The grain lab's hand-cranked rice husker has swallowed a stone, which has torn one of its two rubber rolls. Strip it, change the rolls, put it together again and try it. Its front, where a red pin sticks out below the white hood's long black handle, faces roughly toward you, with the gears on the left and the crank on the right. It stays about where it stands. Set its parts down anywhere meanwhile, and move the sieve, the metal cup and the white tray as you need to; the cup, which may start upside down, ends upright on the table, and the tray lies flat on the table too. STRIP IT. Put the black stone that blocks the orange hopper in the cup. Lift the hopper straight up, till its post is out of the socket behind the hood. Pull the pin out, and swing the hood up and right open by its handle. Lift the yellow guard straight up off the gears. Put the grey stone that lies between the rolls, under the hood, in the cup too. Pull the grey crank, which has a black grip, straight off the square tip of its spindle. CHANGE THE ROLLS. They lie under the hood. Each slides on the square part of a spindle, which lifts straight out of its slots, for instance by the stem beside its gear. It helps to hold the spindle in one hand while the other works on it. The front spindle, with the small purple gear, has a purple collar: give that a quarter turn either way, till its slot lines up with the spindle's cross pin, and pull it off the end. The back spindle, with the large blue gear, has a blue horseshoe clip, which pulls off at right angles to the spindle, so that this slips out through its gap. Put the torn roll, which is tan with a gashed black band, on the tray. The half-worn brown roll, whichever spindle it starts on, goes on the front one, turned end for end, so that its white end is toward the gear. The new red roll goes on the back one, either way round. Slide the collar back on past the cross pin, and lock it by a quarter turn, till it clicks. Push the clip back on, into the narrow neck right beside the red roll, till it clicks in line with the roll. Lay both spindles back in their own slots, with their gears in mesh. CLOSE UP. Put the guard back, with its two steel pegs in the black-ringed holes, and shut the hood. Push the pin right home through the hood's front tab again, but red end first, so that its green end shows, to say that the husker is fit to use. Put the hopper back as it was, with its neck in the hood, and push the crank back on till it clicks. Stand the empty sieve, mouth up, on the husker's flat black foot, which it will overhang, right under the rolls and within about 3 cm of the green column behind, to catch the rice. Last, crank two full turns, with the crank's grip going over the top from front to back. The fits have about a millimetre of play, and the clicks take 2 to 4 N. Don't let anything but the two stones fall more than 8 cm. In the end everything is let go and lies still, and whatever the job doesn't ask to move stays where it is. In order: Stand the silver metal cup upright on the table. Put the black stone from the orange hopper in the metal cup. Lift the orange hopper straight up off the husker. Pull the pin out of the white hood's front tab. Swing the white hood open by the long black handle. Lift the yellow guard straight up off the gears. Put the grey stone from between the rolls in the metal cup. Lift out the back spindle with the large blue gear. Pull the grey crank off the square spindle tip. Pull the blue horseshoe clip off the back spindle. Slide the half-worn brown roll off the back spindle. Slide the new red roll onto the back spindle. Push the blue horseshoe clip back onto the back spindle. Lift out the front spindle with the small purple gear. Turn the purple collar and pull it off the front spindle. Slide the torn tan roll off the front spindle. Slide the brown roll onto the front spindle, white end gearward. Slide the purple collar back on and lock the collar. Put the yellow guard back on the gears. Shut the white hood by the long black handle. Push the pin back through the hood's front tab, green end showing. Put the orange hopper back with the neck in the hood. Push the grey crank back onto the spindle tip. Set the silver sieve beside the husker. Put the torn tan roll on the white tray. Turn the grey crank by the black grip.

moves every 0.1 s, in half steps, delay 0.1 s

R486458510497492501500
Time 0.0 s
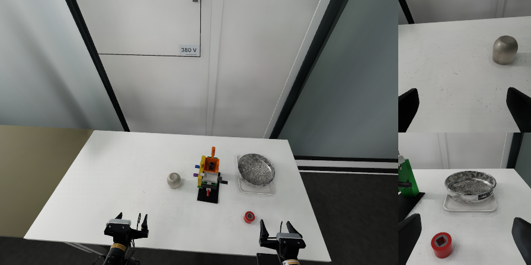C547 R574692305502528596600506496100 L428697315502539592600507495100

R472414520497486503500
R459380535498480506500
R454370544498480508500
R446378554498480508500
R443386559496480507500
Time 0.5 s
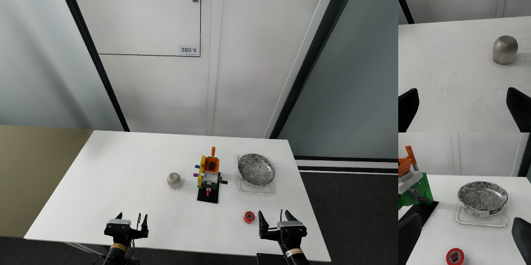C547 R568674310492531595600507506100 L428697315502539592600507495100

R435396565496480507500
R429402569496482507500
R421414573496484505500
R416420576497484503500
R421436567497486501500
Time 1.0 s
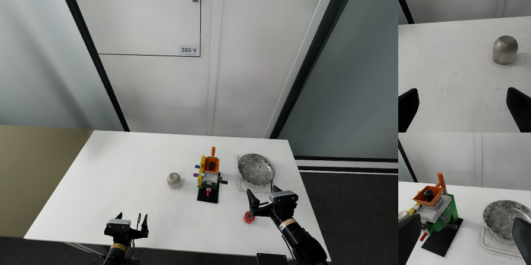C547 R553653324476533591597514521100 L428697315502539592600507495100

R428448558500488500500
R434458552500490500500
R455472536500494500500
R451476532500492500500
R442476536498492499500
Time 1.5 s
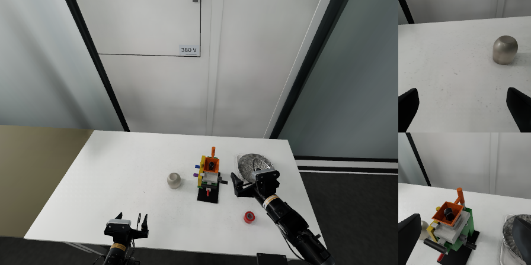C547 R539645335468534588595516528100 L428697315502539592600507495100

R429470542499490502500
R450478532500494500500
R448482529500494500500
R437482532500492500500
R425480536500490500500
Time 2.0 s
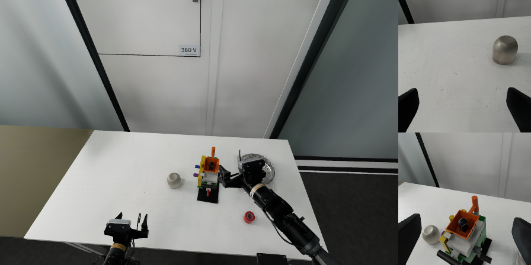C547 R527641342463535586593517533100 L428697315502539592600507495100

R445486526502492501500
R444490524502494501500
R433488524502492501500
R419484530501490503500
R443488521502492501500
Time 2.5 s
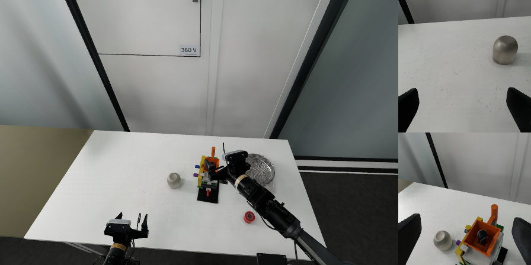C547 R514640347457536583590519538100 L428697315502539592600507495100

R439494518502494501500
R429496517502492501500
R415494521501492503500
R443496515502494501500
R441498512502494501500
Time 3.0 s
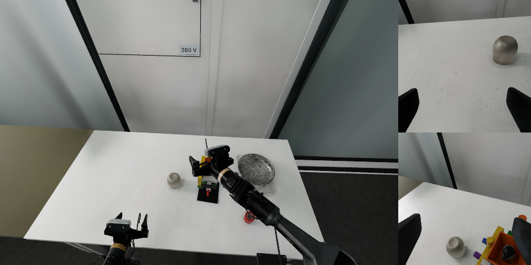C547 R499640351452536580588520544100 L428697315502539592600507495100

R431500511502492501500
R416502512502492501500
R439502507500494500500
R439506505500494500500
R432506503502494501500
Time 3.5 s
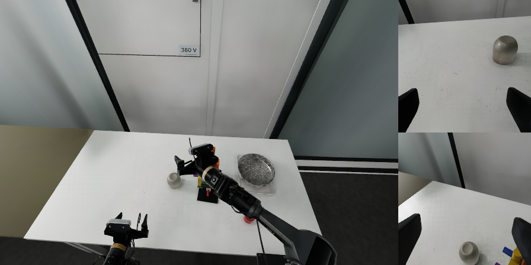C547 R485642353447536577585522548100 L428697315502539592600507495100

R419510503501492503500
R441508502502494501500
R443514500500494500500
R437518500
R425524498500494500500
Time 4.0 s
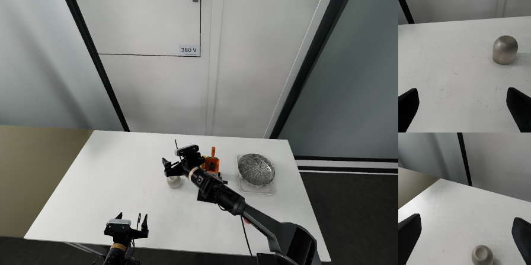C547 R472645353444536574583523551100 L428697315502539592600507495100

R439548505497496495500
R458564513496500488500
R471574518494502485500
R483578520494504485500
R491578520494504485500
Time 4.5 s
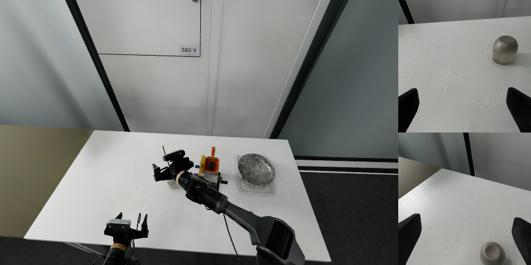C547 R462659355445543572583521552100 L428697315502539592600507495100

R495580522494504485500
R499558516496504488500
R501562515496504488500
R503570516494504485500
R505582516493506483500
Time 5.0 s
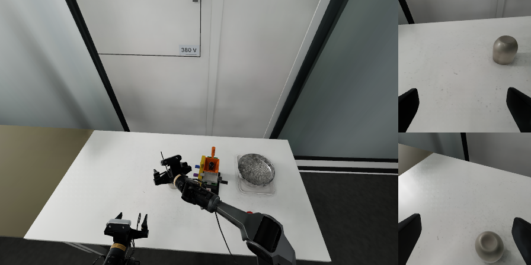C547 R460673357449550570585517550100 L428697315502539592600507495100

R506564515496504486500
R510566514496506486500
R510570516494506485500
R511582516492506485500
R512562514496504488500
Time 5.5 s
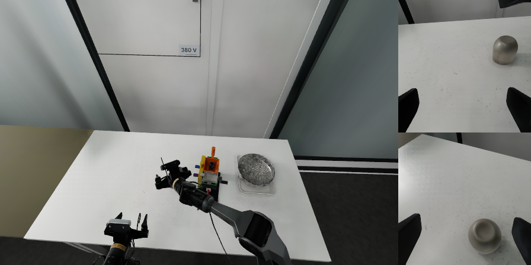C547 R461688358456558568588512547100 L428697315502539592600507495100

R515562513496504488500
R517568514496504486500
R517576514495504484500
R515564511496504486500
R516554509496504488500
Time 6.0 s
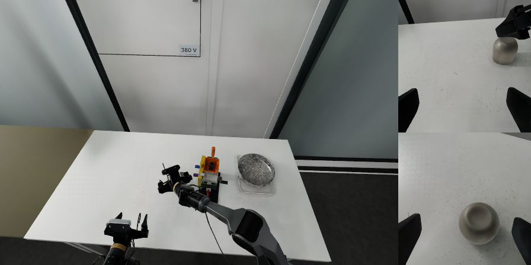C547 R462702360462565566589506545100 L428697315502539592600507495100

R516544509497504491500
R516540509497504491500
R516538508499504491500
R516532508499504491500
R514526509499504491500
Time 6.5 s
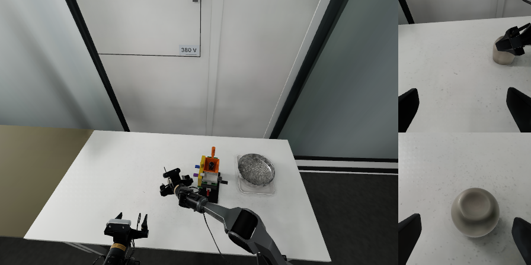C547 R464711360466569564590503543100 L428697315502539592600507495100

R512522508501504492500
R512520508500502494500
R510516509
R508516507499502496500
R508512507
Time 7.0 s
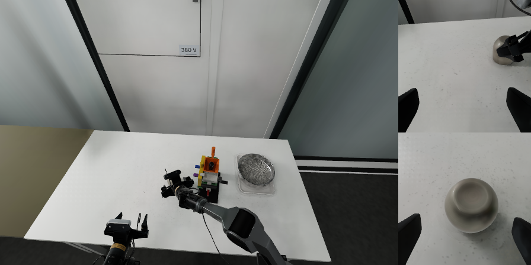C547 R465715360469571564591501542100 L428697315502539592600507495100

R506508506
R506502508
R506502508
R506502506
R504500506
R504500506
R503500505
R501498504
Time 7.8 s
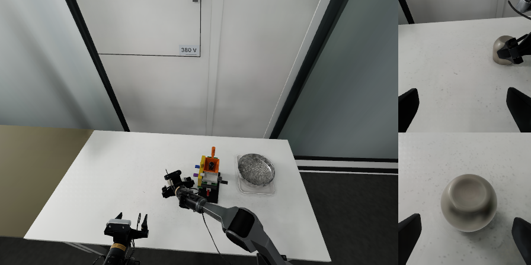C547 R466717360471572563591500542100 L428697315502539592600507495100

R499496502
hold
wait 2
R492508516502504501500
R487516527502508501500
R486522531502510501500
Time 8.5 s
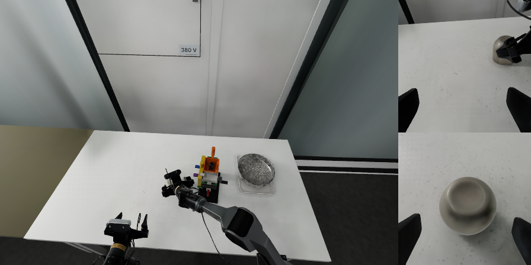C547 R465717362471571565591500541100 L428697315502539592600507495100

R489524528500510500500
R494518517500506500500
R496514513
R496514511
R496514513
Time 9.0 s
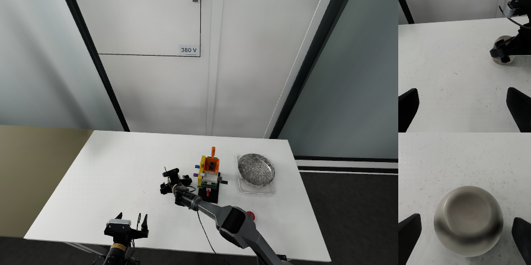C547 R463721367474570566593499537100 L428697315502539592600507495100

R496514511
R496516511
R496516511
R498512508
R499508502
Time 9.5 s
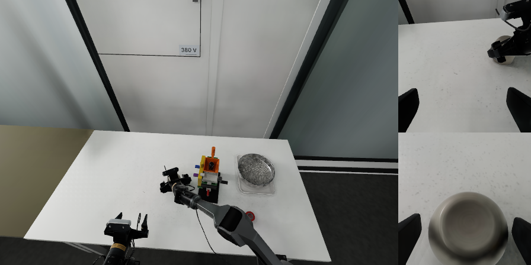C547 R462723370474570567593499537100 L428697315502539592600507495100

R501506498
R499504497
R499504497
R499504497
hold
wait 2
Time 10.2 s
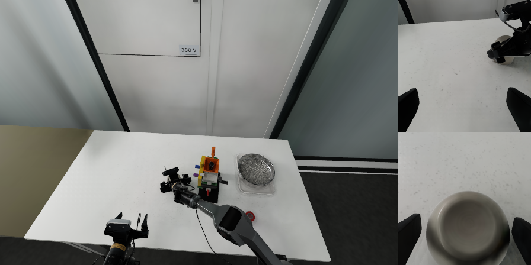C547 R462724370475570566593499537100 L428697315502539592600507495100

hold
hold
R500498500500500500460
R500500500500500500460
R500500500500500500460
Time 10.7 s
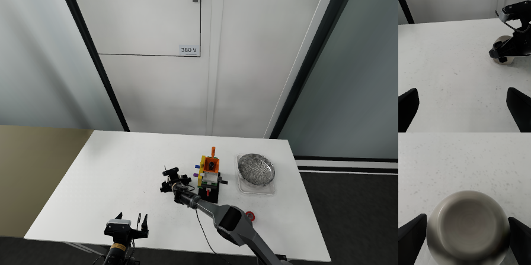C547 R462724370475570566593499537080 L428697315502539592600507495100

R500500500500500500460
R500500500500500500460
R500500500500500500460
R500470500
R500440500
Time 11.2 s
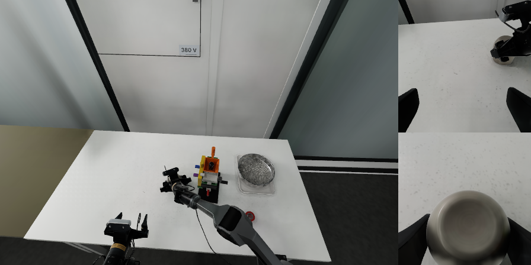C547 R462724369475571566593499537075 L428697315502539592600507495100

R500440500
R497418501
R496402505505500504490
R496420505505500504490
R496398505505500504490 L513474504497500484500
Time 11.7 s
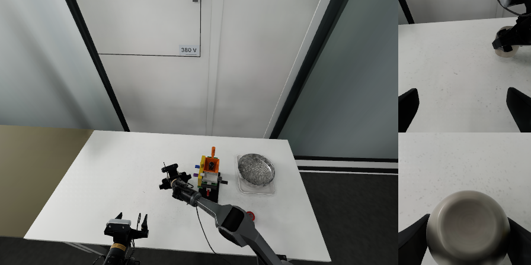C547 R463715369477572565593498536075 L428697315502539592600507495100

R498376506505500504490 L525448506495500469500
R496354501504498514490 L537424510493500456500
R495340496505494525490 L542418512492502449500
R494354494506490538490 L546420515490502448500
R494374494507490544490 L547422518488502448500
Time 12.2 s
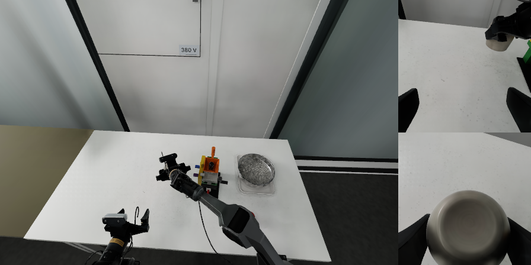C547 R462693370471570565593504537075 L433686316510540591599486495100

R496398492507492549490 L546424519485500449500
R499414489508492551490 L550424521483500448500
R506418487508494553490 L554428522483502448500
R513416485509496556490 L556428523481502449500
R522410484510500558490 L557430525480502451500
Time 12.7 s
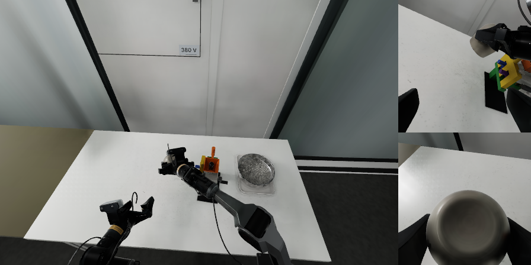C547 R463677368450557565586530541075 L442670321524543587588453498100

R527408482510500558490 L559432526478502451500
R537406478510502558490 L563434525478502453500
R544406476511502556490 L565436526476502452500
R553408473513504557490 L567438526473500455500
R560408471513506557490 L567440528474500458500
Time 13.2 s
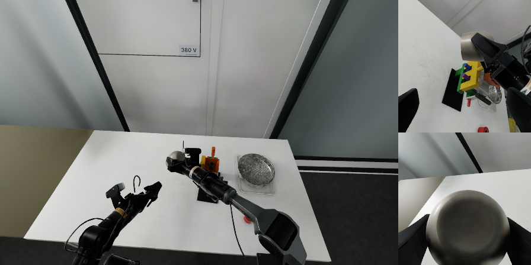C547 R471665364436535568572557540075 L454656326540544580568427506100

R564412471514506555490 L567446526473500460500
R569416470514508553490 L565452526474500464500
R554430476512506542490 L551466517480502472500
R557436474513506538490 L552468515479502474500
R564436473515508539490 L556468514477502474500
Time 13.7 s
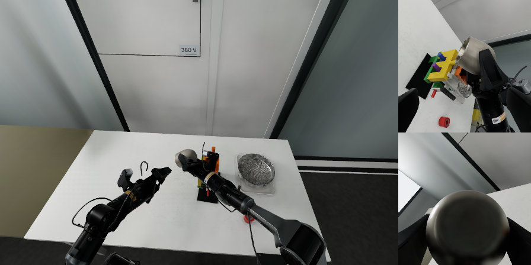C547 R484654359433512573555574539075 L466646331551545574548414519100

R562442472513508536490 L554468514477502474500
R568442472515508539490 L557470512477502474500
R574442467515508539490 L561472512477502474500
R574444467515508537490 L561474512476502475500
R575446464518510535490 L561474512475502475500
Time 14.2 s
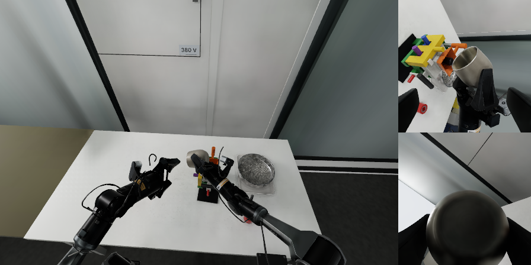C547 R496647353437494577541582540075 L476640334559546567533411532100

R580450461518510535490 L562476510474502477500
R583452458518510535490 L565476507474502477500
R558460471514508528490 L574474505471502474500
R531466483511504518490 L584474507465502472500
R514474490510502509490 L564482504473504479500
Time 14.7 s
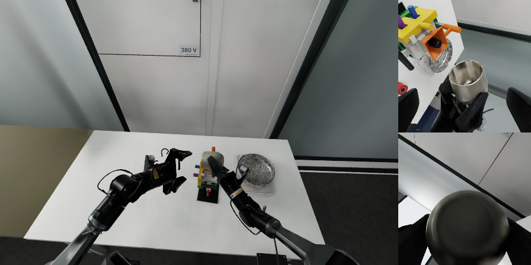C547 R510642348445478580529585544075 L489635338566547559519414548100

R507480492506500506490 L567490507475504479500
R507480492506500506490 L575494510475504481500
R507480492506500506490 L563494508480502485500
R506484494507500504490 L553502511487500489500
R504490495 L548510514494502494500
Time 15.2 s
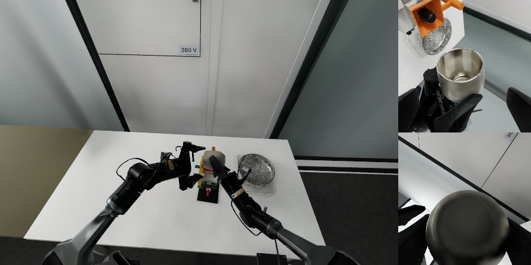C547 R511640347446475580527585545075 L501634340572548550509421561100

R503496499 L548512520
L541512522
L536508520
L525500514
L521498513
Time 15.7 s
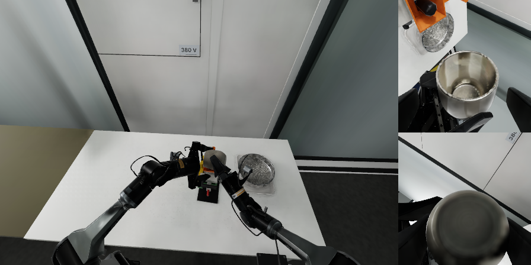C547 R511639347446473580526585546075 L508638343573549548509423563100

L520498511
L522498511
L522500511
L521500513
L522500511
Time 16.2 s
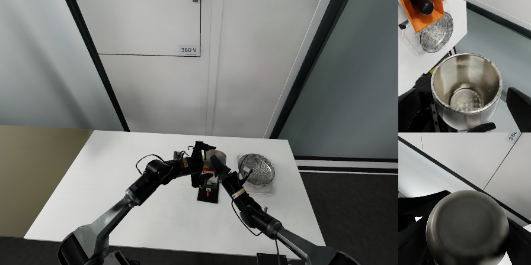C547 R511639347446473580526585546075 L511640345573549548509423563100

L516496508
L513494504
L510492503
L510492503
L510492503
L508492502
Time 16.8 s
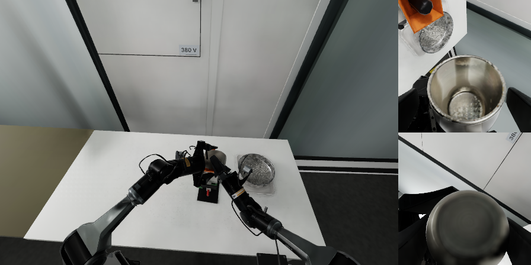C547 R511639347446473580526584547075 L512641346573548549509423563100

L506494502
L504496501
hold
hold
hold
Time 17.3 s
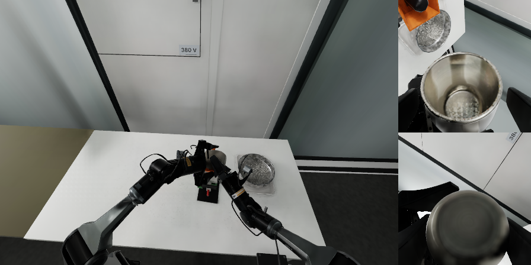C547 R511639347446473580526584547075 L513640346573547549508422562100

hold
L500500500500500500460
L500500500500500500460
L500500500500500500460
L499498502501498498460
L499498502501498498460
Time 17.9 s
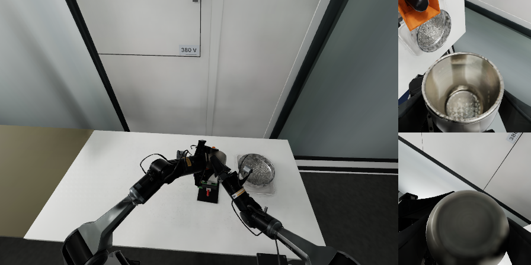C547 R511639347446473580526584547075 L513640346573547549508422563075

L499500502500500500460
hold
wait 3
R498502499498500499526
R498500499498500499526
R498502499498500499521
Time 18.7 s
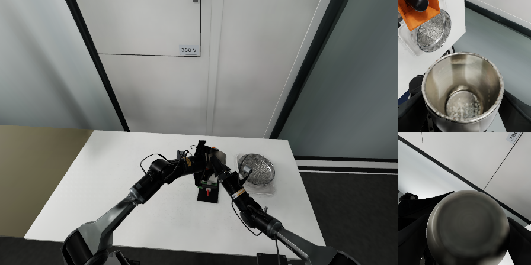C547 R511638347446472580526584547087 L513640346573548549509423563075

L499496497
R499504502 L499494497
R501504503 L499494497
L499494497
R515510480 L499496497
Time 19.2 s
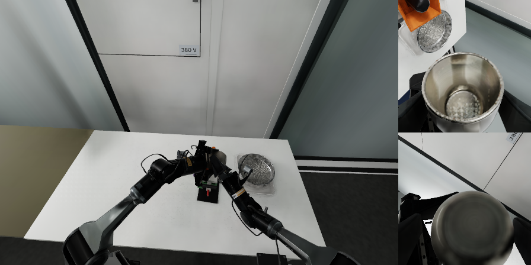C547 R511638347446473580526584547099 L514641346573548549509423563075

R528518454 L499496497
R541526440 L501496498
R546526437 L501496498
R559498461507508504500 L490506524512498508490
R568474485510514508500 L479516552524498516490
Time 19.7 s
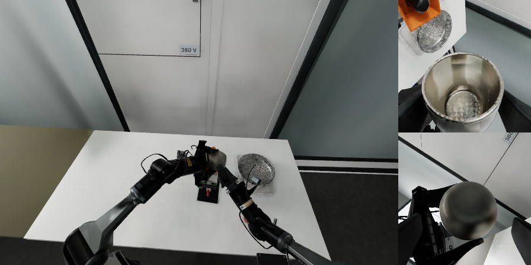C547 R518642337446474580527585546099 L514641346573548549509422562075

R558470498511514506500 L478516554523498518490
R558462511512518508500 L475526563527498521490
R560458517512520508500 L474532565525498525490
R555458518512518508500 L477530562524498523490
R536466512509512505500 L472534567527498528490
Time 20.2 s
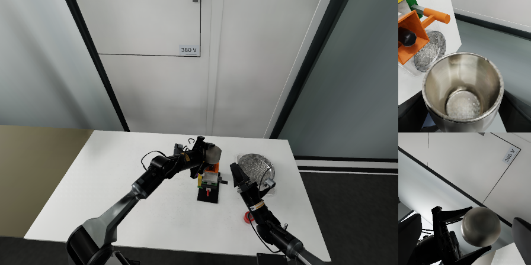C547 R530635338457466584528583548099 L509643356568548556519415549075

R517480506506506502500 L466536573530500531490
R508490502 L472530558523500526490
R504496501 L470532560524500529490
R504496501 L464534564525500532490
R502496501 L472526552521500526490
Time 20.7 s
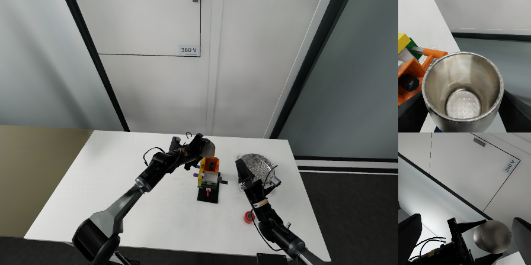C547 R533632339460463584529582549099 L503648368559549564534413535075

R502496501 L464528558522500528490
L460532563525502532490
L469524551521502526490
L464530553522500528490
L460536558523500533490
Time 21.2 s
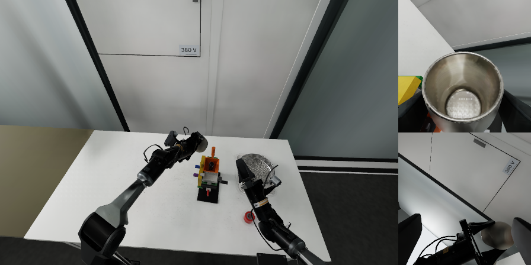C547 R533632339461463584529582549099 L497653378551549571550416521075

L467532548518500529490
L464544551517502531490
L463550555518502535490
L467542548516502528490
L469552549515502530490
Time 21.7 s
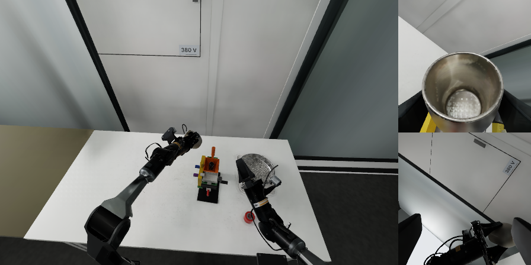C547 R533632339461463584529582550099 L490659388543549576566426510075

L468560553518504533490
L472554546515504530490
L474562546515506532490
L474568546516508535490
L479560539515508530490
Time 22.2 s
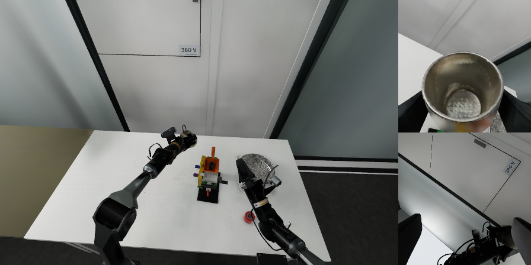C547 R533632339461463584529582550099 L485669397536548580580440501075

L479568539515510532490
L479574539514512534490
L481564534512510529490
L482570530512512529490
L482576530512514529490
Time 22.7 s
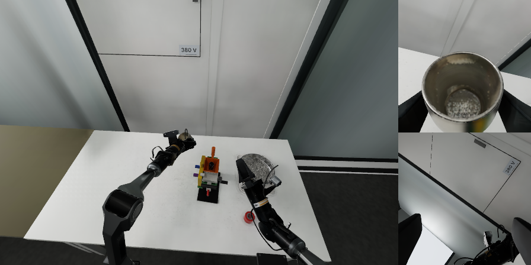C547 R533632339461463584529582550099 L481682405531548582591460489075

L486564525511514525490
L485572520510518527490
L487580519510522527490
L491568514508518521490
L493576508507520523490
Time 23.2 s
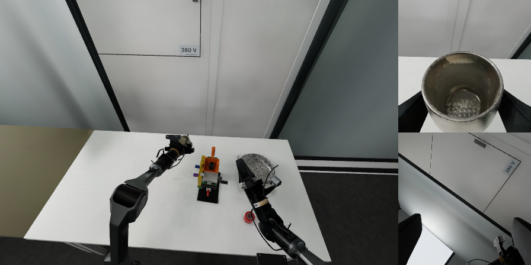C547 R533632339461463584529582550099 L478695410531547583595480476075

L494582506506522525490
L494574504507520523490
L496574499505518518490
L499566497504514514490
L499560496503512509490
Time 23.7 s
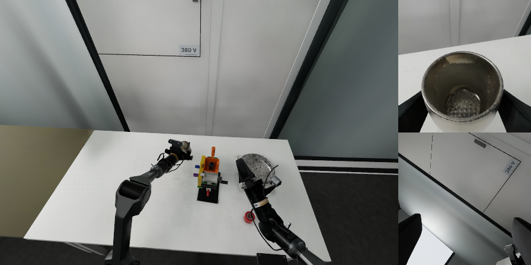C547 R533632339461463584529582550099 L477709412534548581593495464075

L499552496501512509490
L499544496501506504490
L497538495
L499532496
L499530496
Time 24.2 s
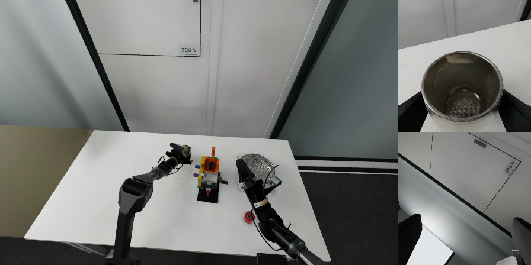C547 R533632339461463584529582550099 L477717412536548580591501458075

L499528496
L499528496
L499528496
L499524496
L500518494
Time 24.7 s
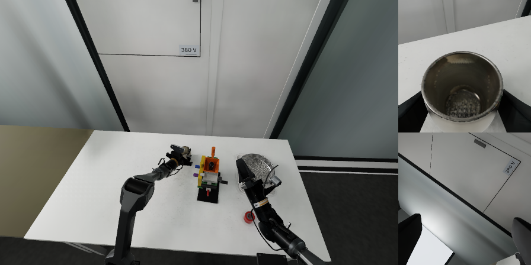C547 R533632339461463584529582550099 L477720412536548580591501458075

L499512496
L499510496
L500510494
L500510494
L499510496
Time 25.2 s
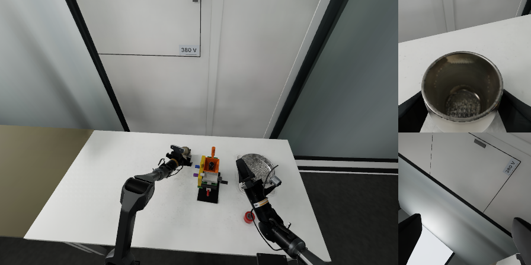C547 R533632339461463584529582550099 L477721411536548580591501458075

L499508497
L499504497
hold
hold
L500498500500500500525
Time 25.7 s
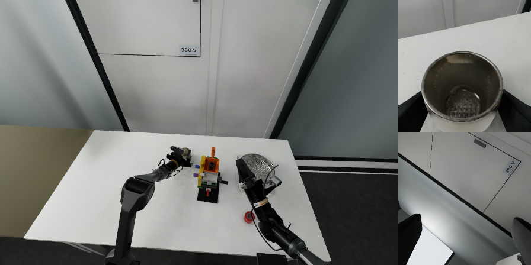C547 R533632339461463584529582550099 L477723411537549579591500458075

L499498502500500500525
L499498502500500500520
hold
hold
hold
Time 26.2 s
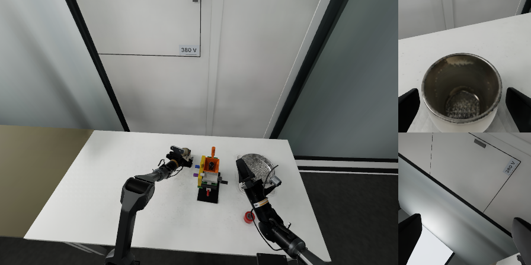C547 R533632339461463584529582550099 L477722411537548579591500458098

hold
L487484475
L475468448
L478446427499502504460
L486432420498502506460
L498420417497502510460
L503418413494502513472
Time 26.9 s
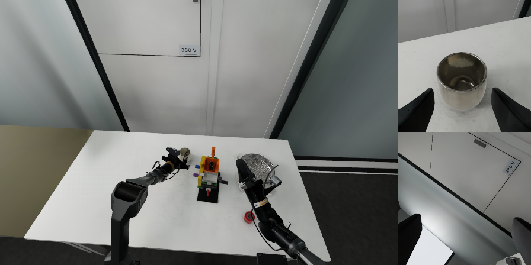C547 R533632339461463584529582550099 L473712400536549579591500459058

L516414419488502517485
L524410428486500518500
L537410438484500518500
L550406451484502518500
L559406448480506515500
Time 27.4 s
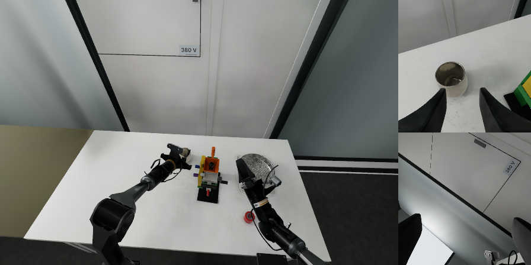C547 R533632339461463584529582550099 L477690387530556577591507459037

L566412440476510509500
L566422427475514506500
L565428418477518507500
L565450418477520507500
L563468424479522508500
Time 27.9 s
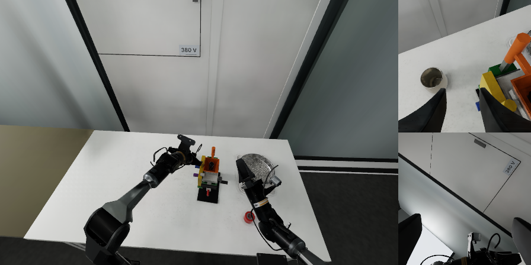C547 R533632339461463584529582550099 L490671376532567567588506452037

L558482433479520506500
L541494452485514506500
L537510464488512504500
L537522470488512504500
L540526473488512504500
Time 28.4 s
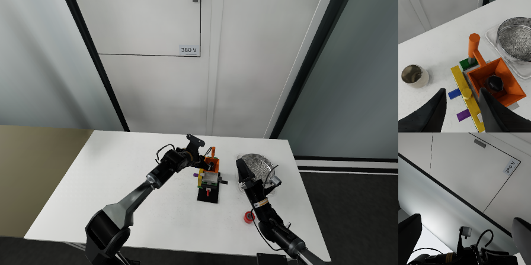C547 R533632339461463584529582550099 L499665366537573558583503444037

L537526476490512505500
L532522481490510505500
L527522482492508506500
L525520483492508504500
L523520482492508504500
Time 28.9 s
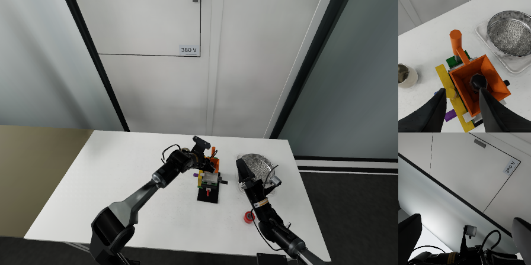C547 R533632339461463584529582550099 L505667364539576553580501440037

L522520484492506504500
L520518483492506504500
L517518487494506504500
L512516489494506504500
L509514490495504503500
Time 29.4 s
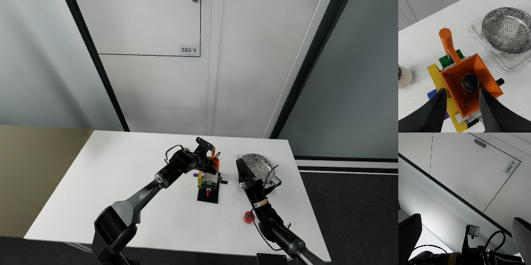C547 R533632339461463584529582550099 L507668362539577551579500439037

L507514492495504503500
L507514492497504503500
L507514492
L504512493
L504510495
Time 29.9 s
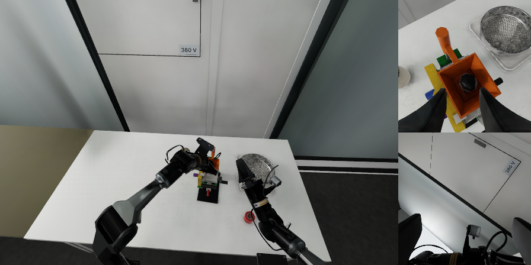C547 R533632339461463584529582550099 L508669362539577550578500438037

L501506496
L501504498
hold
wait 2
L506514506
L515526513
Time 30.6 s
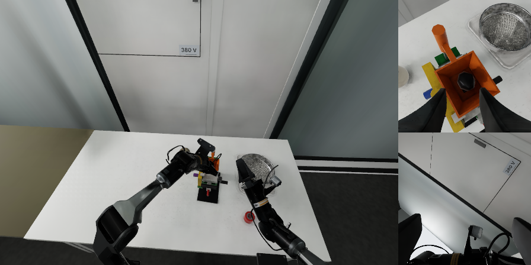C547 R533632339461463584529582550099 L508670361539578549578500437037

L520532517
L521528520
L519518519
L512508514
L511502512
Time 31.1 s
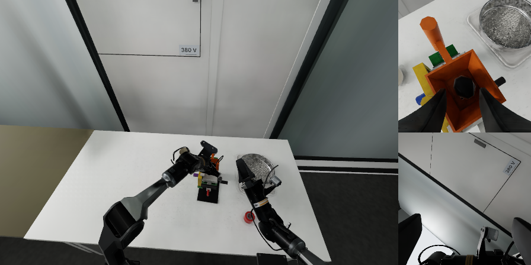C547 R533632339461463584529582550099 L511677363538580547577501437037

L511500512
L512504514
L512506514
L514504515
L510502514
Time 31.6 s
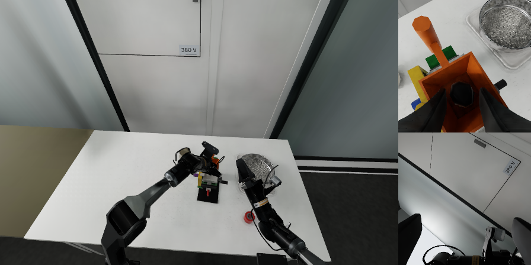C547 R533632339461463584529582550099 L513679364538579547577501436037

L506498513
L503496509
L503494509
L501494509
L501494509
L501494509
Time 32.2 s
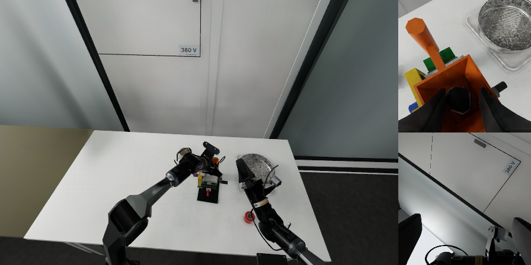C547 R533632339461463584529582550099 L513680365539579547577500436037

L502494507
L501494504
L499496504501500498463
L499496502500500500463
L500498500500500500474
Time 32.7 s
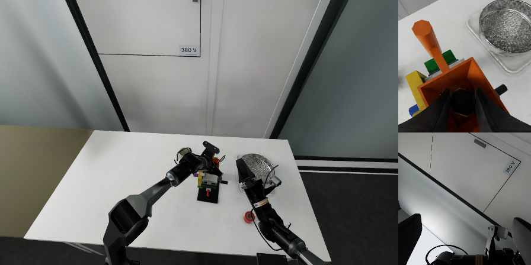C547 R533632339461463584529582550099 L514680366539578548578500437027

L500498500500500500474
L498498499500500500474
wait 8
R493510527494506487460 L499470497
R484518554488512473460 L497442497
R481528572483514463460 L484422499
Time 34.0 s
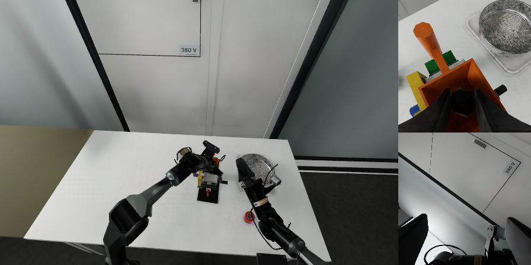C547 R533631341461464585532581549075 L514677366539578548578500437026

R480536573480514460477 L470418501497500501490
R488532557483510469490 L471438499
R488532549484508472500 L453456508497502503490
R490532549484508472500 L440468516
R488532549484508472500 L434474521495504503490
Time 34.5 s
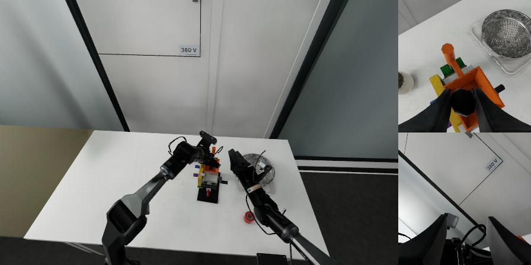C547 R529635353461481590554574539043 L508665367538579548578501437026

R489534547483506469500 L439490533
R489534545483506469500 L446508543
R491534546482506471500 L454524550
R490536543482504471500 L456536557
R491538541482502471500 L459544562
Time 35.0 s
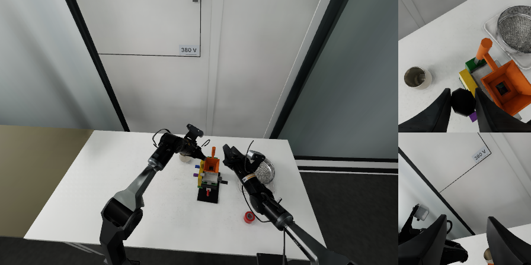C547 R526640362461497592571563531043 L495664376537580546577501436026

R491536539482500471500 L463544562
R491536535483498469500 L462542563
R491538535483498467500 L460542563
R490538530483496467500 L461540561
R491538529483496467500 L465544562504500495490
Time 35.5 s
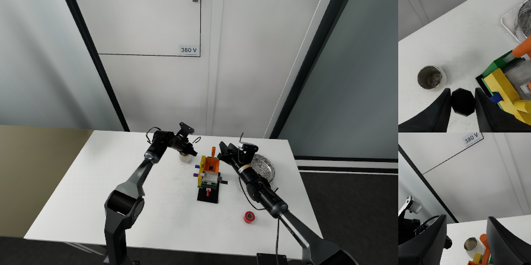C547 R525645369462514592582550526043 L485674388537581545577500436026

R491538527483494469500 L472548565506500496490
R492536525483494469500 L477550564506500496490
R493538523483490469500 L484556562
R493538521483488469500 L488560561
R492538518484488472500 L491558558
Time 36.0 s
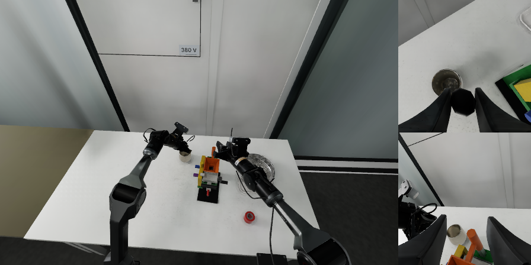C547 R523651375463531588591533526043 L479685400538580546577501436026

R489538515483486474500 L492562556504498495490
R489538513483486475500 L490564556504496495490
R492536512483486474500 L491564554504496495490
R491538510480482470500 L494540538
R489542507479480468500 L498516520
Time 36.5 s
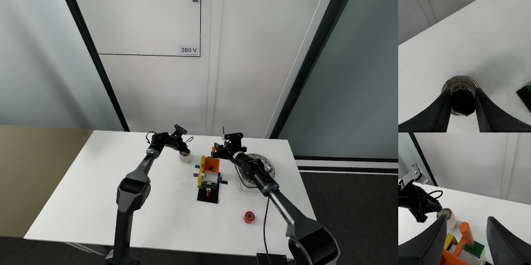C547 R521657378462546580593518533043 L477699410538580547577500436026

R491544503478474465500 L501500511
R494546500478472463500 L504494508
R494544498479472468500 L502494507
R493542496480472472500 L502496507
R489542501483476480500 L501498504
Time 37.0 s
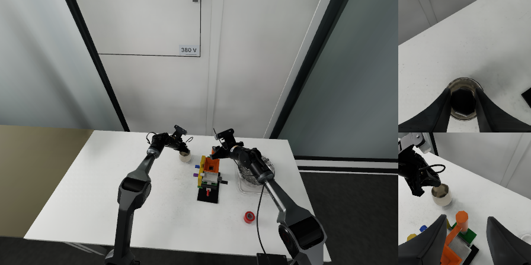C547 R520664380463564567588501548043 L477700411539579547577500437026

R484546505486480485500
R480542510490488492500
R480536510492494498500
R480528510494496500500
R482516505
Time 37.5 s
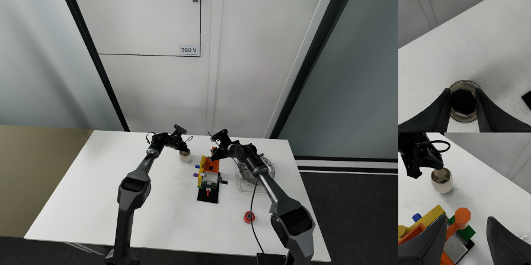C547 R518671382463572559582495557043 L477699412539578548578500437026

R482512503
R483514501
R484516503
R482518505
R482516505
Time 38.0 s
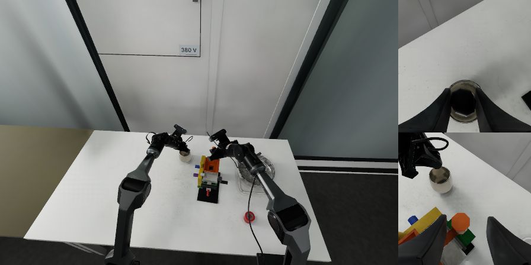C547 R517674384463572558582496557043 L477699412539578548578500437026

R482510503
R485504499
R488502498
R488500498
R488500498
R489500496
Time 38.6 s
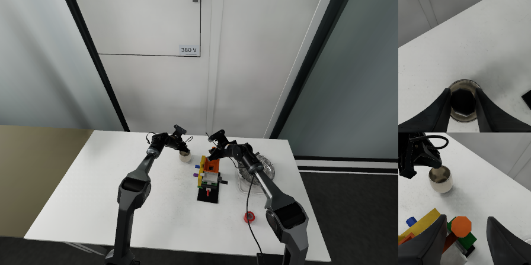C547 R517676385463573558582496558043 L477700412539579548578500437026

R490502497
R494502498
hold
hold
hold
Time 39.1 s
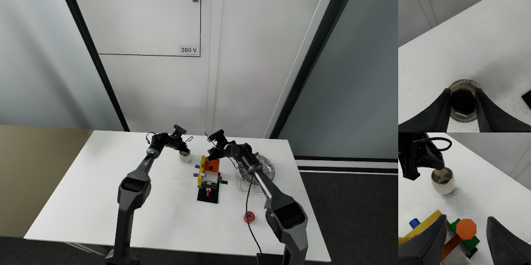C547 R515676385462572558581497558043 L477700412539579548578500437026

hold
L503518503
R499502497 L503536505
L504550506
L506556506499502502490
R501502498499500502460 L507536504
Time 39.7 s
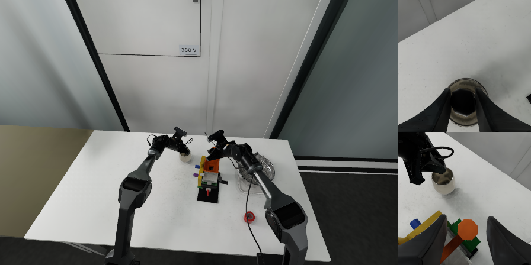C547 R515676385462572558581497558043 L477705412539579548578500437026

R503502499499500502460 L508514502
R503500499500500500474 L506500500
R501498498500500500483 L506494500
R501498498500500500483 L506494500
R503498499500500500483 L507496498
L504496499503500499514
L504496499503500499510
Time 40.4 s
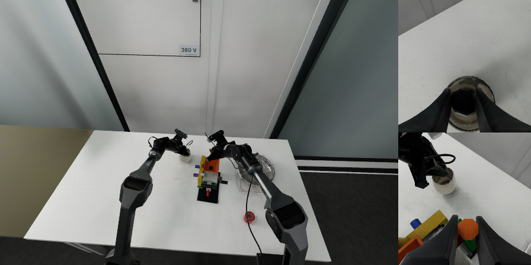C547 R515676385461572557582498558018 L477709413539579548578500437027

L503496499502500501507
L503494499
L503496499
hold
hold
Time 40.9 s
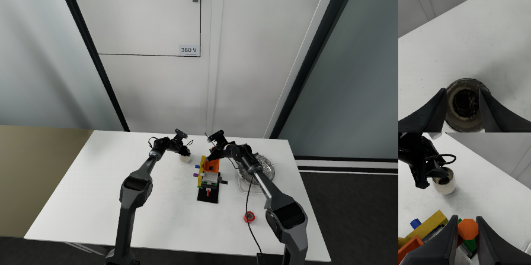C547 R515676385461572557582498558018 L477709413539578548578500437036

hold
R499482497
R499466497
R499444497 L499462497
R501428498 L497424497
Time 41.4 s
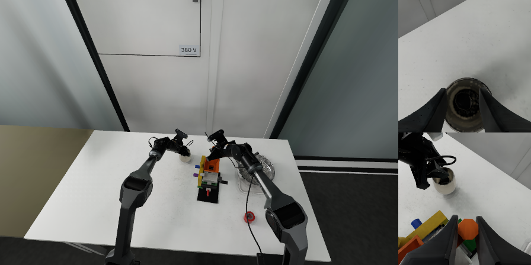C547 R515674385461572557581498558018 L477709413538579548578501437036

R530440510503508499490 L499432497
R558458523508516496490 L499458497
R559478526508516494490 L497490497
R575486529511520493490 L497506497
R583494529511520493490 L497506497
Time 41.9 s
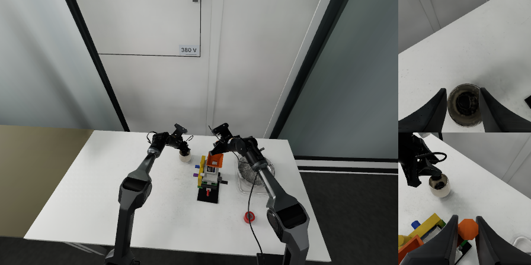C547 R520665386465572559584496555018 L477699413539578549578502437036

R592498532513524494490 L498504499
R571496528512518496490 L498504499
R572494524515518494490 L500504500
R579494522515518492490 L500506500
R594494522515522492490 L500506500
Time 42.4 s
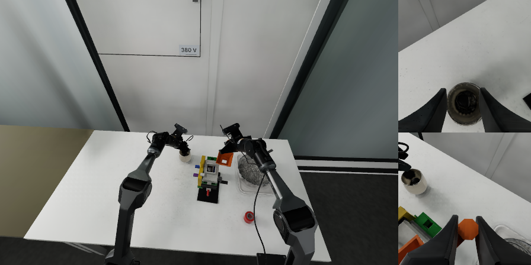C547 R534667389475571565589491544018 L477699413539578549577501437036

R573492520513516494490 L500504500
R573492515515516494490
R578494511515518492490
R593496512516520490490
R574492512513516492490
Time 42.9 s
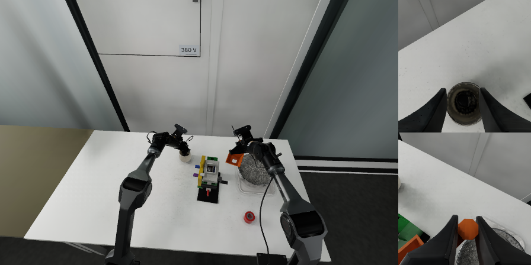C547 R549669390485569571593485534018 L477699413539579548577501437036

R573492507513514492490
R579494503516516490490
R590496500516518489490
R571492502514514490490
R570492498514512490490
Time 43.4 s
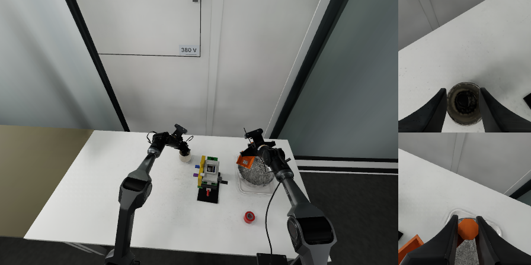C547 R565671389497566575595479523018 L477699413539579548577501437036

R576492491514512490490
R588494487516516489490
R569492495514512490490
R566492490514510488490
R571494481514510488490
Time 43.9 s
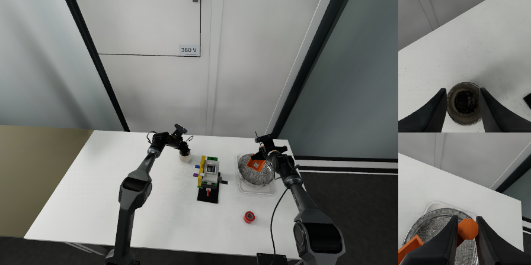C547 R578673385507562578595473513018 L477699413539579548577501437036

R582498474515512486490
R564494485513510487490
R561496482513508487490
R565498475513510487490
R578502469513510485490
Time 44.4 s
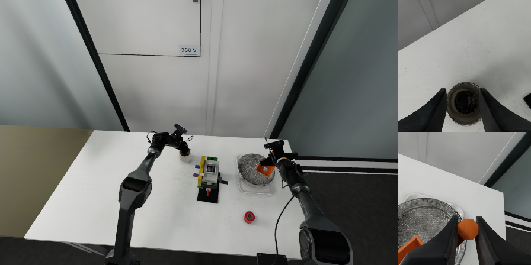C547 R591676379516557580594467505018 L477699413539579548577501437036

R559498480513508487490
R557502479513506487490
R561508476512508489490
R571514469513508487490
R553506480510504489490
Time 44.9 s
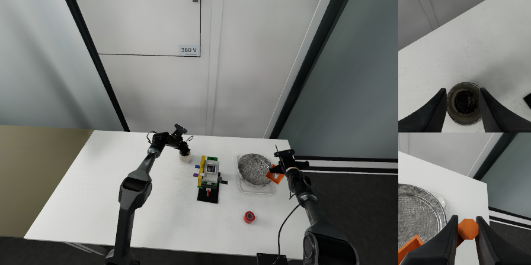C547 R604680372525553581592461496018 L477699413539579548577501437036

R549510478512502489490
R553514473511502491490
R560524465511504491490
R544516476509502492490
R537518472511500493490
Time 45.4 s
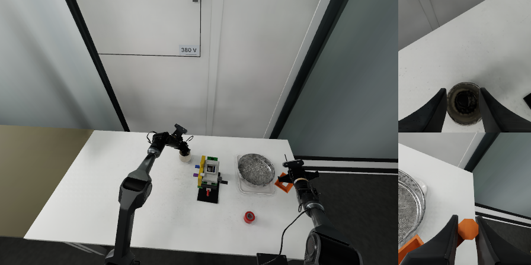C547 R615687364532549581590457491018 L477699413539579548577501437036

R535524463513500494490
R540534450513500494490
R528522465508498494490
R519522462509496497490
R511526453511496499490
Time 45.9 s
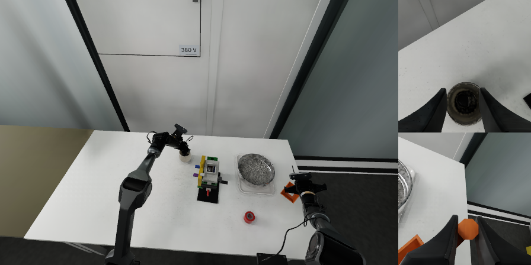C547 R622693354535544583588455486018 L477699413539579548577501437036

R509536440513496504490
R506526458511496504490
R498524468511496504490
R492526472511496504490
R490530472511496506490
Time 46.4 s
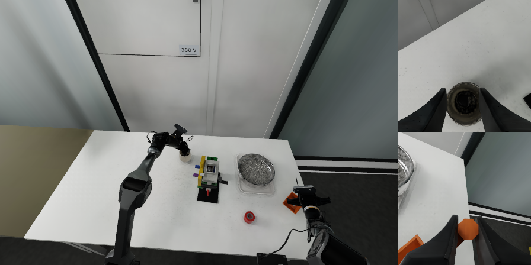C547 R623700343534540585590458484018 L477699413539579548577501437036

R492526474510496503490
R494514487508496501490
R497514497506496500490
R499516502504496499490
R499518502
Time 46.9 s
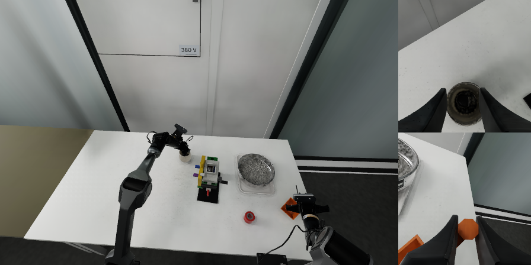C547 R622705339533538587591462483018 L477699413539579548577501437036

R499516502
R501516503
R504516501
R504514501
R504508501
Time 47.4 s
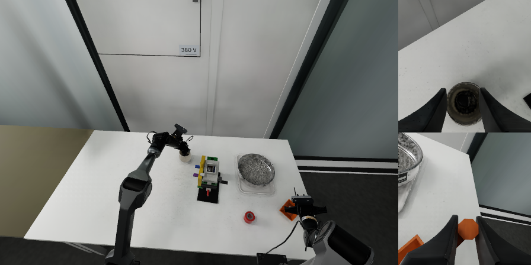C547 R621709339531538587591461484018 L477699413539579548577501437036

R504502501
R503500503
hold
hold
hold
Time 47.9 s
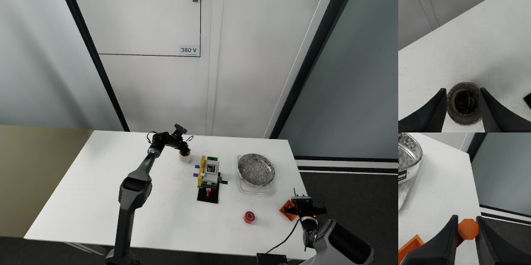C547 R622710339531538587591461484018 L477699413539579548577501437036

hold
R502498501503500499523
R502498501500500500523
R502500501500500500518
hold
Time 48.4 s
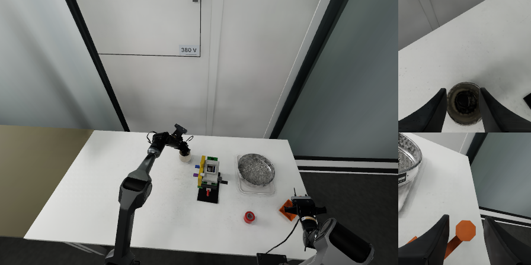C547 R622709339531536588591461484039 L477699413539579548577501437036

hold
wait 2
R492490474
R483478448
R478478446
R465460465499494508487
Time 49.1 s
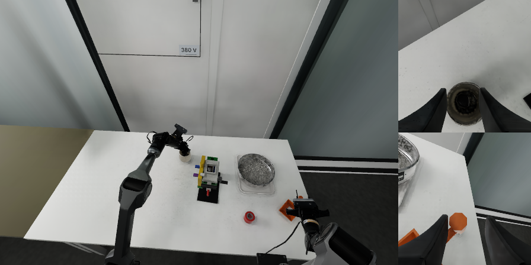C547 R622706334533536587590461482040 L477699413539579548577501437036

R457440484502492513487
R442454510506486527494
R431478532506482538500
R446494531505486529500
R440496535505484531500
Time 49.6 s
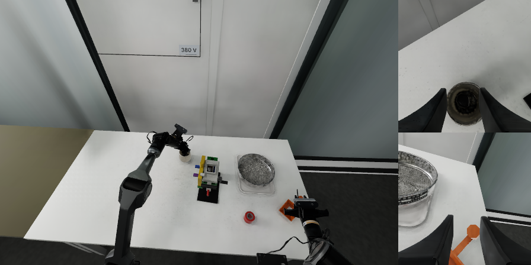C547 R613699334522536591596475487028 L477699413539579548577501437036

R431498538504482533500
R446498531503486528500
R440502529501484530500
R428502533501482536500
R441502527501486528500
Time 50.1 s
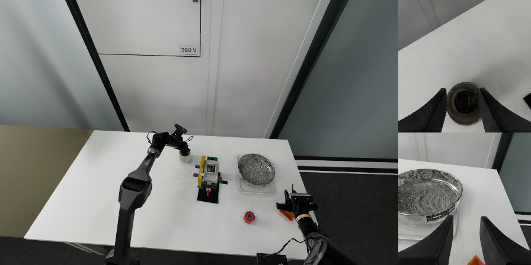C547 R602698340507537593600495495028 L477699413539579548577501437036

R435502525498484531500
R424500526497482535500
R441498520499486529500
R431502517496484530500
R422502521495480534500
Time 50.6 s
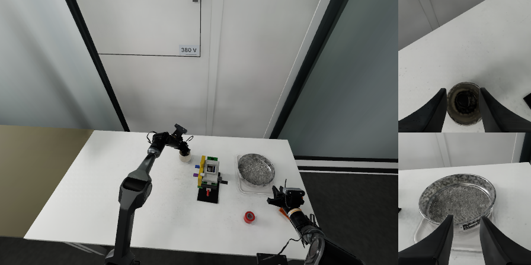C547 R590699345490537592599517504028 L477699413539579548577501437036

R436500517495484528500
R430500513494484530500
R420502512491482533500
R434500510493484527500
R429500506491484529500
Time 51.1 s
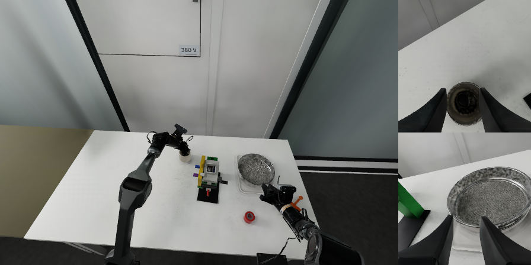C547 R577699349474538589592537511028 L477699413539579548577501437036

R418502505487480532500
R432502503489484526500
R427502499489484528500
R417502496486482531500
R434500497487484525500
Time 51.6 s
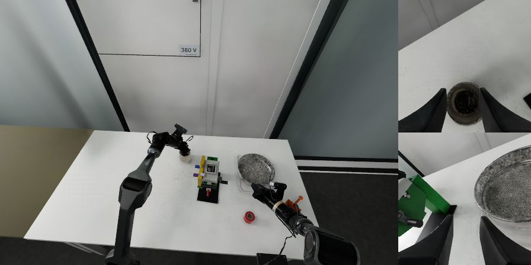C547 R564700349458538583582555516028 L477699413539579548577501437036

R430500494485484527500
R419502490482480528500
R432502490484484522500
R427502485482482523500
R420502482479482527500
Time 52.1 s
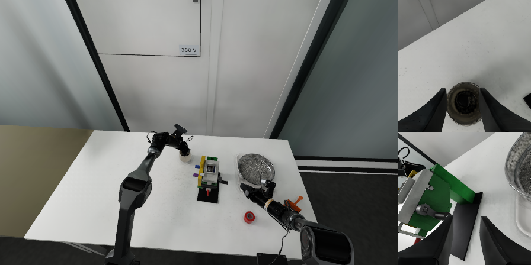C547 R550701349444538574569571515028 L477699413539579548577501437036

R434502484482484522500
R429502479480484523500
R420502474477482524500
R436502477481484519500
R432502471479482520500
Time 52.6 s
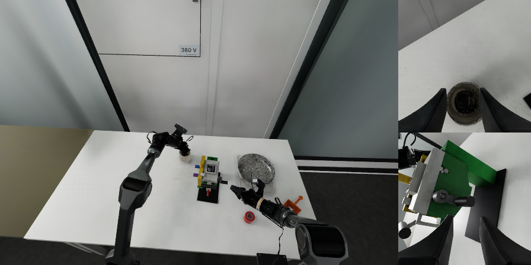C547 R537701345432538563555583509028 L477699413539579548577501437036

R425504467474480521500
R438502471477484518500
R433504467475484517500
R429504466475484517500
R440504472479486514500
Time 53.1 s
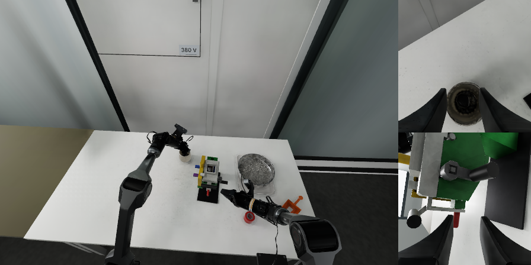C547 R524703340422538550543590500028 L477699413539579548577501437036

R447506483484488510500
R450508492489492507500
R463506496494494504500
R468508500
R473508506
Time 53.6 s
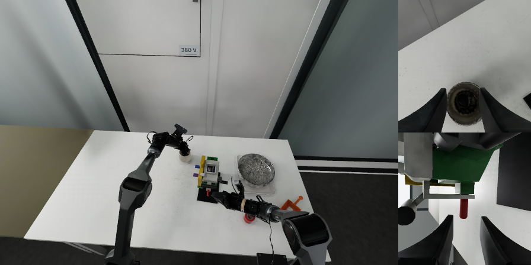C547 R514704337417537541538592494028 L477699413539579548577501437036

R473508510
R481506506
R484506505
R484506505
R483506507
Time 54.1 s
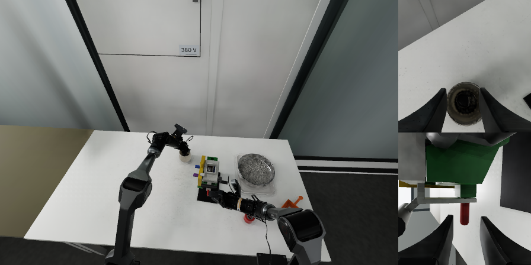C547 R511705339416537541537593493028 L477699413539579548577501437036

R483506507
R481508506
R486506504
R491504503
R496502501
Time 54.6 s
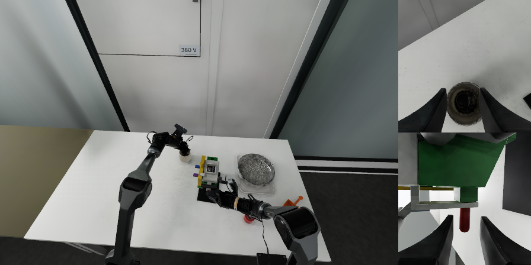C547 R508707340416537541537593493028 L477699413539579548577501437036

R496502501
R496502499
R496502499
hold
hold
hold
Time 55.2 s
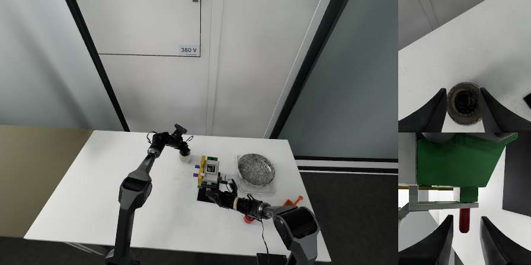C547 R508707340417537541538592493028 L477699413539579548577501437036

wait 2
R496496499500498500500
R494494498502498501500
R494496498
R497496497
R499496497501498503472
R500496500499498502472
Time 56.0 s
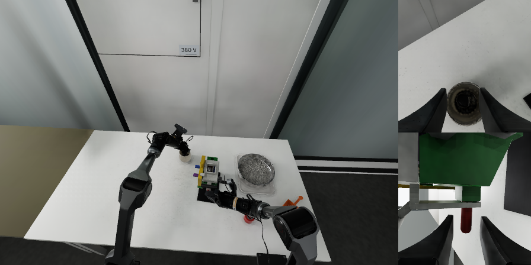C547 R507707340416537540538592494021 L477699413539579548577501437036

R500496500499498502487
R499498497500498500491
R499498497500498500491
R499500497500498500491
hold
hold
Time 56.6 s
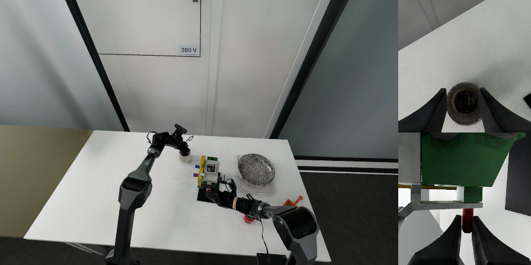C547 R507706340416536540537593494011 L477699413539579548577501437036

hold
hold
R496500480
R494498462
R492500442
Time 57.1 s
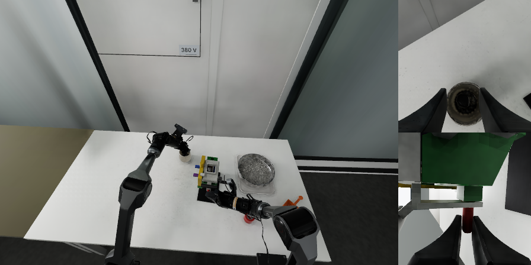C547 R507706339416537540538592495011 L477699413539579548577501437036

R490500429
R486500420
R486498415
R472484424502504501491
R462468435504504499491
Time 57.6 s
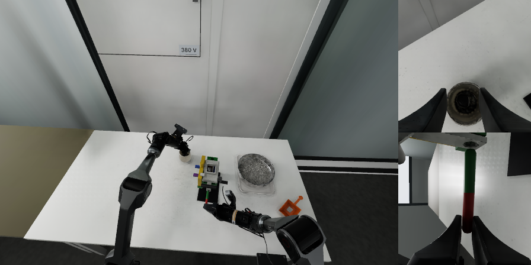C547 R503706323415537538538592495011 L477699413539579548577501437036

R459458446507508498491
R477474467503508497490
R483486475509506486491
R483492480517504474491
R489504494525502464490
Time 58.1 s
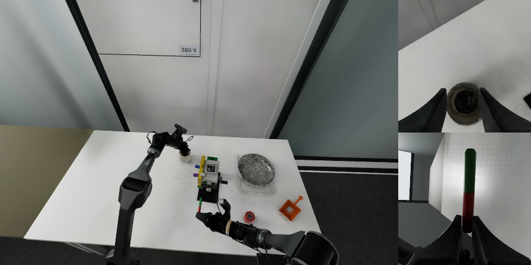C547 R495700313416538540541591501011 L477699413539579548577501437036

R498514514528500461491
R509524530528498459490
R513526536526496458491
R516530535524494458491
R515534532523492457491
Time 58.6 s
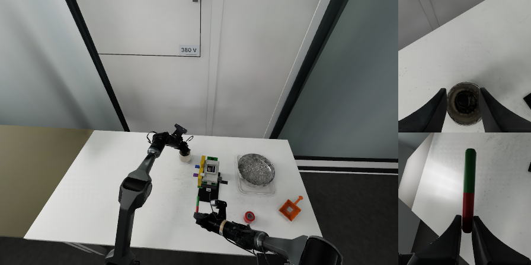C547 R494703316427550546563575520011 L477699413539579548577501437036

R516536528521490456491
R518536529521488456490
R519534525519486456491
R520534523517484455490
R519532519514482456490
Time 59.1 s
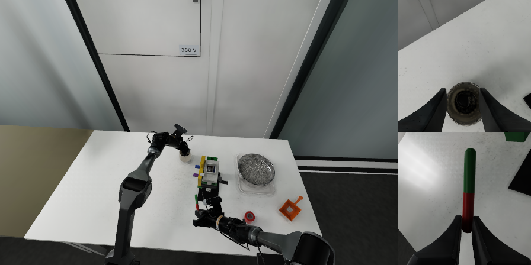C547 R496709320438563547579548539011 L477699413539579548577501437036

R518532516512480458490
R517532514510478457490
R518532510509476459490
R517530506507474460490
R518530504505472460490
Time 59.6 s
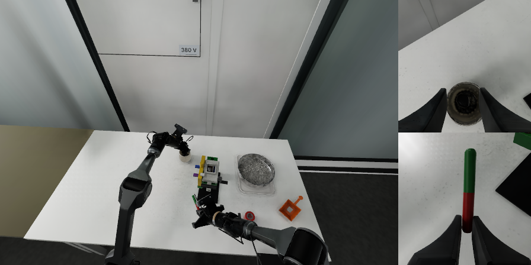C547 R498714323450575544580521556011 L477699413539579548577501437036

R516528501504468461490
R515528499502466463490
R513526494499464466490
R512524489498464468490
R509522486497462470490
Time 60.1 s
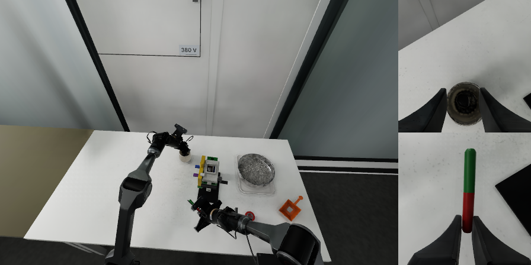C547 R499719323461584536566499575011 L477699413539579548577501437036

R509520484495462471490
R508518482494460475490
R507516479491460476490
R504514476490458478490
R502514475490458480490
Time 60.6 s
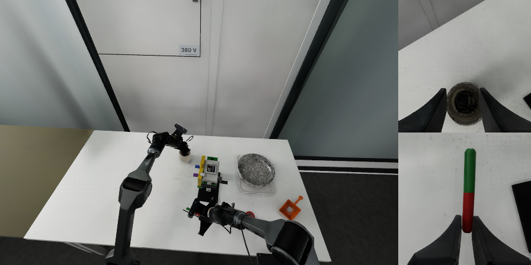C547 R500722320468592524539489591011 L477699413539579548577501437036

R502512473489456484490
R501510471488456486490
R499506470487454489491
R498504468484454491490
R498512468485456493490
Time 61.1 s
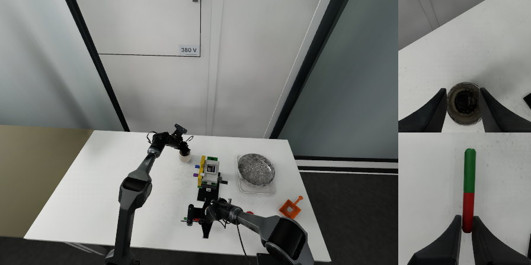C547 R499723316473596510505491599011 L477699413539579548577501437036

R498522468485458495490
R499520477489472496490
R499520485490486499490
R501520492494498500490
R501520492494502500490
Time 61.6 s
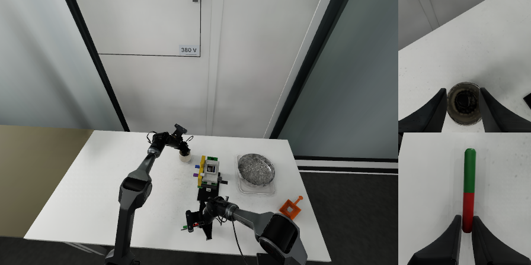C547 R499727312474597499482496598011 L477699413539579548577501437036

R502520492494502500490
R502522492
R502522492
R504522493
R504518493
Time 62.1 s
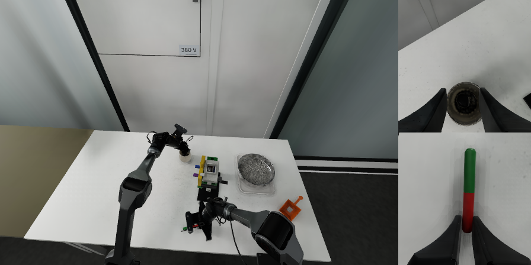C547 R498730312475597498481497598011 L477699413539579548577501437036

R505512491
R505508491
R505506491
R504504493
R504504493
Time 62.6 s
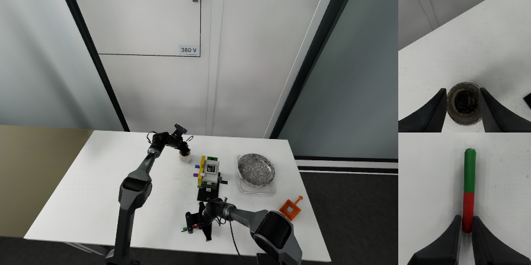C547 R498731312475597498481497598011 L477699413539579548577501437036

R504504493
R504504495
R503502497
hold
R501500498500500500518
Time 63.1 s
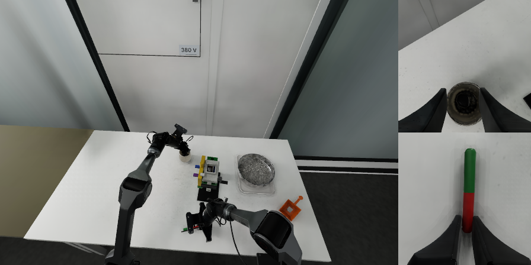C547 R499732311474597496482499598011 L477699413539579548577501437036

R501500498500500500518
R500500500500500500512
hold
hold
hold
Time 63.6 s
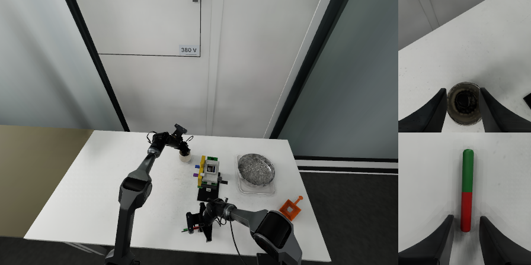C547 R499732311474597496483499598027 L477699413539579548577501437036

R508464502
R518430504
R520398517503500503509
R517380533506502506509
R515370545512504508505
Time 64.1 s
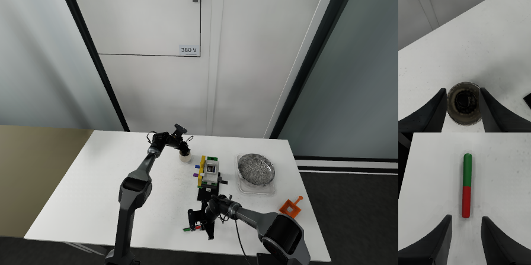C547 R501722312473596496483499599033 L477699413539579548577501437036

R516366547514506509500
R525366546514508509500
R532366544515510507500
R547380555518520508500
R558394567522528511500
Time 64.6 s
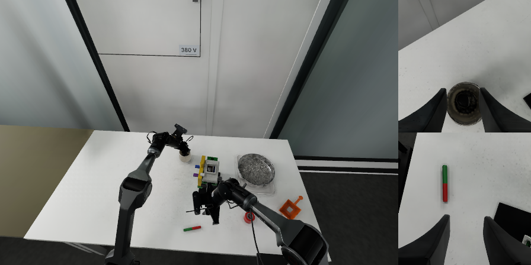C547 R504696322466594506488490599036 L477699413539579548577501437036

R562428575523532512500
R559452576523532512500
R546470564520526511500
R531492554515522507500
R519506546513516506500
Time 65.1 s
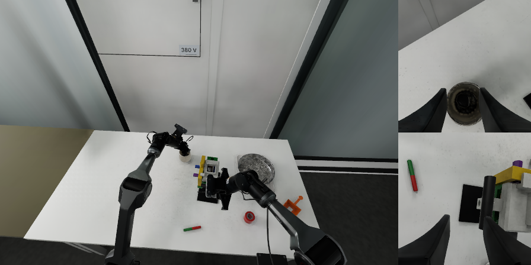C547 R516685335463590524509477597036 L477699413539579548577501437036

R508506532509512505500
R499514523506508502500
R490520518
R487522515
R490516511
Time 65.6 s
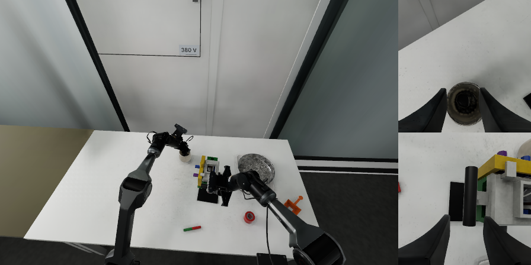C547 R517687340463588530515474595036 L477699413539579548577501437036

R491512510
R489510507
R489512509
R487514508
R487514508
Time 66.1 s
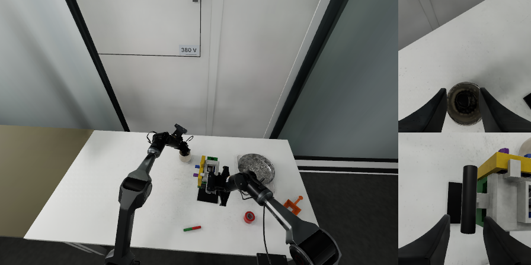C547 R516690342463588530515474595036 L477699413539579548577501437036

R490510505
R492504504
R492500504
R493498502
R493498502
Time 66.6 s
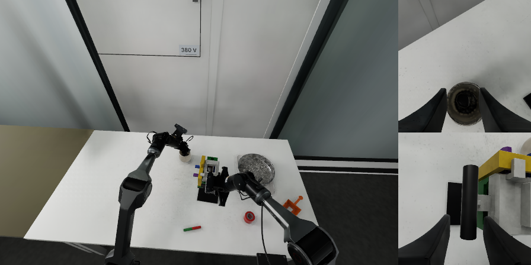C547 R515692342464588530515474595036 L477699413539579548577501437036

R493498502
R495498503
hold
hold
hold
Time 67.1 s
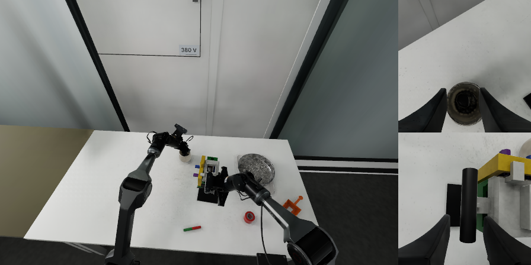C547 R515692342463588531516473595036 L477699413539579548577501437036

R500498500501500503478
R500498500501500503477
R500500500500498500488
hold
hold
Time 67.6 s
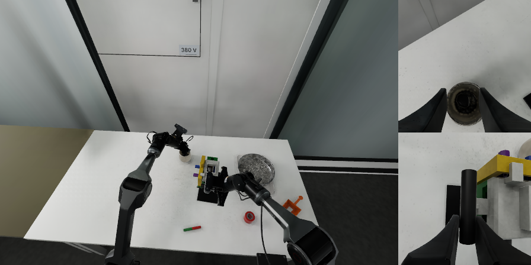C547 R514692342462587531516473595017 L477699413539579548577501437036

hold
R502468507506500500500
R504436514513500498500
R508412528518500497500
R512396540524502497500
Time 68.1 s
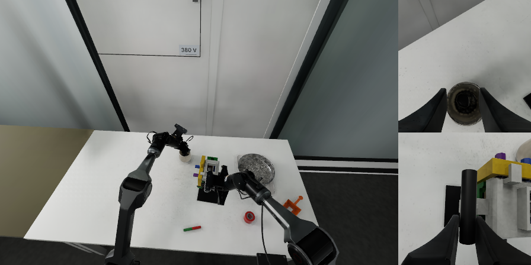C547 R515689343463587532516472595017 L477699413539579548577501437036

R513398551527500496500
R512402559528500497500
R515410570528500497500
R516418575527500496500
R516430581527502496500
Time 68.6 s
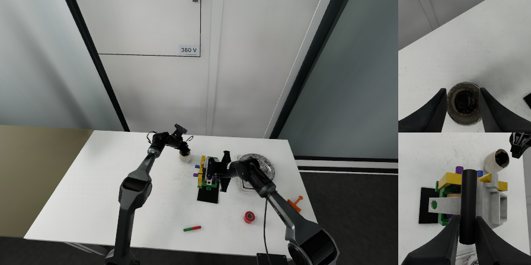C547 R516671353464582544515458590017 L477699413539579548577501437036

R516438585525502495500
R517448590525502495500
R516456592525500495500
R512472565518500497500
R512480567518500497500
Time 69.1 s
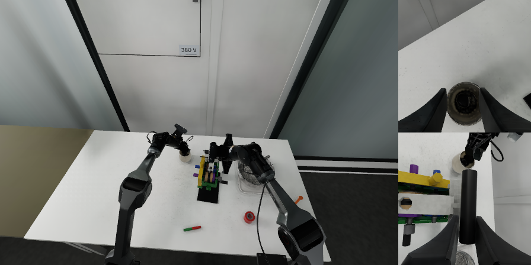C547 R519660369466575556514445582017 L477699413539579548577501437036

R515482576520502496500
R512486565518502497500
R512492565518502497500
R513496563516502497500
R510498564516502497500
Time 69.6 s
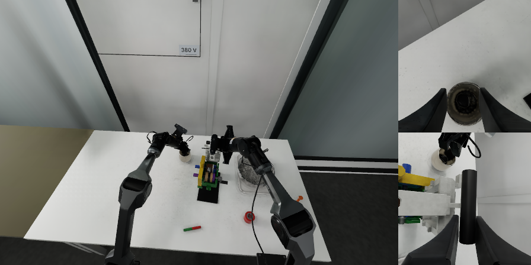C547 R521658382467570563513437577017 L477699413539579548577501437036

R508498545511500497500
R506500538511500499500
R506502533509500499500
R506504533509502499500
R505504529509502499500
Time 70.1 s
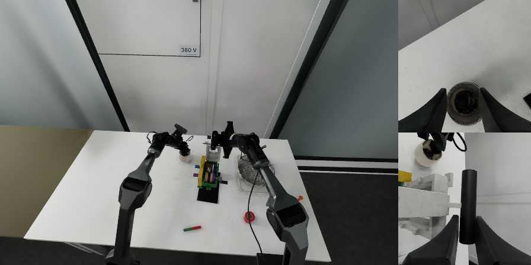C547 R522659390468566568512432572017 L477699413539579548577501437036

R505502525506500500500
R505502525506500500500
R505502523506500500500
R505502523506502500500
R503500518
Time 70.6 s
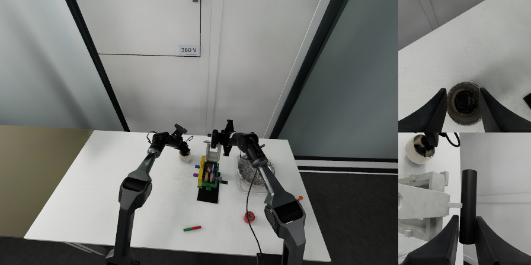C547 R523661394468564570512430570017 L477699413539579548577501437036

R503498511
R502498507
R502496507
R502496507
R501496504
R501496503
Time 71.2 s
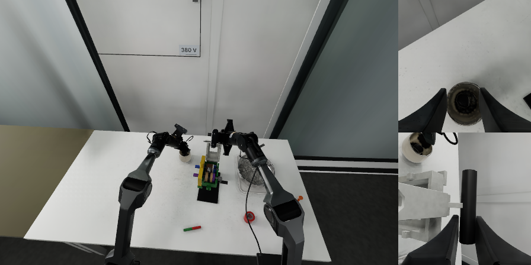C547 R523661396468564570512429569017 L477699413539579548577501437036

R501496503
R501496503
R501496503
R501496503
R499496502
hold
hold
hold
R500496500
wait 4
R500498500500500500520
R500498500500500500520
R501500498501498498511
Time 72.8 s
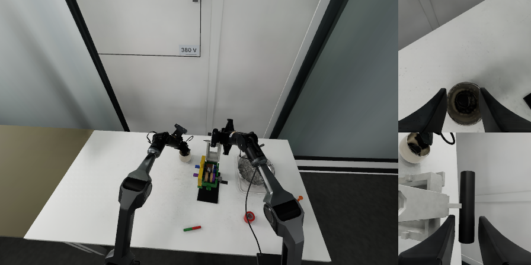C547 R523660396469563571513428569030 L477699413539579548577501437036

R501506496
R501508496
R501508496
R501506496
R508492484 L502482475496496501500
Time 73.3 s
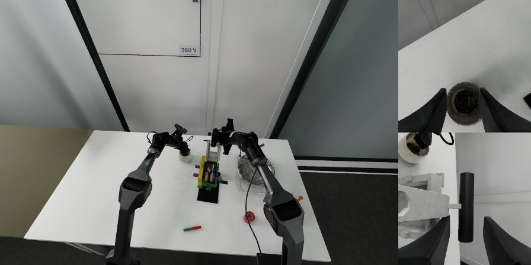C547 R523660397469562571512428568036 L477699413539579548577501437036

R512480470 L501466452492492504500
R516470463 L501452433489488507500
R531468470498504499500 L504446423491486510500
R545474479498506499500 L503450419491484510500
R554482484496508499500 L500456418491482510500
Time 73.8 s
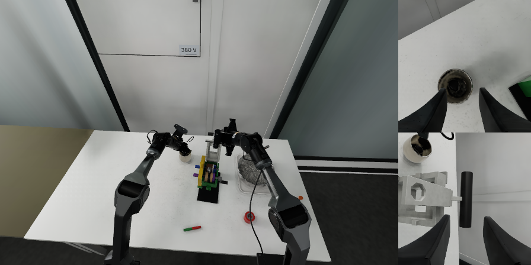C547 R526655391469562572512427568036 L477692403532582547582501442036

R564492498496512499500 L502466417492480512500
R569498508497514501500 L507474414494478513500
R573502514497516501500 L512480413496478513500
R551504511497512501500 L520484414498476512500
R526502504497506501500 L523486417503474511500
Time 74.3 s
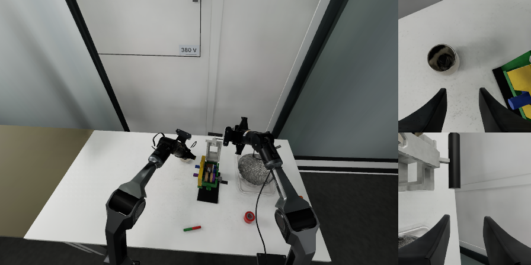C547 R539653392475563574517428567036 L480685386520586547589505454036

R506502500 L525488418505474510500
L522482419513474506500
R503502499 L522476421518476504500
R504502499 L520472427523476501500
L524466434529478495500
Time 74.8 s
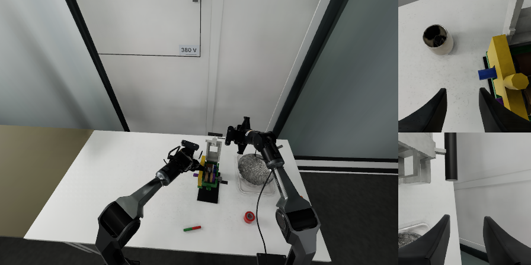C547 R540653392476563574518428567036 L487682368506584554595512470036

L524462439535480488500
L532466460540484481500
L538472479542488476500
L544492506536496474500
L547506524531500476500
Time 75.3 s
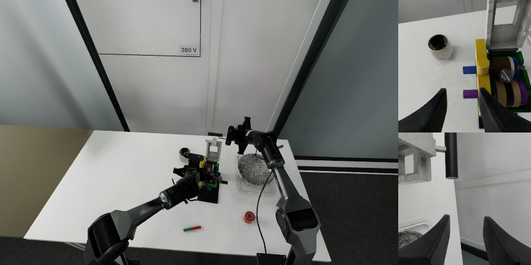C547 R541653392477563574518428567036 L493677359505568573599509485036

L540516532521504482500
L531526533512504489500
L518524523506504496500
L510524522
L503522524
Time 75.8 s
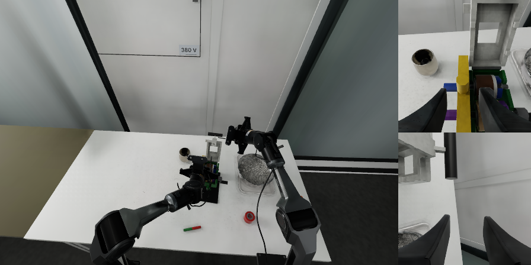C547 R541653392477563574518428567036 L500679364513558581599499484036

L503522524
L503514518
L503508516
L503504518
L502506520
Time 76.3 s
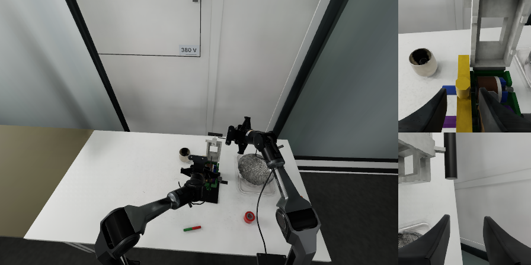C547 R541653392477563574519428567036 L501683367513558580599500484036

L503508522
L504508520
L503506516
L501502509
L500500506
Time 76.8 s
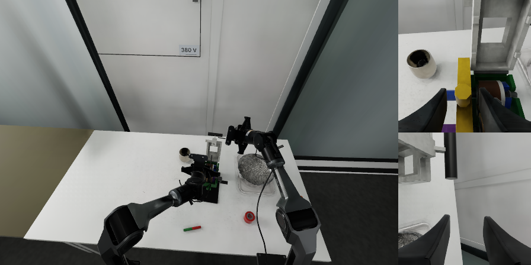C547 R541653392477563574519428567036 L501684369513558580599500484036

L500498506
L500498506
L500498506
L501500504
hold
hold
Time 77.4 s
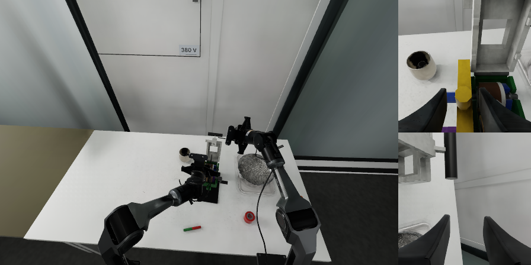C547 R541653392477563574519428567036 L501684370513557581599500484036

hold
hold
L500500500501500498464
L500500500501500498464
L500500500500500500479
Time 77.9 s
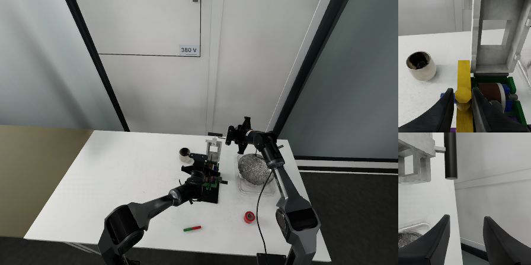C547 R541653392477563574519428567036 L501684370513557581599500484018

L498502499500500500485
L499500497500500500485
L501502498500500500485
L499482497
L499464497
L499442497
L499422497
L497406497
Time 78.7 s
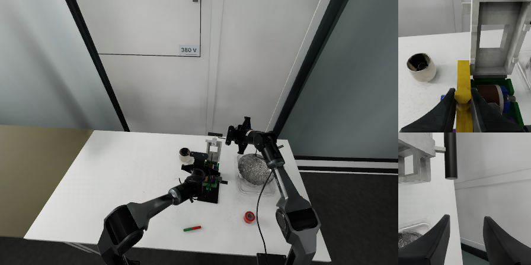C547 R541653392477563574519428567036 L502681370514558580599500483016

L495398496
L482408490497502503490
L468422483494506506490
L445462476487512513490
L430494471482516517490
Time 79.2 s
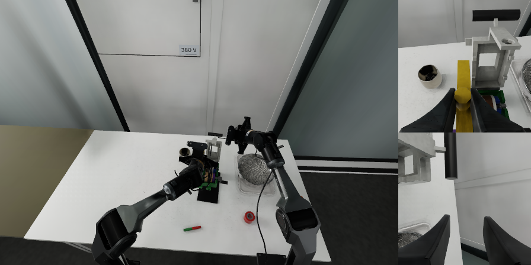C547 R541653392477563574519428567036 L499665370514559579598502482016

L424516469479516520490
L423528466478518522490
L423530464478518522490
L426526463478518522490
L424526462479518520490
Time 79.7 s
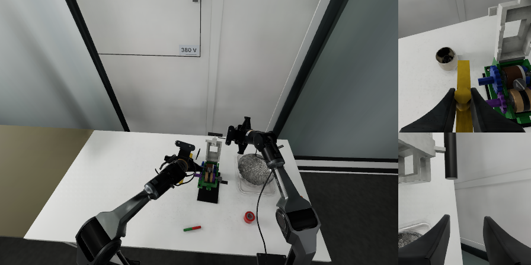C547 R541653392477563574519428567036 L483669365512572569595512471016

L424526462477520520490
L426526463477520520490
L428526462477520520490
L426526461479520520490
L428526462479520520490
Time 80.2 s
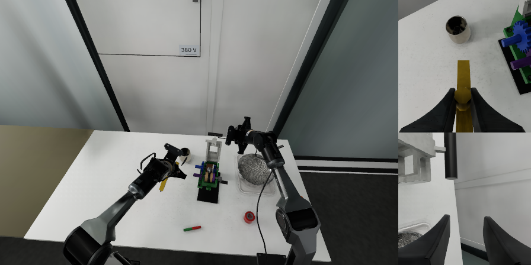C547 R541653392477563574519428567036 L466675359507583556588521458016

L428526462477520518490
L428528462477522518490
L428528462477522518490
L431526460477522518490
L429526460477520520490
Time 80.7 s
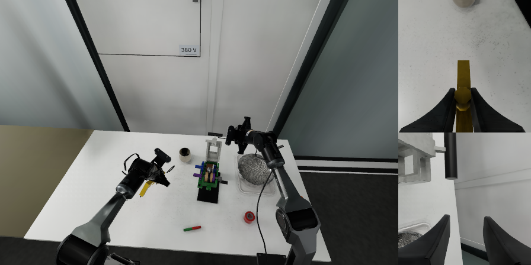C547 R541653392477563574519428567036 L449681353500591542579526444016

L431526460477520518490
L430528462477520518490
L428528462477520518490
L430526462477520518490
L428528462475522519490
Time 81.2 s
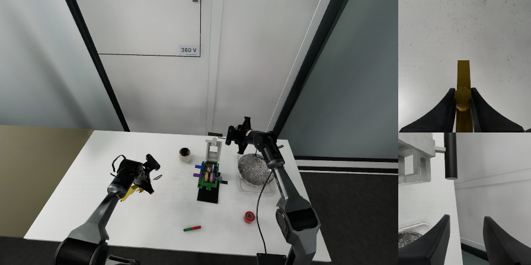C547 R541653392477563574519428567036 L433687347490595529568527432016

L426528461474522521490
L424530462474520521490
L424534462474520521490
L421534464474520521490
L423534464474520521490
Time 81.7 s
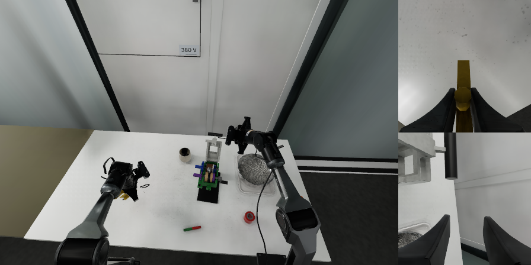C547 R541653392477563574519428567036 L417692341480596517555525421016

L423534464474520521490
L423534466474522521490
L424532469474522521490
L423530471476522522490
L423532471476522522490
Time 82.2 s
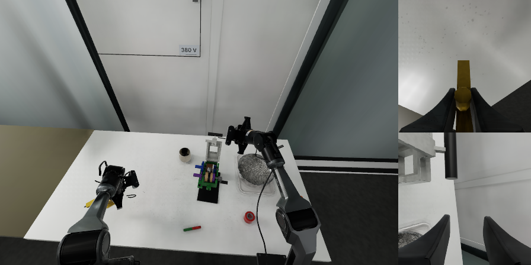C547 R541653392477563574519428567036 L401698334466594504542519411016

L423532471477520520490
L423532471475520519490
L421530470475520519490
L423530471475520519490
L431534473477518518490
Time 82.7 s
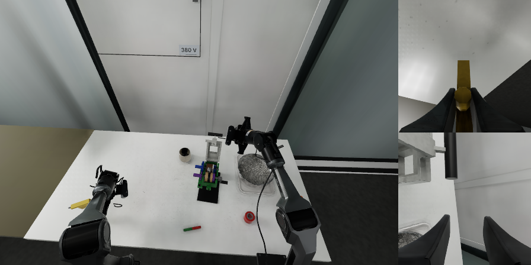C547 R541653392477563574519428567036 L384704329453588495529510405016

L444536477482516515490
L458536482486514512490
L467530485487510508490
L480528489492506506490
L490526491495502503490
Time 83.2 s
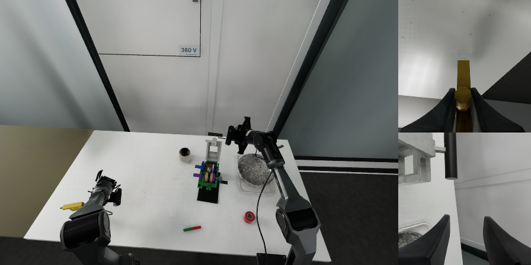C547 R541653392477563574519428567036 L374710326444583492519503402016

L498526493
L500524494
L500522494
L501522492
L501522492
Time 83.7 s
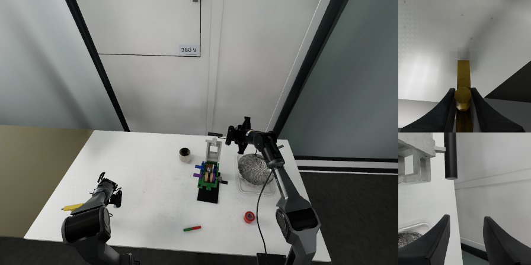C547 R541653392477563574519428567036 L373714326443582492518503402016

L501516492
L501510492
L501506492
L501506492
L501504492
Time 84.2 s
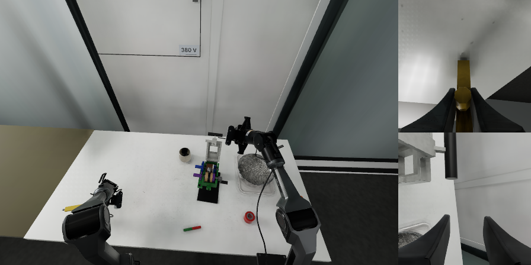C547 R541653392477563574519428567036 L373716326443582492518503402016

L501504490
L501504492
L500502494
hold
L501500498497500501523
L501500498497500501522
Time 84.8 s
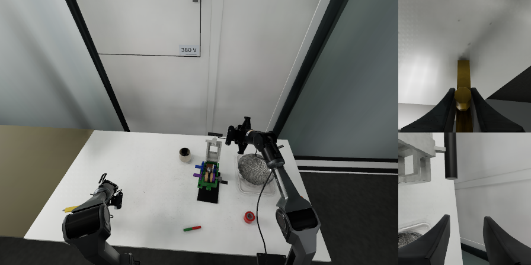C547 R541653392477563574519428567036 L373717325444582492518502402018

L501500498497500501517
hold
hold
hold
hold
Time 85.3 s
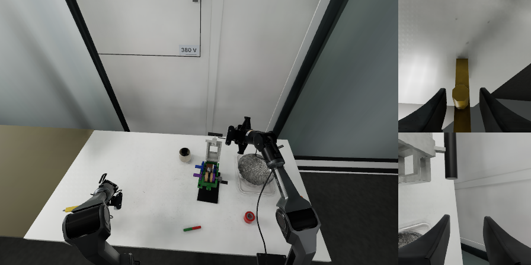C547 R541653392477563574519428567036 L373717325443582490518501402037

L522472505
L542444507
L563438514506496494500
L578446519513492487500
L574460518513490485500
L577470521516486484500
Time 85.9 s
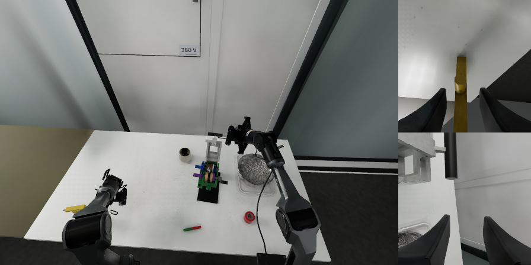C547 R541653392477563574519428567036 L382709326445583490521502402037

L583476523519484481500
L587478524521482480500
L589478525524480478500
L591478526524478478500
L589478525523480480500
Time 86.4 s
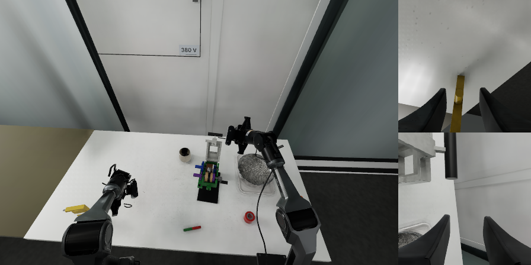C547 R541653392477563574519428567036 L398705330456589494532509406037

L591478526524480478500
L592478526524478478500
L590476527522478478500
L592476528522480478500
L592474526525480476500
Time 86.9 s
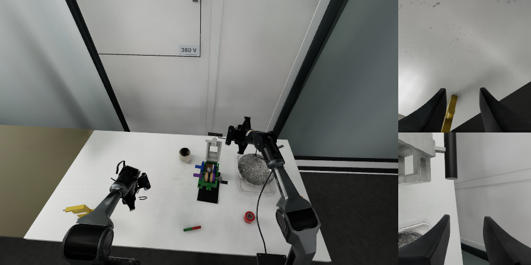C547 R541653392477563574519428567036 L415702335467594500546517413037

L591476526524480478500
L592474526525478476500
L594474529525478476500
L592474528525480476500
L593472531525480475500
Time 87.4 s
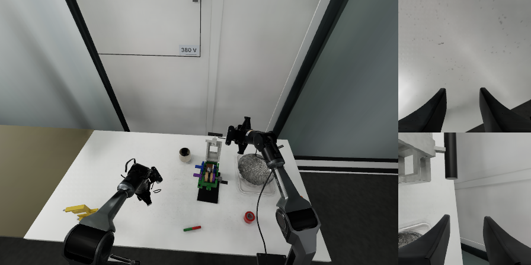C547 R541653392477563574519428567036 L432699338478597509560521423037

L595472531525480475500
L596472534525480475500
L598472534525480475500
L598474534525480475500
L596476534525480475500
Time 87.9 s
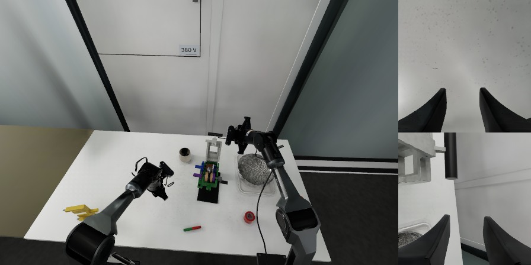C547 R541653392477563574519428567036 L448695342487597519572522434037

L597476532525480475500
L596474534525480475500
L594474533523480474500
L594472535525482475500
L596472536525482475500
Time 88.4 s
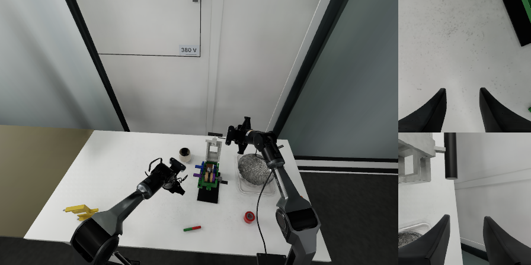C547 R541653392477563574519428567036 L466692347497595531583519448037

L594472535525482476500
L594470533525482476500
L594468533525480475500
L592468532525482475500
L595468531525482475500
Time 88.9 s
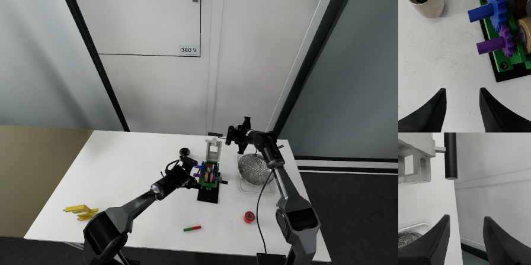C547 R541653392477563574519428567036 L483689352503590543592515463037

L595468531523482474500
L589468529523484476500
L567472522517490480500
L557474519516492482500
L553474517514494483500
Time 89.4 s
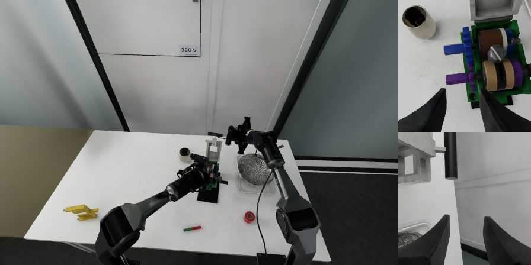C547 R541653392477563574519428567036 L497687356506584554597509476037

L554474516514494483500
L548476514513496485500
L542478512511496487500
L537480510510498489500
L533480509508498488500
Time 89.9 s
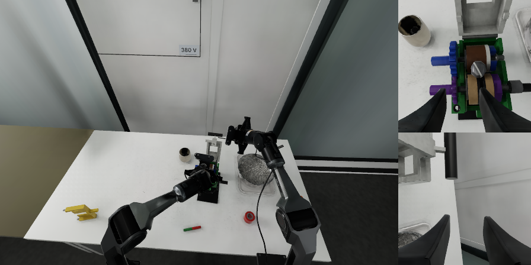C547 R541653392477563574519428567036 L504685358507580560598505482037

L531480508508498490500
L531480508508498490500
L527482507507500492500
L520484504506500494500
L514484502504502495500
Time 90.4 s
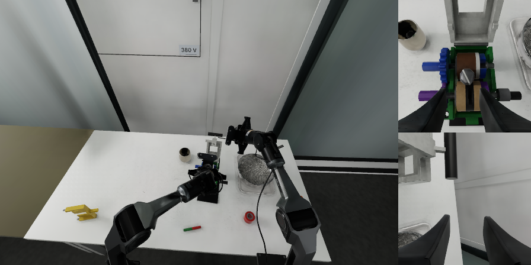C547 R541653392477563574519428567036 L508684359508578562599502484037

L512484502504502495500
L512486502504502495500
L510486501
L510486501
L510488503
L508490502
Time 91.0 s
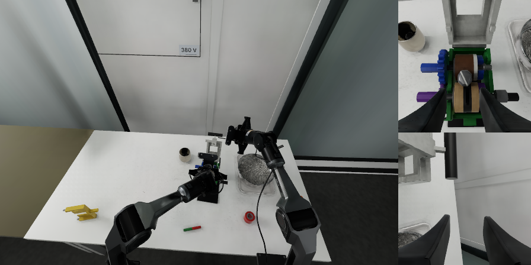C547 R541653392477563574519428567036 L509683359509577563599501484037

L506494502
L504496501
L504496501
hold
hold
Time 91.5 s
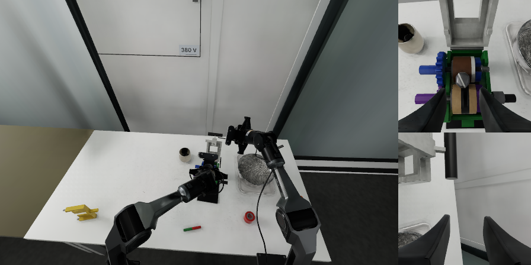C547 R541653392477563574519428567036 L510683360510577564599500484037

hold
L501514515
L503530530
L503546543
L501556549
L499540535
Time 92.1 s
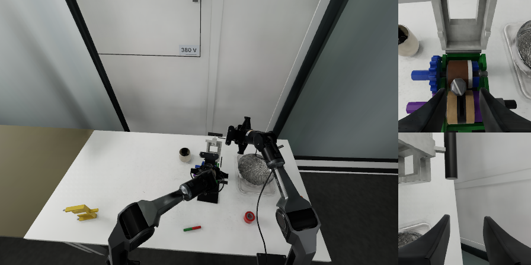C547 R541653392476563574519428567036 L512687363512576564598499483037

L498522518
L497508510
L496504507
L494506506
L494506506
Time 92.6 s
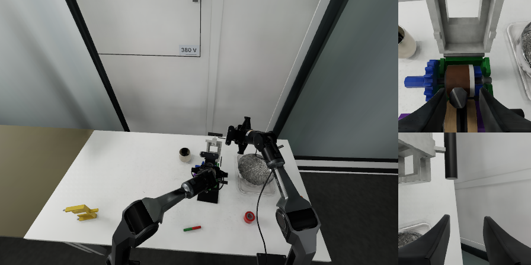C547 R541653392476563574519428567036 L512690366512576564598499483037

L494506504
L497506503
L498504499500498500462
L500502500500498500462
L500500500500498500478
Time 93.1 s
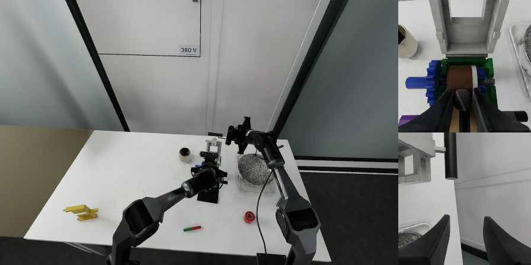C547 R541653392476563574519428567036 L511691367511576564599500484021

L500500500500500500481
L500502500500500500481
L501502498500500500481
L495472496499500502490
L491442495497502501490
L470428484489512507490
L449426470480522510490
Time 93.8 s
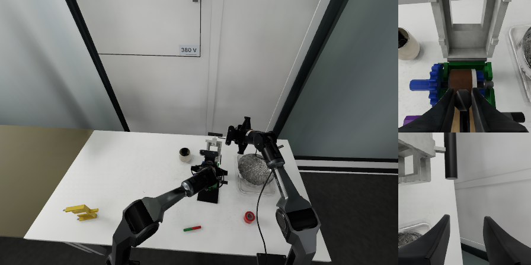C547 R541653392476563574519428567036 L511687367511577563599500483019

L435452487475530511490
L433480505474536508490
L440506529480536504490
L446518541485534499490
L453518546490532497490
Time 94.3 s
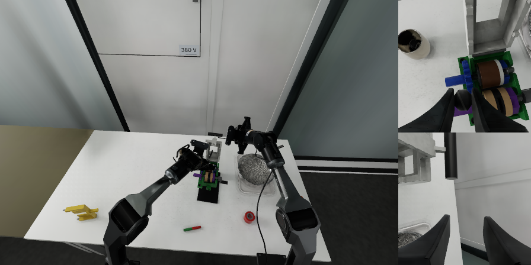C547 R541653392476563574519428567036 L498681369516586549593503464019

L457516553498528493490
L458514556501526490490
L457508560504524487490
L460512563508522488490
L465514568513520487490
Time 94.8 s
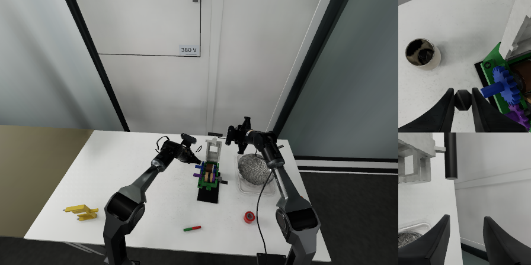C547 R541653392476563574519428567036 L486686381526587543586499449019

L471512570514518488490
L478518573514514488490
L486524573514512490490
L492526569513510492490
L497516547511508493490
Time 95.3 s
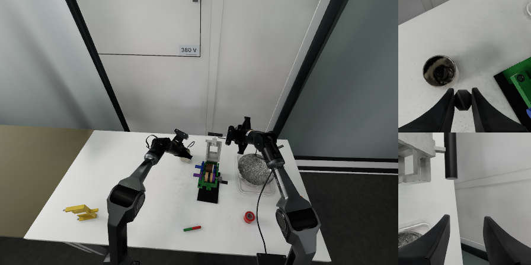C547 R541653392476563574519428567036 L479693395535582545580498440019

L500512540511506493490
L501508536511504493490
L501508534511502493490
L501508530508502494490
L500504525506502496490
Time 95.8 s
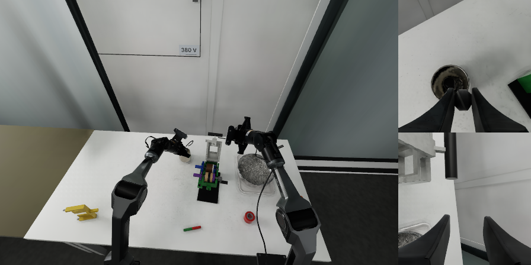C547 R541653392476563574519428567036 L477698403538579547578500438019

L501500521506502496490
L500498519506500496490
L503498518506500494490
L502498520506500494490
L503496518506500496490
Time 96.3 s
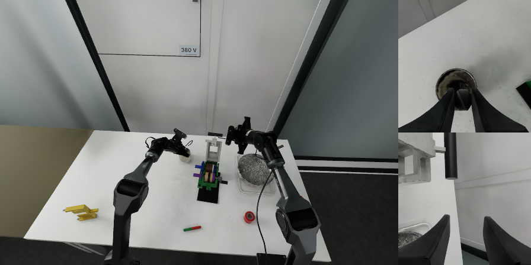C547 R541653392476563574519428567036 L477701406539578548578501437019

L502492513504500495490
L503490509504500495490
L503488505
L503488503
L505488504
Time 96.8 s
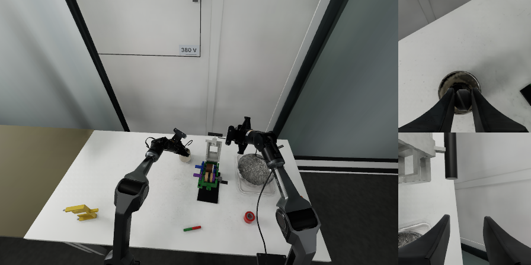C547 R541653392476563574519428567036 L476702408539578549577501437019

L503488503
L503490503
L501492503
L501494503
L500494500
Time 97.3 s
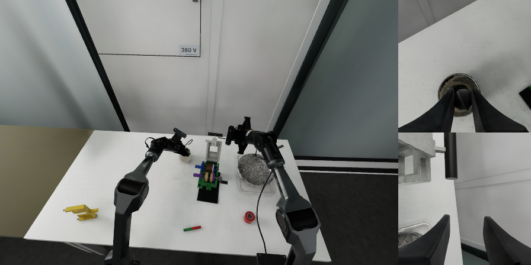C547 R541653392476563574519428567036 L477701408541577550577500437019

L500496500
L500496500
L500496500
L500496500
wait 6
R499510496494508513509 L502518501
R497520491486516525509 L502536501
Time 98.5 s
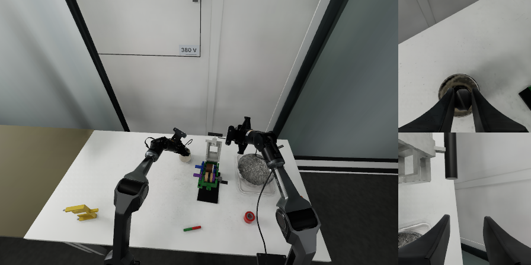C547 R541653392476563574519429567038 L477701408541576550577500437019

R498530487479524533500 L504552501
R497530484475526536500 L505568497
R497528482475528538500 L504558495
R497528482473528537500 L504544493
R498528480473528537500 L504528493495502503514
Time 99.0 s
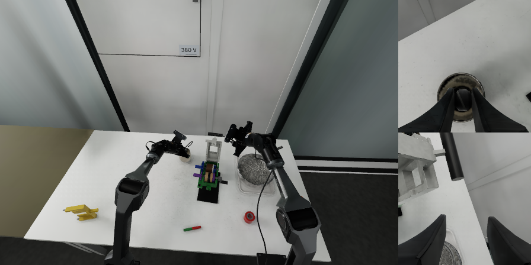C547 R540659390474568569544445571044 L477706409541575552578501437019

R496528480474528536500 L504522495496502501513
R496530480474528536500 L504522495496502501510
R497528478474528536500 L504520495
R497526478472528535500 L504514495
R497524478472530533500 L501508496
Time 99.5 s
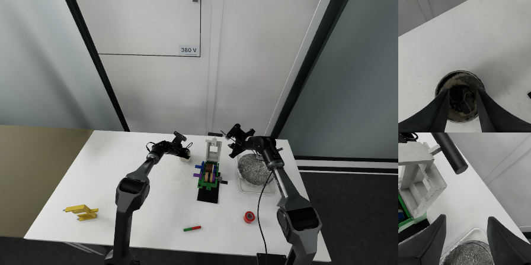C547 R539665387470573561568472567044 L477709409541576551577500437030

R497522478473528531500 L502476494499502502496
R497522478474528529500 L505444491501504504500
R497514482480520523500 L508438490501506503500
R498516480480522523500 L516428476510516509500
R496518480477524526500 L526430460515526518500
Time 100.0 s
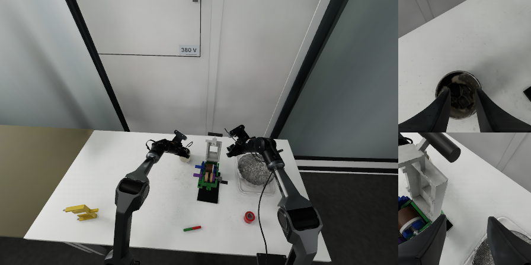C547 R539670384467577555583497555044 L477704408541577550576501435027

R495522477474530529500 L531440449518534523500
R495520475471530530500 L533452444518538527500
R495520475471532530500 L529460442518540527500
R495520475472532529500 L526462441518538527500
R495518475470532528500 L524462440518538527500
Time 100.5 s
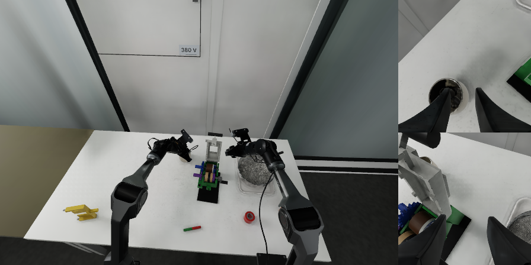C547 R538674381463579548591522535044 L483694399541576550559520421027

R495518475470530528500 L522462440519538525500
R496518473470530528500 L522464440521538526500
R494520473470532528500 L519468441521538526500
R494518473468532527500 L517472442521538526500
R494516473468532525500 L514476444522538524500
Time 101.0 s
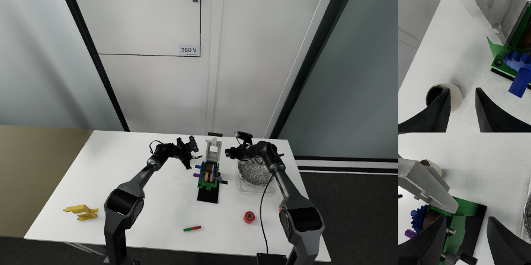C547 R537678377458581541590543507044 L488689387542577548531537413027

R494516473468532525500 L514484444524538525500
R494516473468530525500 L514492446524538523500
R494514473468530525500 L512504449524536523500
R494514473467532525500 L511512453523534520500
R492514472467532523500 L514522469520528517500
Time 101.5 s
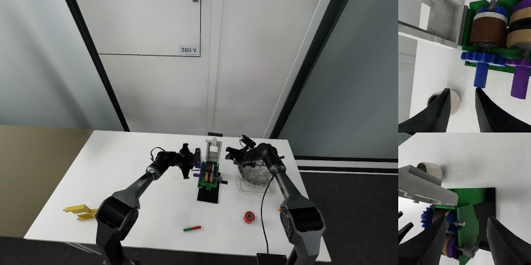C547 R536682373452581534579556476044 L492689375543577547501551414027

R492514472467532523500 L516528484515522513500
R492512472467532523500 L518528502510512508500
R492510472465532522500 L519528513508506502500
R492510472465532522500 L522532518
R492510472465530522500 L521534520
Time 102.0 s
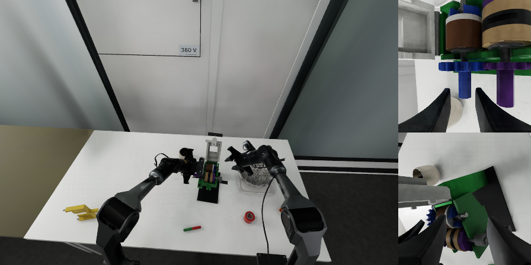C547 R534685369448581528561558446044 L495695373543577548487558420027

R492512472465530522500 L517522514
R495510471463530522500 L511506510
R493510470463532522500 L508492507
R493508470464532520500 L507490504
R492508472464530520500 L507492504
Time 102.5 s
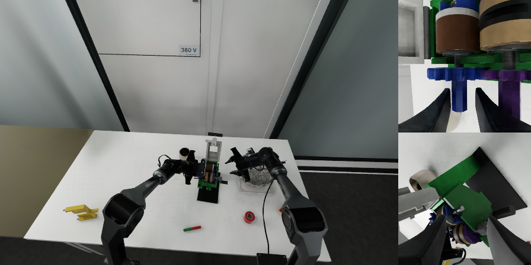C547 R533687365442578522537550422044 L496699375543577548486557419027

R492508472462530519500 L505494504
R492506472462530519500 L503496503
R490508472462530519500
R493504477472520514500
R495504477475520513500
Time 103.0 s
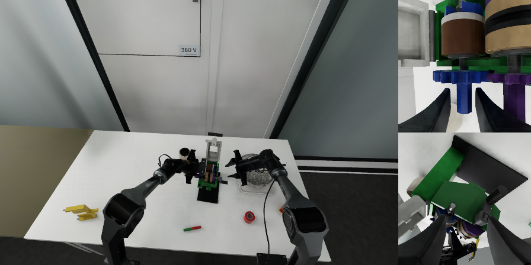C547 R532689362437576518513532406044 L497698376543576548487558420027

R495502477472520514500
R494502479475518513500
R493502477473520512500
R494504475468522513500
R495504477473518512500
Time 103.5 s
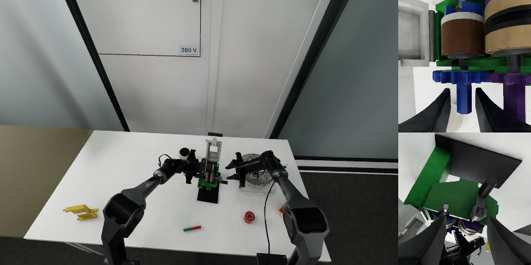C547 R531690360434573515497518402044 L497698376543576548487558420027

R495502482483510507500
R496500486492502504500
R497498489
R497498489
R497498489
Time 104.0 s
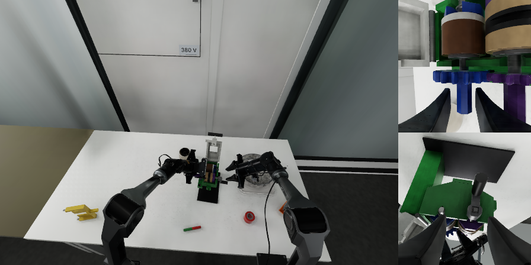C547 R531690358432572514490509401044 L497698376543576548487558420027

R497498491
R498500493
hold
hold
hold
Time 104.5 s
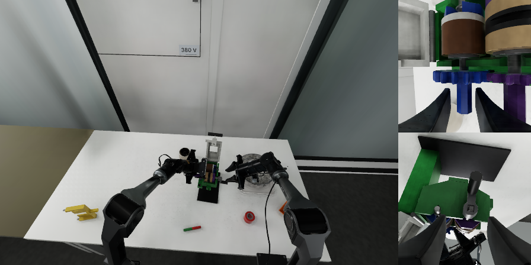C547 R530690357432572512490508401044 L497698376543576548487558420027

R488510498492506504500 L499500497
R478522497485512508500
R479520499487512506500
R477524505492508504500
R477528507
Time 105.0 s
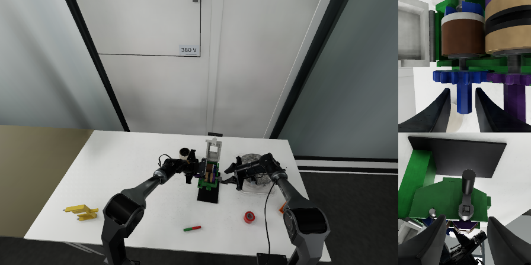C547 R529691356430570511486502401044 L497698376543576548487558420027

R477530507
R484524505
R487520506
R487520508
R485522508
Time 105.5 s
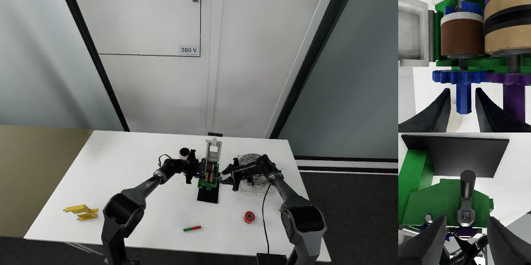C547 R525694357429570512484500401044 L497699375543576548487558420027

R483524507
R483524507
R487520506
R492516504
R497512503
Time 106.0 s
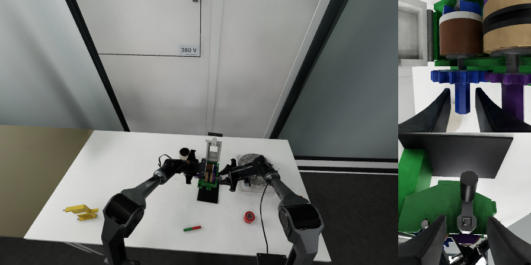C547 R523697357429570512484500401044 L497699375543576548487558420027

R497512503
R496510505
R496510505
R499508504
R499504502
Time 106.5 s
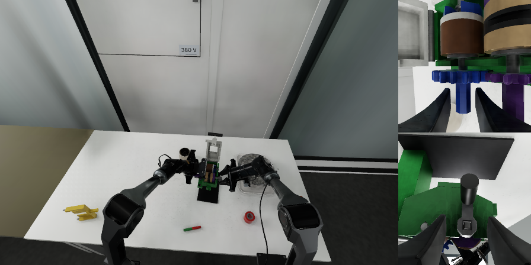C547 R523698357430570512484500401044 L497698375543576548487558420027

hold
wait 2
L499502502496500501500
R498500499 L497502501
hold
L497504501
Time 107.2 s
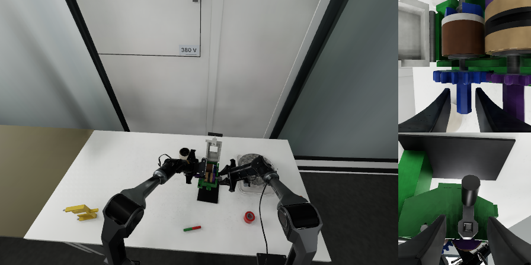C547 R522698357430570512484501401044 L497698375543576548487558419027

R500500500502500501460 L497504501496500501472
R500500500502500501460 L497504501496500501472
R500500500502500501471 L497504501497500501485
R500500500500500500482 L497504501497500501485
R500500500500500500482 L499504502499500502485
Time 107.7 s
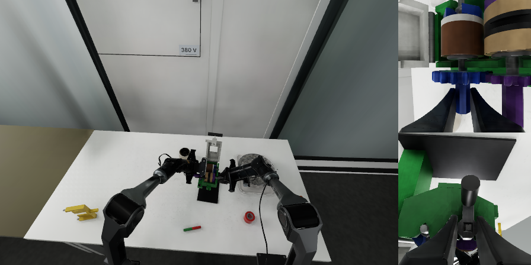C547 R522698357430570512484501401020 L497698375543577547487557419016

R500498500500500500482
R500498500
hold
hold
hold
R513500498
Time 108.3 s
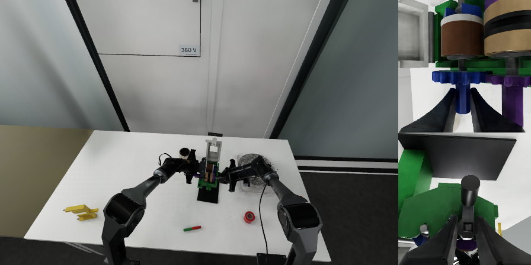C547 R522698357430570512484501401020 L497698375543577546487556418016

R527500496
R532500492
R537500491
R537500491
R530500493
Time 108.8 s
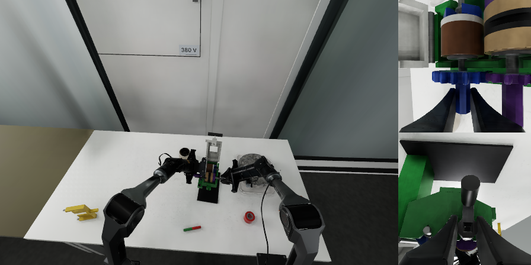C547 R526698357429570512484501401020 L497698375543577546487556418016

R525500494
R523496493
R522496490
R522496490
R515496492
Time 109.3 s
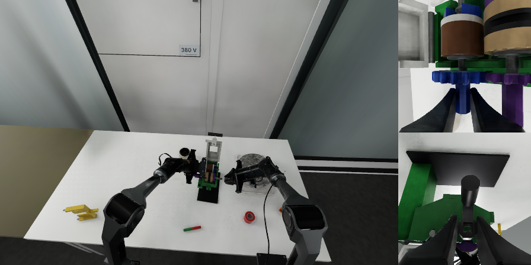C547 R530699357429570513483501401020 L497698375543577546487556418016

R511496493
R506496494
R504496493
R506496494
R506496494
R504498495
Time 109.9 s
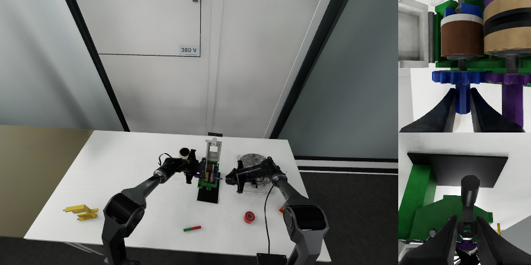C547 R531698356429569513484501401020 L497698375543577546487556418016

R503500497
hold
hold
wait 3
R499506496508488494490 L498486499
R499510491518474489490 L498470499
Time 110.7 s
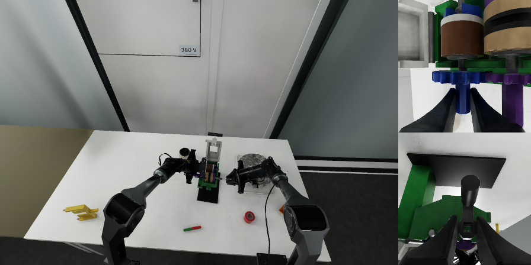C547 R532698356430570512485502401020 L497698375543577546487556418016

R500514487524464485490 L498450499
R501516485526460483490 L496430499
R500516487526462483490 L480412496506492496490
R499514489524464485490 L463398492512486496490
R499512491519472487490 L455400489515486494490
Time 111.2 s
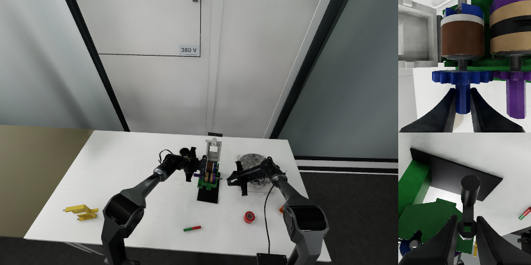C547 R534701353434575508509518402020 L497693375541578546486556418016

R500512494520472490490 L434410497520480496490
R500512494521472488490 L427428497523474495490
R500512494520474490490 L435440500523474493490
R500512494523472487490 L432440514530474491490
R502514494526468485490 L429438525538472487490
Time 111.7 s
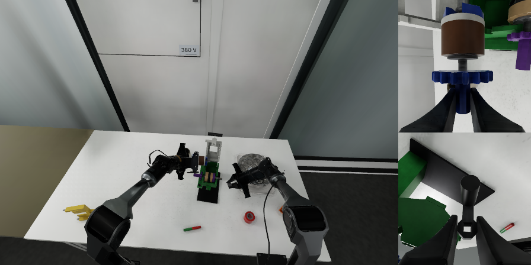C547 R534703351439579505529528409020 L484682376533572561496566425016

R501512498521476488490 L447444520531480489490
R501512498521474488490 L457444522535484484490
R501514498523470487490 L459444522540488480490
R501516496528464484490 L473446510544498470490
R502518494531462483490 L488448498542506468490
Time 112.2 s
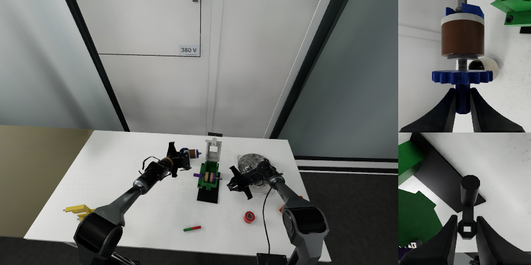C547 R535706349444583503550537421020 L473678381528555579508580441016

R500512500523474489490 L501452490530510472490
R502512501523474489490 L521460469519522468490
R502512501525470487490 L534470448511530466490
R503514497528464484490 L542482430504534463490
R503516497529464482490 L545488422499536466490
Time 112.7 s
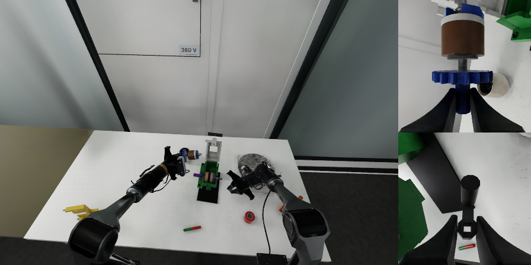C547 R536709346450587504569542441020 L476678376547538580515586451016

R502512501523472487490 L532482441498526474490
R503510503523474489490 L526484439493524477490
R503510503523472489490 L524490432489524477490
R501510503521476488490 L520490439488520479490
R501510503523474489490 L520494433485522480490
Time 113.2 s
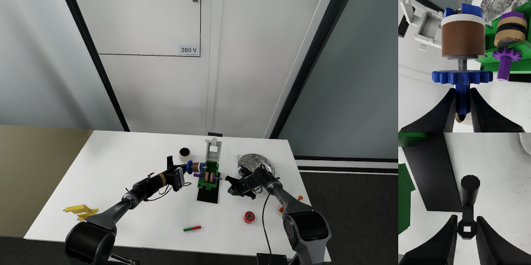C547 R537711345456590507582543463020 L483682363568535565516579441016

R502512501523472487490 L519496428483522480490
R501510503523474489490 L515494435485518482490
R501510503523472489490 L514496431482520484490
R501510503525472487490 L514496427478520484490
R501508503523474489490 L511494434482516486490
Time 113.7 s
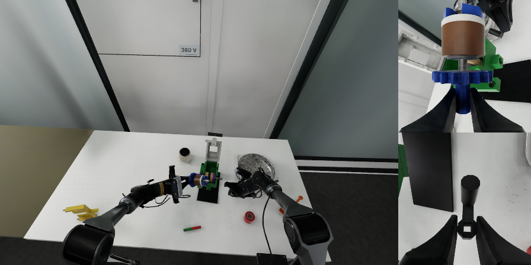C547 R538714343461592511590540484020 L487686349580537547511568427016

R501508503523474489490 L509496429479518487490
R501510503525472487490 L505498426475518486490
R501508504523474489490 L504496436478516489490
R503510505525470487490 L502490461488508492490
R503510503528466486490 L501484485496500492490
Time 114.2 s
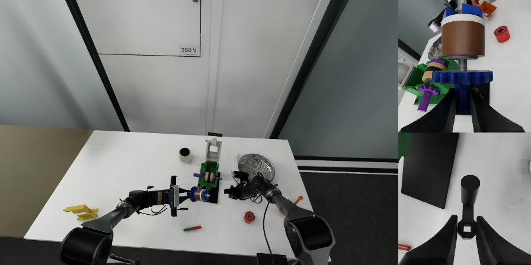C547 R539716341465592516594534506020 L489690334588538528503553416016

R503514503530462485490 L499480497502496494490
R501514503531462483490 L497480501502496494490
R501512503533462483490 L499478504504494495490
R503510503533462483490 L499478504504494495490
R503510503533460483490 L499484504501496496490
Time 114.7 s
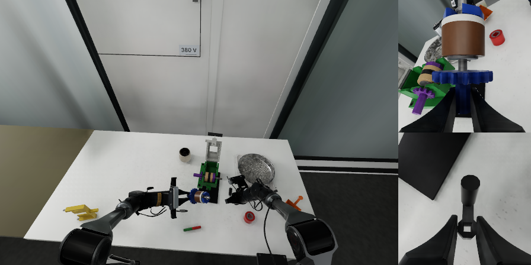C547 R540719339470593523591520537020 L489689332589538526503553415016

R501510503532462485490 L499490504
R499522504530464487490 L499494504
R498528506527470488490 L499496504
R498526508521478492490
R499526508512490496490
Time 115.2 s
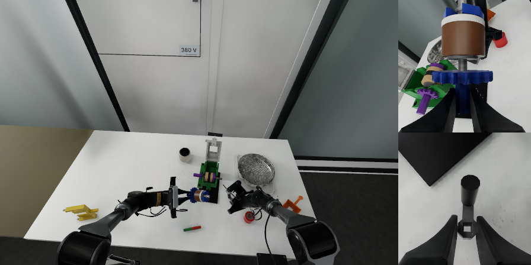C547 R541723338471590532579504562020 L489688333589537528505553415016

R499526508505498497490
R502526507
R502526507
R501524504
R501524504
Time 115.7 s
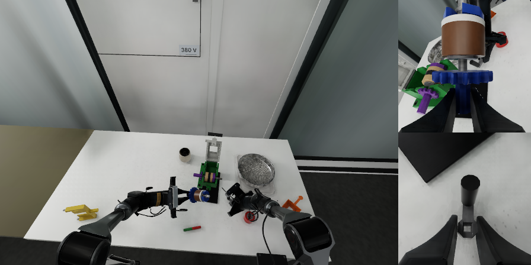C547 R541728338470589534576501565020 L489688333589537528505553415016

R503524505501502496490
R503518503
R501512503
R501508503
R499508502
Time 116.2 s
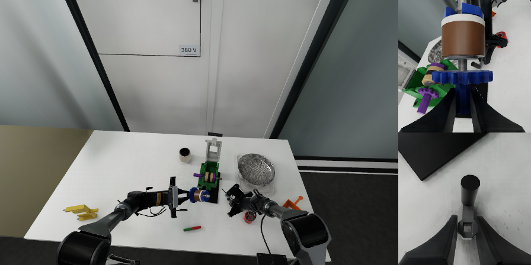C547 R541730339470589535576500565020 L489688333589537528505553415016

R501508503
R501508503
R501506503
hold
hold
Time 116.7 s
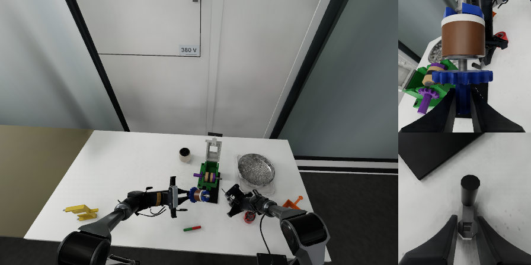C547 R541731339471589535577499564020 L489688333589536528505553415016

R500500500500500500518
R500500500500500500518
R500500500500500500514
hold
hold
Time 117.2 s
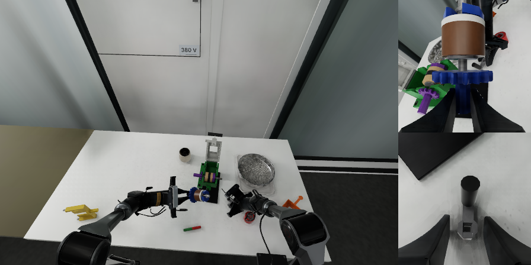C547 R541731339472589535577499564036 L489688333589536528505553415016

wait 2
R508466488
R518434477501500503500
R500404466506492506529
R478392459509480511529
R453386457514472515516
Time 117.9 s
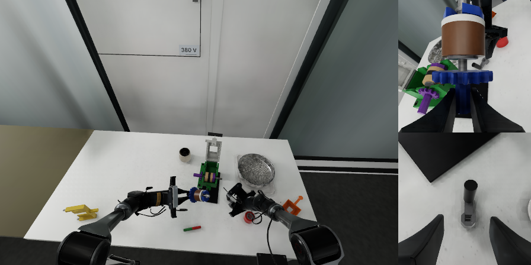C547 R541720336469587538575498566056 L489688333589536528505553415016

R438384459517466518500
R430380462520464521500
R425376465522462522500
R423372466524464523500
R421372466524464523500
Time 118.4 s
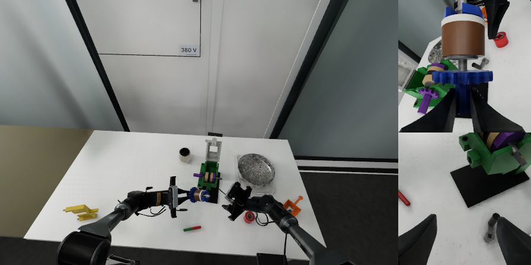C547 R529697329449577539559498581065 L489688333589536528505553415016

R423372464522464522500
R424370462522462522500
R429400472519470519500
R438432484514478515500
R458462493510486509500
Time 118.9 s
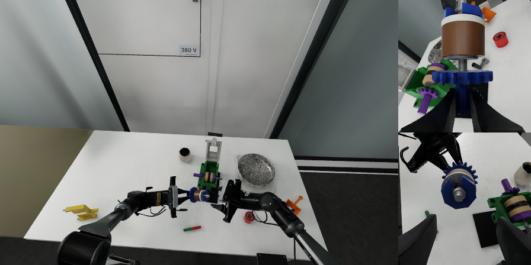C547 R513674323430563535539492592065 L489688333589536528505553415016

R467486504504494506500
R472502510
R475506513
R484500511
R488498511
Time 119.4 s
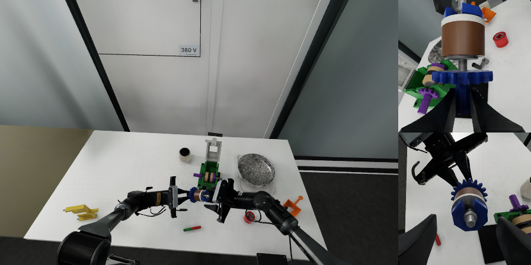C547 R507673323427560532534491593065 L489688333589536528505553415016

R488498511
R486500512
R484502511
R484502511
R489498509
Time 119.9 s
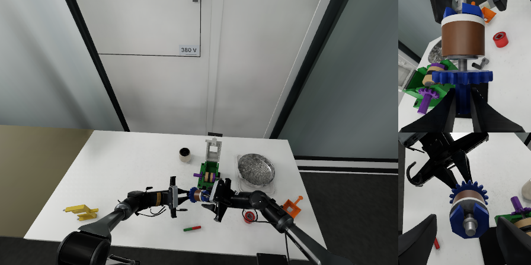C547 R505675324427560533535491593065 L489688333589536528505553415016

R493494508
R496492505
R496492505
R496492505
R498492506
R499494504
R499496502
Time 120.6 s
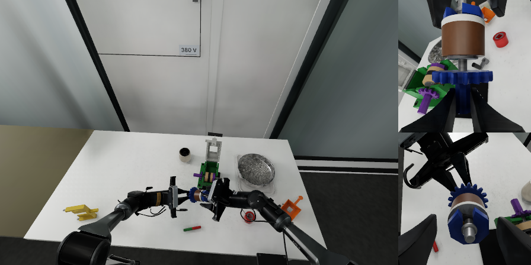C547 R503675325427560533535491593065 L489688333589536528505553415016

hold
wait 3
R501502503509494499500
R503506503516490497500
R503508503520486496500
R506514502519486494500
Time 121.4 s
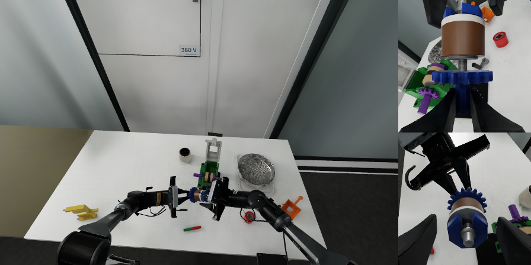C547 R503674325426558534531485594065 L489688333589536528505553415016

R506514502512490496500
R504512499505496497500
R505510497501498498460
R505510497498500499460
R505510497496500499460
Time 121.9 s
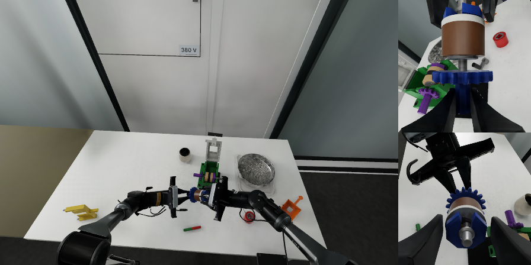C547 R503675326424556534525477594047 L489687333589536528505553415016

R504510499498502499460
R504510499499502497460
R504508499499500497460
R504506499
R504506499
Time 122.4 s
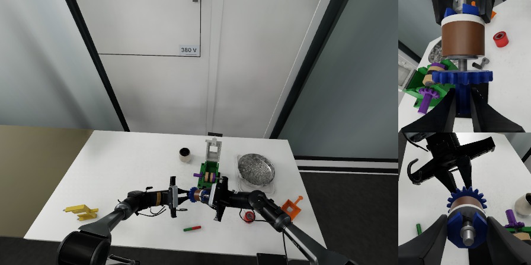C547 R503675325424556534526477594042 L489688333589536528505553415016

R503504499
hold
R504506499
R509514499
R517522499
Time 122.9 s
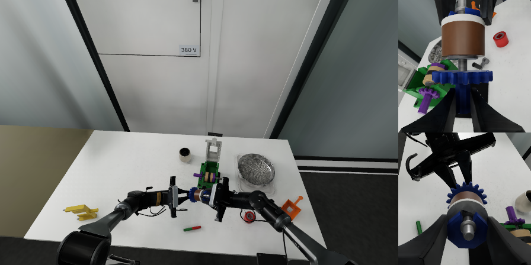C547 R504677326425557534525477594042 L489688333589536528505553415016

R519526500
R533522494
R546518488
R544524481486502498490 L497488528504486501490
R535530476475504494490 L494478557506474500490
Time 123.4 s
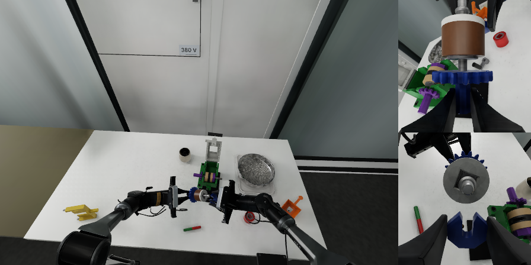C547 R513684326427559535526477594042 L489687333589536528505553415016

R522526478475504494490 L491476565508470502490
R518538477472506489490 L486470573508466502490
R514552477469508486490 L483466577506462500490
R511546480471508486490 L485470565506468500490
R514552482470510484490 L478466567504464499490
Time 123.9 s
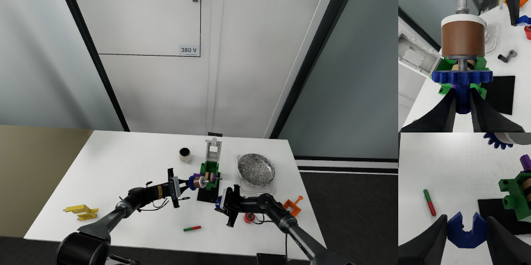C547 R518692323434570527530492595042 L487683346581535547522556420016

R517558480468512481490 L475460570503460499490
R512544483475508486490 L479466556503466499490
R518546483476510484490 L473462556501464496490
R525554481473514481490 L468456559500460494490
R530562478468518475490 L463450562496454492490
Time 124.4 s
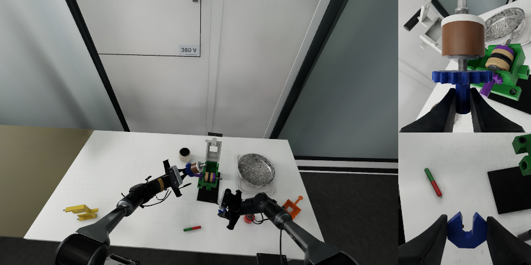C547 R523703320445582518538505592042 L483677358569533565540557428016

R535566478468520470490 L458448558493452489490
R533560482470522469490 L457452549489452488490
R534554486473522468490 L457456541485454487490
R529544495477524467490 L461460529482456484490
R525536502480526466490 L462464521480458483490
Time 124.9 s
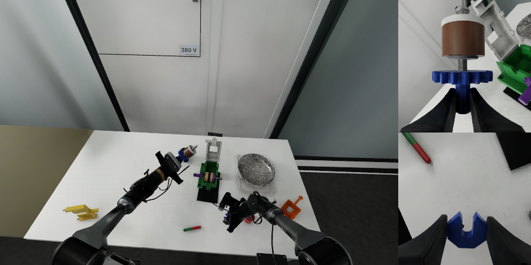C547 R531716316466594505554515583042 L475668368548534581565548441016

R520528511487528464490 L467468510478460482490
R516524516489528463490 L470472503475462481490
R511530523497528465490 L475478492471466480490
R508536526500528466490 L481482481469470479490
R504550520503518478490 L494488468466476481490
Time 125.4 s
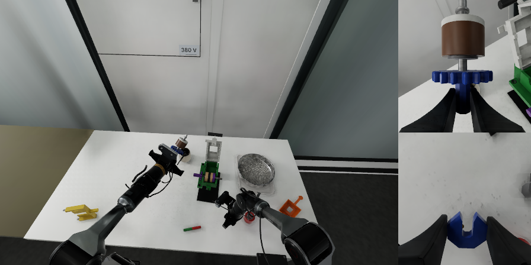C547 R536724318492600499572506569042 L470664370530543585585528456016

R500558513504510489490 L500490462466480481490
R495538509 L507492454464484480490
R492518504 L513494447461486479490
R493504502 L521494435459490478490
R493500502 L526494428459492478490
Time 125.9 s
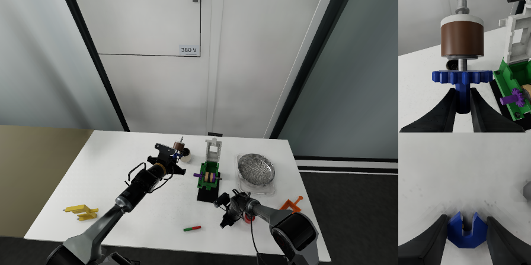C547 R537732320500600500577500564042 L470663362526560576593504464016

R494500500 L529492423460498481490
R494500500 L530490428465500484490
R494500500 L524490439472502489490
L519490447478504491490
L516490457482504492490
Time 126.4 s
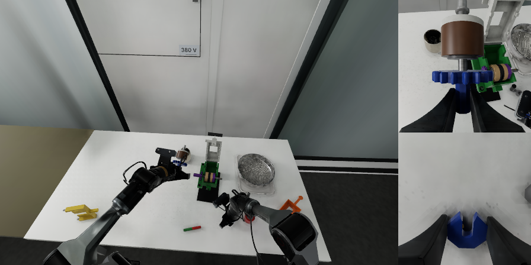C547 R536732320500600501576500565042 L476663349533573560594483469016

L514490463485506495490
L511490466489506496490
L509490471492506498490
L509490473494504498490
L508488475494504498490
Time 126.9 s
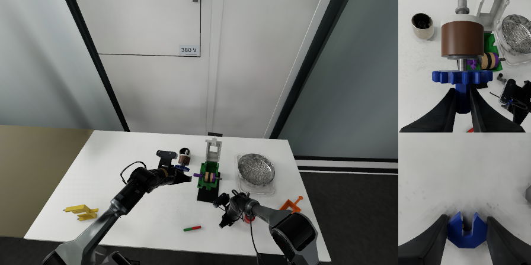C547 R536732320500600501576500565042 L479662343537577552592476470016

L506488477494504500490
L505490478494504500490
L503490484
L502492488
L501494492
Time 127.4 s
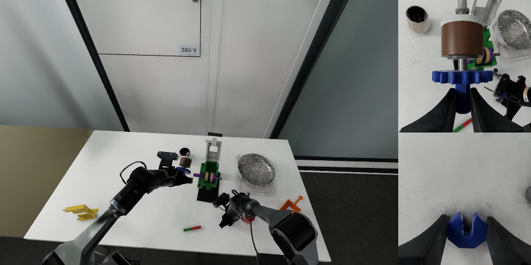C547 R536732320500600501576500565042 L480662341538579549592473471016

L501494492
L501494492
L500494494
L497494495
L499494497
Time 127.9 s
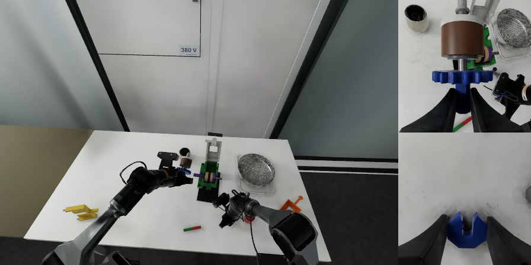C547 R536732320500600501576500565042 L480661340539579548592473470016

hold
hold
hold
R500500500500500500520
R502500501500500500520
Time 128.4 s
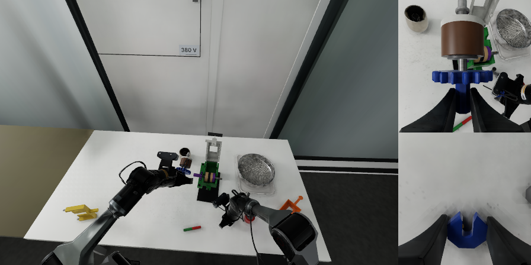C547 R536732320500600501576500565042 L480661340539579548592473470016

R500500500500500500517
hold
hold
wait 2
R499464502
R499428502502498501500
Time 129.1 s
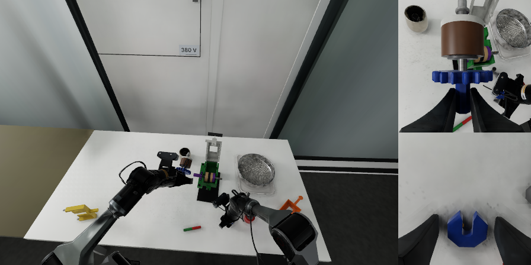C547 R536732320500600501576500565060 L480661340539579548591473470016

R493410515513488504510
R488412523523478507510
R484430530530472510505
R480440536535468509500
R477444537539466511500
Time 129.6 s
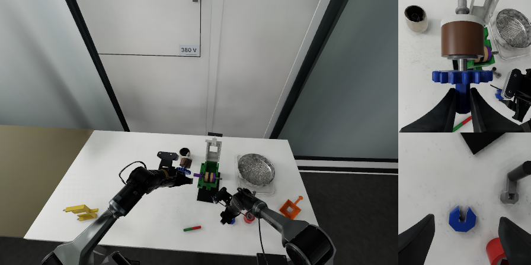C547 R534717324495599512569495572070 L480661340539579548591473470016

R477446537539466509500
R479444533539466509500
R479440531540466507500
R479436527540466505500
R479434527542468506500
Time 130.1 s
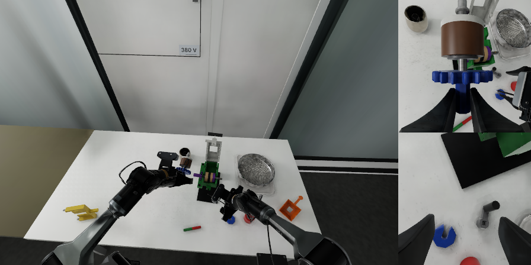C547 R530707331483592536553478582070 L480661340539579548591473470016

R480430523543468504500
R480428521543470504500
R480426517543470504500
R480424515546472502500
R481422513546472500500
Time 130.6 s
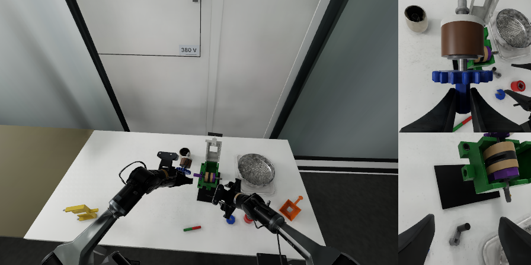C547 R526693336471578555536455582070 L480661340539579548591473470016

R481420513546474500500
R479424512546474500500
R477426511547474499500
R472432514546474496500
R470436515546474496500
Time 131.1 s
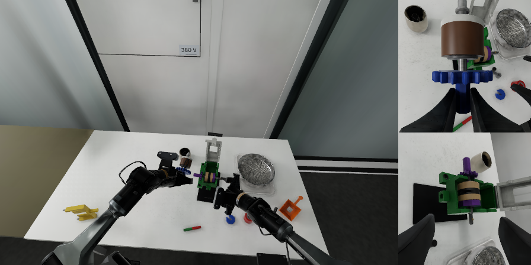C547 R521680339460559570521432570070 L480661340539579548591473470016

R465442518546474494500
R462446521548474495500
R456454524547474492500
R453462522545476492500
R451466520545476492500
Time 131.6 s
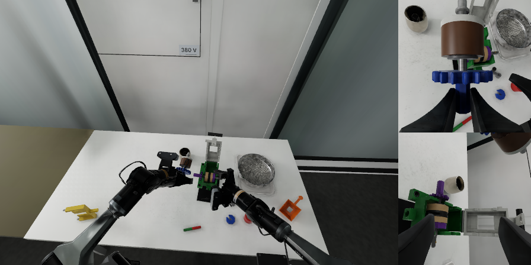C547 R514670343449538577507413548070 L480661340539579548591473470016

R449462519547476490500
R451460515548478495500
R450458511548480495500
R451456507550480495500
R454458506550482495500
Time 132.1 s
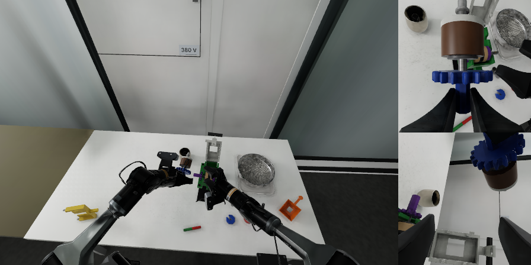C547 R504665347438519576494402519070 L480661340539579548591473470016

R455458502549482497500
R454456498551482498500
R451456501549484499500
R448458506544486500500
R453464516532492500500
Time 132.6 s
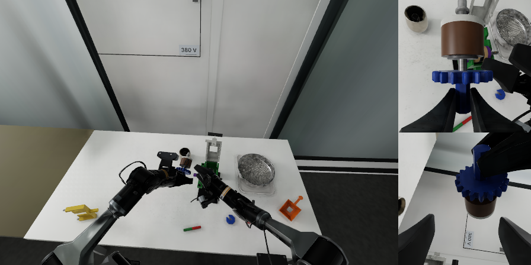C547 R494660348429498570490401487070 L480661340539579548591473470016

R460472520518496502500
R467478523510498501500
R474482521506500502500
R479486518
R487490513
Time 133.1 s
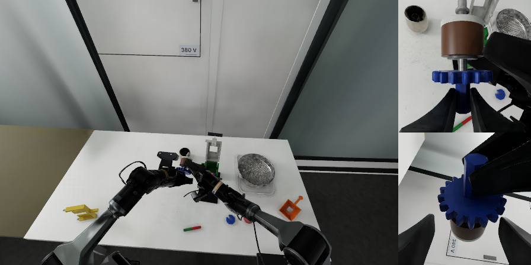C547 R487657352426491567490403476070 L480661340539579548591473470016

R489492513
R489492513
R489490515
R489490515
R489490515
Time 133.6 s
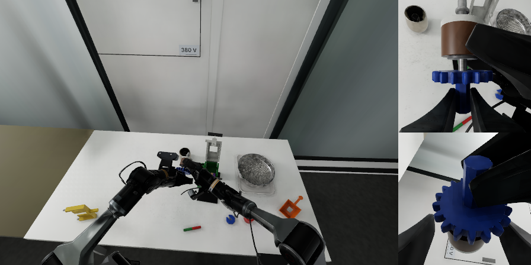C547 R484656354426491566490404475070 L480661340539579548591473470016

R494492511
R498492506
R501492504
R503492505
R503492505
R503492505
R503494505
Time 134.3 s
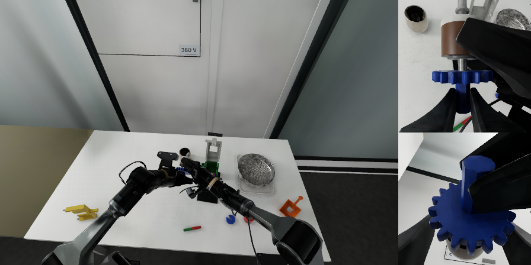C547 R482656355426491566490404475070 L480661340539579548591473470016

R501496503
hold
hold
hold
hold
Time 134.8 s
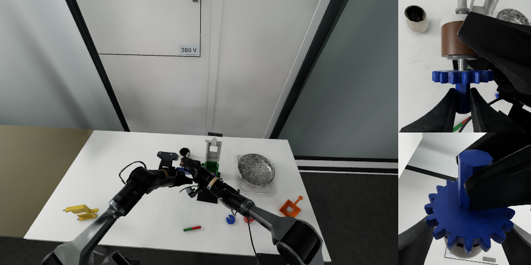C547 R483655356427491567490404476070 L480661340539579548591473470016

R500500500500500500460
R500500500500500500460
R500500500500500500460
R501498498501498503460
R501498498501498503460
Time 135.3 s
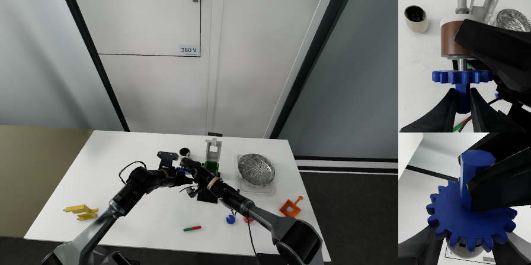C547 R483656356427491567490404476047 L480660340539579548591473470016

R500498500501500503460
R508490526
R516482554501498503490
R515484551
R519482559
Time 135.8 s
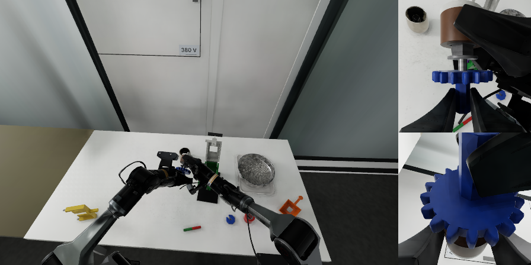C547 R483654360426489567492403475047 L480660340539579548592474470016

R518480567499496502490
R516484554
R521494545494498506490
R525502540486498512490
R532512523476498522490
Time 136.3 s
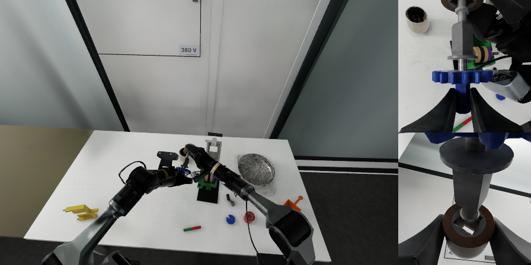C547 R486652371426489566495403477047 L480660340539579548592474470016

R539520504470498528490
R540526488467498531490
R542530482464500532490
R547522480465502537490
R551518481464504539490
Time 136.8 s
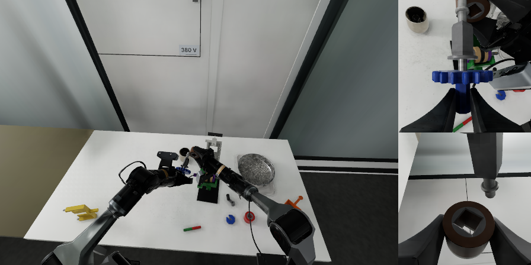C547 R493659371427491568512401500047 L480660340539579548592474470016

R551516481466506539490
R552518481466506539490
R553518480467506537490
R552520477466506539490
R536520468467504537490
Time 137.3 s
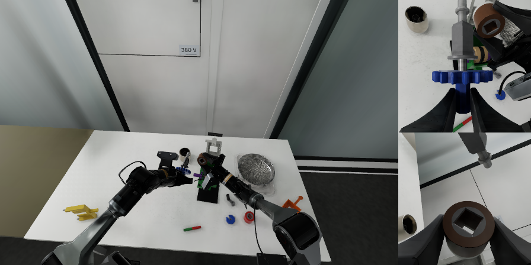C547 R502666366432493573536410524047 L480660340539579548592474470016

R519524460465500537490
R489524450467492531490
R464524442467486525490
R461518447475486517490
R459518446476486515490
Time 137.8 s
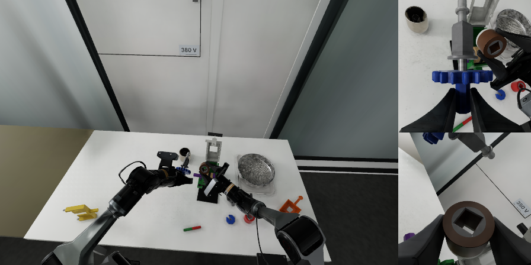C547 R502673357431497572551427546047 L480660340539579548592474470016

R457522444475484513490
R459522445475484513490
R458530442471486512490
R457536439468486508490
R464534448470488507490
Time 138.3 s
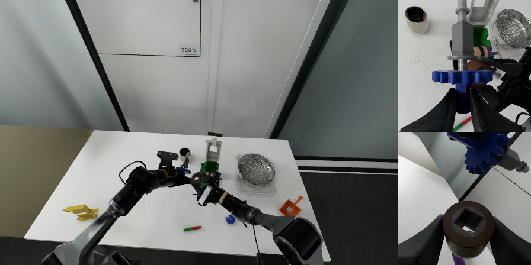C547 R492678346423503564551442563047 L480660340539579548592474470016

R472550463465492503490
R475566473461496504490
R484560484468498500490
R487570489465502499490
R488578492463504498490
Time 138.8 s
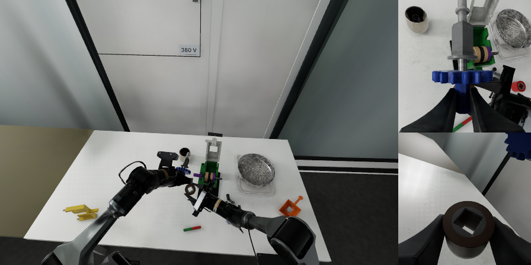C547 R486688339420514558549459577047 L480660340539579548592474470016

R491568495467504498490
R491570495467504498490
R492574493465506497490
R492562493469506498490
R492568491467506498490
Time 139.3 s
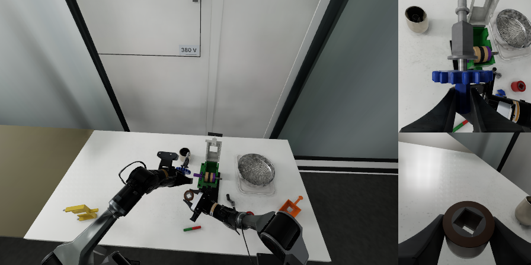C547 R484703337422529555551478583047 L480660340539579548592474470016

R493574489465508497490
R495564490470508496490
R497560491476506496490
R498554493482506498490
R497550495485504499490
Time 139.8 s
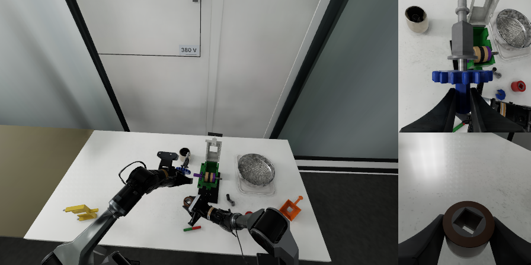C547 R483717335425543551554494584047 L480660340539579548592474470016

R497540497487504500490
R496528499493502502490
R496520501
R496514501
R497512503
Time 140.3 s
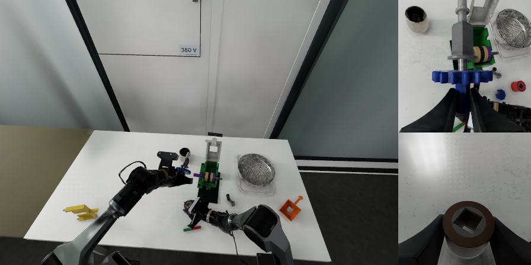C547 R483725333427548549556500583047 L480660340539579548592474470016

R497510503
R497512503
R497512503
R497506503
hold
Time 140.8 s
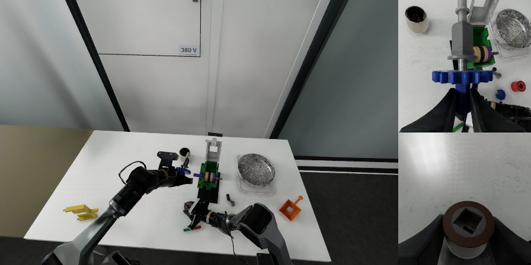C547 R483729333427547549556501583047 L480660340539579548592474470016

R497496503
R497496501
R497496501
hold
R500498500503500499518
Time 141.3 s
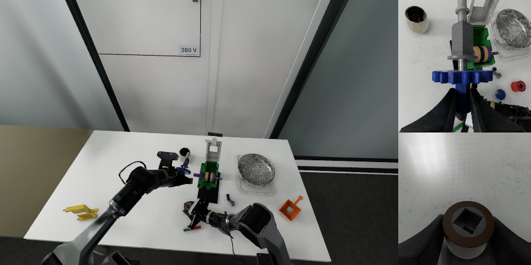C547 R483729334427546550556500583047 L480660340539579548592474470016

R500498500501500498518
R500500500500500500516
hold
hold
hold
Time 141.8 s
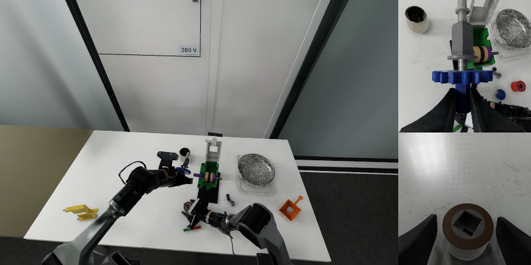C547 R482728334427546550556499583064 L480660340539579548592474470016

hold
R524486485
R545472471
R549470468
R539442464496496501500
R529414457493492502500
R529392451492492499500
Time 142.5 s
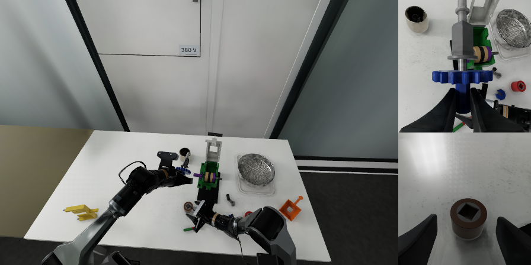C547 R489720329426545549555500583065 L480660340539579548592474470016

R531388449491492495500
R553396461495502490500
R573404471499510485500
R587442497502520480500
R592476520504526476500
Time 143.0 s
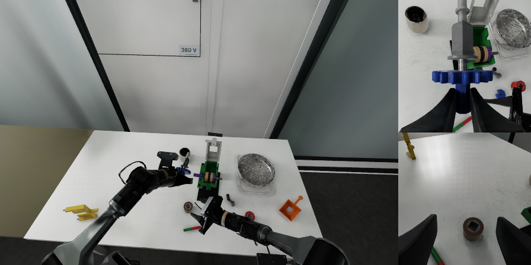C547 R496694321425546548555500584065 L480660340539579548592474470016

R588500533504526474500
R584518538501526471500
R583530542499524470500
R581534543499524470500
R584534540497524470500
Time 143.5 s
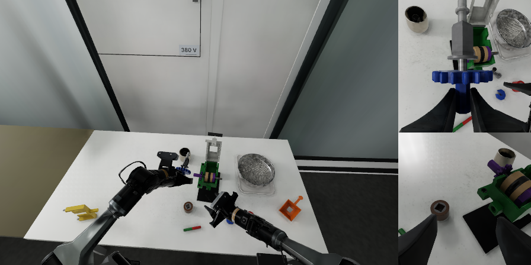C547 R512693328443555561568489573065 L480660340539579548592474470016

R584536534495522469500
R584536532492522472500
R586536526490522472500
R589538519486520472500
R586542514484518472500
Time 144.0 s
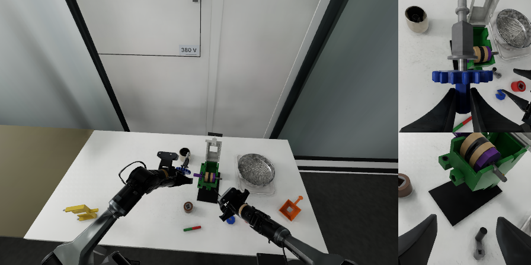C547 R528699334464566566575478563065 L480660340539579548592474470016

R587544503478516472500
R588546495473514474500
R582546489472512476500
R575548476468510481500
R574548466466510482500
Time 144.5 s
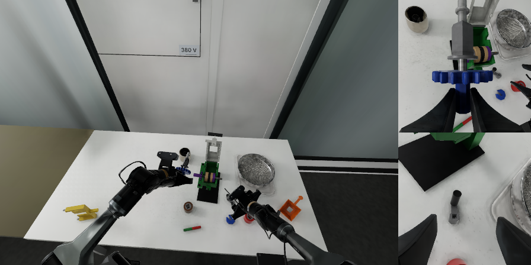C547 R545707335483579559577473558065 L480660340539579548592474470016

R564542464467508485500
R554538459465504491500
R543532457466502495500
R535530459467500498500
R527524463473500499500
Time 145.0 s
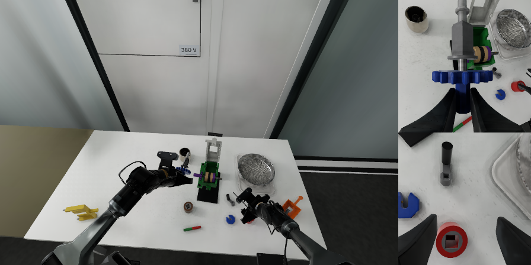C547 R557713328492591542577480560065 L480660340539579548592474470016

R518520466475498505500
R511516468479498506500
R506512470481496506500
R505510472481498506500
R504510474483496507500
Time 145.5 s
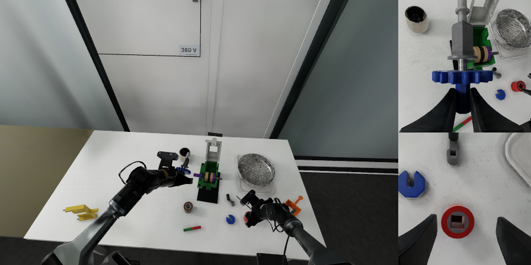C547 R560716322489595530577489563065 L480660340539579548592474470016

R504510474483496507500
R504510474483496507500
R502508480485498506500
R501506485491500503500
R499506491493500502500
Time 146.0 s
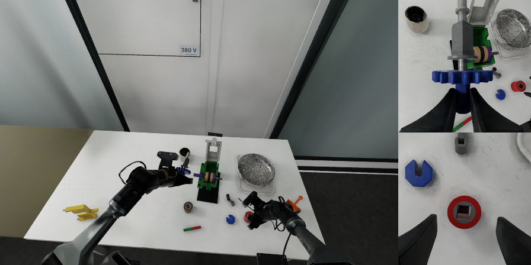C547 R561716319485596523576497565065 L480660340539579548592474470016

R499506491493500502500
R499506491493500502500
R499504491
R500504494
R499502496
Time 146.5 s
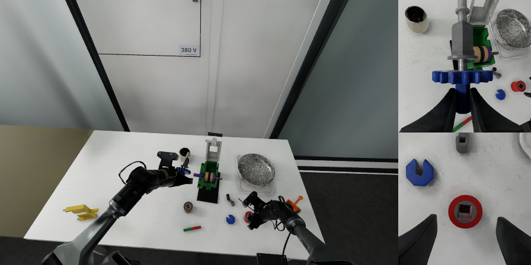C547 R561717319484596521576498565065 L480660340539579548592474470016

hold
hold
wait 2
R496518505502504501500
R494532506
R494538506501506498500
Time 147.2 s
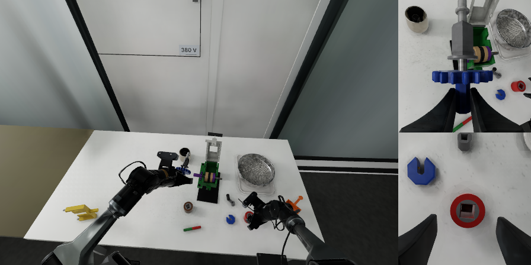C547 R561718319484597520577500564065 L480660340539579548592474470016

R495528503
R495524503503504499500
R497524503
R496524501500504500500
R496522501
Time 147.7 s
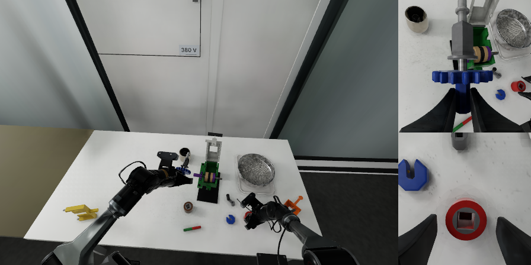C547 R560724320485597520579499561065 L480660340539579548592474470016

R496522501500504500500
R496522501
R496520499
R499514497
R499508497
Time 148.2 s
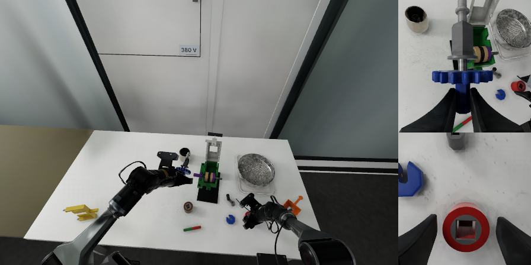C547 R559727321485597520581500559065 L480660340539579548592474470016

R499506496
R499504496
R499504496
R499504496
R499504497
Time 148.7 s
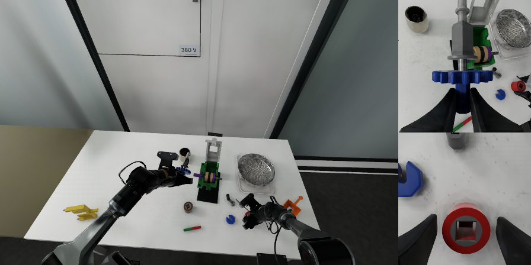C547 R559728321485597521580500559065 L480660340539579548592474470016

hold
hold
hold
hold
R501500498500500500460
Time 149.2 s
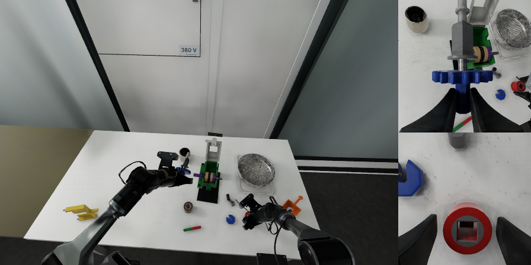C547 R559728320485597521580500560065 L480660340539579548592474470016

R501500498500500500460
R500500500500500500460
R500500500500500500460
R500500500500500500460
R500500500500500500460
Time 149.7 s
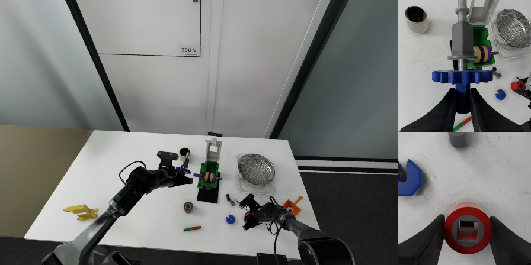C547 R559728320485597521580500560047 L480660340539579548592474470016

R500472500 L487504527513498504490
R500446500 L474508555524496510490
R499440502 L471508562528494511490
R489430501500508506490 L466504571533494515490
R479422499500516513490 L465504575534496518490
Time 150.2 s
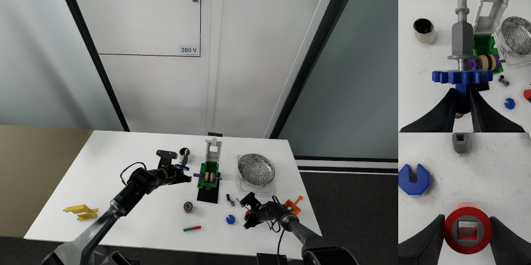C547 R559722320484597520581501559047 L478661345536575556593480468016

R480430502500516513490 L469504563529498516490
R470436501498520520490 L469502563532500517490
R460436501496526526490 L469500568537502521490
R447432501495534534490 L471498570543506523490
R442428502496538537490 L474496567542510524490
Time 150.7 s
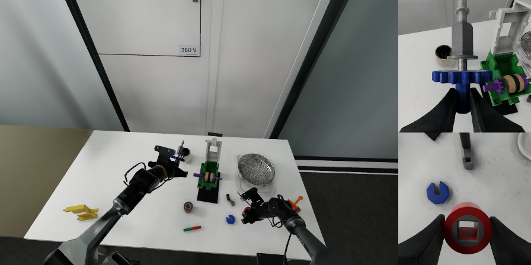C547 R553710320476595521587512548047 L472662358528564572594497466016

R441426500496538537490 L481498557542516524490
R443426500496536537490 L488498551540518526490
R443426500496536539490 L497500541538522525490
R442426502496536539490 L503502535536526525490
R442424502496538539490 L511506525534530524490
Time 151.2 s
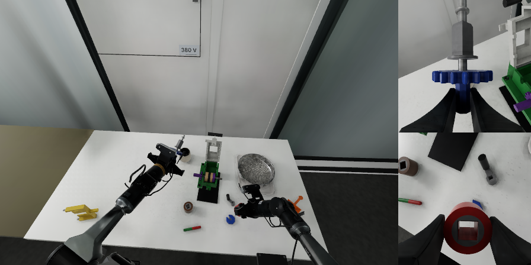C547 R542698319460588527591535523047 L469663367528547584588523457016

R442422502496538539490 L516510516532532523490
R442422502496538539490 L523516506527534519490
R443420507498538537490 L527520496525538519490
R445420507498538537490 L533528483520542517490
R446418510498540537490 L538532475516544516490
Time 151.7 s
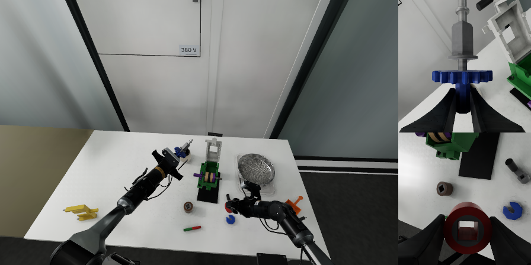C547 R530685319448578534583556498047 L473666369542535584570547446016

R449418508500540540490 L539538464513544513490
R449416508500540540490 L539542458510544509490
R451418509500538538490 L538546449508544509490
R450416511501538536490 L536548440506546508490
R453442516503528528490 L533548433502546507490
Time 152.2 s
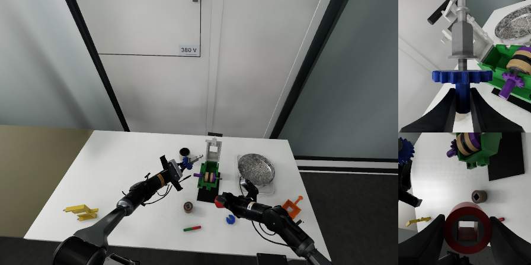C547 R519673319441566546563574474047 L481674360564532570546557432016

R455468521505520518490 L530548428500546506490
R468484519507510511490 L519536447499532504490
R482486515506504506490 L516534446497530503490
R494484513508502502490 L514532446496528501490
R497484510506500502490 L512532443494528500490
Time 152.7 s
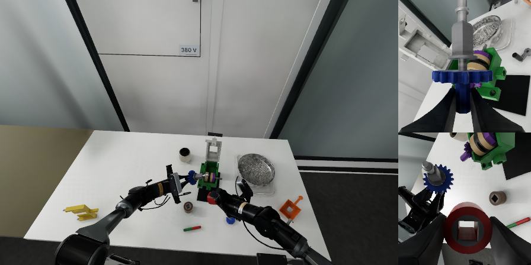C547 R512670321440561552552579468047 L487681348579534551524558423016

R498484508 L508524463494520500490
R498484508 L504518468494516500490
R498484508 L501516471494514500490
R498484506 L502518469492514499490
R499488504 L501516471492512498490
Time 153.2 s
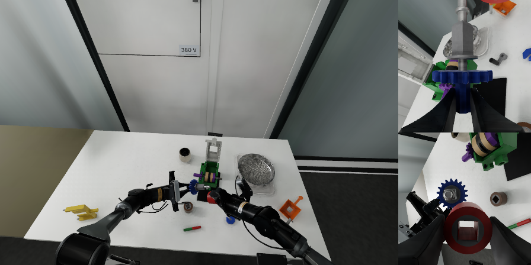C547 R512669321440560552552579469047 L489684340585535538513557419016

R499494502 L499516477492508498490
L500514481494508498490
L499514483494508500490
L500514481494508500490
L500514481494506500490
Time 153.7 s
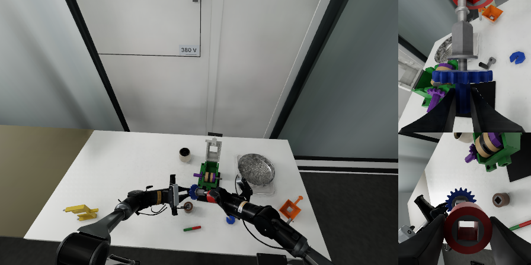C547 R512668321439559553552580470047 L489686335588535532507556417016

L500512487494504500490
L498508493
L499506497
L499506497
L498506499
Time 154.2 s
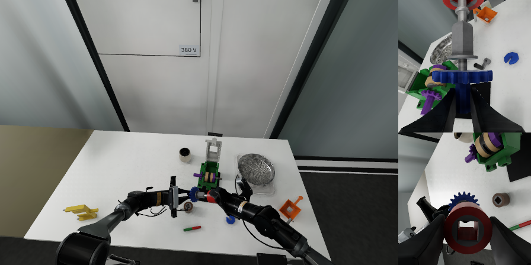C547 R512668321439559553552580470047 L489687333589536529505555417016

L498506499
L498506499
L498504499
hold
hold
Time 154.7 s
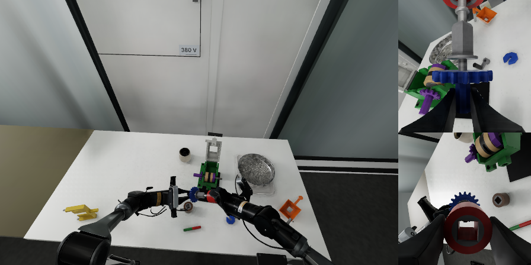C547 R512668321439559553552580470047 L489687333589536529505554416016

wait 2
R500496500503500499490
R501492498
R501492498
R501494498
R498500499
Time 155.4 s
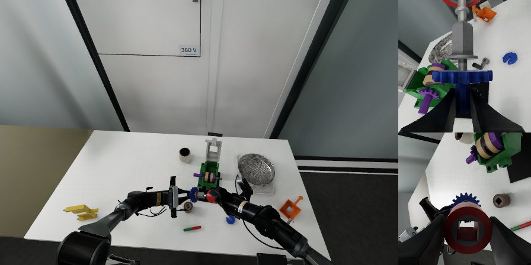C547 R512667322440559554552580470047 L489687333589536528505553416016

R496502501
R495504503
R494506504
R494508504
R494510504
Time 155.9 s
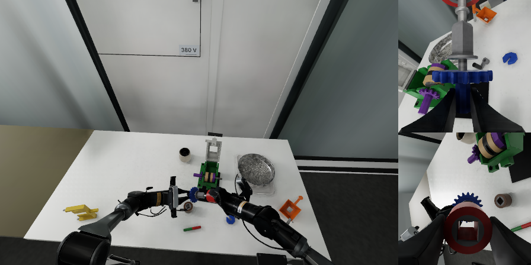C547 R511667322439558554551581471047 L489687333589536528505553416016

R492510504
R492512504
R492512504
R492512504
R492512504
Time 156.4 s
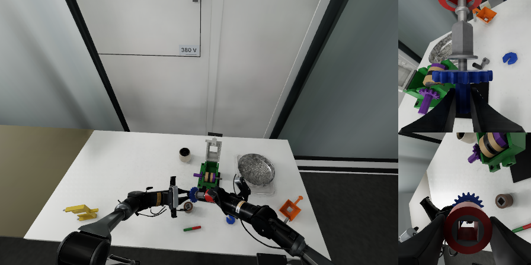C547 R510668322439558554551581471047 L489687333589536528505553416016

R492512504
R494512504
R494512504
R492514506
R488516504
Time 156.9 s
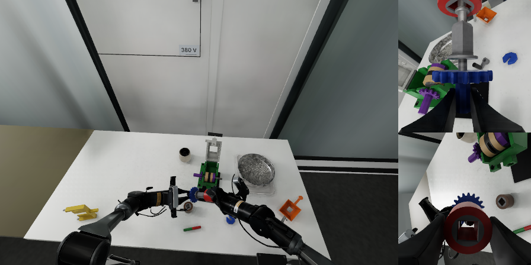C547 R509669323439558554551581471047 L489687333589536529505553416016

R487516506
R487516506
R485516506
R486514504
R485514506
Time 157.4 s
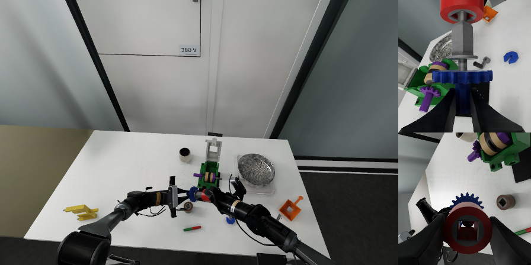C547 R506671324440559554551580470047 L488688334588536529506553415016

R485514506
R487512506
R487512506
R487512506
R488510504
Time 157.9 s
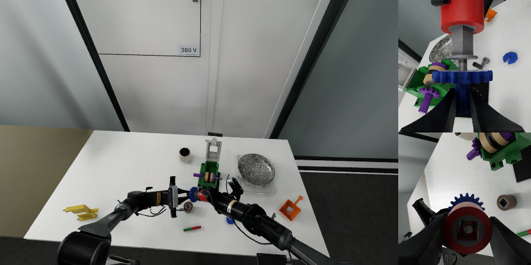C547 R504673325440559554552580470047 L489688333589536529506553415016

R487510506
R487510506
R487510506
R487510506
R485512506
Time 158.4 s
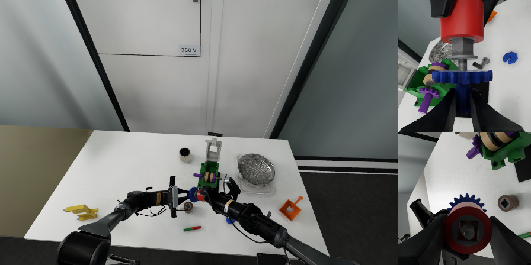C547 R502675326440559554552580470047 L489688333589536529506553415016

R488510504
R487510506
R487510506
R487510506
R492506504
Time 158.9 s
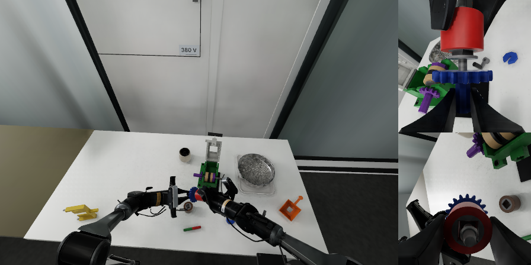C547 R500677327440559554552580470047 L489688333589536529506553415016

R495504503
R497502501
hold
hold
hold
hold
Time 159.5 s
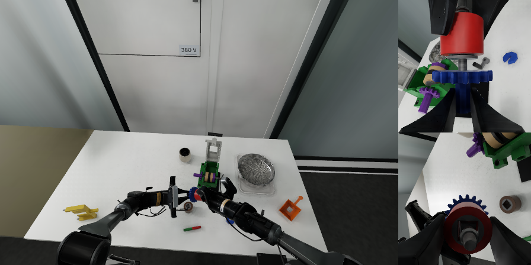C547 R499677327440559554552580470047 L489688333589536529506553415016

hold
hold
R500500500502500501519
R500500500502500501519
R500500500501500503515
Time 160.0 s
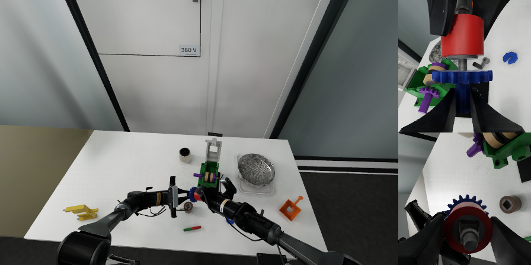C547 R499677327440559554552580471056 L489688333589536529506553415016

R501504498
R503506497
R503508497
R503508497
R526488479497500497500
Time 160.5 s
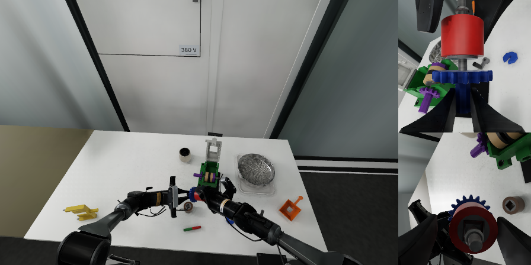C547 R499677328439558555551581471064 L489688333589536529506553416016

R548466463
R568462453500496487500
R574470453502494480500
R567484463501494477500
R565502469502488469500
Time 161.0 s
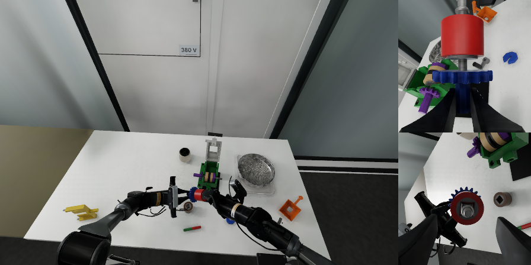C547 R508670320441560553556578473064 L489688333589536529506553416016

R566512473505484460500
R557524481504478455500
R548532488502478456500
R535540501504476457500
R527546509501474458500
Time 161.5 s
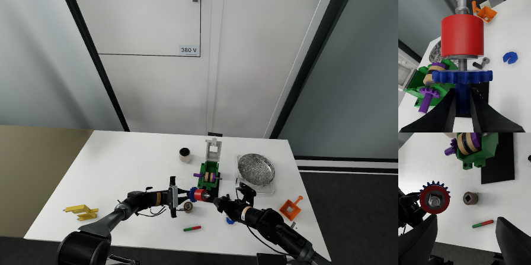C547 R519674315452574548578561484064 L489688333589536529506553416016

R520554517499472460500
R518558521499470460500
R515560520496470461500
R515562518495470463500
R518562516494468462500
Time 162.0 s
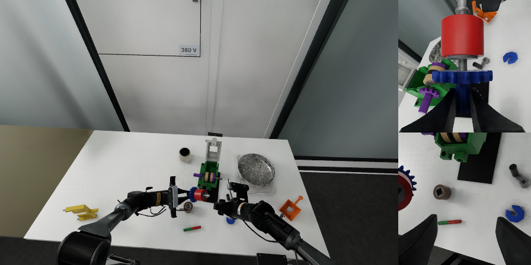C547 R523686318465585539593537502064 L489688333589536529506553416016

R520562515493468464500
R523562514490466465500
R523562512490466465500
R526562511488464467500
R527562509487464468500
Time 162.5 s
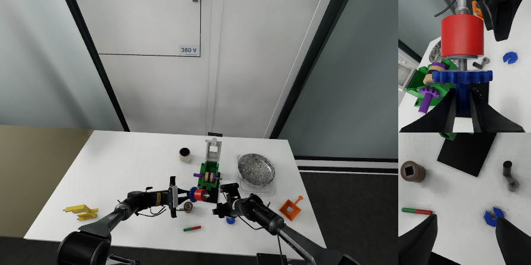C547 R526699320478594526596516524064 L489688333589536529506553416016

R532560506487462470500
R532560504484462472500
R524538504490474480500
R523534501489476482500
R523532501489476484500
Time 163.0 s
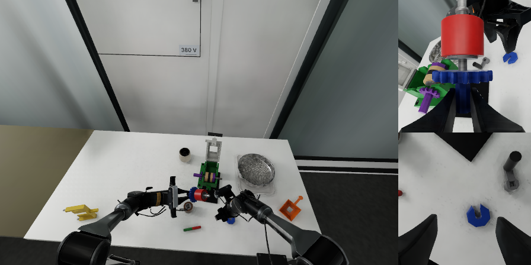C547 R530711321490599514589503545064 L489688333589536529506553416016

R523534501489476484500
R519524500491484489500
R517518499493486489500
R517516499492488491500
R517518499492488491500
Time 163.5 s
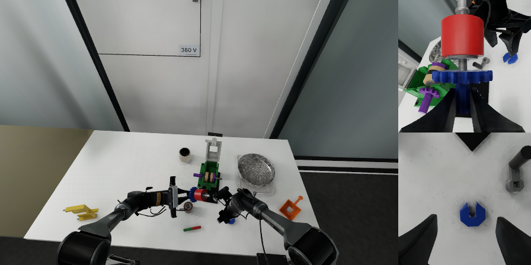C547 R533716320495600507582500557064 L489688333589536529506553416016

R517518499492490491500
R515516499492490491500
R515516499492490491500
R515514501492490491500
R513508500496494494500
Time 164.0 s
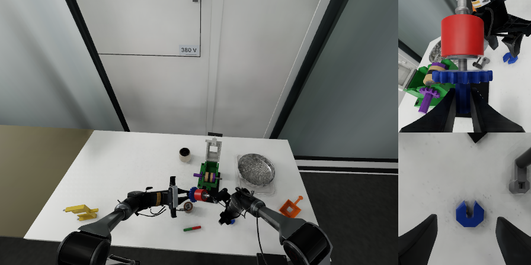C547 R534720320498600503578500563064 L489688333589536529506553416016

R510502501497496495500
R510500501
R510500501
R508500501
R506500500
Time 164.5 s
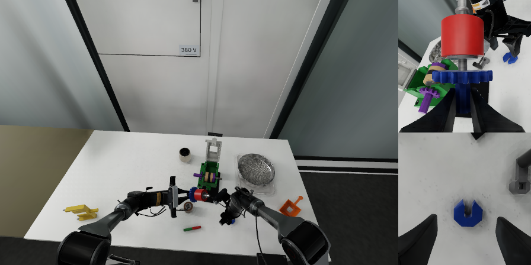C547 R535721320499600502576499565064 L489688333589536529506553416016

hold
hold
hold
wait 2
R503518497
R506532496499502502500
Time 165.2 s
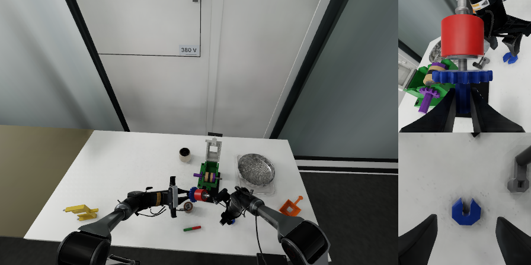C547 R536721320501600501576499565064 L489688333589536529506553416016

R507542492
R504540493
R500526494
R497520497
R497520497
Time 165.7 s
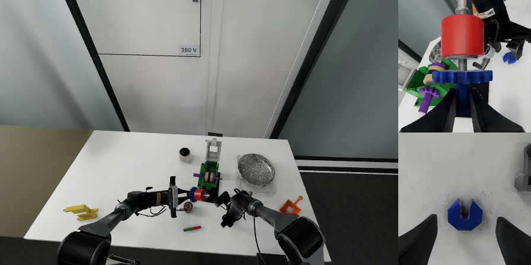C547 R538727319501600500576499565064 L489688333589536529506553416016

R497522497
R497522495
R497522497
R497522497
R497516497
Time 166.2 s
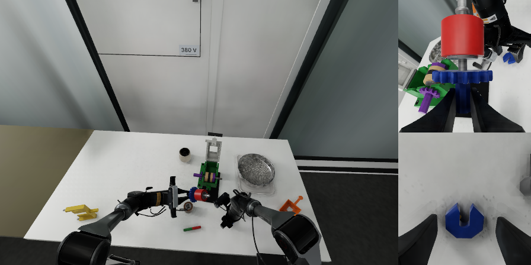C547 R538730319501600500576499565064 L489688333589536529506553416016

R497510495
R497506495
R497504495
R497504495
R497504495
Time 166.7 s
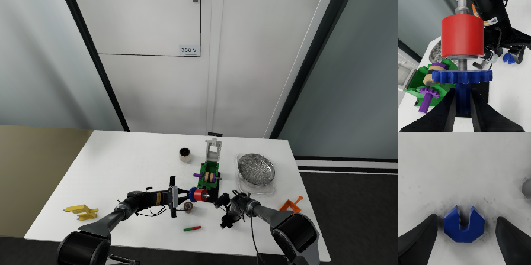C547 R538732319501600501576499565064 L489688333589536529506553416016

R497504495
hold
hold
hold
hold
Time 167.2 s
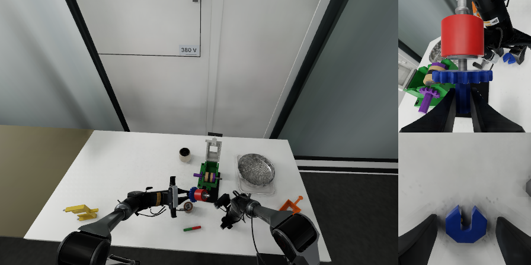C547 R537732319500600501576499564064 L489688333589536529506553416016

R500500500500500500460
R500500500500500500460
R500500500500500500460
R500500500500500500460
R500500500500500500460
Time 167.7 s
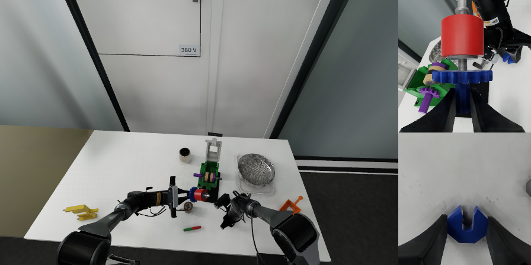C547 R537732319500600501576499564042 L489688333589536529506553416016

R500500500500500500460
R500468500
R500438500
R497406491506500508490
R494388481510502514490
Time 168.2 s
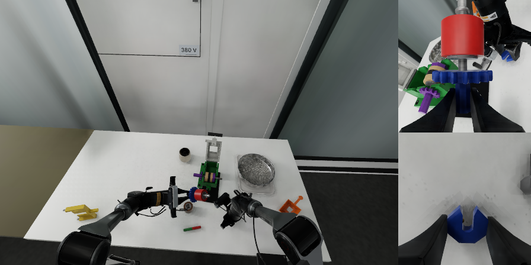C547 R537727319500600501576499565042 L489688333589536529506553416016

R483386469513504525490
R473390460514506534490
R460408462510506539490
R448424466507508542490
R439438480505510544490
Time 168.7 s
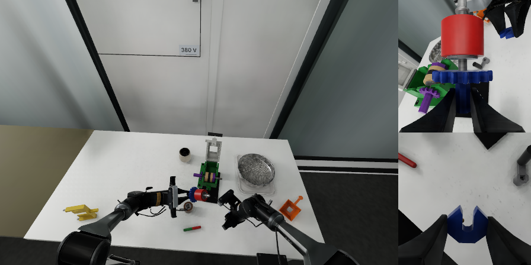C547 R532706313479597511578510562042 L489688333589536529506553416016

R434444489504512546490
R432444503506512546490
R432440509506514546490
R437436513506516546490
R441434514506518546490
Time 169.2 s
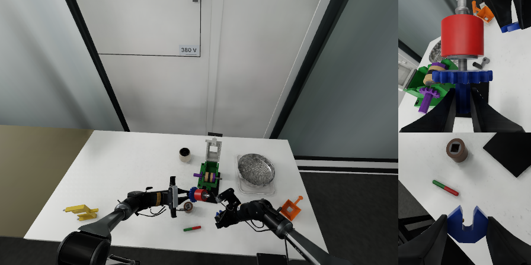C547 R519695311452586516577533555042 L489688333589536529506553416016

R448430519507520544490
R451428520507520544490
R459424522507522544490
R465422524507522542490
R477444518505516529490
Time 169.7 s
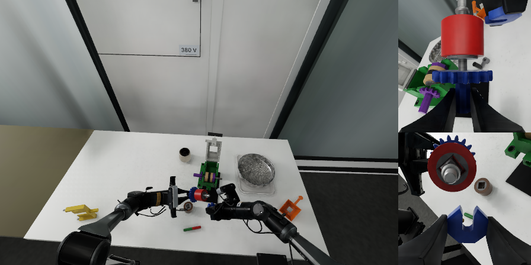C547 R509683315431567527571554545042 L489688333589536529506553416016

R489468509503508516490
R495484503503502505490
R498488499
R498490499
R498490499
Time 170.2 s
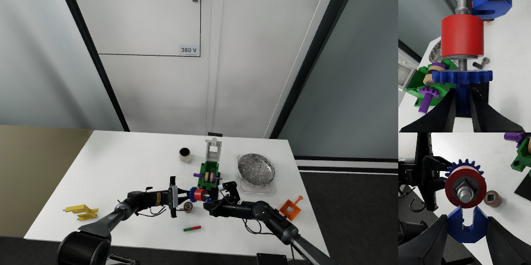C547 R507678317427561531568560542041 L489688333589536529506553416016

R500490500
R500492500
R499494502
hold
hold
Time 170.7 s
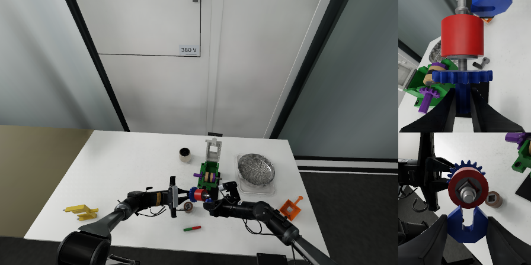C547 R506677317427560532568560542042 L489688333589536529506553416016

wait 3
R495504503
R490508505
R492508506
R489510507498498499490
R487510508
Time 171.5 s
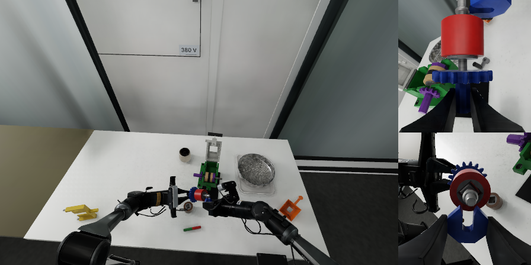C547 R506677317427560532568559543042 L489688333589536529506553416016

R485512508
R485514508496498501490
R489510507
R492506504
R495504503
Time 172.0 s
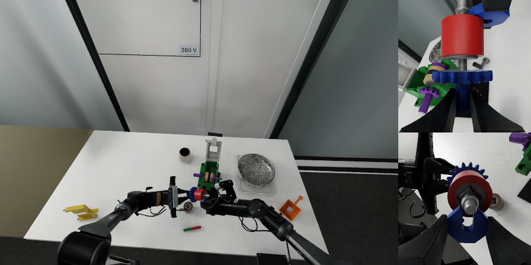C547 R504679319427561531568560543042 L489688333589536529506553416016

R496504501
R496504501
R497504501
R498504499
hold
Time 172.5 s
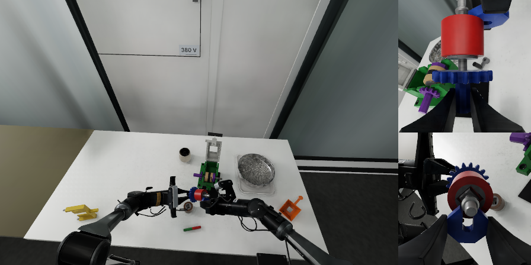C547 R503679319427561530568560543042 L489688333589536529506553416016

hold
R501500504
R501496511
R501496509
R503494511
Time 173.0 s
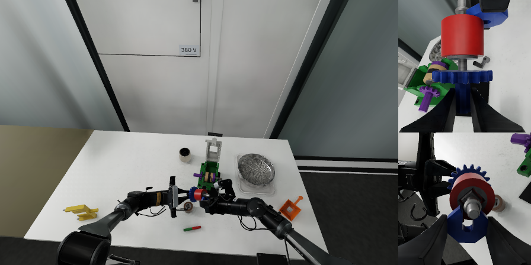C547 R503679320426561530567560543042 L488688334588537529506553416016

R502494513
R503494511
R502492513 L503498497
R503488516 L503498497
R503488516 L503498497
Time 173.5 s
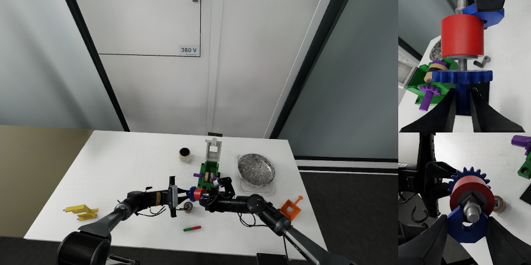C547 R502678321426561528567561543042 L488688334588537530507553415016

R503486518 L504500495
R502486520 L504500495
R501486517 L502500494
R501484521 L502502494
R501482523504504501490 L504502493
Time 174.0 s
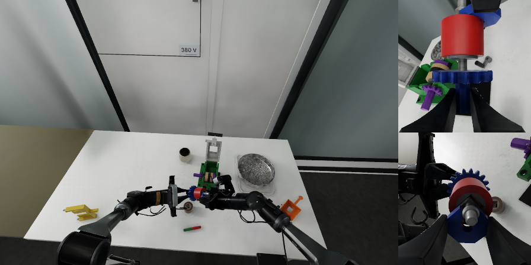C547 R503677322426562527567561543042 L488687335588536531508552415016

R501482523506504502490 L504502493
R501482521506506502490 L505502491
R502484520506506502490 L506502489502506501490
R502484520506506502490 L506504489502506501490
R502484520506506502490 L504504489502506501490
R503486518506506502490 L504504489502506501490
R503486518506506502490 L506504487502506501490
R503486518506506502490 L506504487502506501490
R503486518506506502490 L504504487502506501490
R503494505506504502490 L504504487501506503490
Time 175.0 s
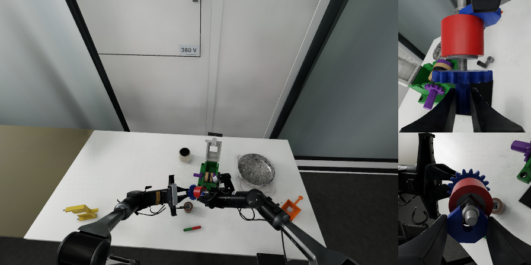C547 R502677323426562526567561543042 L488687335588536532509552415016

R502500494506504502490 L504504487501506503490
R502500494506504502490 L504504487501506503490
R505504491504506501490 L504504489
R504508489 L502504492
R502508486 L502502494
R502506488
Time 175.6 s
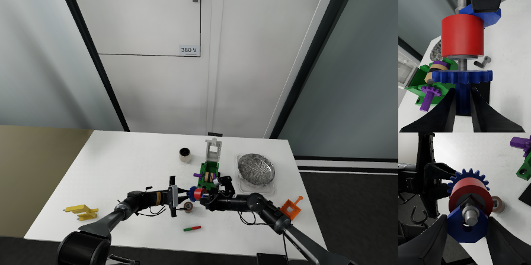C547 R503678321426561528567560543042 L488688334588537530506553416016

R506502489
R509500486 L499496504
R511502485 L499496504
R511502485 L498498508
R510504489 L494498511
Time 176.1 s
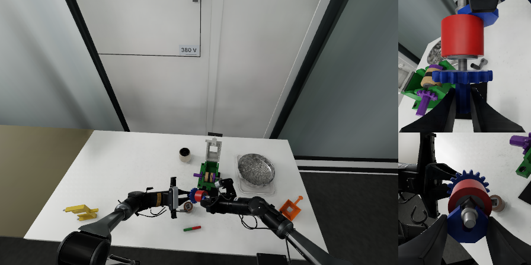C547 R504678320426560530567560543042 L489688332589536527504554416016

R508506490 L492500512498494499490
R505506491 L491500514498494499490
R503504490 L492500512498494499490
R503504490 L494500511
R505504491 L497500510
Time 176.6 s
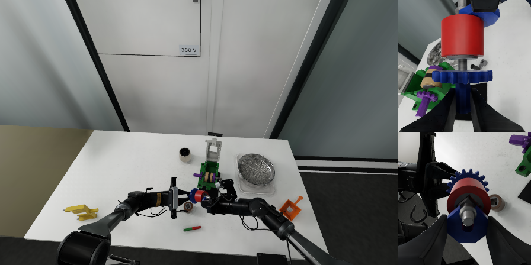C547 R504678319426560530567560543042 L489687332589536527504554416016

R504504493 L498500508
R502502494 L498502508
L496502507
L496502507
L496502505
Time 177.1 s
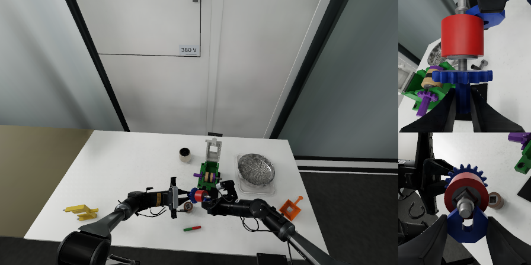C547 R505678318426561530567560543042 L489687332589535527505553415016

hold
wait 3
R497502501
R492502504
R491502503499500497490
R490502505
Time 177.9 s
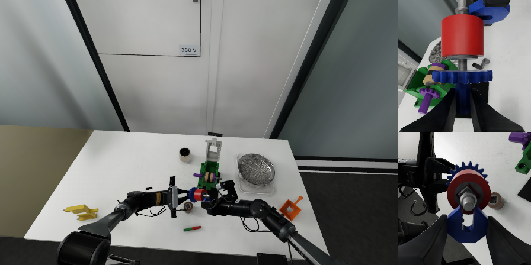C547 R504678318426561530567560543042 L489687333589536528506553415016

R492500506
R496500507
R498500506
R498502506
R498500506
R498500506
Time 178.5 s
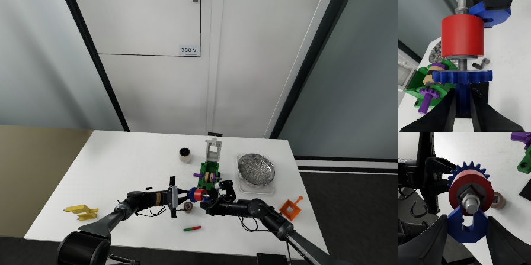C547 R503678318427561530568560543042 L489687333589536528506553415016

hold
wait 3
R501498504
R502496507500502500490
R503494509
R503494509
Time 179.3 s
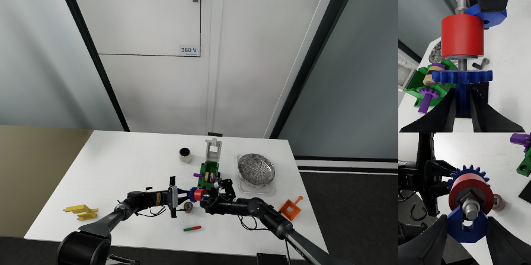C547 R503678319427561530568560543042 L489687333589536528506553415016

R503494511
R503494511
R501492511
R501490511
R501490509
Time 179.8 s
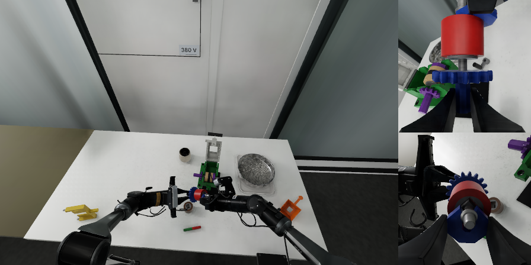C547 R503677322428562531568559542042 L489687333589536529506553415016

R501490509
R501490509
R501490509
R502488513
R501486517
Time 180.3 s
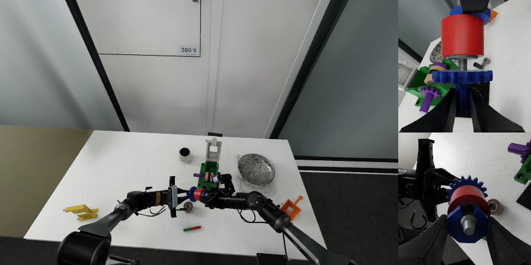C547 R503676323427562529568559542042 L488687334589536529506553415016

R501486515
R502488513 L503502497
R503490509 L503502497
R502490507 L503502497
R503492505
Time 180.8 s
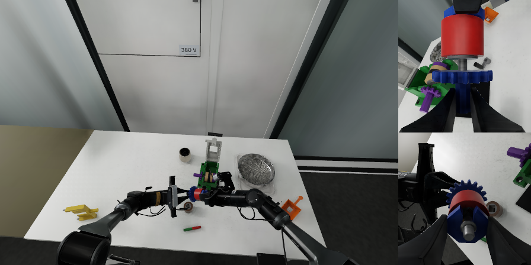C547 R503675325428562529568559542042 L488687334589536529507553415016

R501494503
R501494503
R501494503
R501496503
R499496502
R499496502
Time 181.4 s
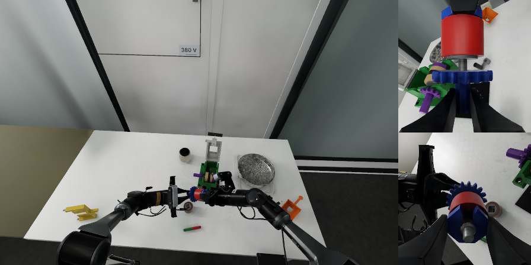C547 R503675325427562529568560542042 L489687334589536529507553415016

hold
R499496502
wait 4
R500498500500500500520
R500498500500500500520
R500498500500500500516
R501508496
R502510494 L497496501
R502510494 L499496502
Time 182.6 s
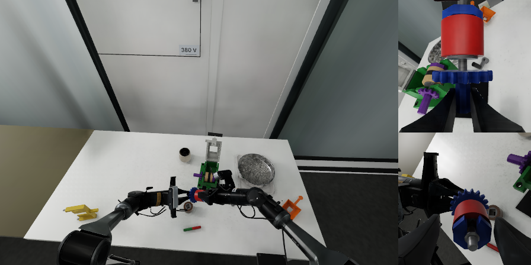C547 R503673326427561531568560543060 L489688333589536528504554416016

R502510494 L499496502
R519496487 L499496502
R533480482 L499496502
R541470478 L496490532510490503490
R542470476 L490482562519480506490
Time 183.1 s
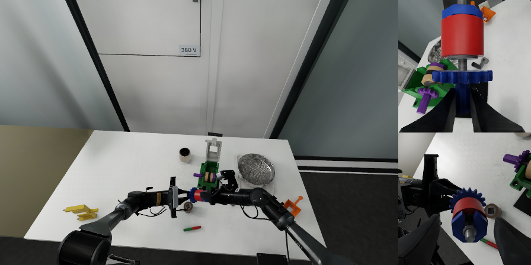C547 R506671325427561531568560541060 L489688333589536528505553415016

R534476480 L489482572525478508490
R521486488 L486478582526476511490
R509494492 L484476587527474513490
R503496497 L484480581523476512490
R501496498 L479480584523474514490
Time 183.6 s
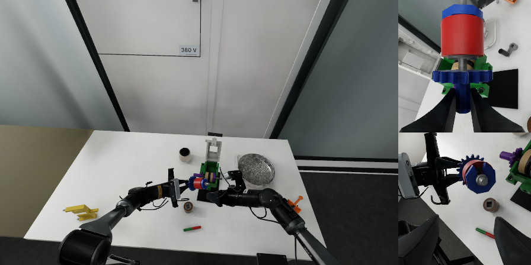C547 R511668322427561530568561541060 L486684347581536546514565425016

L474478584522474516490
R501496498 L477478577520476515490
L472478579520472517490
L467476582519470519490
L468478572516474516490
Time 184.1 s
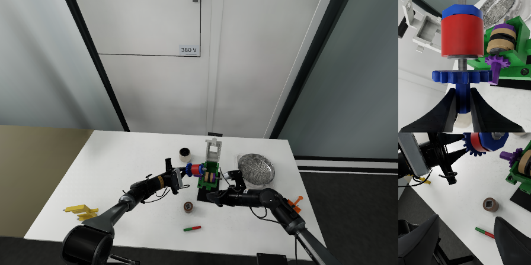C547 R511667322427562530568560542060 L481681362568535564520575437016

L464476572513472517490
L459476575512468521490
L464478564510472520490
L459482562505468523490
L453482565501466523490
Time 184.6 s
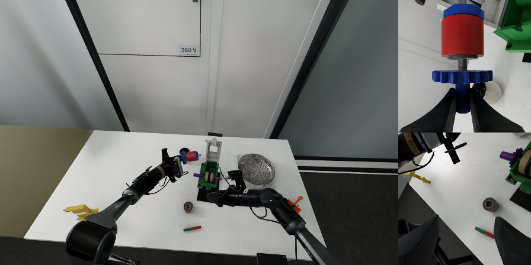C547 R511667322427562530568560542060 L474677376549537579523582448016

L449488559491464529490
L450494551484464529490
L463502530477472526490
L481504513477484518490
L494510500471492518490
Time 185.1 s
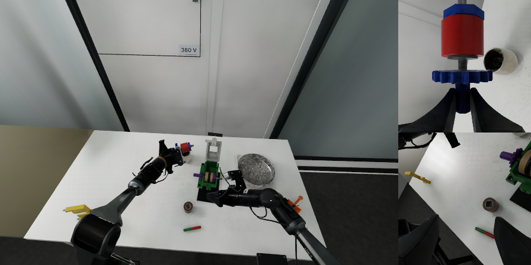C547 R511667322427562530568560542060 L464676385522550584522581446016

L516514484461500515490
L526516471457506515490
L544516456455516510490
L555514447456522507490
L567510448459530503490
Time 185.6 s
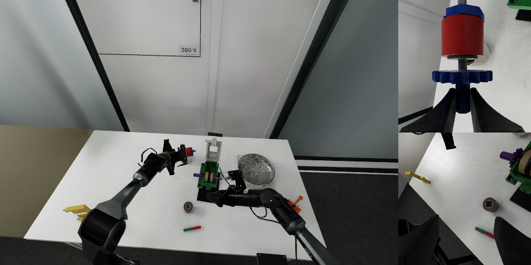C547 R511667322427562530568560542060 L468680380518573566516564425016

L575508451462534500490
L583508466465538497490
L583510479470536496490
L565510488478530497490
L552512496486524498490
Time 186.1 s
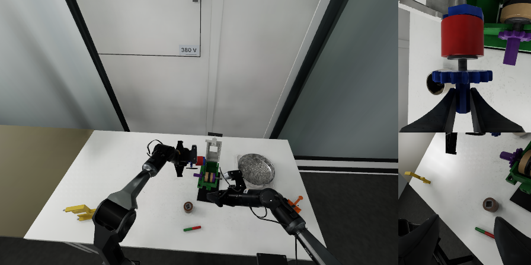C547 R511667322427562530568560542060 L484683374531586541500543410016

L544512502490520499490
L538510506492518499490
L532508504494516500490
L527506501494514500490
L521504499496514499490
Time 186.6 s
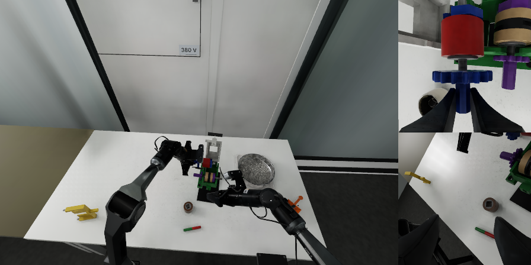C547 R511667322427562530568560542060 L492687375537588531492536407016

L520502498496512499490
L519502500498512499490
L519500500497510501490
L517500499497510501490
L511498497497510501490
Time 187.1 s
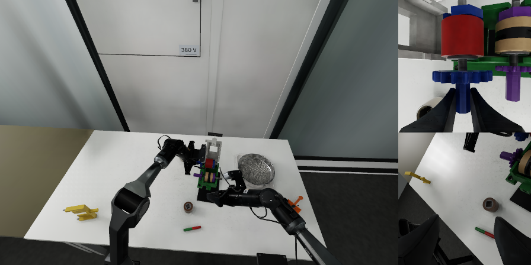C547 R511667322427562530568560542060 L496689376539588527488534407016

L506496496497508501490
L504494495499506502490
L501494496
L501494496
L501494496
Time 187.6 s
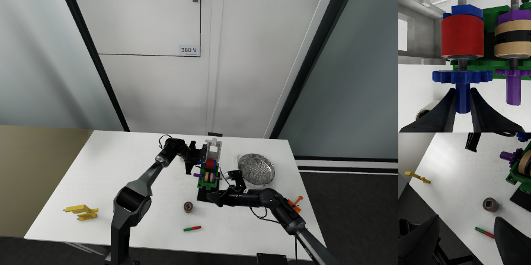C547 R511667322427562530568560542060 L497689376540588525487532406016

L501494496
L501496496
hold
hold
hold
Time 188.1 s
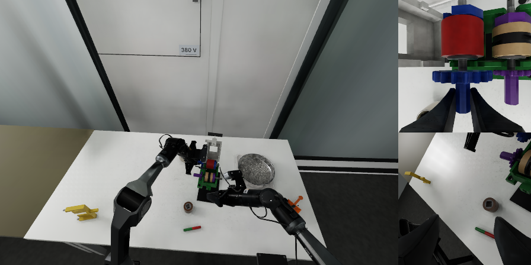C547 R511667322427562530568560542060 L497689375540589524485532407016

hold
L499506502
L500512500
L500512500
L499518502
L499518504
L501522504
L501518504
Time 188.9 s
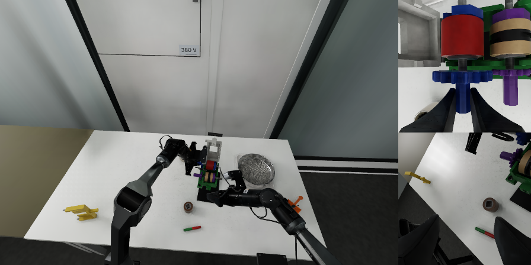C547 R511667322427562530568560542060 L497691375539589524484532407016

L501518503
L501520503
L501522503
L501516503
L501512503
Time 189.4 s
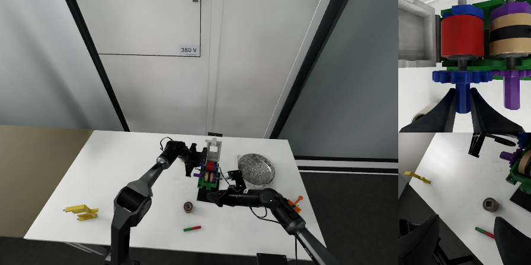C547 R511667322427562530568560542060 L497693375539589524484532407016

L499510497
L498510493
L498514493
L498514493
L498516493
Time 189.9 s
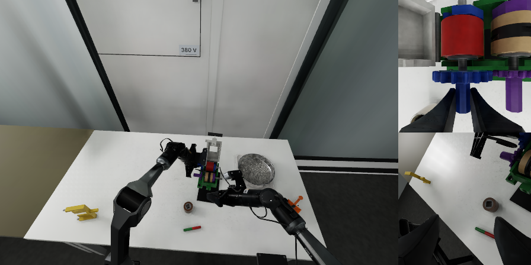C547 R511667322427562530568560542060 L497694375540588525485533407016

L499516491
L499518491
L499520491
L499524491
L497526491
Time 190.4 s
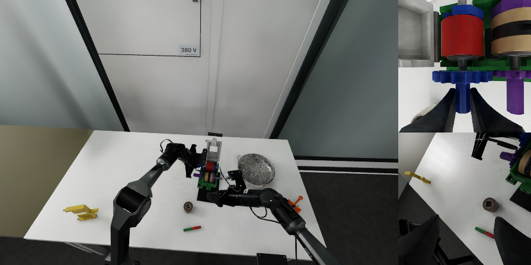C547 R511667322427562530568560542060 L497695376540588526484535408016

L497526491
L497526491494500500490
L499524491494498500490
L497524491494498500490
L497524491494498500490
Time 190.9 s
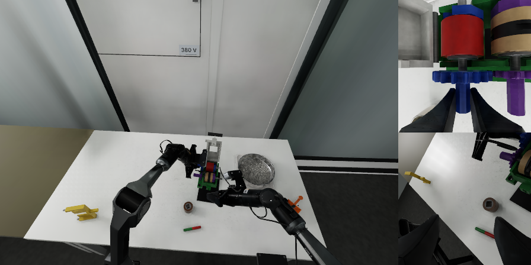C547 R511667322427562530568560542060 L497696375541587527484535408016

L497524491494498500490
L496522492493500502490
L498520493493500502490
L496514492495500503490
L494508494495500503490
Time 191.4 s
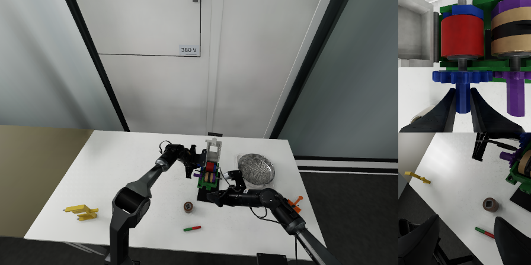C547 R511667322427562530568560542060 L497696375542587527486536408016

L493502496
L490496497
L490494499
L492502498
L495508496
L495508496
L494512498
L492518498
L492518498
L492518498
L493518496494500504490
L491518495494500504490
L491518495494500504490
L492518498
L492516498
L492516498
L492510499
L490504499
L490498499
L490496499
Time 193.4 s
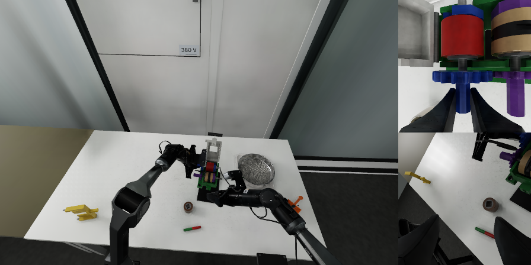C547 R511667322427562530568560542060 L497696375542587527486535408016

L492502499
L492508499
L492512498
L492518498
L492516499
L492516499
L490516497
L490516497
L490518497
L492516498
L492516498
L490516497
L494474500
L499432504
L499436504
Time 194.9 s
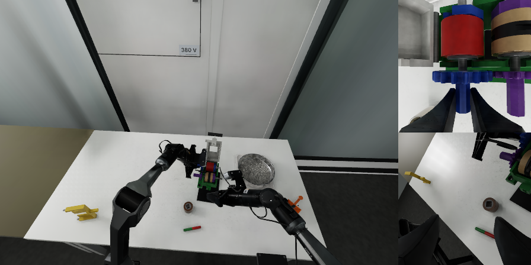C547 R511667322427562530568560542060 L497696375541588524485533407016

L496444505
L499452510509498497490
L501458515511498497490
L501458515512498496490
L501458515512498496490
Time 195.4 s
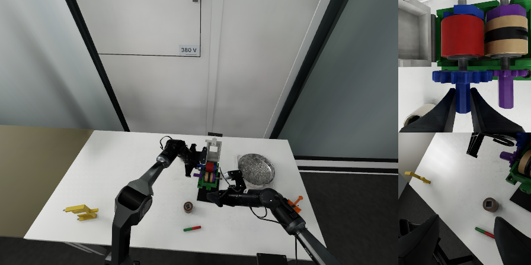C547 R511667322427562530568560542060 L497693374539590519484527405016

L500464513511498497490
L501470511509498497490
L500478506507498498490
L501488504
L501494503
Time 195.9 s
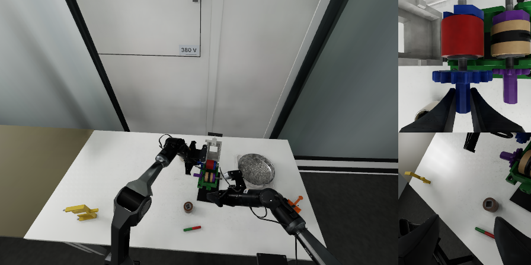C547 R511667322427562530568560542060 L496689375539589523485531406016

L501498504
hold
hold
hold
hold
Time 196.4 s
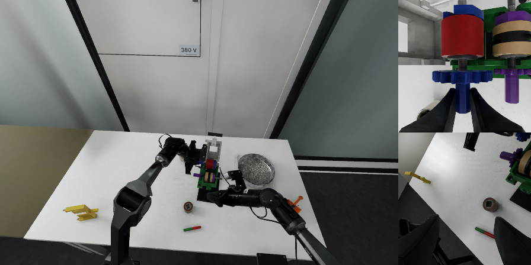C547 R511667322427562530568560542060 L496688376540589524485532407016

hold
L503504499503502499490
L504506499505502497490
L503510497505502497490
L504514495505502497490
L504518493
L506520494
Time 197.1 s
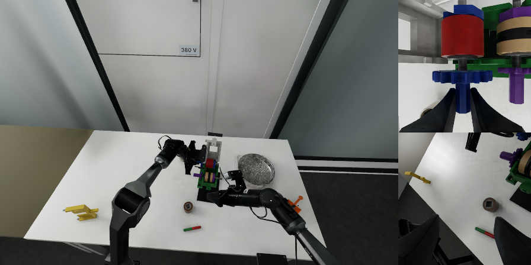C547 R511667322427562530568560542060 L496689377540587528486536408016

L507522492
L507522492
L507518492
L507518492
L506526489
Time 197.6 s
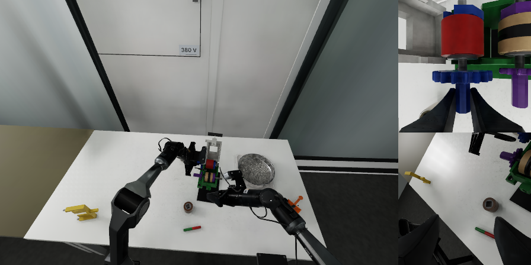C547 R511667322427562530568560542060 L496691377541586530487538408016

L506524489
L503520490
L502516492
L501516492
L501516492
L501516492
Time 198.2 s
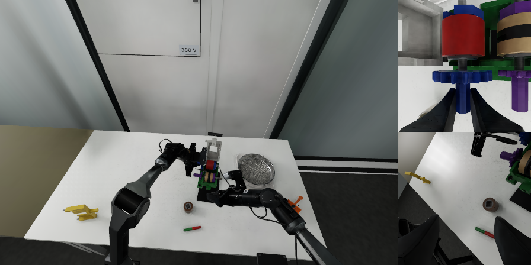C547 R511667322427562530568560542060 L497693377541586529486538409016

L502512494
L501506496
L501504498
L501504498
L501504498
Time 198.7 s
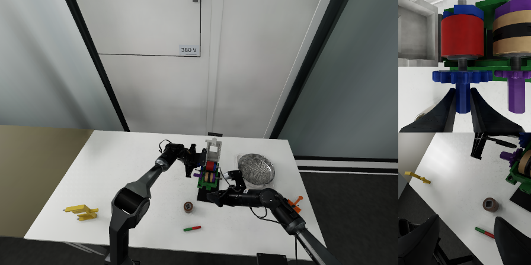C547 R511667322427562530568560542060 L497694376541587528485537408016

hold
hold
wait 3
L499500497
L499500496
L498502493499500502490
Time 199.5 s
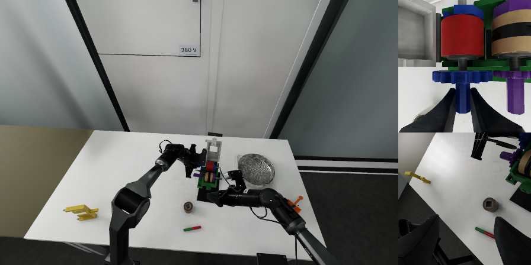C547 R511667322427562530568560542060 L497695375541587528485536408016

L498500493
L499496496
L499492497
L500490500
L500490500
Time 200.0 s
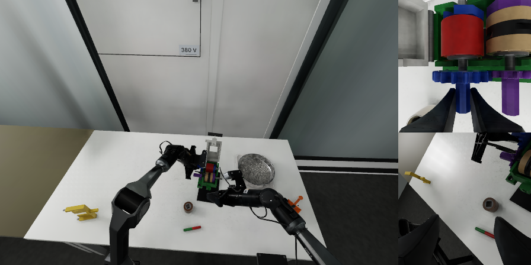C547 R511667322427562530568560542060 L497696374541588526485535407016

L500488500
L500490500
L500490500
L499492502
L499496502
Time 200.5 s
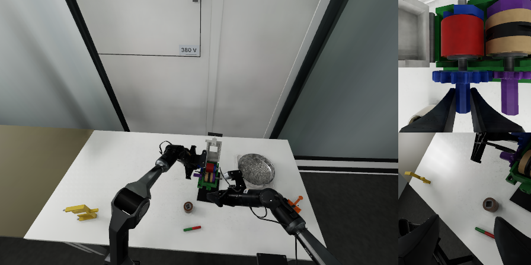C547 R511667322427562530568560542060 L497696374541587527485535408016

hold
hold
L499502502
L499504502
L500508500
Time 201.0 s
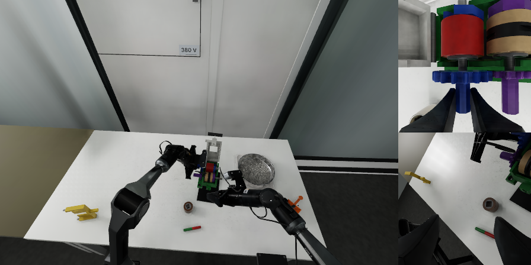C547 R511667322427562530568560542060 L497695374541587527485536408016

L498510499
L498512499
L501510498
L501512498
L499512497
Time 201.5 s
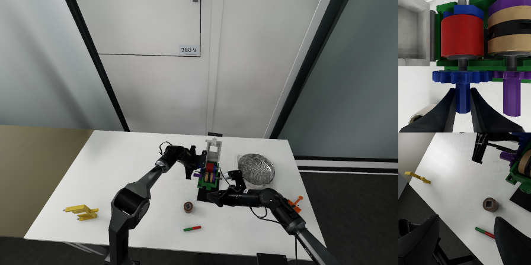C547 R511667322427562530568560542060 L497696375540587528486536408016

L501516498
L499520497
L501516498
L501514498
L501512498
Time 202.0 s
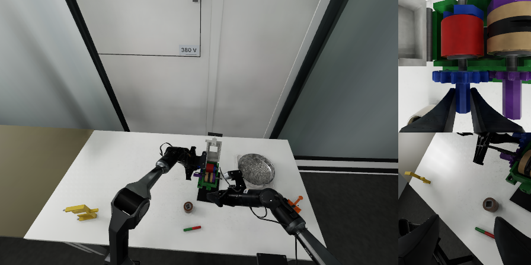C547 R511667322427562530568560542060 L497698375540587529486537408016

L501510498
L501510498
L501510498
L501510498
L498510499
L498508499
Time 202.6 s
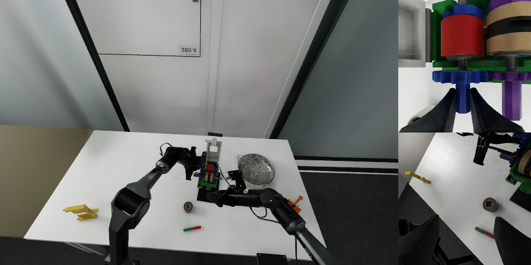C547 R511667322427562530568560542060 L497698375541587528485537408016

L499506497
L499506497
L499506497
L499506497
L499506497
L499504497
L499504497
L499504497
L499504497
L499504497
L499504497
L499504497
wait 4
L498502499497500501514
L498504499497500501512
L498502499497500501508
L501492503
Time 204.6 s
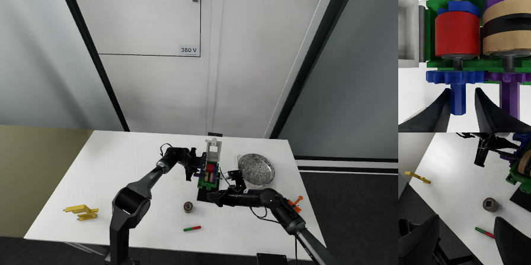C547 R511667322427562530568560542060 L497700374541588526485535407026

L501490503
L501490504
L487462496
L473432487
L470408469503500499513
L471394453504500499513
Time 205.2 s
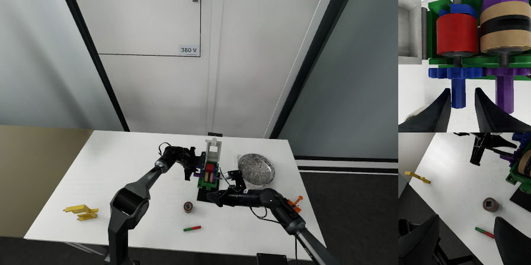C547 R511667322427562530568560542060 L495696372540588526484534407029

L480430447504498499507
L485472444
L490516455
L499534470
L507534492506498500500
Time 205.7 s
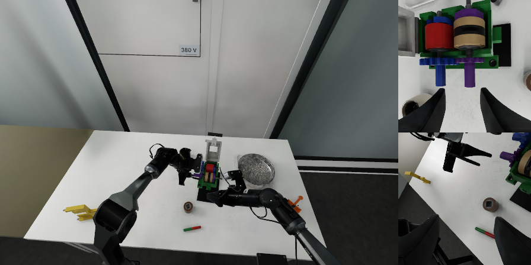C547 R511667322427562530568560542060 L490688361539589525484533407039

L512530502509498499500
L513514506509500497500
L513514511507500498500
L515514513
L517518512
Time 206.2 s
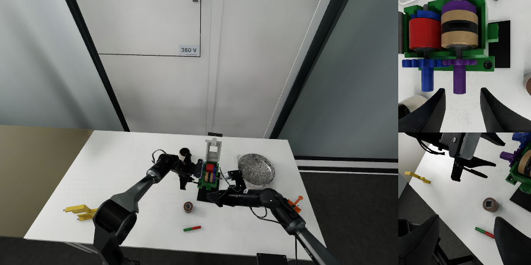C547 R511667322427562530568560542060 L491694360539588526485534407039

L513514511
L511512510
L512512508
L514514509
L514516509
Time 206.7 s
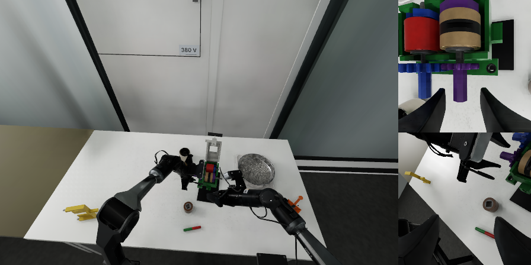C547 R511667322427562530568560542060 L493697361538588526485534407039

L514514509
L510508508
L509502505
L509500505
L510500503
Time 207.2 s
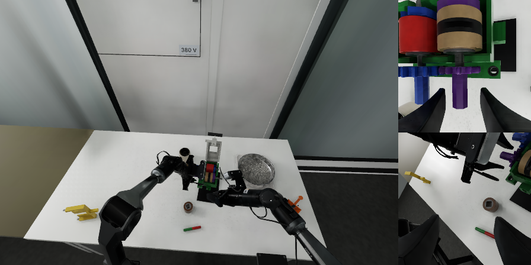C547 R511667322427562530568560542060 L493699362538589526484534407039

L510500503
L506500502
hold
hold
hold
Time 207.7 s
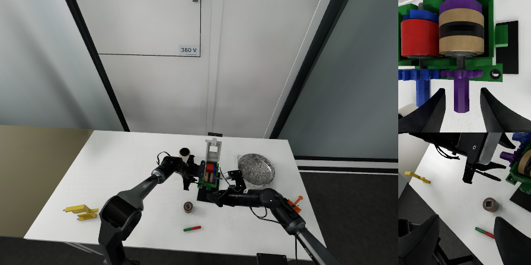C547 R511667322427562530568560542060 L494699362539588528485536408039

hold
L504498501
L506498502496500499500
L504496501
L504494501
L500494500497500501460
L500494500497500501460
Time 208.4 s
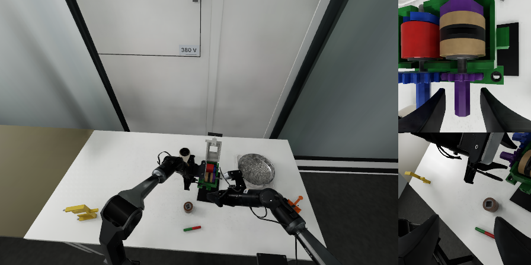C547 R511667322427562530568560542060 L495700363540588527485535408031

L498496499497500501476
L498496499500500500485
L498496499500500500485
L498496499500500500485
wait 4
L499482502
L499468502
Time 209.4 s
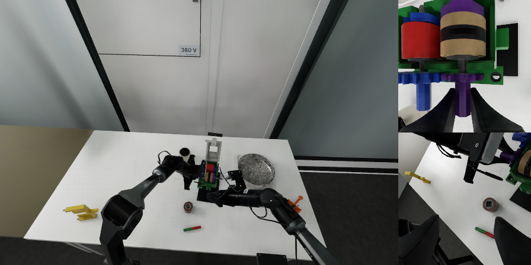C547 R511667322427562530568560542060 L495699363540588526485534407016

L499450502
L497438501
L479428506511492499490
L461424508516484501490
L459438510516484501490
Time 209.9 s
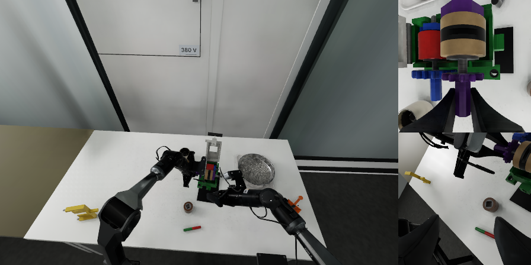C547 R511667322427562530568560542060 L494690362538588527485535407016

L444452517521478501490
L432462522525474502490
L437470524525476502490
L438466536532474500490
L436464546536472499490
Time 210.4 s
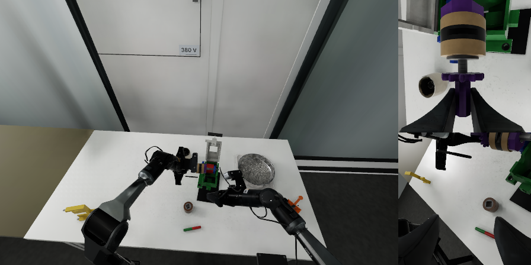C547 R511667322427562530568560542060 L482681364531585543495546411016

L450468543530476497490
L452464551533478496490
L449460559537478495490
L457464553535482497490
L456454557540484494490
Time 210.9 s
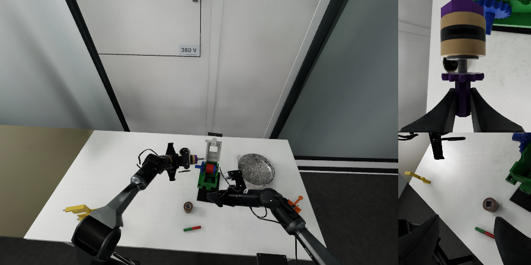C547 R511667322427562530568560542060 L471677372522575562508562422016

L455448559544484493490
L465452548536488493490
L468444546541492490490
L468434546547494490490
L473424544555500486490
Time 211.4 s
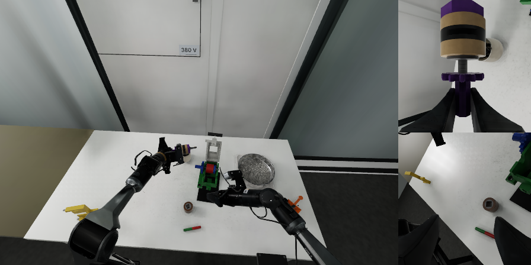C547 R511667322427562530568560542060 L463671381517560578515577438016

L482416536557506485490
L503420518552518481490
L516424503549526478490
L533438483541536478490
L545450464532546479490
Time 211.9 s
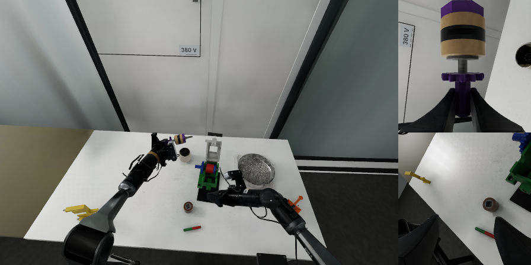C547 R511667322427562530568560542060 L459660387525530592519592464016

R491482516514496502506 L558470445520552479490
R481462532528494503506 L562482432511554478490
R477448545540492507500 L562498421501554479490
R475446551542492507500 L560508414494552481490
R482464536530494506500 L543506434494538485490
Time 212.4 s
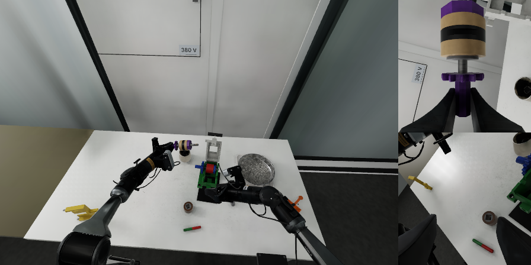C547 R509661327425555536565554553065 L468657377555518581518593467016

R482466536528494505500 L537512432490536486490
R479462539530494506500 L534518427485536487490
R482468534526494504500 L530514434485532489490
R475476536522496505500 L530518428482534490490
R470484534518496504500 L527520425480532489490
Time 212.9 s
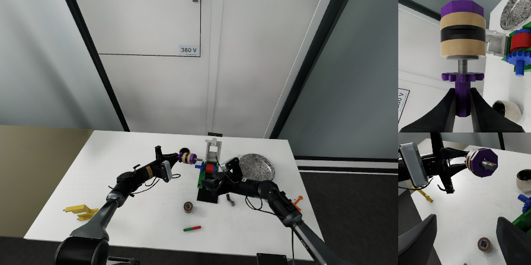C547 R505653333421545542561543567065 L474661365573521565514589456016

R470490532516498503500 L524520428480530489490
R470498528511498504500 L518510451486522491490
R468506527506500502500 L511500472492512491490
R467512525 L508496484496506492490
R470514522 L506496487496504492490
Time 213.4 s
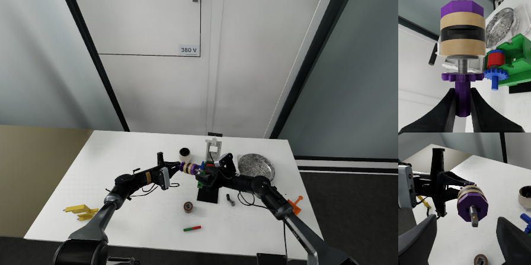C547 R499652339420540544558538572065 L477665356581524554509585448016

R475512517 L504496489496504492490
R484508511 L506494489496504492490
R486506510 L505494491497504495490
R486508512 L502496494
R483508513 L501496496
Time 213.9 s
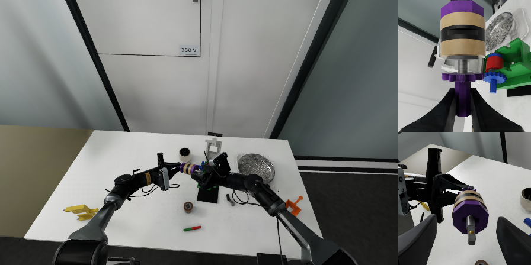C547 R495654341420540544558538572065 L477664355582523552510584447016

R483510513
R486508512
R491506510
R494504506
R496502505
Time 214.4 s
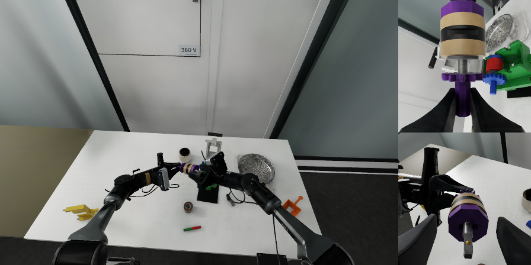C547 R493655342420540545558538572065 L477664355583522552511584446016

R496502505
R497502503
R497504503
R497504503
hold
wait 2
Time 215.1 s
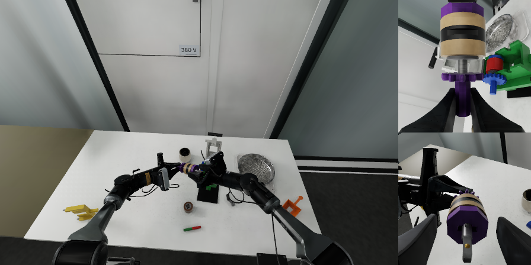C547 R493656343420540545559538571065 L477664355583522552511584446016

hold
R500500500500500500460
R500500500500500500460
R500500500500500500460
R500500500500500500460
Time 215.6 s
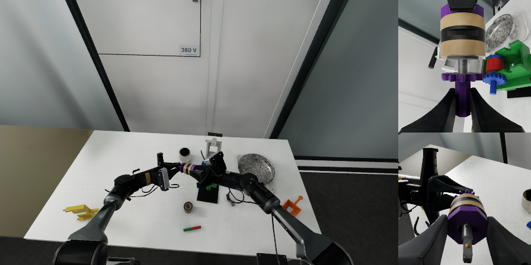C547 R493656343420539545559538571042 L477664355583522552511584446016

R500500500500500500460
R500500500500500500460
R500500500487506508490
R501500498474512515490
R501500498462516521490
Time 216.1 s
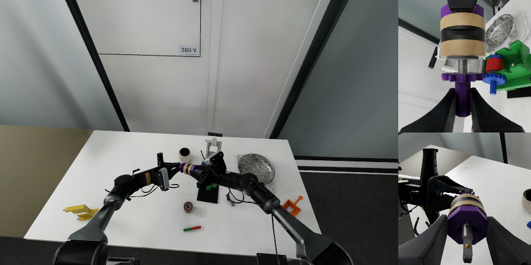C547 R493655343420539545559541570042 L477664355583522552511584446016

R501500498456518524490
R501500498456520525490
R499500497456520525490
R501500498456520525490
R501500498454520525490
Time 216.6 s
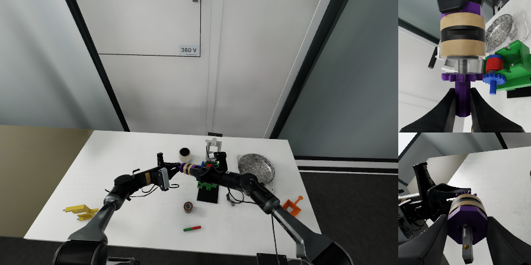C547 R492655343419539544558567547042 L477664355583523552511584446016

R501500498455518523490
R501498498456518524490
R501498498456518524490
R501498498457518522490
R501498498456518524490
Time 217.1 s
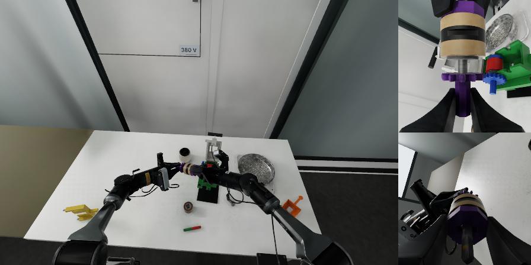C547 R492655343419539543549586515042 L477664355583523552511584446016

R501498498457518522490
R501498498459518522490
R501498498459518522490
R501498498459518522490
R501498498456518524490
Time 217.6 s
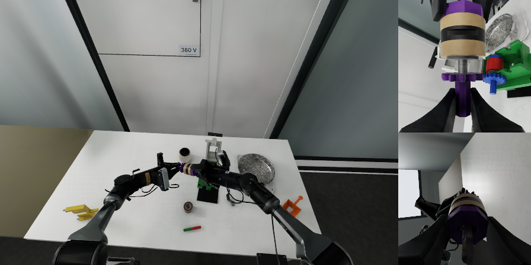C547 R492655343418539543535592483042 L477664355583523552511584446016

R501498498456518524490
R501498498457518522490
R501498498457518522490
R499498497457518522490
R499500497472512514490
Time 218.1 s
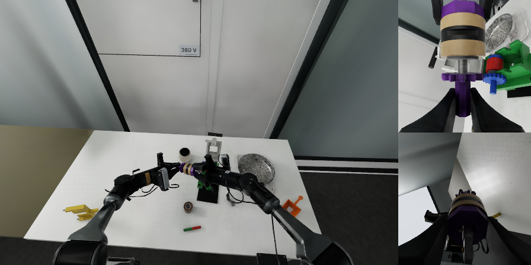C547 R492655343418538543515586452042 L477664355583523552511584446016

R499500497487506508490
hold
hold
hold
hold
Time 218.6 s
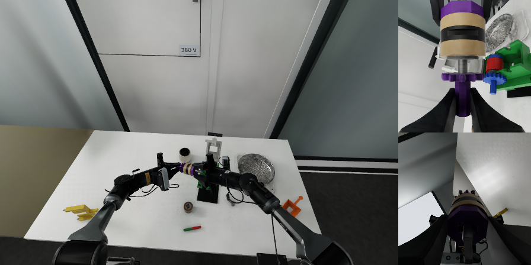C547 R492654343418538543508583444042 L477664355583523552511584446016

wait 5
R506498496
R513498494
R515496492
R517494493
R519492494 L497502503
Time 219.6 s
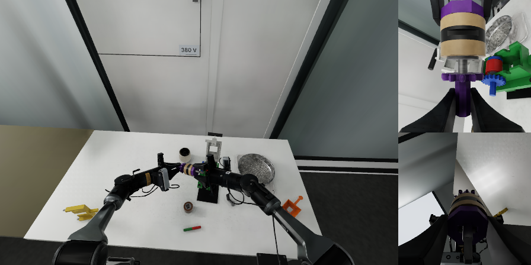C547 R493654342418537543508583444042 L478664354583522551510584446016

R517494493 L497502503
R519492494 L497502503
R521492494 L497502503
R518494495
R517494493
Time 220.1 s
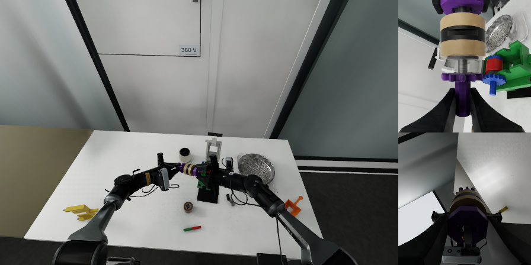C547 R495653341418537543508583444042 L478664354583522551510584446016

R519494494
R517494493
R517494493
R519494494
R516494495
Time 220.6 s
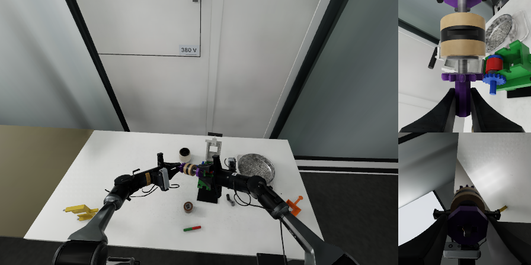C547 R498652340418537543508583444042 L477664354583523551510584446016

R517494493
R519494494
R519494494
R519494494
R519494494
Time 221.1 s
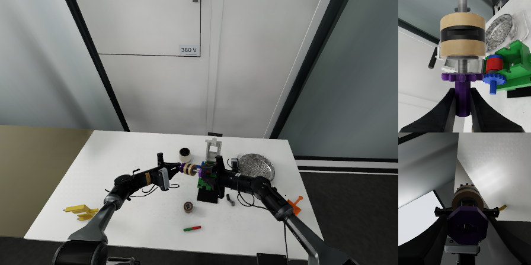C547 R500651338418537543508583444042 L477664354583523551511584446016

R516496495
R516496495
R520496496
R520496496
R515498499
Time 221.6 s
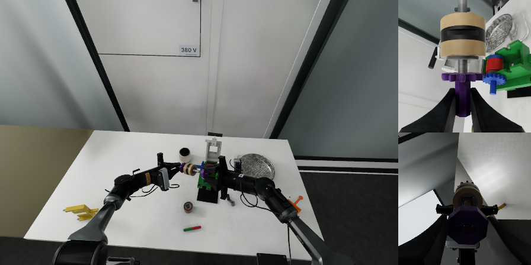C547 R502649337417536543508583445042 L477664354583523551511584446016

R510500501
R508502502
R508502502
R508502502
R506502502
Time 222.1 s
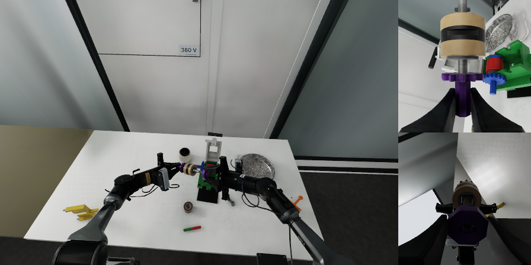C547 R503649336417537542508583444042 L477664354583523551511584446016

R504500501
hold
hold
hold
hold
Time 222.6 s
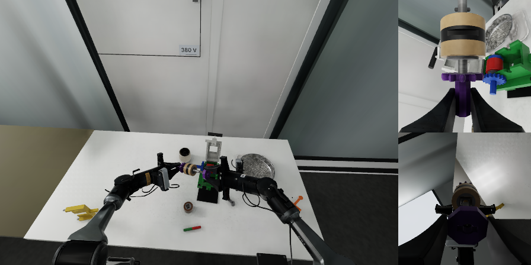C547 R504649336418537542509582444042 L477664354583523551511584446016

hold
R507524485496492486490
R514552469494484475490
R514548471495486477490
R511560468494484475490
R508570469493484470490
R506560477494486475490
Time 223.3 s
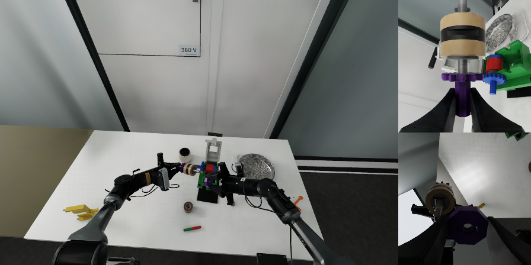C547 R506658332420550534525578443042 L477664354583523551511584446016

R501568477492484472490
R495582477489482469490
R494572481490484473490
R493576483490484472490
R491584482491482470490
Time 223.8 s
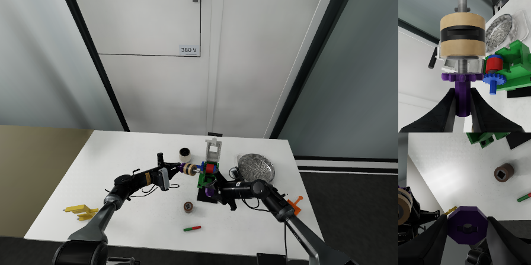C547 R507670327429566524545569443042 L477664354583523551511584446016

R492568485494484475490
R493572483494482473490
R494580481495480469490
R495564484495484475490
R499568483497482472490
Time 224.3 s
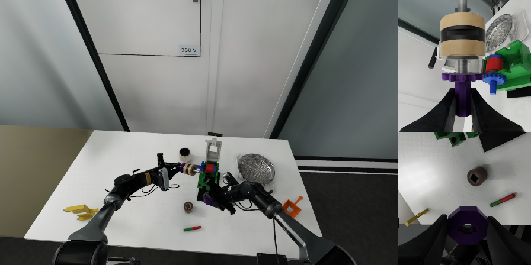C547 R506684324441579513564556448042 L477664354583523551511584446016

R500576481496478467490
R504588476495474463490
R506588477496472461490
R507584479500472462490
R509580480500472462490
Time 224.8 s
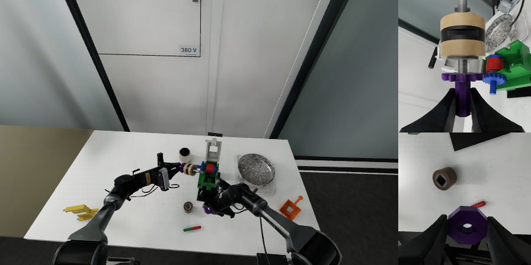C547 R507700320459591503583538458042 L477664354583523551511584446016

R511576480502470463490
R513574481502470461490
R514570483504470461490
R515568486504470463490
R513564492504474470490
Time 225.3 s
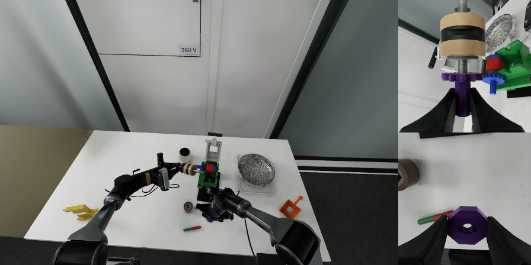C547 R510715316485599498596515478042 L477664354583523551511584446016

R511560493504478476490
R506552496504484482490
R504540495502488488490
R501536496500494494490
R499534496
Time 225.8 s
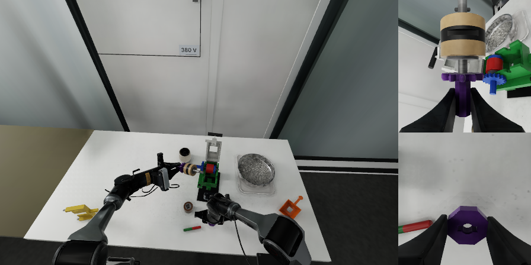C547 R513724315499600499600501490042 L477664354583523551511584446016

R499532496
R499530497
R499528497501496498490
R499528496
R499528496
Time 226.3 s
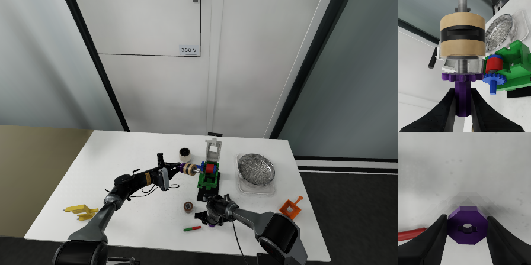C547 R513728315500600499600500490042 L477664354583523551511584446016

R497522495
R497516495
R499512496
R499510496
R499510496
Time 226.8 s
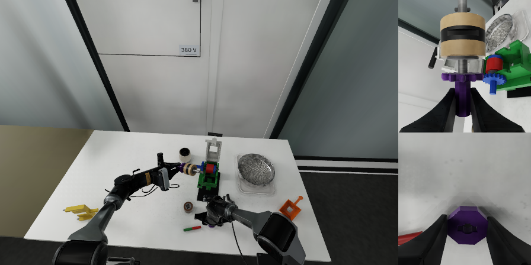C547 R513730315500600499600500491042 L477664354583523551511584446016

R499508496
R501506498
hold
hold
R500500500500500500520
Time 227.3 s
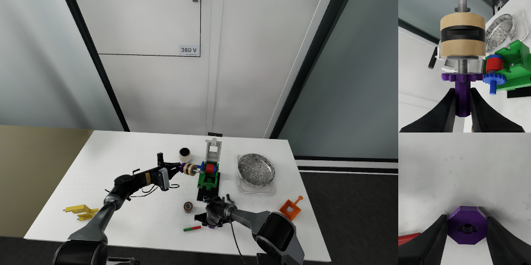C547 R513731314501600499600499492042 L477664354583523551511584446016

R500500500500500500520
R500500500500500500516
hold
hold
hold
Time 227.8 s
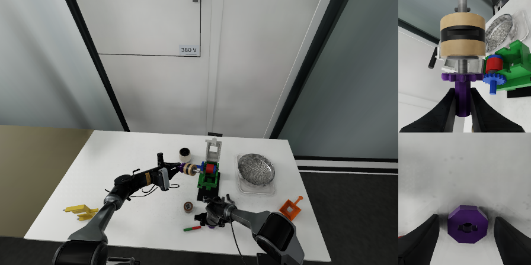C547 R513731314501600499600499492060 L477664354583523551511584446016

hold
R500464500
R500430500
R492404499499496515511
R485396495499490527511
R477404494500484538505
R473414493500484544500
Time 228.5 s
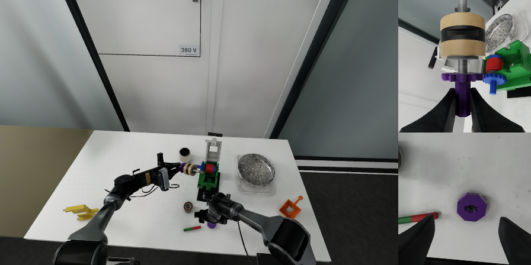C547 R511718314492600500600508496070 L477664354583523551511584446016

R474420496505484544500
R477422494508484545500
R476418503515484545500
R476416509519486546500
R475412517524488544500
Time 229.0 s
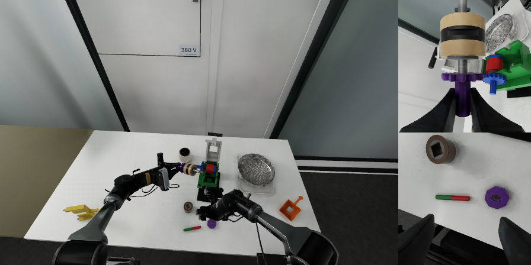C547 R507703313464593501593536509070 L477664354583523551511584446016

R476412522526488542500
R475408530529490541500
R475404536531492540500
R477402545534494538500
R478398554538496538500
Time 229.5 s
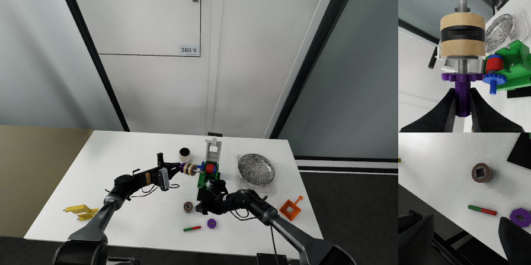C547 R502687317440579512579556524070 L477664354583523551511584446016

R482392561541498537500
R486386563543498535500
R495384561544500533500
R499382561546502532500
R502384564546506528500
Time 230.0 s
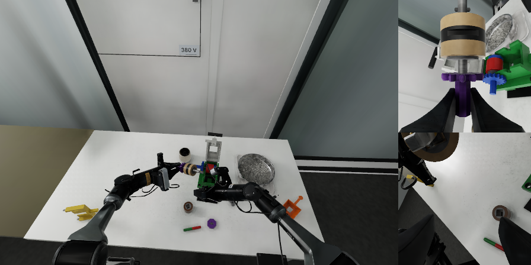C547 R499669329424559528565564542070 L477664354583523551511584446016

R502386564546508526500
R489416551536506520500
R479446539525504514500
R471476530514502509500
R466492527506502506500
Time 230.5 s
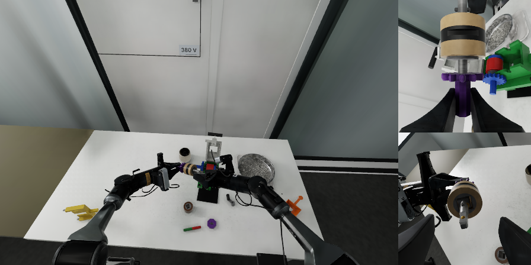C547 R498655339419541542559560554070 L477664354583523551511584446016

R475492517504500506500
R476490515
R477488513
R477488513
R484486511
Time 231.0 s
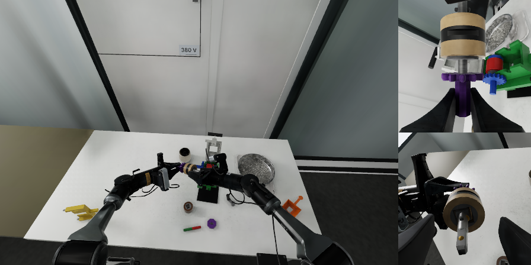C547 R493658342419540543559560555070 L477664354583523551511584446016

R486486510
R484488511
R482488511
R482488511
R484486510
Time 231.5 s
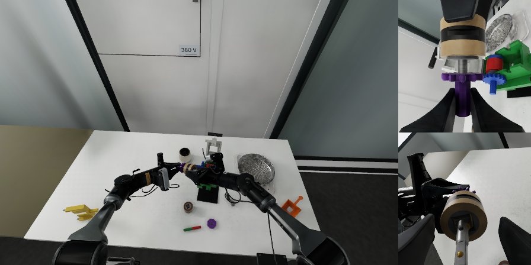C547 R490659344419540543559560555070 L477664354583523551511584446016

R489484509
R494482506
R496482505
R497482503
R497482503
R497482503
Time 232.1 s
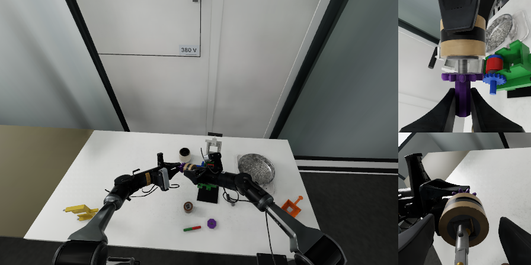C547 R489659344419540543559560555070 L477664354583523551511584446016

R497484503
R497490501
R498494499
R500498500
hold
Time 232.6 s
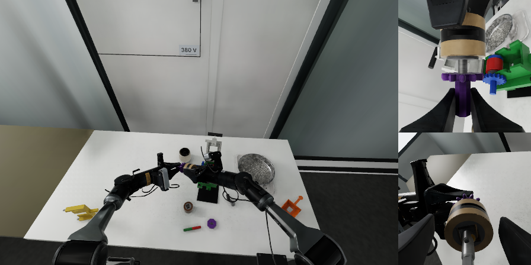C547 R488657345418538544558560555070 L477664354583523551511584446016

R500500500500500500460
R500500500500500500460
R500500500500500500460
R500500500500500500460
R500500500500500500460
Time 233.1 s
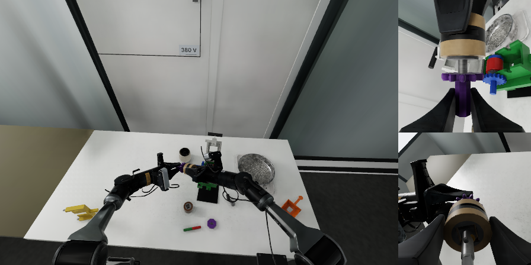C547 R488657345418538544558560555047 L477664354583522552511584446016

R500500500500500500460
R525490487
R550480474
R547482473500502500490
R555478468
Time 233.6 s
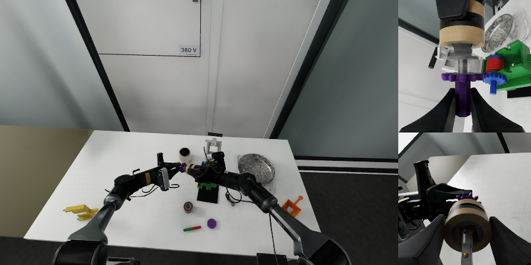C547 R492655343419537544558560555047 L477664355583522552511584446016

R564476464
R552482471
R549484472 L472500514500490500490
R550486470499500497490 L444500528500482500490
R552486469 L434500535500478500490
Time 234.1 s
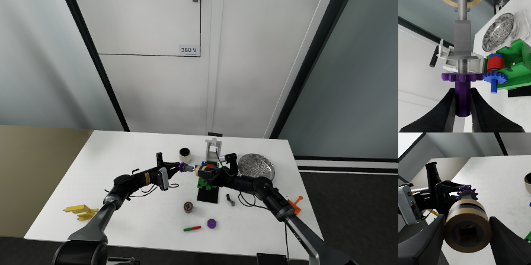C547 R502650338419537546558560555047 L475664356581522554512584447016

R557510468494498487490 L426498534500476500490
R564534471490498480490 L422498531500476500490
R563548474487498477490 L425498530500476500490
R561560476485498474490 L429498525500478500490
R560568478484498472490 L427498522500478500490
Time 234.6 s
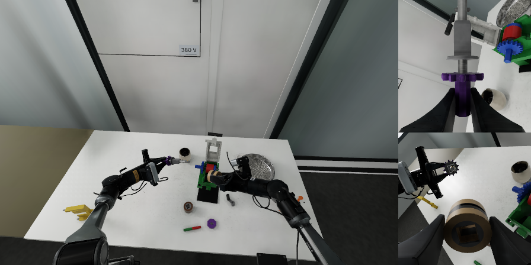C547 R513653333422546543563556554047 L460663363571522567521584450016

R564574479483498469490 L424498521500476500490
R545554483488500479490 L447498514500484500490
R545554483488500479490 L472500508500492500490
R552560483487500477490 L491500503
R561570480484498472490
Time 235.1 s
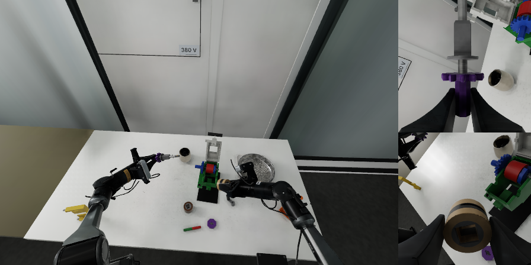C547 R523664330430561538571550550047 L449663366563522575526584453016

R548554482487498477490
R548556482487498477490
R554564482485500474490
R563576481482500471490
R547560484487500477490
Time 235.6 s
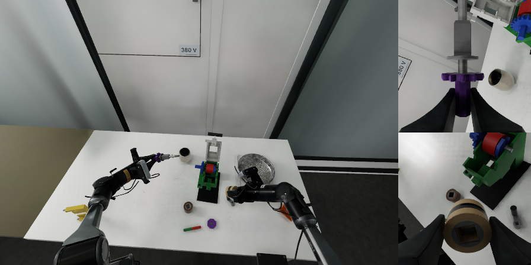C547 R533674328441574532578541547047 L449663366563522575527584453016

R547560484485498476490
R554564482483498474490
R566576479482500471490
R550558483486500479490
R550558483485498476490
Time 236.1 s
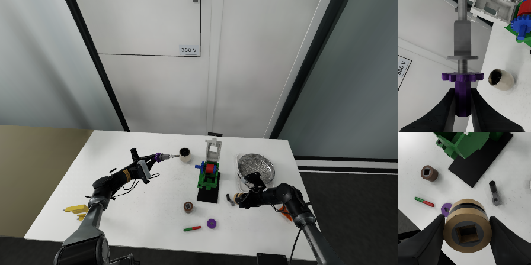C547 R543686325454585525583532545047 L449663366563522575527584453016

R554564482485498474490
R566574479483500469490
R550556483487500477490
R552556488487502477490
R557562487487502475490
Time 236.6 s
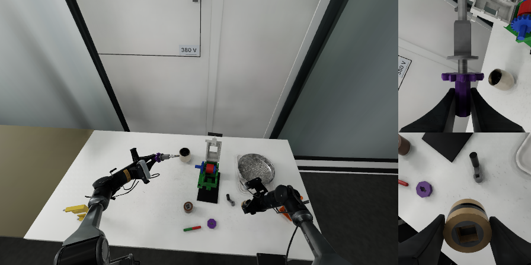C547 R552696322468593517587522545047 L449663366563522575527584453016

R569572483485502470490
R553554486489502477490
R553554486487502477490
R557560485485502474490
R565570481485502470490
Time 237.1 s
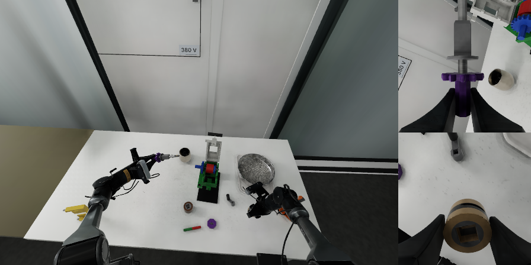C547 R561707320482598509589512545047 L449663366563522575527584453016

R552552483489504477490
R545548485492504480490
R537548489493502483490
R535552488492502485490
R531546489492502487490
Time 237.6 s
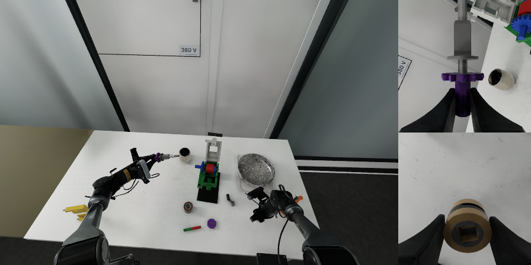C547 R569717318496600503590503544047 L449663366563522575527584453016

R522540490495502490490
R516534490496502494490
R511530491
R509526490
R509524490
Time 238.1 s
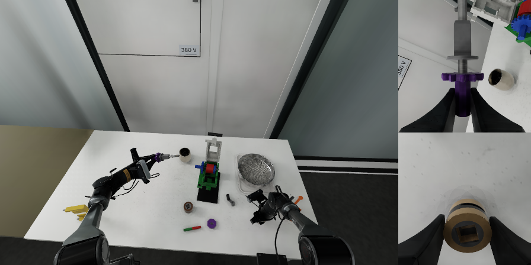C547 R572723318500600501590500544047 L449663366563522575527584453016

R509524490
R509526490
R508520490
R508514490
R508508490
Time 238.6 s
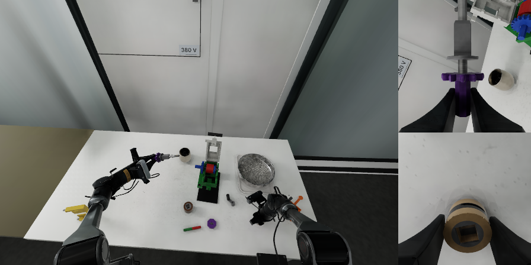C547 R572727318500600501590500544047 L449663366563522575527584453016

R508508490
R508508490
R508508490
R505506491
R504502495
R503502497
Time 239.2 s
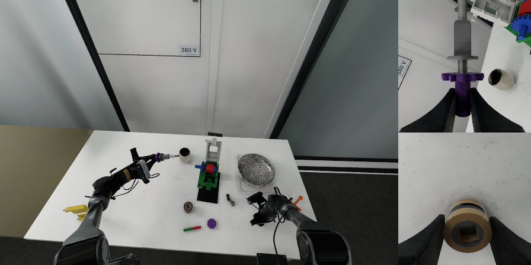C547 R573727317500600500590500543047 L449663366563522575527584453016

hold
R500500500501500498519
R500500500501500498518
R500500500500500500515
hold
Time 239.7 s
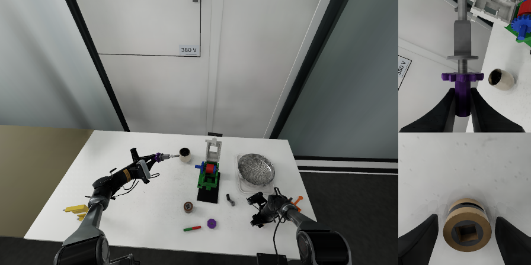C547 R573728317501600500590499544063 L449663366563522575527584453016

hold
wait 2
R496466501
R493430502
R464428507504500501500
R439444507506502502500
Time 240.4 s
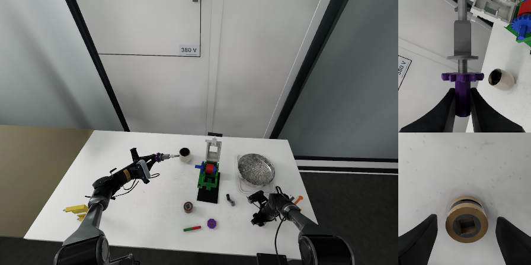C547 R572722317501600500590499544064 L449663366563522575527584453016

R432466507506502502500
R427478510505502504500
R420486514507502504500
R413490516507502504500
R439494512505504504500
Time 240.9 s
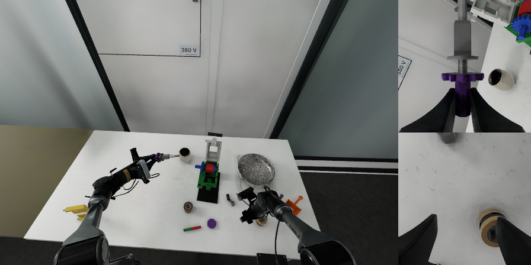C547 R558717319499600504590499545064 L449663366563522575527584453016

R441494514505504504500
R431494517507502504500
R413494520509502505500
R437496517508502502500
R439496518510502503500
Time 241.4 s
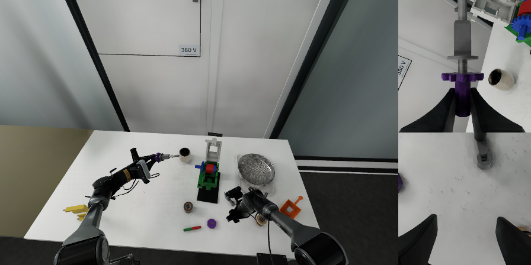C547 R543717320497600506590500544064 L449663366563522575527584453016

R431496519510502503500
R415494521509502505500
R439494518507502504500
R437492517508502502500
R429494517510500503500
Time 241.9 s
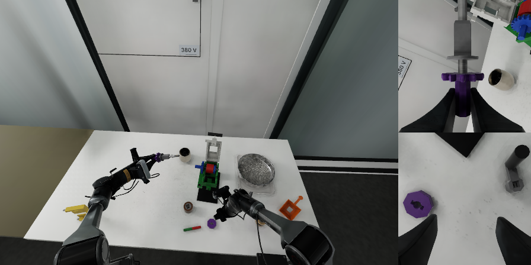C547 R530717322495599510590500543064 L449663366563522575527584453016

R416494519510502503500
R438494515507500504500
R437492517507502504500
R429492517509500505500
R414492518509502505500
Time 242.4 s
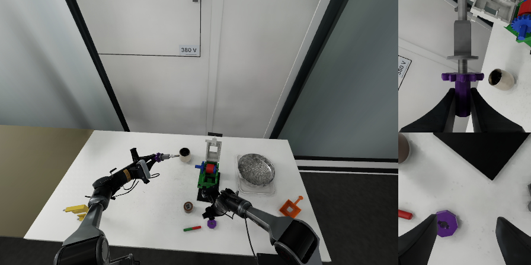C547 R517717324494599514590500543064 L449663366563522575527584453016

R439492514508500502500
R439492514508500502500
R432494514508500502500
R424494515508502502500
R442492510506502502500
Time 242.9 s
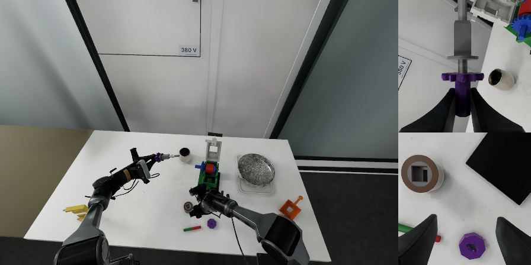C547 R502717327491598518590500543064 L449663366563522575527584453016

R453492510
R459492510504500501500
R459494510
R464494507504500501500
R471494505
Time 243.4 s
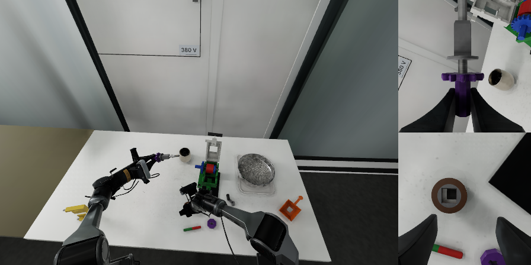C547 R492717329490597521590500543064 L449663366563522575527584453016

R477492505504502499500
R479492506
R481492506
R481492506
R482492505504500501500
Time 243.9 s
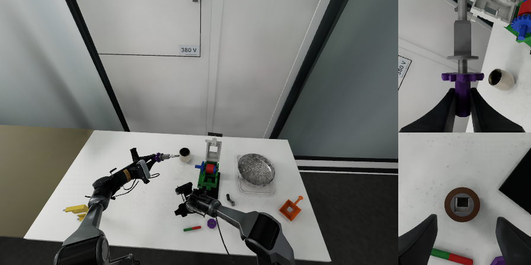C547 R487718329490597522591500542064 L449663366563522575527584453016

R488492504
R492492504
R494492504
R494492504
R494492504
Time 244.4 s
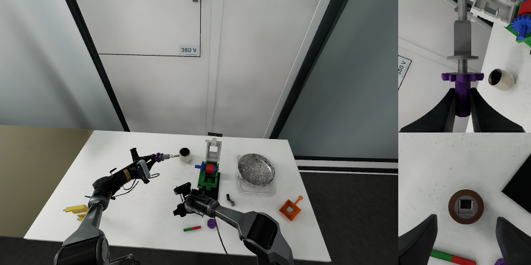C547 R486718329490597522591500542064 L449663366563522575527584453016

R494494504
R497496503
hold
hold
hold
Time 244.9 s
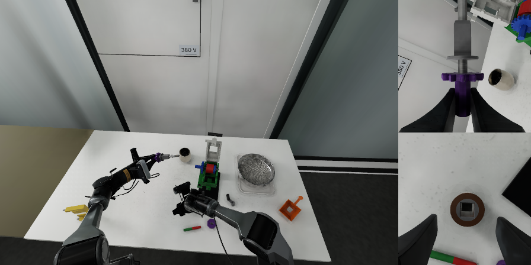C547 R485717330489597524591500542064 L449663366563522575527584453016

R501518504
R499532510
R498538514
R499528510
R499524508
R501522509
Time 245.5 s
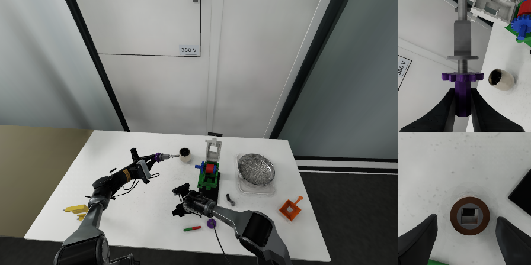C547 R484722330490597523590499543064 L449663366563522575527584453016

R503524509
R505524510
R505522510
R505522510
R505520510
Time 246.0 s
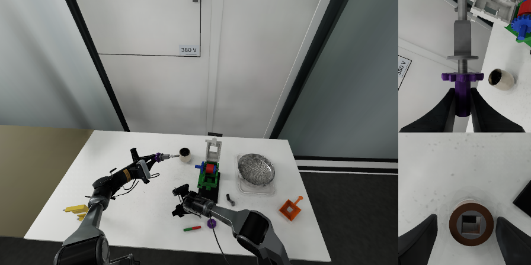C547 R483726332489597523590499543064 L449663366563522575527584453016

R504514508
R504508506
R504504506
R504502506
R505502504
R505502504
R505502504
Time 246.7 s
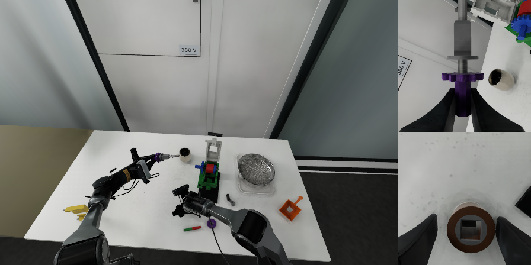C547 R483727332489597523590499543064 L449663366563522575527584453016

R506502502
hold
hold
hold
hold
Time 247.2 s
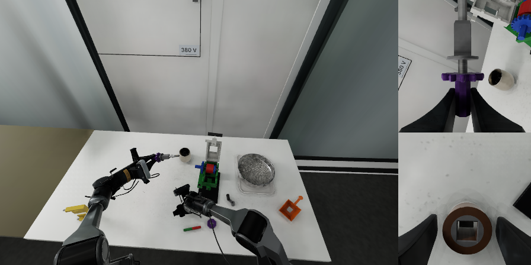C547 R484728332490597523590499543064 L449663366563522575527584453016

hold
R497498501500498500460
R498498499500498500460
R499498502500498500460
R497498501500500500460
R498498499500500500460
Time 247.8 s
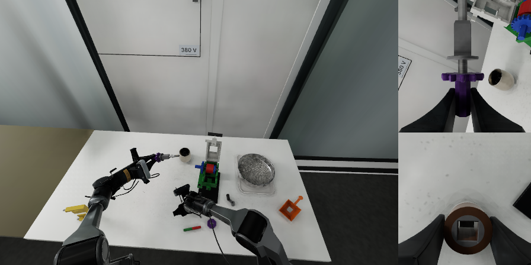C547 R484728332490597523590499543047 L449663366563522575527584453016

R498498499500500500460
R498476499 L530500491500508500490
R498454499 L558502483500518500490
R498440499 L575502478500522500490
R508430496501500504490 L583502472500524500490
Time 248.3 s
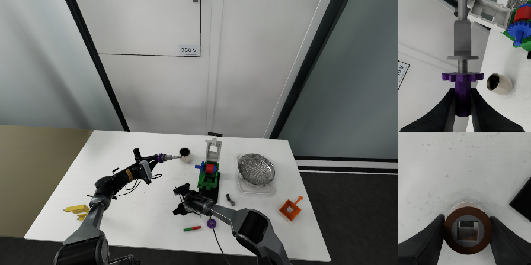C547 R484725333490597523590498543047 L453663365566522572524584452016

R520430490503502505490 L587502467500526500490
R525438487 L578502469500524500490
R544446483501506504490 L572502467500522500490
R559450480503510505490 L571502464500522500490
R571452477504512508490 L574502461500524500490
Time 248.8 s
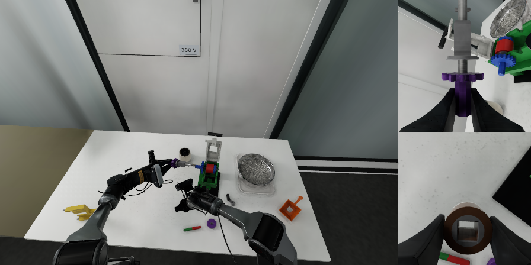C547 R489711331487596526591500542047 L469664359578522559516584448016

R570450479506512508490 L551502473500516500490
R567448482510510509490 L526502483500508500490
R566446484510510509490 L508500494
R566446484510510509490 L505500497
R566448484510510509490 L503500497
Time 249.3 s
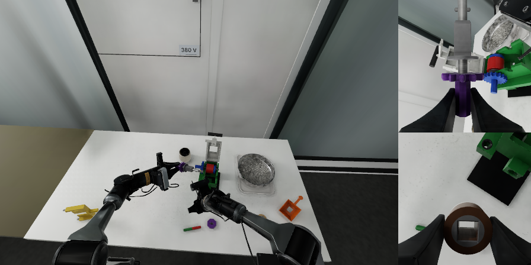C547 R504700327485594531593503536047 L477664355582522552512584446016

R567448482510510509490 L503500497
R546466488506508506490 L503500497
R546466488504508506490
R556464485504508506490
R568456480506510506490
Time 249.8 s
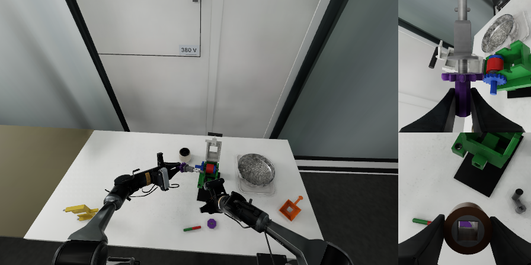C547 R515690324481591538595507531047 L477664355583522552511584446016

R547470484503508505490
R542466501510510508490
R545458517518514510490
R538462519518512510490
R524460542525514513490
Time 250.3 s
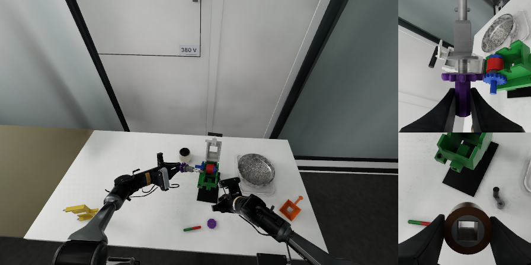C547 R526682324480587546597510524047 L477664355582522552511583446016

R514458561533514515490
R507468551528510511490
R503460554531510514490
R502452559534510518490
R501462547527508515490
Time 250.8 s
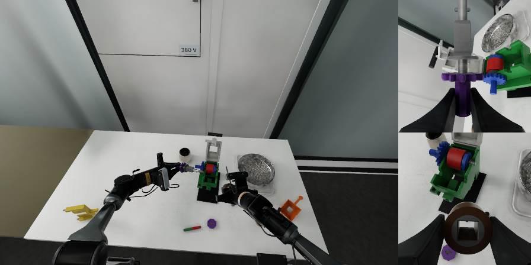C547 R529675334478575563597514518047 L477664355582522552511584446016

R498452546530504516490
R495444549534502518490
R491432552541498522490
R486424548544494525490
R477422537542488526490
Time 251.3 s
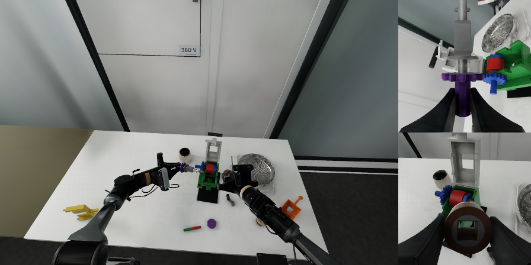C547 R528664344472555579596521519047 L477664355582522552511584446016

R470422526539484528490
R463426511537476527490
R458432499534470526490
R456442486528466524490
R466462481516472516490
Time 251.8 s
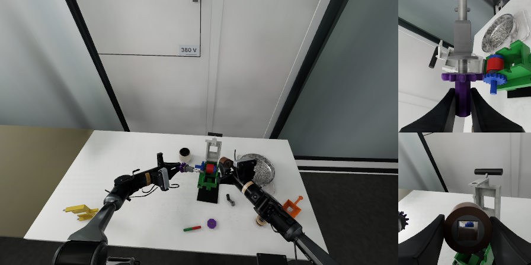C547 R523651349455527585588530537047 L477664355582522552511584446016

R461470470510468516490
R457482458506460513490
R452488448504454514490
R464494457501466509490
R469502458496470505490
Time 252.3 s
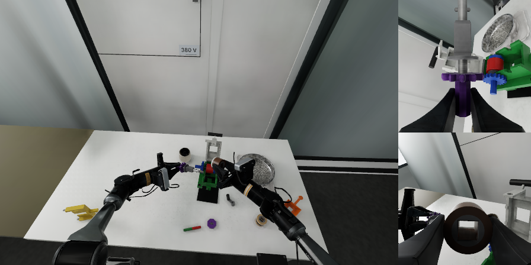C547 R515646343433515573573535559047 L477664355582522552511584446016

R477506461495474503490
R477508461492474504490
R480510464494478504490
R480508479495486503490
R482508490497492501490
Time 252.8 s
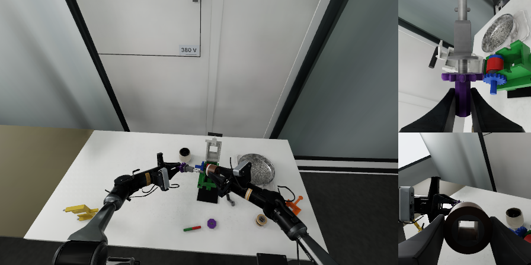C547 R510647336422516560561538570047 L477664355583522552511584446016

R482508496497494501490
R479510499497494501490
R477508501497494501490
R477506501497496503490
R481500500
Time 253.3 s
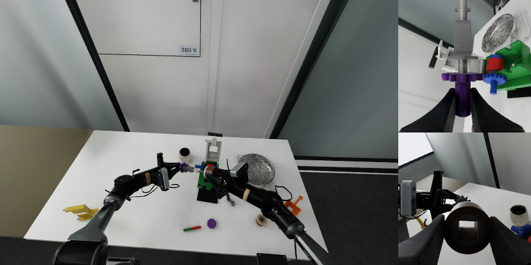C547 R508649336420517558559538571047 L477664355583522552511584446016

R489496503
R494496504
R496496505
R496496505
R496496505
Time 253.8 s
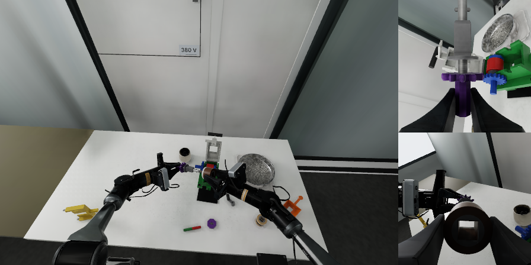C547 R507649336419517556558539572047 L477664355583522552511584446016

R497498503
hold
hold
hold
hold
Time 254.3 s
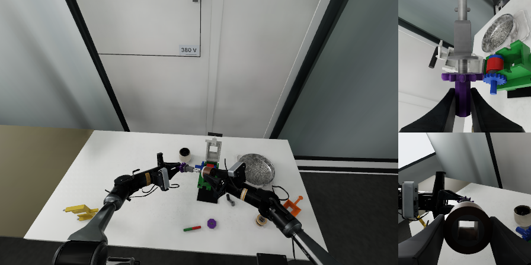C547 R506649336419516557558539571047 L477664355582522552511584446016

R500500500501498498490
R498500499
R496502499
R494504500
R493506502
R493506502
R491504503
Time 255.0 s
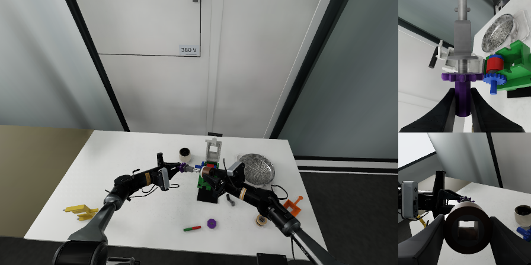C547 R505649336419517556558539572047 L477664355582522552511584446016

R487504506
R487504508
R489504509
R489504509
R489504507
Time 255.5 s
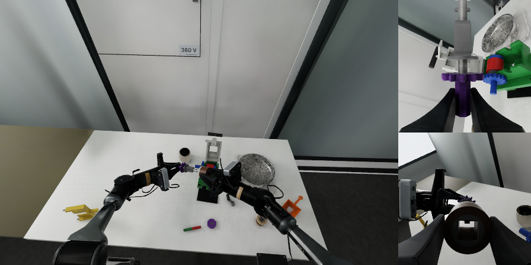C547 R503651337419517556558539572047 L477664355582522552511584446016

R487504508
R487504508
R487504506
R492502506
R492502506
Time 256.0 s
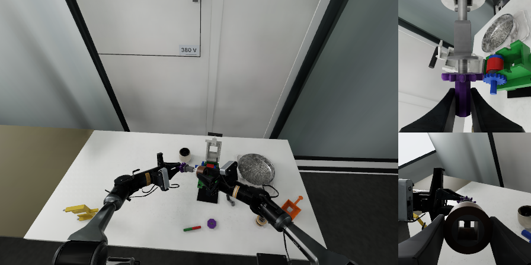C547 R500652339419517556558539572047 L477664355582522552511584446016

R492502506
R492502504
R494502504
R494500504
R492500504
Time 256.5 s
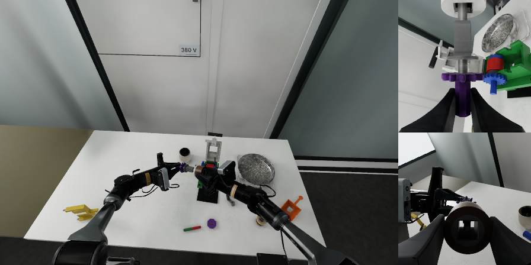C547 R499653340419517556558539572047 L477664355582522552511584446016

R492500504
R492502506
R490502505
R489504507
R487504506
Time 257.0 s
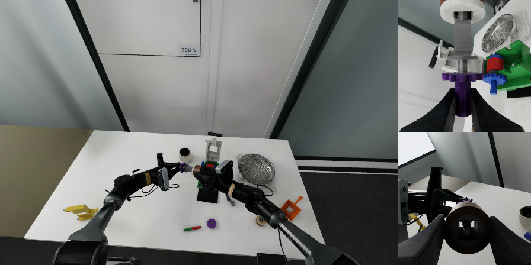C547 R497653341419518556558539572047 L477664355582522552511584446016

R487504506
R487502506503500499490
R487502506
R487504506
R490502505
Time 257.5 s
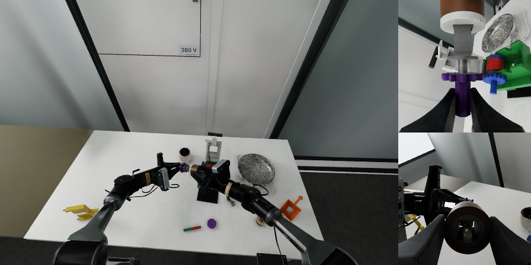C547 R494655342419518556558538572047 L477664355582522552511584446016

R490502505
R487502506
R490502505
R490502505
R487504506
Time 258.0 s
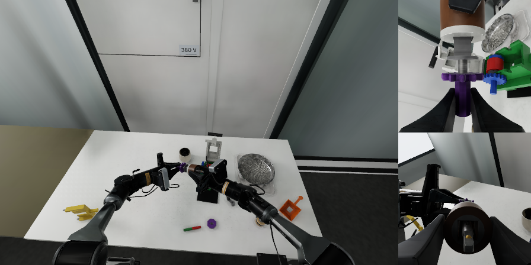C547 R492656344419518556558538572047 L477664355582522552511584446016

R490502505
R488502504
R487502506
R490502505
R490502505
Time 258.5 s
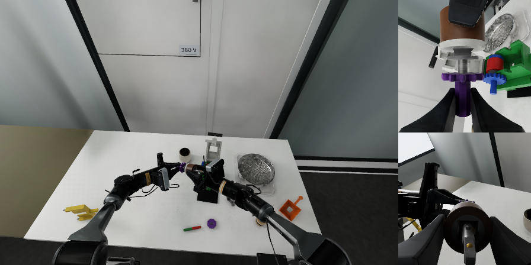C547 R489657345419518556558538572047 L477664355582522552511584446016

R487502506
R488502504
R493500502
hold
hold
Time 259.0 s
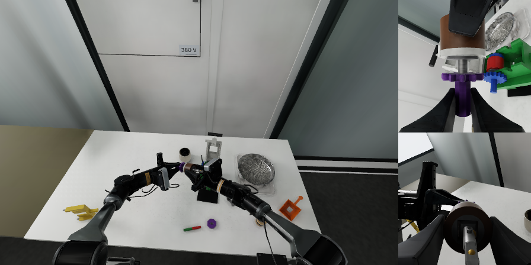C547 R488658346420518557559538571047 L477664355582523553511584446016

hold
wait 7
R498500499501498503518
R498500499501498503518
R499500497499498502515
R504500501 L497502503
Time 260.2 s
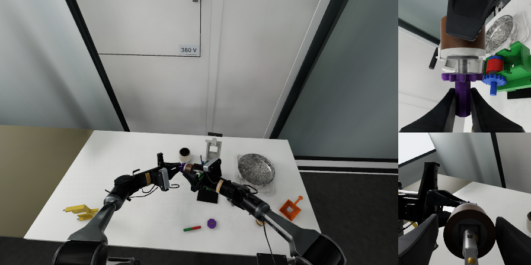C547 R487657346419517556557538573063 L478663354583522551511584446016

R505502504 L494504506
R505502504 L494504506
R504502501 L494504506
R528496486501502498500 L494504506
R554490471 L496504507
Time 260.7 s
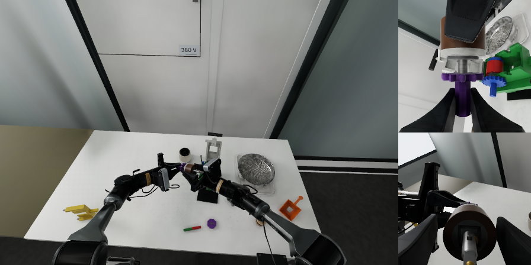C547 R487657345419517555557539572064 L478663354583522551511584446016

R559490469 L496504505
R563462476511510497500 L497502503
R568436485521518494500
R575408491530528493500
R580398495533534490500
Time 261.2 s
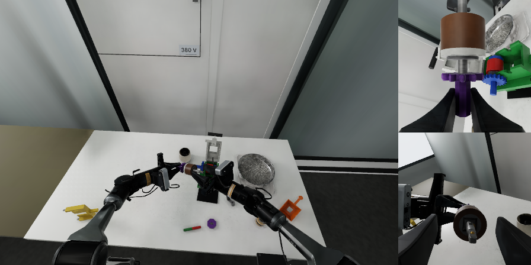C547 R498648340422513561561533572064 L478664354583522552511584446016

R585400492532538487500
R590400488527540488500
R568464493514532477500
R546530502500526466500
R523552506495516471500
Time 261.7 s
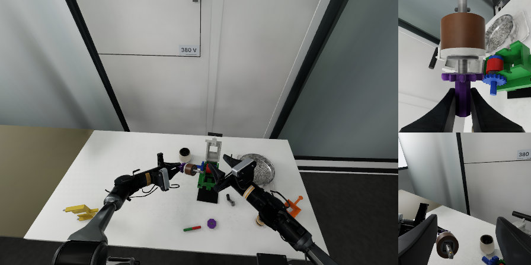C547 R513631338439506579579514560064 L478664354583522552511584446016

R515570507491510470500
R506582506488506467500
R504586506488504467500
R505596504485504463500
R508602502481504462500
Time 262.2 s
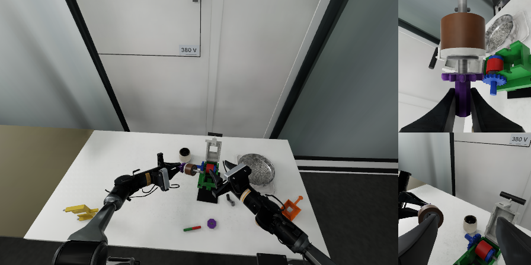C547 R515644339446521582583499555064 L478664354583522552511584446016

R508592501482502465500
R510594495482502465500
R511598491483500463500
R509588490485502468500
R514590488487500464500
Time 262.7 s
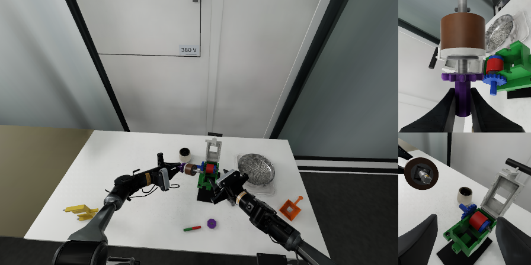C547 R516660338454541579582487555064 L478664354583522552511584446016

R518594485485500461500
R517580487486500466500
R519584487482500465500
R519590487479500462500
R517576487480502470500
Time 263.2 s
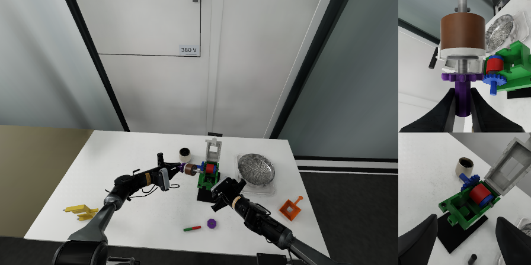C547 R518675336464557574577474558064 L478664354583522552511584446016

R513580487471506474500
R510588489464510475500
R504596482458512476500
R499594477455512477500
R495590469452512478500
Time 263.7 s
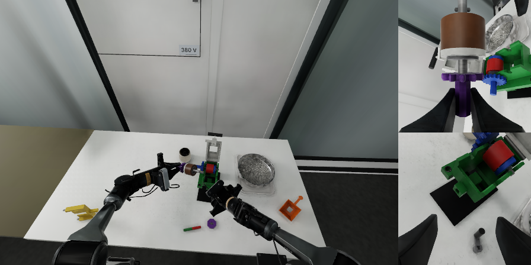C547 R520692334479577560575473560064 L478664354583522552511584446016

R495588465452510480500
R492584455451508482500
R490580448449504481500
R487572443452502484500
R488560446456502488500
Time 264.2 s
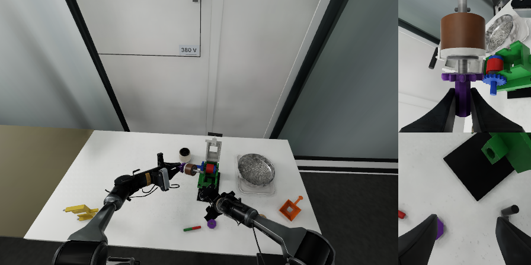C547 R517709327493594533576484562064 L478664354583522552511584446016

R490548453463502490500
R494530467475500492500
R495524469479500493500
R495520469480498496500
R495520469480500496500
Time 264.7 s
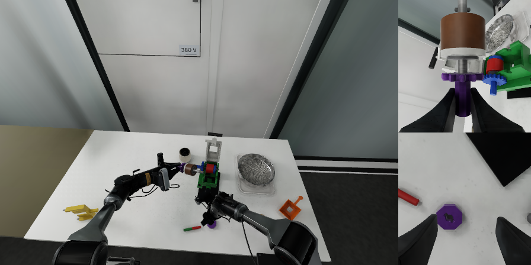C547 R515716321498599515576492564064 L478664354583522552511584446016

R497518472482500496500
R498518474485500495500
R497516476485498495500
R497516476485498495500
R499514477485498495500
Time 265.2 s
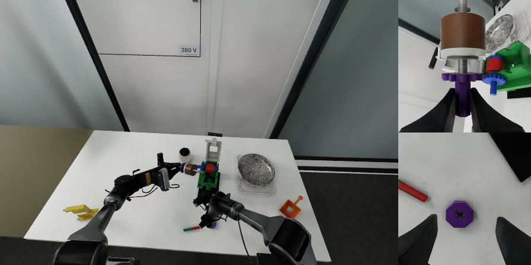C547 R513719317499600506576497565064 L478664354583522552511584446016

R501510479489500496500
R501506484492500498500
R502504488494500498500
R504504489494500498500
R504504489494500498500
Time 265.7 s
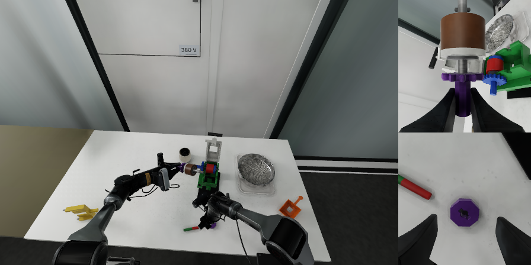C547 R513720316499600503576499565064 L478664354583522552511584446016

R503504490494498498500
R505504491
R504502495
R503502497
hold
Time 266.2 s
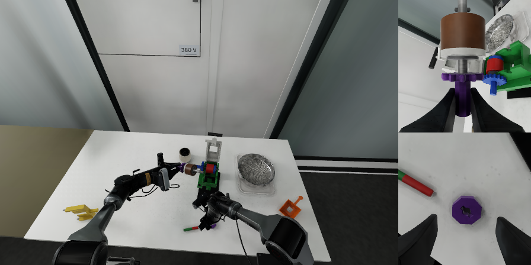C547 R513720315500600501576500565064 L478664354583522552511584446016

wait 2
R503520499
R503534497501502498500
R503542497
R500530500
R497524501
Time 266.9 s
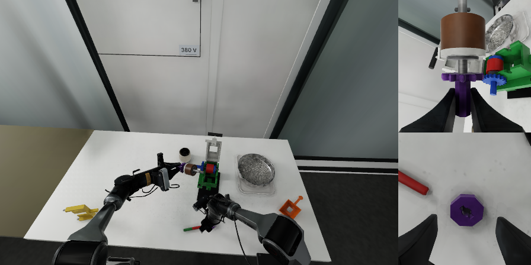C547 R514725313502600499576500565064 L478664354583522552511584446016

R497520503
R497522501
R499522502
R497520501
R497520501
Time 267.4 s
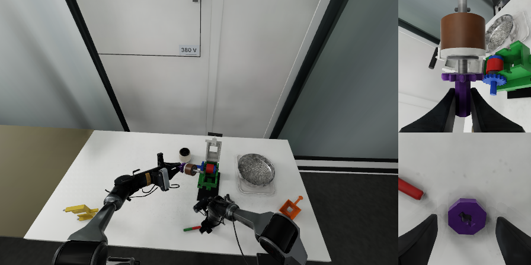C547 R514729313502600499576499565064 L478664354583522552511584446016

R497518501501504503500
R497512501
R499506502
R499504502
hold
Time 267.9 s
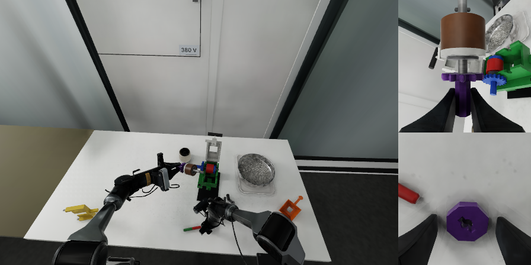C547 R514732313501600499576500565064 L478664354583522552511584446016

hold
hold
R497500501502502501460
R497500501502500501460
R499500502502500501460
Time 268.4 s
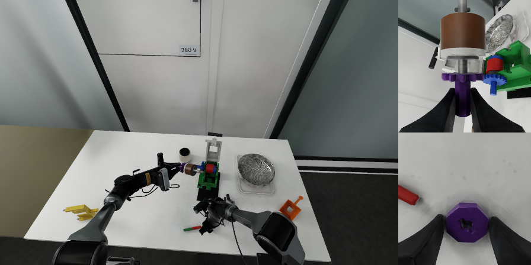C547 R514732313501600500577500564046 L478664354583522552511584446016

R499500502500500500460
R500500500500500500460
R500500500500500500460
R499468504501502503490
R498438506501504504490
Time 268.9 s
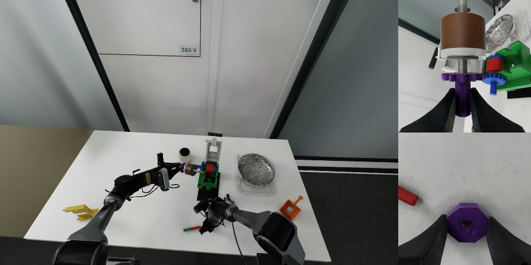C547 R514732313501600500577500564042 L478664354583522552511584446016

R495414509499514515490
R490404511498522525490
R489410515496530532490
R487416515494530536490
R486416517496528539490
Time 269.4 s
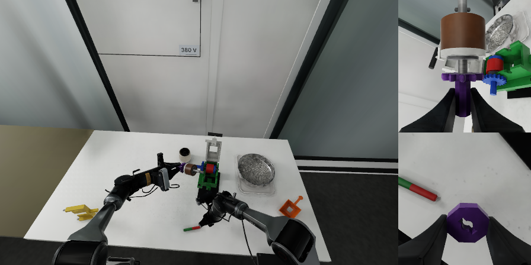C547 R512717315487599501584511553042 L478664354583522552511584446016

R484414518498528539490
R486412518500526540490
R488410517500526540490
R492406518501524540490
R494404519501524540490
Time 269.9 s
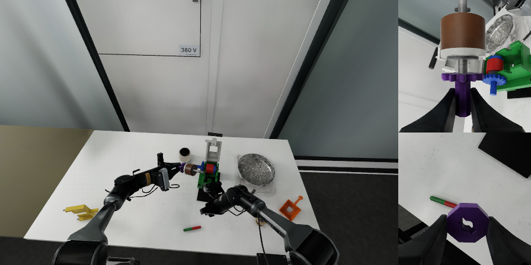C547 R509701320461592505587535534042 L478664354583522552511584446016

R496400518503522541490
R499398516505522542490
R501394515507520542490
R504392514507520542490
R501390515510520541490
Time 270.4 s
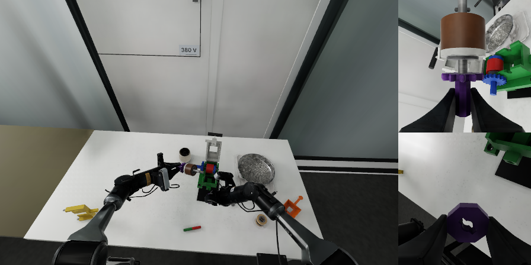C547 R509682324439577517579558520042 L478664354583522552511584446016

R501388517512518542490
R495388522513518542490
R491386529517520544490
R484384537517520544490
R480384542519520544490
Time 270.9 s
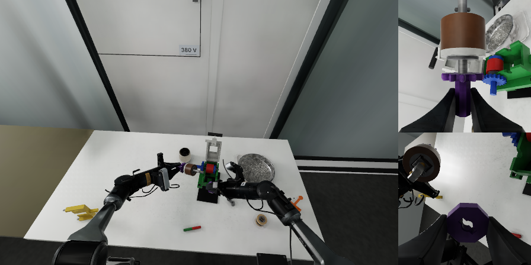C547 R508662329423556531562577512042 L478664354583522552511584446016

R480418536515514530490
R484448524511508518490
R484472516508504509490
R482484511507500504490
R482488511505500504490
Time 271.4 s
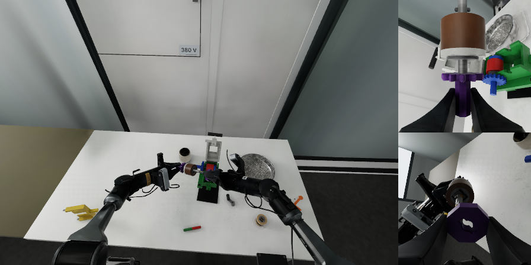C547 R505652335419542542550586511042 L478664354583522552511584446016

R481486513505500504490
R487486508505500504490
R492484506506498502490
R495484503506498502490
R496486501506498502490
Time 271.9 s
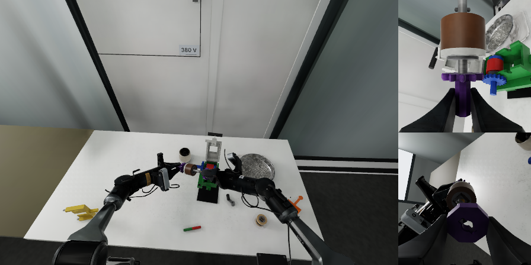C547 R503652336419541542549586511042 L478664354583522552511584446016

R496486501506498502490
R496486501506498502490
R496488501
R498492499
R498496499
hold
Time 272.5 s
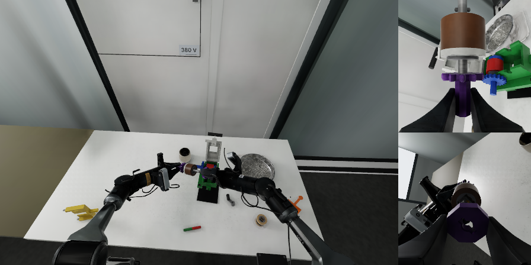C547 R502651336418539543548587513042 L478664354583522552511584446016

hold
hold
hold
R497500501
R495502503
R497502503
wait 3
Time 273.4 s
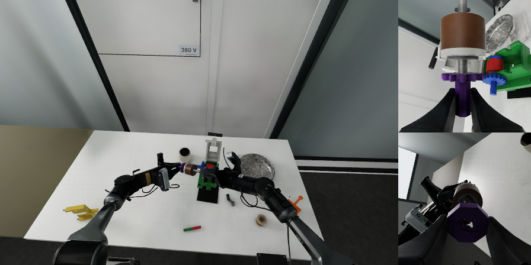C547 R502651337418539543548587513042 L478664354583522552511584446016

R497502501
R495502503
R495504503
R495504503
R494504504
R492504504
R495502503
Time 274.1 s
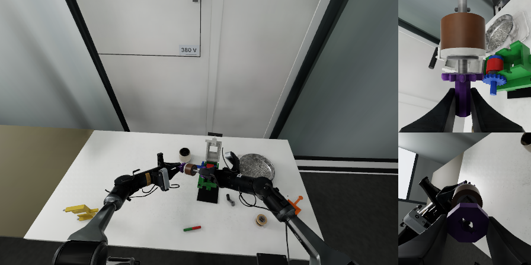C547 R501651337418539543548587513042 L478664354583522552511584446016

hold
R495502503
R490504505
R490504505
R490504505
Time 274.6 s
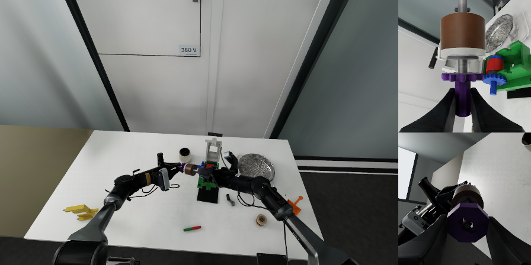C547 R499652338418539543548587513042 L478664354583522552511584446016

R489504507
R490504505
R490504505
R492504506
R490504505
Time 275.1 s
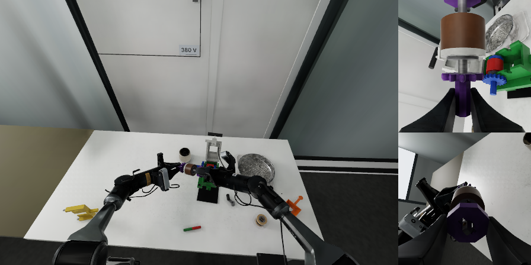C547 R497653339418539543548587513042 L478664354583522552511584446016

R490504505
R490504505
R490504505
R490504505
R490504505
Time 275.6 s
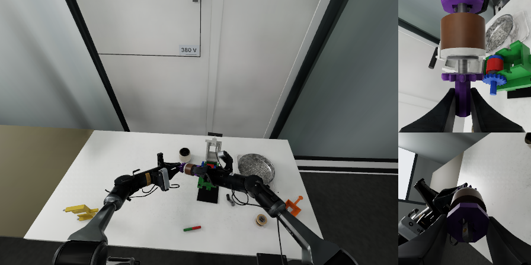C547 R495654340418539543548587513042 L478664354583522552511584446016

R489504507
R487506506
R490504505
R490504505
R487506506
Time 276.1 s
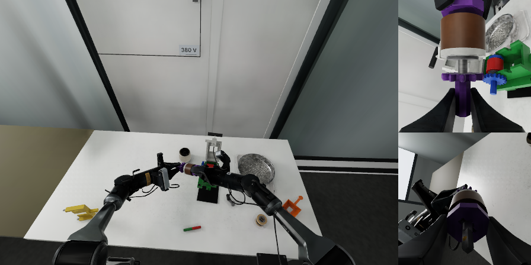C547 R493655342418539543548587513042 L477664355582522552511584446016

R488506504
R486506504 L503498497
R484508503 L506498496
R485506501 L508498494
R483508501 L509496492
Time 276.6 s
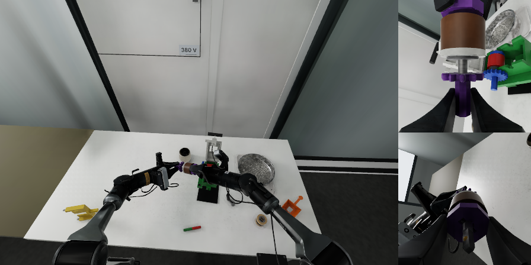C547 R491656343419539544549586513042 L476664356581523554512584446016

R482508503 L508496494
R485506501 L506496494
R500500500500500500490 L508496494
R500500500 L509496490
L511496491
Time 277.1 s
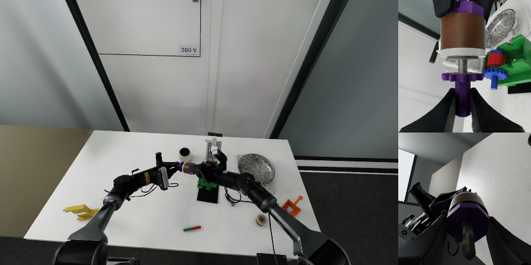C547 R490656344419539544549586513042 L476664356581523554512583446016

L511496491
R504498493 L509496490
R508498488497498501490 L509496492
R508498488 L509496492
R504498489485502508490 L506496494
R501498490472508516490 L504498495
R501496492462514521490 L503498497
R500496494456516524490
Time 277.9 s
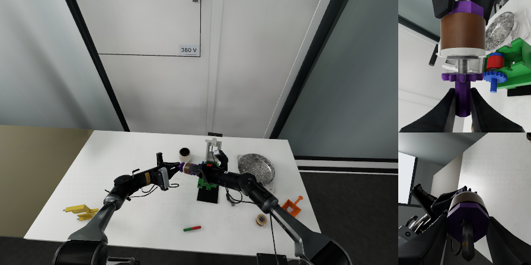C547 R491656343418539543545589505042 L477664355582523553512583446016

R500496494456518524490
R499496496456518524490
R499496496457518522490
R499496496457516522490
R499496497459516522490
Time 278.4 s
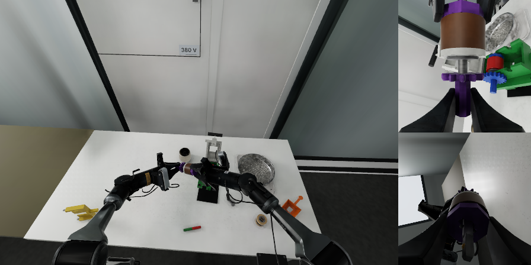C547 R491655343418538543528592472042 L477664355582523553512583446016

R499496497459516522490
R499496497459518522490
R499496497457518522490
R499498497457518522490
R501498498457518522490
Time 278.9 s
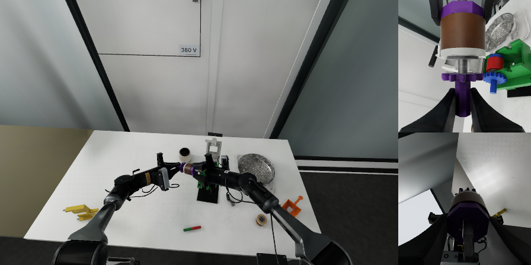C547 R491654343418537542509583445042 L477664355582522552512583446016

R501498498459518522490
R501498498459518522490
R500498500457518522490
R500498500457518522490
R500498500457518522490
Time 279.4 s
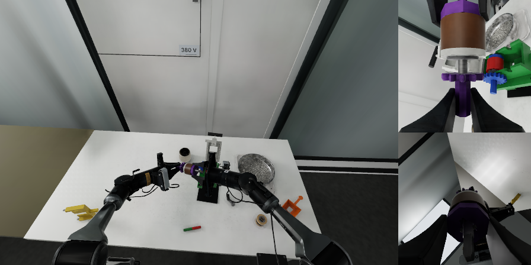C547 R491654344417537543488563423042 L477664355582522552511584446016

R500498500457518522490
R500500500457518522490
R502498501457518522490
R500500500472512516490
R500500500485506508490
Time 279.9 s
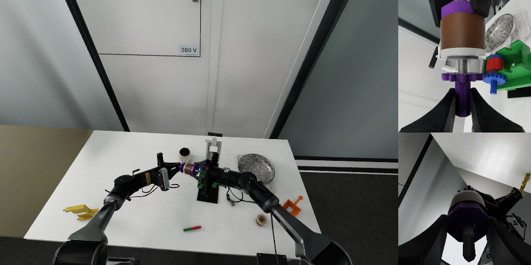C547 R492653344418536544470537412042 L477664355583522552511584446016

R500502500493502502490
hold
hold
hold
hold
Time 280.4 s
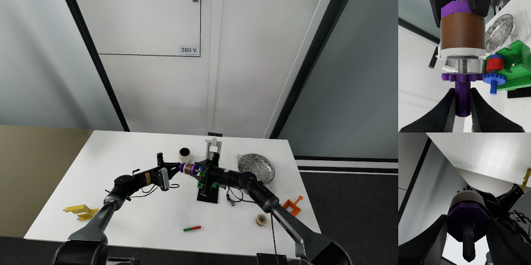C547 R492653344418536544467532411042 L477664355583522552511584446016

R500500500500498500519
R500502500500498500519
R499502497500498500516
R499502496 L494502504
L492502506
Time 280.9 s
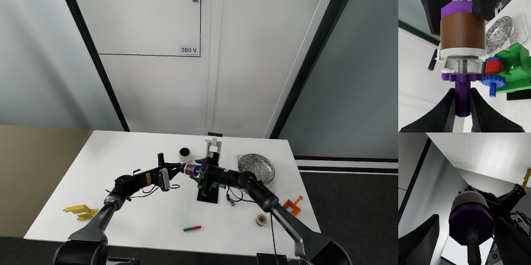C547 R491653344418537544467532411060 L478664354583522551511584446016

L492502506
L494502506
R523492487 L494502504
R547482473 L496502505
R566474465 L496502505
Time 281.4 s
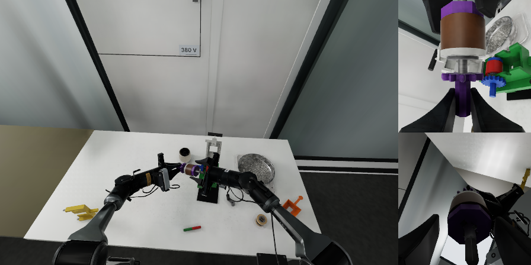C547 R493653343417536543468532411060 L478664354583522551511584446016

R573470465500504500500 L496502505
R577480464503510499500 L494488525510488501490
R581488464503514499500 L494476544519480500490
R569494470503514499500 L495470549521478499490
R543496485503508499500 L492464556523472499490
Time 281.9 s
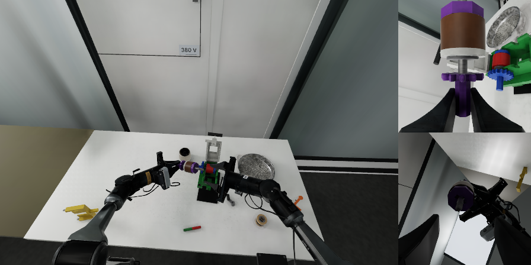C547 R507648335419535547464532413060 L477663358579520558513587452016

R521500494 L491460565525466502490
R511504499 L485466571522460505490
R507504498 L478472573518456508490
R506502500 L477492564509456511490
R504500499 L477508556499456515490
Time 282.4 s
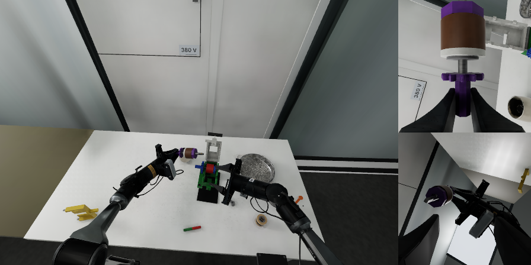C547 R510647334420535548462533413060 L473657370561513578519594470016

R504500499 L488534538485462520490
L497552522476468522490
L513566498467482523490
L528572480463492522490
L527548482473498512490
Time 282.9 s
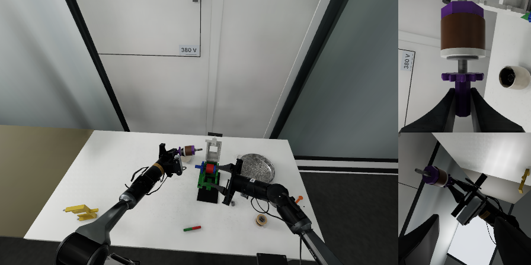C547 R511647334420535549462533414060 L471666375537532587512591461016

L536542474475504511490
L545542466474510508490
L546538469477512507490
L552540469475516506490
L561540469475520505490
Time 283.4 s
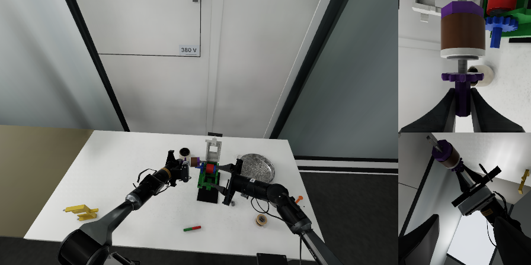C547 R511647334420535549462533414060 L477677368536552577503582443016

L564536473476520503490
L561532482480518502490
L553526492487514502490
L545518498491512501490
L540514500493510502490
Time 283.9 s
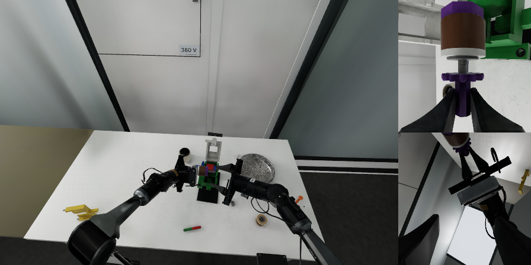C547 R511647334420535549462533414060 L487685363542565563494572431016

L534510500494508500490
L530508499496508501490
L527506501496506499490
L527506501496506499490
L527506502496506499490
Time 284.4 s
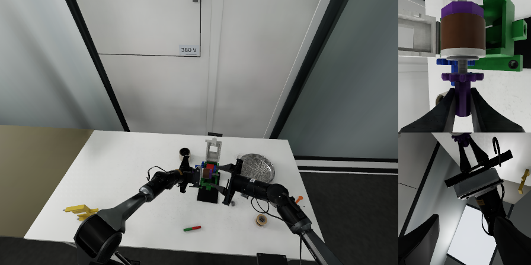C547 R511647334420535549462533414060 L491688362544568558490568427016

L525506502497506501490
L520502502
L516498501
L512498502
L510498503
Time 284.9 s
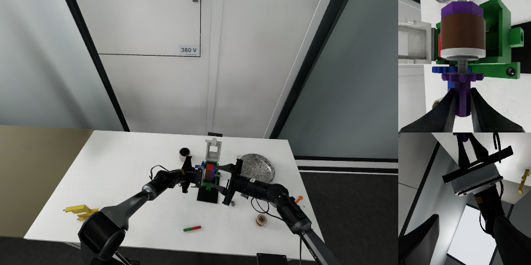C547 R511647334420535549462533414060 L494690362545570555489566426016

L510496503
L508496502
L506498502
L504498501
hold
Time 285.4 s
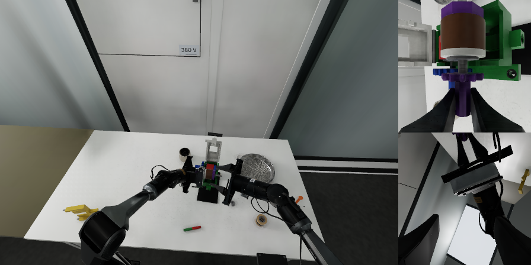C547 R511647334420535549462533414060 L494690362545570555488566426016

hold
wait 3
L500508500
L501516498499500497490
L501522498
L499524497
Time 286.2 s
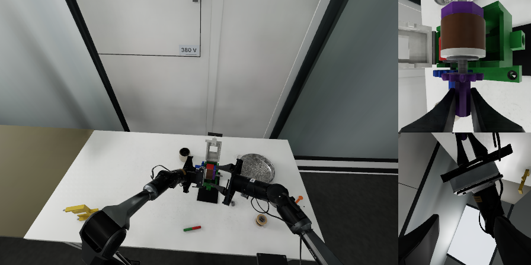C547 R511647334420535549462533414060 L495690362546569555488567426016

L496524499
L496522501
L496522501
L496522501
L494518500
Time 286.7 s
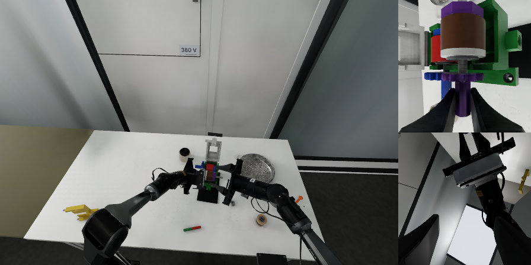C547 R511647334420535549462533414060 L496694362547569555488567426016

L494514498
L494508498
L494508500
L494508500
L494506498
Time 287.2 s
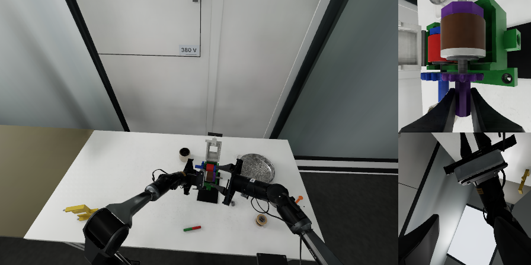C547 R511647334420535549462533414060 L496695362547569555488567426016

L496506499
L496504499
hold
hold
hold
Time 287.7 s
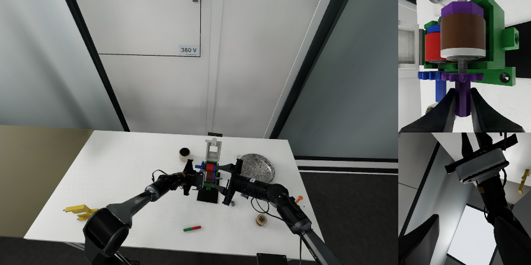C547 R511647334420535549462533414060 L495695362546569555489566426016

hold
L499500504
L498500508
L498502508
L499502510
L501502509
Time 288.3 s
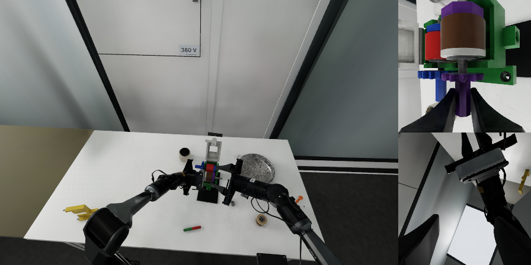C547 R511647334420535549462533414060 L495696362546569555488566426016

L502500507
L501498504
L501496504
L501500504
L501504504
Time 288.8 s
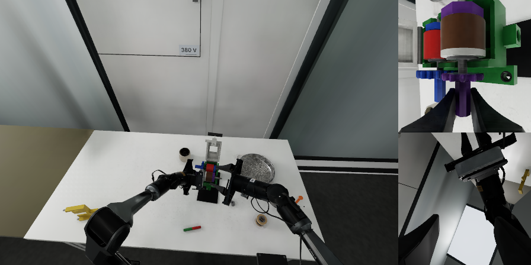C547 R511647334420535549462533414060 L495696363546570555488566426016

L499506502
L499508502
L499510502
L500512500
L498516499
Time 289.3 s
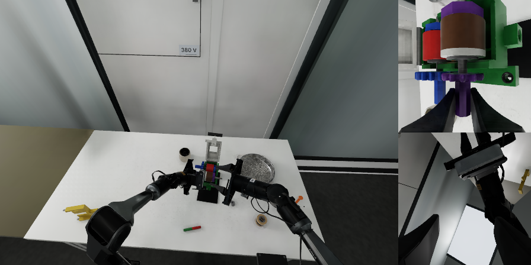C547 R511647334420535549462533414060 L495697363547569555488567426016

L496518499
L497516497
L497512497
L497508497
L497506497
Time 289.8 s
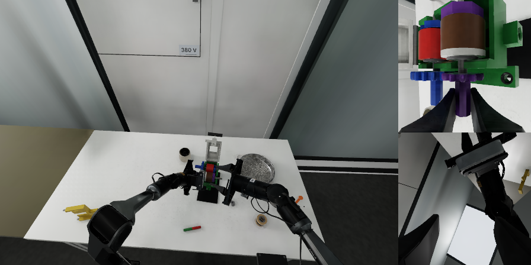C547 R511647334420535549462533414060 L495699364547569555489567427016

L497506497
L497506497
L499506497
L499504497
L499504497
L499504497
L499504497
L499504497
L499504497
L499504497
L499504497
L501504498
hold
L500502500496500501490
L500502500491500501490
L500500500489500503490
L500500500487502502490
L500502500487502502490
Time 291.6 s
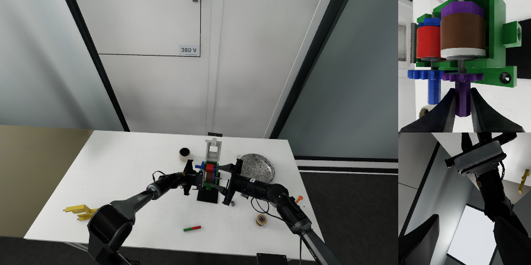C547 R511647334420535549462533414060 L495699363546571553490564424016

L500502500487502502490
L500502500486502504490
L500500500486502504490
L500500500486502504490
L500502500486502504490
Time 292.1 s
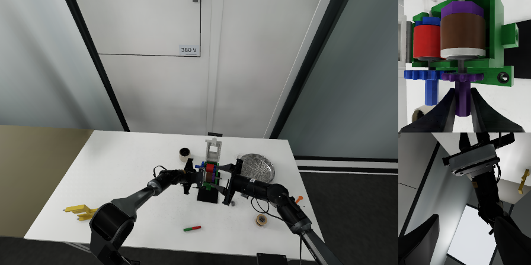C547 R511647334420535549462533414060 L495699363546576547489557419016

L500502500486502504490
L500500500486502504490
L500500500486502504490
L500502500486502504490
L500500500487502502490
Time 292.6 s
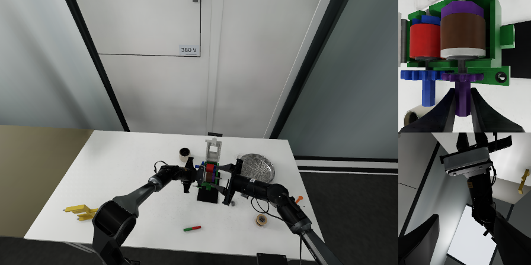C547 R511647334420535549462533414060 L495699363544580540488550414016

L500500500487502502490
L500500500486502504490
L500500500486502504490
L500500500491502503490
L500500500493500502490
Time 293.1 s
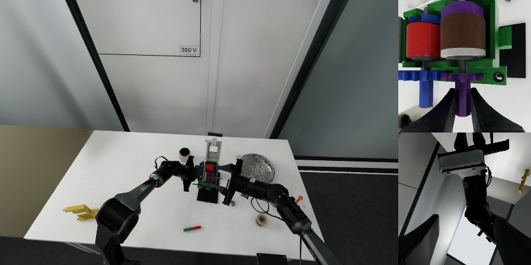C547 R511647334420535549462533414060 L495699363544584533487543411016

hold
hold
hold
hold
hold
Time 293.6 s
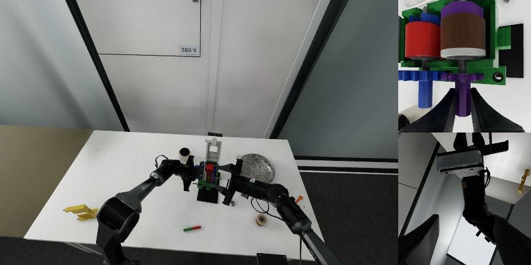C547 R511647334420535549462533414060 L495699363543584532487541410016

hold
hold
hold
L500500500500500500514
L500500500500500500512
L500500500500500500508
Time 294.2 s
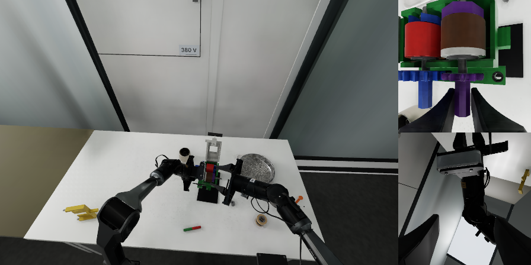C547 R511647334420535549462533414060 L495700363543585531486540409022

hold
L500494500
L500494500
L485466489
L467438479
L442444471500498506511
L425466465496494513511
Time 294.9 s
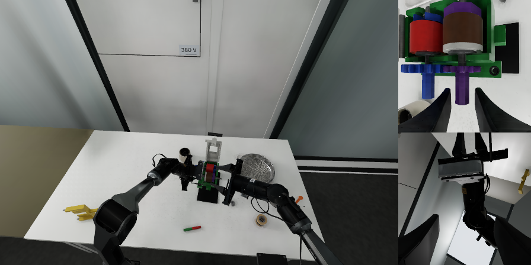C547 R511647334420535549462533414060 L492695361542585531487540409029

L421490466492492518506
L418506467491490520500
L416512468491490522500
L413514469491490522500
L438510477492492516500
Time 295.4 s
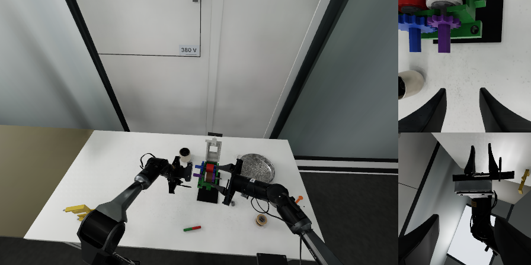C547 R511647334420535549462533414060 L475693356529591529488534407037

L438510477492492516500
L430512475494492517500
L417516471493490521500
L439512476494492517500
L439510476492492516500
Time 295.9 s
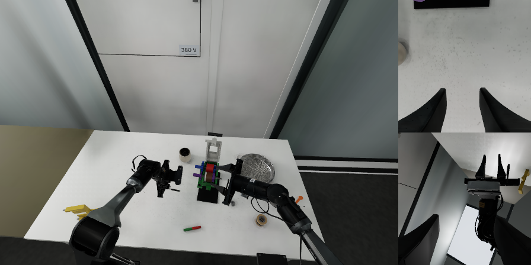C547 R511647334420535549462533414060 L461695351516595526490528405037

L430512475492492518500
L417514471491490520500
L437510475492492516500
L437510475492492516500
L431512473492492518500
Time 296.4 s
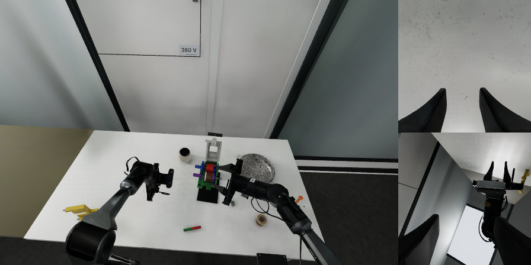C547 R511647334420535549462533414060 L447698348503597522493523403037

L418514469491490522500
L437510475494494517500
L437510475494494517500
L430512475494492519500
L418514469491490522500
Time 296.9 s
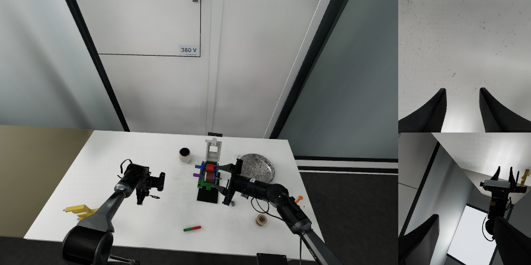C547 R511647334420535549462533414060 L434700343490598518497518402037

L437510475492492516500
L437510475492494516500
L431512473492492518500
L418514469491490522500
L439510476492494516500
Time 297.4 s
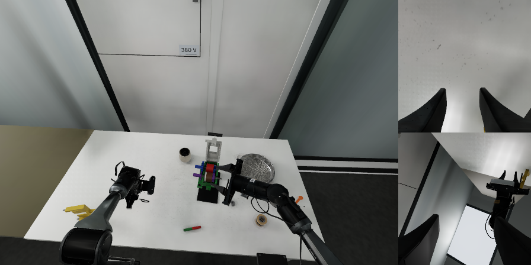C547 R511647334420535549462533414060 L419702339476596512502512401037

L437510475492494516500
L430512475492492518500
L417516471491490522500
L440514478492494516500
L439516480490494518500
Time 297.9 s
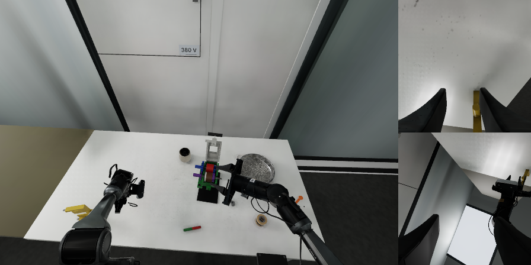C547 R511647334420535549462533414060 L405704334463593505508508401037

L432516478490494518500
L422518474491492520500
L439516480492496516500
L450514486493496515500
L456514488494498513500
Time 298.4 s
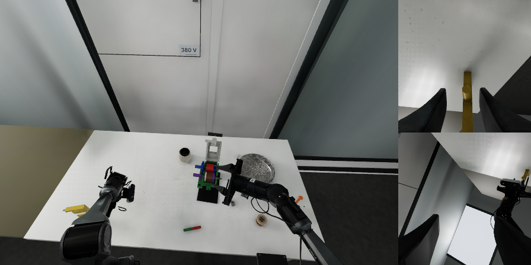C547 R511647334420535549462533414060 L391706329452588497514504401037

L458514486494498511500
L464512488495498509500
L471512491496500507500
L477510493496500505500
L481510494496500505500
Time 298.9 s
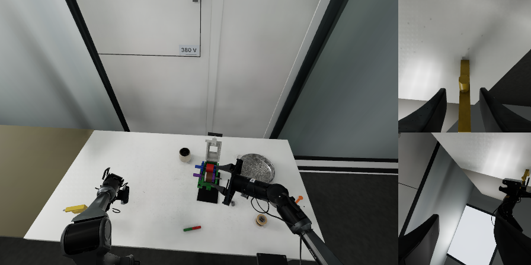C547 R511647334420535549462533414060 L384707327447584493517503401037

L481510494496500505500
L483510494496500505500
L484510492496502505500
L489510494
L493510496
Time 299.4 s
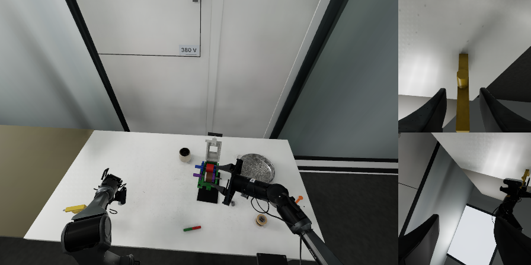C547 R511647334420535549462533414060 L380707326444582492518502402037

L498508499
L500508500
L501508498
L501508498
L500506500
L500504500
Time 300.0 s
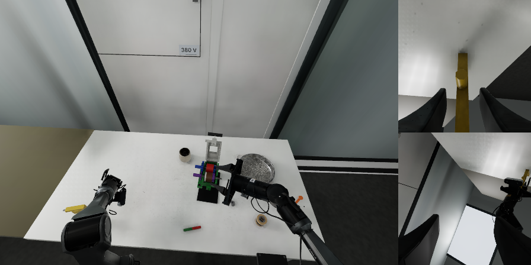C547 R511647334420535549462533414060 L379708326443582491518502402037

hold
hold
L490516499
L482526498
L477532499
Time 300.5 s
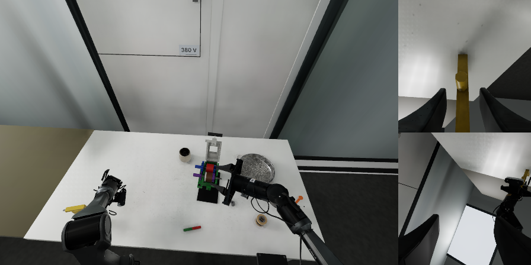C547 R511647334420535549462533414060 L379710326443582491517501401037

L484520499
L485516499
L487516500
L487516500
L489516501500498500500
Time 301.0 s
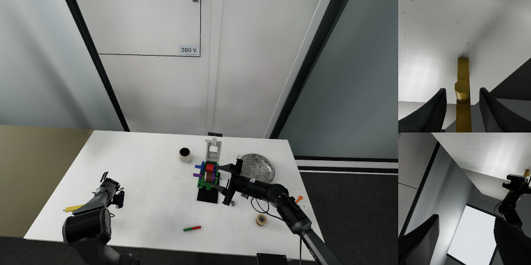C547 R511647334420535549462533414060 L375714326443582491516501401037

L490514499
L490514499
L490512499
L492508499
L496504499
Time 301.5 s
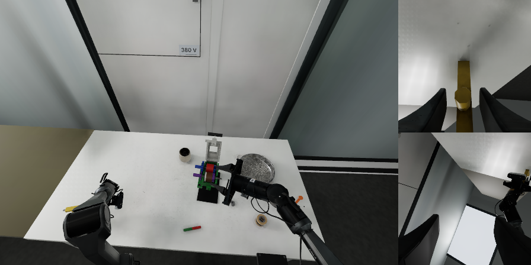C547 R511647334420535549462533414060 L373717326444582491517501401037

hold
hold
hold
L498500499500498500462
L498500499500498500462
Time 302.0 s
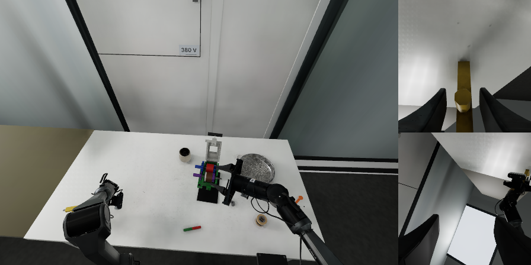C547 R511647334420535549462533414060 L373718326444582491517501401029

L500500500500498500478
L500498500500498500485
L500498500500498500485
L500498500500498500485
R527502488502510501500 L501474503
R554504476504518501500 L503450503503498499490
R560506478504518501500 L505442504
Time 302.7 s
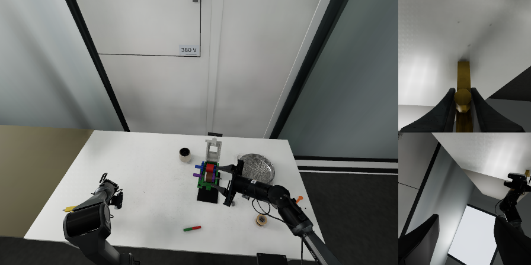C547 R513647332421535551460534415060 L373717326444582490518501402016

R564506477504520499500 L530442510509494492490
R568506474506520500500 L553446517514490488490
R563506474506520500500 L561452520516488484490
R539504485504512501500 L572458524518488483490
R517502493 L578460526519488481490
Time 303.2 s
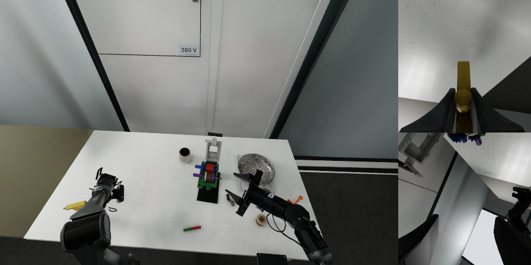C547 R527648327429532563448536423060 L380708328450586493526506404016

R505502497 L578462526521488482490
L580462526521486480490
R497500497 L582462527524484478490
R496500499 L577464527521484480490
L581462529523484480490
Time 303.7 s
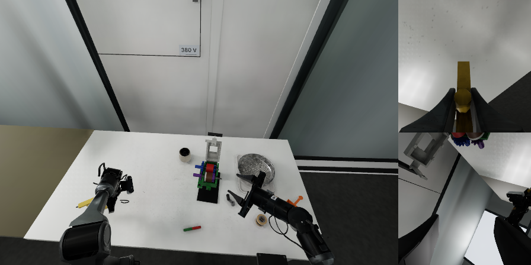C547 R528649327430532564447537424060 L395702333462593500536514408016

L584462527524484478490
L580462526523484480490
L582462527524484478490
L584460527524484478490
L580460526522484478490
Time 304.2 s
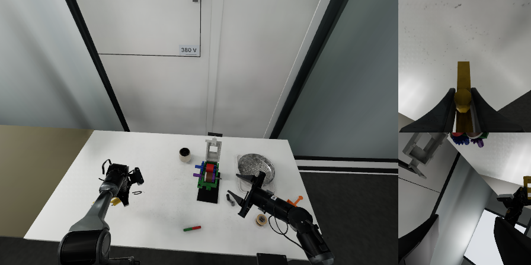C547 R528648326430531564447537424060 L410697339474596509548521415016

L582460527524484478490
L584458527525484476490
L581460529524486478490
L583458529525484476490
L585456530526484477490
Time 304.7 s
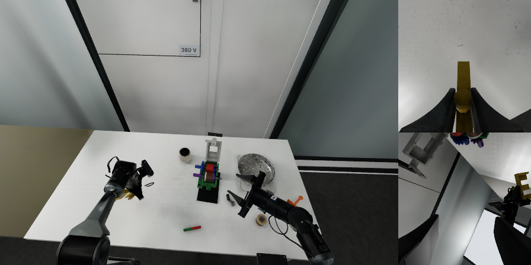C547 R528648326430531564447537424060 L425691343485597519561524425016

L580456531526484477490
L584452534529484476490
L586452534529484476490
L584452534529486476490
L586452534529486476490
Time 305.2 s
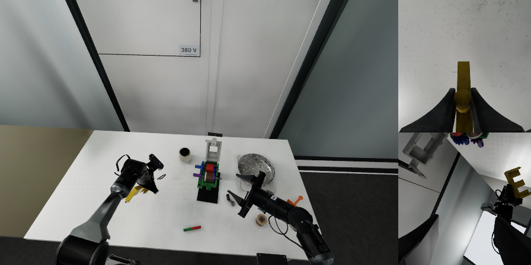C547 R528648326430531564447537424060 L441686348494595531573525436016

L586450534530484474490
L581450535529486476490
L581450535529486476490
L582450538528486478490
L579454536526486479490
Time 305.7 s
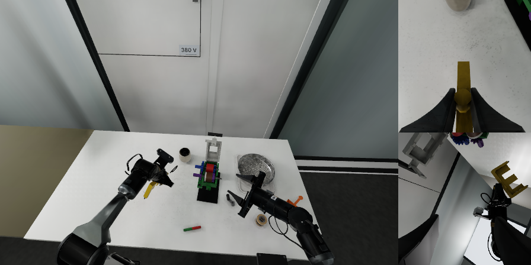C547 R528648326430531564447537424060 L456680353504590544583522448016

L579454534526484477490
L583452536529484476490
L579452534528486478490
L581450535529486476490
L586448534529486476490
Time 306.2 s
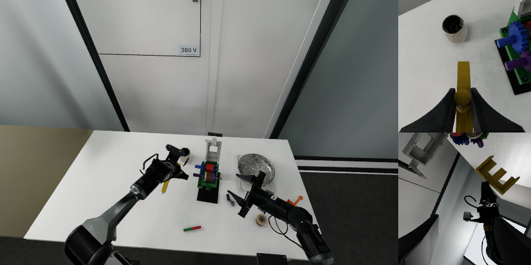C547 R528648326430531564447537424060 L471674359508581557591518462016

L582450531527488475490
L582448531527488475490
L580448531527488475490
L577450527526488477490
L556458521521494482490
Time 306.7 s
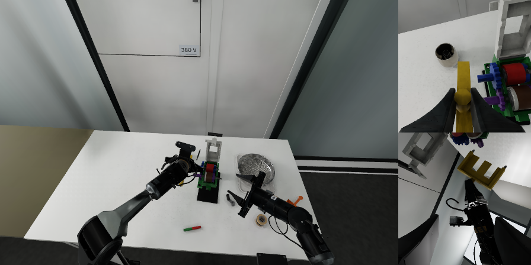C547 R528648326430531564447537424060 L486669365511571570596510475016

L549460516518496485490
L546460515517496487490
L546462513515496486490
L539466511514496488490
L531468508512498489490
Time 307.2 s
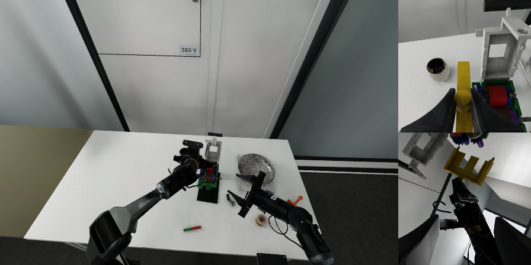C547 R528648326430531564447537424060 L495665369512564576598504481016

L525470506511498491490
L523470506511498493490
L524472504511498493490
L522472503509498492490
L518474502508500494490
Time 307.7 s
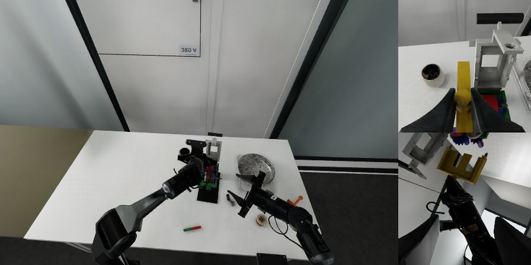C547 R528648326430531564447537424060 L499664370512560579599501485016

L512474502508502496490
L509476499505502497490
L509478499505502497490
L507478498505502497490
L507480498505502497490
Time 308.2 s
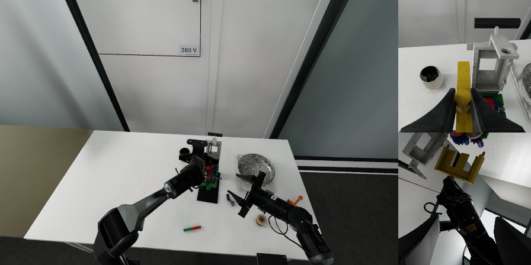C547 R528648326430531564447537424060 L500663371512559580599500485016

L505482497
L503486499
L501490498
L500492500
L500492500
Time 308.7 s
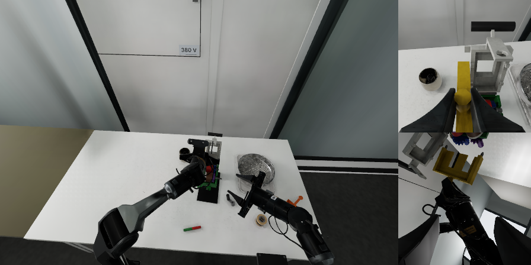C547 R528648326430531564447537424060 L501662371512558581599500485016

L500494500
L500496500
hold
hold
L495520503
L488538504
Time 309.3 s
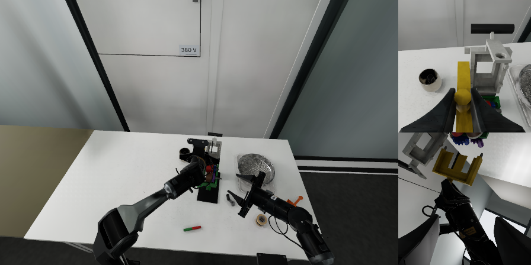C547 R528648326430531564447537424060 L501661370513557581599499485016

L492554504
L499562504
L501560504
L501556504
L501550504
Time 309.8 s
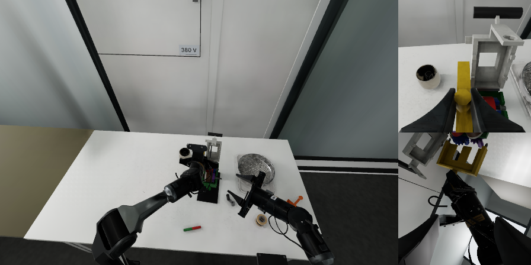C547 R528648326430531564447537424060 L500669370514556582599499485016

L503548503
L504544501
L504542501
L502542501
L502542501
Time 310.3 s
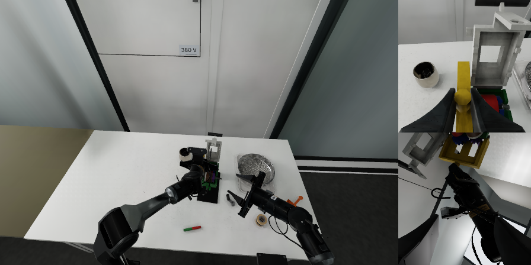C547 R528648326430531564447537424060 L500673371514555582599498485016

L504540499
L505538497
L505532497
L503528497
L503526499
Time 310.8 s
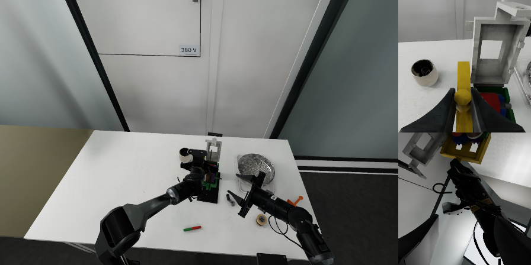C547 R528648326430531564447537424060 L501676371513555582599498485016

L501524498
L501524498
L501524498497502503490
L501520498
L500512500
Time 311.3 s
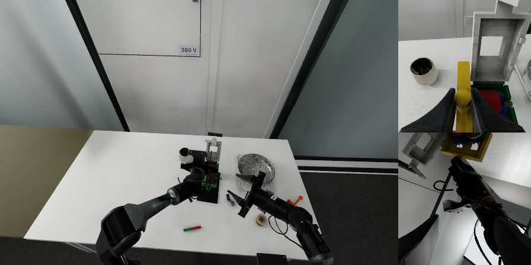C547 R528648326430531564447537424060 L501678370513556582599499485016

L500504500
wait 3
L500502500
L500504500
L501506498
L501506498
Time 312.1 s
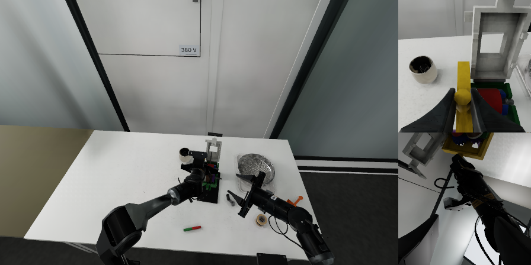C547 R528648326430531564447537424060 L501680370513556581599499485016

L501508498
L503508499
L503510499
L503510499
L503506499
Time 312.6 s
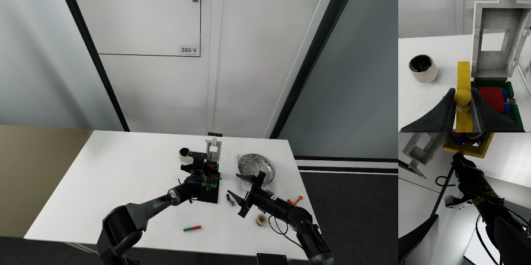C547 R528648326430531564447537424060 L501681370513556582599499485016

L503504499
L503506499
L503512499
L502516501
L502516501
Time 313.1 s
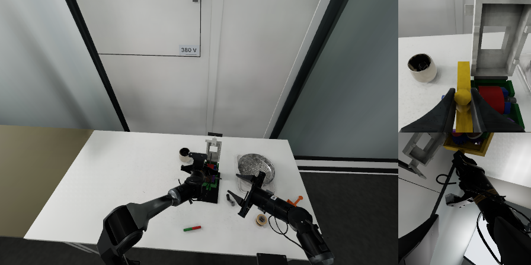C547 R528648326430531564447537424060 L501683370513556582599499485016

L500510500
L500506500
L500506500
L500504500
L500504500
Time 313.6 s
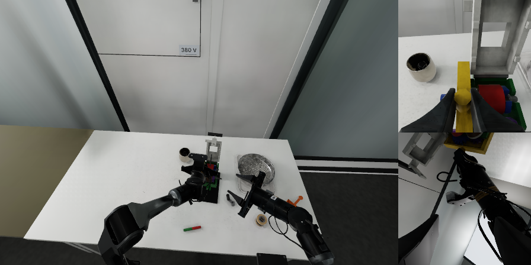C547 R528648326430531564447537424060 L501684370513556582599499484016

L500504500
L500504500
L500504500
L500504500
L500504500
L500504500
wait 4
L500502500499500502522
L500502500499500502522
L500502500499500502517
L498494499
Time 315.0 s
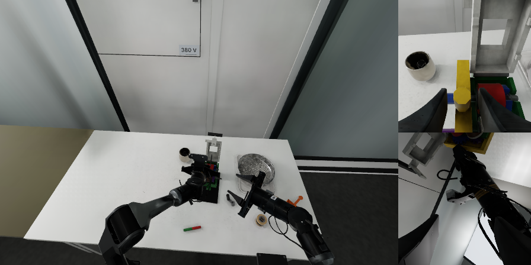C547 R528648326430531564447537424060 L501685370513557581599499484036

L496492499
L498494499
L498494499
L495472471
L492450442502504501500
L495428433506516508500
L499420439510526514500
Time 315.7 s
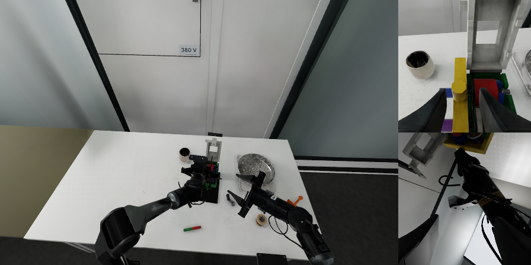C547 R528649326430531564447537424060 L502680365516556581598499482037

L504426461517534520500
L505434478520538523500
L507446498522538524500
L511450510524540523500
L508456526527538521500
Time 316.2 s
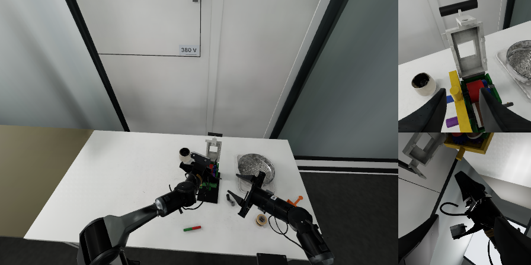C547 R528649326430531564447537424060 L503666359528549582590515460037

L505460535529538522500
L503468543530536523500
L500472546532536523500
L497478547532536523500
L496484545532536525500
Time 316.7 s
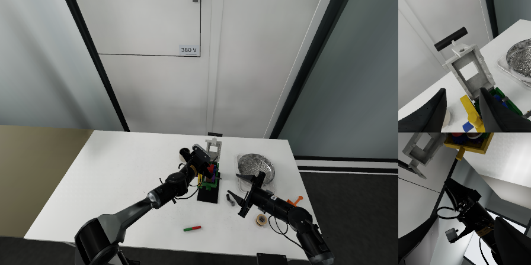C547 R528649326430531564447537424060 L503659367542539582574537444037

L493494542531536527500
L489496539531534527500
L485500533530534525500
L484502529529534526500
L482504523529536526500
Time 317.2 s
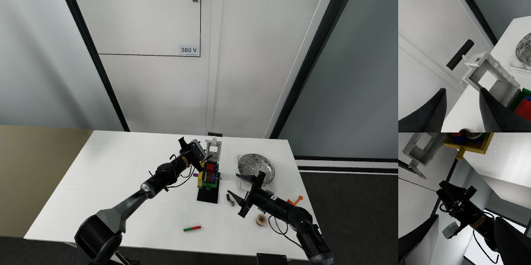C547 R528649326430531564447537424060 L500656376555529578552561441037

L480506521529534526500
L485504520531534527500
L489502522532534525500
L498500527534534524500
L505498529535532522500
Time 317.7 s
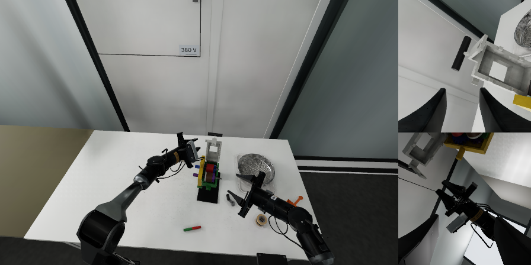C547 R528649326430531564447537424060 L496657381568524569526581447037

L520498536537530523500
L532500544537530523500
L542502545534528519500
L545506542530524516500
L543510537523518512500
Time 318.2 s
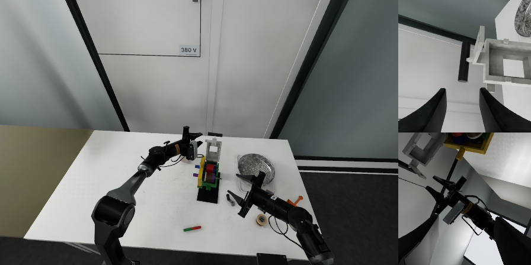C547 R528649326430531564447537424060 L502657390578519560503594465037

L540510532516512508500
L525506519509508505500
L527504513506506502500
L528504511
L529504514
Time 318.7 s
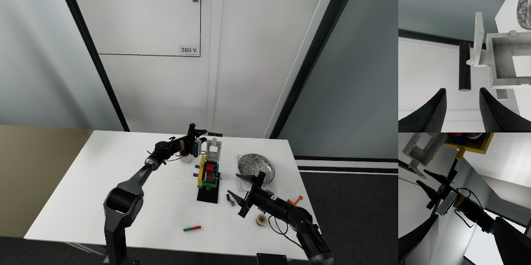C547 R528649326430531564447537424060 L507658396581518557497597474037

L520504509
L516504509
L513504511
L515506513
L517506514
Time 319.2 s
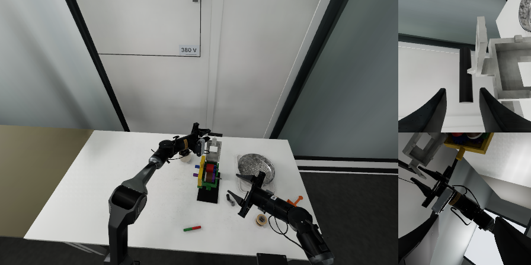C547 R528649326430531564447537424060 L511659397582517555496597476037

L517506514
L511504512
L506504508
L503504505
L503502505
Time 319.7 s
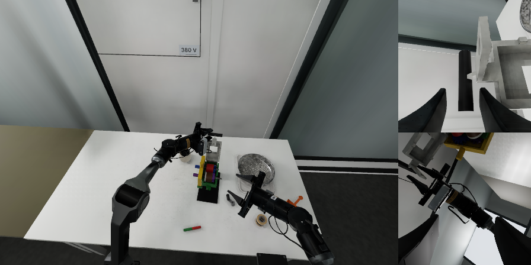C547 R528649326430531564447537424060 L513659398582517555496597476037

L501502504
L501502504
L501502504
hold
hold
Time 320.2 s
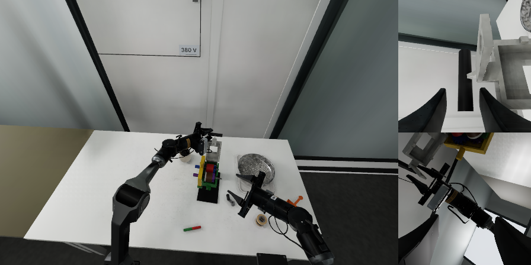C547 R528649326430531564447537424060 L513659399582517555497597475037

hold
hold
L500502500
L500504500
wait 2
L500502500500498500475
L500502500500498500475
L500502500500498500488
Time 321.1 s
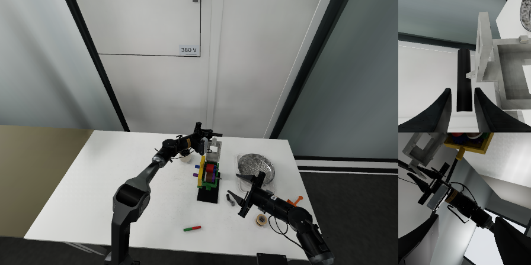C547 R528649326430531564447537424060 L513660399581517555496597475021

hold
hold
hold
L494490473498500499506
L489480444
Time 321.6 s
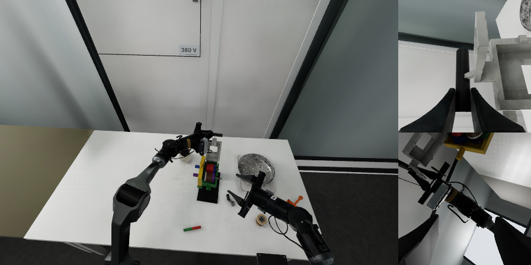C547 R528649326430531564447537424060 L513660399581517556496597475016

L490482446
L490488440
L487490430
L491494444
L490500440
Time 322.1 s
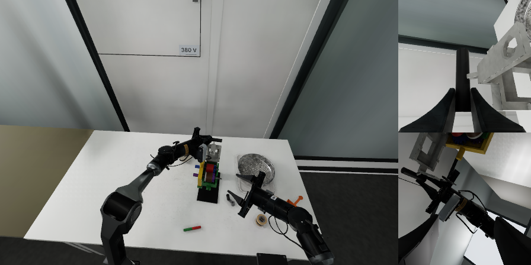C547 R528649326430531564447537424060 L511657387581518556496597475016

L489506431
L492506442
L490514440
L488520435
L490518446
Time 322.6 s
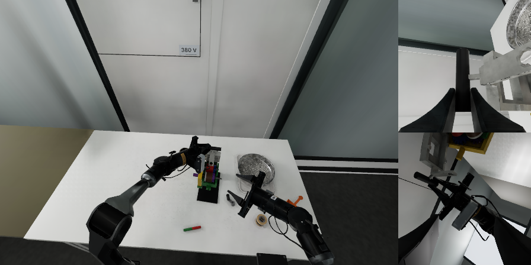C547 R528649326430531564447537424060 L509658374581517556497597475016

L490526446
L490534440
L493530451
L493538451
L492546447
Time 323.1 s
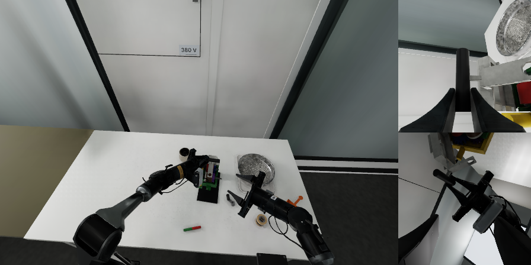C547 R528649326430531564447537424060 L507663362581518557497597475016

L493540456
L495548458
L493558456
L495548465
L497552472
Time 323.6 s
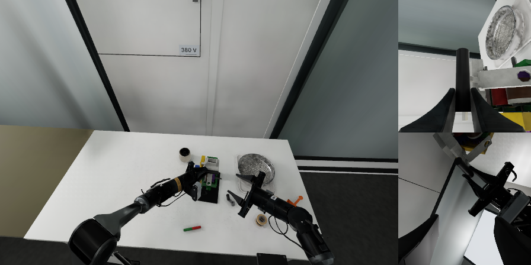C547 R528649326430531564447537424060 L506672352581518556497597474016

L497552478
L498552480
L500536487
L501530492
L501526496
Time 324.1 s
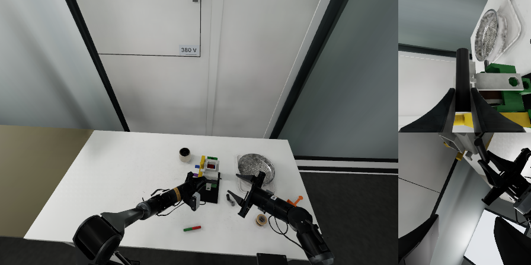C547 R528649326430531564447537424060 L505682347581519556496596473016

L501524496
L501520498
L502514501
L502512501
L502510501
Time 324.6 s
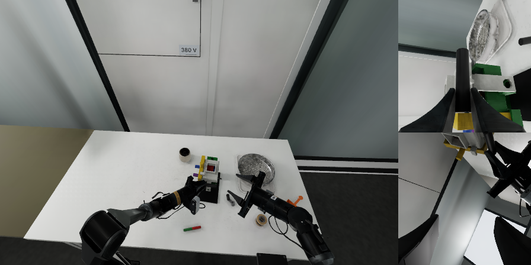C547 R528649326430531564447537424060 L504688346581520556496596472016

L502508501505500497500
L502506501505500497500
L502500501505502497500
hold
hold
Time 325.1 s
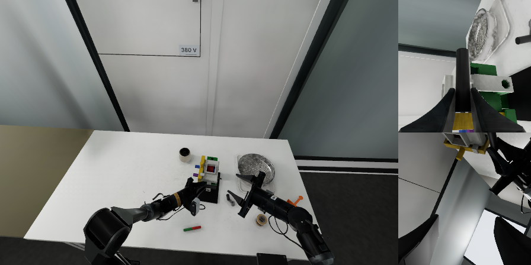C547 R528649326430531564447537424060 L504690346580519556496596473016

hold
L502500501503502499519
L502498501503502499519
L502496501503502499511
L503494499
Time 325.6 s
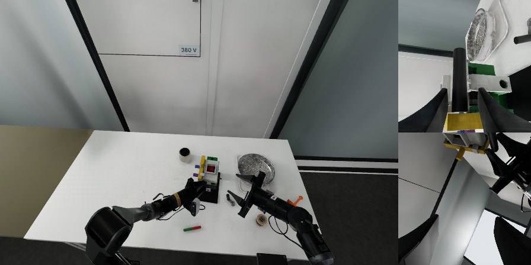C547 R528649326430531564447537424060 L504691346581519556496596473034

L503494499
L502496501
hold
L475494486
L451488469498498499500
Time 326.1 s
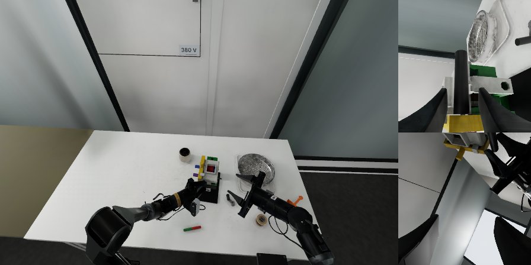C547 R528649326430531564447537424060 L505690345581518555496597474035

L452488467
L454502460484496499492
L454518453469494498492
L457534452458492499495
L464548455451490501500
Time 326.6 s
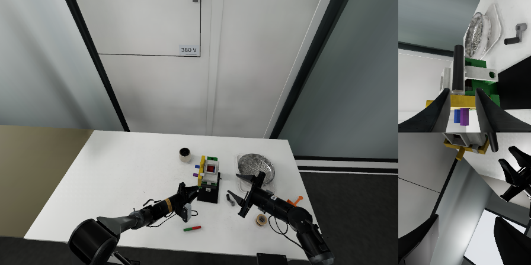C547 R528649326430531564447537424060 L496690338580522555497594466028

L469550458451488501500
L469550460449488500500
L469550460449488500500
L471550459449488502500
L469550460451488503500
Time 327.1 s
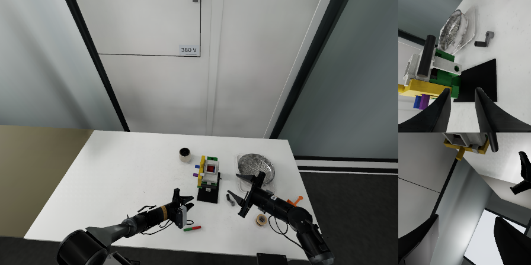C547 R528649326430531564447537424060 L490699329577539550501578438027

L469550460451486503500
L469550460451486503500
L469550460451486503500
L467550460451488503500
L468550458451488503500
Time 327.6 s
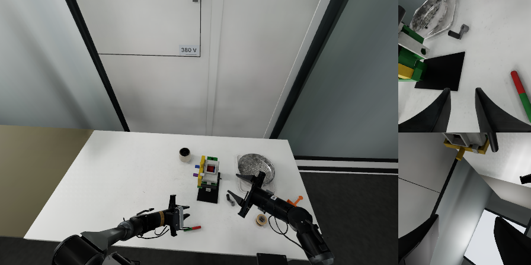C547 R528649326430531564447537424060 L485708322574554540506554416027

L468550456451488503500
L470550456451488503500
L479536468466490501500
L482532471468492500500
L484530472468492500500
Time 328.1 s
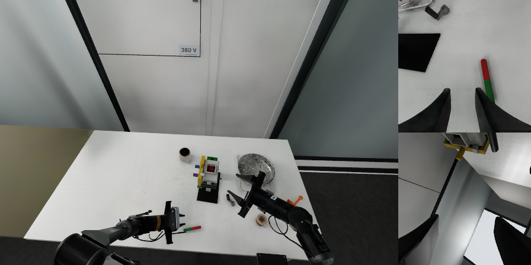C547 R528649326430531564447537424060 L480716315571565527511528405027

L482532471468492500500
L487524477477494501500
L488520479481494500500
L490518480481494500500
L490518480481496500500
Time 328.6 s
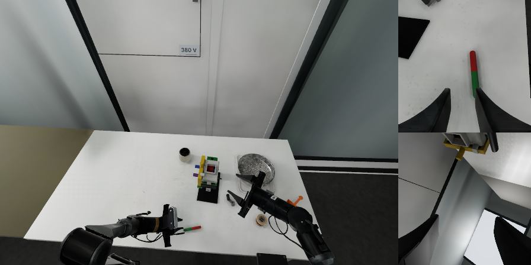C547 R528649326430531564447537424060 L478720311570568520515513402027

L490518480481496500500
L489518482483496501500
L492518480483496501500
L493514483485496501500
L494510487489496501500
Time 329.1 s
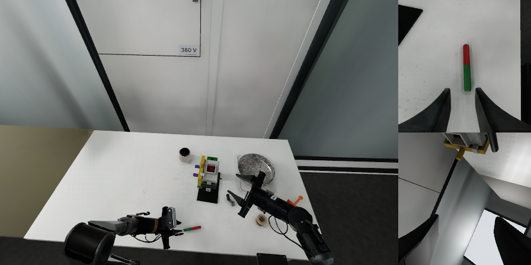C547 R528649326430531564447537424060 L476722309570570514516503401027

L495508490493498502500
L496506492
L496506492
L498506493
L497506495
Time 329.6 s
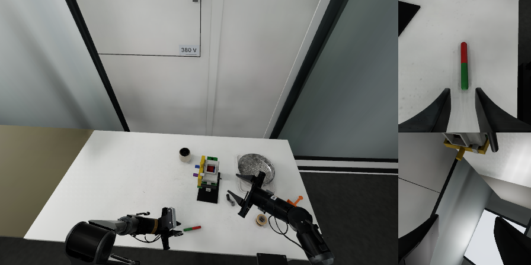C547 R528649326430531564447537424060 L476723308570570513517501401027

L497504497
hold
hold
L512514502
L522524505
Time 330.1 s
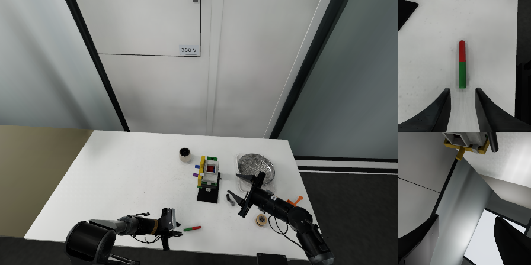C547 R528649326430531564447537424060 L476724307570571512518499402027

L525526508
L518518510
L515514511
L517512512
L517512514507500498500
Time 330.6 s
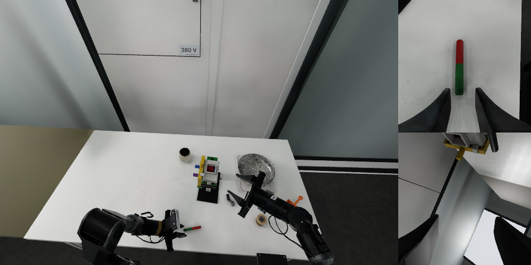C547 R528649326430531564447537424060 L479728307569571511518497402027

L518510514507500498500
L518506514507500498500
L521504513506500496500
L520502515506502496500
L517498514506502496500
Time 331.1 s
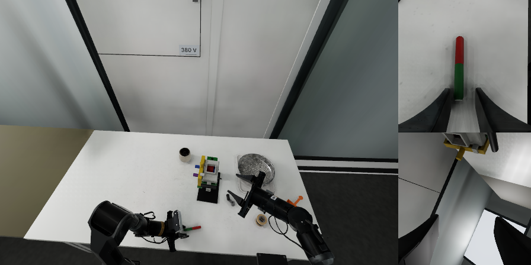C547 R528649326430531564447537424060 L481732307569572512519498402027

L511498510
L508498509
L508498509
L506498508
L506498508
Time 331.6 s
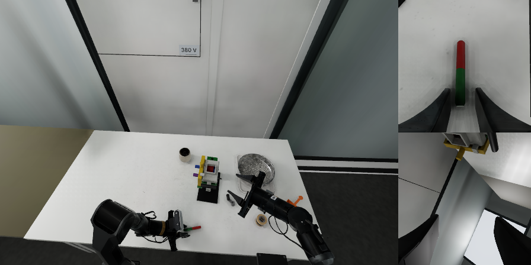C547 R528649326430531564447537424060 L482732308570571512519498402027

L504498508
L504498506
L503498503
hold
hold
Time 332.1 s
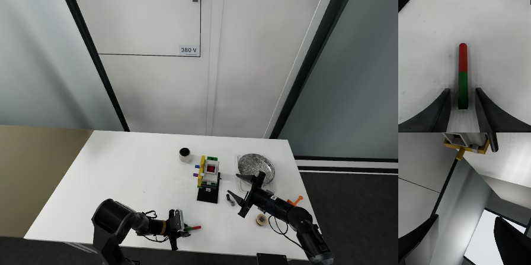C547 R528649326430531564447537424060 L483732309570570512518499402027

hold
L500500500500500500473
L500500500500500500473
L500500500500500500488
L500500500500500500490
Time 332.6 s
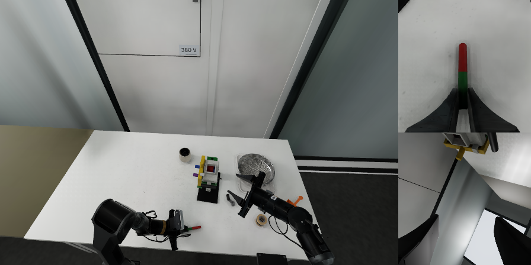C547 R528649326430531564447537424060 L483732309570570512518499402010

L500500500500500500490
L500500500500500500490
R520516515502506488481 L502474501499498497490
R543532531506514477481 L504446501497496497490
R548536535509516473490 L504442501497494497490
R558542540511518468500 L509456505491486495490
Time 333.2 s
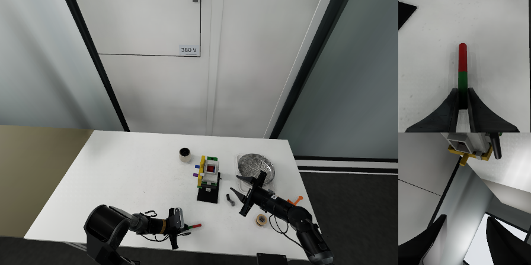C547 R531651329433534566447540426042 L484727309571569514520499402010

R564544542510518463500 L516468509485476489490
R558536536508516469500 L515474511487476489490
R563538533509516467500 L518476514485470487490
R569540533510516463500 L522478518484466484490
R560534528509514467500 L518482516486470485490
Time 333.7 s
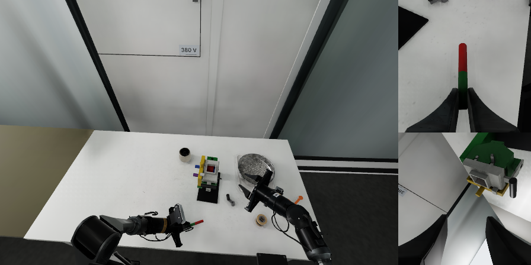C547 R542659335449543574449555434041 L487721310573566518533489406010

R567534528507514465500 L518482516484468484490
R575534529509514461500 L520480515483466482490
R562528523507512466500 L518484510486472485490
R567528520506512464500 L519482513484470484490
R575530521507512460500 L521480513481468481490
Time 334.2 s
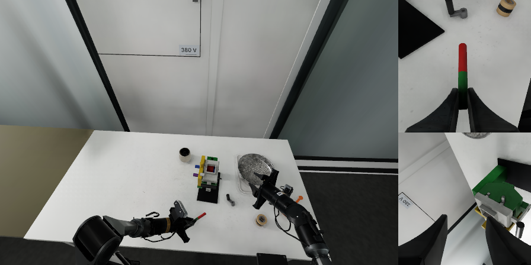C547 R554665340465549580457568440041 L492718314575561527550477416010

R564526517505510466500 L517482512484472484490
R569526514506508462500 L518480516485470482490
R575526514506510458500 L523478518483466482490
R561520512504508463500 L518480516486472485490
R566520509504508461500 L519480519484470484490
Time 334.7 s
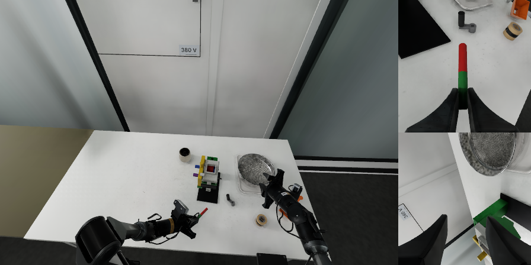C547 R566671343482553583471578444041 L496715316574557536562462431010

R577522509504508457500 L521480520483466482490
R588524508502508450500 L527476521480460479490
R590522507501506446500 L528476524478456478490
R590520502500504443500 L528478524476456477490
R589518500500502443500 L526480523476456477490
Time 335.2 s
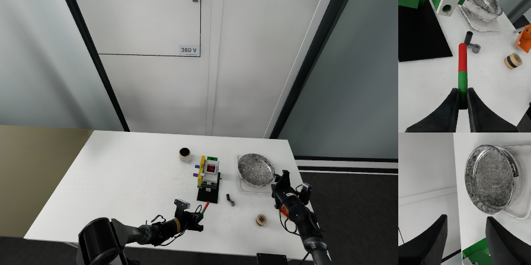C547 R581676344502555583492583445041 L501711319571552547570447453010

R585516498497502444500 L524482523476456477490
R582514495495500444500 L525482521475456479490
R578512494495500444500 L522484535480462483490
R576510491495498444500 L520488549483470486490
R573508490493496445500 L513494536490482492490
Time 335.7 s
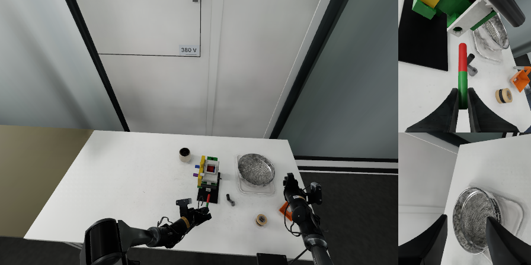C547 R597681343522554581521579442041 L507707325563550560570431483010

R569506489491494444500 L506498519495492496490
R564504490491492444500 L498502508
R561504488490490446500 L496502505
R554504488490488446500 L496502505
R550504489490488448500 L496502505
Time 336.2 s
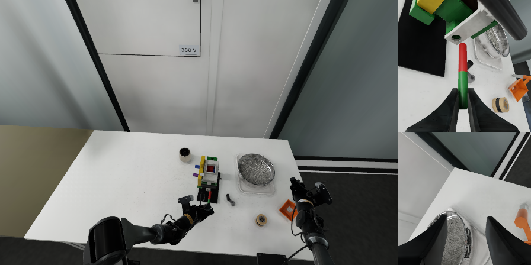C547 R610684340537550579549562438041 L509706328561550561569429488010

R544504489487486449500
R542504488487486449500
R538506487485484449500
R533506488485482449500
R527506488485478451500
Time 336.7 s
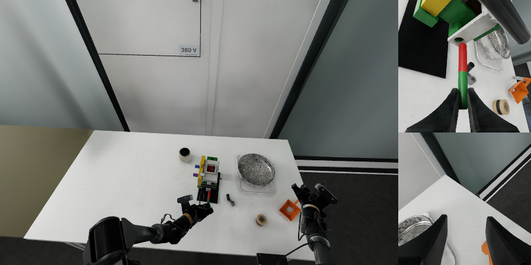C547 R619687337546544577570536438041 L508706328561550562569429490010

R520506490484478453500
R514508490484476453500
R509512490484474453500
R506514489483472455500
R499514489485470457500
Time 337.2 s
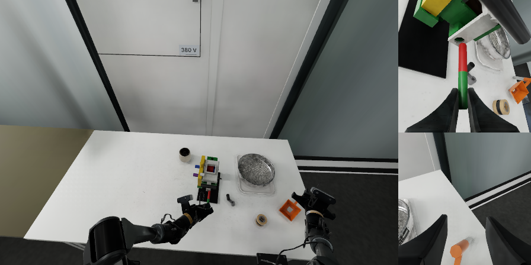C547 R624690334547540579585505447041 L508706328561550562569429490010

R493516489484468459500
R487518489486468460500
R478524491486466460500
R472528489487464462500
R475530492490470472500
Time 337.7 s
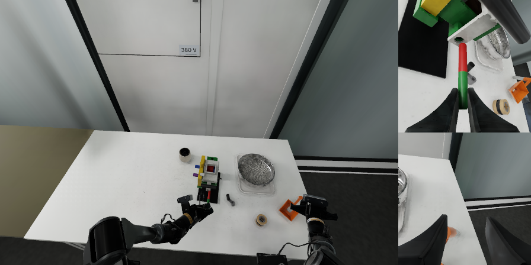C547 R623695331541538583591476467041 L508706328561550561569429489010

R480528496496478480500
R485524499500484487500
R490518499501490490500
R492514499502492492500
R492512499502492494500
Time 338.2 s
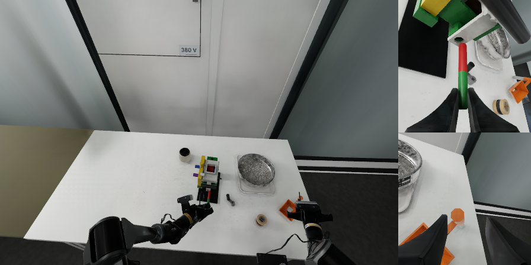C547 R619702330534538586591464480041 L508706328561550561569429489010

R494510498502494494500
R494510498502494494500
R492508499502494494500
R494504500503496497500
hold
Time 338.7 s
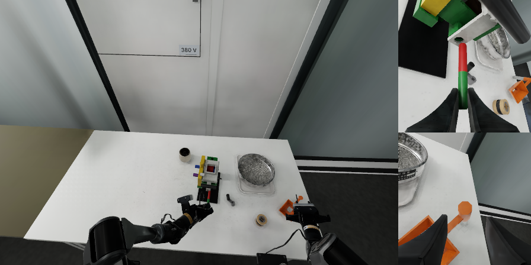C547 R618705329531538587591461484041 L508706328561550561569429489010

R498496499
R500494500
R500494500
R500496500
hold
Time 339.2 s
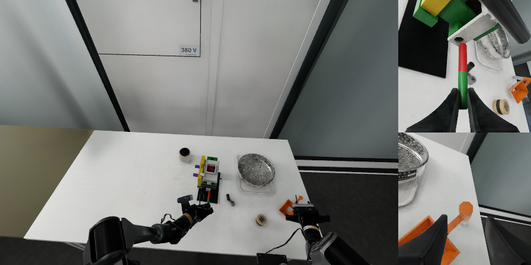C547 R618705329531537588591461484041 L508706328561550561569429489010

hold
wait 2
L494498500
L489498501500502500490
L485498499
L488496498
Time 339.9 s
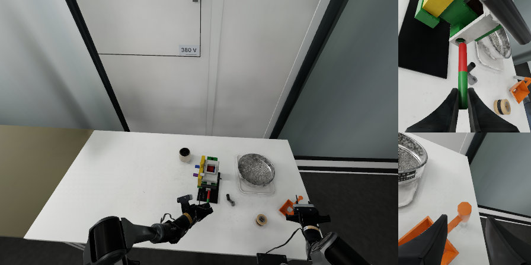C547 R618705329532536588591461483041 L508707329561551561570429489010

L492492498
L494492498
L497494497
L497494497
L497494497
L498496499
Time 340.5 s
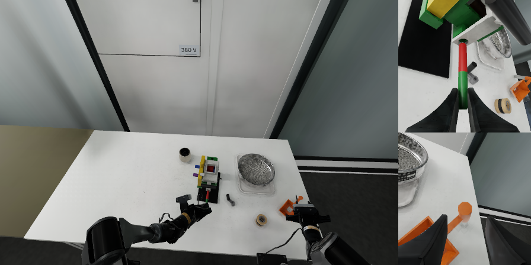C547 R618705329531536588591461484041 L507707329561551561570429489010

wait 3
L501496503
L503494503498502499490
L503496505
L504498508
L505496510
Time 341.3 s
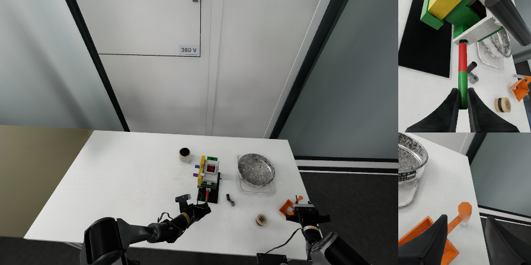C547 R618705329531536588591461484041 L506706329561551560570429489010

L507496511
L509496511
L509498511
L508500509
L506502508
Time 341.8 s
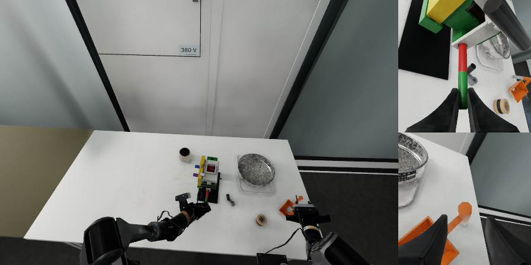C547 R618705329531536588591461484041 L506706330562551560569429489010

L506502506
L506502506
L506502506
L506500506
L504500506
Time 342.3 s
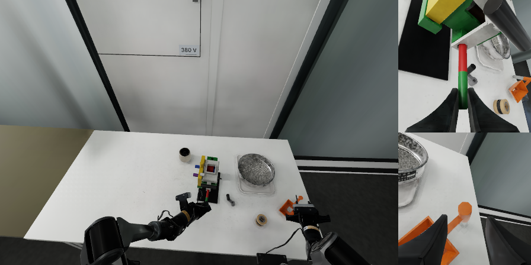C547 R618705329531536588591461484041 L507706330562551560569429489010

hold
hold
hold
hold
L501500504
L503500511
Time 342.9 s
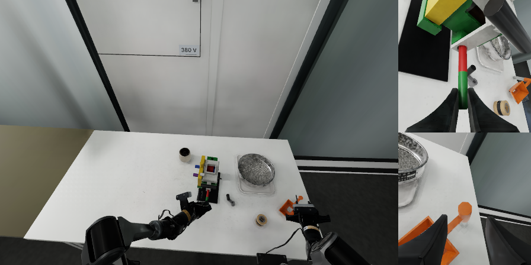C547 R618705329531536588591461484041 L507706331562551560569429489010

L502500513
L502500513
L504500514
L504500514
L504500514
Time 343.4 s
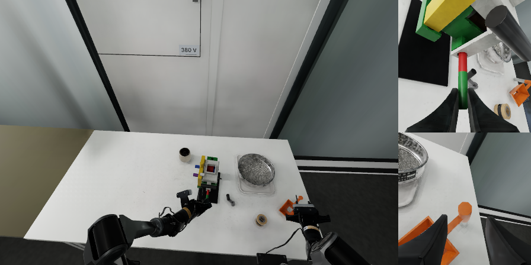C547 R618705329531536588591461484041 L507706334562551560569429489010

L503500516
L502500513
L502500513
L504500514
L502500513
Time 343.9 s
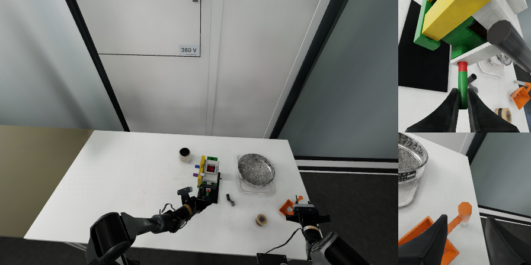C547 R618705329531536588591461484041 L508706337562551560569429489010

L502500513
L504500514
L504500514
L504500514
L502500513
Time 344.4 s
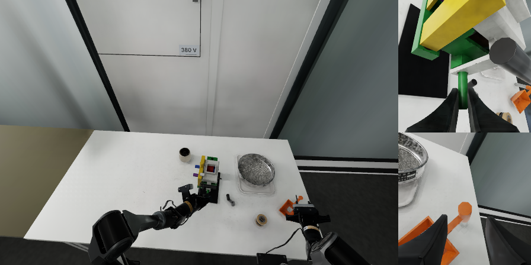C547 R618705329531536588591461484041 L508706340562551560569429489010

L502500513
L502500513
L503500516
L500500500
L500500500
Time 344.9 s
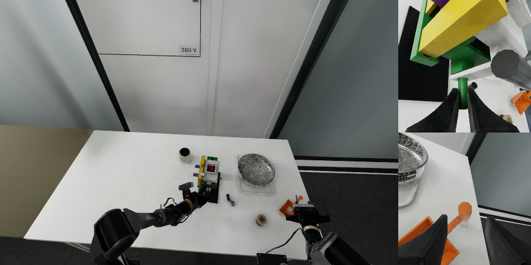C547 R618705329531536588591461484041 L509706342562551559569429489010

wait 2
L500502500
L503502499
L501502504
L501502511
L501502515
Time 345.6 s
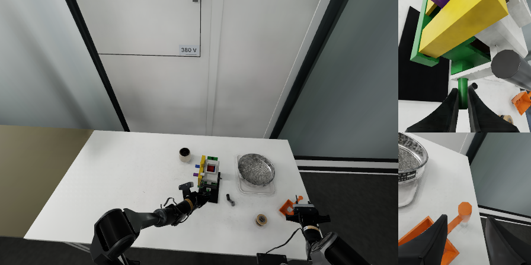C547 R618705329531536588591461484041 L509706342562551560569429489010

L505502516
L500500500
L500500500
hold
hold
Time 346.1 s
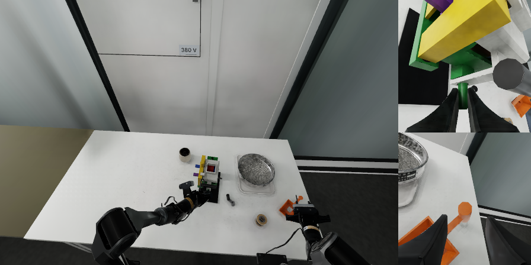C547 R618705329531536588591461484041 L509706344562551560569429489010

L499500497500500500517
L499500497500500500517
L498500499500500500513
hold
hold
hold
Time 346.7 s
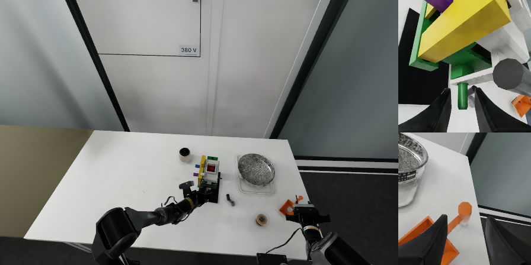C547 R618705329531536588591461484041 L509706344562551560569429489026

hold
R503506516 L490492486
R505510529501500498500 L480484477
R509508537 L476480475
R512500527504500493500 L483486482
R513498523504500495500 L485490482
R510498522504500495500 L487492483
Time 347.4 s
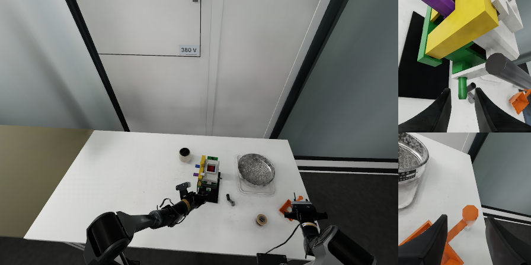C547 R619708333531537588591462484041 L506703341562550560569428489026

R510500522 L487492483
R510500522 L487492483
R510498522 L489492484
R510498522 L489494484
R510498520 L490494486
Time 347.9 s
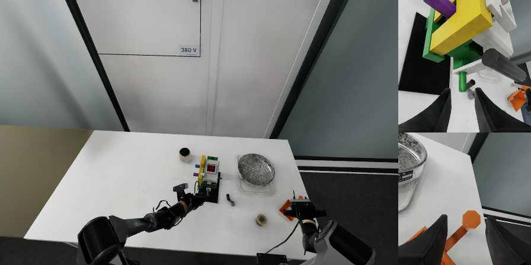C547 R620709336531537588591462484041 L503701338562550560569428489026

R508496513 L493496489
R508494509 L496500492
R504492508 L498502493
R504492508 L497502495
R504492506 L499500496
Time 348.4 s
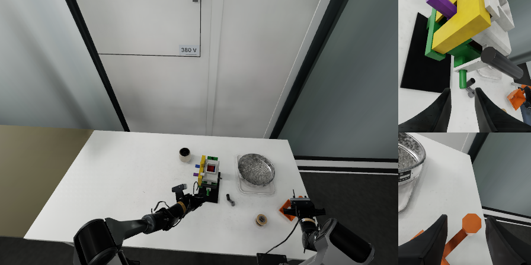C547 R620710338531537588591462484041 L502701337562550560569428489026

R506492506 L499500496
R504494506 L499500496
R503496503
hold
hold
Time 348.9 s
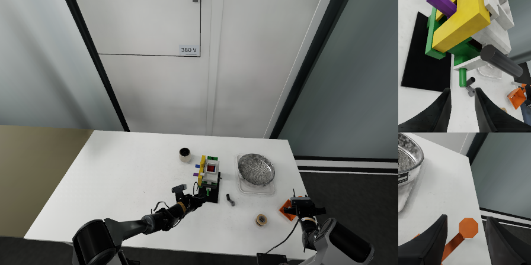C547 R621709339531535588590460484041 L502701337562551560569429489026

hold
R500500500501500498460
R500500500501500498460
R500500500500500500475
R498500499500500500483
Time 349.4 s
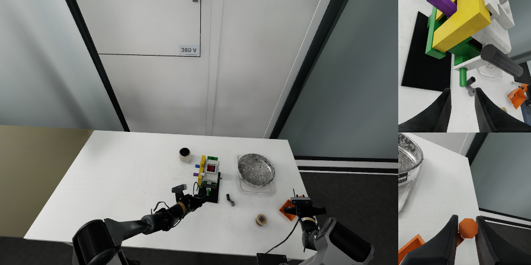C547 R621709339532535588590460483018 L502701337562551560569429489026

R498500499500500500483
R498500499500500500483
R499470504
R500442506498498499490
R502418539492500493490
R503410568485500489490
R485410584484502491490
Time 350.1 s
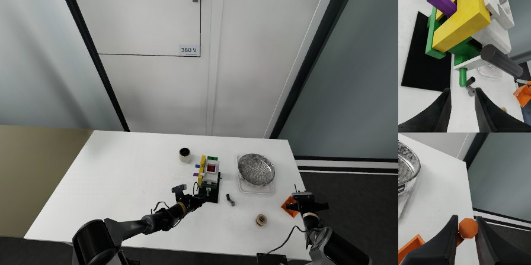C547 R621700342532536588589456486018 L502701337562551560569429489026

R473410582485504495490
R450412570486502504490
R436410561489500507490
R421412550490496511490
R410416544491494516490
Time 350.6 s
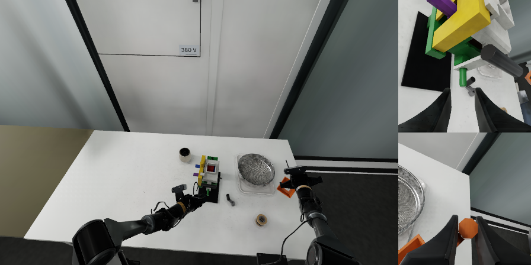C547 R612683359531544584588453492018 L502701337562551560569429489026

R417432542492492516490
R426446541492492516490
R430454540491490514490
R433466543491490514490
R434474548490490511490
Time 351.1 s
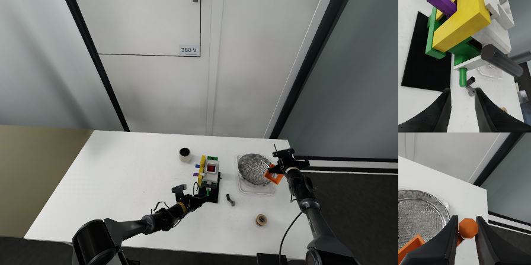C547 R595671369521552583592462500018 L502701337562551560569429489026

R433478552490488511490
R431480549491488514490
R429480544492488512490
R426480541492488512490
R420480537490486511490
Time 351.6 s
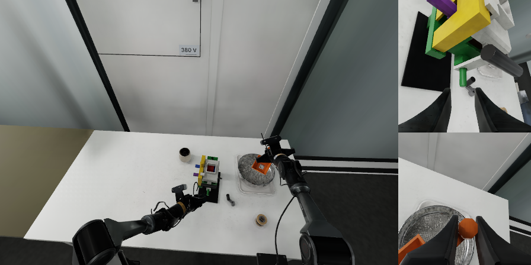C547 R580667380509559581595470511018 L502701337562551560569429489026

R420482533490486511490
R419484528490486511490
R417484523491486510490
R416484519491484510490
R415486516491484510490
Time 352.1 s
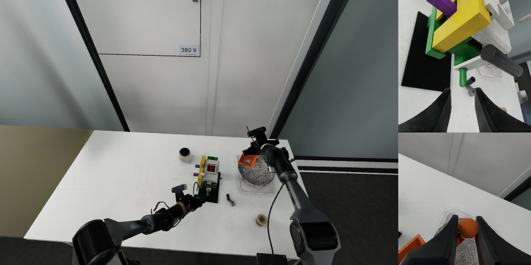C547 R563665387496564576595478523018 L502701337562551560569429489026

R412486511491484510490
R411486507491482510490
R410486504491482510490
R412486498491482510490
R411488494489480507490
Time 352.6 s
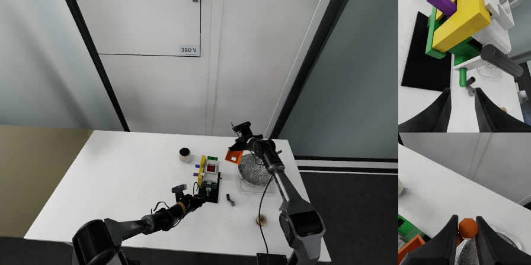C547 R544664390483569571592486536018 L502701337562551560569429489026

R410488492489480507490
R412490486489480507490
R421490483491482508490
R432490482492484506490
R446490484494486504490
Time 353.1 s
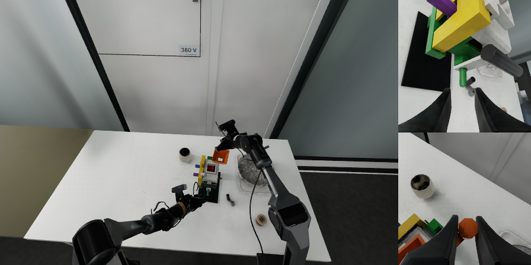C547 R526664389470572562587494549018 L502701337562551560569429489026

R462490488497490503490
R472496489497492501490
R478500491497494501490
R482502492497494501490
R482502492499494502490
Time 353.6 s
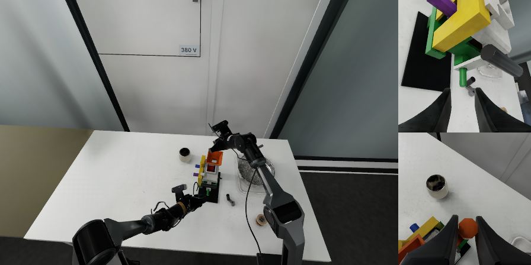C547 R519665388465574558584497554018 L502701337562551560569429489026

R484502491
R486502491499496502490
R485500493
R487496496501496503490
R492494498
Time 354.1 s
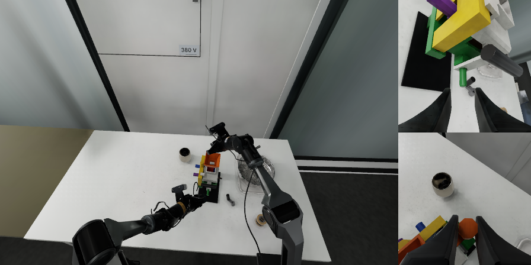C547 R516667386463574556582498557018 L502701337562551560569429489026

R496494499
R499494497
R501494498
R501494498
R501492498
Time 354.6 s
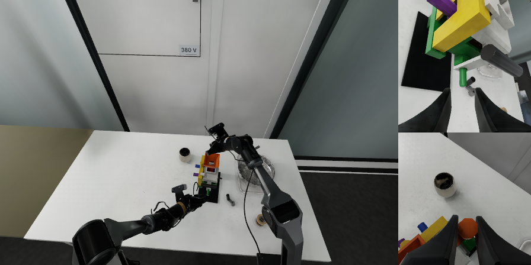C547 R515667386462574555582499558018 L502701337562551560569429489026

R501490498
R501492498
R500492500
R500494500
hold
hold
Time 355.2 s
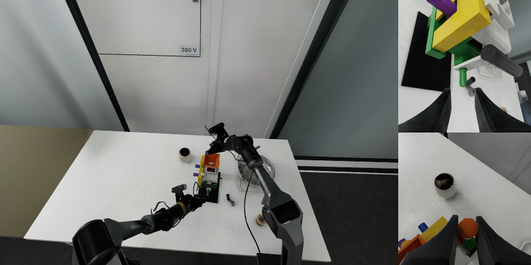C547 R515667386462574555581499558018 L502701337562551560569429489026

R500498500
R501498498
R501500498
R503504499499500502490
R501510498
R501512498
R500514500
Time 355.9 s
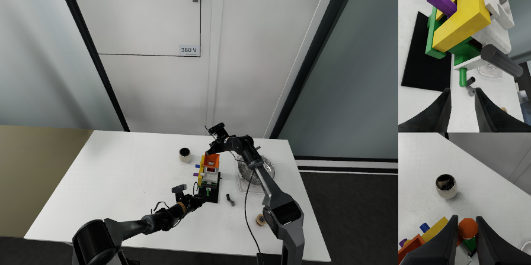C547 R514667385461573556581499558018 L502701337562551560569429489026

R500512500
R500510500
R500508500
R500512500
R502518501
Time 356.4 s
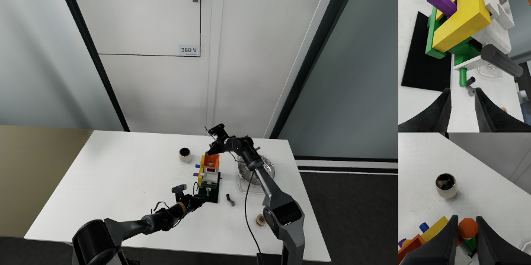C547 R514667385461573556581499558018 L502701337562551560569429489026

R502520501
R501524503
R501530503
R501530503
R501536504
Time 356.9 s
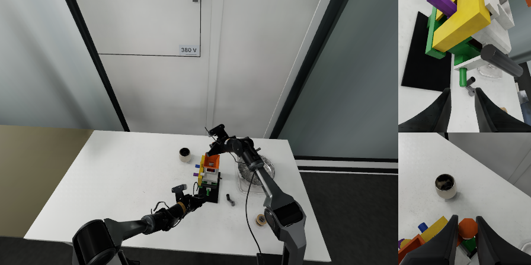C547 R515668385461572557581498559018 L502701337562551560569429489026

R499540504494502500490
R499540502494502500490
R499542504494502500490
R498546506494502500490
R498546506494500500490
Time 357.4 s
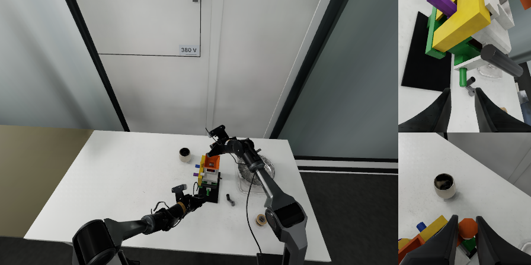C547 R515669385461572558581498558018 L502701337562551560569429489026

R498544506494500498490
R500500500500500500490
hold
R499506502
R500506500
R502504501494500498490
R506504502490502497490
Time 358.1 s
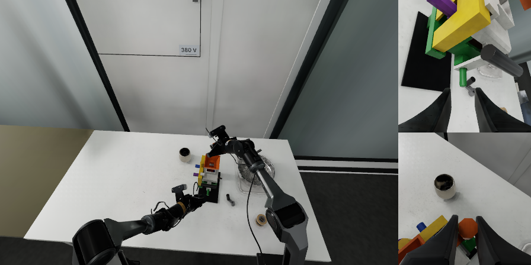C547 R515669385460571558581498558018 L502701337562551560569429489026

R506512502490502497490
R506524500492502498490
R504528499495500496490
R506534502495500496490
R506536502495500496490
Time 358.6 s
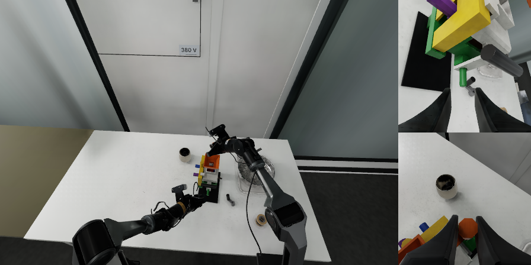C547 R515668385460572557581500558018 L502701337562551560569429489026

R506536502495502496490
R504536501495502496490
R502536501
R504532501
R504532501
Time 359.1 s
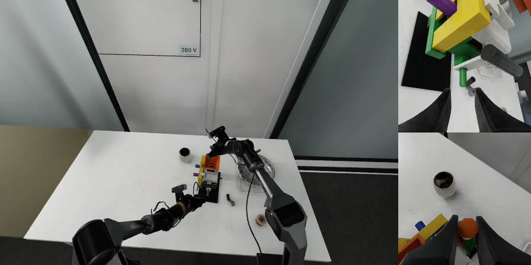C547 R515671385461572557582499558018 L502701337562551560569429489026

R504534501
R502532501
R503526499
R503520499
R503520499
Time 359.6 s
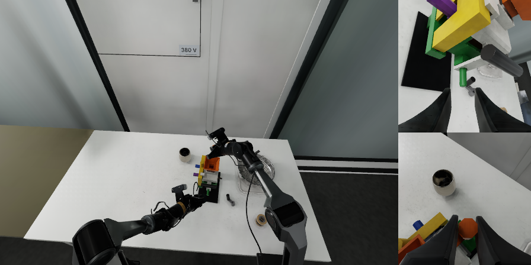C547 R515673386461573557582499558018 L502701337562551560569429489026

R503518499
R503518499
R503516499
R503516499
R503514499
R503510499
R503508499
R503506499
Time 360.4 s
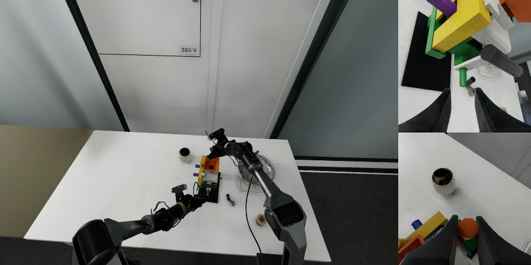C547 R515675386461573556582499558018 L502701337562551560569429489026

R503504499
R503504499
R503504499
R503504499
hold
R503504499
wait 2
R503502499498500499523
R502502501500500500523
R501500503499500502518
R498490508506500502500
R496486507506500502500
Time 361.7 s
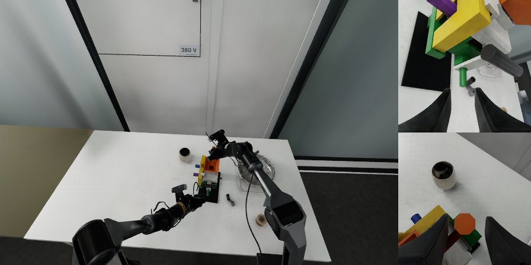C547 R516677385462576553581500558040 L502701337562551560569429489026

R496488507506500502500
R496488505505500504500
R509466486
R525446464
R538442443500498500500
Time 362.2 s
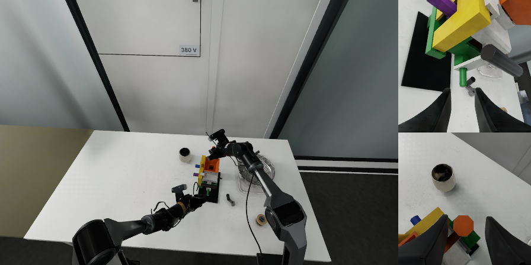C547 R517675384461574555581499558040 L502701337562551560569429489026

R546450431496496499500
R540468435494496498500
R540490431490494497500
R541504425489494496500
R543510421489494494500
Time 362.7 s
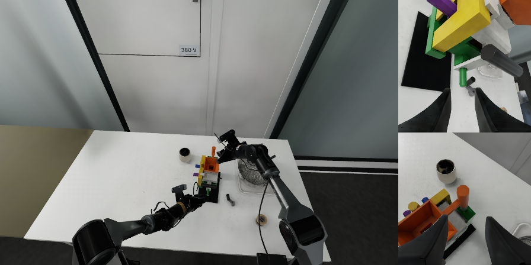C547 R526666373461575554580499559040 L502701337562551560569429489026

R540526425489494494500
R536542430491494495500
R534552433490494497500
R530558440491494495500
R528558446493496496500
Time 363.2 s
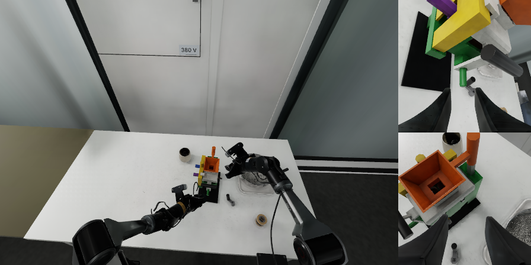C547 R534674359462580547578500563040 L502701337562551560569429489026

R527560450493496496500
R524562451493498496500
R523564451493498496500
R521564450493498496500
R514570456494498498500
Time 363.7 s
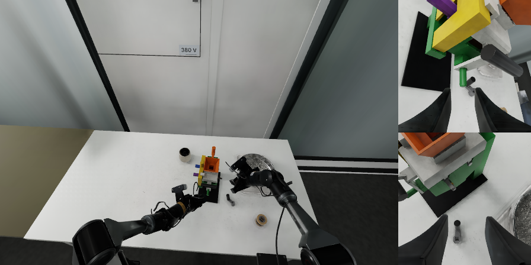C547 R540687348465584541576500564040 L502701337562551560569429489026

R511574461494498498500
R507576466494498498500
R504578470
R502582475494498498500
R499582477495498496500
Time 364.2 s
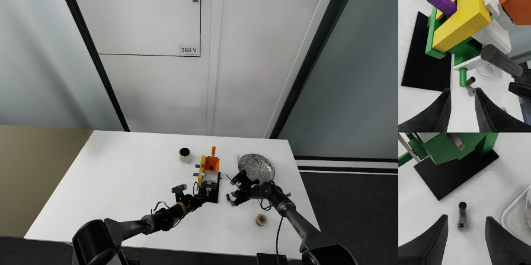C547 R542702341466586538576501566040 L502701337562551560569429489026

R497560482
R499550483495500496500
R500544481495500496500
R502542480493500496500
R502538482494500498500
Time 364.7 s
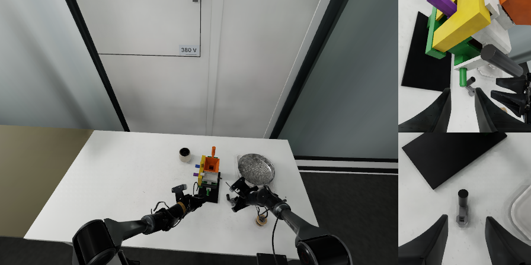C547 R544714339469587537576499565040 L502701337562551560569429489026

R499532483494500498500
R499528483
R499526483
R499524483494500498500
R499524485
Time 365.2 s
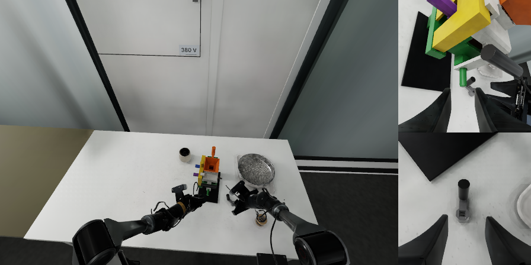C547 R545719337471588536576499565040 L502701337562551560569429489026

R499522485
R496518486
R496514486
R496510488
R494508487
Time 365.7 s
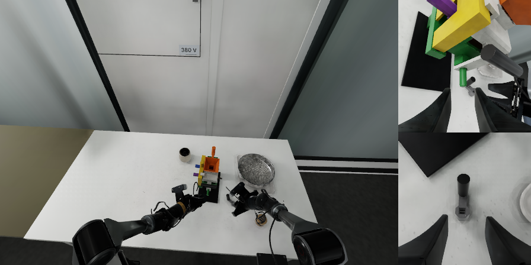C547 R545721337472589536577498564040 L502701337562551560569429489026

R496508488
R496508488
R495506490
R496504492
R497502495
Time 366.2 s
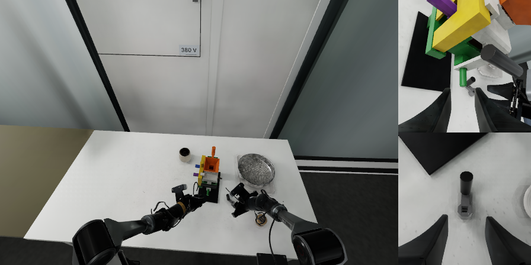C547 R545721336471589535576499565040 L502701337562551560569429489026

R499502497
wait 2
R494514504
R490528511
R487532513
R493520515
R497514516
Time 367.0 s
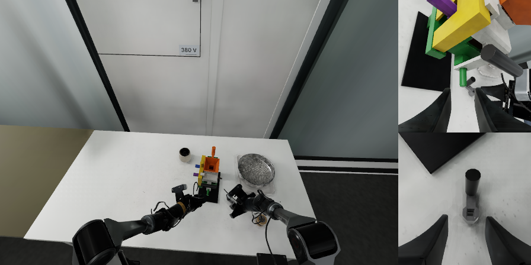C547 R543726336470590533576502564040 L502701337562551560569429489026

R497512516
R497514516
R496512518
R496510518
R496510518505502497500
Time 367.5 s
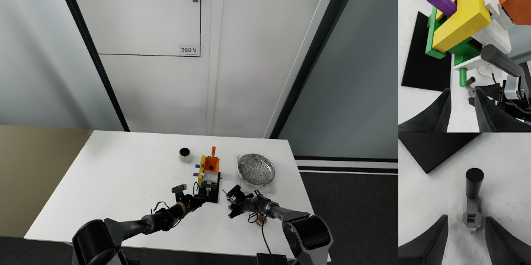C547 R542730336471590533577502564040 L502701337562551560569429489026

R496508518
R497502516
R499496515
R501496511
R501496511
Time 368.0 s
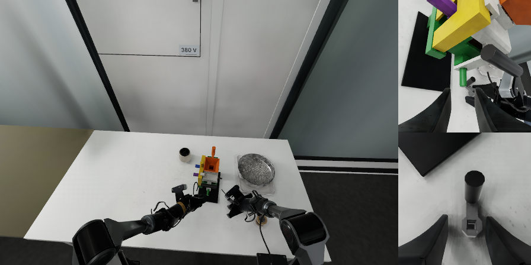C547 R541732338471590534577501563040 L502701337562551560569429489026

R501496511
R501498509
R500498506
R501498504
hold
hold
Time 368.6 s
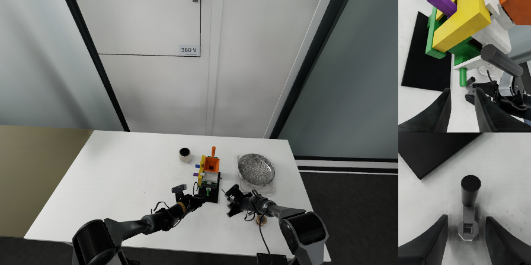C547 R541732339472589535577500564040 L502701337562551560569429489026

hold
hold
R500500500500500500460
R500500500500500500460
R500500500500500500476
R500500500500500500482
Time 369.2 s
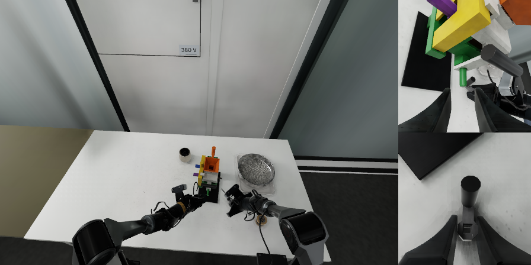C547 R541731339472589535577499564020 L502701337562551560569429489026

R500500500500500500482
R500500500500500500482
R500470500499502502490 L479486501495490490513
R501440503499504504490 L455470502490480480513
R499434504492516510490 L445466507484474472506
R497442503484524518490 L446470512481470468500
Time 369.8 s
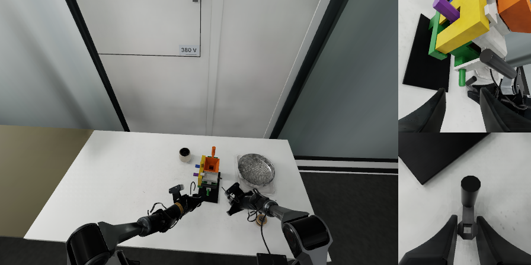C547 R541727340472589536578500562020 L498697336562548562565424494038

R499462504476532522490 L453480516482472467500
R496474505475536524490 L460486519482474467500
R496478505475536524490 L467488523484474465500
R496482505475536524490 L474486527485474463500
R496482505475536524490 L478486535487476464500
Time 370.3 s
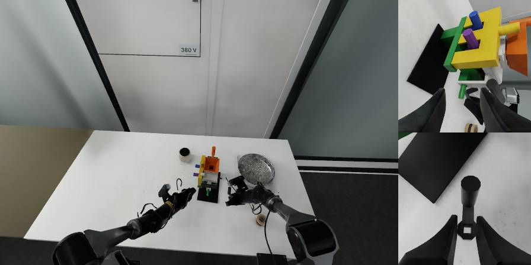C547 R539719342466589530589520542020 L490694340559544568545412518038

R494484506475538524490 L481488538487476462500
R494484506475538524490 L489496547485478461500
R494484506475538525490 L496502556485478461500
R493484508474538527490 L509506562488482467500
R491482508474538527490 L518502567492486472500
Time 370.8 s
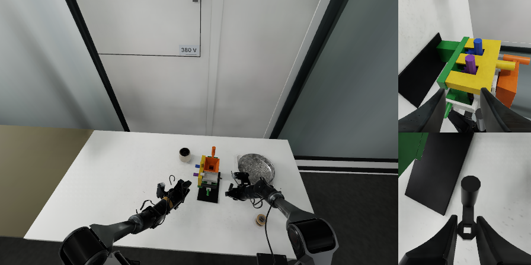C547 R538716344460588526591538514020 L486694348556537574518407533038

R491482508474540527490 L522502560497492482500
R491482508475540525490 L523504552500496487500
R491482510477538526490 L524508544500498494500
R491480510477538526490 L525508540
R492480510476538528490 L525508540
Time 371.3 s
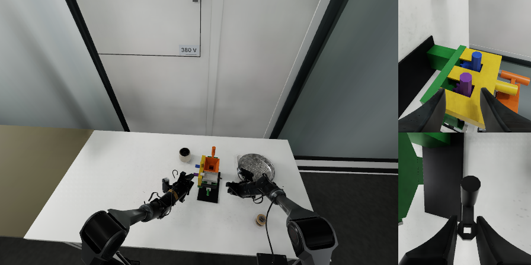C547 R537712346452584525583552483020 L491696358556535575507408538038

R492480510474538527490 L527510540
R492480510474538527490 L518506529
R491480510474538527490 L510502516
R491480510476538528490 L505498510
R492480510476538528490 L503498509
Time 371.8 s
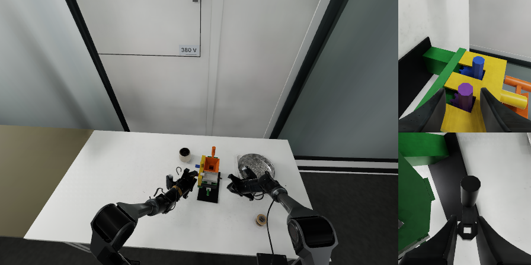C547 R535709349445580525565560454020 L494698362556535575507408538038

R492478512476538528490 L503498509
R492478512476538528490 L502496507
R492478512474538527490 L503496505
R492478512474538527490 L501496503
R494478513476538528490 L501498503
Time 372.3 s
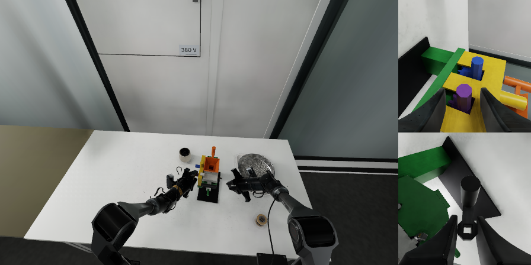C547 R534705352440574529539559430020 L494698363556534575506407537038

R494476513476538528490
R494476513476538528490
R494476513476538528490
R493474515479538527490
R493474515479538527490
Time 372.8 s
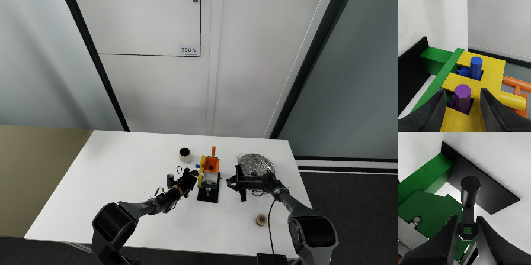C547 R533702354436569533509550414020 L494698363556534576506407537038

R487478513485530520490
R484482510489520513490
R483486507495512509490
R480486504498508508490
R479486506498508508490
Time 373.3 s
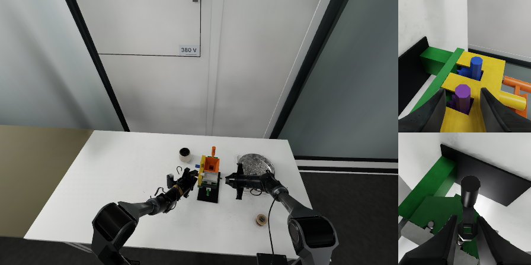C547 R531700357435566538490542410020 L494698363556534576506407537038

R479486506498508508490
R485488506498506506490
R492490504
R495492503
R497494501
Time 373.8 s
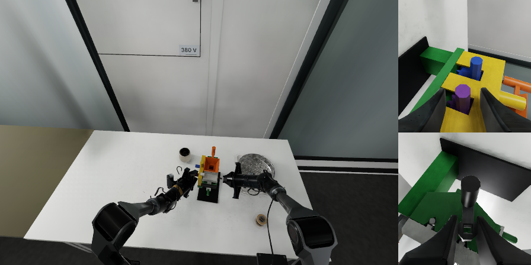C547 R528699357435565539486540409020 L494698363556534576506407537038

R497494501
R497494501
R497494501
R497494501
R498496499
hold
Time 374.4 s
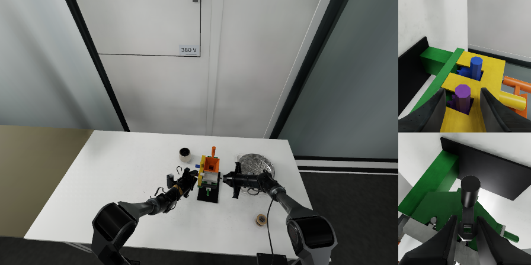C547 R528699358435565539485540409020 L494698363556534576506407537038

hold
hold
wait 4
L500500500501500498470
L500500500501500498470
L500500500501500498483
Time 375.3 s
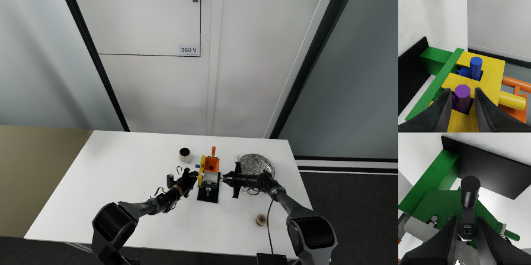C547 R528699358434564540485540410020 L494697363556534576506407537021

L498502499500500500493
L498502499500500500493
L498502499500500500493
R498498499499502496490
R498496499499504491490
R498498499499502491490
R502500501500502494490
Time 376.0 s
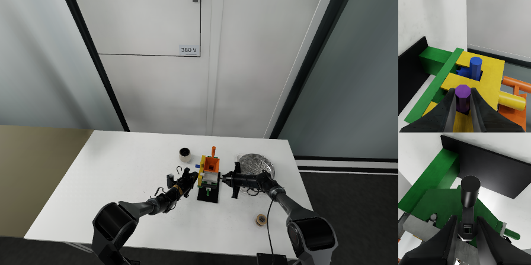C547 R527698357436566540484539409020 L495697363556533576505407537016

R503498503
R504498506
R503498503
R503498503
R501498503
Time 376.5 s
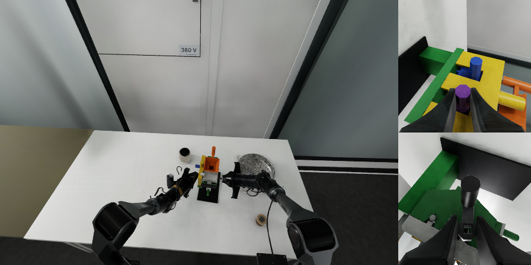C547 R527698357437567540485540409020 L494698363556533576505407537016

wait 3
R497502501
R497504503
R497504503
R497504501
R497504501
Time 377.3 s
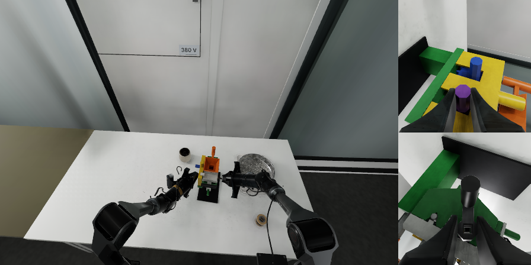C547 R527698357437567540485540410020 L494698363556533576505407537016

R497506501
R497506501
R500506500
hold
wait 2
R499500502
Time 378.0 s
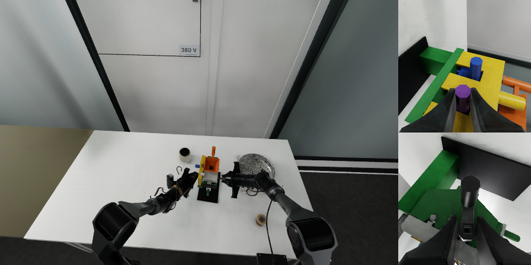C547 R527698357437567540486540410020 L494698363556533576505407537016

R497498503
R495498503
R493498502
R493498502
R491498501
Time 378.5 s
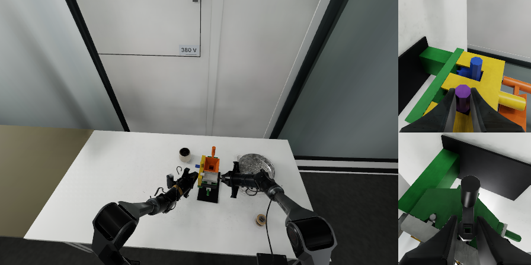C547 R526698358437567540486540410020 L494698363556533576505407537016

R493498502
R497500501
R499500502
hold
hold
hold
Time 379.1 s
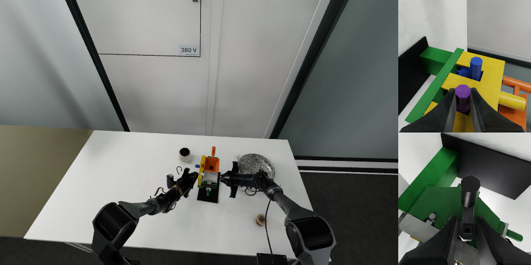C547 R525698358437567540485540410020 L494698363556533576505407537016

R493500502
R489500503
R491500503
R489500503
R484500503
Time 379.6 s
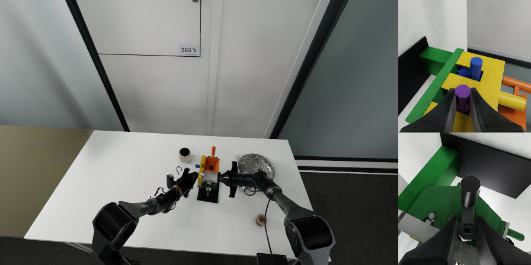C547 R524698358437567540485539409020 L494698363556533576505407537016

R484500503
R489500501
R496500501
hold
hold
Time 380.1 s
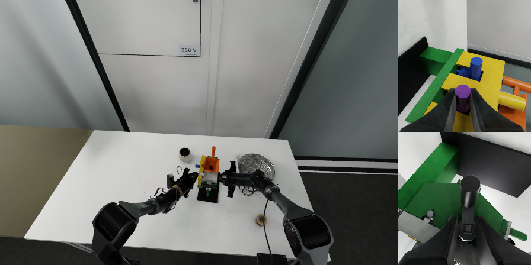C547 R522698358437567540485540409020 L494698363556533576505407537016

hold
R497500501
hold
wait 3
R500500500500500500518 L500500500500500500514
R500500500500500500518 L500500500500500500512
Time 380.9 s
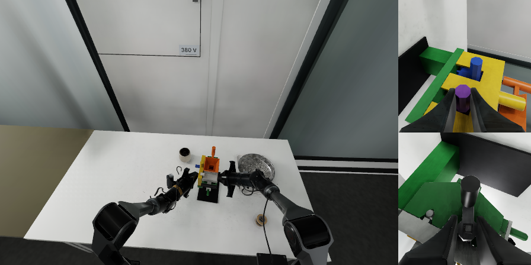C547 R522698359437567540485540409021 L494698363556533576505407537018

R500500500500500500513 L500500500500500500507
hold
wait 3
R521484486 L489492484
R542466476498502499500 L475486467
R539466477 L476486469
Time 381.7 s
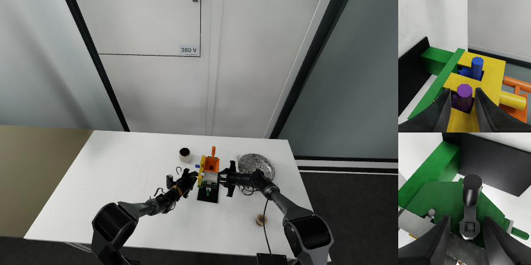C547 R523697358437567540485540410036 L493698362556534576506407537027

R555484486491508501500 L476482469
R568506497485514501500 L476478465
R563512500483514501500 L479480468
R564524504480516502500 L487486481
R565534509478518503500 L496492492
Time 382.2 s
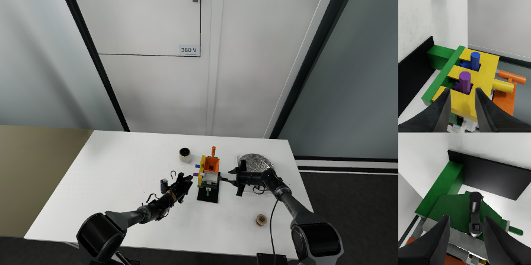C547 R535695358441569541477535409036 L488695356556534576506407537027

R561536512480518504500 L499494497
R565538513480520504500 L501494498
R570538512479520506500 L501494498
R564534510479518506500 L501494498
R566536505479520506500 L501494498
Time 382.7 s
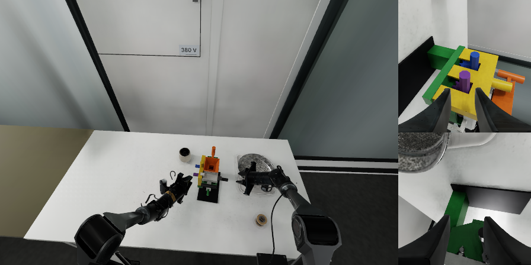C547 R548703361445574540463521409036 L488694355556534576506407537027

R565536502479520506500
R561534501481518506500
R540522499486512504500
R533518496488510504500
R529516495490508505500
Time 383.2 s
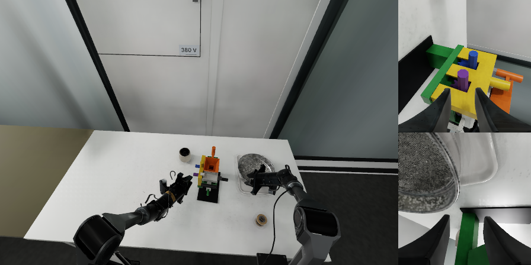C547 R560709362448577538452510413036 L488694355556533576505407537027

R529516495490508505500
R527514496491508503500
R520510496492506504500
R518510495492506504500
R518510495494506504500
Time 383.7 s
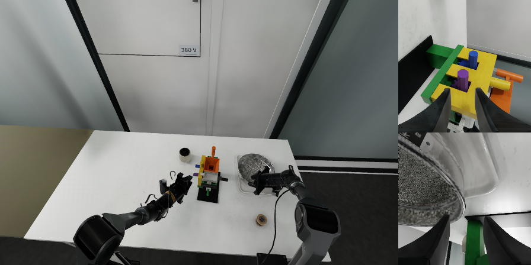C547 R565712362449578537446505416036 L488694355556533576505407537027

R516508495494504504500
R516508495492504504500
R512504496495504503500
R506502496
R504502495
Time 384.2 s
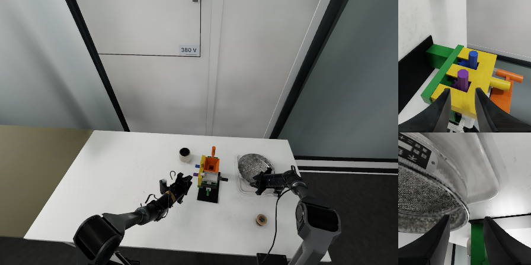C547 R568714362449578536443501418036 L488694355556533576505407537027

R504500495
R502500494
R502500494
R502500494
R501502496
R499502496
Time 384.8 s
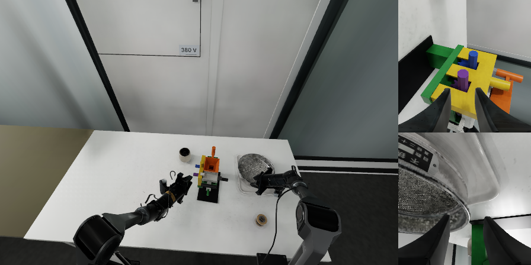C547 R569714362449578536443501418036 L488694355556533576505407537027

R497500497
R499500497
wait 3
R489514507
R481524513
R475532517500502500500
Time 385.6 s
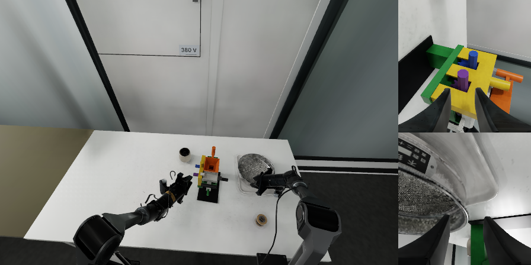C547 R568715361449578535443500418036 L488694355556533576505407537027

R480524517
R484520518
R486518517
R486518517502502501500
R488516517
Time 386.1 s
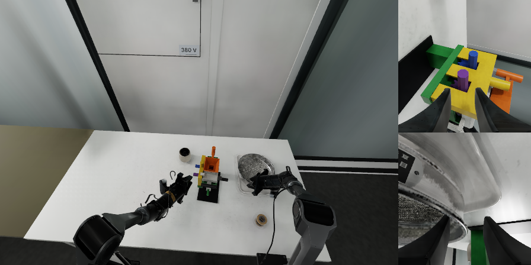C547 R565720363449579535442499418036 L488694355556533576505407537027

R488514517
R487512519504504499500
R487510519504504499500
R492506518
R494504513
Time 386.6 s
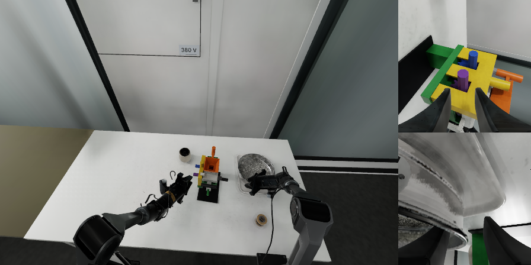C547 R563722364449579535441498419036 L488694355556533576505407537027

R496502511
R498500512
R498500512
R498500512
R497498510
R498498508
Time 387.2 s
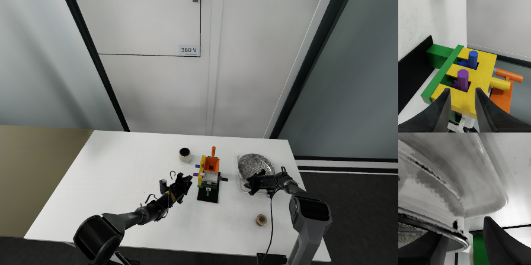C547 R563723365450579536441499419036 L488694355556533576505407537027

R499498504
hold
hold
hold
R500500500500500500464
R500500500500500500464
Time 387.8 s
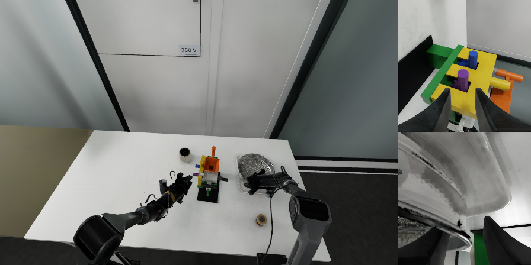C547 R563723366450578537441499420029 L488694355556533576505407537027

R500500500500500500479
R503500499500500500493
R501500498500500500494
R501500498500500500494
R501468498
R501436496
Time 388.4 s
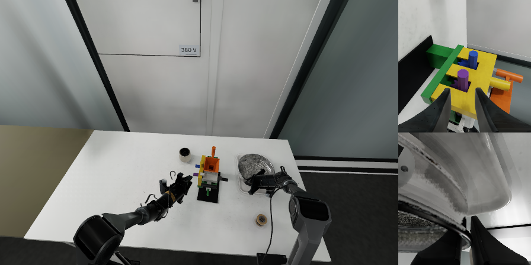C547 R562723366450578537441500419008 L488694355556533576505407537027

R492416468
R481408441
R477430423502498501494
R474456412
R475472410
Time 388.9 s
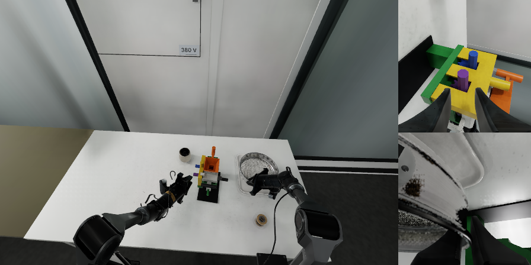C547 R560709358450578538439499421008 L488694355556533576505407537027

R481480435
R484484440
R483486431
R480486420504498501494
R486488441
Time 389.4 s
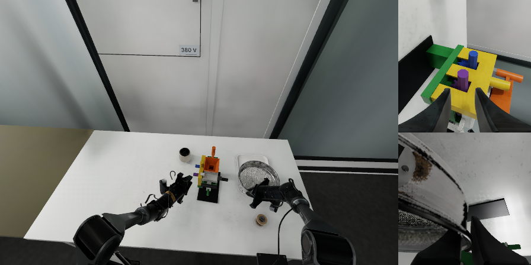C547 R556706342449578536440498420008 L488694355556533576505407537027

R487492443
R486496434
R484500421
R486500441
R481502443505490497494
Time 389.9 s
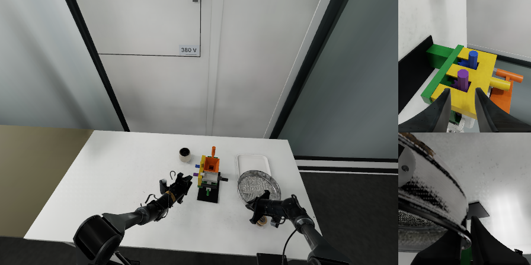C547 R553706327448578536440497420008 L488694355556533576505407537027

R476504437508482494494
R472506432508476494494
R468508431509466492494
R466508432509458490494
R466508430510450489494
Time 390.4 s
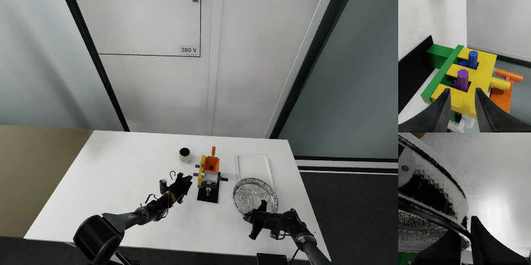C547 R547708314446578532451502413008 L488694355556533576505407537027

R469508429510446489494
R469512433508446490494
R469518439507446492494
R464528455503446497494
R461536466502448501494
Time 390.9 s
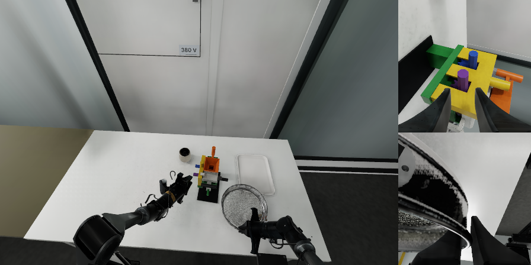C547 R540710302442580517484509402008 L488694355556533576505407537027

R469528479499462502494
R475526487499474502494
R480526496499480502494
R483526501499484502494
R485522501501486503494
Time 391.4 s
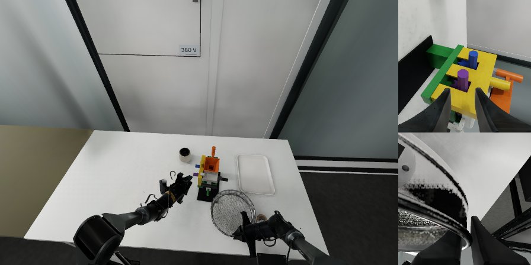C547 R535717298439580501508507401008 L488694355556533576505407537027

R487518502501488503494
R487514502502490501494
R489512503502490501494
R488512504501490503494
R488512504501490503494
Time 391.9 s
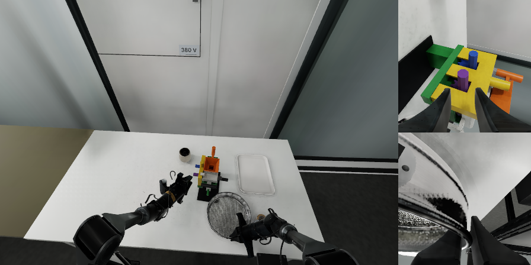C547 R532721297439579495515505401008 L488694355556533576505407537027

R491506503501492503494
R494500504
R497498503
R497496503
R497498501
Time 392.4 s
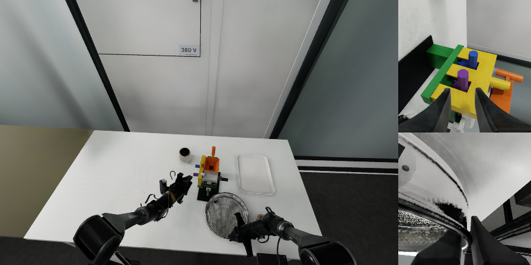C547 R531722297439579493518505402008 L488694355556533576505407537027

R497498501
R497498501
hold
hold
hold
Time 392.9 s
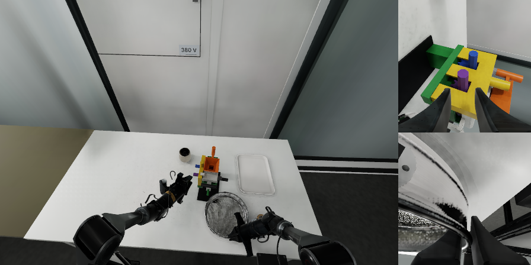C547 R531722298439579493518506402008 L488694355556533576505407537027

hold
R482498523
R465498548500498500494
R469498544
R466500552
R462504557501500498494
R469502549
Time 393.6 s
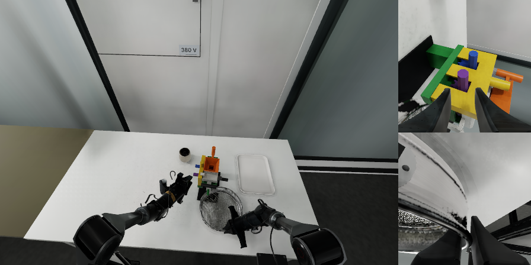C547 R525722306438578492521506402008 L488694355556533576505407537027

R470502551
R468502553501500498494
R478504541
R480502536
R481502532499498497494
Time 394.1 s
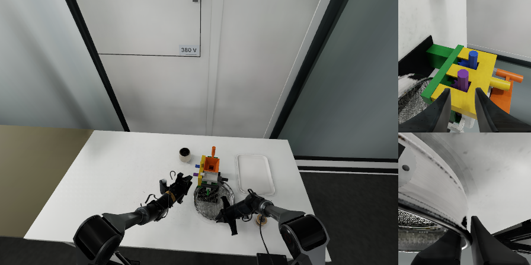C547 R518722317438578492521507402008 L488694355556533576505407537027

R486502523
R487500521
R488502517501496498494
R487500519
R491500516
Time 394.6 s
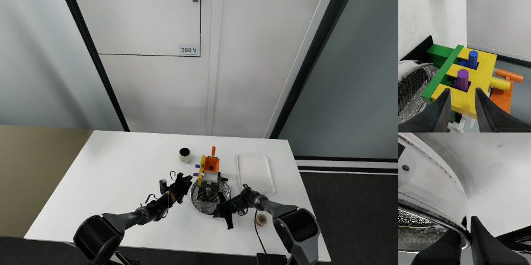C547 R514723322438578491522507403008 L488694355556533576505407537027

R494504513
R495510509
R496512507
R495512509
R497510510
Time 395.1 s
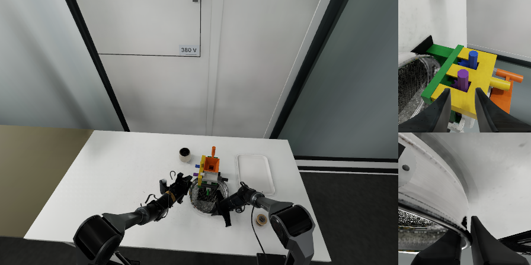C547 R513724324438578490523506403008 L488694355556533576505407537027

R498504508
R500504506
R501504504
R501504504
R501504503
R501504503
R501504503
R501504503
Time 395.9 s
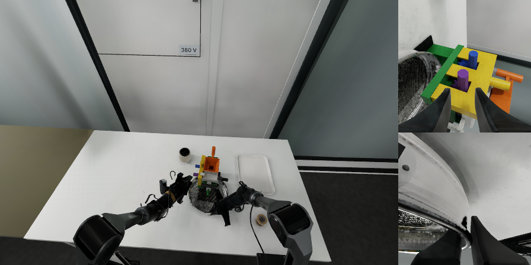C547 R512725325438578490524506403008 L488694355556533576505407537027

R501502503
R502502501
R504502501
R504502501501502498528
R502502501501500498528
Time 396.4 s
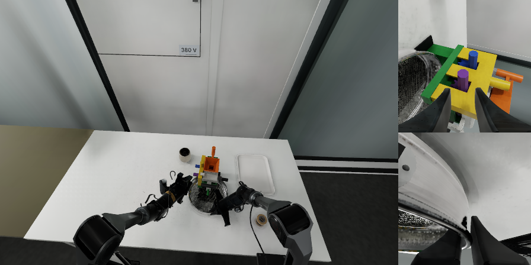C547 R512725325439578491524507403011 L488694355556533576505407537027

R503502499498500499519
R500500494
R500498494
R500498494
R499498496
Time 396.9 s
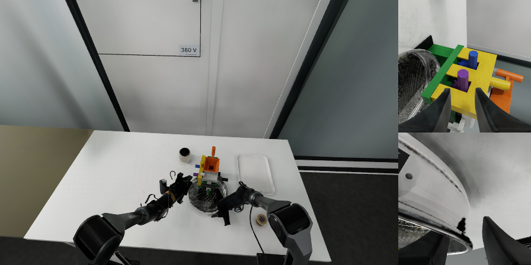C547 R512725326439579492523507403034 L488694355556533576505407537027

R521472501
R540446505
R554416495511496499531
R556402483520492496531
R560422465525484487517
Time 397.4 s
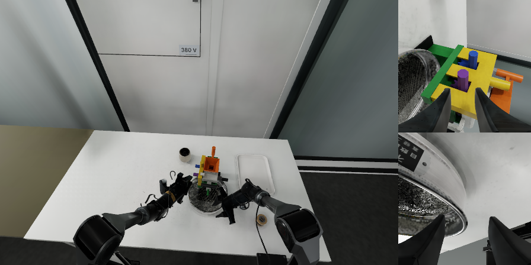C547 R517716325439579492525509404055 L488694355556533576505407537027

R566450452526480479500
R578488456523480470500
R583512466521480463500
R587528478519482460500
R588534487519482460500
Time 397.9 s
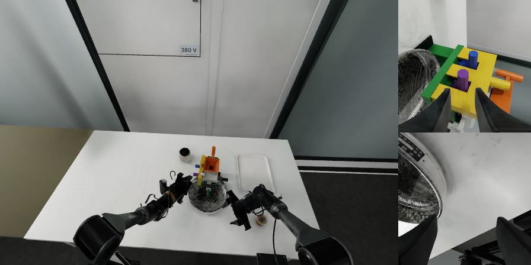C547 R531709316454589496542518411064 L488694355556533576505407537027

R590532494519482460500
R589528498521480461500
R588524502521478461500
R587520503521478461500
R584514507521478461500
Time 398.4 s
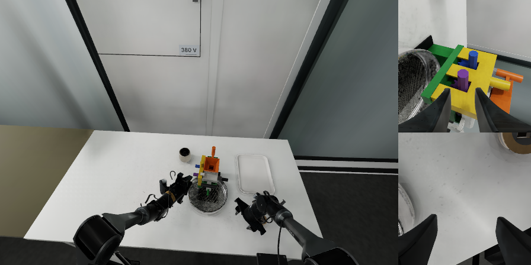C547 R548715313480598501560513421064 L488694355556533576505407537027

R580510507521478463500
R556504510516484476500
R547502509515484480500
R543500510515484480500
R543500510515484480500
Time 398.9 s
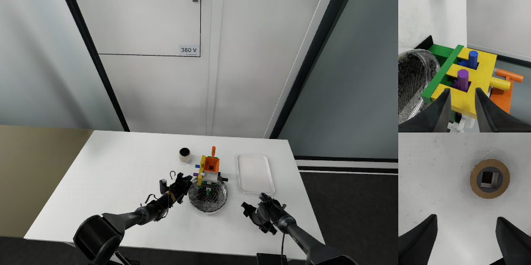C547 R561717313500600509572506431064 L488694355556533576505407537027

R532498511511488485500
R526498511510488489500
R524496510509490490500
R522496509509490490500
R522496509510488489500
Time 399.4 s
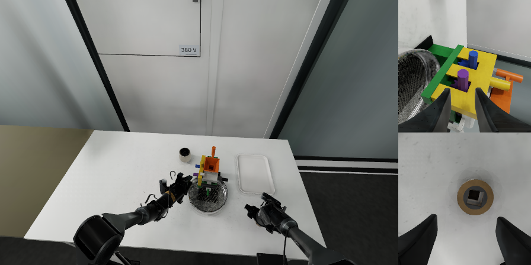C547 R567718314509599513578501437064 L488694355556533576505407537027

R522496509510488489500
R520496509509488490500
R515498507508492494500
R508498507508494496500
R504498506507496498500
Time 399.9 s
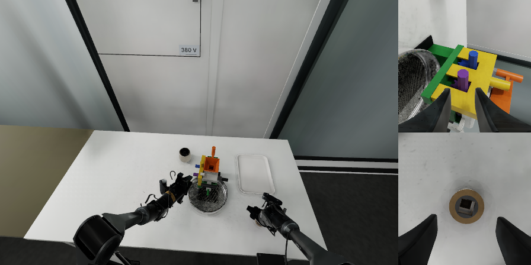C547 R571718314515597517581498442064 L488694355556533576505407537027

R502496507506498500500
R500496506
R500498506
R501498504
hold
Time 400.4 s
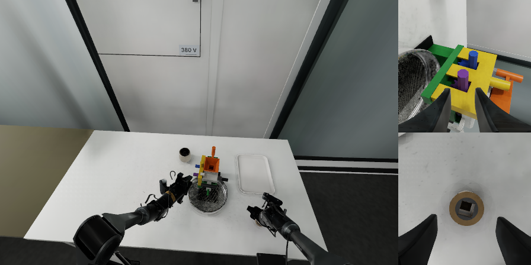C547 R571717315515597519582499443064 L488694355556533576505407537027

hold
hold
hold
R503518503
R506532508
R506540508
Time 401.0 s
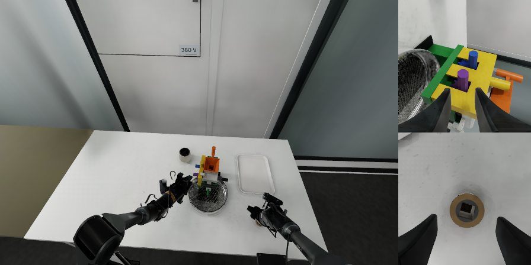C547 R571718315515597521582500443064 L488694355556533576505407537027

R504530506
R503524505
R503524503497500501500
R503524503
R501524503
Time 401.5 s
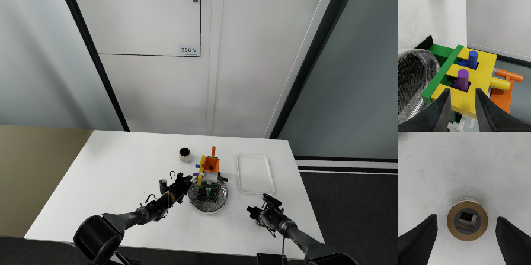C547 R572723317514597521582500443064 L488694355556533576505407537027

R501522503
R503522503
R504520501
R503516499
R501510498
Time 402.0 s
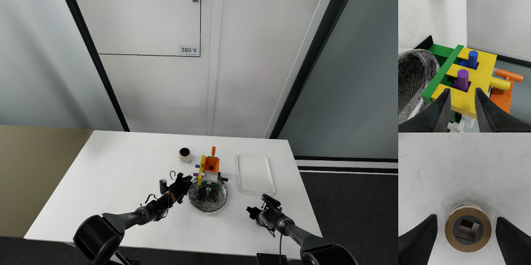C547 R573727318514597521583500444064 L488694355556533576505407537027

R501506498
R501506498
R501506498
R501506498
R501504498
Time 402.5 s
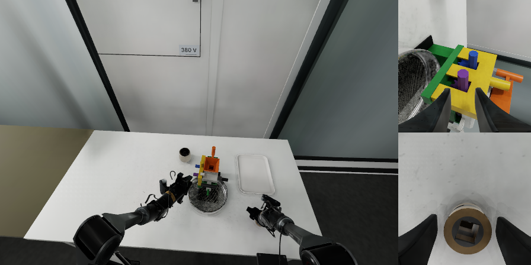C547 R573728318514597521582500443064 L488694355556533576505407537027

hold
hold
hold
R500500500500498500460
R500500500500498500460
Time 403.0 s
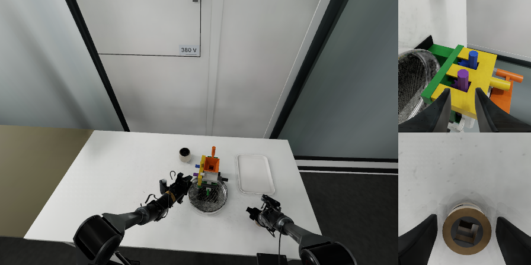C547 R573728317514597520582500443057 L488694355556533576505407537027

R500500500500498500460
R498500499500500500460
R498500499500498500460
R498500499500500500460
R498470506500496500490
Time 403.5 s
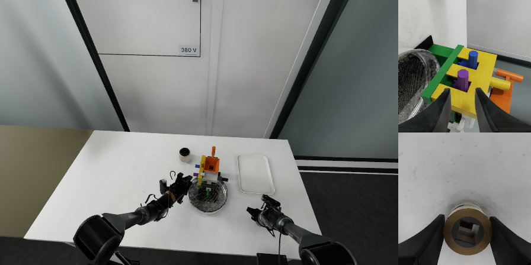C547 R573728317514597520582500443047 L488694355556533576505407537027

R500442513
R501440540500482500490
R502452564500472500490
R501472555500474500490
R503484562500472500490
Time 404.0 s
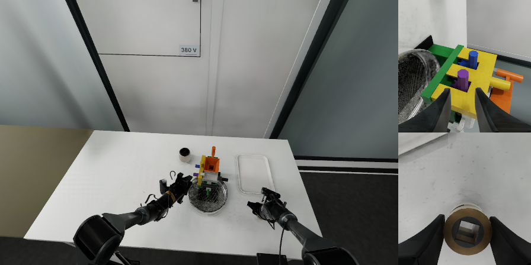C547 R573720324512597522588499453047 L488694355556533576505407537027

R505492569500470500490
R503492560500472500490
R502492566500470500490
R500490576501466503490
R502490564501472503490
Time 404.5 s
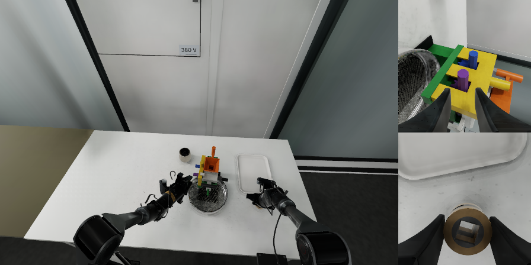C547 R574720337508597523596498473047 L488694355556533576505407537027

R501490568502470501490
R502492572500468500490
R501492561500474500490
R502490566501472503490
R502488570499470502490
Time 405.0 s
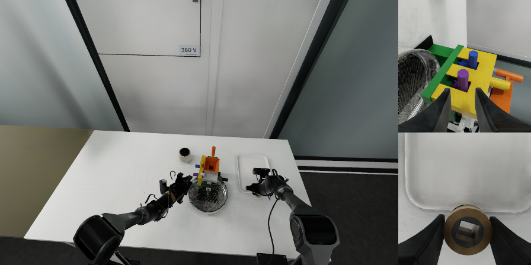C547 R575719351503597524600498495047 L488694355556533576505407537027

R501488561499472502490
R499498554502476501490
R498508546501480503490
R499512542501482503490
R500506534501488503490
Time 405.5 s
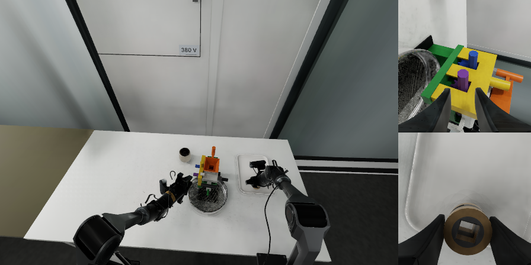C547 R576721362499597524599498513047 L488694355556533576505407537027

R498506520501494503490
R498508512
R498510508
R497508510
R497508510
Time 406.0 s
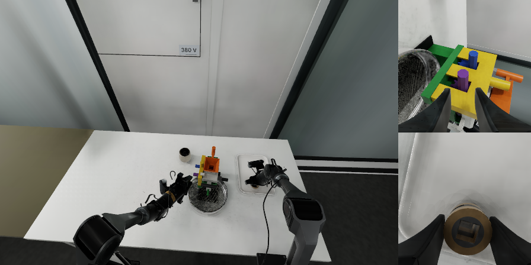C547 R576725364497597523598499518047 L488694355556533576505407537027

R498510508
R498510506
R496504505
R498498506
R497496503
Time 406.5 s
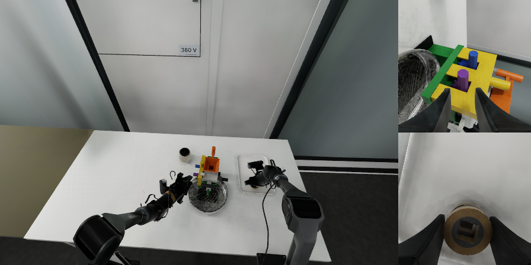C547 R576727365497597523598499518047 L488694355556533576505407537027

R497496503
R497496503
R497496503
R499496504
R499498502
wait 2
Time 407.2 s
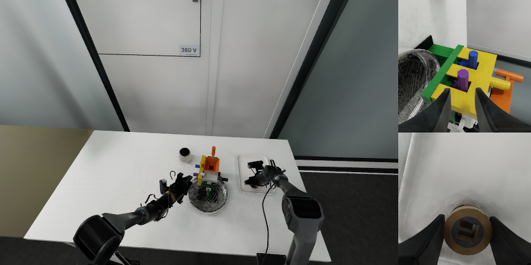C547 R576727365496597524598500517047 L488694355556533576505407537027

hold
hold
R500498500500498500518
R500498500500498500518
R500498500500498500515
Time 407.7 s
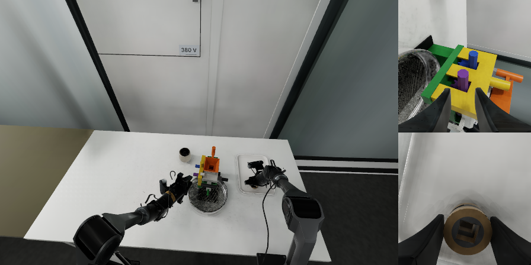C547 R576727365496597524598500518055 L488694355556533576505407537027

hold
hold
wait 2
R502464492501500498500
R507430485
R521418488511494487471
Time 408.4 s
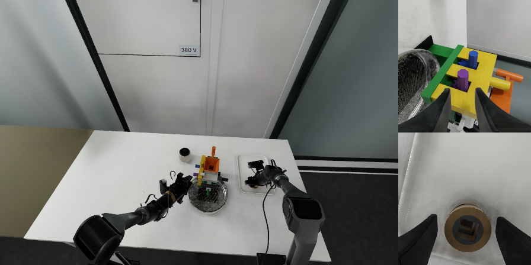C547 R576724365496597524598500518064 L488694355556533576505407537027

R535422497521490475471
R540440505527486469484
R539454511530484466500
R530456516530480466500
R525454521532478466500
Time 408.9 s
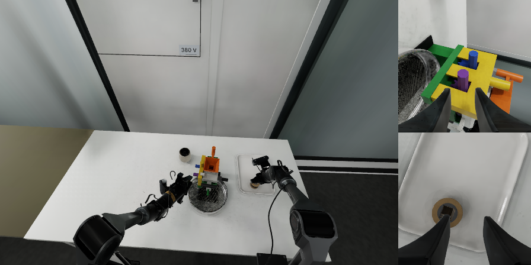C547 R582710365509591540595481524036 L488694355556533576505407537027

R515450520533476469500
R506446519535472471500
R497444516532470473500
R489444515532468473500
R479450514532466475500
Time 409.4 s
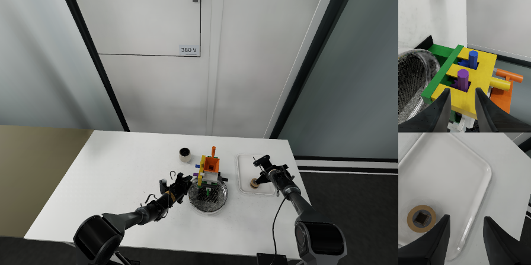C547 R586699368517577561584456532036 L488694355556533576505407537027

R470454513532462475500
R458462513528460478500
R449468513526458479500
R440478510523456480500
R434488508520452483500
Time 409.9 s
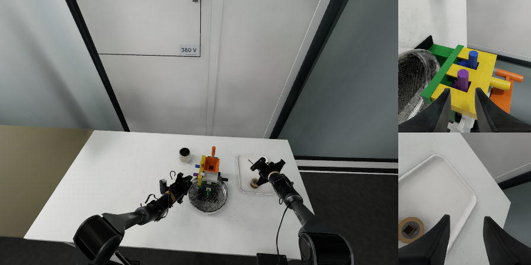C547 R581691370511561578567437540036 L488694355556533576505407537027

R425498505517450487500
R418506500514448490500
R410516492510448495500
R406524484508448496500
R405532475504448499500
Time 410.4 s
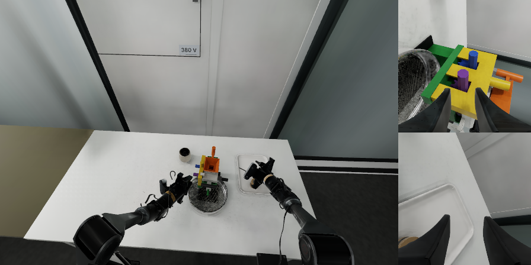C547 R567690371488551585546427550036 L488694355556533576505407537027

R405536469503446499500
R430528475500462500500
R433528467497462501500
R429530460497460501500
R440528464495466503500
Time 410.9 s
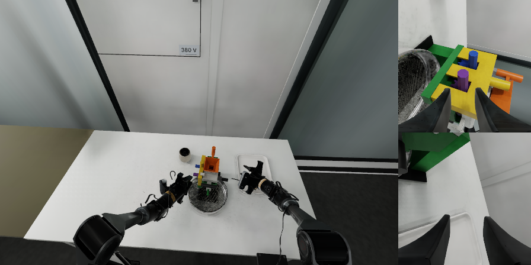C547 R553694366465548580530425559036 L488694355556533576505407537027

R437532456494464504500
R434532451492462506500
R443530456492468506500
R444532467492472504500
R446532480492478504500
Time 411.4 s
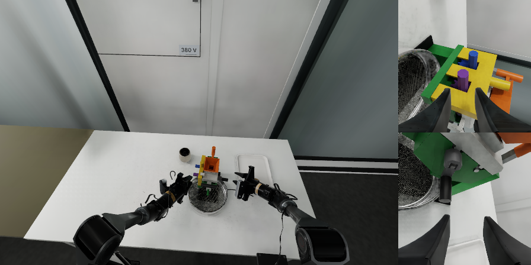C547 R542698359447548569517426565036 L488694355556533576505407537027

R456528486494482504500
R463524496497488503500
R468520506499492502500
R470518513
R478512510
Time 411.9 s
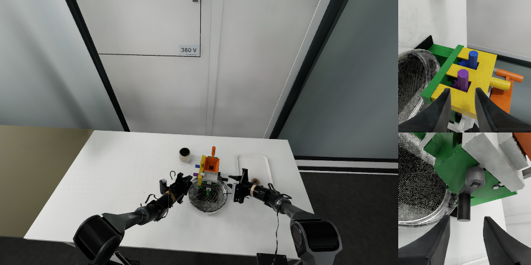C547 R536703358440549563512428568036 L488694355556533576505407537027

R482512509
R484512510
R484514511
R483514513
R481514513
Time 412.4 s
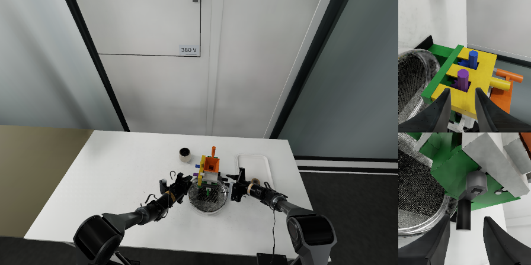C547 R533704360440549563512427568036 L488694355556533576505407537027

R487512508
R491510503
R493508502
R493508502
R496508501
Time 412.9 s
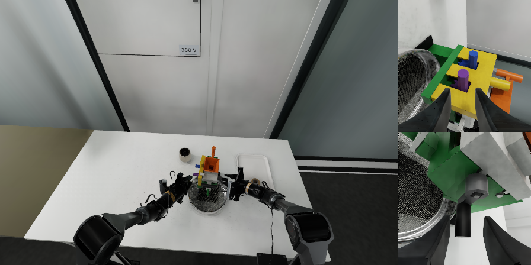C547 R532705361439548563512427568036 L488694355556533576505407537027

R496508501
R496506501
R497504501
hold
hold
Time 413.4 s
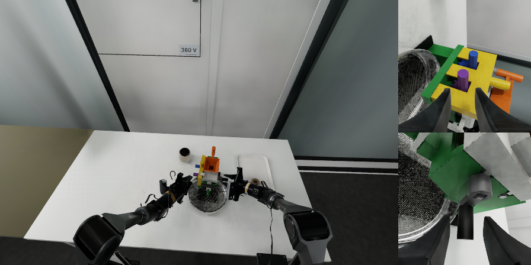C547 R531706361439549563512428568036 L488694355556533576505407537027

hold
R501502498
R501502498497500501500
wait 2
R499502497500498500478
R499502497501498498478
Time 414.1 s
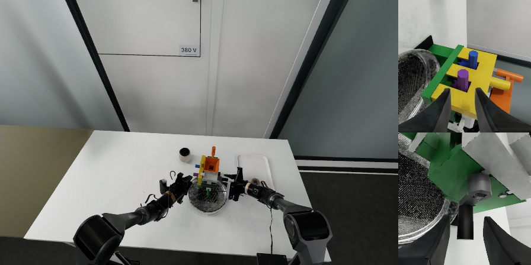C547 R531706361439549563513429569030 L488694355556533576505407537027

R499502497501498498489
hold
hold
hold
hold
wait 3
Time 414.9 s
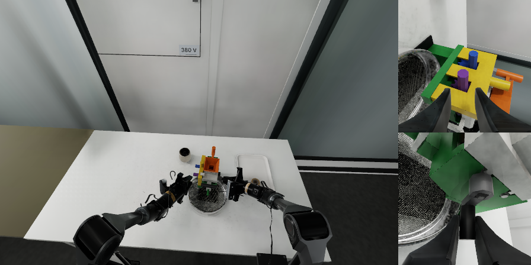C547 R531706361439549562512428569016 L488694355556533576505407537027

R497504482
R497508465
R495500452
R495490450
R495476456
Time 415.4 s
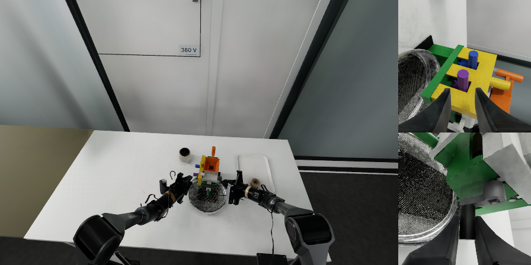C547 R530706356439550562511428569016 L488694355556533576505407537027

R495466465
R499458479
R499450489
R503450503
R507448517
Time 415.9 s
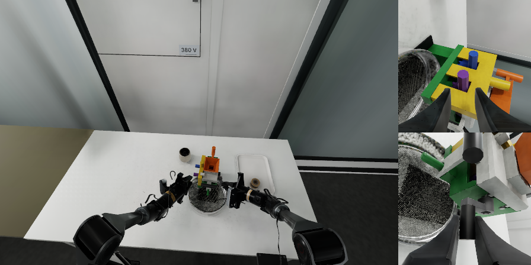C547 R530699351439550562511428569016 L488694355556533576505407537027

R509454530
R510460541
R510470552
R512480559499506504500
R512504552497504503500
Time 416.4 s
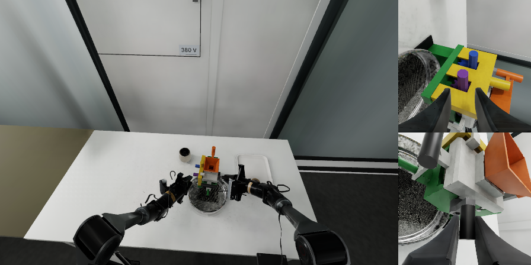C547 R530692357439550562510428568016 L488694355556533576505407537027

R512518548
R510530539
R508538532
R503546516
R501548504
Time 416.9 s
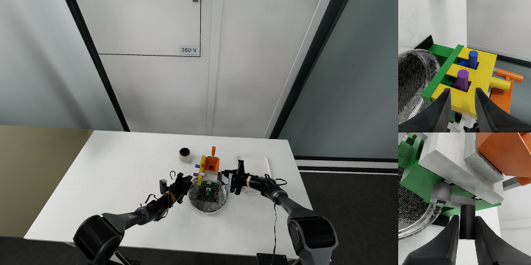C547 R532697365439550561511429569016 L488694355556533576505407537027

R497546489
R495544477
R492534466
R492526460
R493512456
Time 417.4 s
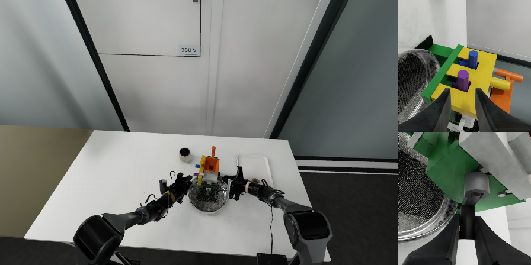C547 R531706361439550561511428569016 L488694355556533576505407537027

R495500452
R494486454
R493476456
R495464469
R497456478
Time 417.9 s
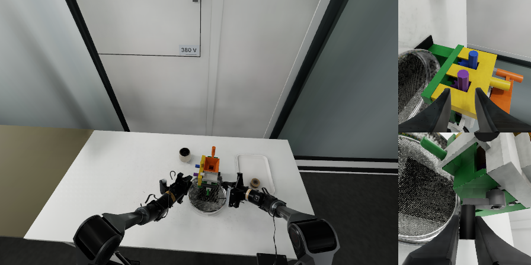C547 R530704353439550562511428569016 L488694355556533576505407537027

R502450492
R505448504
R506450519
R507454530
R510462541
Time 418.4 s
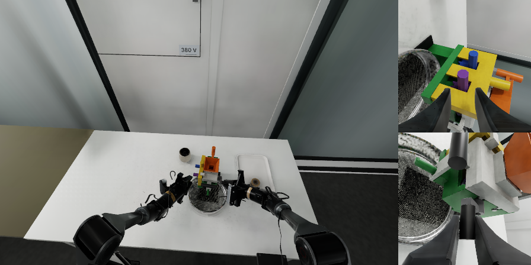C547 R530696352439551561510429570016 L488694355556533576505407537027

R510466554
R512482559501506504500
R512504554
R510520545
R510530539
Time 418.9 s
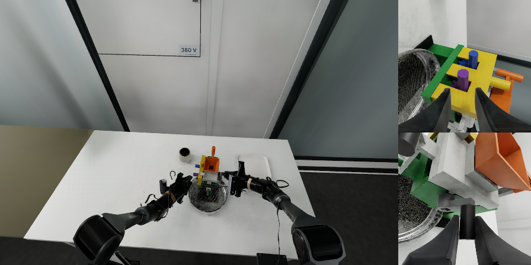C547 R531693361439550562511428569016 L488694355556533576505407537027

R506540527
R505548516
R499548502
R497548489
R496532488
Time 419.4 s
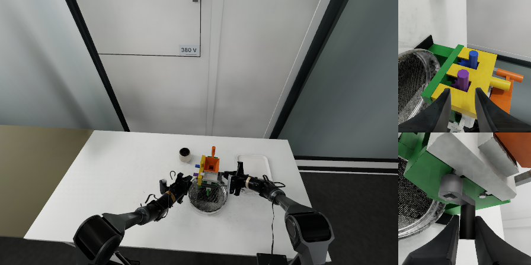C547 R532702365440550562511428569016 L488694355556533576505407537027

R495522482
R497516478501502504500
R497518476
R497510484
R499504485
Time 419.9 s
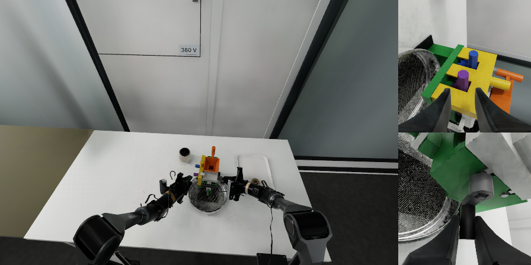C547 R531706361439549562511428569016 L488694355556533576505407537027

R499502483
R498502480
R498500480
R498498480
R497498482
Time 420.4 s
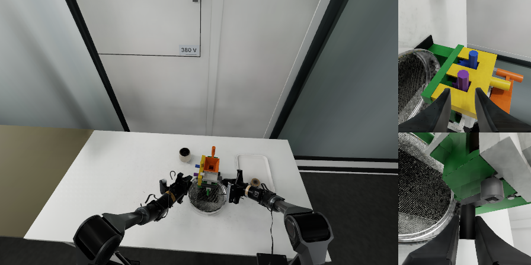C547 R531707358439549562511428569016 L488694355556533576505407537027

R497498489
R498498493
R499498496
R499498496
R499498496
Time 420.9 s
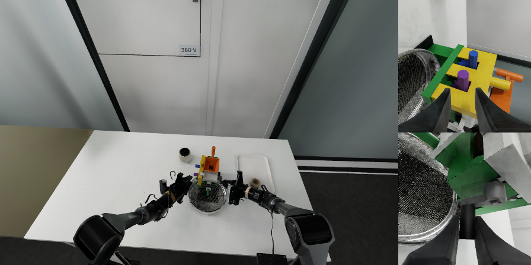C547 R531707357439549562512428569016 L488694355556533576505407537027

hold
hold
hold
hold
hold
R500500500500500500519
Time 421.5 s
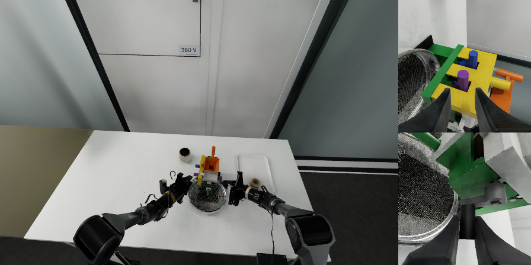C547 R531707356439549562512428569016 L488694355556533576505407537027

R500500500500500500519
R500498500500500500510
hold
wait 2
R517488487
R529480476
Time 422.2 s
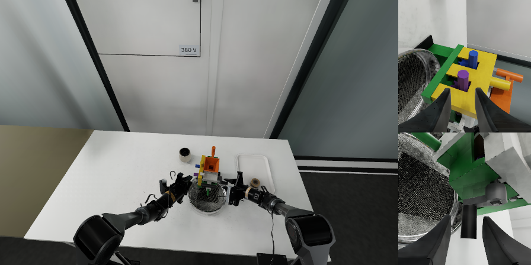C547 R531706356439549562513428569034 L488694355556533576505407537027

R533478469
R525486476
R520490479
R517490480
R517490480
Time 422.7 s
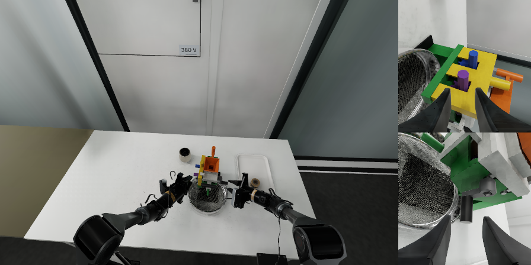C547 R536702351439549563513428568034 L488694355556533576505407537027

R514492482
R513492485
R513494485
R513494485
R513494485
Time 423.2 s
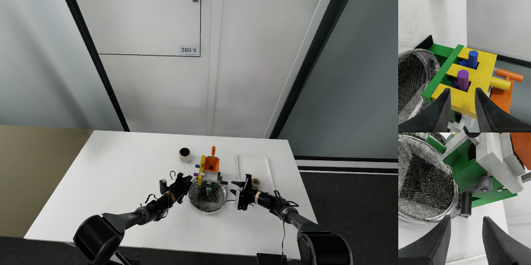C547 R538700348439549563513428568034 L488694355556533576505407537027

R509496490
R504500493
R501502496
R501502496
hold
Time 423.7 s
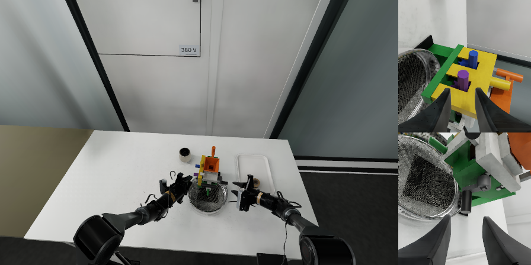C547 R540699347439549563513428568034 L488694355556533576505407537027

R501502498
R503502499
hold
hold
hold
hold
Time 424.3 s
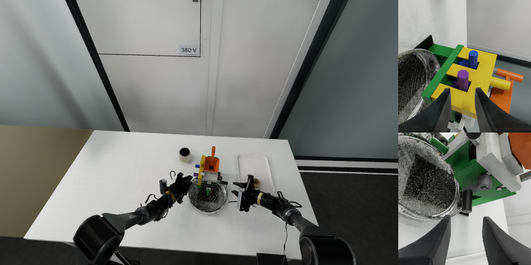C547 R540699347439549562512428569034 L488694355556533576505407537027

hold
hold
hold
hold
hold
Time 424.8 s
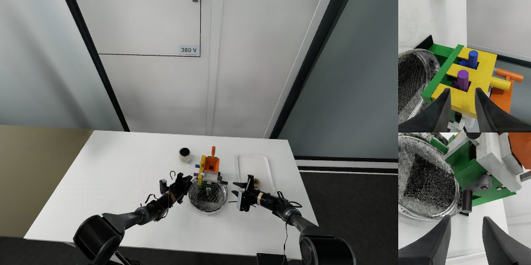C547 R540699347439549562512428569034 L488694355556533576505407537027

hold
hold
hold
hold
hold
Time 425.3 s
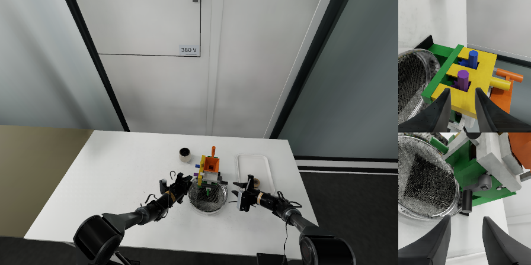C547 R540699347439549562512428569034 L488694355556533576505407537027

done
